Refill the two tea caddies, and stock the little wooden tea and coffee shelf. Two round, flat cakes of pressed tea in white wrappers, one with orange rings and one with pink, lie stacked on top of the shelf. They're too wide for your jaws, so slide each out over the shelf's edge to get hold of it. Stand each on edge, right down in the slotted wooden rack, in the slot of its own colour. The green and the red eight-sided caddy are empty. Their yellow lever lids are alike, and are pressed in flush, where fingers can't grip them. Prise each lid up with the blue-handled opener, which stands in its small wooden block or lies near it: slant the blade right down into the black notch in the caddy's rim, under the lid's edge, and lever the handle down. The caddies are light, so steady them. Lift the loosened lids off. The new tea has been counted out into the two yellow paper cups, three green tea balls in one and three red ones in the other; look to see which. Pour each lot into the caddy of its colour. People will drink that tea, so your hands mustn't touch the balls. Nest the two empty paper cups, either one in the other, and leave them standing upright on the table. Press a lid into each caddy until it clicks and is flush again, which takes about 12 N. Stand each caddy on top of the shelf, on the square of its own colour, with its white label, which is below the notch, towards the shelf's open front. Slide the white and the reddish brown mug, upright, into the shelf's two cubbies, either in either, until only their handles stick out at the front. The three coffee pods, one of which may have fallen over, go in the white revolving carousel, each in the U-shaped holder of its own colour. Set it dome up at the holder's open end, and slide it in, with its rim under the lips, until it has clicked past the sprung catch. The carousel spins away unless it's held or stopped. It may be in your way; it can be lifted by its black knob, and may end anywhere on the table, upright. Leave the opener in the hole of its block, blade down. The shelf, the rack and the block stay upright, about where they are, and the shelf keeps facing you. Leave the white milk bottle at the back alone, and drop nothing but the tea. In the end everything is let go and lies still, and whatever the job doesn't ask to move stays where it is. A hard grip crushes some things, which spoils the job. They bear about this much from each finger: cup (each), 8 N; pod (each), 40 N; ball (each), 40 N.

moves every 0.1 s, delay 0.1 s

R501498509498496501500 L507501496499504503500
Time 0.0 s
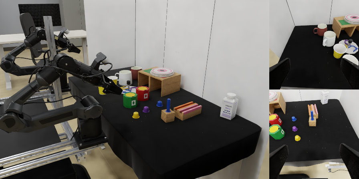C522 R477584457573556539545502411101 L405577600571551548553506415101

R503495518496491502500 L514503491499508507500
R508491530494485503500 L524504487498513510500
R512486538494482503500 L532502483496516510500
R510487528497487501500 L525498488497512506500
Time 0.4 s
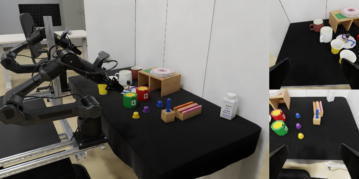C522 R477584463566562543554500416101 L409579597570558541545509411101

R515486528499487500500 L528495490497513503500
R520485530500487500500 L533494492496514502500
R520486528500488500500 L532493493497513501500
R523486526501489499500 L533491498497512499500
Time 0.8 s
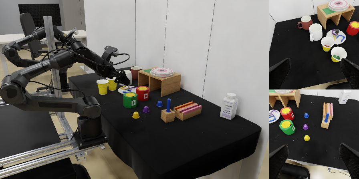C522 R482581472557565550566500425101 L418579594571565528530508405101

R523487522502491498500 L532490501497511497500
R524488520502493498500 L530490503497509496500
R521490516502494498500 L525490503498508496500
R519491512502496498500 L521491505498506495500
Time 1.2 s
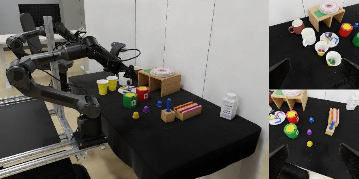C522 R488578479552564556573500432101 L427578594573566517519505402101

R516493509502497498500 L517492505499505496500
R515494506502498498500 L514493503498505496500
R514494505 L511494502498504497500
R513494505 L510494503499503497500
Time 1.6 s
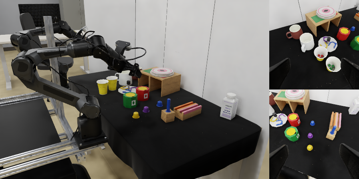C522 R492577481550563559576501435101 L432576596576563513515503401101

R512494505501499499500 L510495502499503498500
R512495505 L510495503498502498500
R510495504 L509495503499501498500
R508496503 L507495502
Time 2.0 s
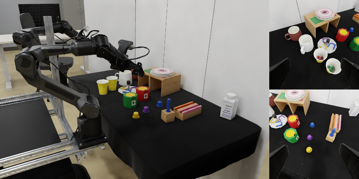C522 R495577482550563560577501436101 L434576596577563511512502401101

R506496502 L505495501
R504496502 L503496501
R504496501 L503496501
R504496501 L502497501
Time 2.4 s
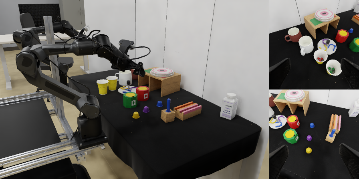C522 R495576483550563560577501436101 L435575597578562511512502401101

R503498501 L502498500
R502499501
hold
hold
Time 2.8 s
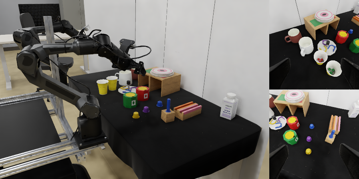C522 R496576483550562560576501436101 L436575597578562510512502401101

hold
hold
R505495508503499504460 L509493509499500501460
R510491516506497509460 L519487518498500502460
R514489522508497512460 L527484525499500503460
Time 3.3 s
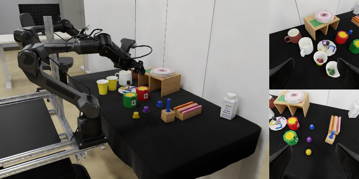C522 R498575484549562561577503436077 L437573598578562509511500401076

R514490525509496514479 L530486527499499503460
R514492525508496514492 L530489527500499504460
R514493526508496515500 L532492526500499503464
R515494527508497515500 L534494524501499503480
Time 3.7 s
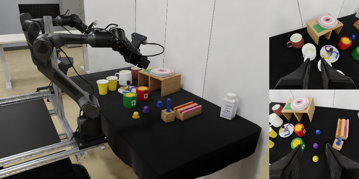C522 R505571492539562568577519439047 L448568607576564508512498401011

R515495527508497516500 L535496523501500503500
R509497519506497512500 L524498517
R509499520506497512500 L525501516
R511500523507497513500 L530500515501500502500
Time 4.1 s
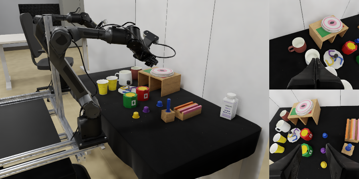C522 R512570499529561573574535442047 L459568614574567507512497401000

R515499526508497515500 L536501517
R509499520506497512500 L526501513
R508501520506497512500 L526504512502500502500
R510503523506497513500 L531505511
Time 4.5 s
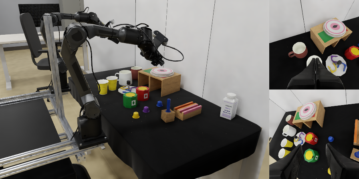C522 R518570506521559578569548445047 L470569618573568506512496401000

R515504527507496514500 L537507512
R509503520506497511500 L527505510
R509504521506497512500 L527507508502500502500
R510506524507497513500 L531508507
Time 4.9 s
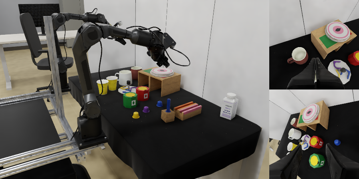C522 R525572514513556582563559450047 L481572621572570506512496401000

R514508528507496515500 L537511507
R507505521506496512500 L526508506
R507507521506497512500 L526509504
R509509523507497513500 L530511503502501500500
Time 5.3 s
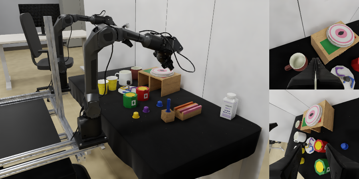C522 R531576521505551586555570455047 L492576622570571506512497401000

R513512527507497515500 L536513502
R507509520505497511500 L526510502
R506511520506497511500 L525511500
R507513523507496513500 L528513499503501500500
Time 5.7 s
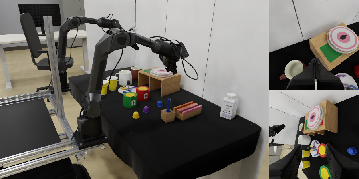C522 R537581528499546589545579459047 L503581622570571505511496401000

R511517527508496515500 L534516498503501500500
R505512520506497512500 L524512499503501500500
R504513519506497511500 L524513497
R505516521507497512500 L527515495
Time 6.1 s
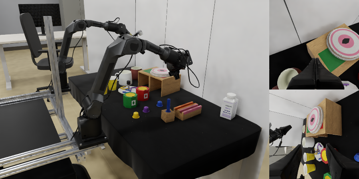C522 R542588536493540591534587464047 L512588621569572505510497401000

R508520525508497514500 L532518493503501499500
R503515518506497512500 L523513495
R502516517506497512500 L521514494502502500500
R502519519507497512500 L523515493502502499500
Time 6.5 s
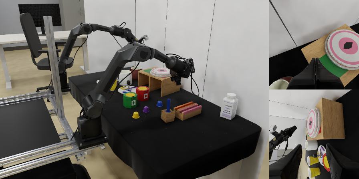C522 R546596542489533594522593470047 L522595618569572504509498400000

R503523522508497513500 L527517491503502499500
R499515515506497510500 L518512494503501499500
R498513513505497509500 L514510495
R497510511505497508500 L511508497
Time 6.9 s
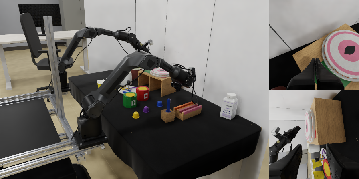C522 R549606548486527595511596474047 L529602615569572504507498400000

R497510511505498508500 L512507496
R496509509505497508500 L509506496
R494501506504497505500 L506505498502501499500
R494495503503497503500 L504504499
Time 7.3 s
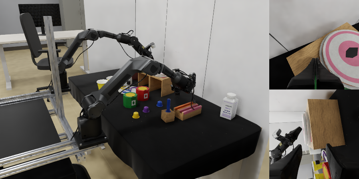C522 R550612551485523596503597477047 L532606613569572504507498400000

R493491501503497501500 L503503500
R493491501502497501500 L502502500
R492492501502497501500 L501503499
R492492501502497501500 L500505499
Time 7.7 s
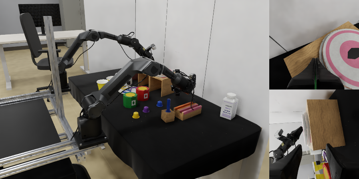C522 R550612551484522596502598478047 L533608613570571504508499400000

R494493500502497500500 L499507498
R496494500 L499507498
R498495499 L498504499
R500496500
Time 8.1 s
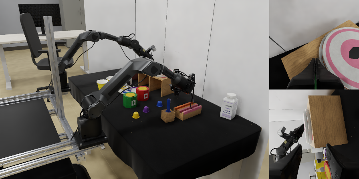C522 R549611552482520596502598480047 L534611612570571505508499400000

R500497500 L498499500
L499498500
L498498500
L499498500
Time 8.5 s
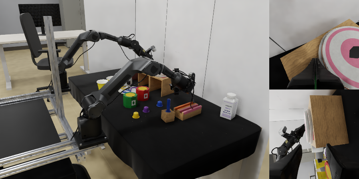C522 R549610552482520596502598480047 L533611612570571505508499400000

L499498500
L500496500
L500496500
L500496500
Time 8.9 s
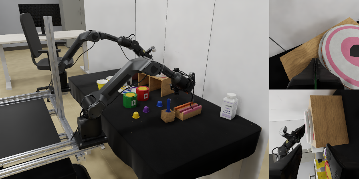C522 R549610552482520596502598480047 L533612612570572504507500400000

L500497500
hold
hold
hold
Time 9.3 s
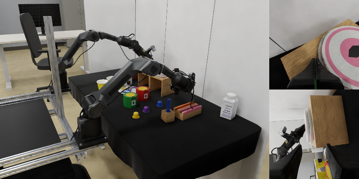C522 R549610552482520596502598480047 L533611612570571505507500400000

L501499496
L502497492500501500500
L505497484500503499500
L506497480500504499500
L507498475499505499500
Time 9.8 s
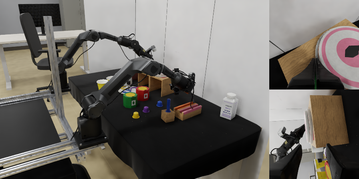C522 R549610552482520596502598480047 L534610610570571504505501400000

L508499473499505499500
L509499472499505499500
L509500472499505499500
L509502472499505499500
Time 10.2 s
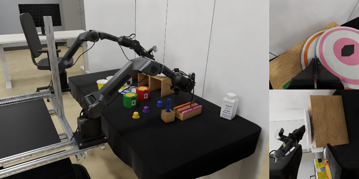C522 R549610552482520596502598480047 L536609602571570500499501400000

L508504474499505500500
L506505481499504500500
L504505486498503500500
L502503494
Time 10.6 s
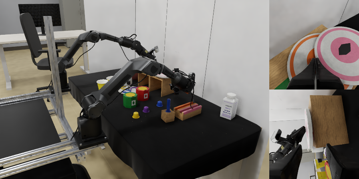C522 R549610552482520596502598480047 L538608595572569497494501400000

L501501499499500501500
L497492507
L492483514
L482476522
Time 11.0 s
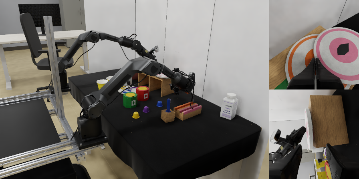C522 R549610552482520596502598480047 L538607594572569495493500400000

L473469529
L469470530
L469475526
L480487516
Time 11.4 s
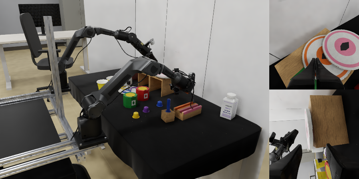C522 R549610552482520596502598480047 L530596602573568496493501400000

L489497508
L495503502
L497505500498499502500
L497504501498499502500
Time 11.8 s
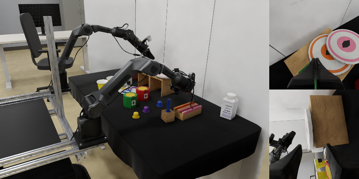C522 R549610552482520596502598480047 L527593605573568496494501400000

L498503501
L498502501
L499502501
hold
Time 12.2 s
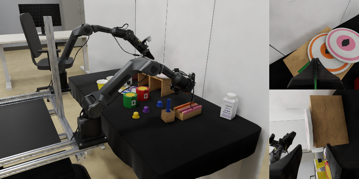C522 R549610552482520596502598480047 L526594605572569496493501400000

hold
hold
R500500507
R500499514
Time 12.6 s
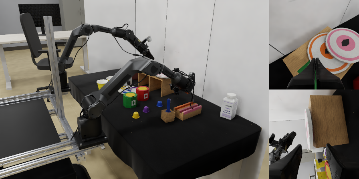C522 R549610552482520596502598480047 L526594605572569496494500400000

R499499522
R499501524
R501505519498502502500
R502507516498502502500
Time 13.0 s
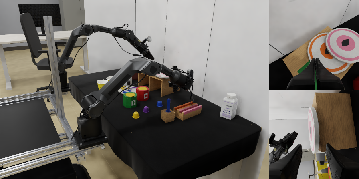C522 R547608558480519596504598481047 L526594605572569496494500400000

R503507513499503502500
R502507512
R502507511
R502507511
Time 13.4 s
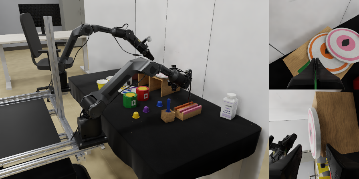C522 R547608562481520596503598481047 L526594605572569496494500400000

R503507510
R503506510
R502506509
R503506506
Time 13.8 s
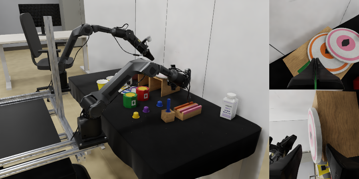C522 R546609565481520596503598481047 L526594605572569496494500400000

R503506504
R504506502
R504506501
R504506501
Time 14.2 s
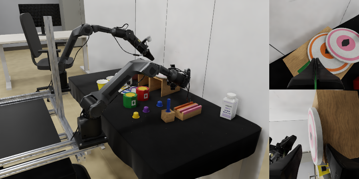C522 R546609566481520596503598481047 L526594605572569496494500400000

R503505501
R502503501
hold
hold
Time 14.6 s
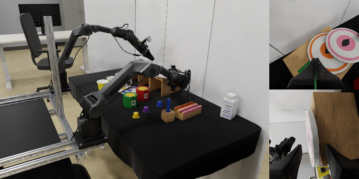C522 R547610566483520596502598480047 L526594605572569496494500400000

hold
hold
R500500500500499500460
R500500500500500500460
R500500499500500500469
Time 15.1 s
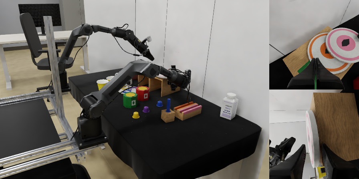C522 R547610566483520596502598480022 L526594605572569496494500400000

R499500499500499500487
R499506499498499499489
R499508498497500500489
R499509498497500500489
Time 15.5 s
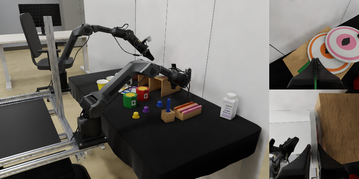C522 R547607567483517597502598483011 L526594605572569496494500400000

R499508498
R499508499
R499507499
R499507499
R500497496
R501487493
R503476485499500499490
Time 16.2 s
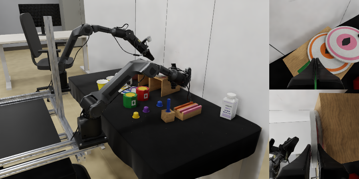C522 R547607567483519597502598481011 L526594605572569496494500400000

R504467479499500497490
R509461471497501492490
R513457465496502488491
R516458462494503483491
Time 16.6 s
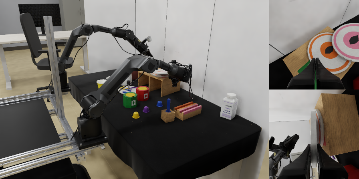C522 R547602560483527595506596473010 L526594605572569496494500400000

R517459462493504480491
R518463463491504479491
R518468463490504478491
R518474462489504479491
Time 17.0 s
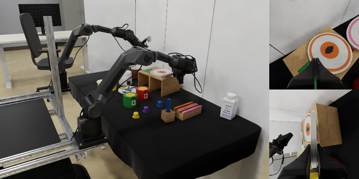C522 R552598547492545589523588458010 L526594605572569496494500400000

R518475462489504479491
R518473462489504479491
R518472461489503480491
R514472474494503485491
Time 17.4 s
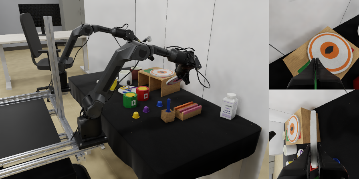C522 R557599530506565576539569439010 L526594605572569496494500400000

R513473474494502485491
R513474470493502485491
R511474476495502486491
R512476472494502486491
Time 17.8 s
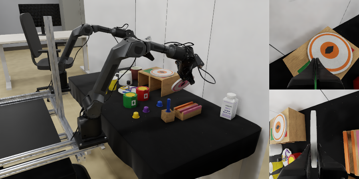C522 R560599519515574566546554430010 L526594605572569496494500400000

R512478469492502486491
R510478473493501488491
R509480473493501489491
R508482476494501490491
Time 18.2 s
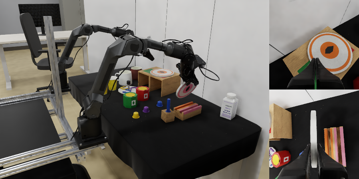C522 R562601510521580556550540424010 L526594605572569496494500400000

R507483478494500490491
R507482482496500491491
R507481486498500492491
R507479490499501493491
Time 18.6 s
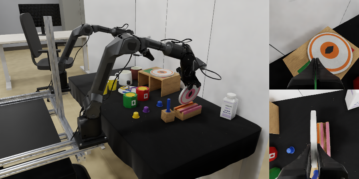C522 R562603501525585546553528420010 L526594605572569496494500400000

R507478493500501493491
R506478496501501494491
R506479496502501494491
R506480496502501495491
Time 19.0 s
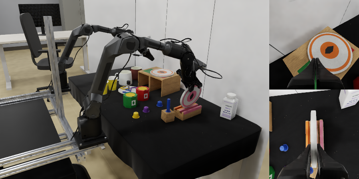C522 R563604497526587541555522419010 L526594605572569496494500400000

R506481495502501495491
R505481497502501495491
R505480500503501495491
R505480503504501496491
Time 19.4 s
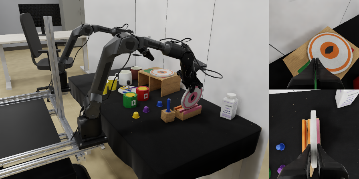C522 R563605494527588538555518419010 L526594605572569496494500400000

R505478505505501496491
R506477506506502495491
R506477506506502495491
R505479505505501496491
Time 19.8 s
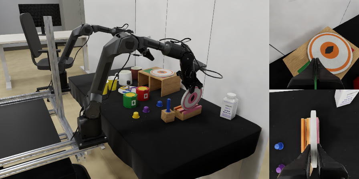C522 R563604494528588538555518419010 L526594605572569496494500400000

R504485505504501497491
R502491503503500498491
R501496502
hold
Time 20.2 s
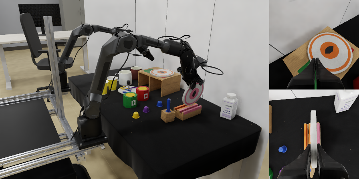C522 R564599495531585541555519419010 L526594605572569496494500400000

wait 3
R500506501
R501511501500500501491
R501515502
R500519502
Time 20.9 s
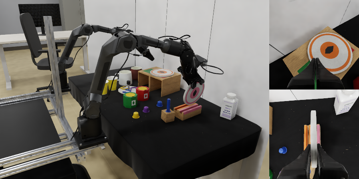C522 R565599495533585542556519419010 L526594605572569496494500400000

R499519501
R498516501
R497515501
R497516500
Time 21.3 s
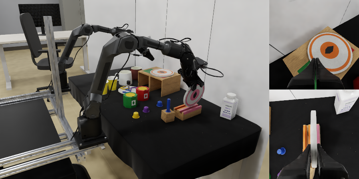C522 R565602496533585542555519419010 L526594605572569496494500400000

R498515500
R499514499
R499512497
R500510496
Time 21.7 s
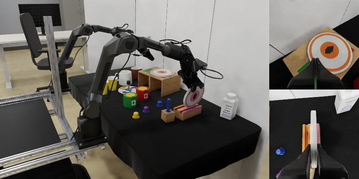C522 R565603496533584543556519419010 L526594605572569496494500400000

R498510499497500501491
R496510503496500500491
R494512506493501498491
R491513509491501496491
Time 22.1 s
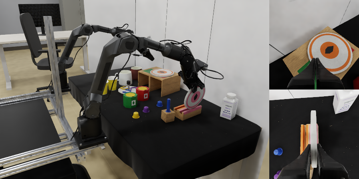C522 R566604495534585541555517419010 L526594605572569496494500400000

R490517510489500496491
R490520509489500497491
R490521506491500498491
R491524503493500501491
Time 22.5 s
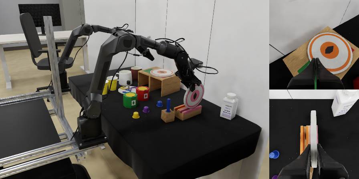C522 R564605499541585533556505417010 L526594605572569496494500400000

R494522500495500501491
R497518500496500501491
R498517500
R498516500497499500491
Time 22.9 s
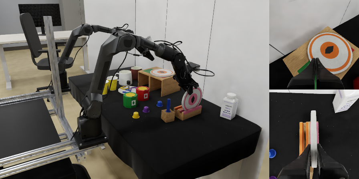C522 R563609499541586530556502417010 L526594605572569496494500400000

R497514500
R497512500
R498510500
R498509500
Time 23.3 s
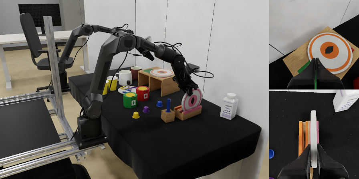C522 R563610499542586529556501417010 L526594605572569496494500400000

R498509500
R498509500
R498508500
R498505499
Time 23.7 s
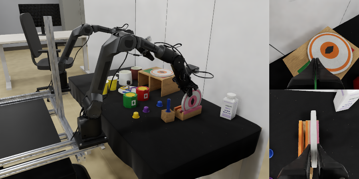C522 R563612499541587529556501417010 L526594605572569496494500400000

R499502500
hold
hold
R499501500500500501537 L508508508500502501500
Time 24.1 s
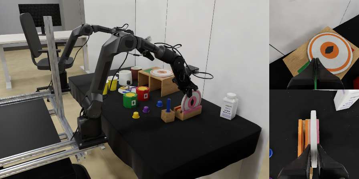C522 R562612499541587528556500417010 L526594605572569496494500400000

R499501500500500501537 L517517516500503501500
R496494497500500501527 L522524522501505502500
R492486494500500501508 L523528524501505502500
R491485493 L518522518501505502500
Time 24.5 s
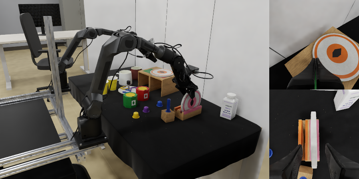C522 R562611499541587528556500417045 L533601612571570493491500400000

R490479494501502500500 L515519516501504501500
R490475495502503499500 L515518515501504501500
R496473500505507495500 L511518508501503500500
R503473504507509492500 L505520500
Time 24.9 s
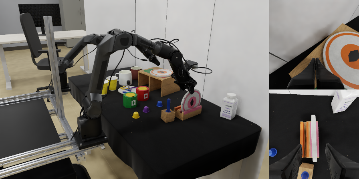C522 R561605498544585529554500416046 L538607616570571492488500401000

R508475513512511489500 L502519495
R512476519515512488500 L502517495
R511477525518511488500 L502513495
R508479528520510489500 L501509495
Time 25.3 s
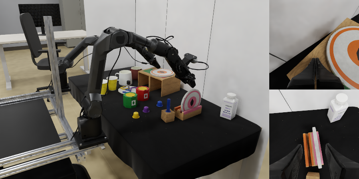C522 R564598503557575533544506410046 L538612617570571491487500401000

R503483532522509492500 L501504492500502500500
R500487534524508494500 L501503490
R496493536524506497500 L501502482500504501500
R493499536524505499500 L501502475500505501500
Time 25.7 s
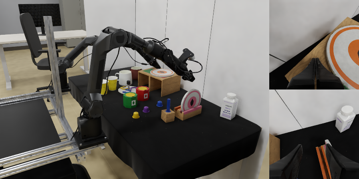C522 R565593514568560542535524410046 L539613617570570491487500401000

R489508535524504502500 L500503469500506501500
R486513534525504505500 L500503466499506502500
R483516533526503507500 L500503465499506502500
R481517531525502508500 L500503464499506502500
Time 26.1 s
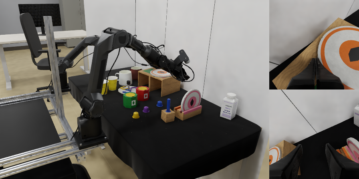C522 R562594525570547553530549418046 L539613610570570488483500401000

R478519529523501509500 L499503462499507502500
R477519527523500510500 L498503462499507502500
R475519524522499511500 L498503462499507502500
R473519522522498512500 L498503462499507503500
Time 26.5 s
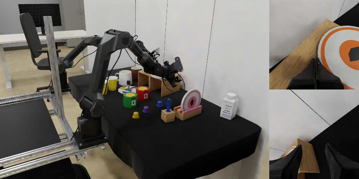C522 R554600535567538564522572434046 L540613602569571484478500402000

R471519521521497513500 L498503465499507503500
R470519520520497514500 L498503470499506502500
R468519518520496515500 L497503479500504502500
R467519516519496515500 L497502485500503502500
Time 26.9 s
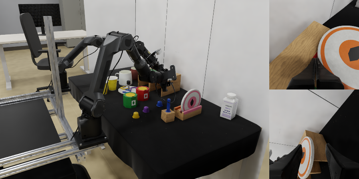C522 R545606542561530573511588454046 L540613595568571481473499404000

R466518514518495516500 L496495494
R466517513517495517500 L495488501500501502500
R471514509514496514500 L489479505
R478511506510497511500 L485474509
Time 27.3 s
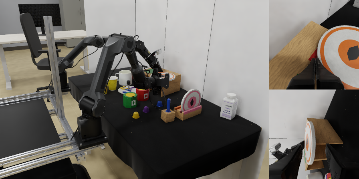C522 R534611547553524581496596474046 L540612593566572479472498404000

R484508504507498508500 L485472509
R489506502504498505500 L487480508
R494505501501499503500 L488486505
R497505500 L488490503
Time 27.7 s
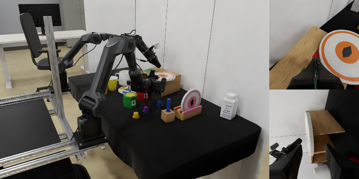C522 R529612548549521585489598483046 L536604597567571479473498404000

R499505499 L489490503
R499505499 L490490502
R499504499 L491491501
R499505499 L491492502
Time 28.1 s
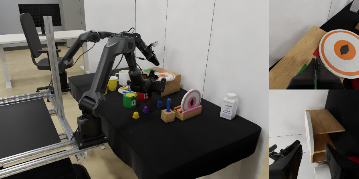C522 R528612549549521585488598483046 L534601597566572479473498404000

R499504499 L491492502
R499504499 L491492501
R500503499 L493494500
L495496499
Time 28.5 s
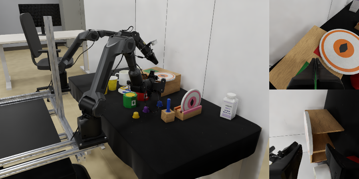C522 R528613548549521585488598483046 L532599598566572480473498404000

L497498499
L497498499
L497498499
L498499499
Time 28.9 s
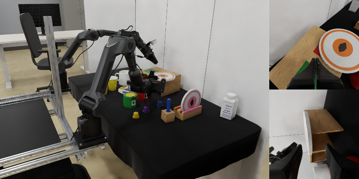C522 R528613548549521585488598482046 L531598598566572479472498404000

hold
hold
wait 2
R502499507
R503497514
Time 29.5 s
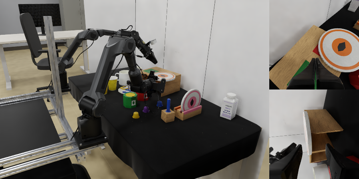C522 R528614548549522585487597482046 L531598598566572479472498404000

R506496521501499500500
R508494523
R507495517
R507496515
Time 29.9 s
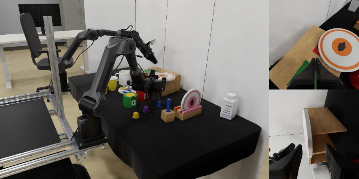C522 R530614555547522585489597481046 L531598598566572479472498404000

R507497513
R507496513
R506496511
R506496511
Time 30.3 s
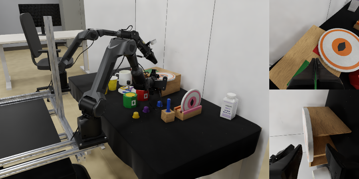C522 R531614558547523585489597480046 L531598598566572479472498404000

R506496510
R507496510
R506496509
R504495506
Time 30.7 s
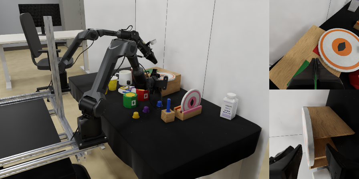C522 R533615560547523585489597480046 L531598598566572479472498404000

R503495504
R502495503
R502495503
R502495502
R502495502
R502495502
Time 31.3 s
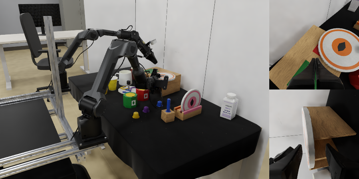C522 R533615561547523585488597480046 L531598598566572479472498404000

R501496501
R501498501
hold
hold
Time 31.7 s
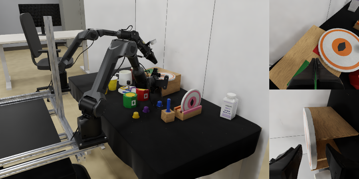C522 R533614562548522585488598482046 L531598598566572479472498404000

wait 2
R500499500500500499460 L491490507500499500500
R500500500500500499460 L483481513500497499500
R500500500500500499469 L475474518500496499500
R499502499499500500487 L471471519500496499500
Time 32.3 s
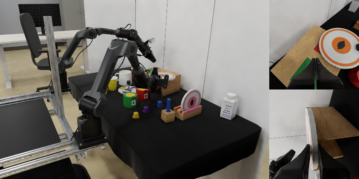C522 R534611562548519586489598484013 L528595600566572480474498404000

R498511497497500502489 L472474517500497499500
R498512497496500502489 L469477514499497500500
R498510497497500502489 L466479512499497501500
R498510497497500502490 L465480511499497501500
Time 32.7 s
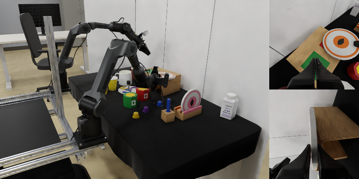C522 R534610563548517586490598486012 L518584607569570484479499402000

R497503496 L463480510499497500500
R497496496 L462481509499497500500
R496491495498499501490 L461482508499497500500
R497486492498500500490 L461484505499497501500
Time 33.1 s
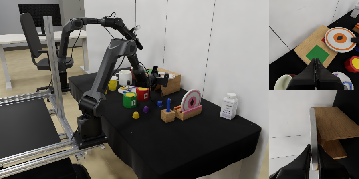C522 R534609562548518586490598484012 L507576611571569488484499401000

R498481489499500498490 L459485503499497501500
R498477488499500497490 L459487502498497501500
R500476489498499494490 L458489501498497500500
R504475490497499491491 L457490499499497500500
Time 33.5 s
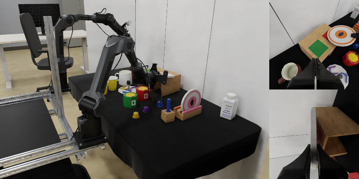C522 R532606559548522585489598481010 L493570613572568491489499401000

R507472491496499489491 L457491497499497500500
R513470494496500486491 L457494495499497500500
R518467496496500484491 L457496493499497500500
R521465498496500482491 L457498492499497500500
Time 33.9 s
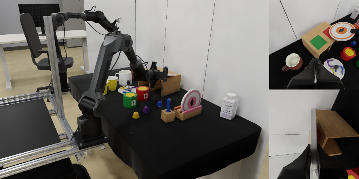C522 R532604556548527583496596472010 L479566613574567495494499400000

R524463498495500481491 L457501490499497500500
R524462499495500481491 L457503488498497500500
R524461499495500480491 L458504486498497500500
R524461498495500481491 L459507484499497500500
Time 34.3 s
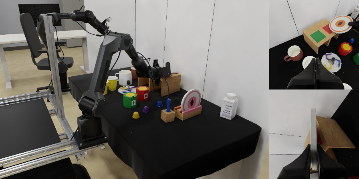C522 R538601555551530581509591461010 L464564611576565499499499400000

R524460498494500481491 L460511482499496500500
R524460497494500481491 L461513482499496500500
R524461496493500482491 L462516481499496500500
R524462496492500482491 L464519480499496500500
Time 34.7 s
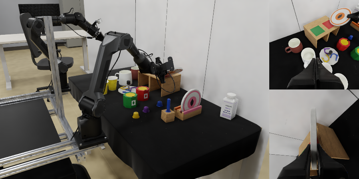C522 R543598554555533577521584449010 L450567605577564504505500400000

R522463495492500483491 L467520480499497500500
R524463493489500483491 L470522480498497500500
R526464490486500484491 L472524479499497500500
R527467486483500485491 L482518485
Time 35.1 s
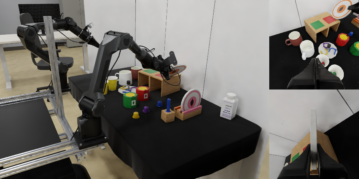C522 R548595553557538572531572437010 L439572599578562509511501401000

R527469483482500486491 L491510491
R525469482481499487491 L498505496
R523460486483498486491 L500503497
R520456486484496487491 L500502498
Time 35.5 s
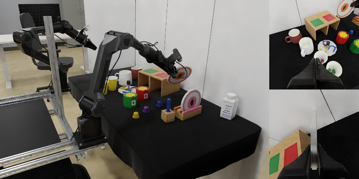C522 R554597545560555558534548419010 L436575597579561511512502401000

R519456484484496488491 L500502498
R518459480485496490491 L500502498
R517460478485496490491 L500502498
R516463476484496492491 L500502499
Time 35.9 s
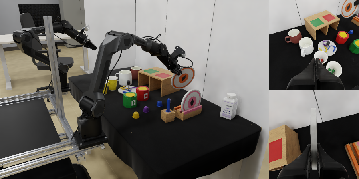C522 R557596538558568545540524412010 L436575597579561511512502401000

R514466476485496494491
R512470475485495495491
R510476474484495497491
R507481473485495499491
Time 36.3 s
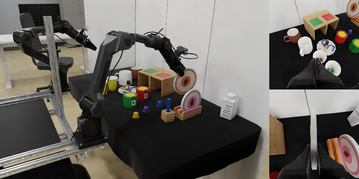C522 R558595528553580529545503411010 L436575596578562510511501401000

R506484475486495500491
R508482484492497498491
R507482488494497498491
R507482490496497498491
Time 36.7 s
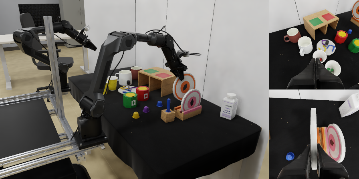C522 R556598518544589514549490414010 L436575596578562509511501401000

R508482490496497498491
R509482492497498497491
R511480498501499495491
R511480500502499494491
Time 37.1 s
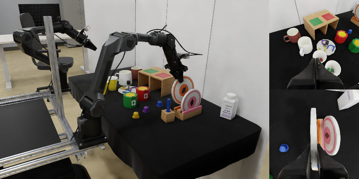C522 R554599513537593506553485416010 L436575596578562509511501401000

R511480500502499494491
R511480499501498495491
R511480498501498495491
R511481497501499495491
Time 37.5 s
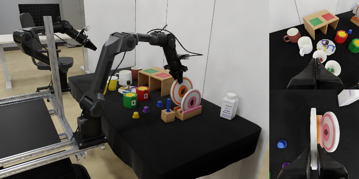C522 R552600511534594503555482418010 L436575596578562509511501401000

R511481499502499495491
R512481502503500494491
R513481504504500493491
R514480505505500492491
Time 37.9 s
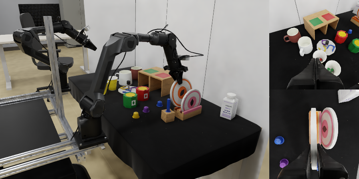C522 R552600510531595500556481419010 L436575596578562509511501401000

R514479506506500492491
R514479506506500492491
R513481505505500492491
R510485504504500494491
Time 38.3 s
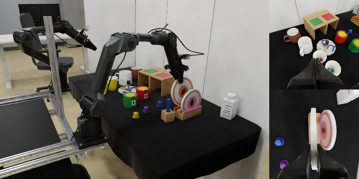C522 R553599510533594501555482419010 L436575596578562509511501401000

R506489502503500496491
R503493501502500497491
R501497500
hold
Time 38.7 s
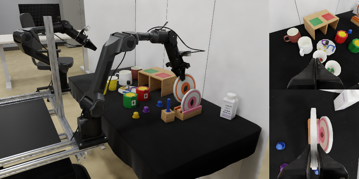C522 R556595511538592505555482418010 L436575596578562509511501401000

R499502499
R498503499
R499502500
R499502500
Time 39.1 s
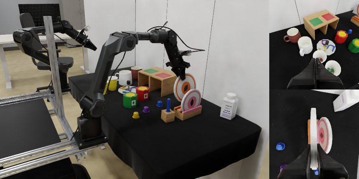C522 R555595511538592505555482418010 L436575596578562509511501401000

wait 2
R501505500
R502510501
R503513501499499501491
R504514502
R504513501
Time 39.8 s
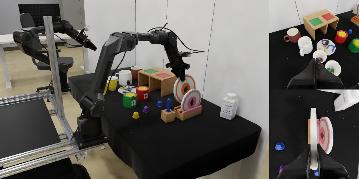C522 R555597511538592505555482419010 L436575596578562509511501401000

R503512500
R502512500
R502512500
R501511501
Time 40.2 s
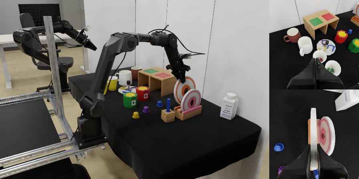C522 R556599511538592505556481419010 L436575596578562509511501401000

R500510502
R499508503
R498507505
R501507501502500502491
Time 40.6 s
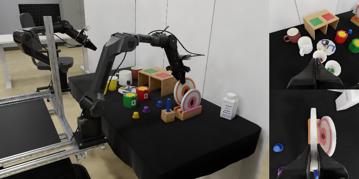C522 R556600511538592505555481419010 L436575596578562509511501401000

R503508497504500503491
R505510495506500506491
R506510491508500507491
R506511491509500507491
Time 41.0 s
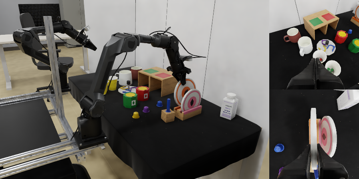C522 R557602510535593508555487418010 L436575596578562509511501401000

R506513492508499506491
R505512494507499505491
R503510497504499504491
R503510499503500503491
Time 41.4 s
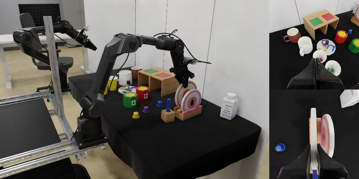C522 R558604508530594516556497417010 L436575596578562509511501401000

R502512500502500502491
R502514500502500502491
R502515500502500502491
R502512500
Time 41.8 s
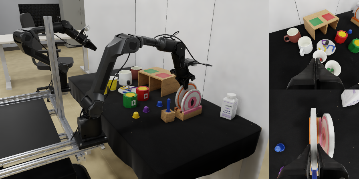C522 R559606507529594518556498417010 L436575596578562509511501401000

R501509500
R501507501
R501506501
R501505501
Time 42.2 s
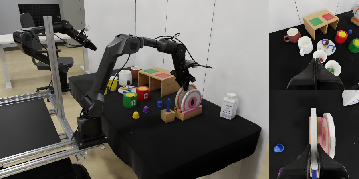C522 R559607507529594518556499417010 L436575596578562509511501401000

R501505501
R500504501
R500502501
hold
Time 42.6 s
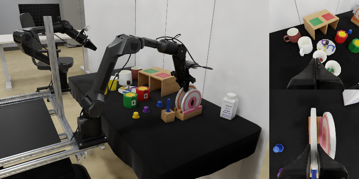C522 R559608507528594519556500417010 L436575596578562509511501401000

hold
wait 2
R500501501500500500515
R500501501500500500515
R500501501500500501511
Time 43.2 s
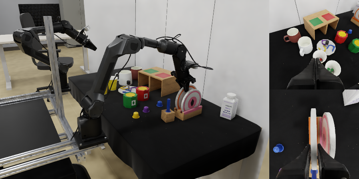C522 R559608507528594519556500417017 L436575596578562509511501401000

R498502500
R498502499
R497502498
R497502499
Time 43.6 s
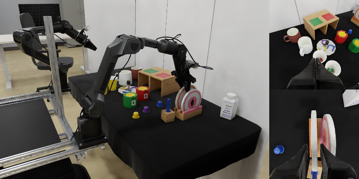C522 R560608507529594520556501417023 L436575596578562509511501401000

R495492497
R493481495
R490473493498497499500
R487466493497495497500
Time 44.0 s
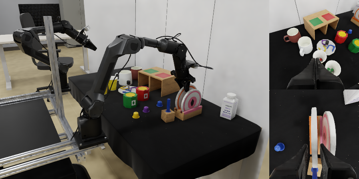C522 R558607506526595518556501417023 L436575596578562509511501401000

R487468493495490495500
R488473492492487493500
R488481493489482492500
R488487493487480492500
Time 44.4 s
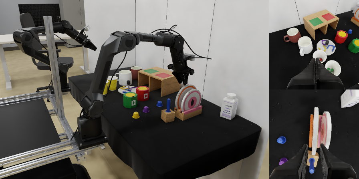C522 R555597505529594517564495423023 L436575596578562509511501401000

R487492492486479492500
R487494492486479493500
R488495492486479493500
R489496493486479493500
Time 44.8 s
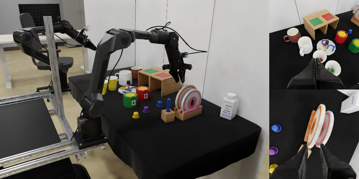C522 R551595503532594511579480442023 L436575596578562509511501401000

R489498493485479494500
R490500494485478494500
R490501494485478495500
R489502494485478495500
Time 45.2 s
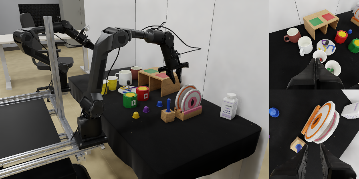C522 R547596501534594505589470466023 L436575596578562509511501401000

R490502494486479496500
R490502494486479496500
R491501494486478496500
R490501494486478496500
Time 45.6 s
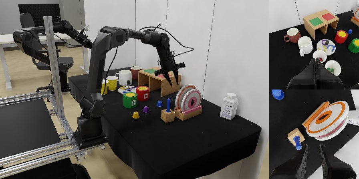C522 R543598499535594498594465493023 L436575596578562509511501401000

R491501494486478496500
R491501495486478496500
R492501495486478496500
R492500495486478497500
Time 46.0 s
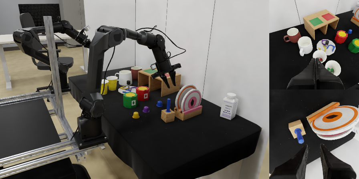C522 R539600497537593492591465521023 L436575596578562509511501401000

R493501495486478497500
R493502496486478497500
R493503496486478498500
R494504496486477498500
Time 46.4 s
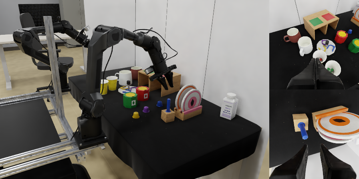C522 R536601496540591487583471548023 L436575596578562509511501401000

R494506497486477498500
R495507497486477498500
R495510498486478499500
R495511498487478500500
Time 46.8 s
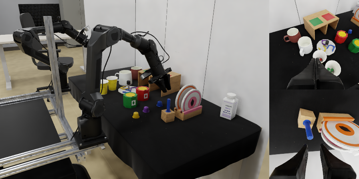C522 R534604494542589483569481570023 L436575596578562509511501401000

R497507499491484500500
R497507500492486500500
R497507500493488500500
R497508499492487500500
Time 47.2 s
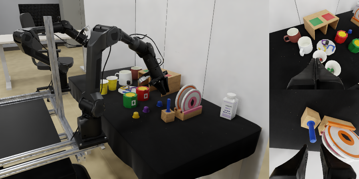C522 R533607494544588482556489582023 L436575596578562509511501401000

R498508499493489500500
R498508499493489500500
R497509500493489500500
R497510500493489501500
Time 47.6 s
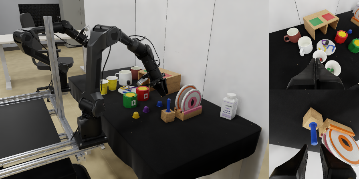C522 R532609494545587481546496589023 L436575596578562509511501401000

R498507500495492500500
R499505500497495500500
R500503500498497500500
R500503499
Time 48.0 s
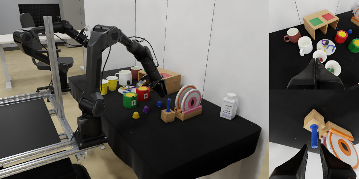C522 R531610494546587480540499591023 L436575596578562509511501401000

R500503499
R500503500
R500502500
hold
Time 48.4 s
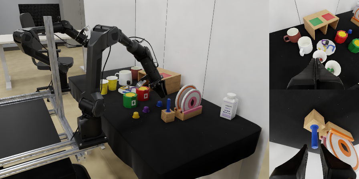C522 R531611494546586480539500592023 L436575596578562509511501401000

hold
hold
hold
R503505498500496500508
R506509497500491500508
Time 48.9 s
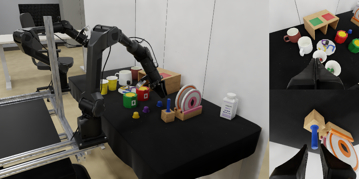C522 R531611494546586480538501592025 L436575596578562509511501401000

R509515496501487500505
R512516496501486499500
R510511497501490499500
R509509498501493499500
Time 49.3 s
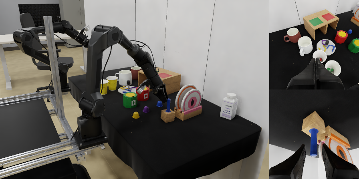C522 R533616493548587487525500597032 L436575596578562509511501401000

R508509498501495500500
R508510498501496500500
R507509498500497500500
R506508498
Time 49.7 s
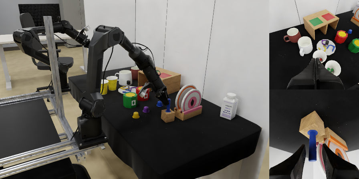C522 R535620493549587491518500598032 L436575596578562509511501401000

R506507498
R506507497
R505507497
R504504497
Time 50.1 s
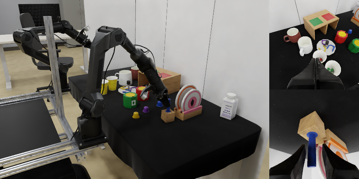C522 R537622493549587492515501599032 L436575596578562509511501401000

R502502497
R502500497
R502500498
R502500498
R502500498
R501499498
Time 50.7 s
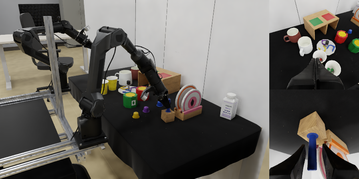C522 R537623492549587492516501599032 L436575596578562509511501401000

hold
hold
hold
R500499500501500500468 L506502500496502503540
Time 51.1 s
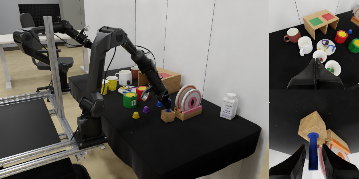C522 R537623492549587491517500599032 L436575596578562509511501401000

R500499500501500500468 L513505500493504507540
R500500500500500500483 L524508498491506512540
R500499501500499500486 L532511496491506516540
R500492500500500500486 L537513494494505515540
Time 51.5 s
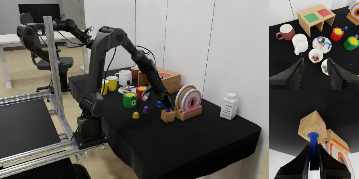C522 R537623492549587492517500599015 L441577595572570499505492400053

R500484500500500500486 L538514492497504514538
R501480500 L535513491499504511522
R501474500 L534513487501504509508
R501472500 L534514483501504508500
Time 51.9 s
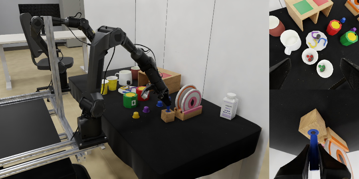C522 R537620492549587492516499599015 L452584592557581489500487401100

R501470499 L535513481502504507500
R501478499 L525508488502503504500
R500482499501501499490 L524508485503503503500
R500483499502501500490 L526509479503504502500
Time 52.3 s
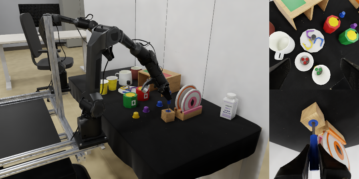C522 R538613492549587493516499599015 L462589586548587487497487401100

R499481499502502500490 L530512474503504503500
R500485499 L522508482503502501500
R499488498503504500490 L520508480503503501500
R499489498505506501490 L522509476504504500500
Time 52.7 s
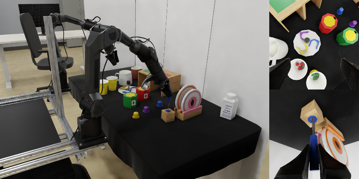C522 R538609492549587494517497598015 L469594578542590487493489401100

R499488498507509501490 L525512470504505501500
R499490499505507501490 L519507478503503500500
R498490499506509501490 L517508477503503499500
R498489498508511501490 L518509472503504499500
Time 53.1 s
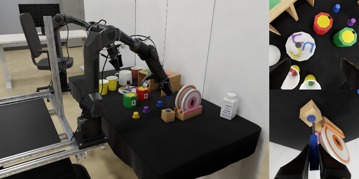C522 R537607492548588496523492597015 L474599570538592487489491401100

R498488498510513501490 L520512466503505499500
R498490498508510501490 L516507475503503498500
R497491499508510502490 L514507474503503498500
R497491499509511502490 L514509470503504498500
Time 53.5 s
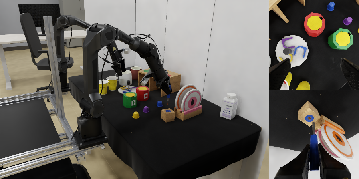C522 R537605492547588498534484593015 L479604561536593488484493401100

R496490499510513503490 L515512463503505498500
R497491499508510502490 L511508473502504497500
R496493499508510503490 L510507472502504497500
R495494499509512504490 L510508468502504497500
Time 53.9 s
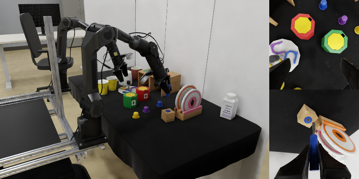C522 R536604492544590501544478587015 L481609551534593489480496402100

R494494499510513505490 L510511462502505497500
R491496499511516507490 L508513459502506497500
R489497499512518508490 L507513459502506496500
R486500499513520510490 L506506472501504496500
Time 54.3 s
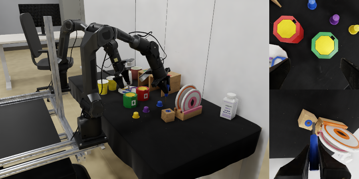C522 R533604491538592504560472575015 L483616538533594490474499403100

R485502499513521511490 L505499485500502496500
R483505500512520512490 L505495494500501497500
R481508500511520514490 L505494496500501497500
R479509500510520515490 L505494496500501497500
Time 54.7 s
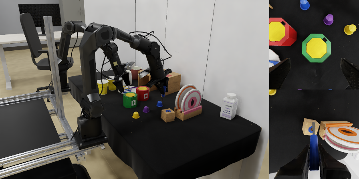C522 R529606491529595509578471556015 L483617535534594490473500404100

R479509501510520515490 L503495497
R479509502510520515490 L502496497
R479509503509520516490 L502497498
R479508504509520516490 L502497498
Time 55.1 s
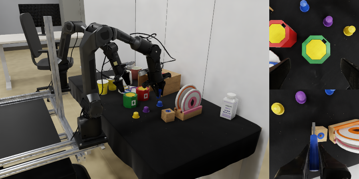C522 R524608491518597513590478537015 L484616535535593491472501404100

R479508504509519517490 L501498499
R479507505509519517490
R479506506509519517490
R480505508509519517490
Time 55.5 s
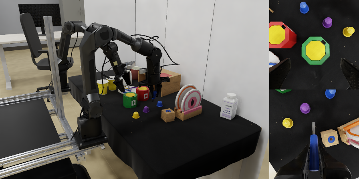C522 R518610492507598520598490515015 L484616534536593490472501404100

R480503508508519517490
R481502509508519518490
R482501510508519518490
R483500510509519518490
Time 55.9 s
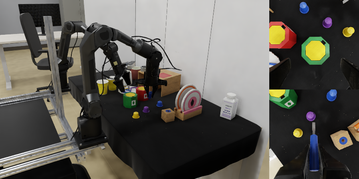C522 R513611495497596529600505494015 L484616534536593490472501404100

R483499511509519518490
R483498511508518519490
R484497512508518519490
R485496512508518519490
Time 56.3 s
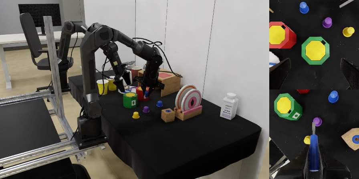C522 R509610498488591539594524474015 L484616534536593490472501404100

R486496512508517518490
R489497509506512514490
R490497508506510513490
R491496508506509513490
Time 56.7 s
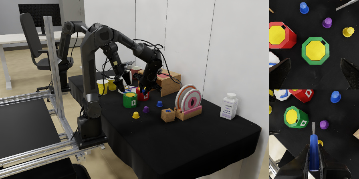C522 R506609501482585549582541459015 L484616534536593490472501404100

R491496509506510514490
R491495509506510514490
R492495509506510514490
R493496507504506510490
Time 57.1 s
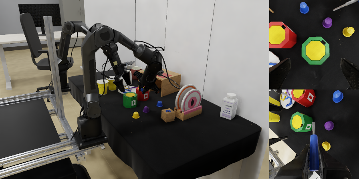C522 R505608503479581555572551453015 L484616534536593490472501404100

R494498505503503507490
R495499503502501504490
R495499502501500504490
R496499502501500503490
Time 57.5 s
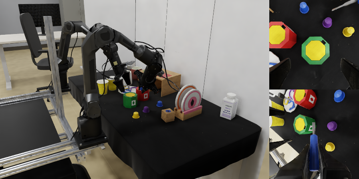C522 R505607504478578558568555451015 L484616534536593490472501404100

R496499502501499503490
R497499502
R498499501
hold
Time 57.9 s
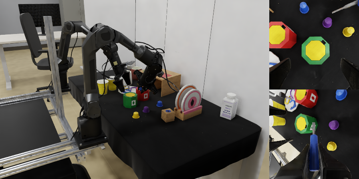C522 R503607504476578558566557451015 L484616534536593490472501404100

hold
hold
hold
R496503500496498497490 L503498501496499497500
R491507499492497494490 L506496502492499494500
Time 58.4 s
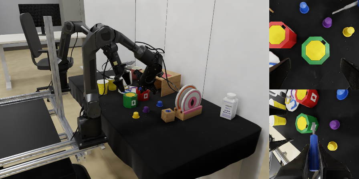C522 R503607504475577558566558452015 L484616534536593490472500404100

R487511498487495490490 L508496503488499490500
R485513496484495486490 L510497503486499487500
R487512495484495482490 L510499503485498485500
R490510496485495479490 L509500502485497483500
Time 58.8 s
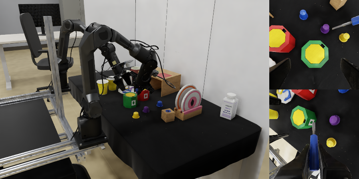C522 R498610504478586546573545450015 L486615535546586479472492404100

R494506499489494477490 L506498502487496481500
R497502501492494476490 L505495502489495480500
R498497505496493475490 L501495502493494479500
R498493509499492475490 L498496502495494479500
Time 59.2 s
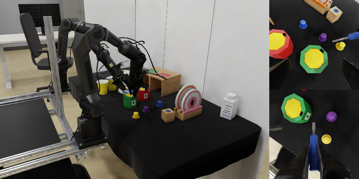C522 R494612504495594533585521452015 L486616535562572470473484405100

R498490512502492477490 L494502502501496482500
R498488513504493480490 L492507503504497486500
R499488513505494483490 L492509502506499489500
R500491509505496488490 L495509502504499493500
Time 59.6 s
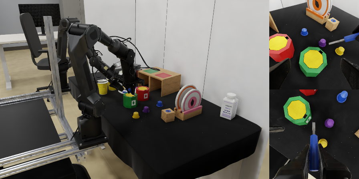C522 R492611507512594532592502461015 L484616534576558471473488404100

R501492508505497491490 L495510503504499496500
R500492507505498493490 L496511502505500498500
R500492507505497493490 L495512503506500498500
R500492507505497493490 L495512503506500499500
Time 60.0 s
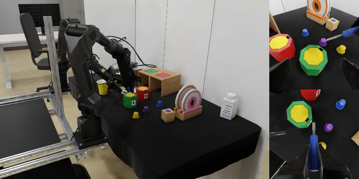C522 R491609509518592536593496464015 L481618535579555473472494404100

R500492507505497493490 L495512503505500499500
R499492508505497493490 L495512503505500499500
R500492507504498494490 L496511503504499499500
R501493505504499495490 L498509503503499500500
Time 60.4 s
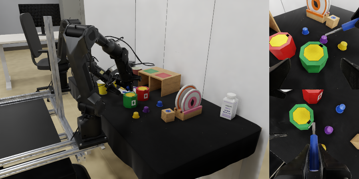C522 R490608510521590538594492467015 L480620535580554475471498404100

R502494504503499496490 L499506503
R502495504503499497490 L500505503
R502495504503499497490 L500506502
R502495504503499497490 L500505502
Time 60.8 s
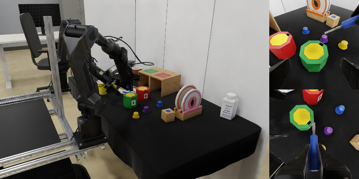C522 R490608510521590538594492467015 L480621535581554476472499404100

R502496503503499498490 L500504502
R501497502 L500502501
hold
hold
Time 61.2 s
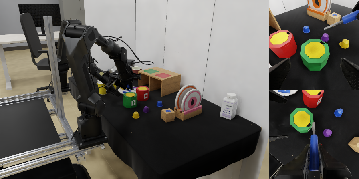C522 R491607511523589540594491467015 L479622535580555477472500404100

hold
hold
hold
L508507498
L516514497
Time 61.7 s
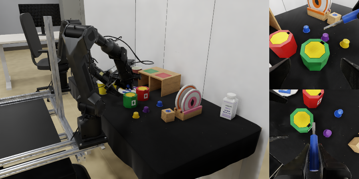C522 R491607511523589540594490468015 L479622535580555477472500404100

L521516496
L521513496
L519509497
L516506497
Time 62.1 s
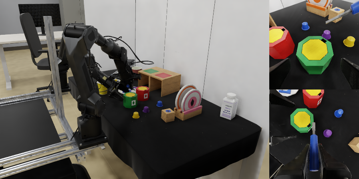C522 R490607511523589541594491468015 L484629534579556477472501404100

L513503498
L511502498
L511502498
L511502499
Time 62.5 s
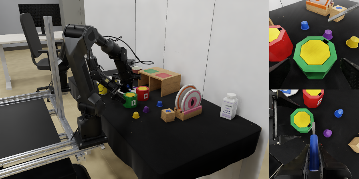C522 R490607511523589541594491468015 L487632533579556477472501404100

L511502499
L511502499
L510500499
L507498500
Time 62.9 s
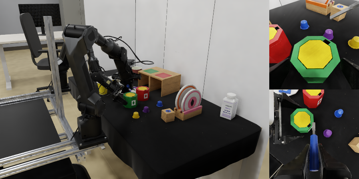C522 R490607511523589541594491468015 L489634533579556477472501404100

L506497500
L505496501
L505496501
L505496501
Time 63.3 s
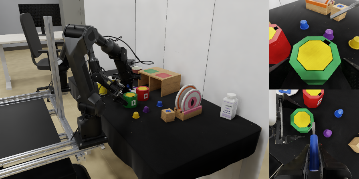C522 R490607511523589541594491468015 L489634533580556477472501404100

L504497500
L502498500
hold
hold
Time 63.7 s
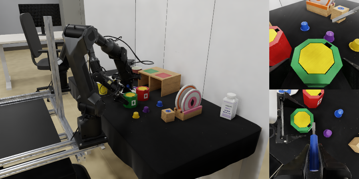C522 R490607511523589541594491468015 L490633533580555477472500404100

hold
L500499500500500499460
L500499500500500499460
L500500500500500499460
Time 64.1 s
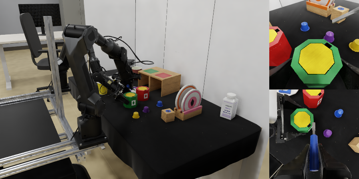C522 R490607511523589541594491468015 L491633533580555477472500404080

L499501500500500500460
L499501500500500500460
L499501500500500500460
hold
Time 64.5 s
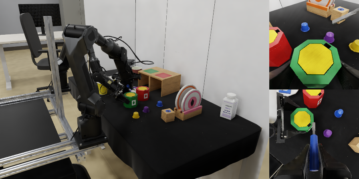C522 R490607511523589541594491468015 L491633533581555477473500404074

hold
L498492503500502499490
L497483506501503498490
L495475512501508495490
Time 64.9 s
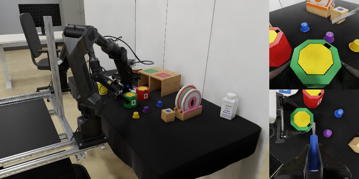C522 R490607511523589541594491468015 L490632533580554476471501404074

L495467516501512493490
L495468513499517491490
L495471508497520490490
L495478501495523493490
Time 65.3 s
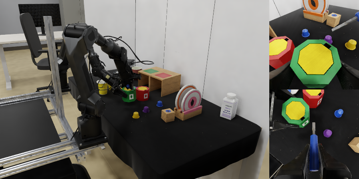C522 R490607511523589541594491468015 L488625538579550465459503409074

L495483497495524495490
L492493496497525499490
L491500497500525501490
R492503504497497501490 L489510500504523503490
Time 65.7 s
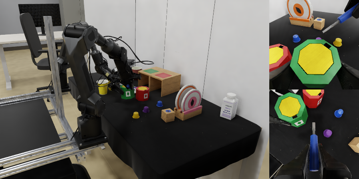C522 R490607511523589541594491468015 L485623538566546441433500425074

R483506509493494502490 L486519502507521504490
R478508511491491503490 L489519503506515503490
R478509510490492503490 L493516502504510502490
R482508507490492502490 L498511502503506501490
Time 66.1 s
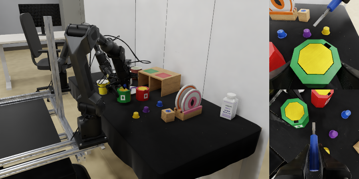C522 R485608514518591538596492475015 L481629539551553433421500439074

R485507505491494502490 L501506502502504499490
R489506504492495501490 L503503502
R491506503493496501490 L504502501
R492505502494497500490 L505501501
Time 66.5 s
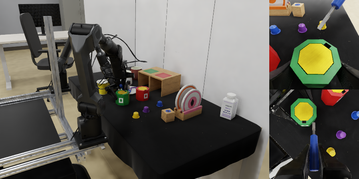C522 R480609516513594533598492482015 L479633539547555431418499443074

R493505501494497500490 L506500501
R493505501495497500490 L506500502
R493505501495497500490 L506501502
R496504501495498500490 L506501503
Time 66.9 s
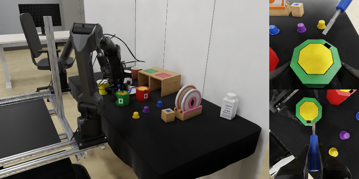C522 R477610517512595530599492486015 L479633539546555430417500445074

R499503500496499500490 L506501503
R501502499497499500490 L506501503
R501502499 L505501503
R501502499 L505501503
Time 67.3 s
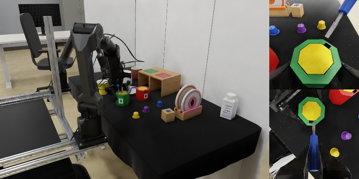C522 R476610518511595529599492487015 L479633539547554430417500445074

R501502499 L506501503
R501502499 L505501503
R501502499 L503502503
L501501502
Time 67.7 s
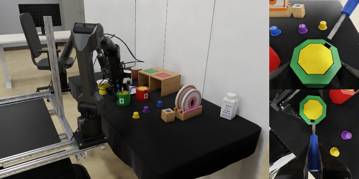C522 R476611518511596527599493488015 L480633539548553430417501444074

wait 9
R499501503
R499503507499500500490
R500504506498500500490
R500505505
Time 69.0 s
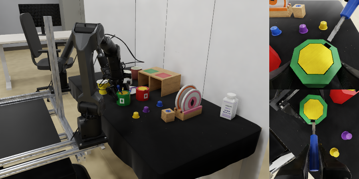C522 R476612518511596526599492489015 L480633539548553430417501444074

R500506502498501501490
R500507501498501501490
R500505503
R500505503498501501490
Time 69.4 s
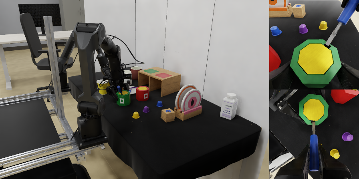C522 R476613519510597524599492490015 L480633539548553430417501444074

R500505504
R500506505
R500505503
R499503501
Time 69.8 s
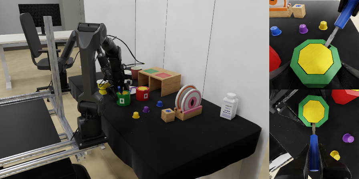C522 R477615521510597522599492490015 L480633539548553430417501444074

R499502500
R499502500
R499502500
R499502500
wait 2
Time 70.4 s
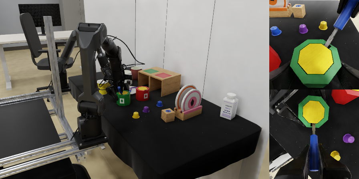C522 R477615521510597522599492489015 L480633539548553430417501444074

hold
hold
R499502498504500499490
R499504497508500498490
R499506496513500497490
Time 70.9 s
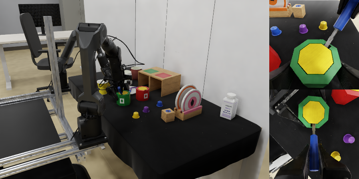C522 R477615521510596524599492489015 L480633539548553430417501444074

R499507496515500497490
R499507496516500496490
R499507496516500496490
R498511498516499498490
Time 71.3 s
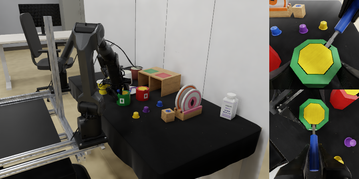C522 R476618520514591540599490487015 L480633539548554431417501444074

R497514501516498499490
R496515502516497499490
R495516502516497499490
R494515500515497498490 L499501497
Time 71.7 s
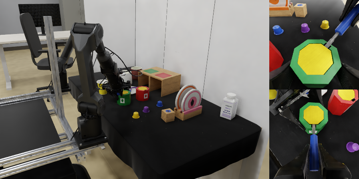C522 R476621520517579559598491484015 L481633540549554432418501442074

R495511500516498498490 L499501497
R497508497515498495490 L498501496
R499505494514499494490 L498501495
R500503493510499494490 L498501495
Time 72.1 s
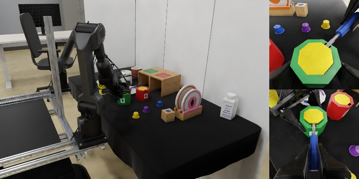C522 R476623520519567571598492482015 L481633541549554432419501442074

R500503491506500495490 L498501495
R501500489502501497490 L498501495
R500498488499501499490 L498501495
R499496485494501500490 L498501495
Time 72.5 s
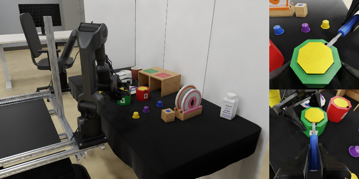C522 R475623518521562576598488483015 L481633541549554432418502443074

R498494482491500501490 L498501495
R498488487485500503490 L498501495
R498482494480500504490 L498501495
R500473495480501504490 L498501496
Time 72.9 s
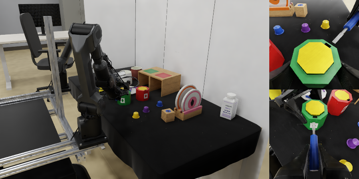C522 R474621513519573565598489485015 L481633541549554432418502443074

R500468491480501503490 L498501495
R500477491487501502490 L498501496
R499486494494501501490 L499501496
R500493498 L499500496
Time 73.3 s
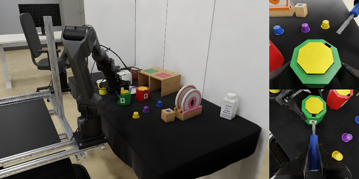C522 R474615511517584551598489486015 L481633540549554432418502443074

R500493501 L499500497
R501493503 L498501498
R501493503 L498501498
R501494503
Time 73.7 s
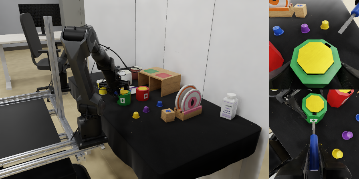C522 R474614511517585551598489486015 L481633540549554432418502443074

R501496502
R500498501
hold
hold
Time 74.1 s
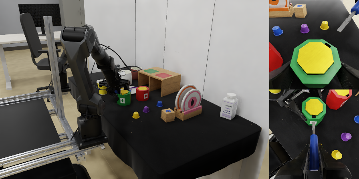C522 R474613511517584552598489486015 L481633540549554431418502443074

hold
R512494494501505501490 L499500500500500501527
R523488488501510501490 L499500500500500501527
R530482481502514502490 L496494505500500501522
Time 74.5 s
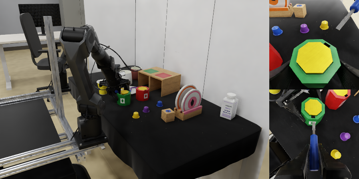C522 R477611510519583552598489482015 L480634539548554431417501444096

R530480477503516503490 L495485512
R526482479503514503490 L496480515
R526476474505516504490 L495471519500499496500
R528470468507518504490 L493464522499499495500
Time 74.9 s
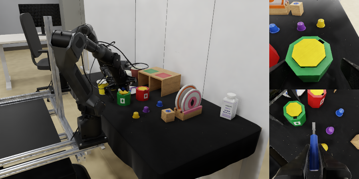C522 R487604502527582551593492464015 L477631541546555431417500445099

R525462464510519503490 L498455514499500492500
R521458463513517501490 L505449505498501489500
R513454467515514498490 L520446496499498485500
R508452471516512495490 L533446493501495482500
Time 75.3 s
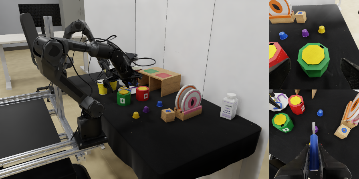C522 R495592491536576553584499445015 L476621545549553431417505445099

R502458480513508494490 L542452499503491483500
R499465486510505493490 L547460509505487485500
R498473492508503494490 L542468514505486488500
R498485497505501496490 L541474520505484491500
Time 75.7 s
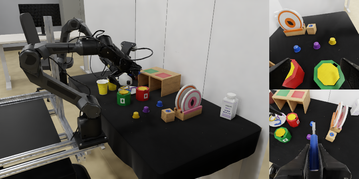C522 R496578484548565559577500436015 L487611543561548437423519439099

R499493500503500498490 L542477524506482493500
R500497501 L536479523505484494500
R500499501 L534483526505483497500
R500499502 L535486530505481499500
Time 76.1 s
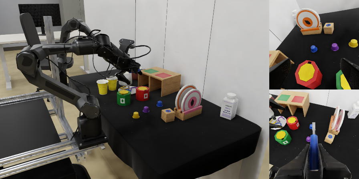C522 R496576483551562560577499436015 L499607550574549454436528428099

R500499502 L528488525504484499500
L526489527504483501500
L526490530505481503500
L526491532504478506500
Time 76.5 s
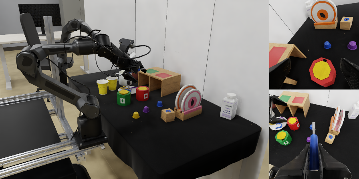C522 R496575483550561561577500436015 L506607557579553469448531420099

L523492532503477508500
L515496526501479511500
L510499520500481513500
L502502511498484516500
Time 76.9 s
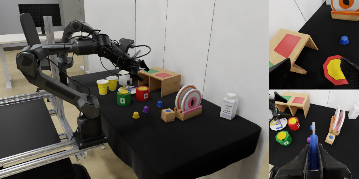C522 R496575483550561561577500436015 L512608566576564490464530411099

L497504505497486518500
L491505496494490519500
L488506490493492520500
L486504487493495518500
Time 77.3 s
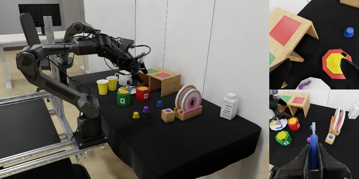C522 R496575483550561561577500436015 L510613566561579499472520406099

L487500486493497515500
L490497488494498511500
L494495491495499507500
L497493492496500504500
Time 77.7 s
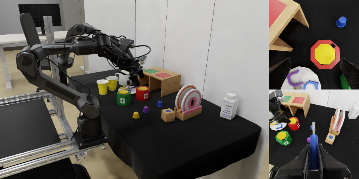C522 R496575483550561561577500436015 L505617562544590496473509404099

L498492493496500503500
L499491493496500503500
L499490494496500502500
L499490494496500502500
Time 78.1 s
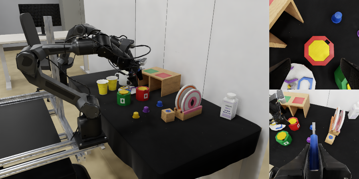C522 R496575483551561561577500436015 L502618559537593492472503404099

L500491495497500502500
L502490497
L504489499
L505489500499500497500
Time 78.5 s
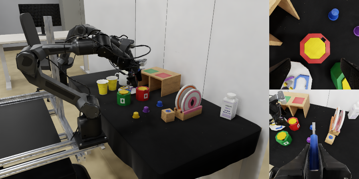C522 R496575483551561561577500436015 L501619558533594491472501404099

L505489500499500497500
L504490500
L504491501
L503493501
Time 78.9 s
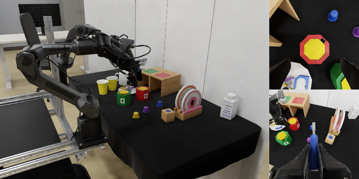C522 R496575483551561561577500436015 L502618557534593490472500404099

L502495501
L501497502
L500499502
hold
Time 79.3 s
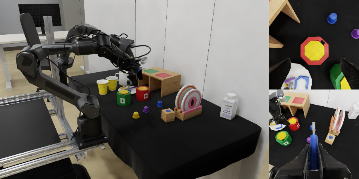C522 R496575483551561561577500436015 L502616557535593490471500404099

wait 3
L503508500
L506515500
L509524499
L511529499
L509524499
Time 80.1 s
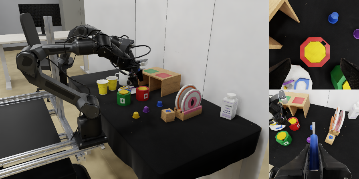C522 R496575483551561561577500436015 L503620557535593490471500404099

L509520498
L508517498
L508517498
L507516498
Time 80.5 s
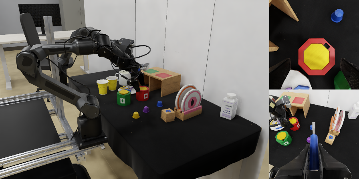C522 R496575483551561561577500436015 L505626557535593490472500404099

L505512499
L505510499
L505511499
L505512499
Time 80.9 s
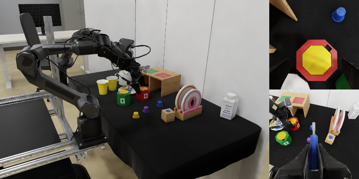C522 R496575483551561561577500436015 L506629557535593490472500404099

L505513499
L504510499
L503507499
L503505499
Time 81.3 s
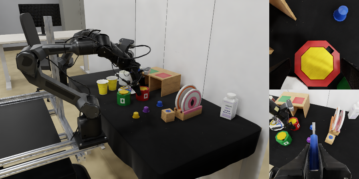C522 R496575483551561561577500436015 L507631557535593490472500404099

L502504499
L502504499
L502505499
L501504499
L501502499
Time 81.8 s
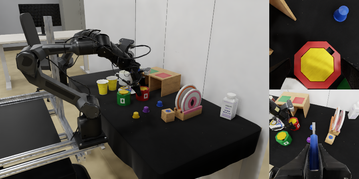C522 R496575483551561561577500436015 L507632557535593490472500404099

hold
hold
hold
L500500500500499499460
L500501500500499499460
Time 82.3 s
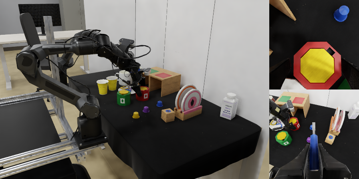C522 R496575483551561561577500436015 L508632557536593490472500404092

L499501500500500500460
L498501500500500501460
L498501500500500501460
L498501500500500501460
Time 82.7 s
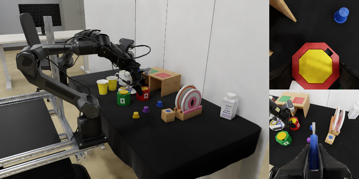C522 R496575483551561561577500436015 L508632557537593490472500404074

L498501500
L498501500
L499494501500502500490
L499486501500503500490
L500481501501508500490
L502477502502512500490
L506477502502517499490
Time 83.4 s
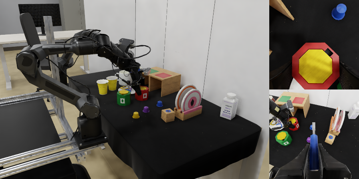C522 R496575483551561561577500436015 L507631556533594489467500406074

L507480502502521498490
L506484502501523498490
L504488501501523499490
L503492500500523499490
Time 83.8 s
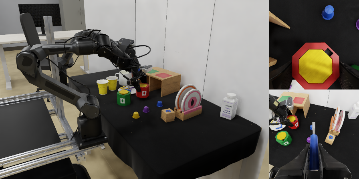C522 R496575483551561561577500436015 L508627557530594483446502416074

L502494500500523499490
L502495499499524499490
L502496498499524498490
L501499498498523498490
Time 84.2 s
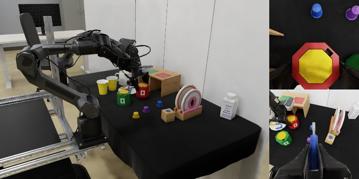C522 R496575483551561561577500436015 L508627557523594475424501435074

L500502499498522498490
L500504499498518498490
L500505499498515498490
L501502499498509498490
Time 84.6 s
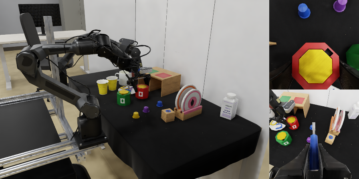C522 R496575483551561561577500436015 L507629557518593469413500451074

L503501499498505499490
L504501500
L504501500
L503502500
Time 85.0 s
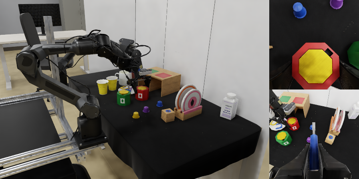C522 R496575483551561561577500436015 L507632556517593467410500456074

L504503500
L503503500
L502502500
L502502500
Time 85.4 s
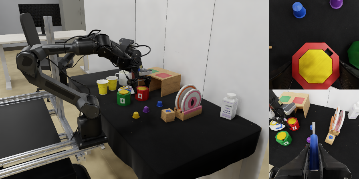C522 R496575483551561561577500436015 L507632556516593466410500456074

L502502500
L502502500
L502502500
L502502500
L502502500
L501502500
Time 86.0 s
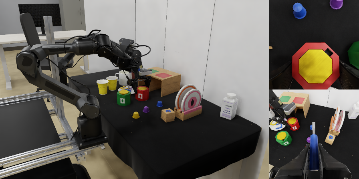C522 R496575483551561561577500436015 L507632556517592466410500456074

hold
L500502501
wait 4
R509504504497499504490 L500501501500501500527
R518509509493498508490 L500501500500501500527
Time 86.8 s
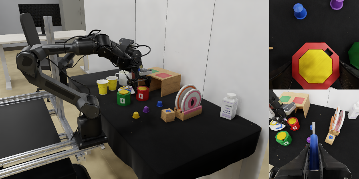C522 R496575483550561561577501436015 L507632556517592466410500456076

R527514516490498510490 L498493503501500500522
R531516520488498509490 L497478505
R528515519489499507490 L497472506
R525516522490498505490 L495467507
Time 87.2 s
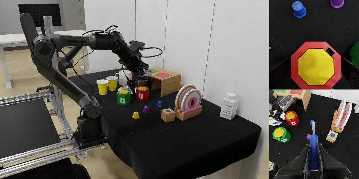C522 R504581489540573555579503439015 L508633557517592466410501457099

R523518526490497504490 L493464508500501500500
R524519529490497503490 L493462509
R517512520493498501490 L495469507
R514513521493498500490 L494472505498502499500
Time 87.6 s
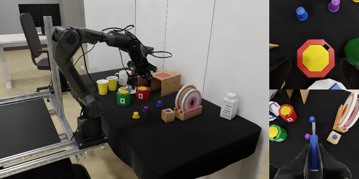C522 R511589497532582547581502442015 L507625559517592465410500457099

R513515526493497499490 L492474504496503499500
R514519533492496500490 L491473503494504499500
R512514523494498499490 L491478500495503499500
R509514524495497499490 L491484499492503498500
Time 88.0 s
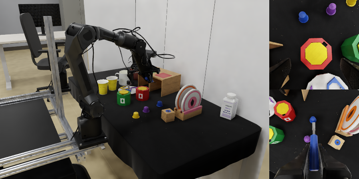C522 R514595506529587541584498445015 L506620561518591462409500458099

R507516527495496498490 L491488499489504497500
R507518531494495498490 L492489498487505496500
R506513523496497498490 L494488498490503497500
R505510519497498498490 L496489500491501495500
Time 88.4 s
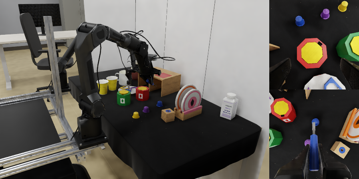C522 R516602514527589537586495450015 L503619561517585451408497462099

R503509517497498498490 L497491501491500494500
R503508517498498498490 L498492501491500494500
R503507515498498498490 L500492501492500494500
R503505512499498498490 L500491501493500495500
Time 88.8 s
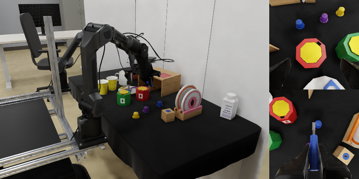C522 R516606519526590534588493452015 L503620561521580443408497461099

R503502508 L499490500495500496500
R503499505 L499492501496500496500
R503497503 L499494502495499496500
R503496502 L500494504495498495500
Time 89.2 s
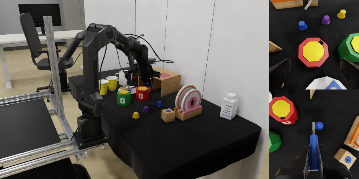C522 R516608521526591533588492454015 L503621563525576440408499460099

R503496502 L500495504495497495500
R503497502 L500494504495498496500
R502497502 L500492501497499497500
L499490499498500497500
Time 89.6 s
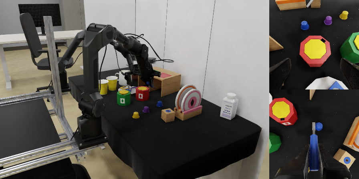C522 R516607522527590534588491454015 L504622564530572437410500457099

L498491498
L498490498
L499489498
L499489498
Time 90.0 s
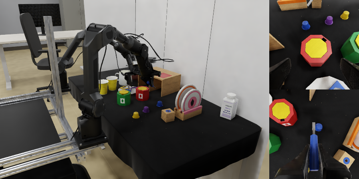C522 R517607522527590534588491454015 L504622565531571437410501456099

L499491498
L498494498
L498497498
L498499498
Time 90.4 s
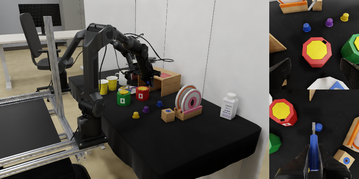C522 R517607522527590534588491454015 L504620565532571437410502456099

L498500499
hold
hold
hold
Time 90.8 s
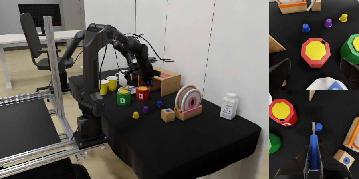C522 R517607522527590534588491454015 L504620564532570436410501457099

hold
L502507495
L504514490500500501500
L506521486
L508526484
L508522487
L508518490
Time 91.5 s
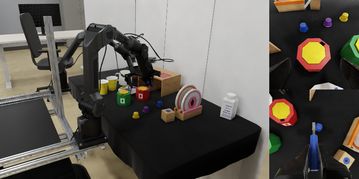C522 R517607522527590534588491454015 L504625561530570436410499457099

L508515491
L509514492
L508513493
L507510495
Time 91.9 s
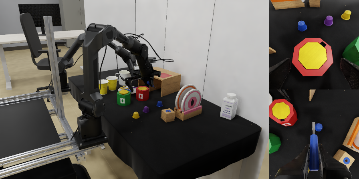C522 R517607522527590534588491454015 L505629558530570436410499457099

L507509495
L507509494
L507510494
L507510494
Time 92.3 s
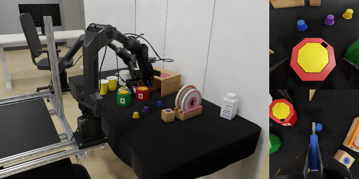C522 R517607522527590534588491454015 L506631557530570436410499457099

L506508495
L505505497
L505504498
L505503498
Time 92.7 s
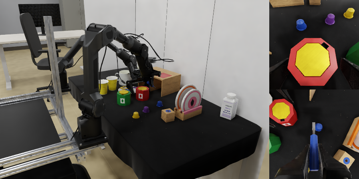C522 R517607522527590534588491454015 L506633556530570436410499457099

L505503498
L504503498
L503503498
L502502499
hold
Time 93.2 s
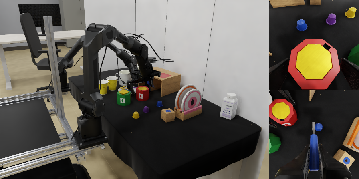C522 R517607522527590534588491454015 L507634555531571436410500457099

hold
hold
hold
R491503508497497502490 L499500500500500500460
R482506516494493503490 L500500500500500500460
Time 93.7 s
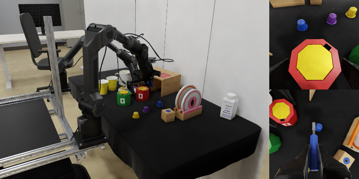C522 R516607522527590534588491454015 L508634555531571436410501457092

R474507520491491505490 L500500500500500500460
R473508517490491505490 L499500500500500500460
R476507514491493504490 L499500500500500500460
R481506510493494503490 L499501500500500500460
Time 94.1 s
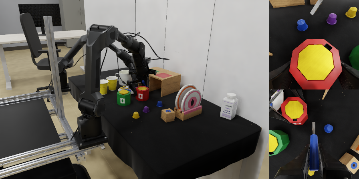C522 R509609529520594529593491464015 L508634555531571436410501457074

R484505507494496502490
R487504505495496502490
R489503503496497502490
R491502502496497502490
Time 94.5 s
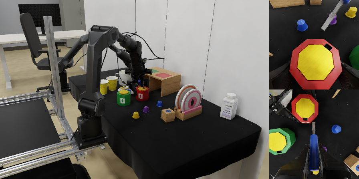C522 R504610532516596524595491469015 L508634555531571436410501457074

R491502502496498501490
R491503502496498501490
R491503502497498501490
R494502501497498501490
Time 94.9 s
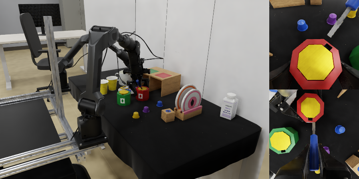C522 R501610534515596522596492472015 L508634555531570436410501457074

R496501500
R498501498
R499501498
R499501498
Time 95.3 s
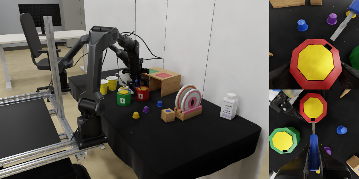C522 R500611535514597521596492474015 L508634555532570436410501457074

R499501497
R499501498
hold
hold
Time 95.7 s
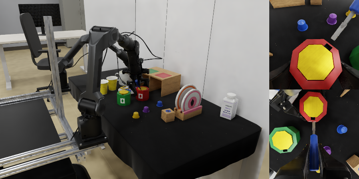C522 R500611534514597520596492474015 L508634555532570436410501457074

hold
R501502504
R502503509
R502503508
R501503506
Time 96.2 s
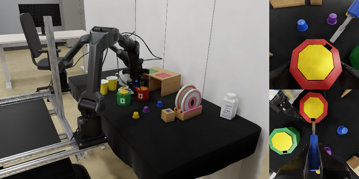C522 R500612536514597520596492474015 L508634555532570436410501457074

R501503503
R501504503500500501490
R501506503499500501490
R502506504
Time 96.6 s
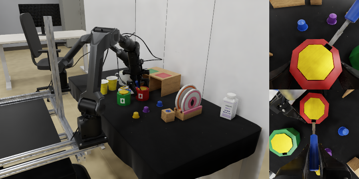C522 R501613536513597519596492474015 L508634555532570436410501457074

R501506503
R501507503
R502508504
R501507504
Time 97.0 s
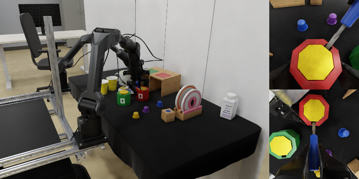C522 R501614538513597519596492475015 L508634555531570436410501457074

R500505502
R500504501
R500503500
R500503501
R500503500
R500503500
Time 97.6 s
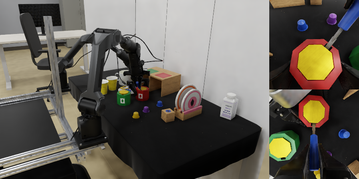C522 R501615538513597519596492475015 L508634555531570436410501457074

R500502500
R499502499
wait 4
R500503499503500499490
R500504498508500498490
R500506497512500496490
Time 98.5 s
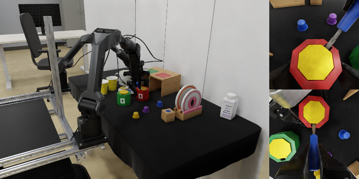C522 R501615539514597521596492475015 L508634555531570436410501457074

R499507496514500495490
R499507497514499495490
R500507497515499495490
R501508497514500495490
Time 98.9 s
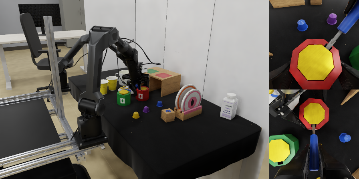C522 R501617538519592535596490474015 L508634555531570436410501457074

R502509498515500494490
R504512499514500493490
R507514500514501493490
R507514499514501493490
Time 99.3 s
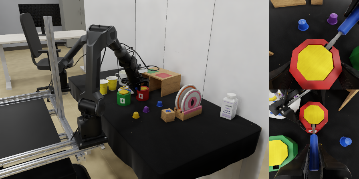C522 R501620537525583550595488472015 L508634556532571437411501455074

R506514498514501494490 L499499497
R504513496514501496490 L498499495
R502512496514501497490 L498500495
R499509495513500498490 L498500495
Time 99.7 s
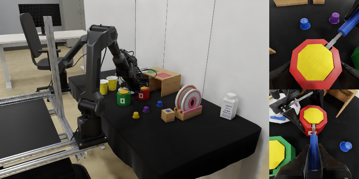C522 R501622537531570564594486471015 L508634557533571437411501454074

R497507494512500499490 L498499495
R497505494508500500490 L498500496
R497502495504500500490 L499500497
R497499492500500500490
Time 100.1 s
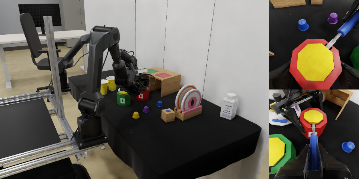C522 R500624535532561573594488468015 L508633556532571437410502457074

R496497487497499501490
R499494484492500501490
R502492483488502501490 L503500504
R504485487483502503490 L504499506
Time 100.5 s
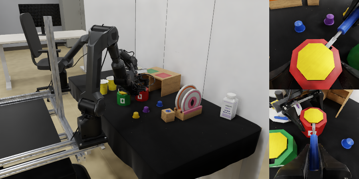C522 R499623532531564571594488469015 L507634554530570436409501459074

R505480491480502504490 L504499506
R501474493481502507490 L504500506
R494471492483500509490 L503500506
R490476497490497507490 L503499505
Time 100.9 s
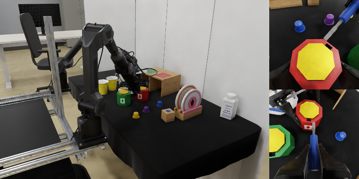C522 R500619529529579554594486470015 L507634554530570436409501459074

R491481502496497505490 L503500504
R497487504 L503500504
R500488504 L502500503
R501488505503500499490 L502500502
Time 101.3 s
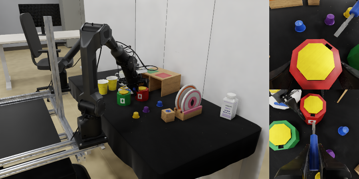C522 R498616527523585548596490472015 L507634554530570436409501458074

R501488505503500498490 L502500502
R501490505503500499490 L502500501
R501493503 L501500501
R501497501
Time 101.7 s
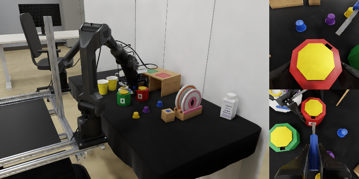C522 R498614529523583550595490472015 L507634555530570436409501458074

hold
hold
hold
R504496500498496496490 L500499500499500500527
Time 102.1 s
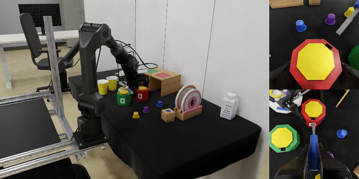C522 R498614529523583550596490472015 L507634555530570436409501458074

R507493501497492493490 L500499500499500500527
R511488502495488488490 L497490506500500500522
R514486501494484485490 L493480511
R516486499493484484490 L488470516
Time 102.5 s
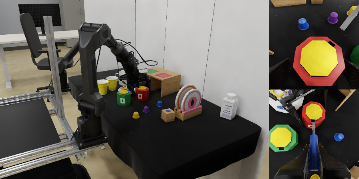C522 R499611530525583550597482481015 L508633557532571437410501456099

R515487499492483484490 L485463520500501501500
R512491498493488488490 L485469515
R511493497493489489490 L484470515499499502500
R511494497492489489490 L483468517499497502500
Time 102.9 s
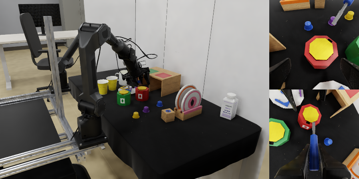C522 R503607530529582549595467499015 L506623565534571438411502454099

R512494497492489489490 L482467518499496502500
R512495496492489490490 L481465520500494501500
R512498495491489490490 L480465521500492501500
R511499494490489490490 L479465522500491502500
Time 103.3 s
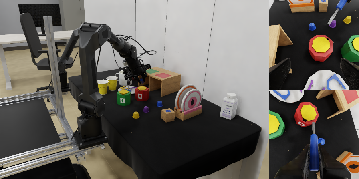C522 R506605529532583546590458513015 L502613572539571441415502447099

R509500495492492493490 L483474515499494502500
R509502495492493493490 L481475514499493501500
R510503495491492493490 L477474515499492501500
R511503494490491492490 L474470518499490501500
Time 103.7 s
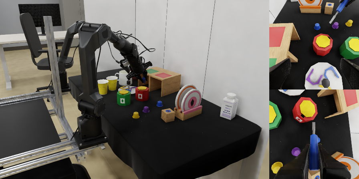C522 R509603528534583544584452526015 L497604579545571445422502438099

R509504495491492494490 L480475514500492501500
R509505494491493494490 L478477513500492501500
R510506493489492494490 L474476513500491501500
R512506492488491493490 L470473515499489501500
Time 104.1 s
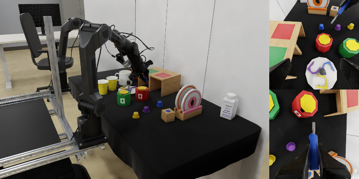C522 R511603527537584540577448538015 L490595586552570452431502428099

R510506493490493494490 L476478512499491501500
R510506493490493494490 L474480510499491501500
R510505492489492494490 L469480510499490501500
R512505491488491494490 L464477511499488501500
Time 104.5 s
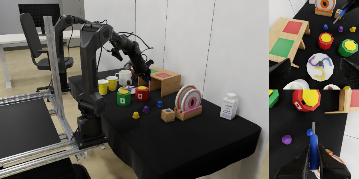C522 R514603525539585536570448549015 L484588591558570458440502420099

R509506493490493495490 L473483508499491500500
R510506492489493495490 L471485506499490500500
R511505491488493494490 L466485505499488500500
R513505490487491493490 L461483507499486500500
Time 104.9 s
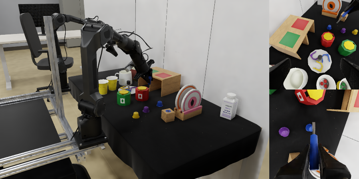C522 R516602523541586531562449560015 L474581595564569466451502413099

R514504489485490493490 L459483506499484500500
R515504488484490493490 L457486505499483500500
R514504488485491494490 L461490502498485500500
R515503487484490493490 L460494500498484499500
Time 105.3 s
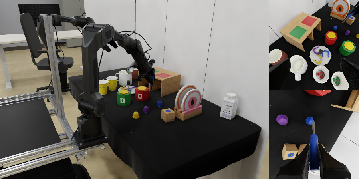C522 R520602521545586524551454573015 L461575598571567479470502405099

R516503486483489493490 L458496499498483499500
R514503488485491494490 L465498497498486499500
R515503487484491494490 L464502496498485499500
R517502485481490493490 L461505494498482498500
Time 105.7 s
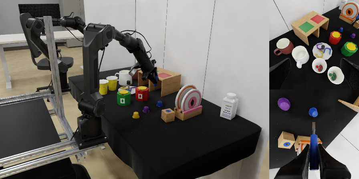C522 R524601517549586516537463585015 L448573599576565493490501400099

R514503488485492495490 L470505494499487499500
R514503486483491495490 L475507495499488499500
R515504484481490495490 L476508495499488499500
R517506482477489496490 L482508496498491500500
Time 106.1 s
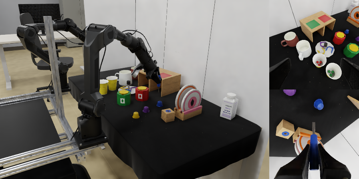C522 R528600515552585509527473592015 L439573597578562505505501400099

R518507480476488496490 L490505497499496500500
R517510479475489498490 L495503497
R515512479474489499490 L497502496
R513515479474489501490 L499501495
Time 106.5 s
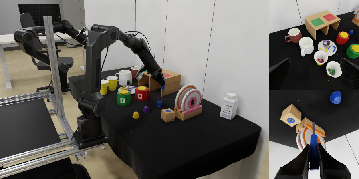C522 R532601510555583497513495599015 L436575598578562510513500401099

R511517479474490502490 L499501495
R508514483481493502490 L499501496
R507513485484494502490 L499501497
R506512486485495502490
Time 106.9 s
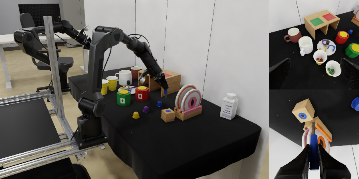C522 R535605505554582484502517598015 L435575597578562510512500401099

R506512487485495502490
R505511487487496502490
R505510488488497502490
R504510488488497502490
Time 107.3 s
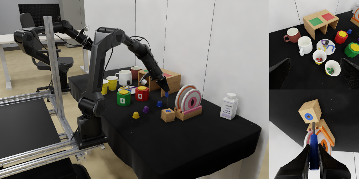C522 R536608502553582478496529596015 L435575596578562509511500401099

R504510488488497503490
R504509489489497503490
R504507491492498502490
R503505493494499501490
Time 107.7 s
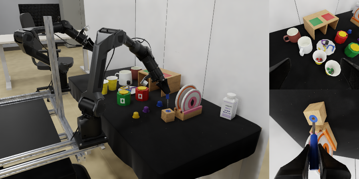C522 R537610500552581473492536593015 L435575596578562509511500401099

R502504494496500500490
R502504494496500500490
R502504494496500500490
R502504495496500500490
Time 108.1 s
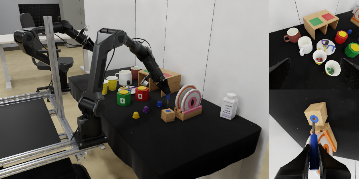C522 R537610500552581472491537592015 L435575596578562509511500401099

R501504495497500500490
R500503496
R500502498
R499502498
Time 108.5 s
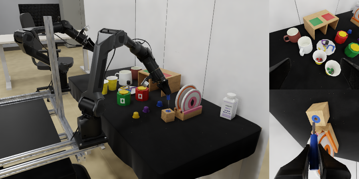C522 R537610499552580470491540591015 L435575596578562509511500401099

hold
hold
hold
hold
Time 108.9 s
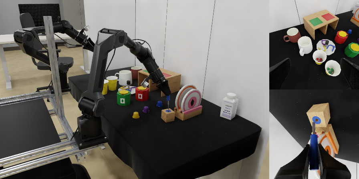C522 R537611499552580470491540591015 L435575596578562509511500401099

hold
R500502502499500500490
R500504503
R499505504499499501490
R499505506
R499504507499498501490
R500503508
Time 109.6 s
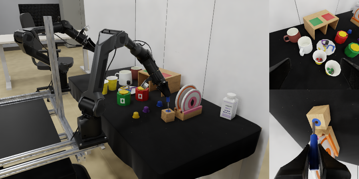C522 R537613498551580468491542590015 L435575596578562509511500401099

R500501509
R500500509
R499500507
R499500505
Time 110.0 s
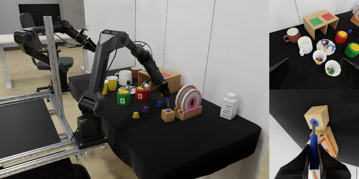C522 R537614499551580468490542590015 L435575596578562509511500401099

R500500502504499500490
R500499500507500500490
R500499498510500500490
R500498497513501500490
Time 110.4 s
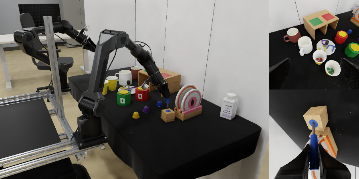C522 R537615499551581470490540591015 L435575596578562509511500401099

R500498497514501500490
R500498497515501500490
R500500497515500500490
R500501497516500500490
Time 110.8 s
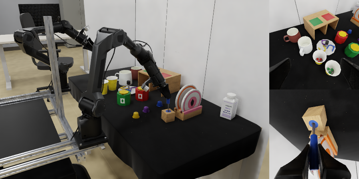C522 R537615497551584480491529595015 L435575596578562509511500401099

R500501499513499500490
R499501499512499500490
R499502499513499500490
R499502499512499500490
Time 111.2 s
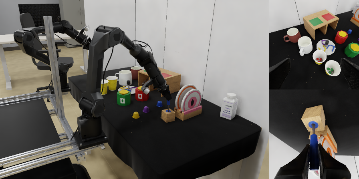C522 R537615495551585490491517598015 L435575596578562509511500401099

R499502499512500500490
R499501499512499500490
R499499500511499500490
R500501502508499499490
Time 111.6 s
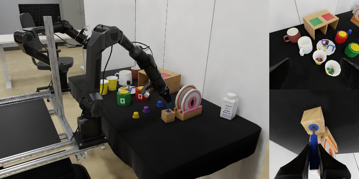C522 R537617492550586499491506599015 L435575596578562509511500401099

R500503504505499499490
R500504504505500499490
R501505504504500499490
R501506504504500499490
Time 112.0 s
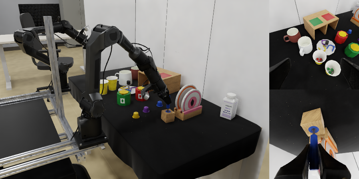C522 R537619492550586502491503600015 L435575596578562509511500401099

R501507505503499499490
R501508505
R501506505
R501503505
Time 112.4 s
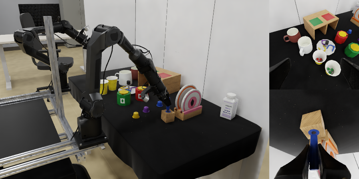C522 R537621491551586503491502600015 L435575596578562509511500401099

R501501505
R501500505
R501500505
R501500504
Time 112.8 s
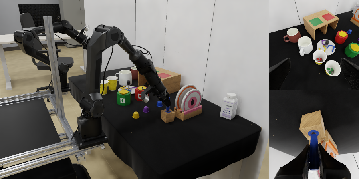C522 R537621492551586503491501600015 L435575596578562509511500401099

R500500504
R500500503
R500500502
hold
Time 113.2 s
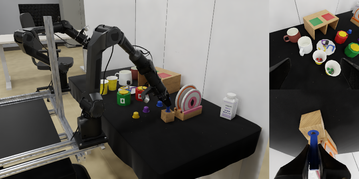C522 R537622492551586505491500600015 L435575596578562509511500401099

hold
hold
R500500501500500500540 L513497499497500496494
R500500501500500500540 L526496498495501491494
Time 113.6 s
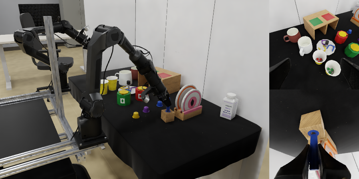C522 R537622492551586505491500600019 L436575596578562509511500401098

R496492500500500500540 L538497498492499487500
R491485499499500500521 L544500499489497486500
R490483498499500500507 L537501500490495488500
R488479498500502500500 L534509499489492492500
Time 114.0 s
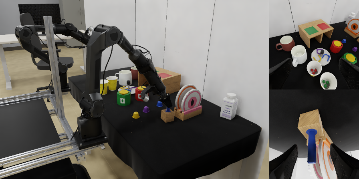C522 R536619494552585507490499599064 L448575594587550502509489401094

R487477497500504501500 L533517496489491494500
R488478497500504501500 L531520495489490496500
R492479499502507501500 L523527495492488501500
R495480502504510501500 L516534495495487504500
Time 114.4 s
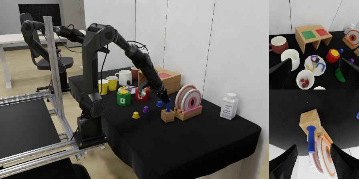C522 R533613493551586505493498600064 L458581591589546504517476404094

R497480503505511501500 L512537494496487506500
R498482506507514502500 L504539494501488508500
R500485507508516503500 L497540495504487511500
R500487508508516503500 L492539498505488512500
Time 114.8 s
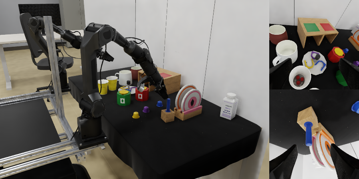C522 R533609495551586505504492600064 L460593588584553511528475407094

R500489510509518504500 L485538501508488513500
R499490513510520505500 L481536501512490513500
R498493509507516504500 L485525502510492509500
R497494511508516504500 L485520505510493508500
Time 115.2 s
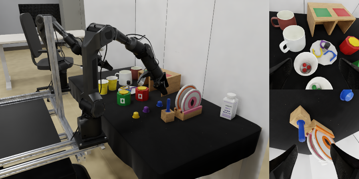C522 R534605499550586504522482596064 L456605587574563525542487410094

R497494514509518505500 L484517504510494507500
R496494520511521507500 L488512503508496505500
R495495523513523507500 L493506503505497503500
R493497525513523508500 L498501502
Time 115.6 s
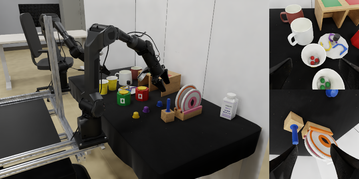C522 R534603505548588504541473587064 L451610588567565535547498412094

R492499526513523509500
R491500527512522509500
R489501528512522510500
R488502529512522510500
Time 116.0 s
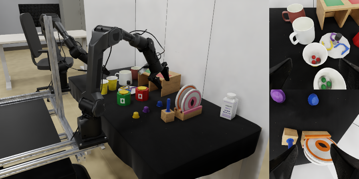C522 R533603514543590506562466570064 L450610588566566536549499413094

R487503529512522510500
R485504530512523511500
R484504530511523511500
R483504530510522512500
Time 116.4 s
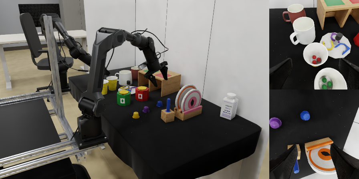C522 R529605526535593509582464545064 L450610588566565537549500413094

R482504530510522512500
R480504530509522513500
R479504530509522513500
R477504530508522513500
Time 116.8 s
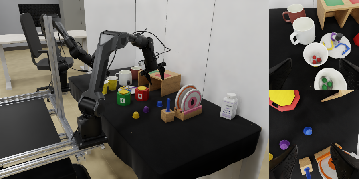C522 R525607535528595511593470523064 L450610588566565537549500413094

R476504530508522513500
R474505530507523514500
R474505529507522514500
R480503520504515511500
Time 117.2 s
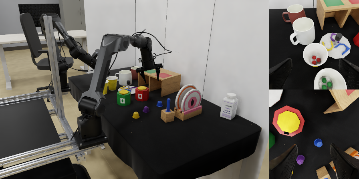C522 R519610545519597514598481497064 L451610588566565537548500413094

R482502516503512509500
R483501515503511509500
R483501515503511508500
R484501513502510508500
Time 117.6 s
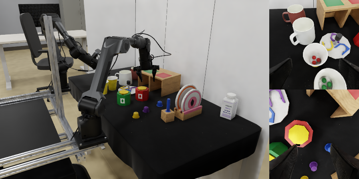C522 R514612551513598515598490481064 L451610588566565537548500413094

R488499507501506506500
R489498506501504505500
R490498505501504504500
R489498507501504505500
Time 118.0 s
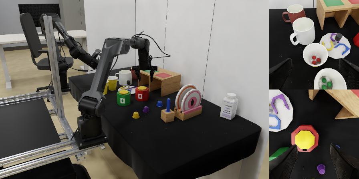C522 R512613554510598516596495473064 L451610588566565537548500413094

R488499507500504505500
R488499507500504505500
R489499506500504505500
R491498503500503504500
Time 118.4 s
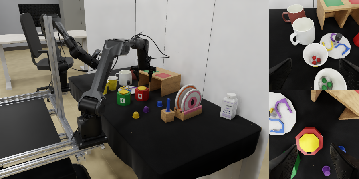C522 R510614557508598516595498468064 L451610588566565537548500413094

R493497501500501503500
R494496500
R495496500
R495496500
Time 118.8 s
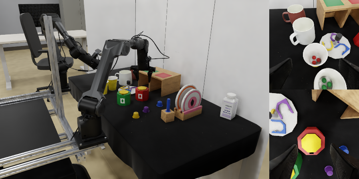C522 R509614557507598516594499467064 L451610588566565537548500413094

R495496500
R496497500
R497497500
R498498501
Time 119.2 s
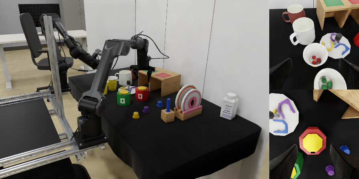C522 R508613557505599516594501467064 L451610588566565537548500413094

hold
hold
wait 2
R500506499501501499500 L504505502
R500512499 L507510504
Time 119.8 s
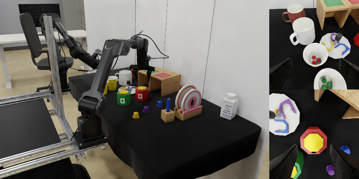C522 R508613557505599516594501467064 L451610588566565537548501412094

R499519498 L510516506
R500521499 L511521507499500499500
R500520500 L511524507
R501517501 L509524506
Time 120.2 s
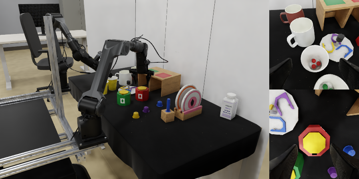C522 R507620555504599515594501467064 L456616590567564538547502412094

R502511501 L505518505
R502509501 L504515505
R502508501 L503513506
R502507501 L503512506
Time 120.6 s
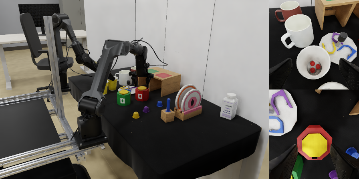C522 R507623555505599516594501467064 L458620591568564537547501412094

R502507501 L503510505
R502506501 L502506504
R502506500 L503505504
R501506500 L504504505
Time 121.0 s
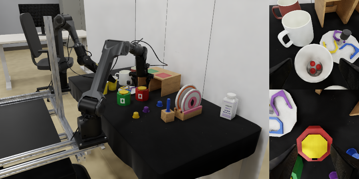C522 R507623556505598517594501467064 L459624592567565536546502411094

R502506500 L505505506
R501505500 L504504506
R501504500 L502502505
R501503500 L501499505
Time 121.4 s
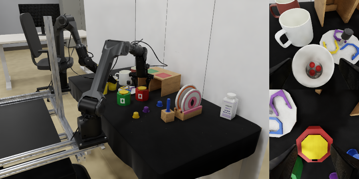C522 R507624556505598517594501466064 L461625593567566536546501411094

L500499505
L500499505
L500499504
L500499503
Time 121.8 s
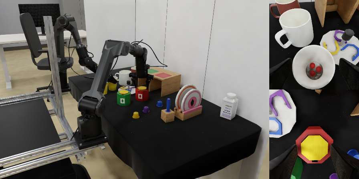C522 R507625556505598517594501466064 L461625593567565536547501411094

L500499502
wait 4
R500500499500501500495 L500500500499500500495
R500500499500501500495 L500500500499500500495
R500499500500500500495 L499500500499500500495
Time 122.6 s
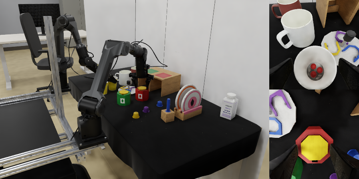C522 R507625556505598517594501466061 L461625594566565537548501412091

R500499499500500500495 L500500499500501500495
R500500499500500500495 L500500498500501500495
R500500500500500500495 L500500499500501500495
R500499500500500500495 L499500499500500500495
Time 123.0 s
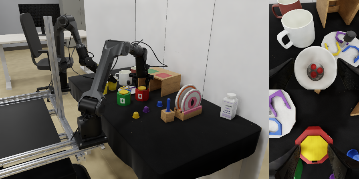C522 R507625556506598517594500466054 L461625594567565537548501412084

R500500500500500501495 L499500499500500500495
R500500500500500501495 L499500500500500500495
R500500500500500500495 L499500500500500500495
R499500500500500500495 L499500500500500500495
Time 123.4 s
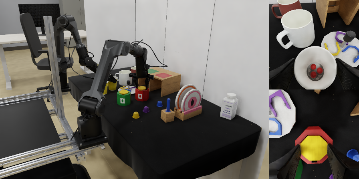C522 R507625556506598517594500466052 L461625594567565536548500412076

R499500500500500500509
hold
hold
hold
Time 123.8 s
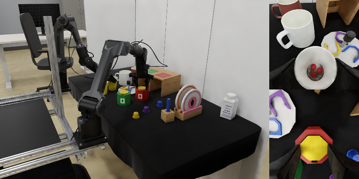C522 R507625556506598517594500466052 L461625594567565536548500412074

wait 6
R500494499
R500488499
R504480497500501500500
R509472497501502500500
R520465494503505499500
R530463491504507498500
R527471492504507498500
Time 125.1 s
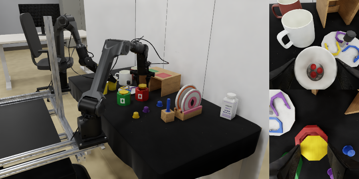C522 R509619554506599516593500463052 L461625594567565536548500412074

R530476489503507498500
R533480485503508499500
R537480482503509498500
R528482487503507498500
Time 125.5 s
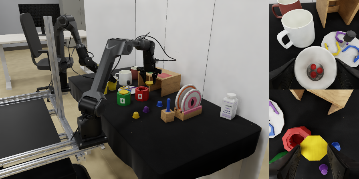C522 R519614550508598518590500456052 L461625594567565536548500412074

R527483486503507499500
R530485482502508499500
R534485478502509499500
R527486482502508499500
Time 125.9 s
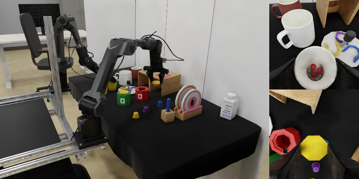C522 R530612543511598517584500446052 L461625594567565536548500412074

R527487481501508499500
R526487480501508499500
R525487480501507499500
R524490481501507499500
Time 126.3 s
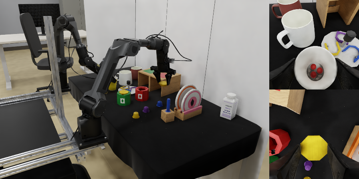C522 R537610537512598516580500440052 L461625594567565536548500412074

R516490488501504499500
R513491491501504499500
R512492491501503499500
R511492491501503499500
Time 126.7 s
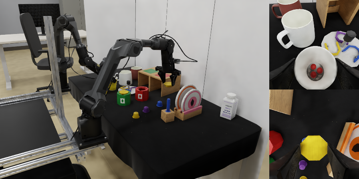C522 R542609532513598516577500436052 L461625594567565536548500412074

R511492491501503499500
R510492493501503499500
R509492494
R509492494501503499500
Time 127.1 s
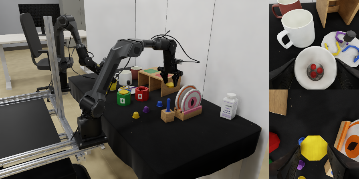C522 R545609529513598515575500434052 L461625594567565536548500412074

R509492493
R507493495
R505493498
R503493500
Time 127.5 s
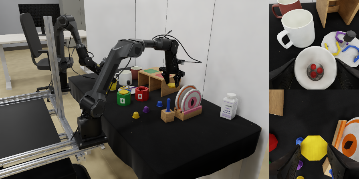C522 R547609528514598515573500432052 L461625594567565536548500412074

R503493500
R503493500
R503493500
R502494500
R501496500
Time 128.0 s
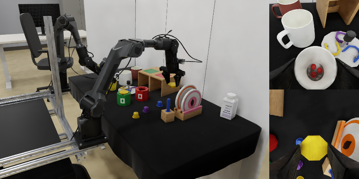C522 R547608528514598516573500432052 L461625594567565536548500412074

R501497500
R501498500
hold
hold
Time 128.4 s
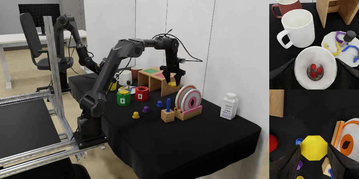C522 R548608527515598516573500432052 L461625594567565536548500412074

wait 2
L500491501
L500482501
L504472497498500498500
L508467493496500497500
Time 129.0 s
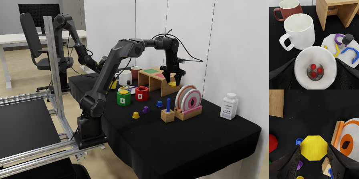C522 R548608527515598516573500432052 L461621594568564537547500412074

L517463486492501492500
L523462482489502488500
L528460477486503485500
L531458473484504484500
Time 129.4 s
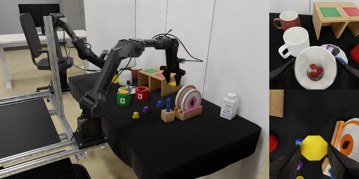C522 R548608527515598516573500432052 L466610591574559532547489413074

L532457469482506484500
L532456466482507484500
L532458461481509486500
L532460458480510488500
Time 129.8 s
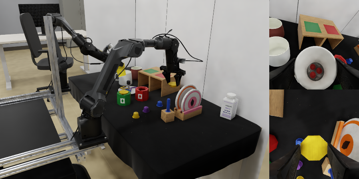C522 R548608527515598516573500432052 L476597582585550518539465415074

L528467457481511492500
L525474458483511496500
L521483462486510499500
L519489461487511502500
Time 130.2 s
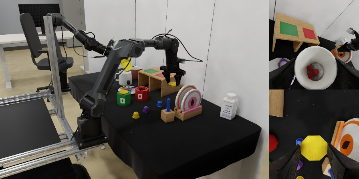C522 R548608527515598516573500432052 L484586570590543500527444421074

L519493459487511504500
L517495461488511505500
L516500460489511508500
L516504458489510510500
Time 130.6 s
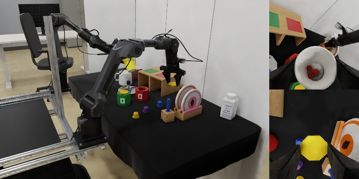C522 R548608527515598516573500432052 L491583556588545483520433429074

L514506463492509510500
L512511463493508513500
L512515462492507516500
L509513470494505514500
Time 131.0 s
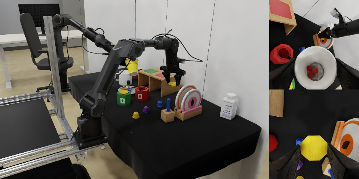C522 R548608527515598516573500432052 L495585546581552471522429433074

L509519474497502517500
L510523475498501519500
L512528478499497522500
L511532483502494522500
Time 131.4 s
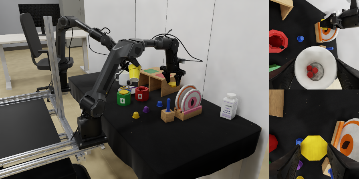C522 R548608527515598516573500432052 L498592537569565467534431436074

L511532491504490521500
L511531498506487519500
L511528505508484517500
L511525508509484514500
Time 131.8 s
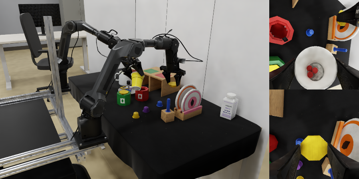C522 R548608527515598516573500432052 L502602533555580477555444438074

L508518508507488509500
L507514508507489506500
L506511508506490505500
L506509508506490504500
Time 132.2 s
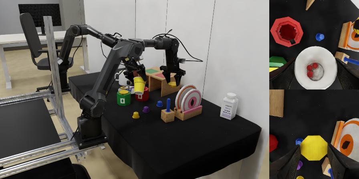C522 R548608527515598516573500432052 L504608536549586491568455443074

L505508508505491504500
L503506506504494503500
L503505505504494502500
L504505506504493502500
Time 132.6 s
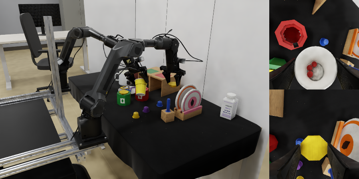C522 R548608527515598516573500432052 L506611537547588499575460447074

L504506507505492502500
L504505507505493502500
L502504505504496502500
L501501503502498501500
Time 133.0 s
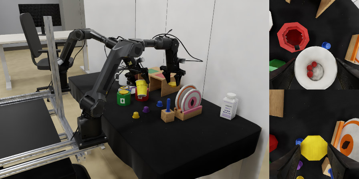C522 R548608527515598516573500432052 L507613539546589506579462451074

hold
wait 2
L500501503496500501500
L500503505490500501500
L500505507483500502500
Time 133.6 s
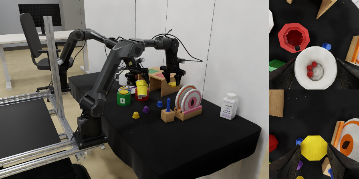C522 R548608527515598516573500432052 L507613539545589506579463452074

L501505508478500501500
L502502508476501500500
L502501508475501500500
L502499508475501499500
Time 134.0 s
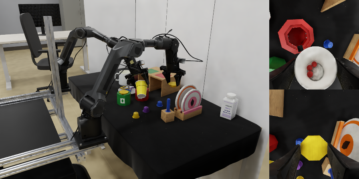C522 R548608527515598516573500432052 L507616542542589486581456462074

L502498507474500499500
L503497506475500498500
L504496507476500498500
L504495506481499498500
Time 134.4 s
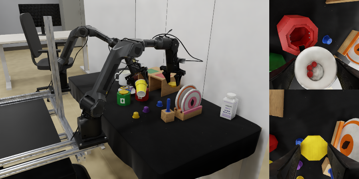C522 R548608527515598516573500432052 L507617544541582461582448476074

L503495505484499498500
L500498503488500500500
L498500502489501500500
L497501502488501501500
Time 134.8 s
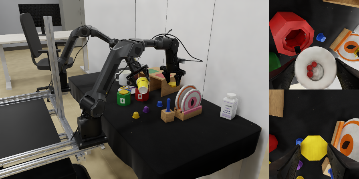C522 R548608527515598516573500432052 L508615546544573448580442488074

L497502503487501501500
L498501504486501501500
L499500504485501501500
L499500504485501501500
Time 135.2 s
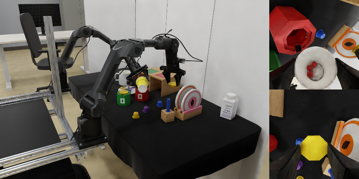C522 R548608527515598516573500432052 L508615546543566439581441494074

L498499504484501501500
L498499504484501500500
L499499505483500500500
L499498505483500500500
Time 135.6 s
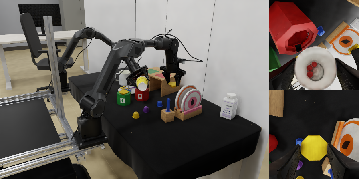C522 R548608527515598516573500432052 L508615547542556429581442503074

L499498505483500500500
L499497505485500500500
L499497504487500499500
L500497503490500499500
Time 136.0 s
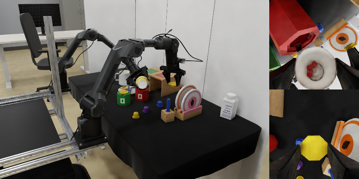C522 R548608527515598516573500432052 L508615549542545421582444512074

L500497502493500499500
L500498502495500499500
L500497502497500499500
L500497502
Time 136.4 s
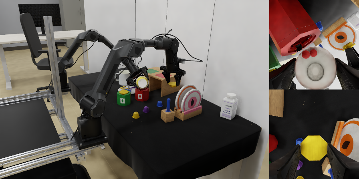C522 R548608527515598516573500432052 L508615549542541419582445515074

L500497502
L500498501
hold
hold
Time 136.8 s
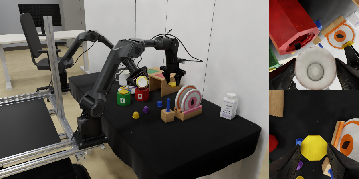C522 R548608527515598516573500432052 L508614550543539418581444516074

hold
hold
hold
hold
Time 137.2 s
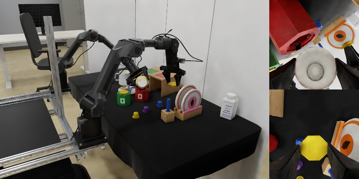C522 R548608527515598516573500432052 L508615550543539418581444516074

hold
hold
hold
hold
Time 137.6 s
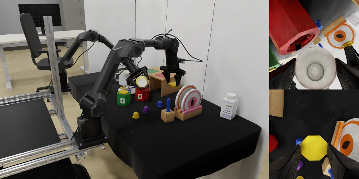C522 R548608527515598516573500432052 L508615550543539418581444516074

hold
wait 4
L499500497505500500500
L499500494511501500500
L500500493518500500500
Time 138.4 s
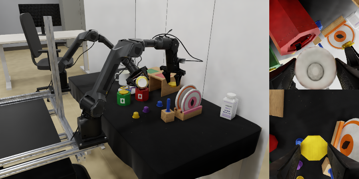C522 R548608527515598516573500432052 L508615550543540419581444515074

L500497491523500500500
L501496491526499499500
L502495492527499498500
L505494495525498497500
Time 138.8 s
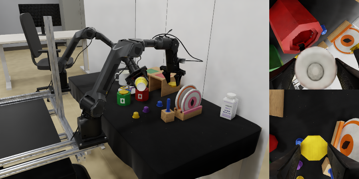C522 R548608527515598516573500432052 L506616547541559430582443500074

L507492497523498496500
L507491498519497496500
L507490498516498496500
L507490497517498496500
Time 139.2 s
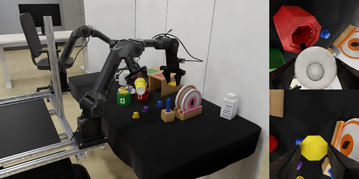C522 R548608527515598516573500432052 L505617545540574445582445486074

L507489497519498496500
L509484499520498493500
L511479502521498491500
L515470512518499485500
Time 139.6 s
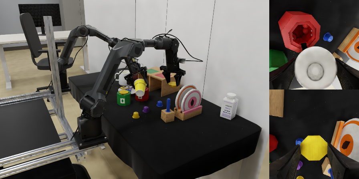C522 R548608527515598516573500432052 L505617544539583461582449474074

L518463522515500481500
R491501509500498500500 L519459530511501478500
R483503517500495500500 L516460534508501478500
R479504520499494501500 L513464534507502479500
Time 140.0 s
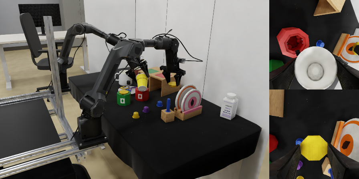C522 R547608528514598516574500432052 L508608550551582473574442465074

R472506526499492501500 L511467536508501480500
R468507528499491501500 L509468536509500481500
R466509529499490501500 L507468537510499481500
R476508521499493501500 L506474526507499486500
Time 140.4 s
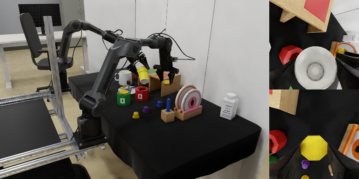C522 R537608537512598516581500441052 L510600563565573479561433457074

R475508520499493501500 L504476528508499487500
R471509521499492501500 L502477533510498487500
R466511524499491501500 L500476539512497485500
R472510520499493501500 L501478532509497487500
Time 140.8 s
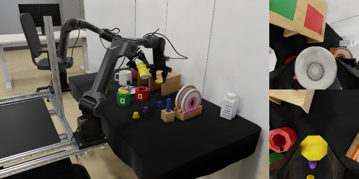C522 R529609543510598517585500447052 L509597571571569485555432452074

R471510520499492500500 L499480533511497488500
R468511520499492501500 L496481537512496489500
R464512521499491501500 L493481543514496488500
R472510516499493501500 L497482534512497490500
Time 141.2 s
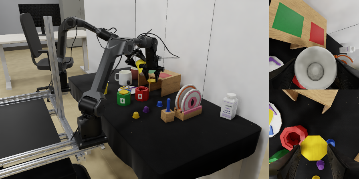C522 R519610549508598517589501455052 L507594582577564494551433447074

R476510513499494500500 L495484534513496491500
R477510512499495500500 L491485537513495492500
R475511513499494501500 L488486542516494492500
R480509510499495500500 L492485534513495492500
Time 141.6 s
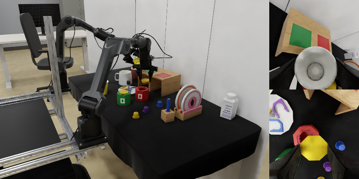C522 R511611553506598517593501462052 L504593593580560504550437440074

R488508506 L490485533513495493500
R495508503 L487486535515494494500
R499507502 L484487539517494494500
R499507501 L488486531514494495500
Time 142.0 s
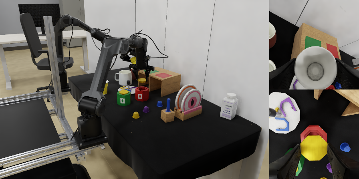C522 R507612555506598517594501465052 L498593604581557515551444434074

R499507501 L486487531513493496500
R499507501 L482488534515492497500
R499506501 L477490539516491498500
R499505501 L483489532513493498500
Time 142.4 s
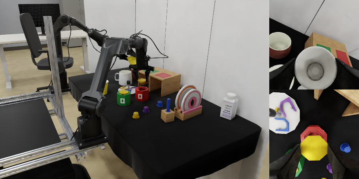C522 R507612555506598517594501466052 L493593613580553526554453431074

R500503500 L481490530513493499500
L477492531514492500500
L471494535515491501500
L478493528512492499500
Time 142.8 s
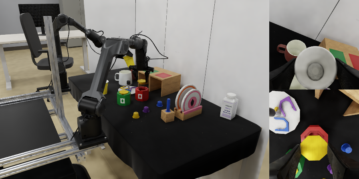C522 R507614555505598517594501466052 L485594622577552538560463429074

L477495525512493501500
L473498525512492503500
L467501527513492505500
L475498522510493503500
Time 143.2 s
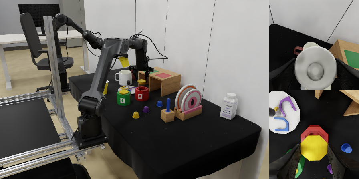C522 R507614555505598517594501466052 L476596630571551548566474430074

L475503517508493504500
L472508514507493505500
L466514513507493508500
L475508511506494505500
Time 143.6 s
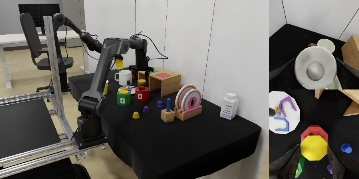C522 R507614555505598517594501466052 L465603634562555556573486433074

L477510506504495505500
L478512503503496506500
L476515501502496507500
L479513501502496506500
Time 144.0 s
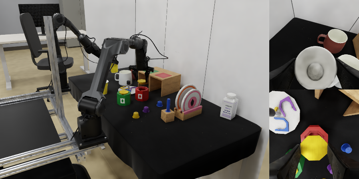C522 R507614555505598517594501466052 L458608634556560558576492435074

L487505503503497503500
L491502502502498502500
L492502501502498501500
L492503500502498502500
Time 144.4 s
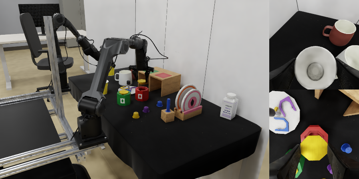C522 R507614555505598517594501466052 L453613633551563558577497437074

L493503501
L494501501502499501500
L495501501502499501500
L496501500502499501500
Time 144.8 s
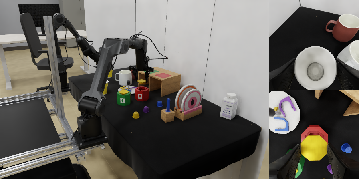C522 R507614555505598517594501466052 L450615632548566558578498438074

L496502500501499501500
L497501501
L499499502
L501497502
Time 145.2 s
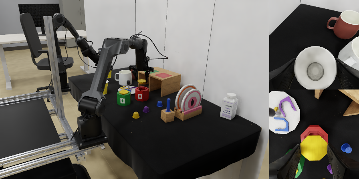C522 R507614555505598517594501466052 L449617632547567558579499438074

L501497502
L501497502
L501497502
L501498502
hold
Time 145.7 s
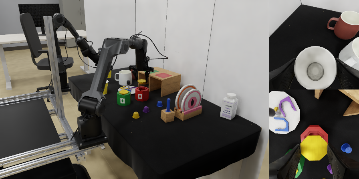C522 R507614555505598517594501466052 L449616632546566559579500438074

hold
hold
hold
R501503500506500498500 L501506500
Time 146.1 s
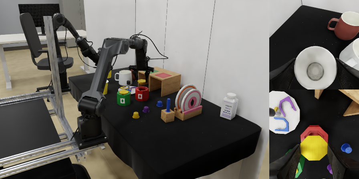C522 R507614555505598517594501466052 L449616632546566559579499439074

R501507500512500496500 L501513500
R502509502518500494500 L501518500
R503507504522500492500 L501521499
R503504505522500492500 L501518499
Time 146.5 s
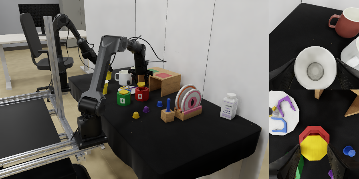C522 R506618554510596527594500466052 L449621632546566559579500439074

R503502505520500493500 L501514500
R503502505514500495500 L501507500
R503503505509500497500 L500503500
R502502504505500498500
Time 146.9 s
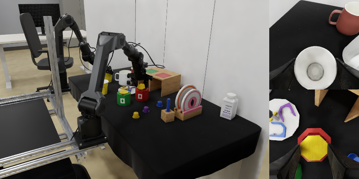C522 R506622554515589543594500466052 L449625632546566559579500439074

R502501503503500499500 L499502499
R501500500 L499502499
R500499498500500501500 L499502499
R500500498498500501500
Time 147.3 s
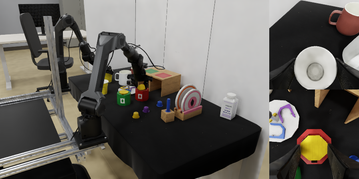C522 R507623555516588545594500466052 L449625632547565560579500439074

R499500499497500502500
R499500500491500504500
R499501501486500505500
R499503501483500506500
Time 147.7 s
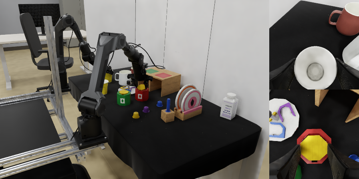C522 R507623555514590541594500466052 L449625632547565560579500439074

R499505499482500507500
R497506499483500506500
R497506498484500506500
R497505497489500504500
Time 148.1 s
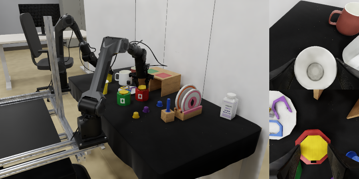C522 R508623556508597523594500466052 L449625632547565560579500439074

R497505497493500503500
R497505497496500502500
R496505497497499501500
R497505497497499501500
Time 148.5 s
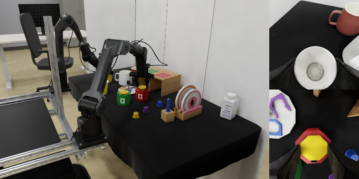C522 R508623556507598519594500466052 L449625632547565560579500439074

R497505497497499501500
R497505497
R497504498
R497504498
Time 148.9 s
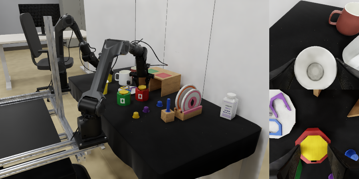C522 R508623556507598519594500466052 L449625632547565560579500439074

R498504498
R498504498
R498504498
R498503499
R498503499
R498503498
R498503499
R498503499
R499503499
R499497499501500500500 L500500500500500500516
R499491499503500500500 L500500500500500500516
R499490498510500498500 L497488497501500499509
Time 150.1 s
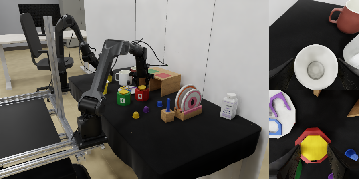C522 R508623556507598518594499466052 L448627632545567559579500439085

R500489498517500495500 L495474494503499498500
R503483504525501493500 L491464489503500498500
R505482506526501492500 L488463487
R507482507521501493500 L490471490
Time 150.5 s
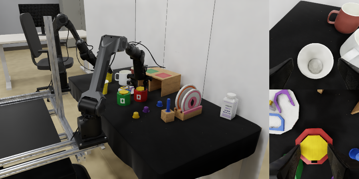C522 R505625553509595529595501468052 L446620628546566559578501438090

R508484507515501495500 L492476490
R508485507511502496500 L493478490500499499500
R508486506510502496500 L494479490
R508490506508502497500 L496485495
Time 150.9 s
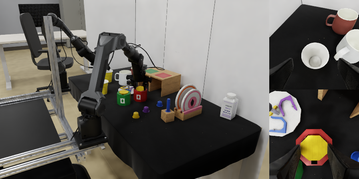C522 R504624553512591540595502468052 L443614624546566559579500438090

R508494506507502497500 L499489499
R508494506506502498500 L501490503
R507494504505502498500 L502490503502500498500
R506494501503501499500 L502490504502500498500
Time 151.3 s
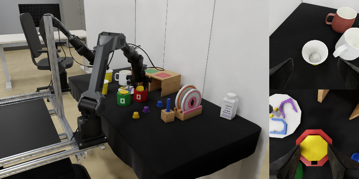C522 R504624553513590542595502468052 L442613623546568558578500438090

R506494501 L502491504502499498500
R505495500501501499500 L502493503
R504496501495501501500 L502494503
R504496502490501503500 L501496502
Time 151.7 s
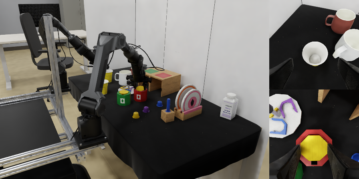C522 R505624553512590542595502468052 L442611623546567559578500438090

R506497503486502505500 L501497502
R506498503484502505500
R505500502485501504500
R505502501486501504500
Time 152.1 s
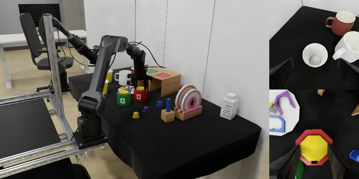C522 R505625554506597523595502467052 L443610623546566559579500438090

R504501501492501502500
R504501501497501501500
R505501501
R506501502
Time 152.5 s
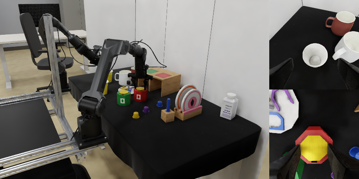C522 R505625554503599516595502468052 L443610623546566559579500438090

R506501502
R506501502
R506501502
R506501502
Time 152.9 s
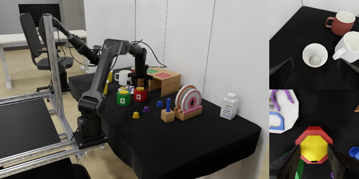C522 R505625554503599516595502468052 L443610623546566559579500438090

R506501502
R506501502
R506501502
R506501502
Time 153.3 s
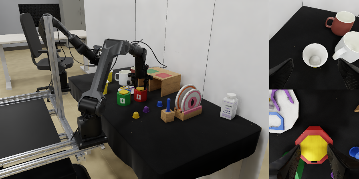C522 R505625554503599516595502468052 L443610623546566559579500438090

R506501502
R506501502
R506501502
R506501502501501499514
R506501502501501499511
R506501502501501499505
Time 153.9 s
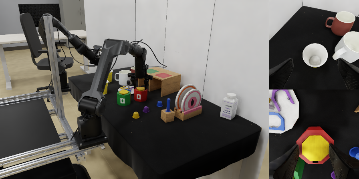C522 R504625554503599516595502468060 L443610623546566559579500438090

R507501502
R508501502
R507501502502502499500
R507492501502502498500
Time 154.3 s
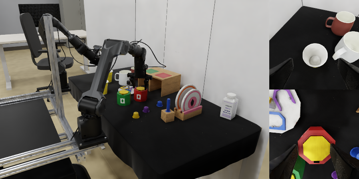C522 R504625554503599515595502468063 L443610623546566559579500438090

R507483501502502498500
R507484501
R508486502503501498500
R509485504504501498500
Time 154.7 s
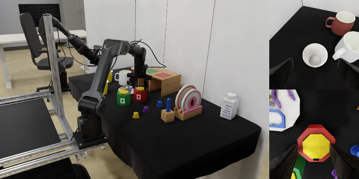C522 R503625553502599513595502468063 L443610623546566559579500438090

R509485506505501497500
R509485506505502497500
R509485506505502497500
R508486506505501497500
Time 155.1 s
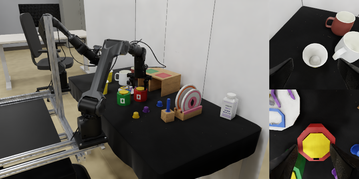C522 R503625553502599512595502468063 L443610623546566559579500438090

R507488504504501498500
R505490504503501498500
R504493503
R502496502
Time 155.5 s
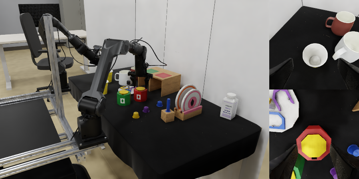C522 R505622554503599515594502467063 L443610623546566559579500438090

hold
hold
hold
R500500501501500500460
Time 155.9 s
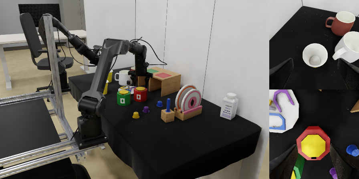C522 R505621554504599515594501467063 L443610623546566559579500438090

R500500501500500500460
R500501500500500500460
R500501499500500500477
R499501499500500501491
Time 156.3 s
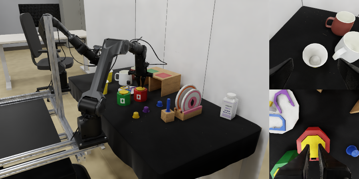C522 R505621554504599516594501467011 L443610623546566559579500438090

hold
hold
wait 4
R499508500499498500500
R500516500499496499500
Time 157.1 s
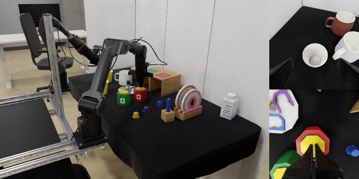C522 R506622554504599516594501467003 L443610623546566559579500438090

R497527496496496500500
R495536491493497502500
R494540487491498504500
R492547484489498505500
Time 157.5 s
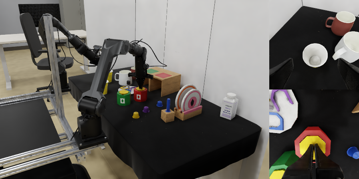C522 R505624554504599516595501468003 L443610623546566559579500438090

R489554479486498506500
R488561475484498507500
R488560475484498507500
R487560474484498507500
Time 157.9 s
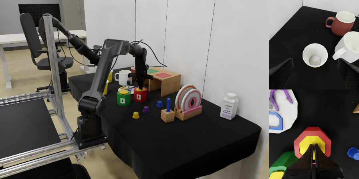C522 R505625554504599516595501469003 L443610623546566559579500438090

R487559475485498507500
R488557475485498507500
R490547481488499505500
R493537486491499504500
R496523493495499502500
R499510500499499500500
R500503502501499499500
R501496504502499499500
R501487504
R500479502
R500469501
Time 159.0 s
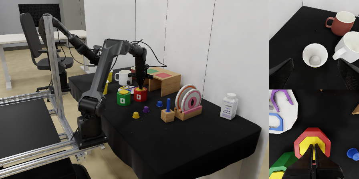C522 R506624555505598517595501469003 L443610623546566559579500438090

R499463499
R499473498
R498486498
R498496498
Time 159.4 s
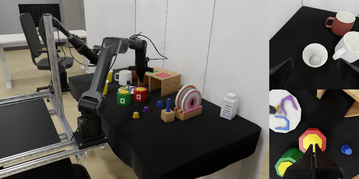C522 R506614555505598518595500469003 L443610623546566559579500438090

hold
hold
hold
hold
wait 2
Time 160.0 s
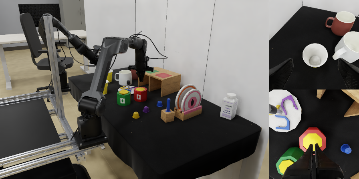C522 R506613555505598518595500469003 L443610623546566559579500438090

hold
hold
hold
hold
R489500496500499500540 L508499493500506499500
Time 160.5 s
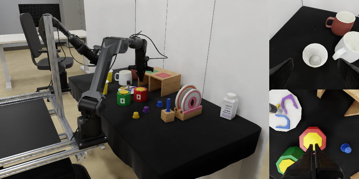C522 R506613554505598517595501470003 L443610623546566559579500438090

R478500492500498500540 L516498486500511499500
R467500487500496500540 L523497478500517499500
R461499487501496499528 L527496471500520499500
R469499490502497499515 L523498475500517499500
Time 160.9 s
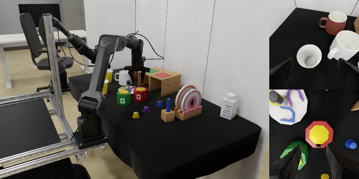C522 R499613551503599516596501473054 L447610620553565555572500431090

R471500487502497499500 L522498473500518500500
R470501483501497499500 L522498469499520500500
R475501485 L519500472499518500500
R475502485501497499500 L518500468500520501500
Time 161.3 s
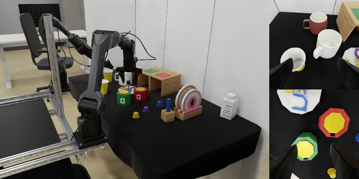C522 R488613545503599516597501478064 L453608612562564544558500418090

R476503483502497499500 L519500463500522502500
R484502488 L519500457500525502500
R492501495 L517501454501527503500
L513503453502527504500
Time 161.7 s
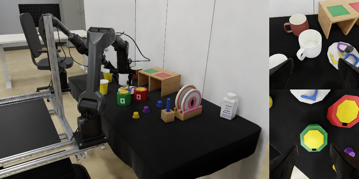C522 R480613540502599516598501481064 L460607600572564527534501406090

L510504453502527504500
L506505454502526505500
L503506455502526506500
L499507455503526506500
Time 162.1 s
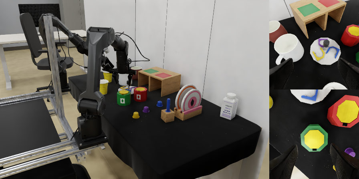C522 R480613540502599517598501481064 L463607588575566510509505401090

L496508456504526507500
L493509458505527507500
L491510459505526507500
L488511461506526507500
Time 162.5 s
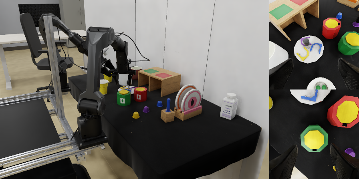C522 R480613540503598517598500481064 L462608575571570492482508402090

L485511463507526508500
L483511466507526508500
L481512469508525508500
L479513472508524509500
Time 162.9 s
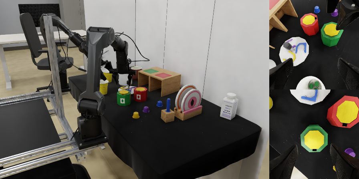C522 R480613540503598517598500481064 L458610564563575479455513412090

L478514474509523509500
L476514477510523509500
L475514480510522509500
L475514484511522509500
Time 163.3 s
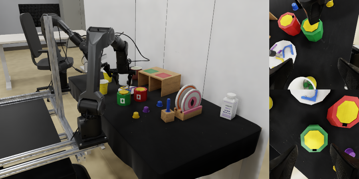C522 R480613540503598517598500481064 L452613556551581472432518428090

L475514487511522508500
L475514490512522508500
L475514493513522508500
L475513496514522508500
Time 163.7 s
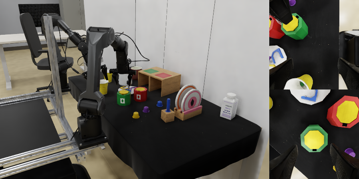C522 R480613540503598517598500481064 L445615552538588471417519448090

L476512499515522508500
L477512503516521507500
L478511505517521507500
L479510509518520506500
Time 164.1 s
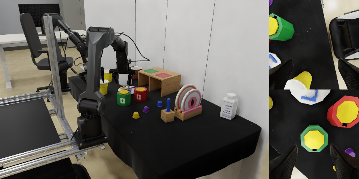C522 R480613540503598517598500481064 L439618551527594477406520472090

L481509511518520506500
L483508514519518505500
L485507515519518505500
L488505517520517504500
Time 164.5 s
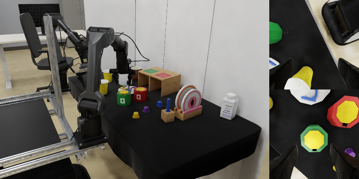C522 R480613540503598517598500481064 L434619554520597489402519498090

L490504519520517503500
L493502520521516502500
L495500521521516502500
L498498521522515501500
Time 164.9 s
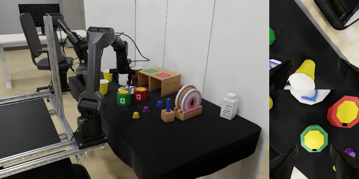C522 R480613540503598517598500481064 L432619558519598505404517521090

L500496522522515500500
L503494521523515499500
L506492521523515498500
L509489520523514496500
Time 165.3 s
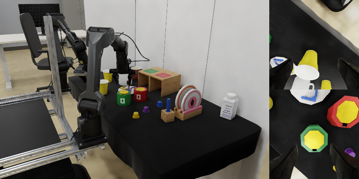C522 R480613540503598517598500481064 L433617563523595522410512542090

L511487519522513495500
L508490514516508497500
L507491511515507497500
L507491509514507497500
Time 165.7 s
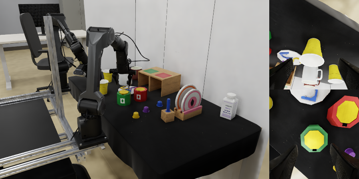C522 R480613540503598517598500481064 L436614567531588536417507556090

L507491509513507497500
L506491509511505497500
L505492508510504497500
L505493507510504497500
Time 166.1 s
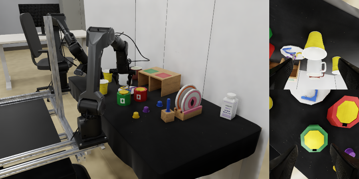C522 R480613540503598517598500481064 L438611569537583541422504562090

L506492506510504497500
L506492506510504497500
L504494505508502498500
L502497505506501499500
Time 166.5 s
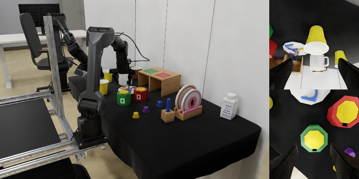C522 R480613540503598517598500481064 L440609569542579545425502566090

L500499504504500500500
L500499504504500500500
L500499504504500500500
L499499504504500500500
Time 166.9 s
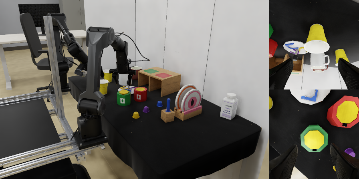C522 R480613540503598517598500481064 L441608569543578546426502567090

L500499504503499500500
L500500503
hold
hold
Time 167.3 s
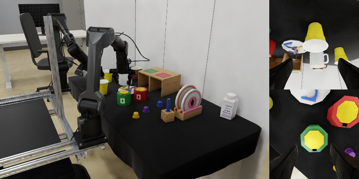C522 R480613540503598517598500481064 L441608570543577548426500567090

hold
hold
R500507501 L502506502
R501515501 L504512504
R501521502499499500500 L505519506
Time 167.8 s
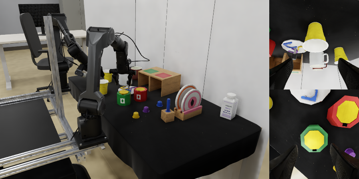C522 R480614540503598518598500481064 L441609571543576549425500566090

R502525502 L506525507
R502525501 L507528508
R502523501 L507526507
R501517501 L505520505
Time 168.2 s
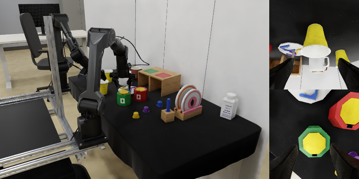C522 R480620541503598517598500481064 L443616573543576549425499566090

R501514501 L504517505
R501512500 L503515505
R502511499 L502514505
R501510499 L501512505
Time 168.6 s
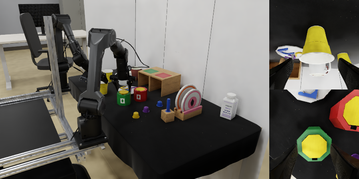C522 R481623541503598518598500481064 L446620575543576549425500566090

R501508499 L500509503
R501507500 L500508503
R501506499 L500509504
R501506499 L500510505
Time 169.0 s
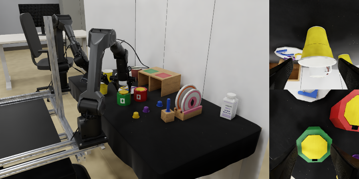C522 R480624541503598517598500481064 L447623576543576549425500566090

R501504500 L500510504
R501503500 L499507502
L498505501
L497504501
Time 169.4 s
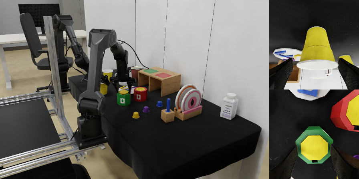C522 R480625541503599517598500482064 L447624577543576549425500566090

L497504501
L497504501
L497503501
L498502501
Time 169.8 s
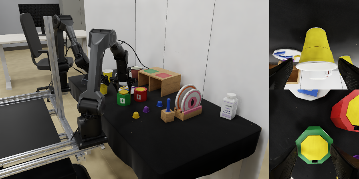C522 R480625541503599517598500482064 L447625577543576548425500567090

hold
hold
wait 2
R500500500500500500495 L500500500500500500495
R500500500500500500495 L500500500500500500495
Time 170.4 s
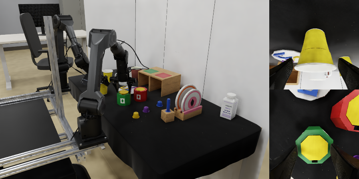C522 R481625541503599517598500482063 L447625577543577548425500567089

R500500500500500500495 L500500500500500500495
R499500500500500500495 L500500500500500500495
R499500500500500500495 L500500500500500500495
R499500500500500500495 L500500500500500500495
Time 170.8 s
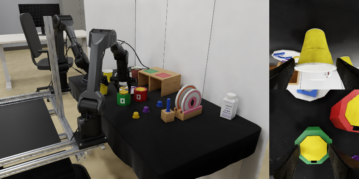C522 R481625541503599517598500481056 L447625577543577548425500567081

R499500499500500500495 L500500500500500500495
R499500499500500500495 L500500500500500500495
R499500499500500500495 L500500500500500500495
R499500499500500500495
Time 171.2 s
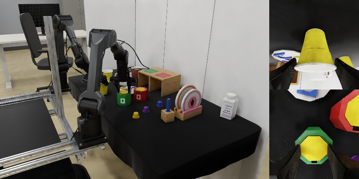C522 R481625541503598517598500482052 L447625577543577548425500567075

R500500499500500500495
R500500499500500500509
hold
hold
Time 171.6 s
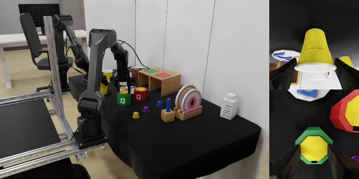C522 R481625541503598517598500482052 L447625577543577548425500567074

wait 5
R500495499
R500490499
R503481499500501500500
R507473499501502500500
R518466499503505500500
R529463499505508499500
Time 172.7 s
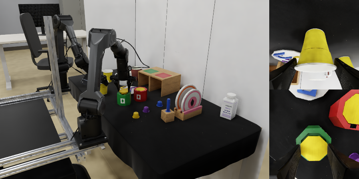C522 R482621540503599516598500480052 L447625577543577548425500567074

R526470499505508499500
R529475496504509499500
R534478493504510499500
R540478490504512499500
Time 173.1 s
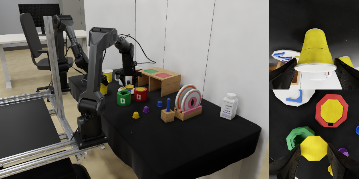C522 R491615538506598519596500472052 L447625577543577548425500567074

R529481494504509499500
R528483492503508499500
R531485487502510499500
R536485483502512500500
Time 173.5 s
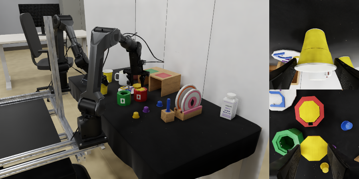C522 R501612534508598519592500462052 L447625577543577548425500567074

R528486487502509499500
R527487486502509500500
R530487482501510500500
R534487478501512500500
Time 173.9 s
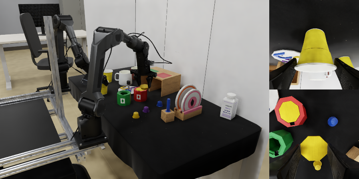C522 R511611528510598518587500452052 L447625577543577548425500567074

R526488483502509499500
R525488482501509499500
R525488481501509500500
R524489480501510500500
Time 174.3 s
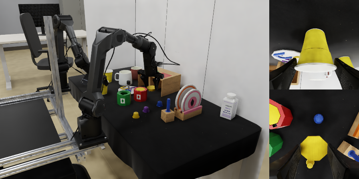C522 R519611521512598516582500442052 L447625577543577548425500567074

R523489481501509500500
R515490490501506499500
R512490492501505499500
R511490492502504499500
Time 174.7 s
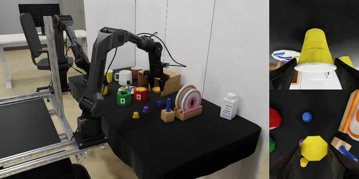C522 R525610515512598514576500435052 L447625577543577548425500567074

R511490491501504500500
R510491492501504500500
R509490494501504499500
R508491495502503499500
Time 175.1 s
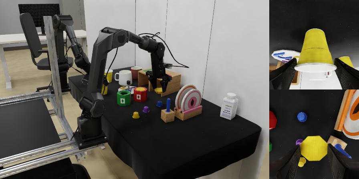C522 R528610512512598513573500432052 L447625577543577548425500567074

R509491495502503499500
R509491495501503499500
R507491497501503499500
R505491500
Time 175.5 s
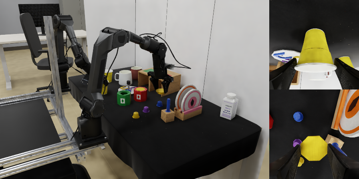C522 R530610510513598513572500430052 L447625577543577548425500567074

R503491501
R503491501
R503491501
R503491501
R502493501
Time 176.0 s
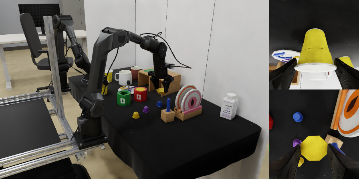C522 R530609510513598513571500430052 L447625577543577548425500567074

R501495501
R501496500
R501498500
hold
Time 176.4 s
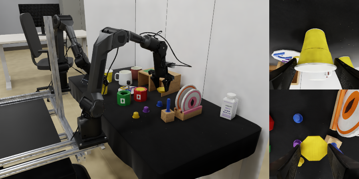C522 R531608510514598513571500429052 L447625577543577548425500567074

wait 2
L501490499
L501481499500500499500
L506471495498498498500
L511465491496496496500
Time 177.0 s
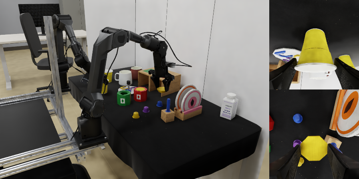C522 R531608510514598513571500429052 L447622577543577548426500567074

L521464482493493494500
L528465476490490492500
L531469473489489491500
L531474474489489492500
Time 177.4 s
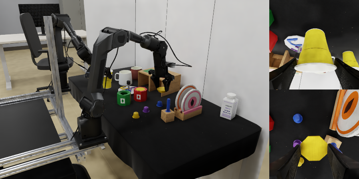C522 R531608510514598513571500429052 L454612571545577545421512560074

L526480478490490494500
L526483476489489494500
L527483474487488494500
L525485476488489494500
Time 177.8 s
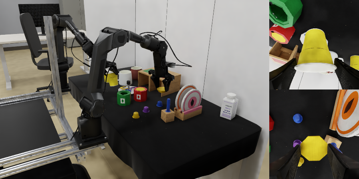C522 R531608510514598513571500429052 L464605563548578540417525550074

L524486474487490495500
L525486471486490495500
L523487472486491495500
L523489469485491496500
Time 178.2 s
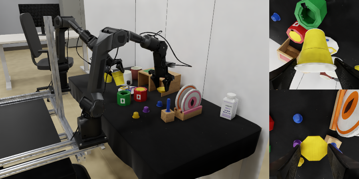C522 R531608510514598513571500429052 L473601554549580534415536537074

L523491466484492496500
L522492467485492497500
L522497466484491498500
L523501463483491499500
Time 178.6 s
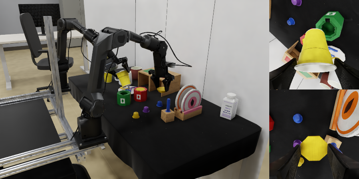C522 R531608510514598513571500429052 L481600544549583526413544524074

L519503468485491500500
L516509472487491502500
L513513477489491504500
L511514480491491504500
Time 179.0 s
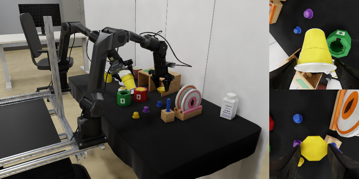C522 R531608510514598513571500429052 L487603535547586519411546510074

L508511484493492504500
L505509488494494503500
L504507491495495503500
L503506493496495503500
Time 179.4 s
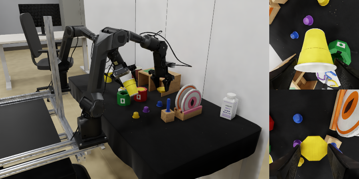C522 R531608510514598513571500429052 L489609530541589517409542501074

L503505494496496502500
L502504494496496502500
L502503494496496502500
L503503493496496502500
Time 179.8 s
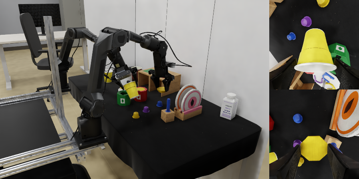C522 R531608510514598513571500429052 L490612529538591517408539497074

L502501494497497501500
L501499495498498500500
L501497496
L501495497
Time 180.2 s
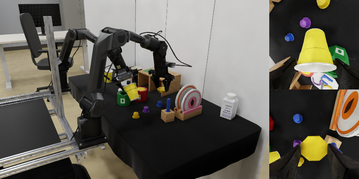C522 R531608510514598513571500429052 L490614529536592517407537494074

L500495496
L500495496
L500496497
L500497497
L500498498
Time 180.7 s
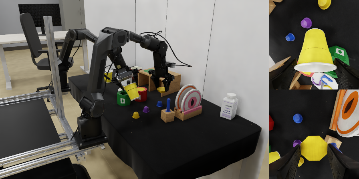C522 R531608510514598513571500429052 L491613528536592517408538493074

L500498498
hold
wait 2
L499500500495500498500
L499501501491500495500
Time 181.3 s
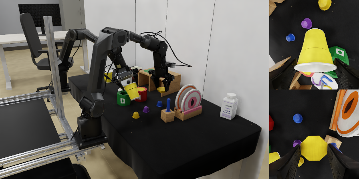C522 R531608510514598513571500429052 L490613528536592516408537493074

L498503502486500492500
L500504503482500489500
L500505503479501488500
L499505502478501487500
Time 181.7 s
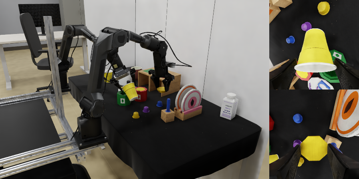C522 R531608510514598513571500429052 L488614528542590503410542488074

L498504500477502488500
L497503498477502489500
L498501498478502488500
L498499500479502486500
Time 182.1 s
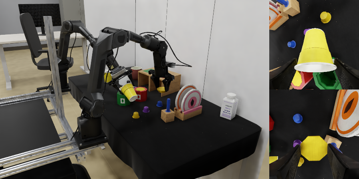C522 R531608510514598513571500429052 L486617529552583481415548477074

L500496506481500485500
L502493510483498484500
L503491511485498485500
L503491511488498486500
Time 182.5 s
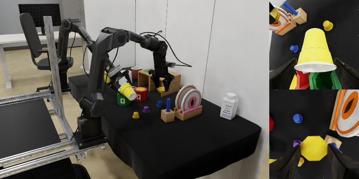C522 R531608510514598513571500429052 L485617530562570465422553466074

L502493508488499488500
L500495505489500490500
L499496504489501490500
L498497503489501491500
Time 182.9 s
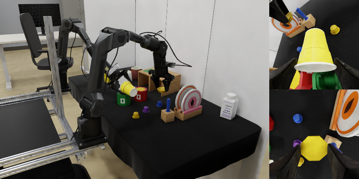C522 R531608510514598513571500429052 L486616533571557459429556457074

L497499504489501491500
L497500504488501492500
L496500504488501491500
L496500504487501491500
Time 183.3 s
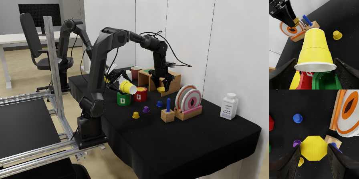C522 R531608510514598513571500429052 L485615533575545452434557450074

L495500505487501491500
L495499505487501491500
L495499504489501492500
L495498503491501493500
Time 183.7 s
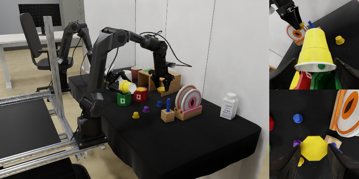C522 R531608510514598513571500429052 L484615535579531447440556443074

L496499502494500496500
L496499502496500498500
L497501502
L497501502
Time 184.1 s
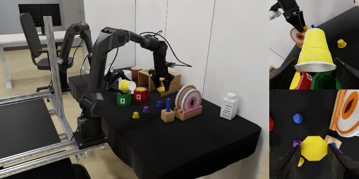C522 R531608510514598513571500429052 L484614535580525446442555439074

L497502502
L497502502
L497502501
L498501501
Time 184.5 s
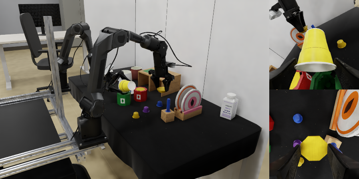C522 R531608510514598513571500429052 L484615535580524446442554439074

hold
hold
hold
hold
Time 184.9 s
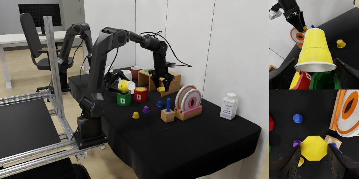C522 R531608510514598513571500429052 L483615535580524445442554439074

hold
hold
hold
hold
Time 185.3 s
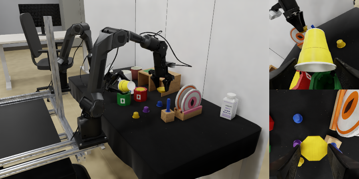C522 R531608510514598513571500429052 L483615535580524445442554439074

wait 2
L501500497505500502500
L503499495509500505500
L505499494514500509500
L508496493518500510500
L508495493520499511500
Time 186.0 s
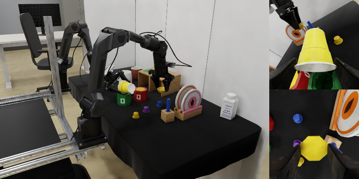C522 R531608510514598513571500429052 L484616534577537448437556446074

L508495494521499512500
L506496493521500513500
L505496492520500514500
L503497489519502515500
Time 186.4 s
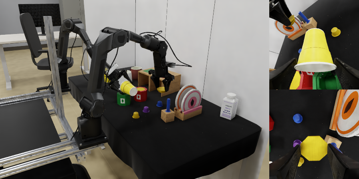C522 R531608510514598513571500429052 L486616532570559460428557460074

L500497487519503516500
L501493491519502514500
L501492496520501512500
R489501511500495500500 L504485510519499507500
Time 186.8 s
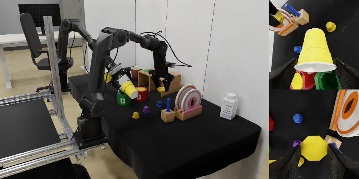C522 R531608510514598513571500429052 L487614529560574470420553471074

R479503522500491500500 L506476521519499502500
R480503520500492500500 L505479519513499500500
R476504522500491500500 L503475523511500497500
R472505524500490501500 L503471529510501496500
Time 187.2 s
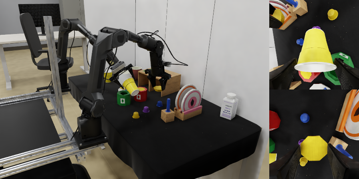C522 R526608515513598514575500434052 L489610534557581485418554481074

R468506527500488501500 L503468535511502494500
R464506528500487501500 L500472540513502496500
R462507527500487501500 L496477542514502498500
R461507526499487501500 L492484545516501500500
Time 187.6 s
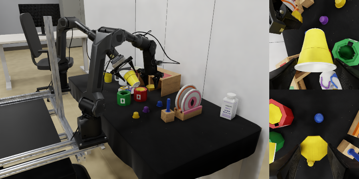C522 R515609524510598516584500446052 L490601546561579494421560489074

R472506519500490501500 L492489533512501500500
R471506517500491501500 L489493533512501502500
R467508517499489501500 L487496536513501503500
R461509519499488501500 L484497542515501505500
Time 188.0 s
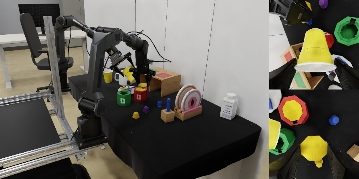C522 R507610530508598517589500454052 L488599556560580502420560496074

R469507515499490500500 L487497533512500504500
R469508513499491500500 L485498533512500505500
R466508512499490501500 L482500536513500506500
R462509513499489501500 L478501541515500508500
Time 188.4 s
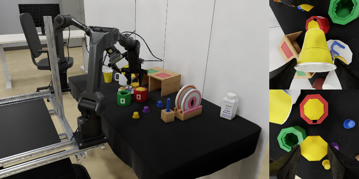C522 R496611535506598518594500465052 L484599567557582512418557504074

R471508510499491501500 L483500532512500506500
R474507508499492500500 L482499531512500507500
R474507507498492500500 L479498534512500508500
R472508506498492500500 L474499539514500509500
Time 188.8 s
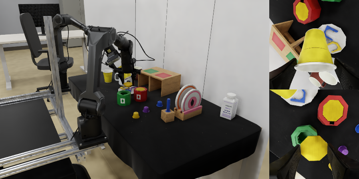C522 R486612538504598518597500475052 L478600577551583522414550510074

R478508504498494501500 L480498530511500507500
R488508501498497501500 L478498530511500508500
R495507500 L475498534512499509500
R497507499 L471498538514500511500
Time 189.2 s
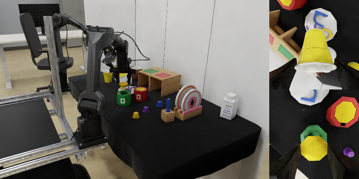C522 R481612540503598518598501480052 L472601586545584531411542515074

R497506499 L477497529511500509500
R497506499 L475496528511500509500
R497505500 L472496531511499510500
R498504500 L466497536512499512500
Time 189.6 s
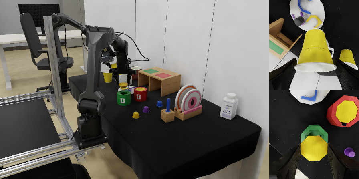C522 R480613540503599517598501480052 L464601597536583541407531520074

L474497527510500510500
L473496524509500511500
L473496524509499511500
L471496524509499511500
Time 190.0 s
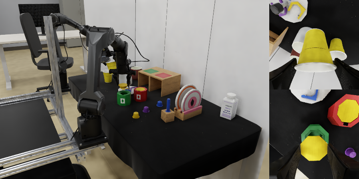C522 R480614540503599517598501481052 L458601604529583548405520522074

L473496522509499510500
L481496516506500507500
L483496513505500507500
L484496511505500507500
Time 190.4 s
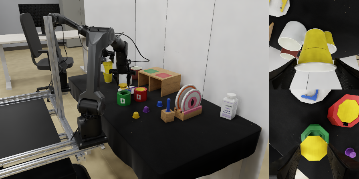C522 R480614540503599517598501481052 L451600610522581554403511522074

L484496511505499507500
L485496510504499506500
L486496510504499505500
L487496509504500505500
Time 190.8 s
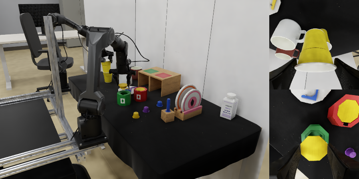C522 R480614540503599517598501481052 L448600612518581556403506522074

L487496509504500505500
L487496508504499505500
L489496506503499504500
L492496505502499504500
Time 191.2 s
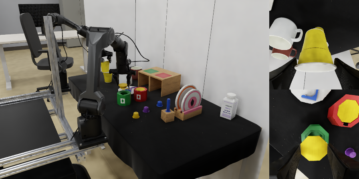C522 R480614540503599517598501481052 L446600614516580558402503522074

L493496504502500503500
L494496504502500503500
L495496503
L494496503
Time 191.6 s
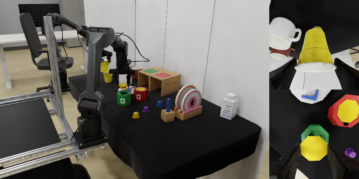C522 R480614540503599517598501481052 L445600615515580559402502522074

L496496502
L498497501
L499498501
hold
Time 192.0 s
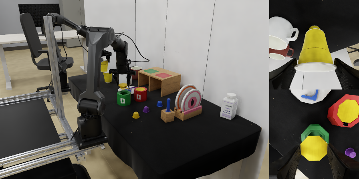C522 R480614540503599517598501481052 L444600615513579560402499522074

hold
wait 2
R501503500507500498500 L504501508
R503506501513499497500 L507502517
R503508502519499496500 L510504527
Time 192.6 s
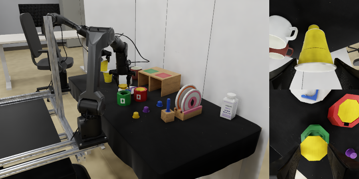C522 R480615539503598519598500481052 L444599617512579560402499521074

R503506504523499495500 L513506532
R504504504524500495500 L514511531
R505503504523500495500 L513514529
R506502505517501496500 L511522520
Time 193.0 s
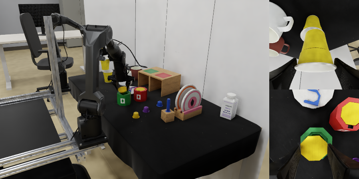C522 R479620539507591540599500484052 L446601627511579560402499519074

R506502504511501498500 L509528513
R505501503506502499500 L507534506
R504503501503501499500 L503536501
R503502501 L502527498
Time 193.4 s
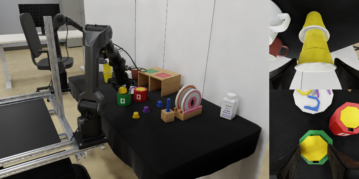C522 R480622540509586550599499484052 L448610632513579560402499522074

R503501499 L501524498
R502501498499501501500 L501523498
R502500497 L500523497
R502500497498502501500 L500521497
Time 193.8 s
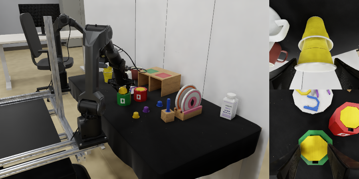C522 R480623540509586551599499484052 L449615633513579561402499522074

R501501497497501501500 L500518497
R501501498497501501500 L499517497
R500500498497501501500 L499514497
R500501499492501502500 L499511497
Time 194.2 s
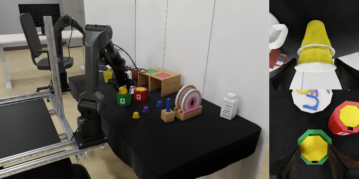C522 R480623540509587549599499483052 L449619633513578561402499522074

R500502500486500503500 L499509497
R501503500482500503500 L498508497
R500504499481500503500 L498508497
R501504498482501503500 L498506497
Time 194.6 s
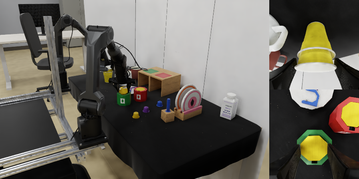C522 R480624540506594535599499484052 L449620632513579560402499522074

R501505498483501502500 L499504498
R501503497489501501500 L499504498
R500501497494501501500 L500503498
R500500497497501500500 L499503499
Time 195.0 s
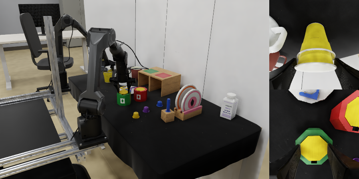C522 R481625541505597523599499484052 L449620632513579560402499522074

R500500497 L499502499
R500500497 L499502499
R500500497 L499502499
L499502499
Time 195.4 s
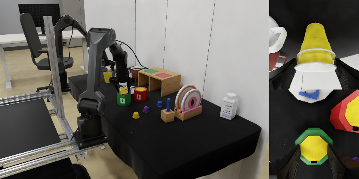C522 R481625541505597522599499483052 L449620632513579560402499522074

L499502499
hold
hold
L499502499
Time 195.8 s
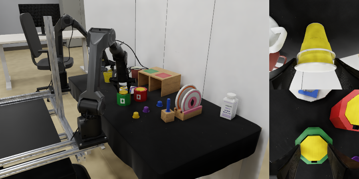C522 R481625540505598521599499483052 L449620632513579560402499522074

hold
R501500501500500500514 L499502499500499500517
R501500501500500500511 L499502499500499500517
R500500500500500500505 L499501499499499500508
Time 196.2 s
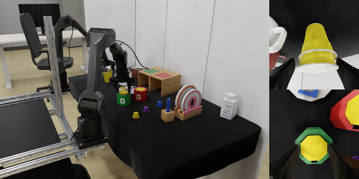C522 R481625540505598521599499483060 L448621632513579560402499521085

hold
L502495502
L503494502
R500492500 L502483497
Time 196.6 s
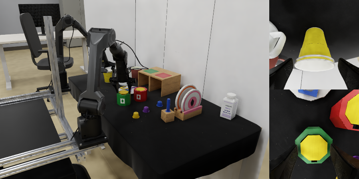C522 R480625540505598520599499483063 L448622631512580559402499521090

R500483500 L501473492502501499500
R500484500 L499467488
R500487500 L499469487
R500492500 L498473488
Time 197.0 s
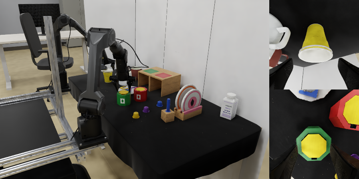C522 R481622540504598519599499483063 L448616629513579559402500522090

R500494501 L498477491
R500494501 L498481492
R500494501 L499484494
R500495501 L499486495
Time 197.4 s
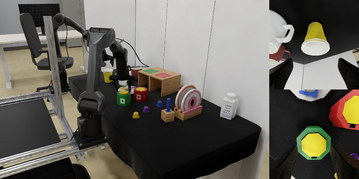C522 R481622540504598520599499483063 L447609626513579560402500521090

R500497501 L500487495
L500487495
L500487495500500499500
L500488496
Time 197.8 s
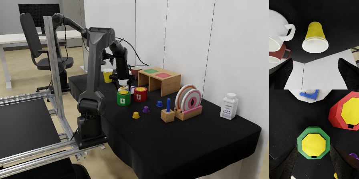C522 R481621540505598520599499483063 L447606624513579560402500521090

L500491498
L500494499
L501495499
L501495499
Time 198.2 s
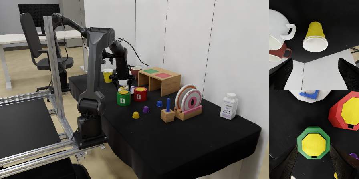C522 R481621540505598520599499483063 L446605623513580559402500521090

L501495500
L501496500
L501497500
hold
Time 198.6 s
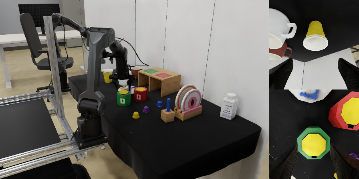C522 R481621540505598520599499483063 L447604623513579560402500521090

hold
hold
hold
R500500500500500500460
R500500500500500500460
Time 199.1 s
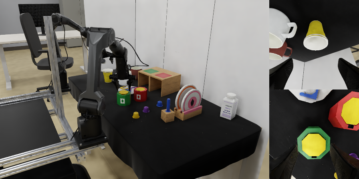C522 R481621540505598520599499483056 L447604623513579560402500521090

R500500500500500500460
R500500500500500500477
R500500500500500500491
hold
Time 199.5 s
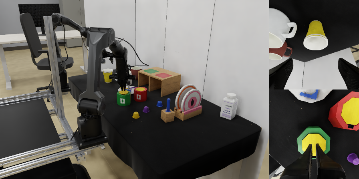C522 R481621540505598520599499483005 L447604623513579560402500521090

hold
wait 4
R501504502498500501500
R501508504496500502500
R501509503496500502500
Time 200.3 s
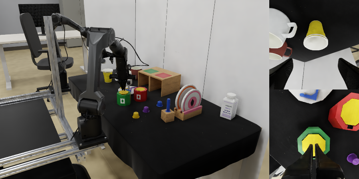C522 R481620541505598520599499483004 L447604623513579560402500521090

R501510501497500502500
R500508499497500502500
R500506499
R499506499
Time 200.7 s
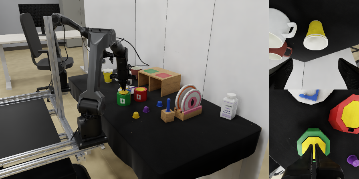C522 R481621542504598518599499483004 L447604623513579560402500521090

R499506498
R499507498
R500507497
R499515492496500502500
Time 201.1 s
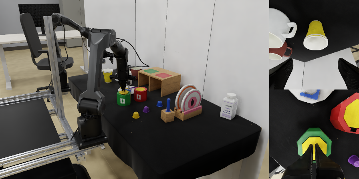C522 R480622541503598517599500484004 L447604623513579560402500521090

R498523488493500502500
R497528485492500502500
R496533481490501503500
R494539476488501503500
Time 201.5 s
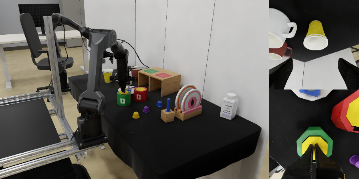C522 R480624541502599516599501484004 L447604623513579560402500521090

R493545471485500504500
R493545471485500504500
R492545469484500504500
R493542470485500504500
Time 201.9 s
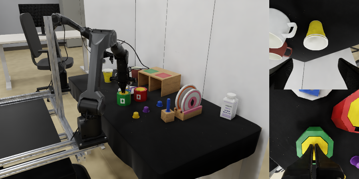C522 R480624541502599516599501484004 L447604623513579560402500521090

R493539471486501504500
R494532477489501503500
R496524483492501502500
R498514490496501501500
R500506497499500500500
R501500500501500500500
R502495503503500499500
R502486502
R501478501
R501467500
R501460499
R500470499
R500483499
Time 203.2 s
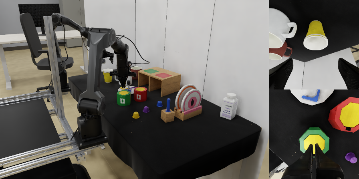C522 R481616541502599517599500484004 L447604623513579560402500521090

R500493499
R500495500
R501495500
R501495500
R501496501
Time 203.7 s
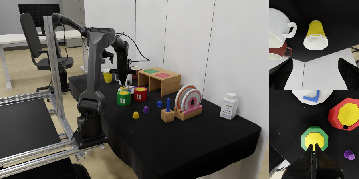C522 R481614541502599517599500484004 L447604623513579560402500521090

R501497501
hold
hold
hold
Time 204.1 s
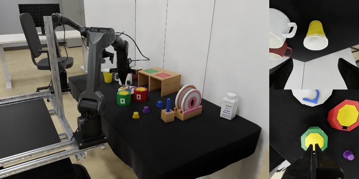C522 R481613541502598518599500484004 L447604623513579560402500521090

hold
R508492492502503501500 L505501496499497496506
R516484484504505502500 L509501492498493493506
R522478475506507503500 L513501489496490489500
R522478471507507503500 L515502488496488488500
R518481473507505503500 L514504488496489489500
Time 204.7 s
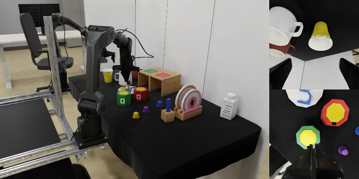C522 R486606537503597523597503478004 L450603621516579559402509515095

R516482472507505502500 L514504487495488489500
R516481471508506501500 L513504487495488489500
R516480470508507501500 L513503487495488489500
R515480469509507500500 L513504486495488489500
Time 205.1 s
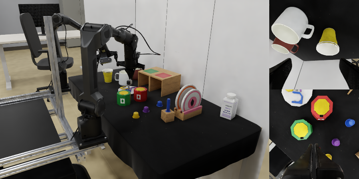C522 R492598527503595531595507471004 L454603616520579557403522503095

R514480468510507499500 L513504485495487489500
R512481468510507499500 L513504485495487489500
R510482467511508498500 L513504484494487488500
R509482466512508497500 L513505484494487488500
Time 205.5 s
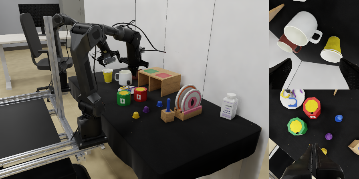C522 R497591515507591541593510463004 L459603611523580556407534490095

R508483468511508496500 L512505484494488489500
R506483468512508494500 L513505483493487489500
R504483467512509493500 L513504481493486488500
R503487472510508493500 L511504484494488489500
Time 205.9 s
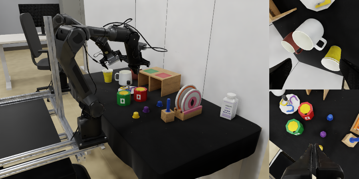C522 R499584503515585551589511456004 L463604606526580554414545476095

R501488471511509491500 L512505481493486488500
R500488468512511490500 L513505478491485487500
R500492477509508492500 L510504484493488490500
R499493480508508491500 L510504482493487490500
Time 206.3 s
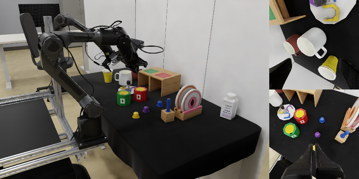C522 R498579493529576559585508447004 L467604600530580552425553460095

R497493477508510489500 L512505479492486488500
R497494477508511488500 L514505473490483486500
R497496480507510488500 L513505472489482485500
R500498489505506492500 L513505471488481485500
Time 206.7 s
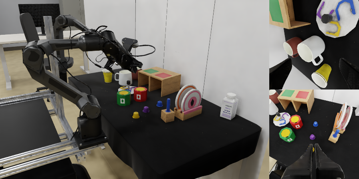C522 R495575484546564561579502438004 L471605591533580549442559443095

R502500495502503496500 L511506471488481486500
R504501499 L511506470487481486500
R503501500 L510506469487481486500
R503502500 L509506469487481486500
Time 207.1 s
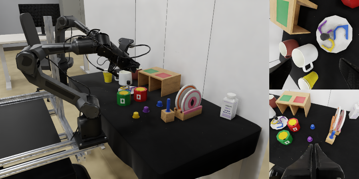C522 R495575483549562561578500437004 L475606582537581546462558428095

R503502500 L508506469487481487500
R503502500 L507506468487481487500
R502501500 L506506468486481487500
L504507467486481488500
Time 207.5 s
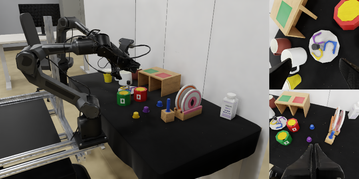C522 R496575483550561561577500436004 L477607571540581542485551415095

L504508467486481489500
L502509467486480489500
L501510467485480489500
L499511466485480490500
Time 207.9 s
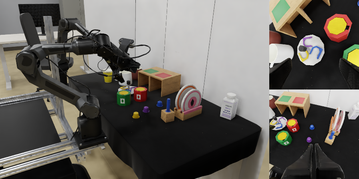C522 R496575483550561561577500437004 L478608560543582538509538408095

L498511466485480490500
L497512466485480491500
L495512468486481492500
L496510478490486494500
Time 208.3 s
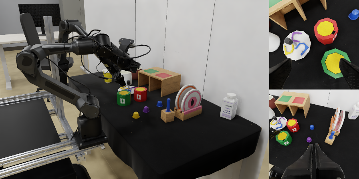C522 R496575483550561561577500436004 L478612547545583534534519408095

L496510481492487495500
L496509483493488496500
L496509483493489496500
L496508486494490497500
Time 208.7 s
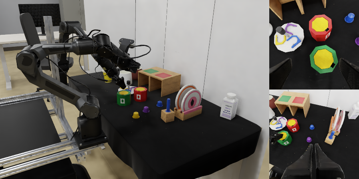C522 R496575483550561561577500436004 L476613542545583532545510411095

L498506492496493498500
L498506494497495499500
L498506494497495499500
L498506492497494499500
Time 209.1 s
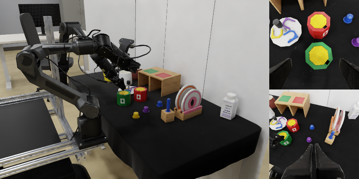C522 R496575483550561561577500436004 L475615539545584531551505414095

L497507491497494498500
L497507492497494498500
L498506494497495499500
L499504497499497499500
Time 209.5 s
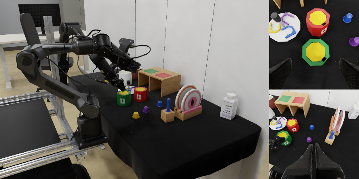C522 R496575483550561561577500436004 L475616536545584531556501417095

L500504499
L500504500
L500504500
L500503501
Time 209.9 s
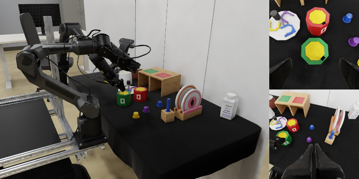C522 R496575483550561561577500436004 L474616535545584531557500418095

L500502501
hold
hold
hold
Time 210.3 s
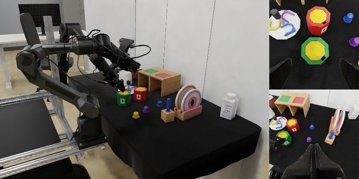C522 R496575483550561561577500436004 L474617535545584531558500418095

L504507503
L508515506
L511523508
L512526508
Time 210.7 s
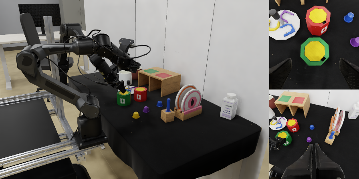C522 R496575483550561561577500436004 L476620536545584532557500418095

L509520507
L508517506
L507515505
L506515505
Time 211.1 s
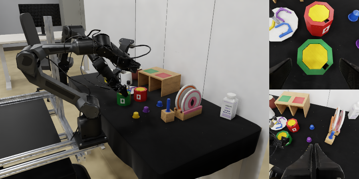C522 R496575483550561561577500436004 L478625538545583532558500418095

L505513505
L504510504
L504509504
L503509504
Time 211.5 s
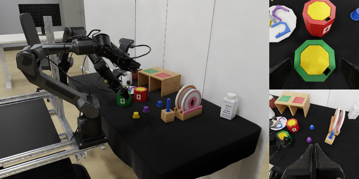C522 R496575483550561561577500436004 L480629539545583532557500418095

L503510504
L504510504
L503508504
L502505503
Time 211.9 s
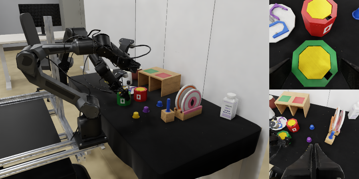C522 R496575483550561561577500436004 L480631539545583532557500418095

L501503502
L500502502
L500502502
L500502502
L501501502
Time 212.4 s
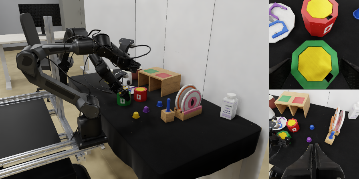C522 R496575483550561561577500436004 L481632539545584532557500418095

hold
hold
hold
hold
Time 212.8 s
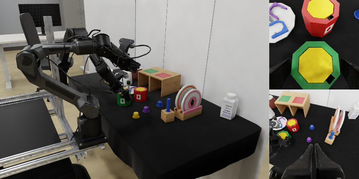C522 R496575483550561561577500436004 L481632540545584531558500418095

L500500500500500500460
L500500500500500500460
L500500500500500500460
L500500500500500500460
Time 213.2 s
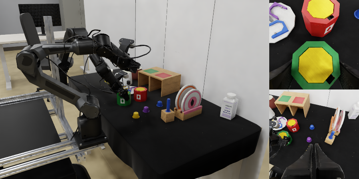C522 R496575483550561561577500436004 L481632540545584531558500418074

L500500500500500500460
L500500500500500500460
hold
hold
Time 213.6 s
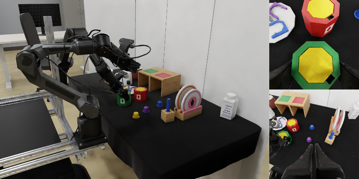C522 R496575483550561561577500436004 L481632540545584531558500418074

L501489498499501500490
L503479496498501501490
L511465490494505501490
L519454485491507501490
L530446484488512500490
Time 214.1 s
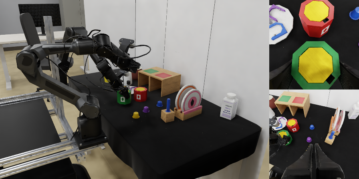C522 R496575483550561561577500436003 L482628538544586527555498416074

L537443486487516499490
L542446500489518498490
L546448511492519497490
L541458520495517496490
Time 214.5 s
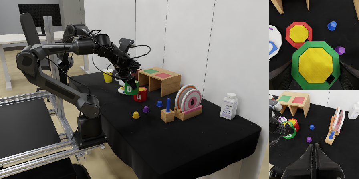C522 R496575483550561561577500436003 L494613537545589510541489410074

L535466525497514496490
L530472526499512496490
L522477516499508496490
L520480518500508496490
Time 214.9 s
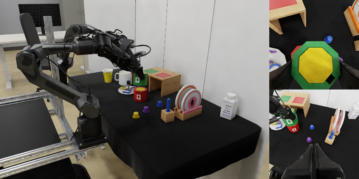C522 R496575483550561561577500436003 L505604546548588501528486405074

L520483523500507497490
L522483529501508496490
L518484523500506497490
L516484524501506496490
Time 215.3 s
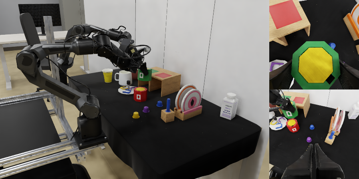C522 R496575483550561561577500436003 L511601555549587499520487403074

L517483526501507496490
L519482531502508495490
L515484524501507496490
L513486527501506496490
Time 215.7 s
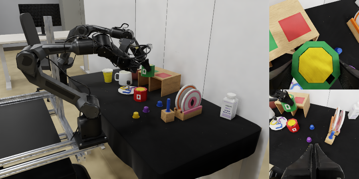C522 R496575483550561561577500436003 L516598566551586498513489401074

L513487530502507496490
L514487534503508496490
L512488526502506496490
L510490528502506496490
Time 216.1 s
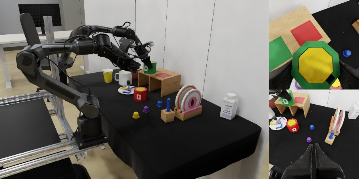C522 R496575483550561561577500436003 L520597577552585497506493400074

L509491531502507496490
L509492535503509496490
L508492527502506497490
L507495528502506497490
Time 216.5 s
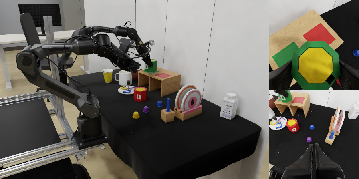C522 R496575483550561561577500436003 L521597589553585496499496400074

L506497528502506497490
L505498528502507497490
L505496521502505497490
L504497516501504497490
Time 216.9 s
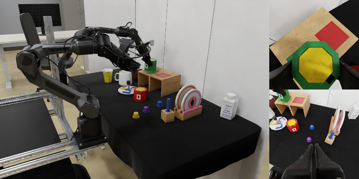C522 R496575483550561561577500436003 L522600599552585496494499400074

L505498512501504497490
L505498509500504496490
L505497507500503496490
L506497504499502496490
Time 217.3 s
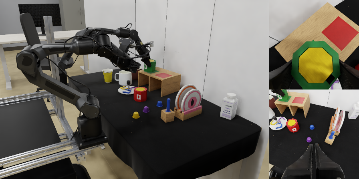C522 R496575483550561561577500436003 L522603604551586495489500401074

L506499501499501496490
L506501499499500496490
L505499498499500496490
L506499498499500496490
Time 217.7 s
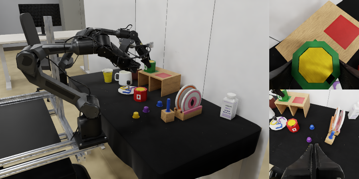C522 R496575483550561561577500436003 L522604605552585495488501401074

L504502498
L504502498
L503502498
L503501498
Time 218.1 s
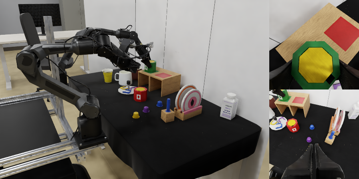C522 R496575483550561561577500436003 L523604605554584495488501401074

L502501498
L502501498
L502501498
L502501498
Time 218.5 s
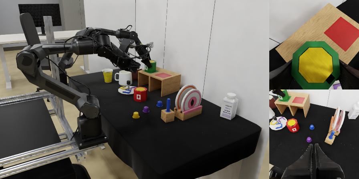C522 R496575483550561561577500436003 L523604605554584494489500401074

L502501498
hold
hold
hold
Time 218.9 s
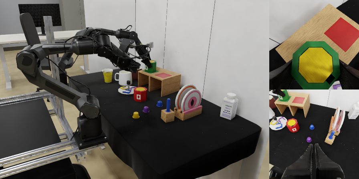C522 R496575483550561561577500436003 L523604605555583494489500401074

hold
hold
hold
hold
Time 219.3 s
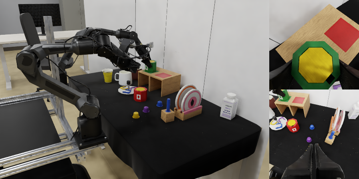C522 R496575483550561561577500436003 L523604605555583494489500401074

hold
hold
hold
hold
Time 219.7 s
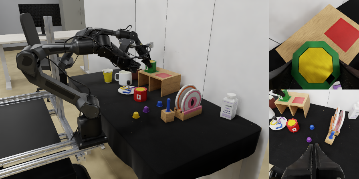C522 R496575483550561561577500436003 L523604605555583494489500401074

hold
hold
hold
hold
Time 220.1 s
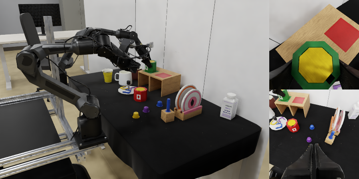C522 R496575483550561561577500436003 L523604605555583494489500401074

hold
hold
hold
hold
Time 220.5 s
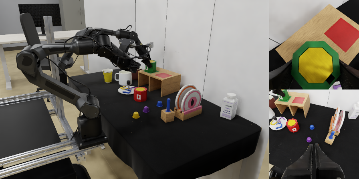C522 R496575483550561561577500436003 L523604605555583494489500401074

hold
hold
hold
hold
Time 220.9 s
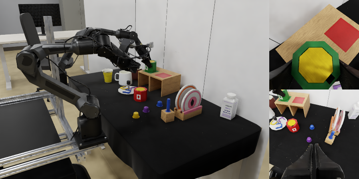C522 R496575483550561561577500436003 L523604605555583494489500401074

R512509500497503501540 L500500500500500501523
R524519499494505502540 L500501500500500501523
R523518498495505501540 L500500500500500500519
R527520500494505499540 L496487502
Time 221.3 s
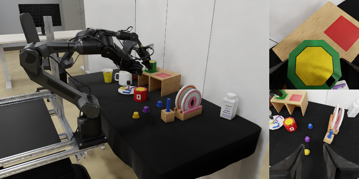C522 R500578483550564558576500435043 L523607605554584493488500401095

R530521503493505497540 L493477503
R535524505491505496529 L490473503
R525517503493504496514 L491478503
R523516509495502494500 L487477505
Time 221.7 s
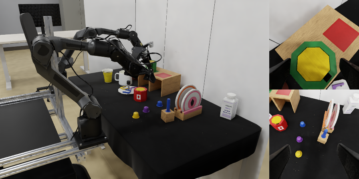C522 R509586484554568550572494431093 L522603604555583494488500401096

R524518517495500493500 L484475506
R528522522494498492500 L481470506
R521514516496499493500 L485476506
R515512521498496492500 L481476509
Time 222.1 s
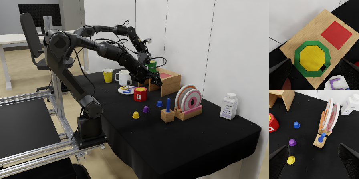C522 R518595490557569545572485432096 L519595604555583493487500401096

R510514528499493491500 L477474510
R510517536499491490500 L473470512499498501500
R508512527499493492500 L479475510
R502510529501492493500 L475477510499498499500
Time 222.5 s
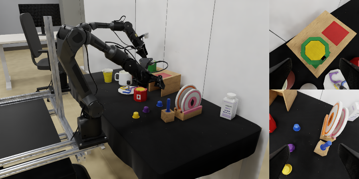C522 R520600498558566548575480437096 L514589607555583494489500401096

R497510533503490493500 L469478510
R494513539504487493500 L465475511498498498500
R494509532504490495500 L473477510499498498500
R489509533505489496500 L470478509498498498500
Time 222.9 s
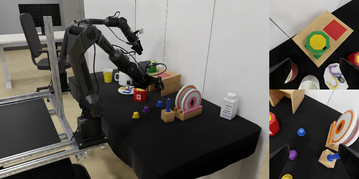C522 R520605507557563554579476444096 L506582610557582494490500400096

R485510535505488497500 L465480508498498498500
R482512539507487497500 L460479507498498498500
R485508531506489498500 L468481506499498498500
R483508531507490499500 L467482504499498497500
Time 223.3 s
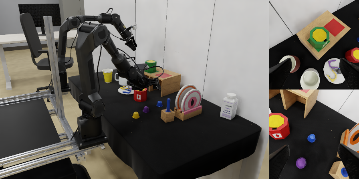C522 R516610518551559563585477453096 L496576612559581494493498400096

R480510533509489501500 L463484502498498497500
R477512537510488502500 L458483502498497497500
R481508529509491501500 L468485502499498497500
R481508528510492503500 L467486499499498497500
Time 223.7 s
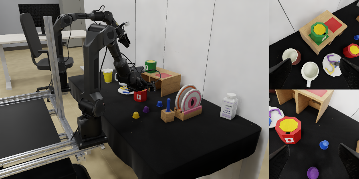C522 R511616527543555572590481460096 L485572613561579495495497400096

R481509530512493505500 L462488497499498497500
R479512533513492506500 L456488496499497496500
R484505526510494504500 L468490497499498497500
R487502522510495504500 L468492494499498496500
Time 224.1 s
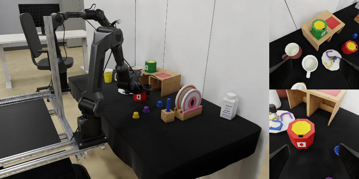C522 R505622535535550579593491464096 L474568612564576497498497400096

R489502520510496504500 L463495491499497496500
R488504521511496505500 L456496489499497496500
R490501517509497503500 L469495493500498496500
R493496512506497502500 L470498490500498496500
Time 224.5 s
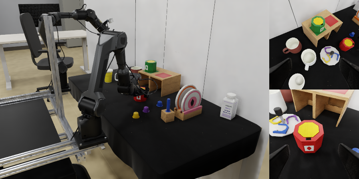C522 R503625540531546583594499466096 L463567610568574498501497400096

R495493508504498500500 L466502486500497496500
R497493506503498500500 L459504483500496495500
R497493505503498499500 L471502488500497495500
R497493505503498499500 L473505487501497495500
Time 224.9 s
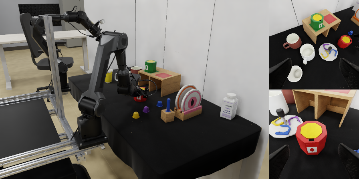C522 R502626541530544584594501466096 L452568606571570501504498400096

R498494504502498499500 L473508485501497495500
R498496503 L473510485501497495500
R499497502 L477508487501497495500
R499498501 L486504491500498497500
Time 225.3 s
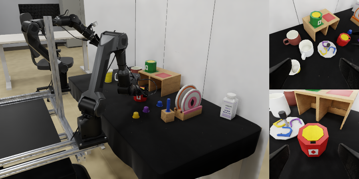C522 R501625542529543586595501468096 L443571602574567505507499400096

L489504492500499497500
L490505492500499497500
L490507491
L491506491500499498500
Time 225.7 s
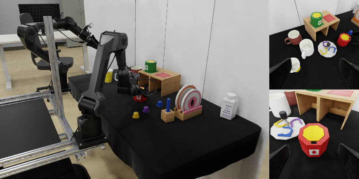C522 R501625543529543586595501468096 L439572600577564508509500400096

L492505492
L492505493
L493504494500499498500
L493504493
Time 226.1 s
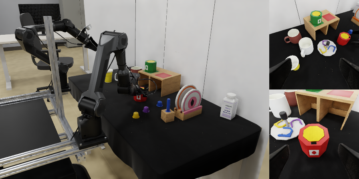C522 R501624543529543586595501468096 L437574598578562509511501401096

L495503493
L497501495
L498500496
L498500496
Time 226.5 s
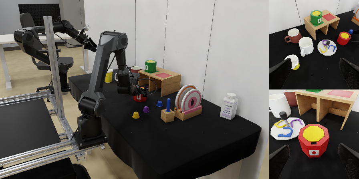C522 R501624543529542586595501468096 L436575597578562510511502401096

L498500496
L499500496
L499500497
hold
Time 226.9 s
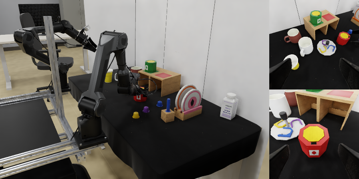C522 R501624543529542586595501468096 L436575597578562509511501401096

hold
hold
hold
hold
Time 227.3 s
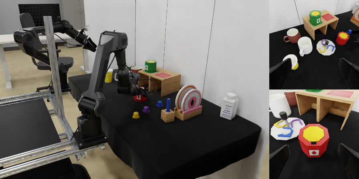C522 R501624543529542586595501468096 L435575596578562509511501401096

R503505508
R506510516
R507515520
R506519517
R505519513
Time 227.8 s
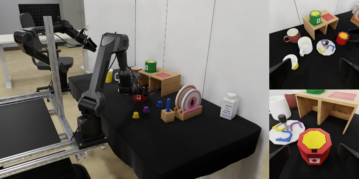C522 R503625548528541587595500469096 L435575596578562509511501401096

R504517510
R504514506
R503513504
R503513503
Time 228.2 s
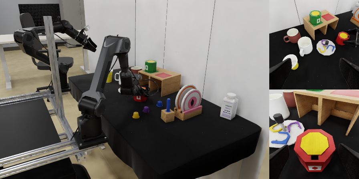C522 R504628552528540587595501469096 L435575596578562509511501401096

R502514504
R502514504
R503514504
R502512502
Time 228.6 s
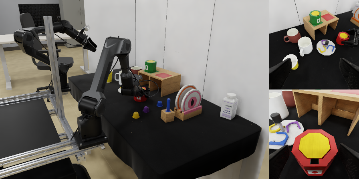C522 R504630554528540587595501469096 L435575596578562509511501401096

R501510500
R501509499
R501509498
R501509498
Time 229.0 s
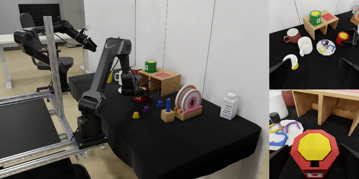C522 R505631555528541587595501469096 L435575596578562509511501401096

R501507498
R501504499
hold
hold
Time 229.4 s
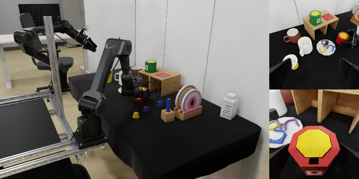C522 R505633554528542586595501468096 L435575596578562509511501401096

hold
hold
R500500500501500500460
R500500500501500500460
R500499500501500500460
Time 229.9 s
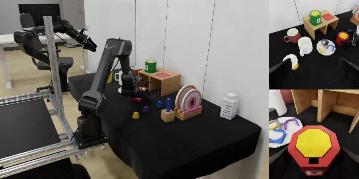C522 R505633554528543586595501468078 L435575596578562509511501401096

R500499500501500500460
R500499500501500500460
R499499500501500500460
hold
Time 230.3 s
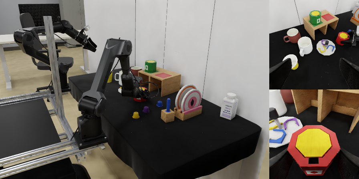C522 R505633554528543586595501468074 L435575596578562509511501401096

hold
R500489503500499500490
R500479506500498500490
R500466516499494499490
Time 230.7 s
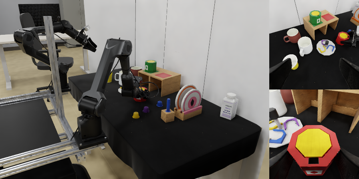C522 R505633554528543586595501468074 L435575596578562509511501401096

R500454527500491498490
R501445537499488495490
R501442541497488493490
R504442540495491491490
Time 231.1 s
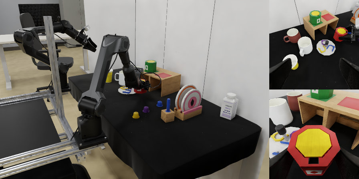C522 R505621563521544587597499477074 L435575596578562509511501401096

R505442538495495490490
R516447530495503490490
R527450524495510491490
R537459514496516493490
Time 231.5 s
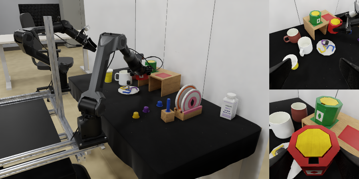C522 R509606576521547586598488483074 L435575596578562509511501401096

R543465508497520495490
R535477503498517496490
R536486500499519499490
R538489500501521501490
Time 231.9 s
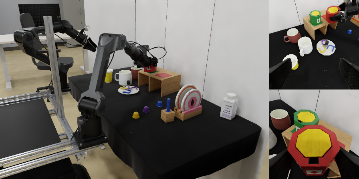C522 R521596579538548579592482466074 L435575596578562509511501401096

R540491501504524502490
R539491501506525502490
R534493503508524502490
R530496504509524503490
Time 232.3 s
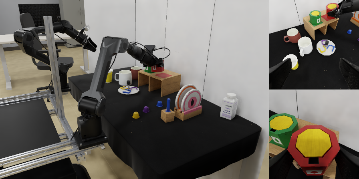C522 R534597580556548567580488442074 L435575596578562509511501401096

R525499505510522503490
R521501505510520503490
R515498502507514500490
R512498500506510499490
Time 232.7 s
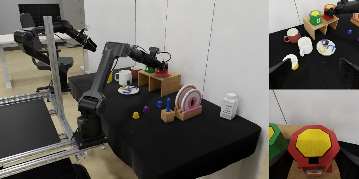C522 R539602583565546560569497428074 L435575596578562509511501401096

R510496500505508498490
R509494500505507497490
R507494499503506497490
R505494498502504497490
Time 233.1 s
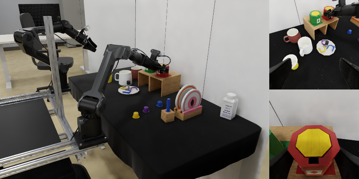C522 R541605583568545558564502423074 L435575596578562509511501401096

R505496498501503497490
R505497497501503497490
R504499497500503497490
R504502497500503497490
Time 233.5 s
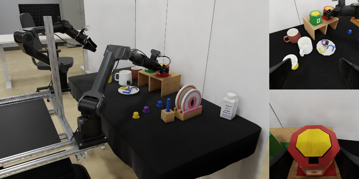C522 R541605584569543558564503423074 L435575596578562509511501401096

R504502496499503498490
R504502496499503498490
R503502496499503498490
R503502496499503498490
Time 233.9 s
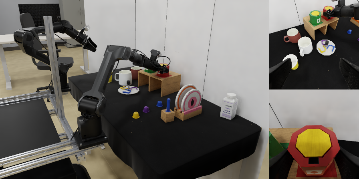C522 R541605584569543558564502423074 L435575596578562509511501401096

R503502496499503498490
R503502496499503499490
R503501496
R503501496
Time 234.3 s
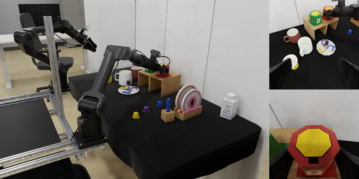C522 R541605584570542558563502422074 L435575596578562509511501401096

R503501497
R502501497
R501501498
hold
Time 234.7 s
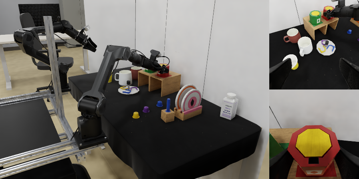C522 R541605584571542557562501422074 L435575596578562509511501401096

hold
hold
hold
hold
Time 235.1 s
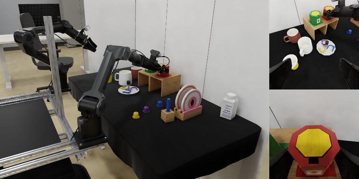C522 R541605584571542557562501422074 L435575596578562509511501401096

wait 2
R500501500500500500523 L511504504499503503460
R500501500500500500523 L523507508498507506460
R495495496500500500519 L533511511499510508471
R491484494 L538514512500510508491
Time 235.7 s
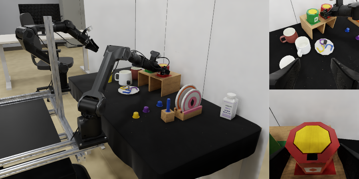C522 R541608582571544555562500421095 L441577597575566501503498400055

R490477493 L536514510501509507500
R488468492503499498500 L536516506502509507500
R485464491503499497500 L537519503503510507500
R483464489503499497500 L538521501503511507500
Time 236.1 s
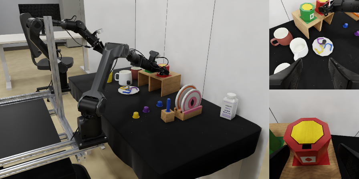C522 R539605578571545554561500421096 L451582599570571493494496400053

R489461485503500497500 L537524498504511507500
R495459482502501497500 L536525494504511506500
R499458480502501497500 L535525492505510505500
R504457476501502497500 L533526490505510505500
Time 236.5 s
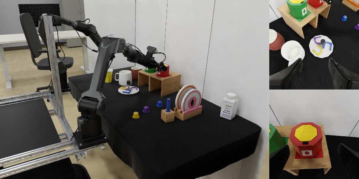C522 R535597573572544553560500420096 L463592597561578486483495402053

R507457474501503497500 L532527488505510505500
R511457472501503497500 L531528487505511505500
R512459469501503498500 L529528485505510504500
R511460467501503498500 L527528484505510504500
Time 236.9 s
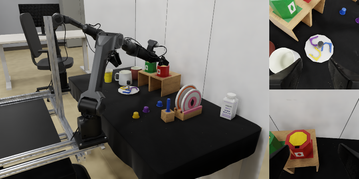C522 R537585563575544550556499417096 L473603592553583481471497404053

R510461466500503498500 L525528482505510503500
R509463464500503498500 L522525484504509503500
R509466463499503499500 L518522485504508502500
R508468461499503499500 L517519486504508501500
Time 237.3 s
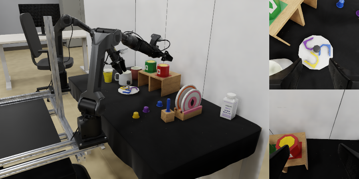C522 R540577553576545546553498415096 L479611587547585478463497407053

R505475474 L512512491504506500500
R504477473499502499500 L508506496503504500500
R503479468498502500500 L505501499502502499500
R503478461497502500500 L504499500
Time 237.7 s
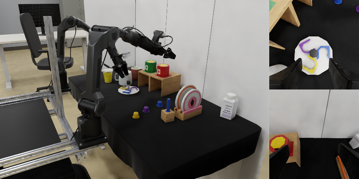C522 R542572542577547542549497413096 L481616584545587478459498409053

R503480472 L504500499
R501483471498501500500 L504500500
R499486467497501501500 L503500500
R498486460496501502500
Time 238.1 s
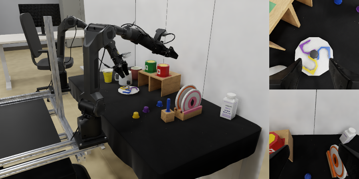C522 R543570530577552537546494411096 L482616584545586478458499409053

R499486471
R497488471498500501500
R495491468497500502500
R493493461496500503500
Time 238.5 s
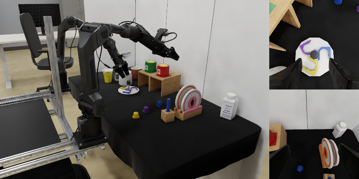C522 R542569519575557532544492411096 L482616584545586478458499409053

R495492472
R492493473498499502500
R489495470498498502500
R486497464497497504500
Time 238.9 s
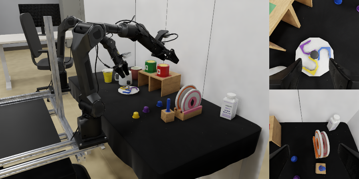C522 R539571508572564528544491410096 L482616584545586478458499409053

R490495474498498502500
R486495477499496502500
R482497475500496502500
R477498469499495503500
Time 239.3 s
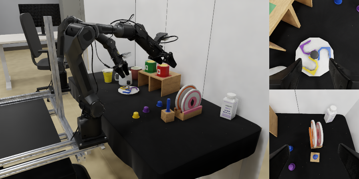C522 R534573497567570527546490412096 L482616584545586478458499409053

R484496479500496501500
R481496482501494501500
R476497482502492501500
R469498478502491502500
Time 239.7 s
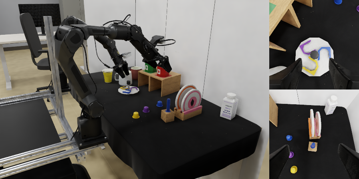C522 R525575488560575530551493414096 L482616584545586478458499409053

R478495486502493500500
R476495490504491498500
R471495491506489497500
R466497491506487497500
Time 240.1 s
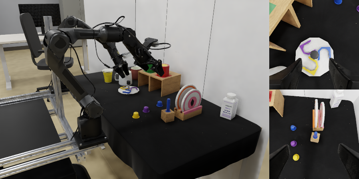C522 R515577482553576537559498419096 L482616584545586478458499409053

R478494496505491497500
R481493500505492495500
R482492502506492493500
R481493501506491492500
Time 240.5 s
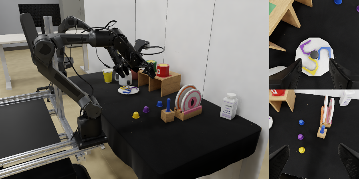C522 R507578481549574546566503425096 L482616584545586478458499409053

R483492502505492493500
R488492502504494493500
R491492502504496493500
R494492501504496493500
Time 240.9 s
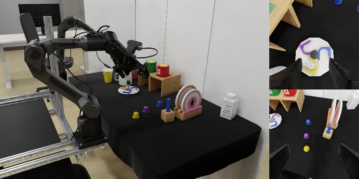C522 R500578482547570554573504431096 L482616584545586478458499409053

R494491502503496493500
R494490502503496493500
R494492502503497493500
R495492502503497493500
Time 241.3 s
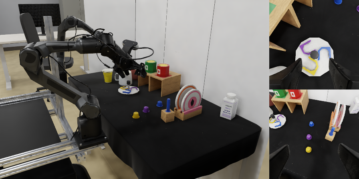C522 R497577483548565559576503435096 L482616584545586478458499409053

R498492501502498494500
R501492500501500495500
R503492499501501496500
R503492499501501496500
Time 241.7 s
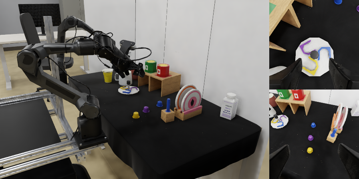C522 R495577483547563561578503437096 L482616584545586478458499409053

R503493499500501496500
R503493499500501496500
R503494499500501497500
R504494499500501497500
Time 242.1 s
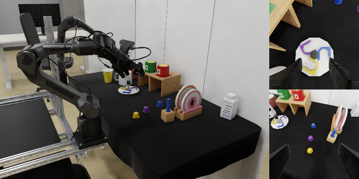C522 R495577483548563562578503437096 L482616584545586478458499409053

R504495499
R503496499
R502498499
hold
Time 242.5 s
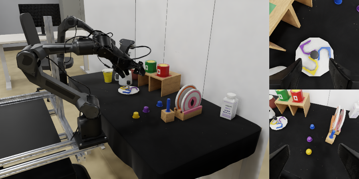C522 R496576483550562561577501436096 L482616584545586478458499409053

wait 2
L504506499
L507513497
L509517497
L509516496
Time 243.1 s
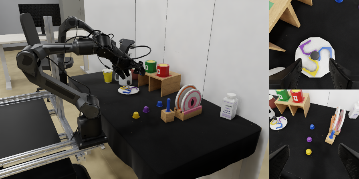C522 R496576483550561561577501436096 L483618584545587479457500410053

L509513496
L508510497
L506506498
L505505498
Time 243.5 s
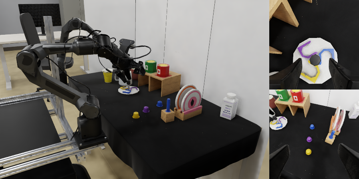C522 R496576483550561561577501437096 L485623583545587479457500410053

L504505497
L504506497
L505507497
L504505498
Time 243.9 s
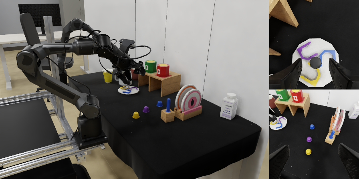C522 R496576483550561561577501436096 L486626583545587479457500410053

L503502498
L502500498
L501499498
hold
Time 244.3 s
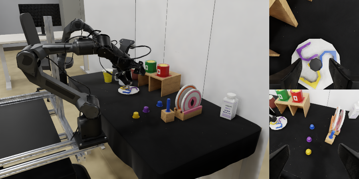C522 R496576483550561561577501436096 L487627582545587479457500410053

hold
hold
hold
hold
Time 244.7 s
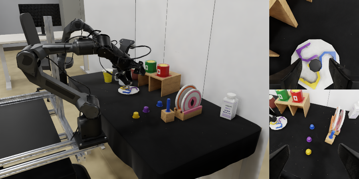C522 R496576483550561561577501436096 L487627582545586478457500409053

hold
hold
L500500500501500500460
L500500500501500500460
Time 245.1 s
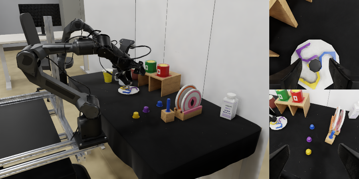C522 R496576483550561561577501436096 L487627582545586478458500409046

L500500500500500500462
L499501500500500501477
L499500500500500501477
L499500500500500501477
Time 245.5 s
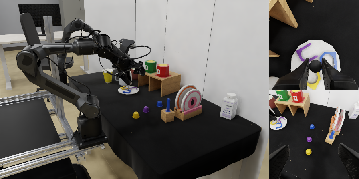C522 R496576483550561561577501436096 L488626582546586479458500409024

hold
hold
L499490499
L500481497500502500490
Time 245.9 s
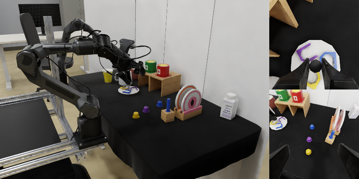C522 R496576483550561561577501436096 L488626582546587479459500409024

L501475487500505499490
L502469475500507498490
L505470464500509496490
L508472458499510495490
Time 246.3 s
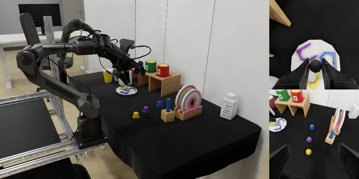C522 R496576483550561561577501436096 L484626577538589477452498412024

L511473457499510493490
L512473457499510492490
L511474457499510492490
L510476456499510492490
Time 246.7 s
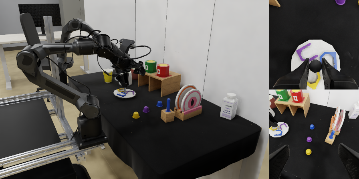C522 R496576483550561561577501436096 L483624563533590471440496420024

L510478467498507492490
L508478467498507492490
L507478464498508492490
L505477458497509492490
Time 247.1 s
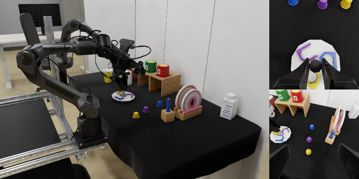C522 R496576483550561561577501436096 L480625550529590467430496429024

L507476465497507492490
L506476466497507492490
L504476463497508492490
L501476457497509492490
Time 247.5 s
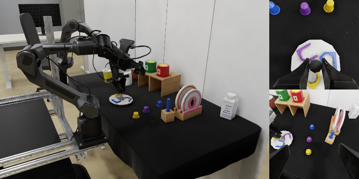C522 R496576483550561561577501436096 L477625539525590464422496437024

L503476465497507493490
L501478465496507493490
L501480466496507493490
L501481465496507492490
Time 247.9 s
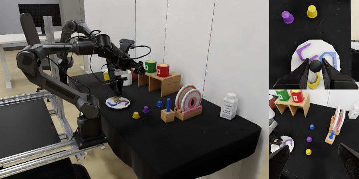C522 R496576483550561561577501436096 L473625529521590462417496445024

L505479472496504492490
L508482477496503492490
L509486481495502492490
L510489483496501492490
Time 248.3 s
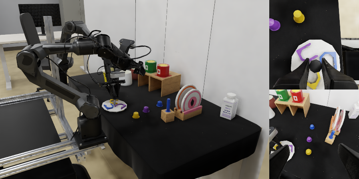C522 R496576483550561561577501436096 L470626522518590460412496452024

L510488486496500493490
L510491490496499494490
L509494493496498495490
L509496494496498496490
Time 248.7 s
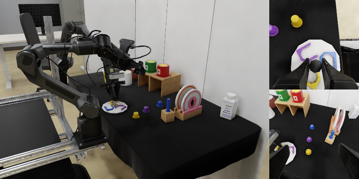C522 R496576483550561561577501436096 L470626519520589459411498454024

L509498496497498496490
L509500498498497497490
L509503499498497497490
L509502500498496497490
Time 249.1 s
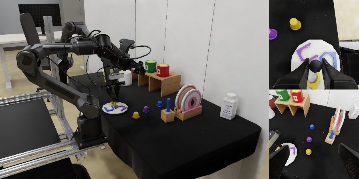C522 R496576483550561561577501436096 L470626518521588457410499456024

L509502501498496498490
L508502503499496498490
L507501503499496499490
L507501503499496499490
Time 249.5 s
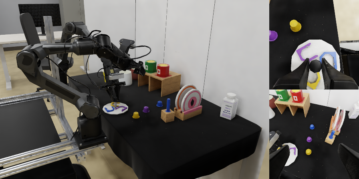C522 R496576483550561561577501436096 L471626517522587456410500456024

L507502503499496499490
L506501502499496499490
L504501502
L503501502
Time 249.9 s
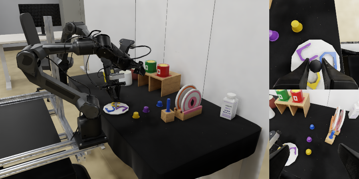C522 R496576483550561561577501436096 L471626517523587456411500454024

L502501502
L501501502
L501501502
L501501502
L501501502501500500529
L501501502501500500529
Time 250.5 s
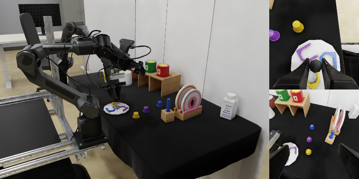C522 R496576483550561561577501436096 L472626517524586456412500453026

L500501502500500500523
L495499499
L493499497500504501500
L494499497500503501500
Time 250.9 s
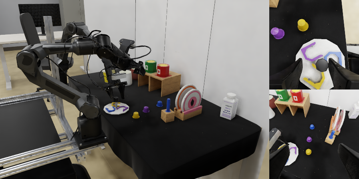C522 R496576483550561561577501436096 L474627519526586457413501450051

L494499497
L493489502
L492478507
L497467505499502500500
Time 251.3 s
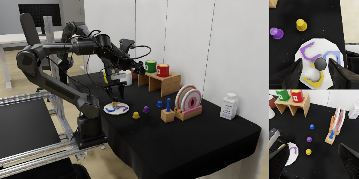C522 R496576483550561561577501436096 L473626519525586456412501452051

L503461504
L516462491499504498500
L528464480498506497500
L535478476500507498500
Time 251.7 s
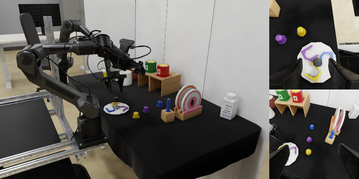C522 R496576483550561561577501436096 L474614517523586454410500456051

L536495475503508500500
L532505477505508502500
L528516481506508502500
L525521485507507502500
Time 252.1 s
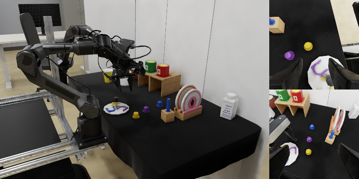C522 R496576483550561561577501436096 L486612509519586453407501464051

L521523488507506502500
L518520490507505502500
L511511494504503501500
L508509496504503501500
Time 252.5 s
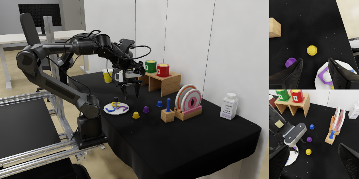C522 R496576483550561561577501436096 L493620505513590458404501471051

L507509497503502500500
L507510497503502500500
L506510497503502500500
L506508497503502500500
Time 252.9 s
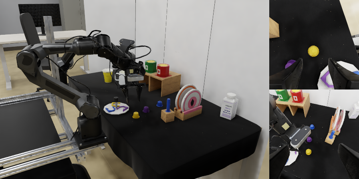C522 R496576483550561561577501436096 L494623504511591460403500474051

L505507498503502500500
L505507498503501500500
L505507498503501500500
L504505498
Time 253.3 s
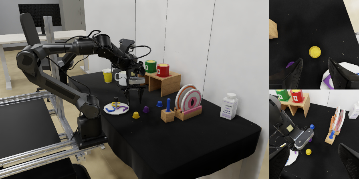C522 R496576483550561561577501436096 L496626504510592463403501476051

L502502499
L502500499
L502499499
L502499499
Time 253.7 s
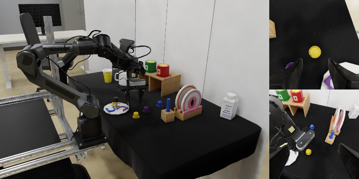C522 R496575483550561561577501436096 L496627504509593464403500477051

L502499499
L502499499
hold
hold
hold
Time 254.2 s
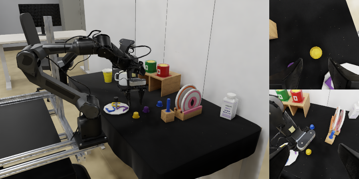C522 R496575483550561561577501436096 L497627503510593464403501477051

hold
L500508497
L501515494
L501513495
L502514494499500499500
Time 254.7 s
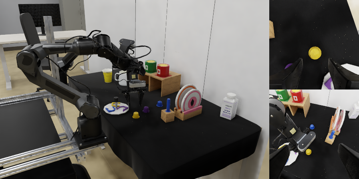C522 R496575483550561561577501436096 L496630503508593465403500477051

L504512494
L505511494
L503511494
L502508494
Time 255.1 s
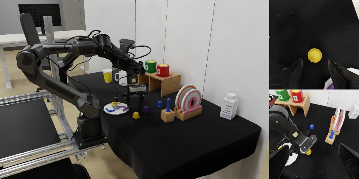C522 R496575483550561561577501436096 L496635501508593465403500477051

L503505494
L504505494
L504506494
L504506494
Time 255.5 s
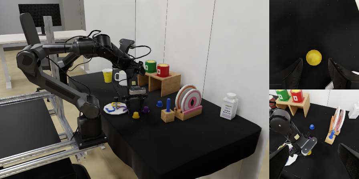C522 R496575483550561561577501436096 L496637501508593465403500477051

L504504495
L503501496
L503499497
L503498497
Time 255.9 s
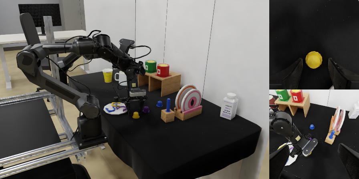C522 R496575483550561561577501436096 L496639500508593465403500477051

L503498497
L503498497
L502498498
L501499498
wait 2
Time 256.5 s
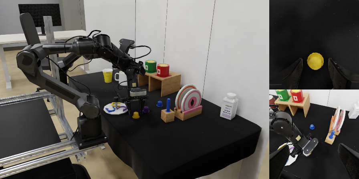C522 R496575483550561561577501436096 L497638499510593464403501477051

hold
hold
L500500501499500500495
L500500501499500500495
L500501501500500500491
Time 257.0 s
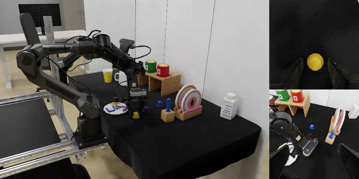C522 R496575483550561561577501436096 L497638499510593464403501477048

L500499502500500500491
L500499502500500500491
L500499502500500500491
L501498501500500500491
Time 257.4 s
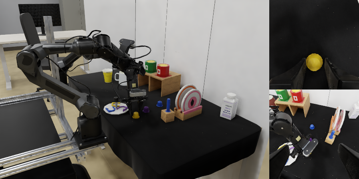C522 R496575483550561561577501436096 L497639499509593464403500477035

L502498501500500500491
L502498501500500500493
L501498501500500500495
L501499501500500500495
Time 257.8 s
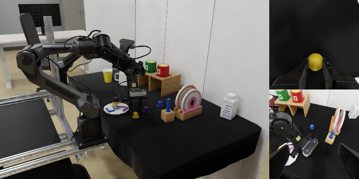C522 R496575483550561561577501436096 L497639499509593463403501477027

L500500501500500500495
L500500500500500500505
hold
L500490503
L500480506
L500473518500503498500
L500469528500505497500
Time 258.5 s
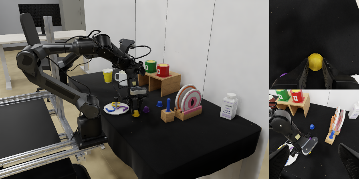C522 R496575483550561561577501436096 L497635500510592463403501477027

L496477537500507497500
L491487542501507497500
L488494542501508497500
L483500537501508498500
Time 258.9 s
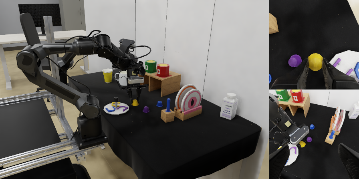C522 R496575483550561561577501436096 L496627513509592463401504484027

L477503531501509499500
L475505527501509500500
L482505517500506500500
L484507511500505501500
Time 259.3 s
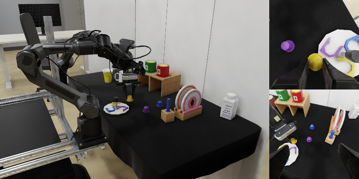C522 R496575483550561561577501436096 L488627523505593463400504495027

L484509507500504501500
L483510506500504502500
L485509506500503501500
L488508505500502501500
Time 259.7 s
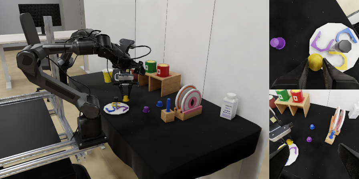C522 R496575483550561561577501436096 L483628526502593462400502500027

L493506503
L495506502
L495508501500501501500
L495510501
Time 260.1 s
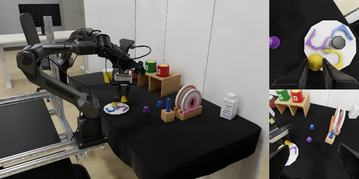C522 R496575483550561561577501436096 L480630527500593462400501502027

L495511501
L495511502
L496509501
L497507501
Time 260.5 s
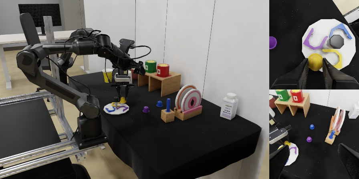C522 R496575483550561561577501436096 L480631527500593462400501503027

L498506501
L498506501
L498506501
L498505501
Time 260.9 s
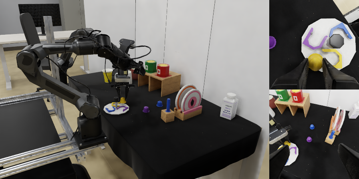C522 R496575483550561561577501436096 L479632527500593462400501503027

L498504500
L499503500
L500502500
hold
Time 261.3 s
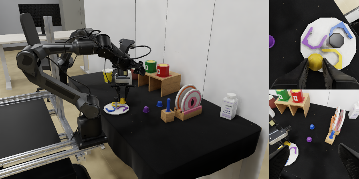C522 R496575483550561561577501436096 L479632527500593462400501502027

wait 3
L499500497500501500500
L497500494
L497500493500502500500
L497499493
L498499495
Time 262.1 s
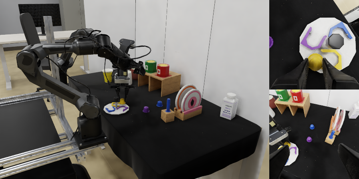C522 R496575483550561561577501436096 L478633527499593462400500503027

L499499496
L499499497
L499499497
L499499497
L500499498
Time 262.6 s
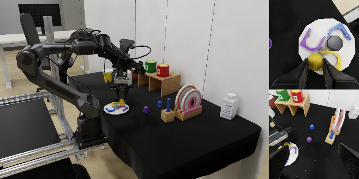C522 R496575483550561561577501436096 L478633526499593462400500504027

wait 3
L501502500
L501505500
L501507500
L501508501
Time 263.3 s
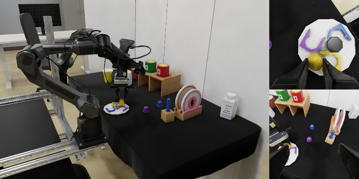C522 R496575483550561561577501436096 L478634526499593463400500504027

L500506501
L500504501
L499502501
L499502501
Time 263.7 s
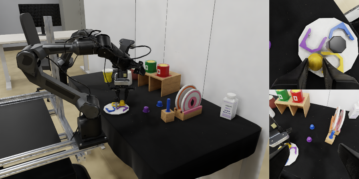C522 R496575483550561561577501436096 L479635526499593462400501505027

L499502501
L499502501
L499502501
L499502501
L499502501
L499501501
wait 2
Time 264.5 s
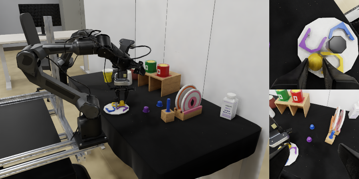C522 R496575483550561561577501436096 L478635526499593462400500504027

hold
L500496501500500500540
L499492501500500500540
L495491501500500500540
L493491501500500500534
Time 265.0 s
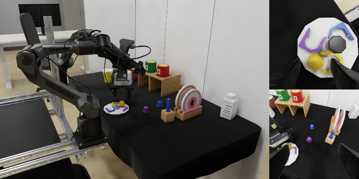C522 R496575483550561561577501436096 L478635526499593462400501504073

L489493501500500500521
L486495501500500500507
L490496500
L493496498
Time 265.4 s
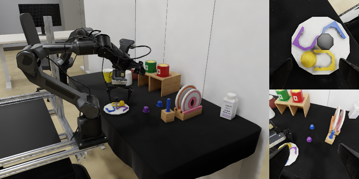C522 R496575483550561561577501436096 L474634527497593463400498504094

L495495498
L496498497
L498501497
L499501497
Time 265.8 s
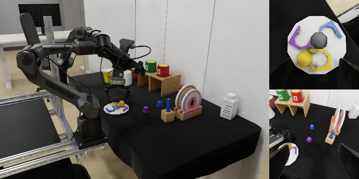C522 R496575483550561561577501436096 L472635527497593463400499504094

L500503497
L499505497
L499506498
L498506498
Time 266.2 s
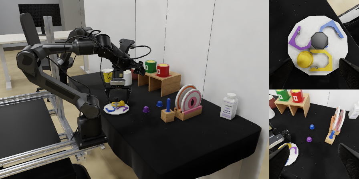C522 R496575483550561561577501436096 L473636527499593462400500504094

L499503498
L499501498
L499500498
L499500498
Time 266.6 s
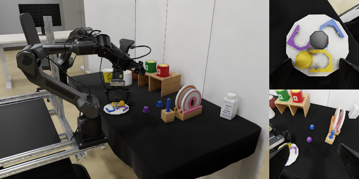C522 R496575483550561561577501436096 L472637527498593462400500504094

L499500498
L499500498
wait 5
L499500500500500500495
L497499500500500500495
L495500500500500500490
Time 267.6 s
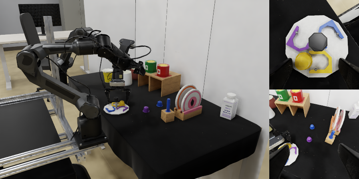C522 R496575483550561561577501436096 L472637527498593462400500504091

L494499500500499500490
L493498499500499499490
L492498499500500499490
L493498500500500500490
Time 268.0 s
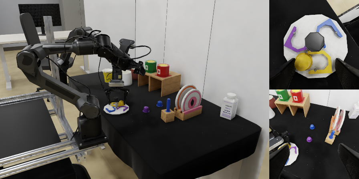C522 R496575483550561561577501436096 L471637527500593463400501504076

L494498500500500500490
L496498500500500500490
L497498500500500500490
L498498500500500500490
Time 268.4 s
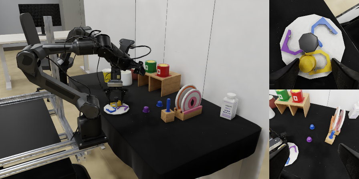C522 R496575483550561561577501436096 L470637526500593463400501504061

L499498500500500500490
L499498500500500500490
L499498500500500500490
L500498500500500500490
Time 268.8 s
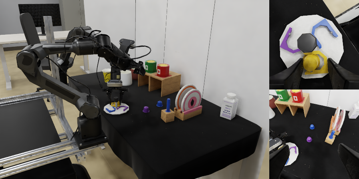C522 R496575483550561561577501436096 L469637526499593463400501504046

L500498500500500500490
L500499500500500500490
L501499500500500500494
L501499500500500500495
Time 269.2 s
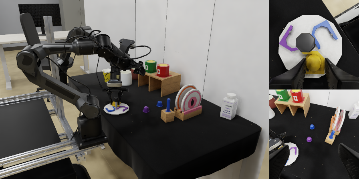C522 R496575483550561561577501436096 L469637527499593463400500504036

L501499500500500500495
L501499500500500500505
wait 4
R505503504496496500460 L501499500499500500517
R509506507493492501460 L501499500499500500517
R516511511488487501467 L500489501500499500510
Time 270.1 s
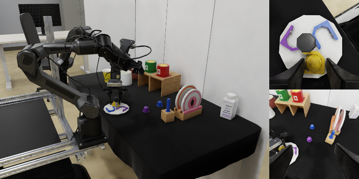C522 R497576484548562561578501438072 L469637526499593463400501504047

R521515513485484501486 L499479502
R522518515485482500495 L502469510499496500500
R521519515485482499500 L504465518499494499500
R516515512489486499500 L504473519500494499500
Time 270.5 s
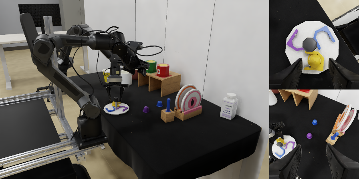C522 R502581488535572559588496453049 L469629527500592461400501502052

R513515512490487499500 L505476525500491499500
R513517512490487499500 L505477531499488499500
R513518513490486499500 L504476534498486499500
R513520514490486499500 L501478538498485499500
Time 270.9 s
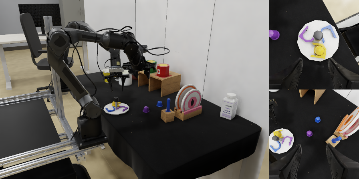C522 R506586492525579556594493468049 L472619534507591460400504491052

R512522514490485499500 L499479538497484500500
R512521514490485499500 L498480537497484500500
R511523515490485499500 L496480537496483499500
R510525515490484499500 L494480538496483499500
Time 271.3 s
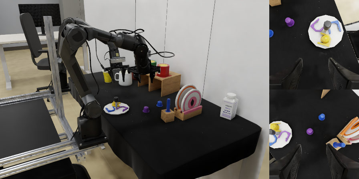C522 R510593497515585550598492484049 L473610546517590460404507474052

R508525515491485499500 L494481536496483499500
R507526515491484499500 L492481535496483499500
R507528516491483499500 L490481535496482498500
R506526515492484499500 L489484533496484499500
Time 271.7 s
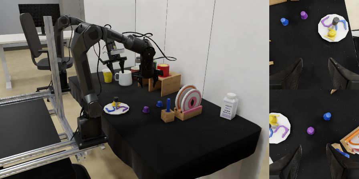C522 R512602502506590544600493502049 L472602559528588461410509457052

R505529515492483499500 L487484533496483498500
R503531515492483499500 L485484534496482498500
R503529513492484499500 L485486529497484498500
R501530514492483500500 L483486529496483498500
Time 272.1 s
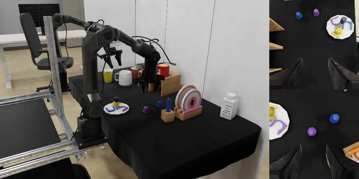C522 R513611507497593536598495520049 L469595570539585464420511440052

R500533514492482500500 L481485530496482497500
R499529512493484500500 L483489526496484498500
R497527510494485500500 L481488525496483497500
R498526509494486500500 L478488527496481496500
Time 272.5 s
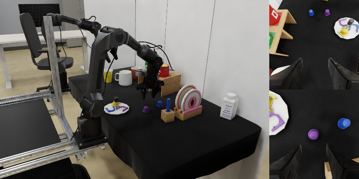C522 R513621511490595528593499537049 L463588579549582469433512427052

R498521507496489500500 L481491521497485497500
R499513504497493499500 L479491521496483497500
R500506501498496499500 L475490523496481496500
R501502501 L480494517496485497500
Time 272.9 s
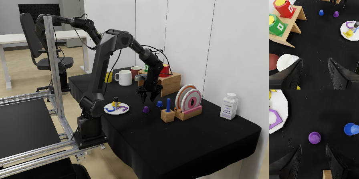C522 R512627513486596523589501546049 L456583587558578477448513415052

L479494516497484496500
R500502500 L475494518496481495500
R499502500 L471494519496478494500
R499502500 L472495516497479494500
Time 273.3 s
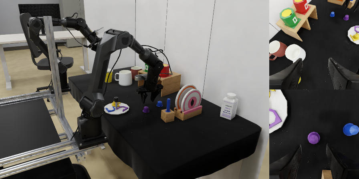C522 R512627513487596523588501547049 L448579593566574488467514407052

L480498511497484495500
L483500508497486496500
L485501507497487496500
L486502506498488496500
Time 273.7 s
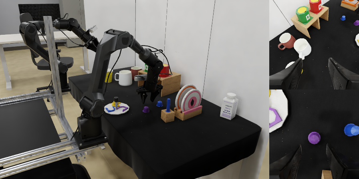C522 R512627513487597522588501548049 L441577597572569500485515402052

L488502505498489497500
L492503504498492498500
L493503504498493498500
L492504504498493498500
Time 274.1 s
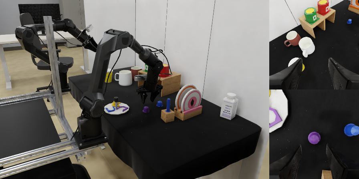C522 R512627513487597522588501548049 L437575598575566508496516401052

L492504503498493498500
L492504503498493498500
L494504503498494498500
L496504502498496499500
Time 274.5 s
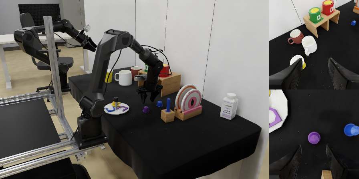C522 R512627513487597522588501548049 L434575599576564513504515401052

L499504501
L500504501
L500504501
L500505502
L500504501
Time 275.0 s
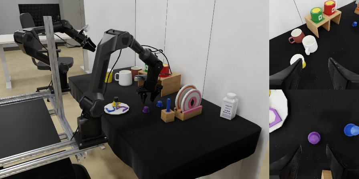C522 R512627513487597522588501548049 L434576599576564514506514401052

L500502501
hold
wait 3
R500508501
R499516502
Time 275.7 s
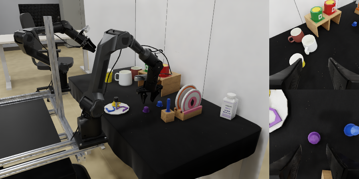C522 R512627513487597522588501548049 L434576599576564513506513401052

R499515502
R497515503
R497514504
R497514504
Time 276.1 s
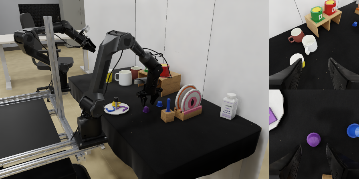C522 R512632514488597521588501548049 L434576599576564514507513401052

R497513503
R498509502
R498508502
R498508503
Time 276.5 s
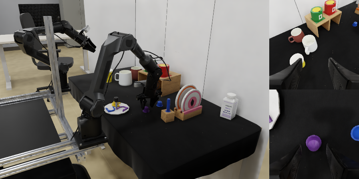C522 R512636514488597521588501548049 L434576599576564514507513401052

R497508503
R497509503
R497506502
R498503501
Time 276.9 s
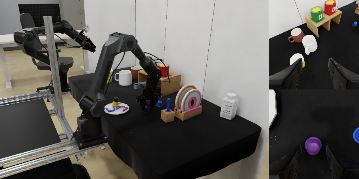C522 R511639515488597521588501548049 L434576599576564514507513401052

R498501501
hold
hold
hold
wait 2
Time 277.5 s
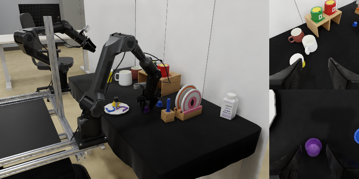C522 R511639515487597522588501548049 L434576599576564514507513401052

hold
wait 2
R500500500501500500495
R500500500501500500495
R500500500500500500491
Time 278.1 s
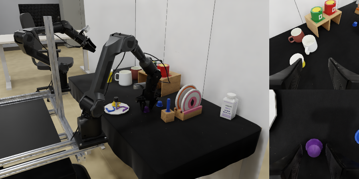C522 R511639515487597522588501548045 L434576599576564514507513401052

R501500499500500500491
R501500499500501500491
R501500499500501500491
R501500500500500500491
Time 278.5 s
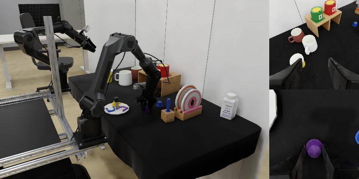C522 R511639515487597523588501548032 L434576599576564514507513401052

R501500500500500500492
R500500500500500500495
R500499500500500500495
R500499500500500500495
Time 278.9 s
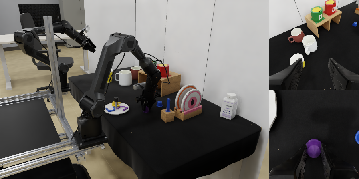C522 R511639515487597523588501548027 L434576599576564514507513401052

R500500500500500500505
hold
R499489500
R497479500500499500500
R487471499501494498500
R477466498501489497500
R465473494500484498500
R457482491499482499500
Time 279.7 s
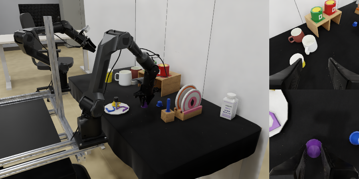C522 R507631516488596524585498552027 L434576599576564514507513401052

R456488489498481500500
R456493487498482500500
R456497486498482501500
R457499486498484502500
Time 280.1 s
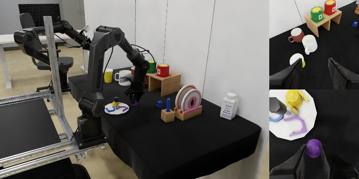C522 R493628513484597520574498567027 L434576599576564514507513401052

R468499489498487501500
R473502492499489501500
R477504493500491501500
R479505494500492500500
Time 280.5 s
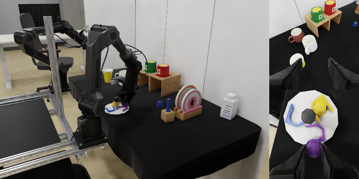C522 R481629509479597514563502578027 L434576599576564514507513401052

R483504497501493500500
R487502499502495500500
R491501500502496500500
R493502500502497499500
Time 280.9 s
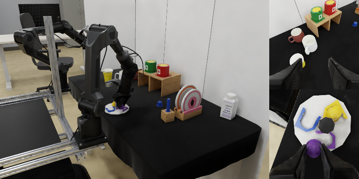C522 R477631508478597513558502581027 L434576599576564514507513401052

R494503501
R495504501
R495505501
R495506500501498500500
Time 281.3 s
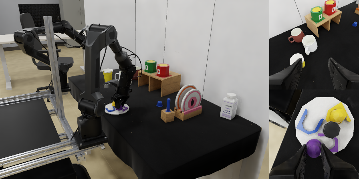C522 R475632508478597514557501582027 L434576599576564514507513401052

R496504500
R497503500
R497502500
R498502500
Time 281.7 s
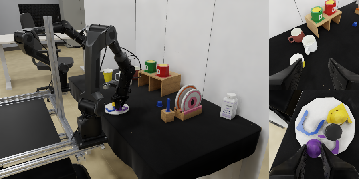C522 R475633508479597515556500583027 L434576599576564514507513401052

R498501499
R498501499
R498501499
hold
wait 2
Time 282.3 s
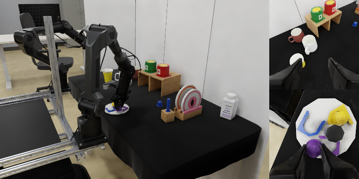C522 R474633508478597514556500583027 L434576599576564514507513401052

hold
R500503500
R500505500500501500500
R500507500
R500508501
R500505501
R500502500
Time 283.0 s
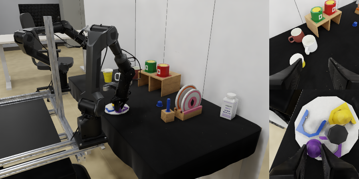C522 R474635508478597514556500583027 L434576599576564514507513401052

hold
hold
R500496500500501500540
R500492500500501500540
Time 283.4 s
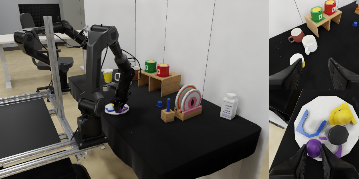C522 R474636508478596514556500583033 L434576599576564514507513401052

R503492503500501500540
R505492506499500500535
R508493510500500500521
R509495511499500500508
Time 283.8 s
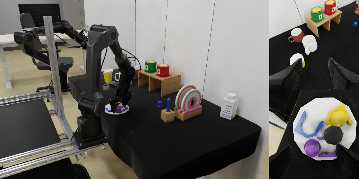C522 R475634510478596515557500582093 L434576599576564514507513401052

R507498507
R505498504
R505498503
R504501502
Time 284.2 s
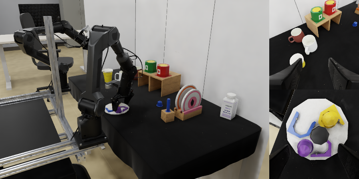C522 R477634512478596515557500582094 L434576599576564514507513401052

R503504501
R502503500
R502504501
R503505501
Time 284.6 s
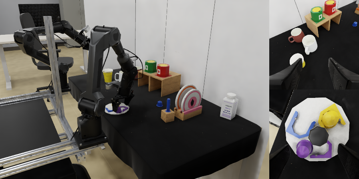C522 R477635512477596514557502582094 L434576599576564514507513401052

R503507502
R503504501
R502502501
hold
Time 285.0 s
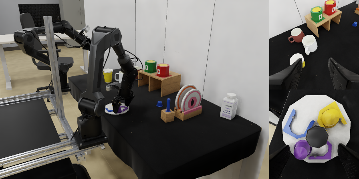C522 R477637513478597514557501582094 L434576599576564514507513401052

hold
R502500501501501500495
R503500503501501500495
R504500504500501500490
R505499505500501500490
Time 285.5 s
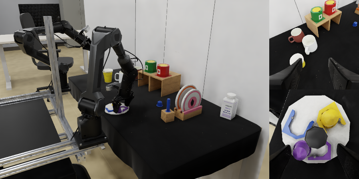C522 R477637513478597514557501582088 L434576599576564514507513401052

R507498507500501499490
R507498506500501499490
R506498505500501500490
R506498504500500500490
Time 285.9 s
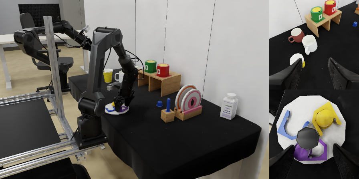C522 R478637515478596515557500582072 L434576599576564514507513401052

R504498502500500500490
R503498501499500500490
R502498500499500500490
R502498500499500500490
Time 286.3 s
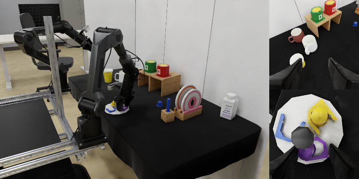C522 R479637516479596515558500582057 L434576599576564514507513401052

R502498500499500500490
R501499499499500500490
R500499498499500500490
R500499498499500501490
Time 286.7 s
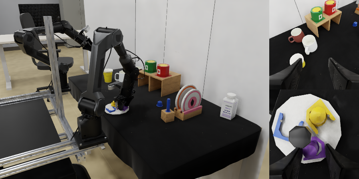C522 R480637516479597515558500582043 L434576599576564514507513401052

R500500499500500501490
R500500500500500500493
R500500500500500500495
R500500500500500500495
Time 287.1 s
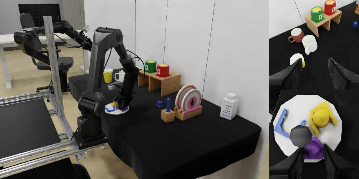C522 R480637516479597515558501581036 L434576599576564514507513401052

R500500500500500500517
R500500500500500500517
R500500500500500500510
hold
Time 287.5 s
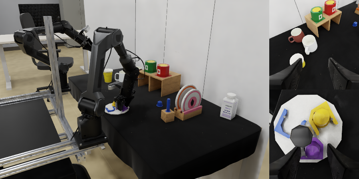C522 R480637516478597514558501581051 L434576599576564514507513401052

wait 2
R501490501
R501480501
R501472501
R502469501
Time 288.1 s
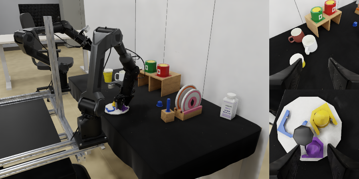C522 R479634516478596514558502582052 L434576599576564514507513401052

R509474502501498497500
R516479503501496495500
R529484506500494492500
R537486508499492490500
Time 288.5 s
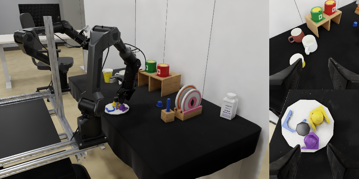C522 R483627516480597513555500583052 L434576599576564514507513401052

R534489508499493491500
R534493508497492491500
R537495510497492491500
R541495512496491490500
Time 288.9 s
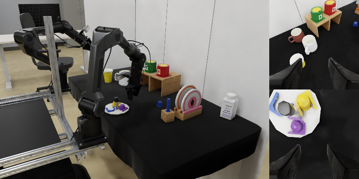C522 R494623520489599511549496587052 L434576599576564514507513401052

R528497508497494493500
R528498509497494493500
R532500511496494493500
R539501515496493492500
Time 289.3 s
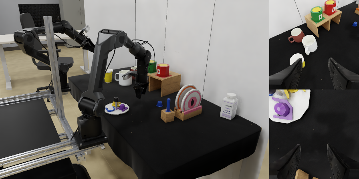C522 R505623523497600507542495591052 L434576599576564514507513401052

R541503515495493491500
R537504513495493491500
R532503511495494492500
R526503509496495494500
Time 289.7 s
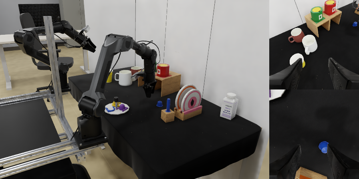C522 R518624528506600502535496593052 L434576599576564514507513401052

R517501506497497496500
R514501504498497497500
R513501504498497497500
R513502504498497497500
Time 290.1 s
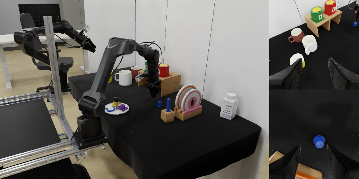C522 R524625531510599498532498595052 L434576599576564514507513401052

R511501503498498497500
R510501503499498497500
R510501503499498498500
R510500504499498498500
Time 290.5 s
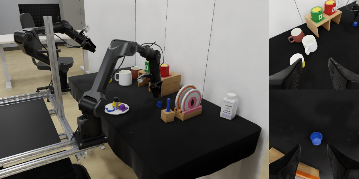C522 R527626532513599497530499595052 L434576599576564514507513401052

R509500503499498498500
R506500502
R503499501
R502499501
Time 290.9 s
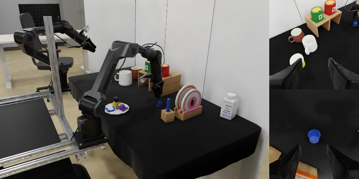C522 R529627532514599496529500596052 L434576599576564514507513401052

R502498500
R502498501
R501498501
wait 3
R501508500
R502516501
R501515501
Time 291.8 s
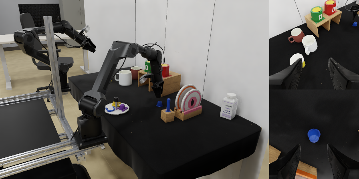C522 R530627532514599495528500596052 L434576599576564514507513401052

R502518500
R502517500
R502517500
R502516500
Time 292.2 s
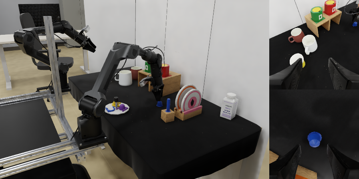C522 R530632532514599495528501596052 L434576599576564514507513401052

R502512501
R502511501
R501511501
R502511500
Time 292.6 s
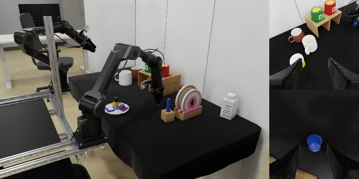C522 R530636532514599495527501596052 L434576599576564514507513401052

R502512500
R501509500
R501507500
R500504500
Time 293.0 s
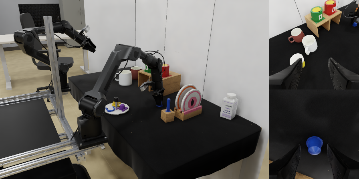C522 R531638532514599495527501596052 L434576599576564514507513401052

R500503500
R500503500
R500503500
R500502501
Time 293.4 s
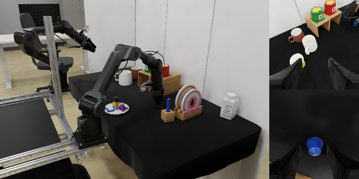C522 R531639532514599495528501596052 L434576599576564514507513401052

R500501500
R500501500
hold
hold
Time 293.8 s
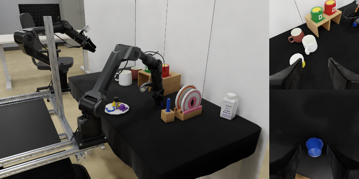C522 R531639532514599495528500596052 L434576599576564514507513401052

hold
R500500500500501499495
R500500500500501499495
R500500500500500500491
R500499501500500500491
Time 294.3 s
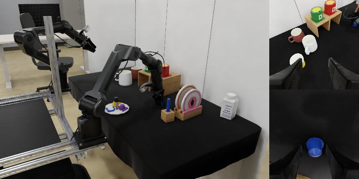C522 R531639532515599495529500596046 L434576599576564514507513401052

R500499501500500500491
R500499501500500500491
R500499501500500500491
R500499501500500500491
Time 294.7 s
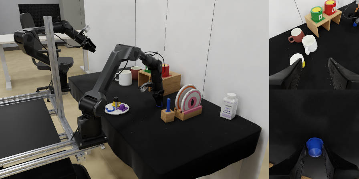C522 R531639532515599495529500596032 L434576599576564514507513401052

R500499501500500500492
R501499501500500500495
R500499501500500500495
R500500500500500500495
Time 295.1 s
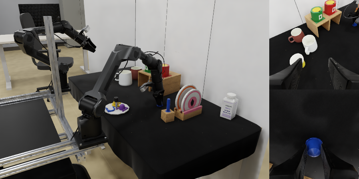C522 R531639532515599496529500596027 L434576599576564514507513401052

R499501499500500500505
hold
R496491501
R493481503500498500500
R483471508502496501500
R472464515505494501500
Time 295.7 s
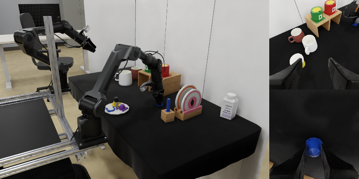C522 R531637532515599495529500596027 L434576599576564514507513401052

R464467520507493502500
R459474520507492502500
R458480519507492503500
R469486514506494502500
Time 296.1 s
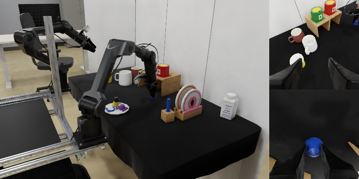C522 R520628538514599502522495597027 L434576599576564514507513401052

R470485515507494501500
R467483516508494501500
R462481518510493501500
R468483515509494501500
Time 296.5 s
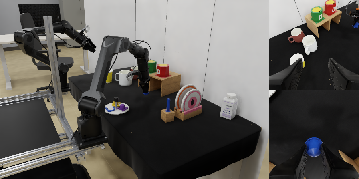C522 R510624542512599509515489598027 L434576599576564514507513401052

R467484513508494501500
R464485511508494501500
R458484511508493501500
R466486509507494501500
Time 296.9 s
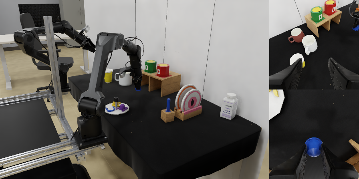C522 R499619546511598516508483598027 L434576599576564514507513401052

R465488505506494502500
R462490500505493503500
R457491498504492503500
R465493499503493503500
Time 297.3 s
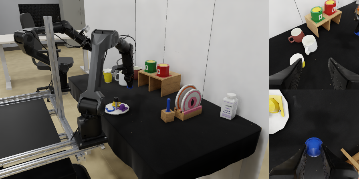C522 R488617546507597521502479598027 L434576599576564514507513401052

R467497495502493502500
R465500489500492502500
R460502485499490502500
R468500489500492502500
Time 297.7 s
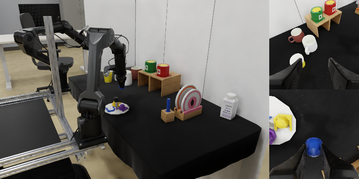C522 R476617543503598521494480598027 L434576599576564514507513401052

R472504485498492500500
R474509479496491498500
R473513473495489497500
R478517470494487494500
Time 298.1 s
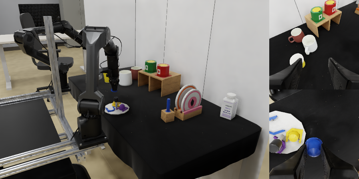C522 R466619537501599516484484597027 L434576599576564514507513401052

R485518470494488492500
R490517473495489491500
R495514477496490491500
R498511482497491492500
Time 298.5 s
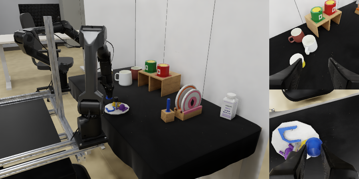C522 R461626526507599507470495595027 L434576599576564514507513401052

R500509486498493493500
R500505492500495496500
R500505495501497497500
R500506497501498498500
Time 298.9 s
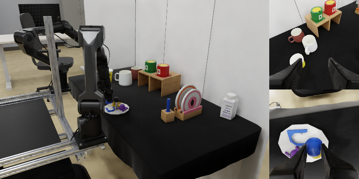C522 R461629522513599504462501593027 L434576599576564514507513401052

R500506498
R500505499500498499500
R499507499
R499509499
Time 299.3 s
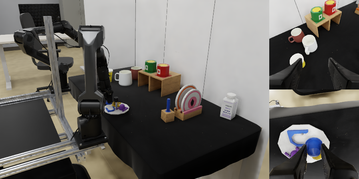C522 R461630521515599505461501592027 L434576599576564514507513401052

R499511498
R499509498
R499506499
R499504499
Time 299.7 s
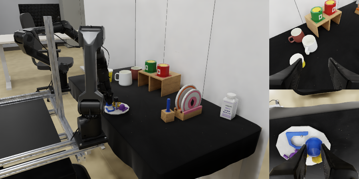C522 R461632521515599505461501592027 L434576599576564514507513401052

R499503499
R499503499
R499503499
R499502499
hold
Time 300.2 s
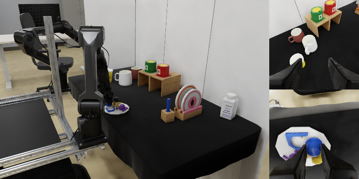C522 R461633521515599505460501592027 L434576599576564514507513401052

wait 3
R500503500
R499506500
R499507500
R499507501501500500500
R499505501
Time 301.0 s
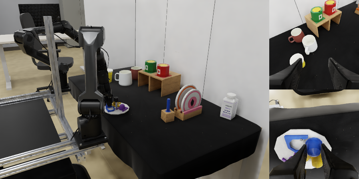C522 R461635521515599505460501592027 L434576599576564514507513401052

R500502501
R499502500
R499502499
R499501498
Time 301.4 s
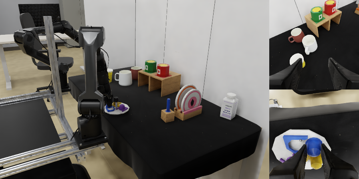C522 R461636521515599506460500592027 L434576599576564514507513401052

R499501498
R499502498
R499501498
R500501498
R500498499500500500540
R500494499500500500540
R502492498500500500540
R503491496500500500535
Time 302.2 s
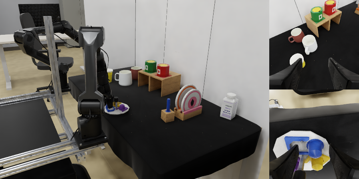C522 R461636521515599506460501592066 L434576599576564514507513401052

R505491493501500500521
R506493491501500500508
R507494490
R507494491
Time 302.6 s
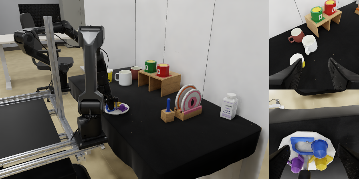C522 R461635517515599505459502591094 L434576599576564514507513401052

R506494495
R505494500
R504497503
R504499504502500501500
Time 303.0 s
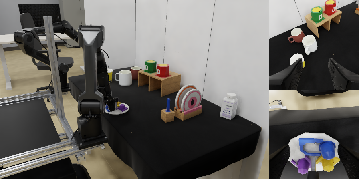C522 R462636514515599504459502591094 L434576599576564514507513401052

R504500504
R503502504
R502505503
R502505502
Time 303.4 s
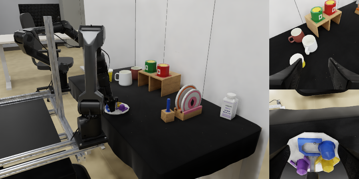C522 R462637515514599505459501591094 L434576599576564514507513401052

R503502502
R503499502
R504499501
R504499501
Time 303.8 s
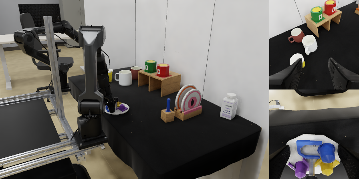C522 R462638515514599506459500591094 L434576599576564514507513401052

R504499501
R503499501
R502499501
R502499501
R502499501
hold
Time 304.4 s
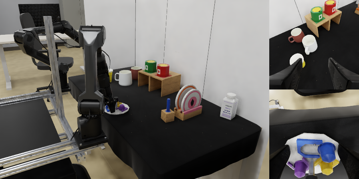C522 R462638515514599507459500591094 L434576599576564514507513401052

hold
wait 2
R500499498500502499495
R501498496500504499495
R501498494500506500490
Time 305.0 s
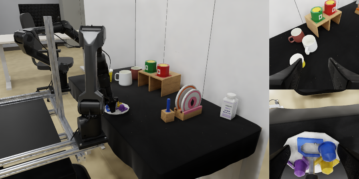C522 R463638516514599507460500592091 L434576599576564514507513401052

R501499492500507500490
R501499491499507500490
R502499490499507500490
R502499490499505500490
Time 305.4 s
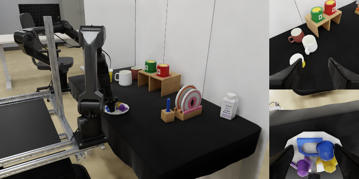C522 R463637515515599507467499594075 L434576599576564514507513401052

R502499490498503500490
R502500491498502500490
R501500492498501500490
R500500493499501500490
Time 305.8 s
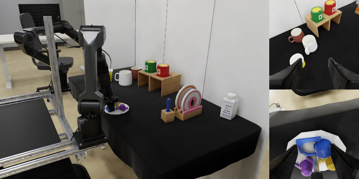C522 R464637514515599506469499595062 L434576599576564514507513401052

R500500494499501500490
R500501496499501500490
R499501497499500500490
R499500499500500500490
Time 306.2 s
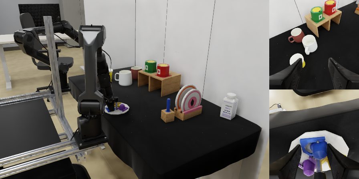C522 R464637513515599505470500595048 L434576599576564514507513401052

R499500500500500500490
R500500501500500500490
R499500501501499500491
R499500502501499500494
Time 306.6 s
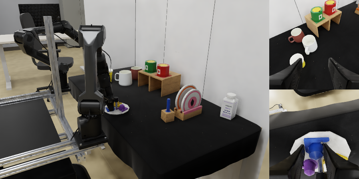C522 R464637512515599504470501595036 L434576599576564514507513401052

R500500502501500500495
R500501501501500500495
R500500501501500500505
R500500501500500500517 L510493509500503502540
R500500500500500500517 L520486517500506504540
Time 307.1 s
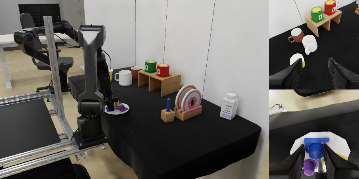C522 R464637512515599504470501595038 L434576599576564513506513401059

R500493501500500500510 L528482525500508504533
R500486502 L530483527501508504513
R500480503 L530486527501509505500
R501473505503501501500 L532490526501509505500
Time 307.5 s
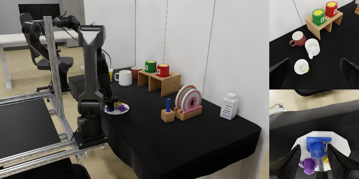C522 R464636512516599504469501595051 L443571608574567508500512401099

R501469507505503501500 L532495526501510505500
R501467508506504502500 L532499525500510505500
R500475507505503502500 L522500516500508504500
R501474509507504502500 L522503515500508504500
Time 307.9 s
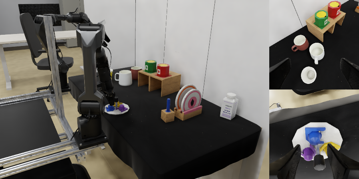C522 R465628514516598508472497596051 L453571618570571501491510401099

R503471511509505502500 L526505517500508504500
R504466514511506503500 L531508522500509505500
R503473511509505503500 L522506515500507504500
R504473510510506503500 L521509514500508503500
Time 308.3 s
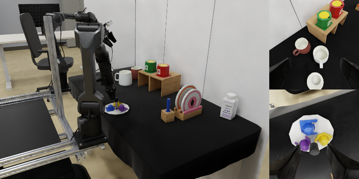C522 R466620517515598516476488596051 L462573625568574496484509402099

R505470510511507503500 L524512515500508503500
R507465512514508503500 L529516519500509504500
R505472510511506502500 L522512512500507503500
R506471508511506502500 L521514511500508503500
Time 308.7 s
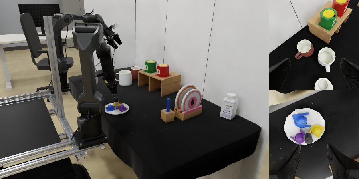C522 R469612519514595527483476596051 L471578633565576491478507403099

R508468507512508503500 L523518512500508503500
R510463508514510503500 L527522515500509503500
R507471507511507503500 L519517509500507503500
R508471504511508503500 L518519508500507503500
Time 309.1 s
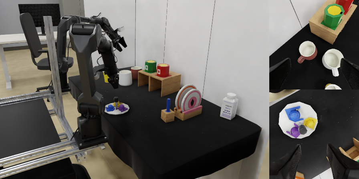C522 R472605520516593535490467594051 L478584638562577487472506404099

R511469501512509503500 L520522508500508503500
R514465501514510503500 L524527511500509503500
R510472502511508502500 L517521506500508503500
R512473499510509502500 L515522505500508503500
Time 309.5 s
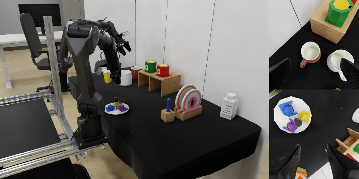C522 R476598519517589542499457590051 L485593643559579482466504406099

R515472496511511502500 L517525505500508502500
R519469493512512502500 L520530506500508502500
R523470487512515502500 L519533505500508503500
R526472481512518502500 L518533503499508503500
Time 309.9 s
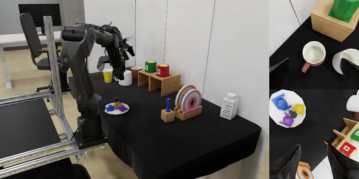C522 R482591517522585548510449585051 L491603646556580478461502408099

R520478484510515502500 L513523500500507502500
R519484480508515503500 L506511498500506501500
R521487475507517503500 L502502496501504501500
R518488478506515503500 L501497496501503500500
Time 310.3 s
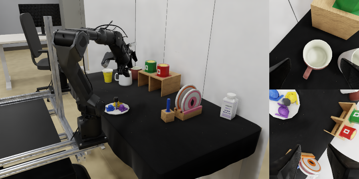C522 R490585510531581551525442577051 L494611648554580475457500410099

R517490475506516503500 L501496496
R518491471506518503500 L501496495
R514493476505515502500 L501496496
R513492473506516502500 L500497496
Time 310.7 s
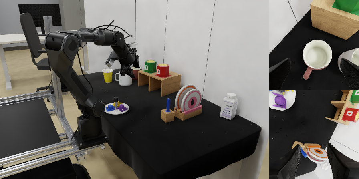C522 R497583501539579548540439568051 L494611647554580474456501410099

R515492468507518502500 L500497497
R511492475506514502500 L500498499
R509492473506515502500 L500498499
R509491469507518501500 L500498500
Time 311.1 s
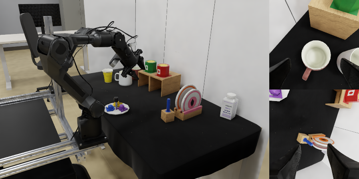C522 R502582492547577544552436557051 L494611647553581474455501411099

R506492476506514501500
R505493474507515500500
R506493469507518500500
R505494463508522500500
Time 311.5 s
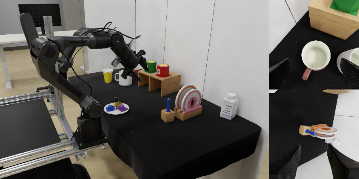C522 R505581482554575538561433544051 L494611647553581474455501411099

R504495463508522500500
R501496474506516500500
R499497479505513500500
R498497482505512500500
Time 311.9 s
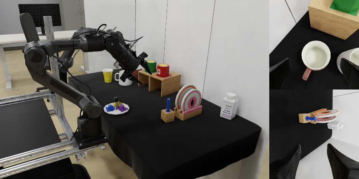C522 R507580470564571529567430524051 L494611647553581474455501411099

R499499481504512501500
R499498484504510500500
R498497490503506500500
R497497493503505500500
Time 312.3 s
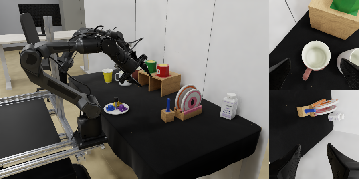C522 R507581464566571523570430515051 L494611647553581474455501411099

R497497494503504500500
R497498494503505500500
R497498494503505500500
R498498493503505500500
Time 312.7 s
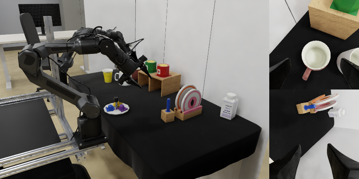C522 R507581462567571521571430510051 L494611647553581474455501411099

R498497493503505499500
R498496497502503499500
R498496501
R499496501
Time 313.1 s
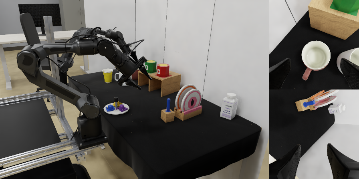C522 R507582459568571518571430505051 L494611647553581474455501411099

R499496501
R499495502
R499496502
R499496501
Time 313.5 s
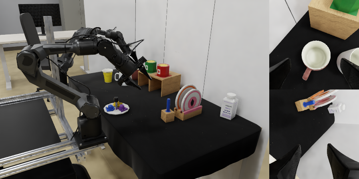C522 R506581459568571518571430505051 L494611647553581474455501411099

R500497501
R500497500
R501498500
R500498501
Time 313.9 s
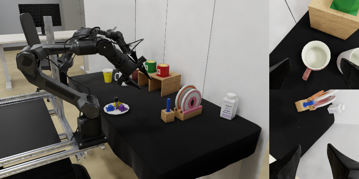C522 R506581459568571518571430505051 L494611647553581474455501411099

R500499501
hold
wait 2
L504507498500506501500
L508514496500511501500
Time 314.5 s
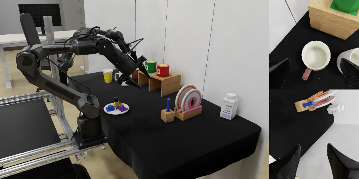C522 R506580459569570519571430504051 L495610647553581474454502411099

L510521494500513501500
L508527492499511502500
L506525492499508502500
L505520494499506501500
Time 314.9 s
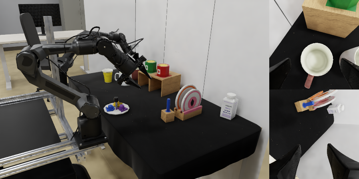C522 R506580459569570519571430505051 L498615645550581468444502417099

L503514496499504501500
L503512497499503501500
L503512497
L504512496
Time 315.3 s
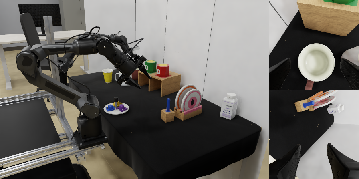C522 R506580459569570519571430505051 L499618644548581466440502420099

L503513495
L503514495
L503512497
L502510498
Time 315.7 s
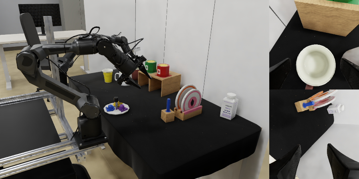C522 R506580459569570519571430505051 L500620643547581465439502421099

L501509499
L501507500
L501507500
L501507500
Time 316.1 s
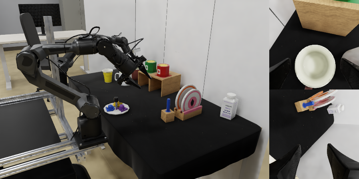C522 R506580459569570519571430505051 L500621643547581465439501421099

L501506499
L501504499
hold
hold
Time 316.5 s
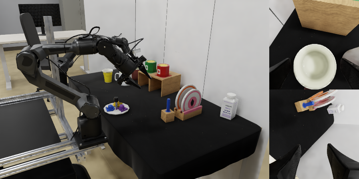C522 R506580459569570519571430505051 L500623643546581465439500421099

hold
hold
L500500500499500500460
L500500500499500500460
L500499500500500500460
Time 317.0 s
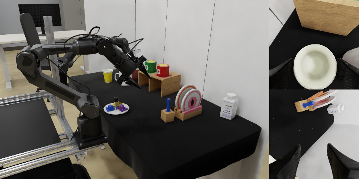C522 R506580459569570519571430505051 L500623643547581465439500421084

L500500501500500500460
L500500501500500500460
L500500501500500500460
hold
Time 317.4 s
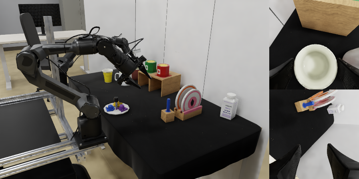C522 R506580459569570519571430505051 L500623643547581465439500421083

hold
L500489500501499500490
L500478499501498500490
L502465496502493502490
L504452493504489503490
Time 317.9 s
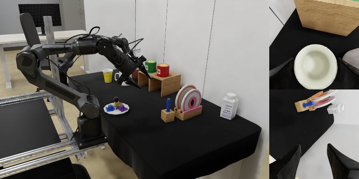C522 R506580459569570519571430505051 L500623643546581465441500420083

L505440487505484504490
L506435483506481503490
L503436477506478503490
L500439474505476503490
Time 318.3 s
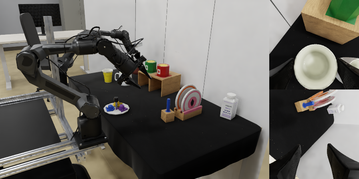C522 R506580459569570519571430505051 L501609638545586476454499411083

L496445468504475504490
L493449464503475504490
L490460462502477505490
L488469461501479505490
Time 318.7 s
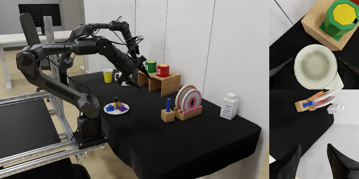C522 R506580459569570519571430505051 L500595627541591490478499402083

L488477468501483504490
L486485469501484505490
L485490467501483506490
L486492471501485506490
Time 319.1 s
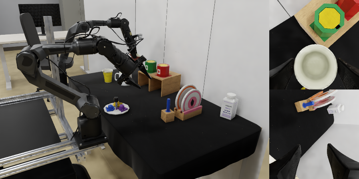C522 R506580459569570519571430505051 L497592614533594497497498400083

L487496469502484506490
L487500469503483506490
L488500473503485505490
L489504474504484504490
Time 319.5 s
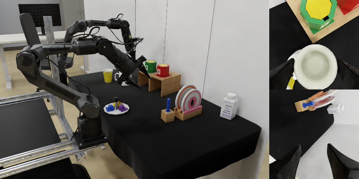C522 R506580459569570519571430505051 L493595602523597502514499401083

L491508475506482503490
L493506480506484501490
L497510481507483499490
L500514482509480497490
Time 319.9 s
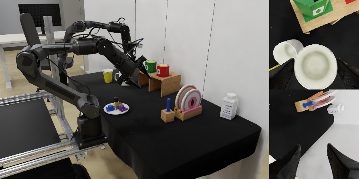C522 R506580459569570519571430505051 L489600592515598510531505405083

L505517485510478494490
L508519487511478491490
L512516494511479488490
L515513498511479485490
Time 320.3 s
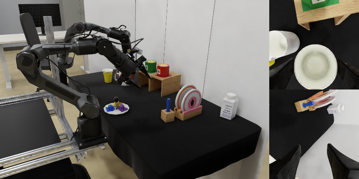C522 R506580459569570519571430505051 L490610585513596525554514417083

L519509503511481482490
L520506505510482481490
L522504507509484480490
L522502507508486479490
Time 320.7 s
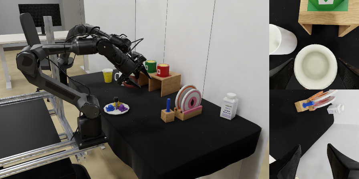C522 R506580459569570519571430505051 L494617585521590539573512433083

L520502506506490481490
L517501504505493484490
L513498503504496488490
L510497502503499492490
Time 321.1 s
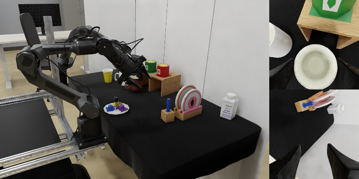C522 R506580459569570519571430505051 L498621586529584545581504441083

L508497502502500494490
L506497502502501495490
L505496502502501496490
L504498502502501497490
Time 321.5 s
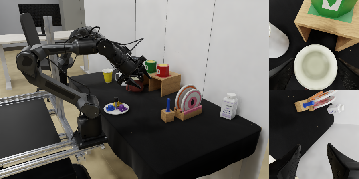C522 R506580459569570519571430505051 L500623587531583547582501443083

L504501502502502497490
L503500502502502498490
L503500502502502498490
L502500501
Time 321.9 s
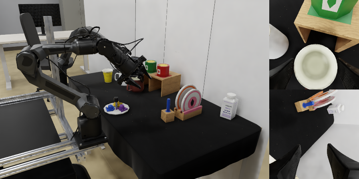C522 R506580459569570519571430505051 L500623587533582547582500443083

L502499501
L502499501
L502500501
L502500501
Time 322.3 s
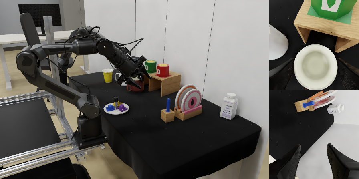C522 R506580459569570519571430505051 L500623587533581548582500442083

hold
hold
hold
L500499501500500500518
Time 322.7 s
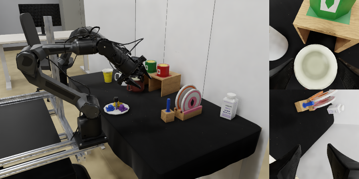C522 R506580459569570519571430505051 L501623587534581548581500442083

L500499501500500500518
L500500501500500500515
L499499502
L498500502
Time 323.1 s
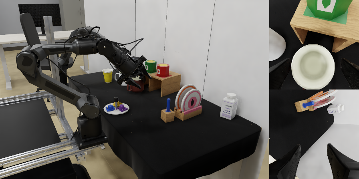C522 R506580459569570519571430505051 L502623586536581547581499441099

L498499502
L498500502
L495490498
L492480494
L490471486499500500500
L489465477497502500500
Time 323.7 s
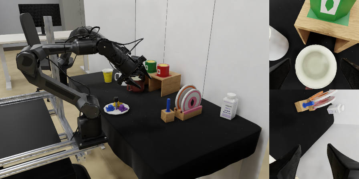C522 R506580459569570519571430505051 L500620587534581548582500442099

L490470466493506500500
L491476460490510501500
L494484454487513500500
L495491450485515500500
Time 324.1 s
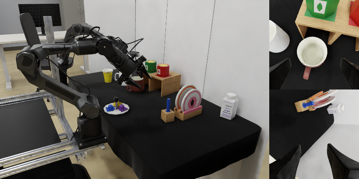C522 R506580459569570519571430505051 L497612578535584541578497438099

L497495459487512499500
L497496457487513499500
L496495454486514498500
L497494459488513498500
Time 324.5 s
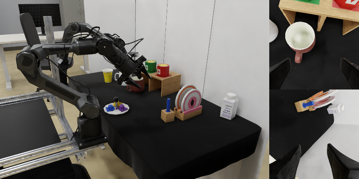C522 R506580459569570519571430505051 L495611566538589525570490430099

L497493456487514497500
L496493453486514496500
L496492457487513496500
L496491455486513495500
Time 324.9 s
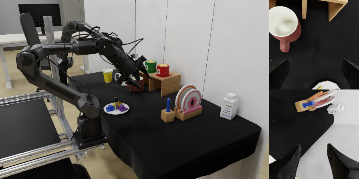C522 R506580459569570519571430505051 L493611554542591508560479423099

L496491453485513495500
L496491457487512495500
L496491455486511494500
L496491452484512492500
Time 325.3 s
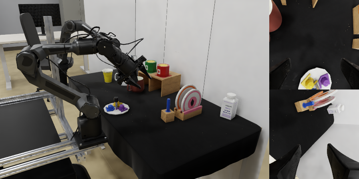C522 R506580459569570519571430505051 L491610542544589491550467420099

L497491458486510492500
L497491455484509491500
L498493453483508490500
L499493460485506491500
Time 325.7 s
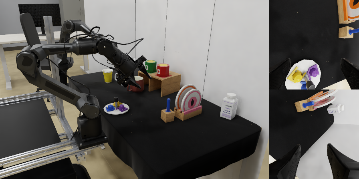C522 R506580459569570519571430505051 L490611529547584473540453421099

L501496465485501488500
L503501468485497487500
L505509482489491485500
L507514496494486485500
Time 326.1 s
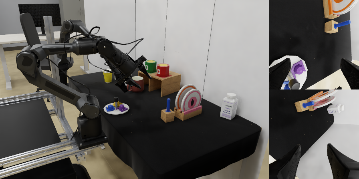C522 R506580459569570519571430505051 L489612519555573460533437430099

L507517516502482487500
L506518529509481488500
L504512525508485492500
L502511528511487494500
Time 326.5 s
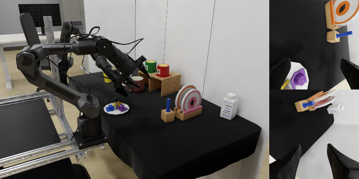C522 R506580459569570519571430505051 L490618523570566472537433435099

L500512532513488495500
L499509527512491496500
L498510531514490497500
L497511535517490497500
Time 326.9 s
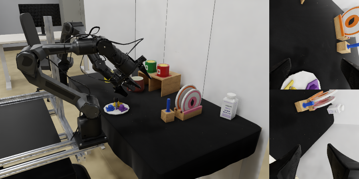C522 R506580459569570519571430505051 L490622532575565488542439432099

L497508528514492498500
L495508532516491499500
L494508535519491499500
L492509542523491500500
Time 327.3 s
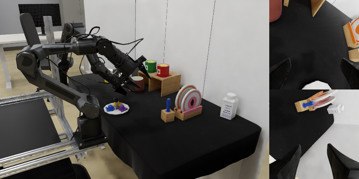C522 R506580459569570519571430505051 L489625542576564505547450427099

L491509545524491501500
L490506544524491503500
L490504542523492503500
L492502533517494502500
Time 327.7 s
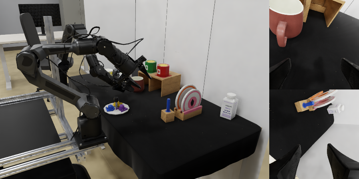C522 R506580459569570519571430505051 L487628555574562527553469421099

L492502529515494503500
L493501524514495503500
L492500523514495503500
L493500521512496502500
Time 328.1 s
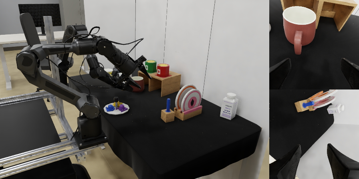C522 R506580459569570519571430505051 L485629563571559539558484420099

L495499515508497501500
L495499513507497501500
L495499513507497501500
L494499514508497502500
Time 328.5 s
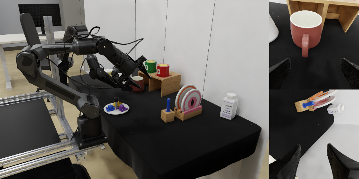C522 R506580459569570519571430505051 L484629566569557545559491420099

L494499514508496502500
L494499515508496502500
L495499512506497501500
L496499509505498501500
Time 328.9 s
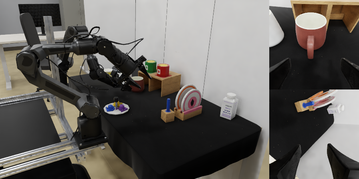C522 R506580459569570519571430505051 L482629569567555549561497421099

L497499507503498500500
L497499506503498500500
L497499505503498500500
L498499505503498500500
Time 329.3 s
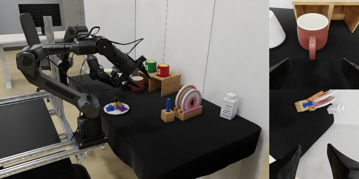C522 R506580459569570519571430505051 L482629570567554551561498421099

L498499504
L498499502
hold
hold
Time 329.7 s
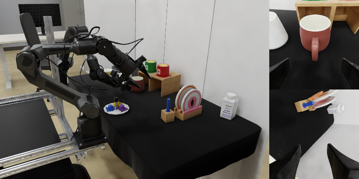C522 R506580459569570519571430505051 L482629571566553553563500422099

hold
hold
hold
L500500499499500500460
L500500499499500500460
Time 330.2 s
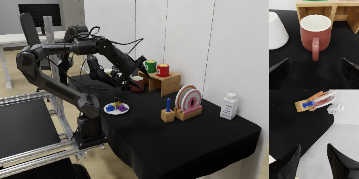C522 R506580459569570519571430505051 L481629572566553553563500422085

L500500499500500500460
L500500499500501500473
L501500499500501500486
hold
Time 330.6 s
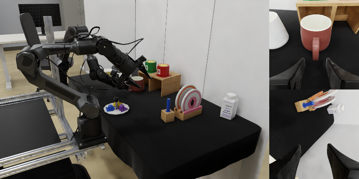C522 R506580459569570519571430505051 L481629572566553553563500422040

hold
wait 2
L506505502
L510509505
L516513509
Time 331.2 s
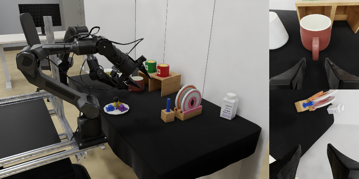C522 R506580459569570519571430505051 L482630572566553553562501422039

L520514512
L523510514
L524507515
L525503516
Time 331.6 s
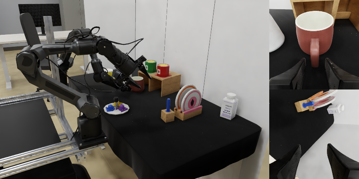C522 R506580459569570519571430505051 L487634576566553553562502421039

L525501517
L526500518
L527499519
L528499520
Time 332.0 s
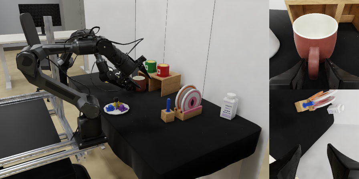C522 R506580459569570519571430505051 L494634581566554553562500422039

L527499521
L527499521
L526499521
L520498515
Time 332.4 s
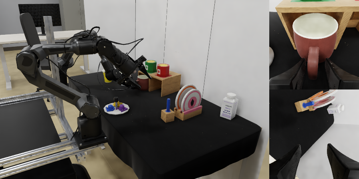C522 R506580459569570519571430505051 L502635587566554552562500422039

L517498513
L516498512
L515498511
L514498510
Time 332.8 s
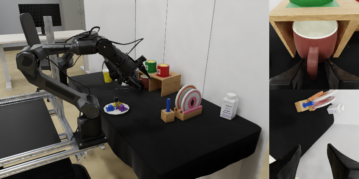C522 R506580459569570519571430505051 L507635591566554552562500422039

L510498507
L510498507
L510498507500500498500
L511498508
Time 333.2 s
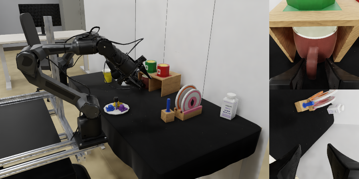C522 R506580459569570519571430505051 L509635592566554552562500422039

L511498508
L510498507
L508497506
L506498504
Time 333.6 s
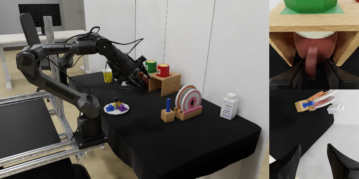C522 R506580459569570519571430505051 L511635594566554552562500422039

L505498503
L505498503
L505498503
L504498502
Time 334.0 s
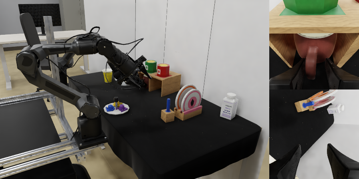C522 R506580459569570519571430505051 L512635594566554552562500422039

L502499502
L501499501
hold
hold
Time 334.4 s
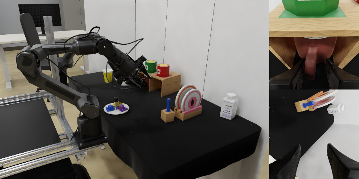C522 R506580459569570519571430505051 L512634595566553552562500422039

hold
L492496492500500500540
L484493485499500500540
L475484483499500500540
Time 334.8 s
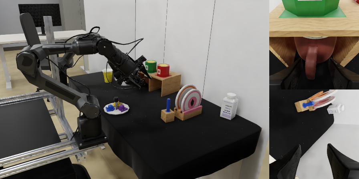C522 R506580459569570519571430505051 L512634594566554552562500421063

L470477482499500499527
L472465495498501499514
L476457506497503500500
L483454517498509502500
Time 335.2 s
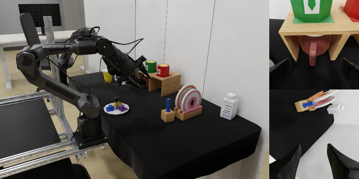C522 R506580459569570519571430505051 L505625590569554549559498419099

L487455522499514504500
L490467524501518506500
L493476522503522508500
L491489521504524510500
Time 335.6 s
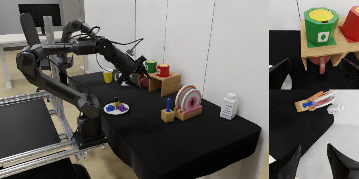C522 R506580459569570519571430505051 L502610598574556538547498412099

L489496520504524511500
L482503520503524512500
L477506521502524513500
L470507521500523513500
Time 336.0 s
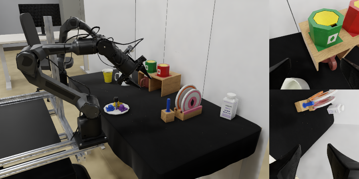C522 R506580459569570519571430505051 L499608607574564521522506403099

L466507520499522513500
L476502511498516508500
L476501507497513506500
L476500506498512506500
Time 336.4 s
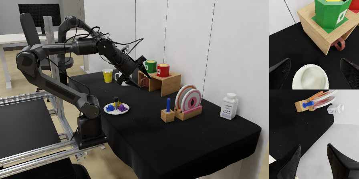C522 R506580459569570519571430505051 L489611615567574505501506400099

L476499505498512506500
L479499504497509505500
L482499502497508504500
L486498500498506503500
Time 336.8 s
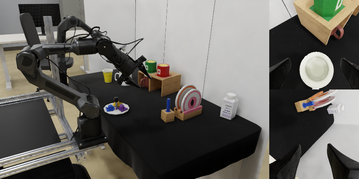C522 R506580459569570519571430505051 L481612619562578496488504401099

L488497499498505502500
L490497498498504502500
L491497499498504501500
L491497499498504501500
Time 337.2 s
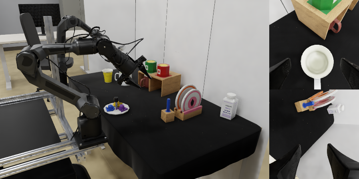C522 R506580459569570519571430505051 L478612619559580491483502401099

L491497499499504501500
L493497498499503501500
L496496497
L499496497
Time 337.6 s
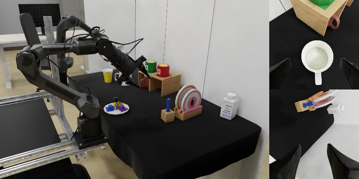C522 R506580459569570519571430505051 L475612620557581489480501402099

L500496497
L500497497
L500497496
L500498497
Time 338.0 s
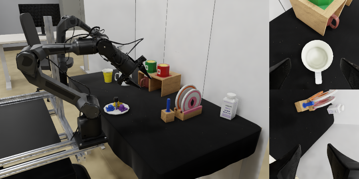C522 R506580459569570519571430505051 L475611620557581489480501402099

L500499497
L500500498
L500500498
hold
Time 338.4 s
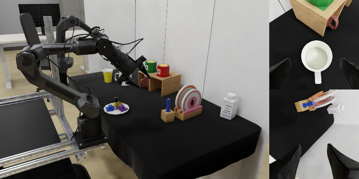C522 R506580459569570519571430505051 L475611620558581489479501402099

hold
hold
hold
L504509497499498500500
L509517495499496500500
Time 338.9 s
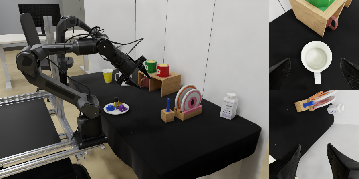C522 R506580459569570519571430505051 L475611619558581488480500402099

L508515497500496500500
L508518499501496500500
L508518500501497500500
L508519500
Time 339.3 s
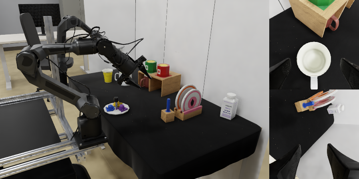C522 R506580459569570519571430505051 L478615618559580490484499401099

L507517500501498501500
L505513500
L505512500
L504512500
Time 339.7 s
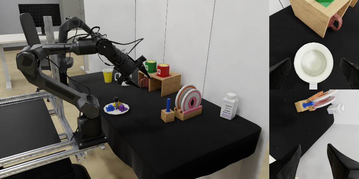C522 R506580459569570519571430505051 L479618617559580490486499401099

L505513500
L505513500
L504512500
L503509501
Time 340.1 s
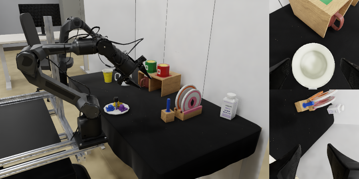C522 R506580459569570519571430505051 L480621617559580491486499401099

L502506501
L501505501
L501505501
L501505501
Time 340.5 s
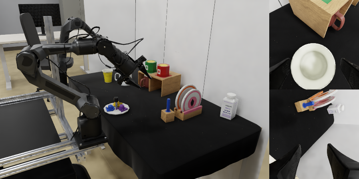C522 R506580459569570519571430505051 L481622617559580491486499401099

L501504501
L501502501
hold
hold
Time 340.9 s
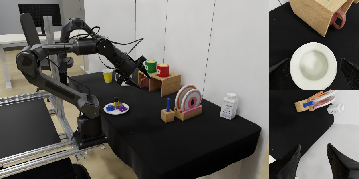C522 R506580459569570519571430505051 L481623617558581491486499401099

hold
hold
L500499500500499500460
L501499500500499500460
L500500499500500500460
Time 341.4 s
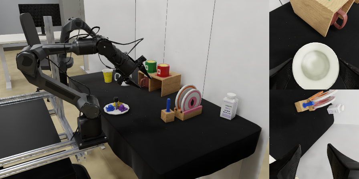C522 R506580459569570519571430505051 L481623618558581492486500401086

L500500500500500500460
L500500499500500500460
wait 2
L501490496499500500490
L503481493
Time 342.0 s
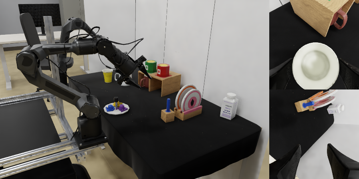C522 R506580459569570519571430505051 L481623617558581492487500401086

L507475482496501502490
L512469471493502503490
L512470475494502501490
L512476472495500504490
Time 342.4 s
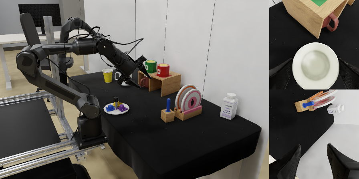C522 R506580459569570519571430505051 L483619609553584486485492401086

L513481469495499507490
L514482465495498509490
L515486464497495511490
L515491463499492513490
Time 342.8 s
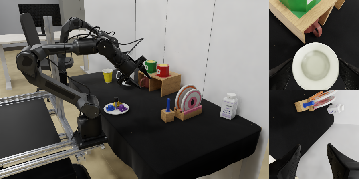C522 R506580459569570519571430505051 L486616599545587482486487402086

L514493470500491511490
L516493472504488509490
L518492471507486509490
L517492477507488506490
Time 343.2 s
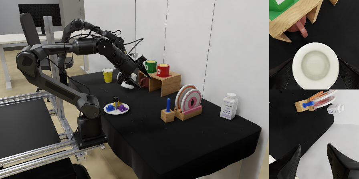C522 R506580459569570519571430505051 L490616587532594486496487401086

L518491476509485504490
L520490474511483502490
L516489483509486500490
L518488485509485496490
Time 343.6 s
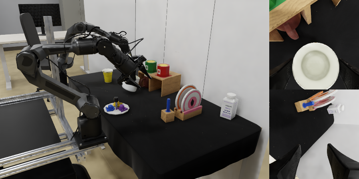C522 R506580459569570519571430505051 L495617576525597500512497401086

L521487486510483493490
L528487487511479489490
L531486487510478487490
L534487491508478484490
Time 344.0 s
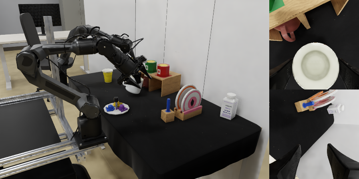C522 R506580459569570519571430505051 L502618569528594518532509406086

L534488495506479482490
L535489497504480481490
L534490499503483481490
L526488500502488485490
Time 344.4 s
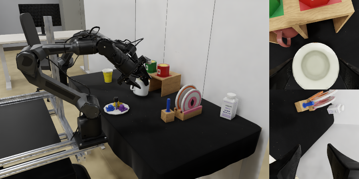C522 R506580459569570519571430505051 L510619566536589530551508414086

L522489501501491487490
L520490500501494488490
L519490500501495488490
L516491500501497490490
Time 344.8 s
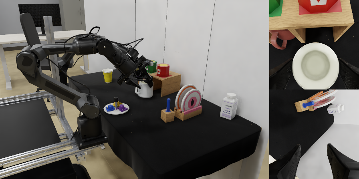C522 R506580459569570519571430505051 L514622565540585535561504421086

L513490501500499492490
L511493502500500494490
L510494502500500495490
L509496502501500495490
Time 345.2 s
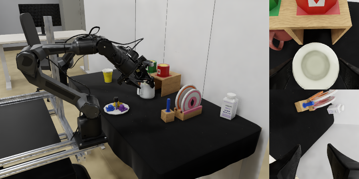C522 R506580459569570519571430505051 L516623564543583536563502422086

L508499503501500496490
L507498503501501496490
L506497502500501497490
L505497503
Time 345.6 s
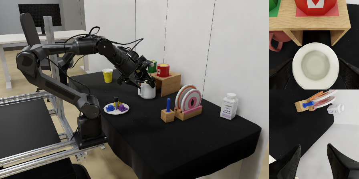C522 R506580459569570519571430505051 L517623564544582537563501422086

L505497503
L505498503
L505497503
L504498503
L503498503
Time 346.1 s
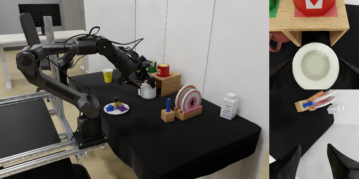C522 R506580459569570519571430505051 L518623564545581536562500422086

L502498503
L502498503
R507492510504499497487 L501498502501500499515
R513485520509497495487 L501498501501500499515
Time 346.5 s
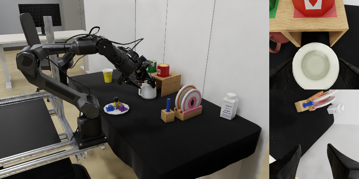C522 R506580460569570519571430504048 L518623564546581536562500421086

R521474532515496492493 L496488498500499499513
R525468539518496490500 L490479496
R525464545521496490500 L482470497500499502500
R524464547523496491500 L477465498500500504500
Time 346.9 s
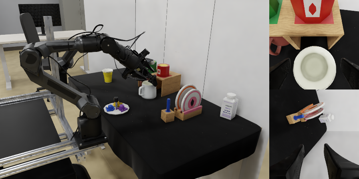C522 R512573469573561532565424497039 L519618564549580536562497421100

R521467545523496493500 L473469508500501507500
R518471542521497495500 L471475518499501509500
R514477534518498497500 L474483521499501509500
R511480532517498499500 L474487528499501509500
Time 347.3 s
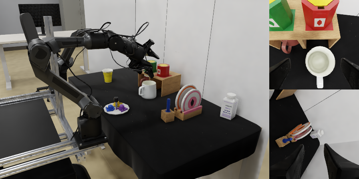C522 R518563484575546548560422482039 L513607567547581534561498421100

R510481531516498499500 L472489531498502510500
R510481533517498500500 L470488533497503510500
R508486523512499500500 L477492523497502508500
R507486523513500501500 L475492521497503507500
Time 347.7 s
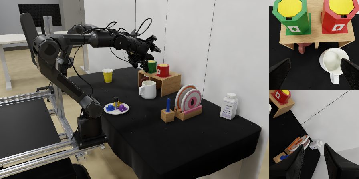C522 R520558494573536558560426470039 L506601579542585531560500420100

R507486526514499501500 L471492522497504508500
R508484531516499501500 L467490525496505508500
R507488522512499500500 L475492518496504506500
R506487522512500501500 L473492516496504505500
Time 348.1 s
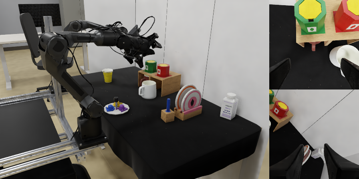C522 R522555502571530563562431462039 L499597587538588528557501418100

R506488525513500501500 L469491516495506505500
R505484528515499501500 L465489518495507505500
R505488521512500501500 L474492513495505504500
R505487520513500501500 L473491511495506503500
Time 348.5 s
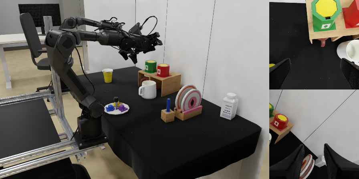C522 R523552511570523568564439454039 L489592595536591522553499415100

R504486522514500502500 L468491511495507502500
R504484525516500502500 L461489512494508502500
R504487519512500501500 L471492508495506501500
R503488519512500500500 L471492505495507500500
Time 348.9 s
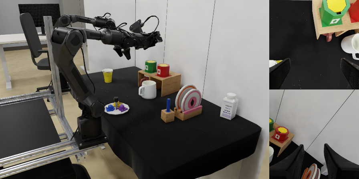C522 R524549517570516570566448446039 L480589600537592516549496413100

R502488521513500501500 L467492504495508499500
R502486524515501501500 L461490504495509498500
R502488518511501500500 L472492502496507498500
R502491517512501502500 L471491499497508496500
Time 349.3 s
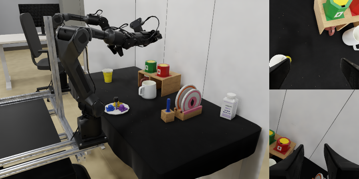C522 R524546524569508572567456440039 L469585604539591511544492410100

R501494520513501503500 L466491497497509494500
R500495525515501504500 L460490496497511492500
R501496518511502503500 L473492495497509494500
R500503520511502506500 L474493492499509492500
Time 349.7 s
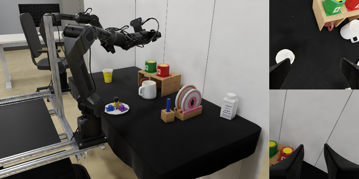C522 R523545531569501572568467435039 L458581605546588506536487408100

R498509525511502508500 L469492489500510490500
R497512526511501508500 L468493489501510489500
R497520525509502509500 L473493487503510488500
R496526524507502509500 L477494485504509487500
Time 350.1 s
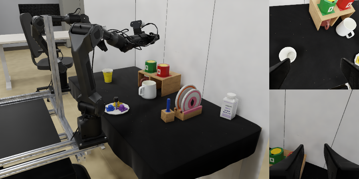C522 R522549540570500571570482431039 L446578604558582503526486404100

R495529524506502510500 L478495484505509487500
R494533522504502510500 L483495485506508487500
R493535520502501510500 L486496486507507488500
R493536518501501509500 L488497485507506489500
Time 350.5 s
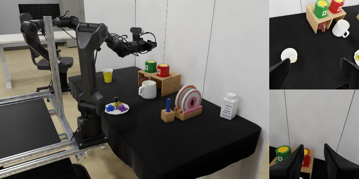C522 R520559546571505570570492429039 L440576601568573506519490402100

R496525512501501506500 L493499488505505492500
R495527510499502506500 L495499489504505493500
R493533510498502507500 L496499490504504493500
R491540512497502508500 L496500489505504493500
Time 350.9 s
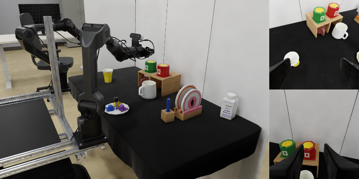C522 R518569551571511569570498429039 L436575599575565511516498401100

R494530508498501506500 L498500489503504495500
R493531506497501505500 L500500491500504497500
R492535505497502506500 L502500493498503498500
R489542506496502507500 L502500493498503499500
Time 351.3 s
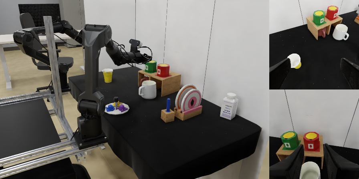C522 R515579554571519568569502428039 L435575598578561513515503401100

R492533503496501505500 L502501492497503499500
R492533501496501505500 L502501493497503499500
R491536500495502505500 L501501493498503499500
R489543501494502507500 L501501495
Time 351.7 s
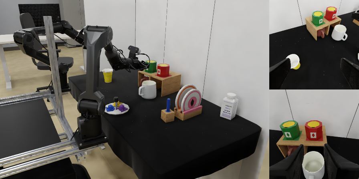C522 R512591555570527567568503427039 L435575597579561511513502401100

R492533500495502505500 L500500498
R491533498495502505500
R489536497495502505500
R487543496494502506500
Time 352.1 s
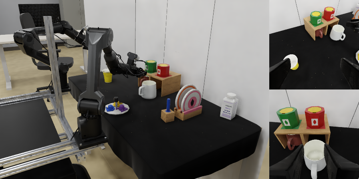C522 R508602556569535564567504426039 L435575596579560510512501401100

R491533495495502504500
R492532494495502504500
R492532493494502503500
R491533492494502503500
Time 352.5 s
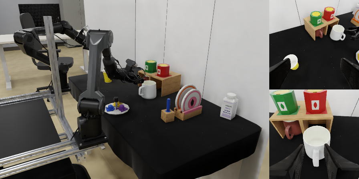C522 R504613555567543560565504424039 L435575597579560510512501401100

R491530492494502503500
R495519494497502502500
R496515494497502501500
R497515494497502501500
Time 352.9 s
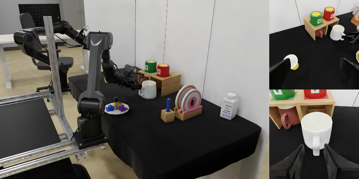C522 R502621553566549557564503423039 L435575597579560510512501401100

R496515494497501500500
R497514494497501500500
R497512494
R498511494497501500500
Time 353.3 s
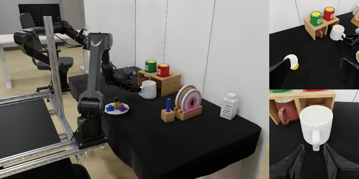C522 R500625552566551555563502422039 L435575597579560510512501401100

R498511494
R498511494497501500500
R498509495
R499506496
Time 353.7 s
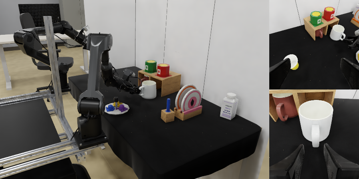C522 R500627551566553554562502422039 L435575597579560510512501401100

R500504497
R501504497
R501504497
R500503497
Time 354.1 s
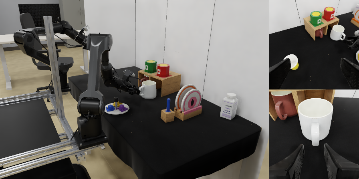C522 R499628551566553553562501422039 L435575597579560510512501401100

hold
hold
hold
hold
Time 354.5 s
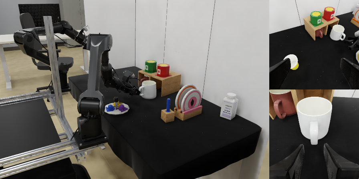C522 R499629550567553553562500422039 L435575597579560510512501401100

R505505503
R510510506
R514512511
R518510515
R520506518
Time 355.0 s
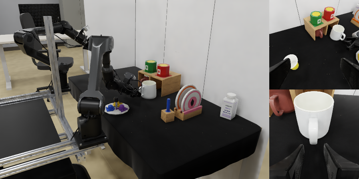C522 R502633551567554552562499422039 L435575597579560510512501401100

R521503519
R521500521
R522499521
R522499522
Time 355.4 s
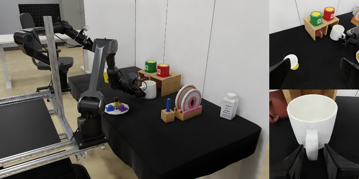C522 R509634556567553552561500421039 L435575597579560510512501401100

R523499522
R525498522
R525498522
R526497521
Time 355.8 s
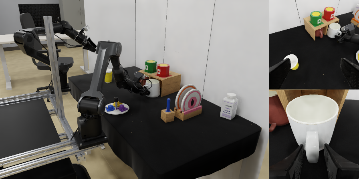C522 R516634563567553553562500422039 L435575597579560510512501401100

R525497520
R518498515
R515497513
R513497512
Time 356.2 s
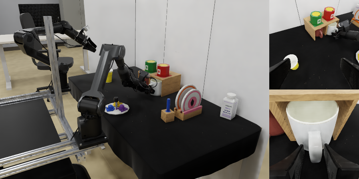C522 R522635568567553552562500421039 L435575597579560510512501401100

R513497512
R512497511
R508497508
R507497507
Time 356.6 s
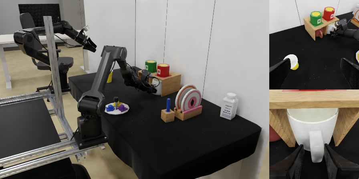C522 R526635571567553552562500421039 L435575597579560510512501401100

R508497507
R509496508
R509497509
R508497508
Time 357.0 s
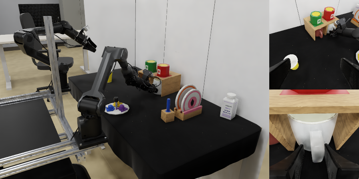C522 R528635573567553552562500421039 L435575597579560510512501401100

R505497506
R503497504
R503497503
R502497503
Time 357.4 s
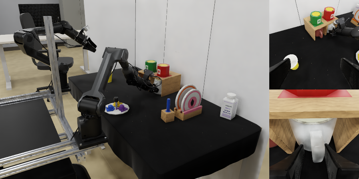C522 R529635574567553552562500421039 L435575597579560510512501401100

R502497503
R502497503
R501497502
R500498502
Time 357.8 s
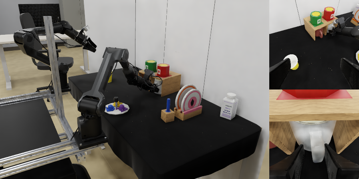C522 R529635574566554553562500422039 L435575597579560510512501401100

R500498501
R500498501
R500498501
R500498501
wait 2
R491496495
R484493491501500499500
R482492487
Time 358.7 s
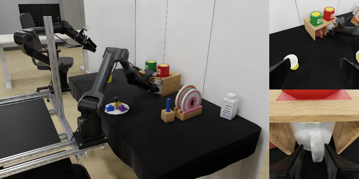C522 R529634573566554553562501422039 L435575597579560510512501401100

R486492491
R489493491
R491494490
R492494490
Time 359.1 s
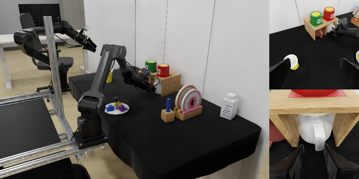C522 R524632571565554553563501422039 L435575597579560510512501401100

R492495491
R493495491
R493495491
R493495491
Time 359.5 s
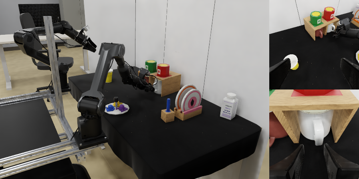C522 R521631569565554553563501422039 L435575597579560510512501401100

R494495493
R496496494
R499497496
R500497496
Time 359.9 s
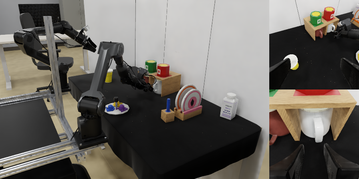C522 R520631568565554553563501422039 L435575597579560510512501401100

R500497496
R500498496
R500498497
hold
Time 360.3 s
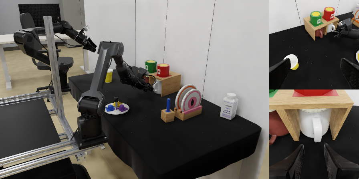C522 R520630567566553553562501422039 L435575597579560510512501401100

hold
hold
hold
hold
R506487495501498502540
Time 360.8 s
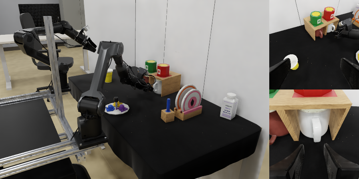C522 R520630567567553553562500422039 L435575597579560510512501401100

R512474490502496504540
R516458482503494506540
R520451474503493507528
R517449467503492507515
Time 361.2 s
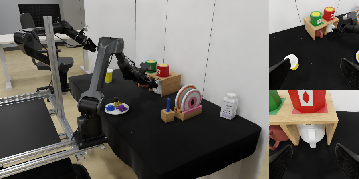C522 R523619563563553557565505424090 L435575597579560510512501401100

R514449462502492506500
R509453457501492505500
R506455453501493505500
R502459449500493504500
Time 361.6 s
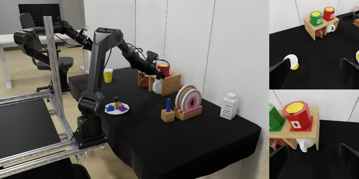C522 R529600551556553564570512429100 L435575597579560510512501401100

R499462447500494503500
R493466444500495502500
R489468443499494501500
R486475450499495502500
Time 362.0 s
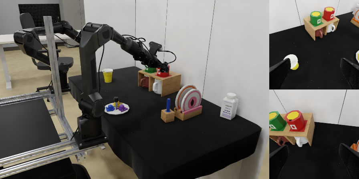C522 R529585532552553567573513433100 L435575597579560510512501401100

R484481457499496502500
R483487461498496501500
R487493473498497501500
R485494474497497501500
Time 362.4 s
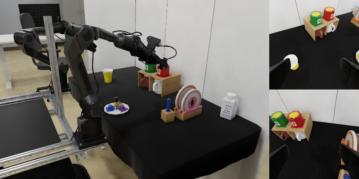C522 R524576516550552569575513435100 L435575597579560510512501401100

R482495471497497501500
R478494465497497501500
R483497474498497501500
R480499475497497501500
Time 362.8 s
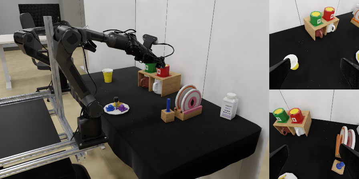C522 R520573507550553568576511436100 L435575597579560510512501401100

R476501473495497501500
R472501468495497501500
R478502476496498501500
R477505478496498502500
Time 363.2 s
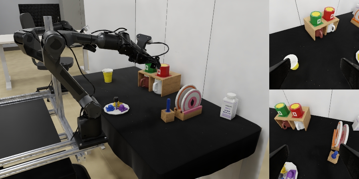C522 R513572498550555567577507437100 L435575597579560510512501401100

R475506478495498501500
R474508477495498501500
R476507480495498501500
R484506488497498502500
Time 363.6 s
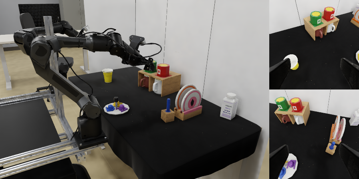C522 R505573490550557565577504436100 L435575597579560510512501401100

R486506492497498502500
R487506493498499502500
R488507493498499502500
R489506494498499502500
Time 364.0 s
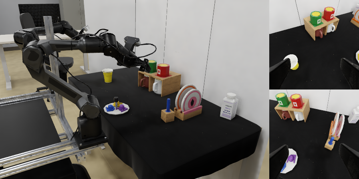C522 R501573486551558563577502436100 L435575597579560510512501401100

R490505495498499502500
R490505495498499502500
R491505495
R491505496
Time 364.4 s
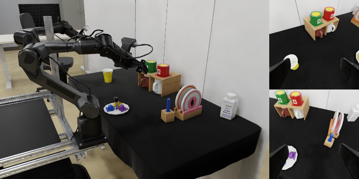C522 R498574484552559562577500436100 L435575597579560510512501401100

R493504498499498502500
R494503500
R496502502
R497501502
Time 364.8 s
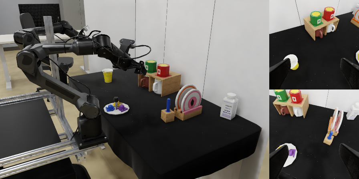C522 R497575482552560561577499436100 L435575597579560510512501401100

R497501503
R497501503
R498500503
R499500502
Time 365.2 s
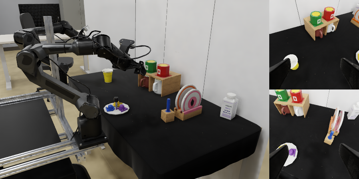C522 R496575483551561561577500436100 L435575597579560510512501401100

hold
hold
hold
hold
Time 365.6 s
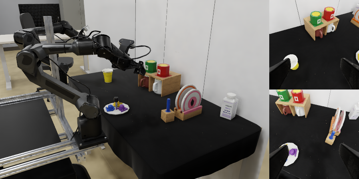C522 R496575483550561562578500437100 L435575597579560510512501401100

hold
hold
hold
hold
hold
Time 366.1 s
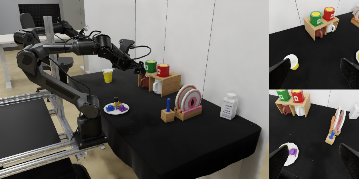C522 R496576483550561562578501437100 L435575597579560510512501401100

hold
hold
hold
hold
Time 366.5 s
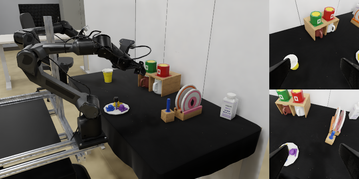C522 R496575483550561562578501437100 L435575597579560510512501401100

hold
hold
hold
hold
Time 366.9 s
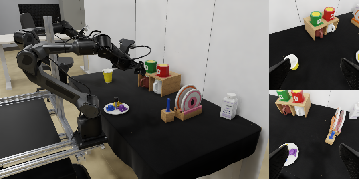C522 R496575483550561562578501437100 L435575597579560510512501401100

done
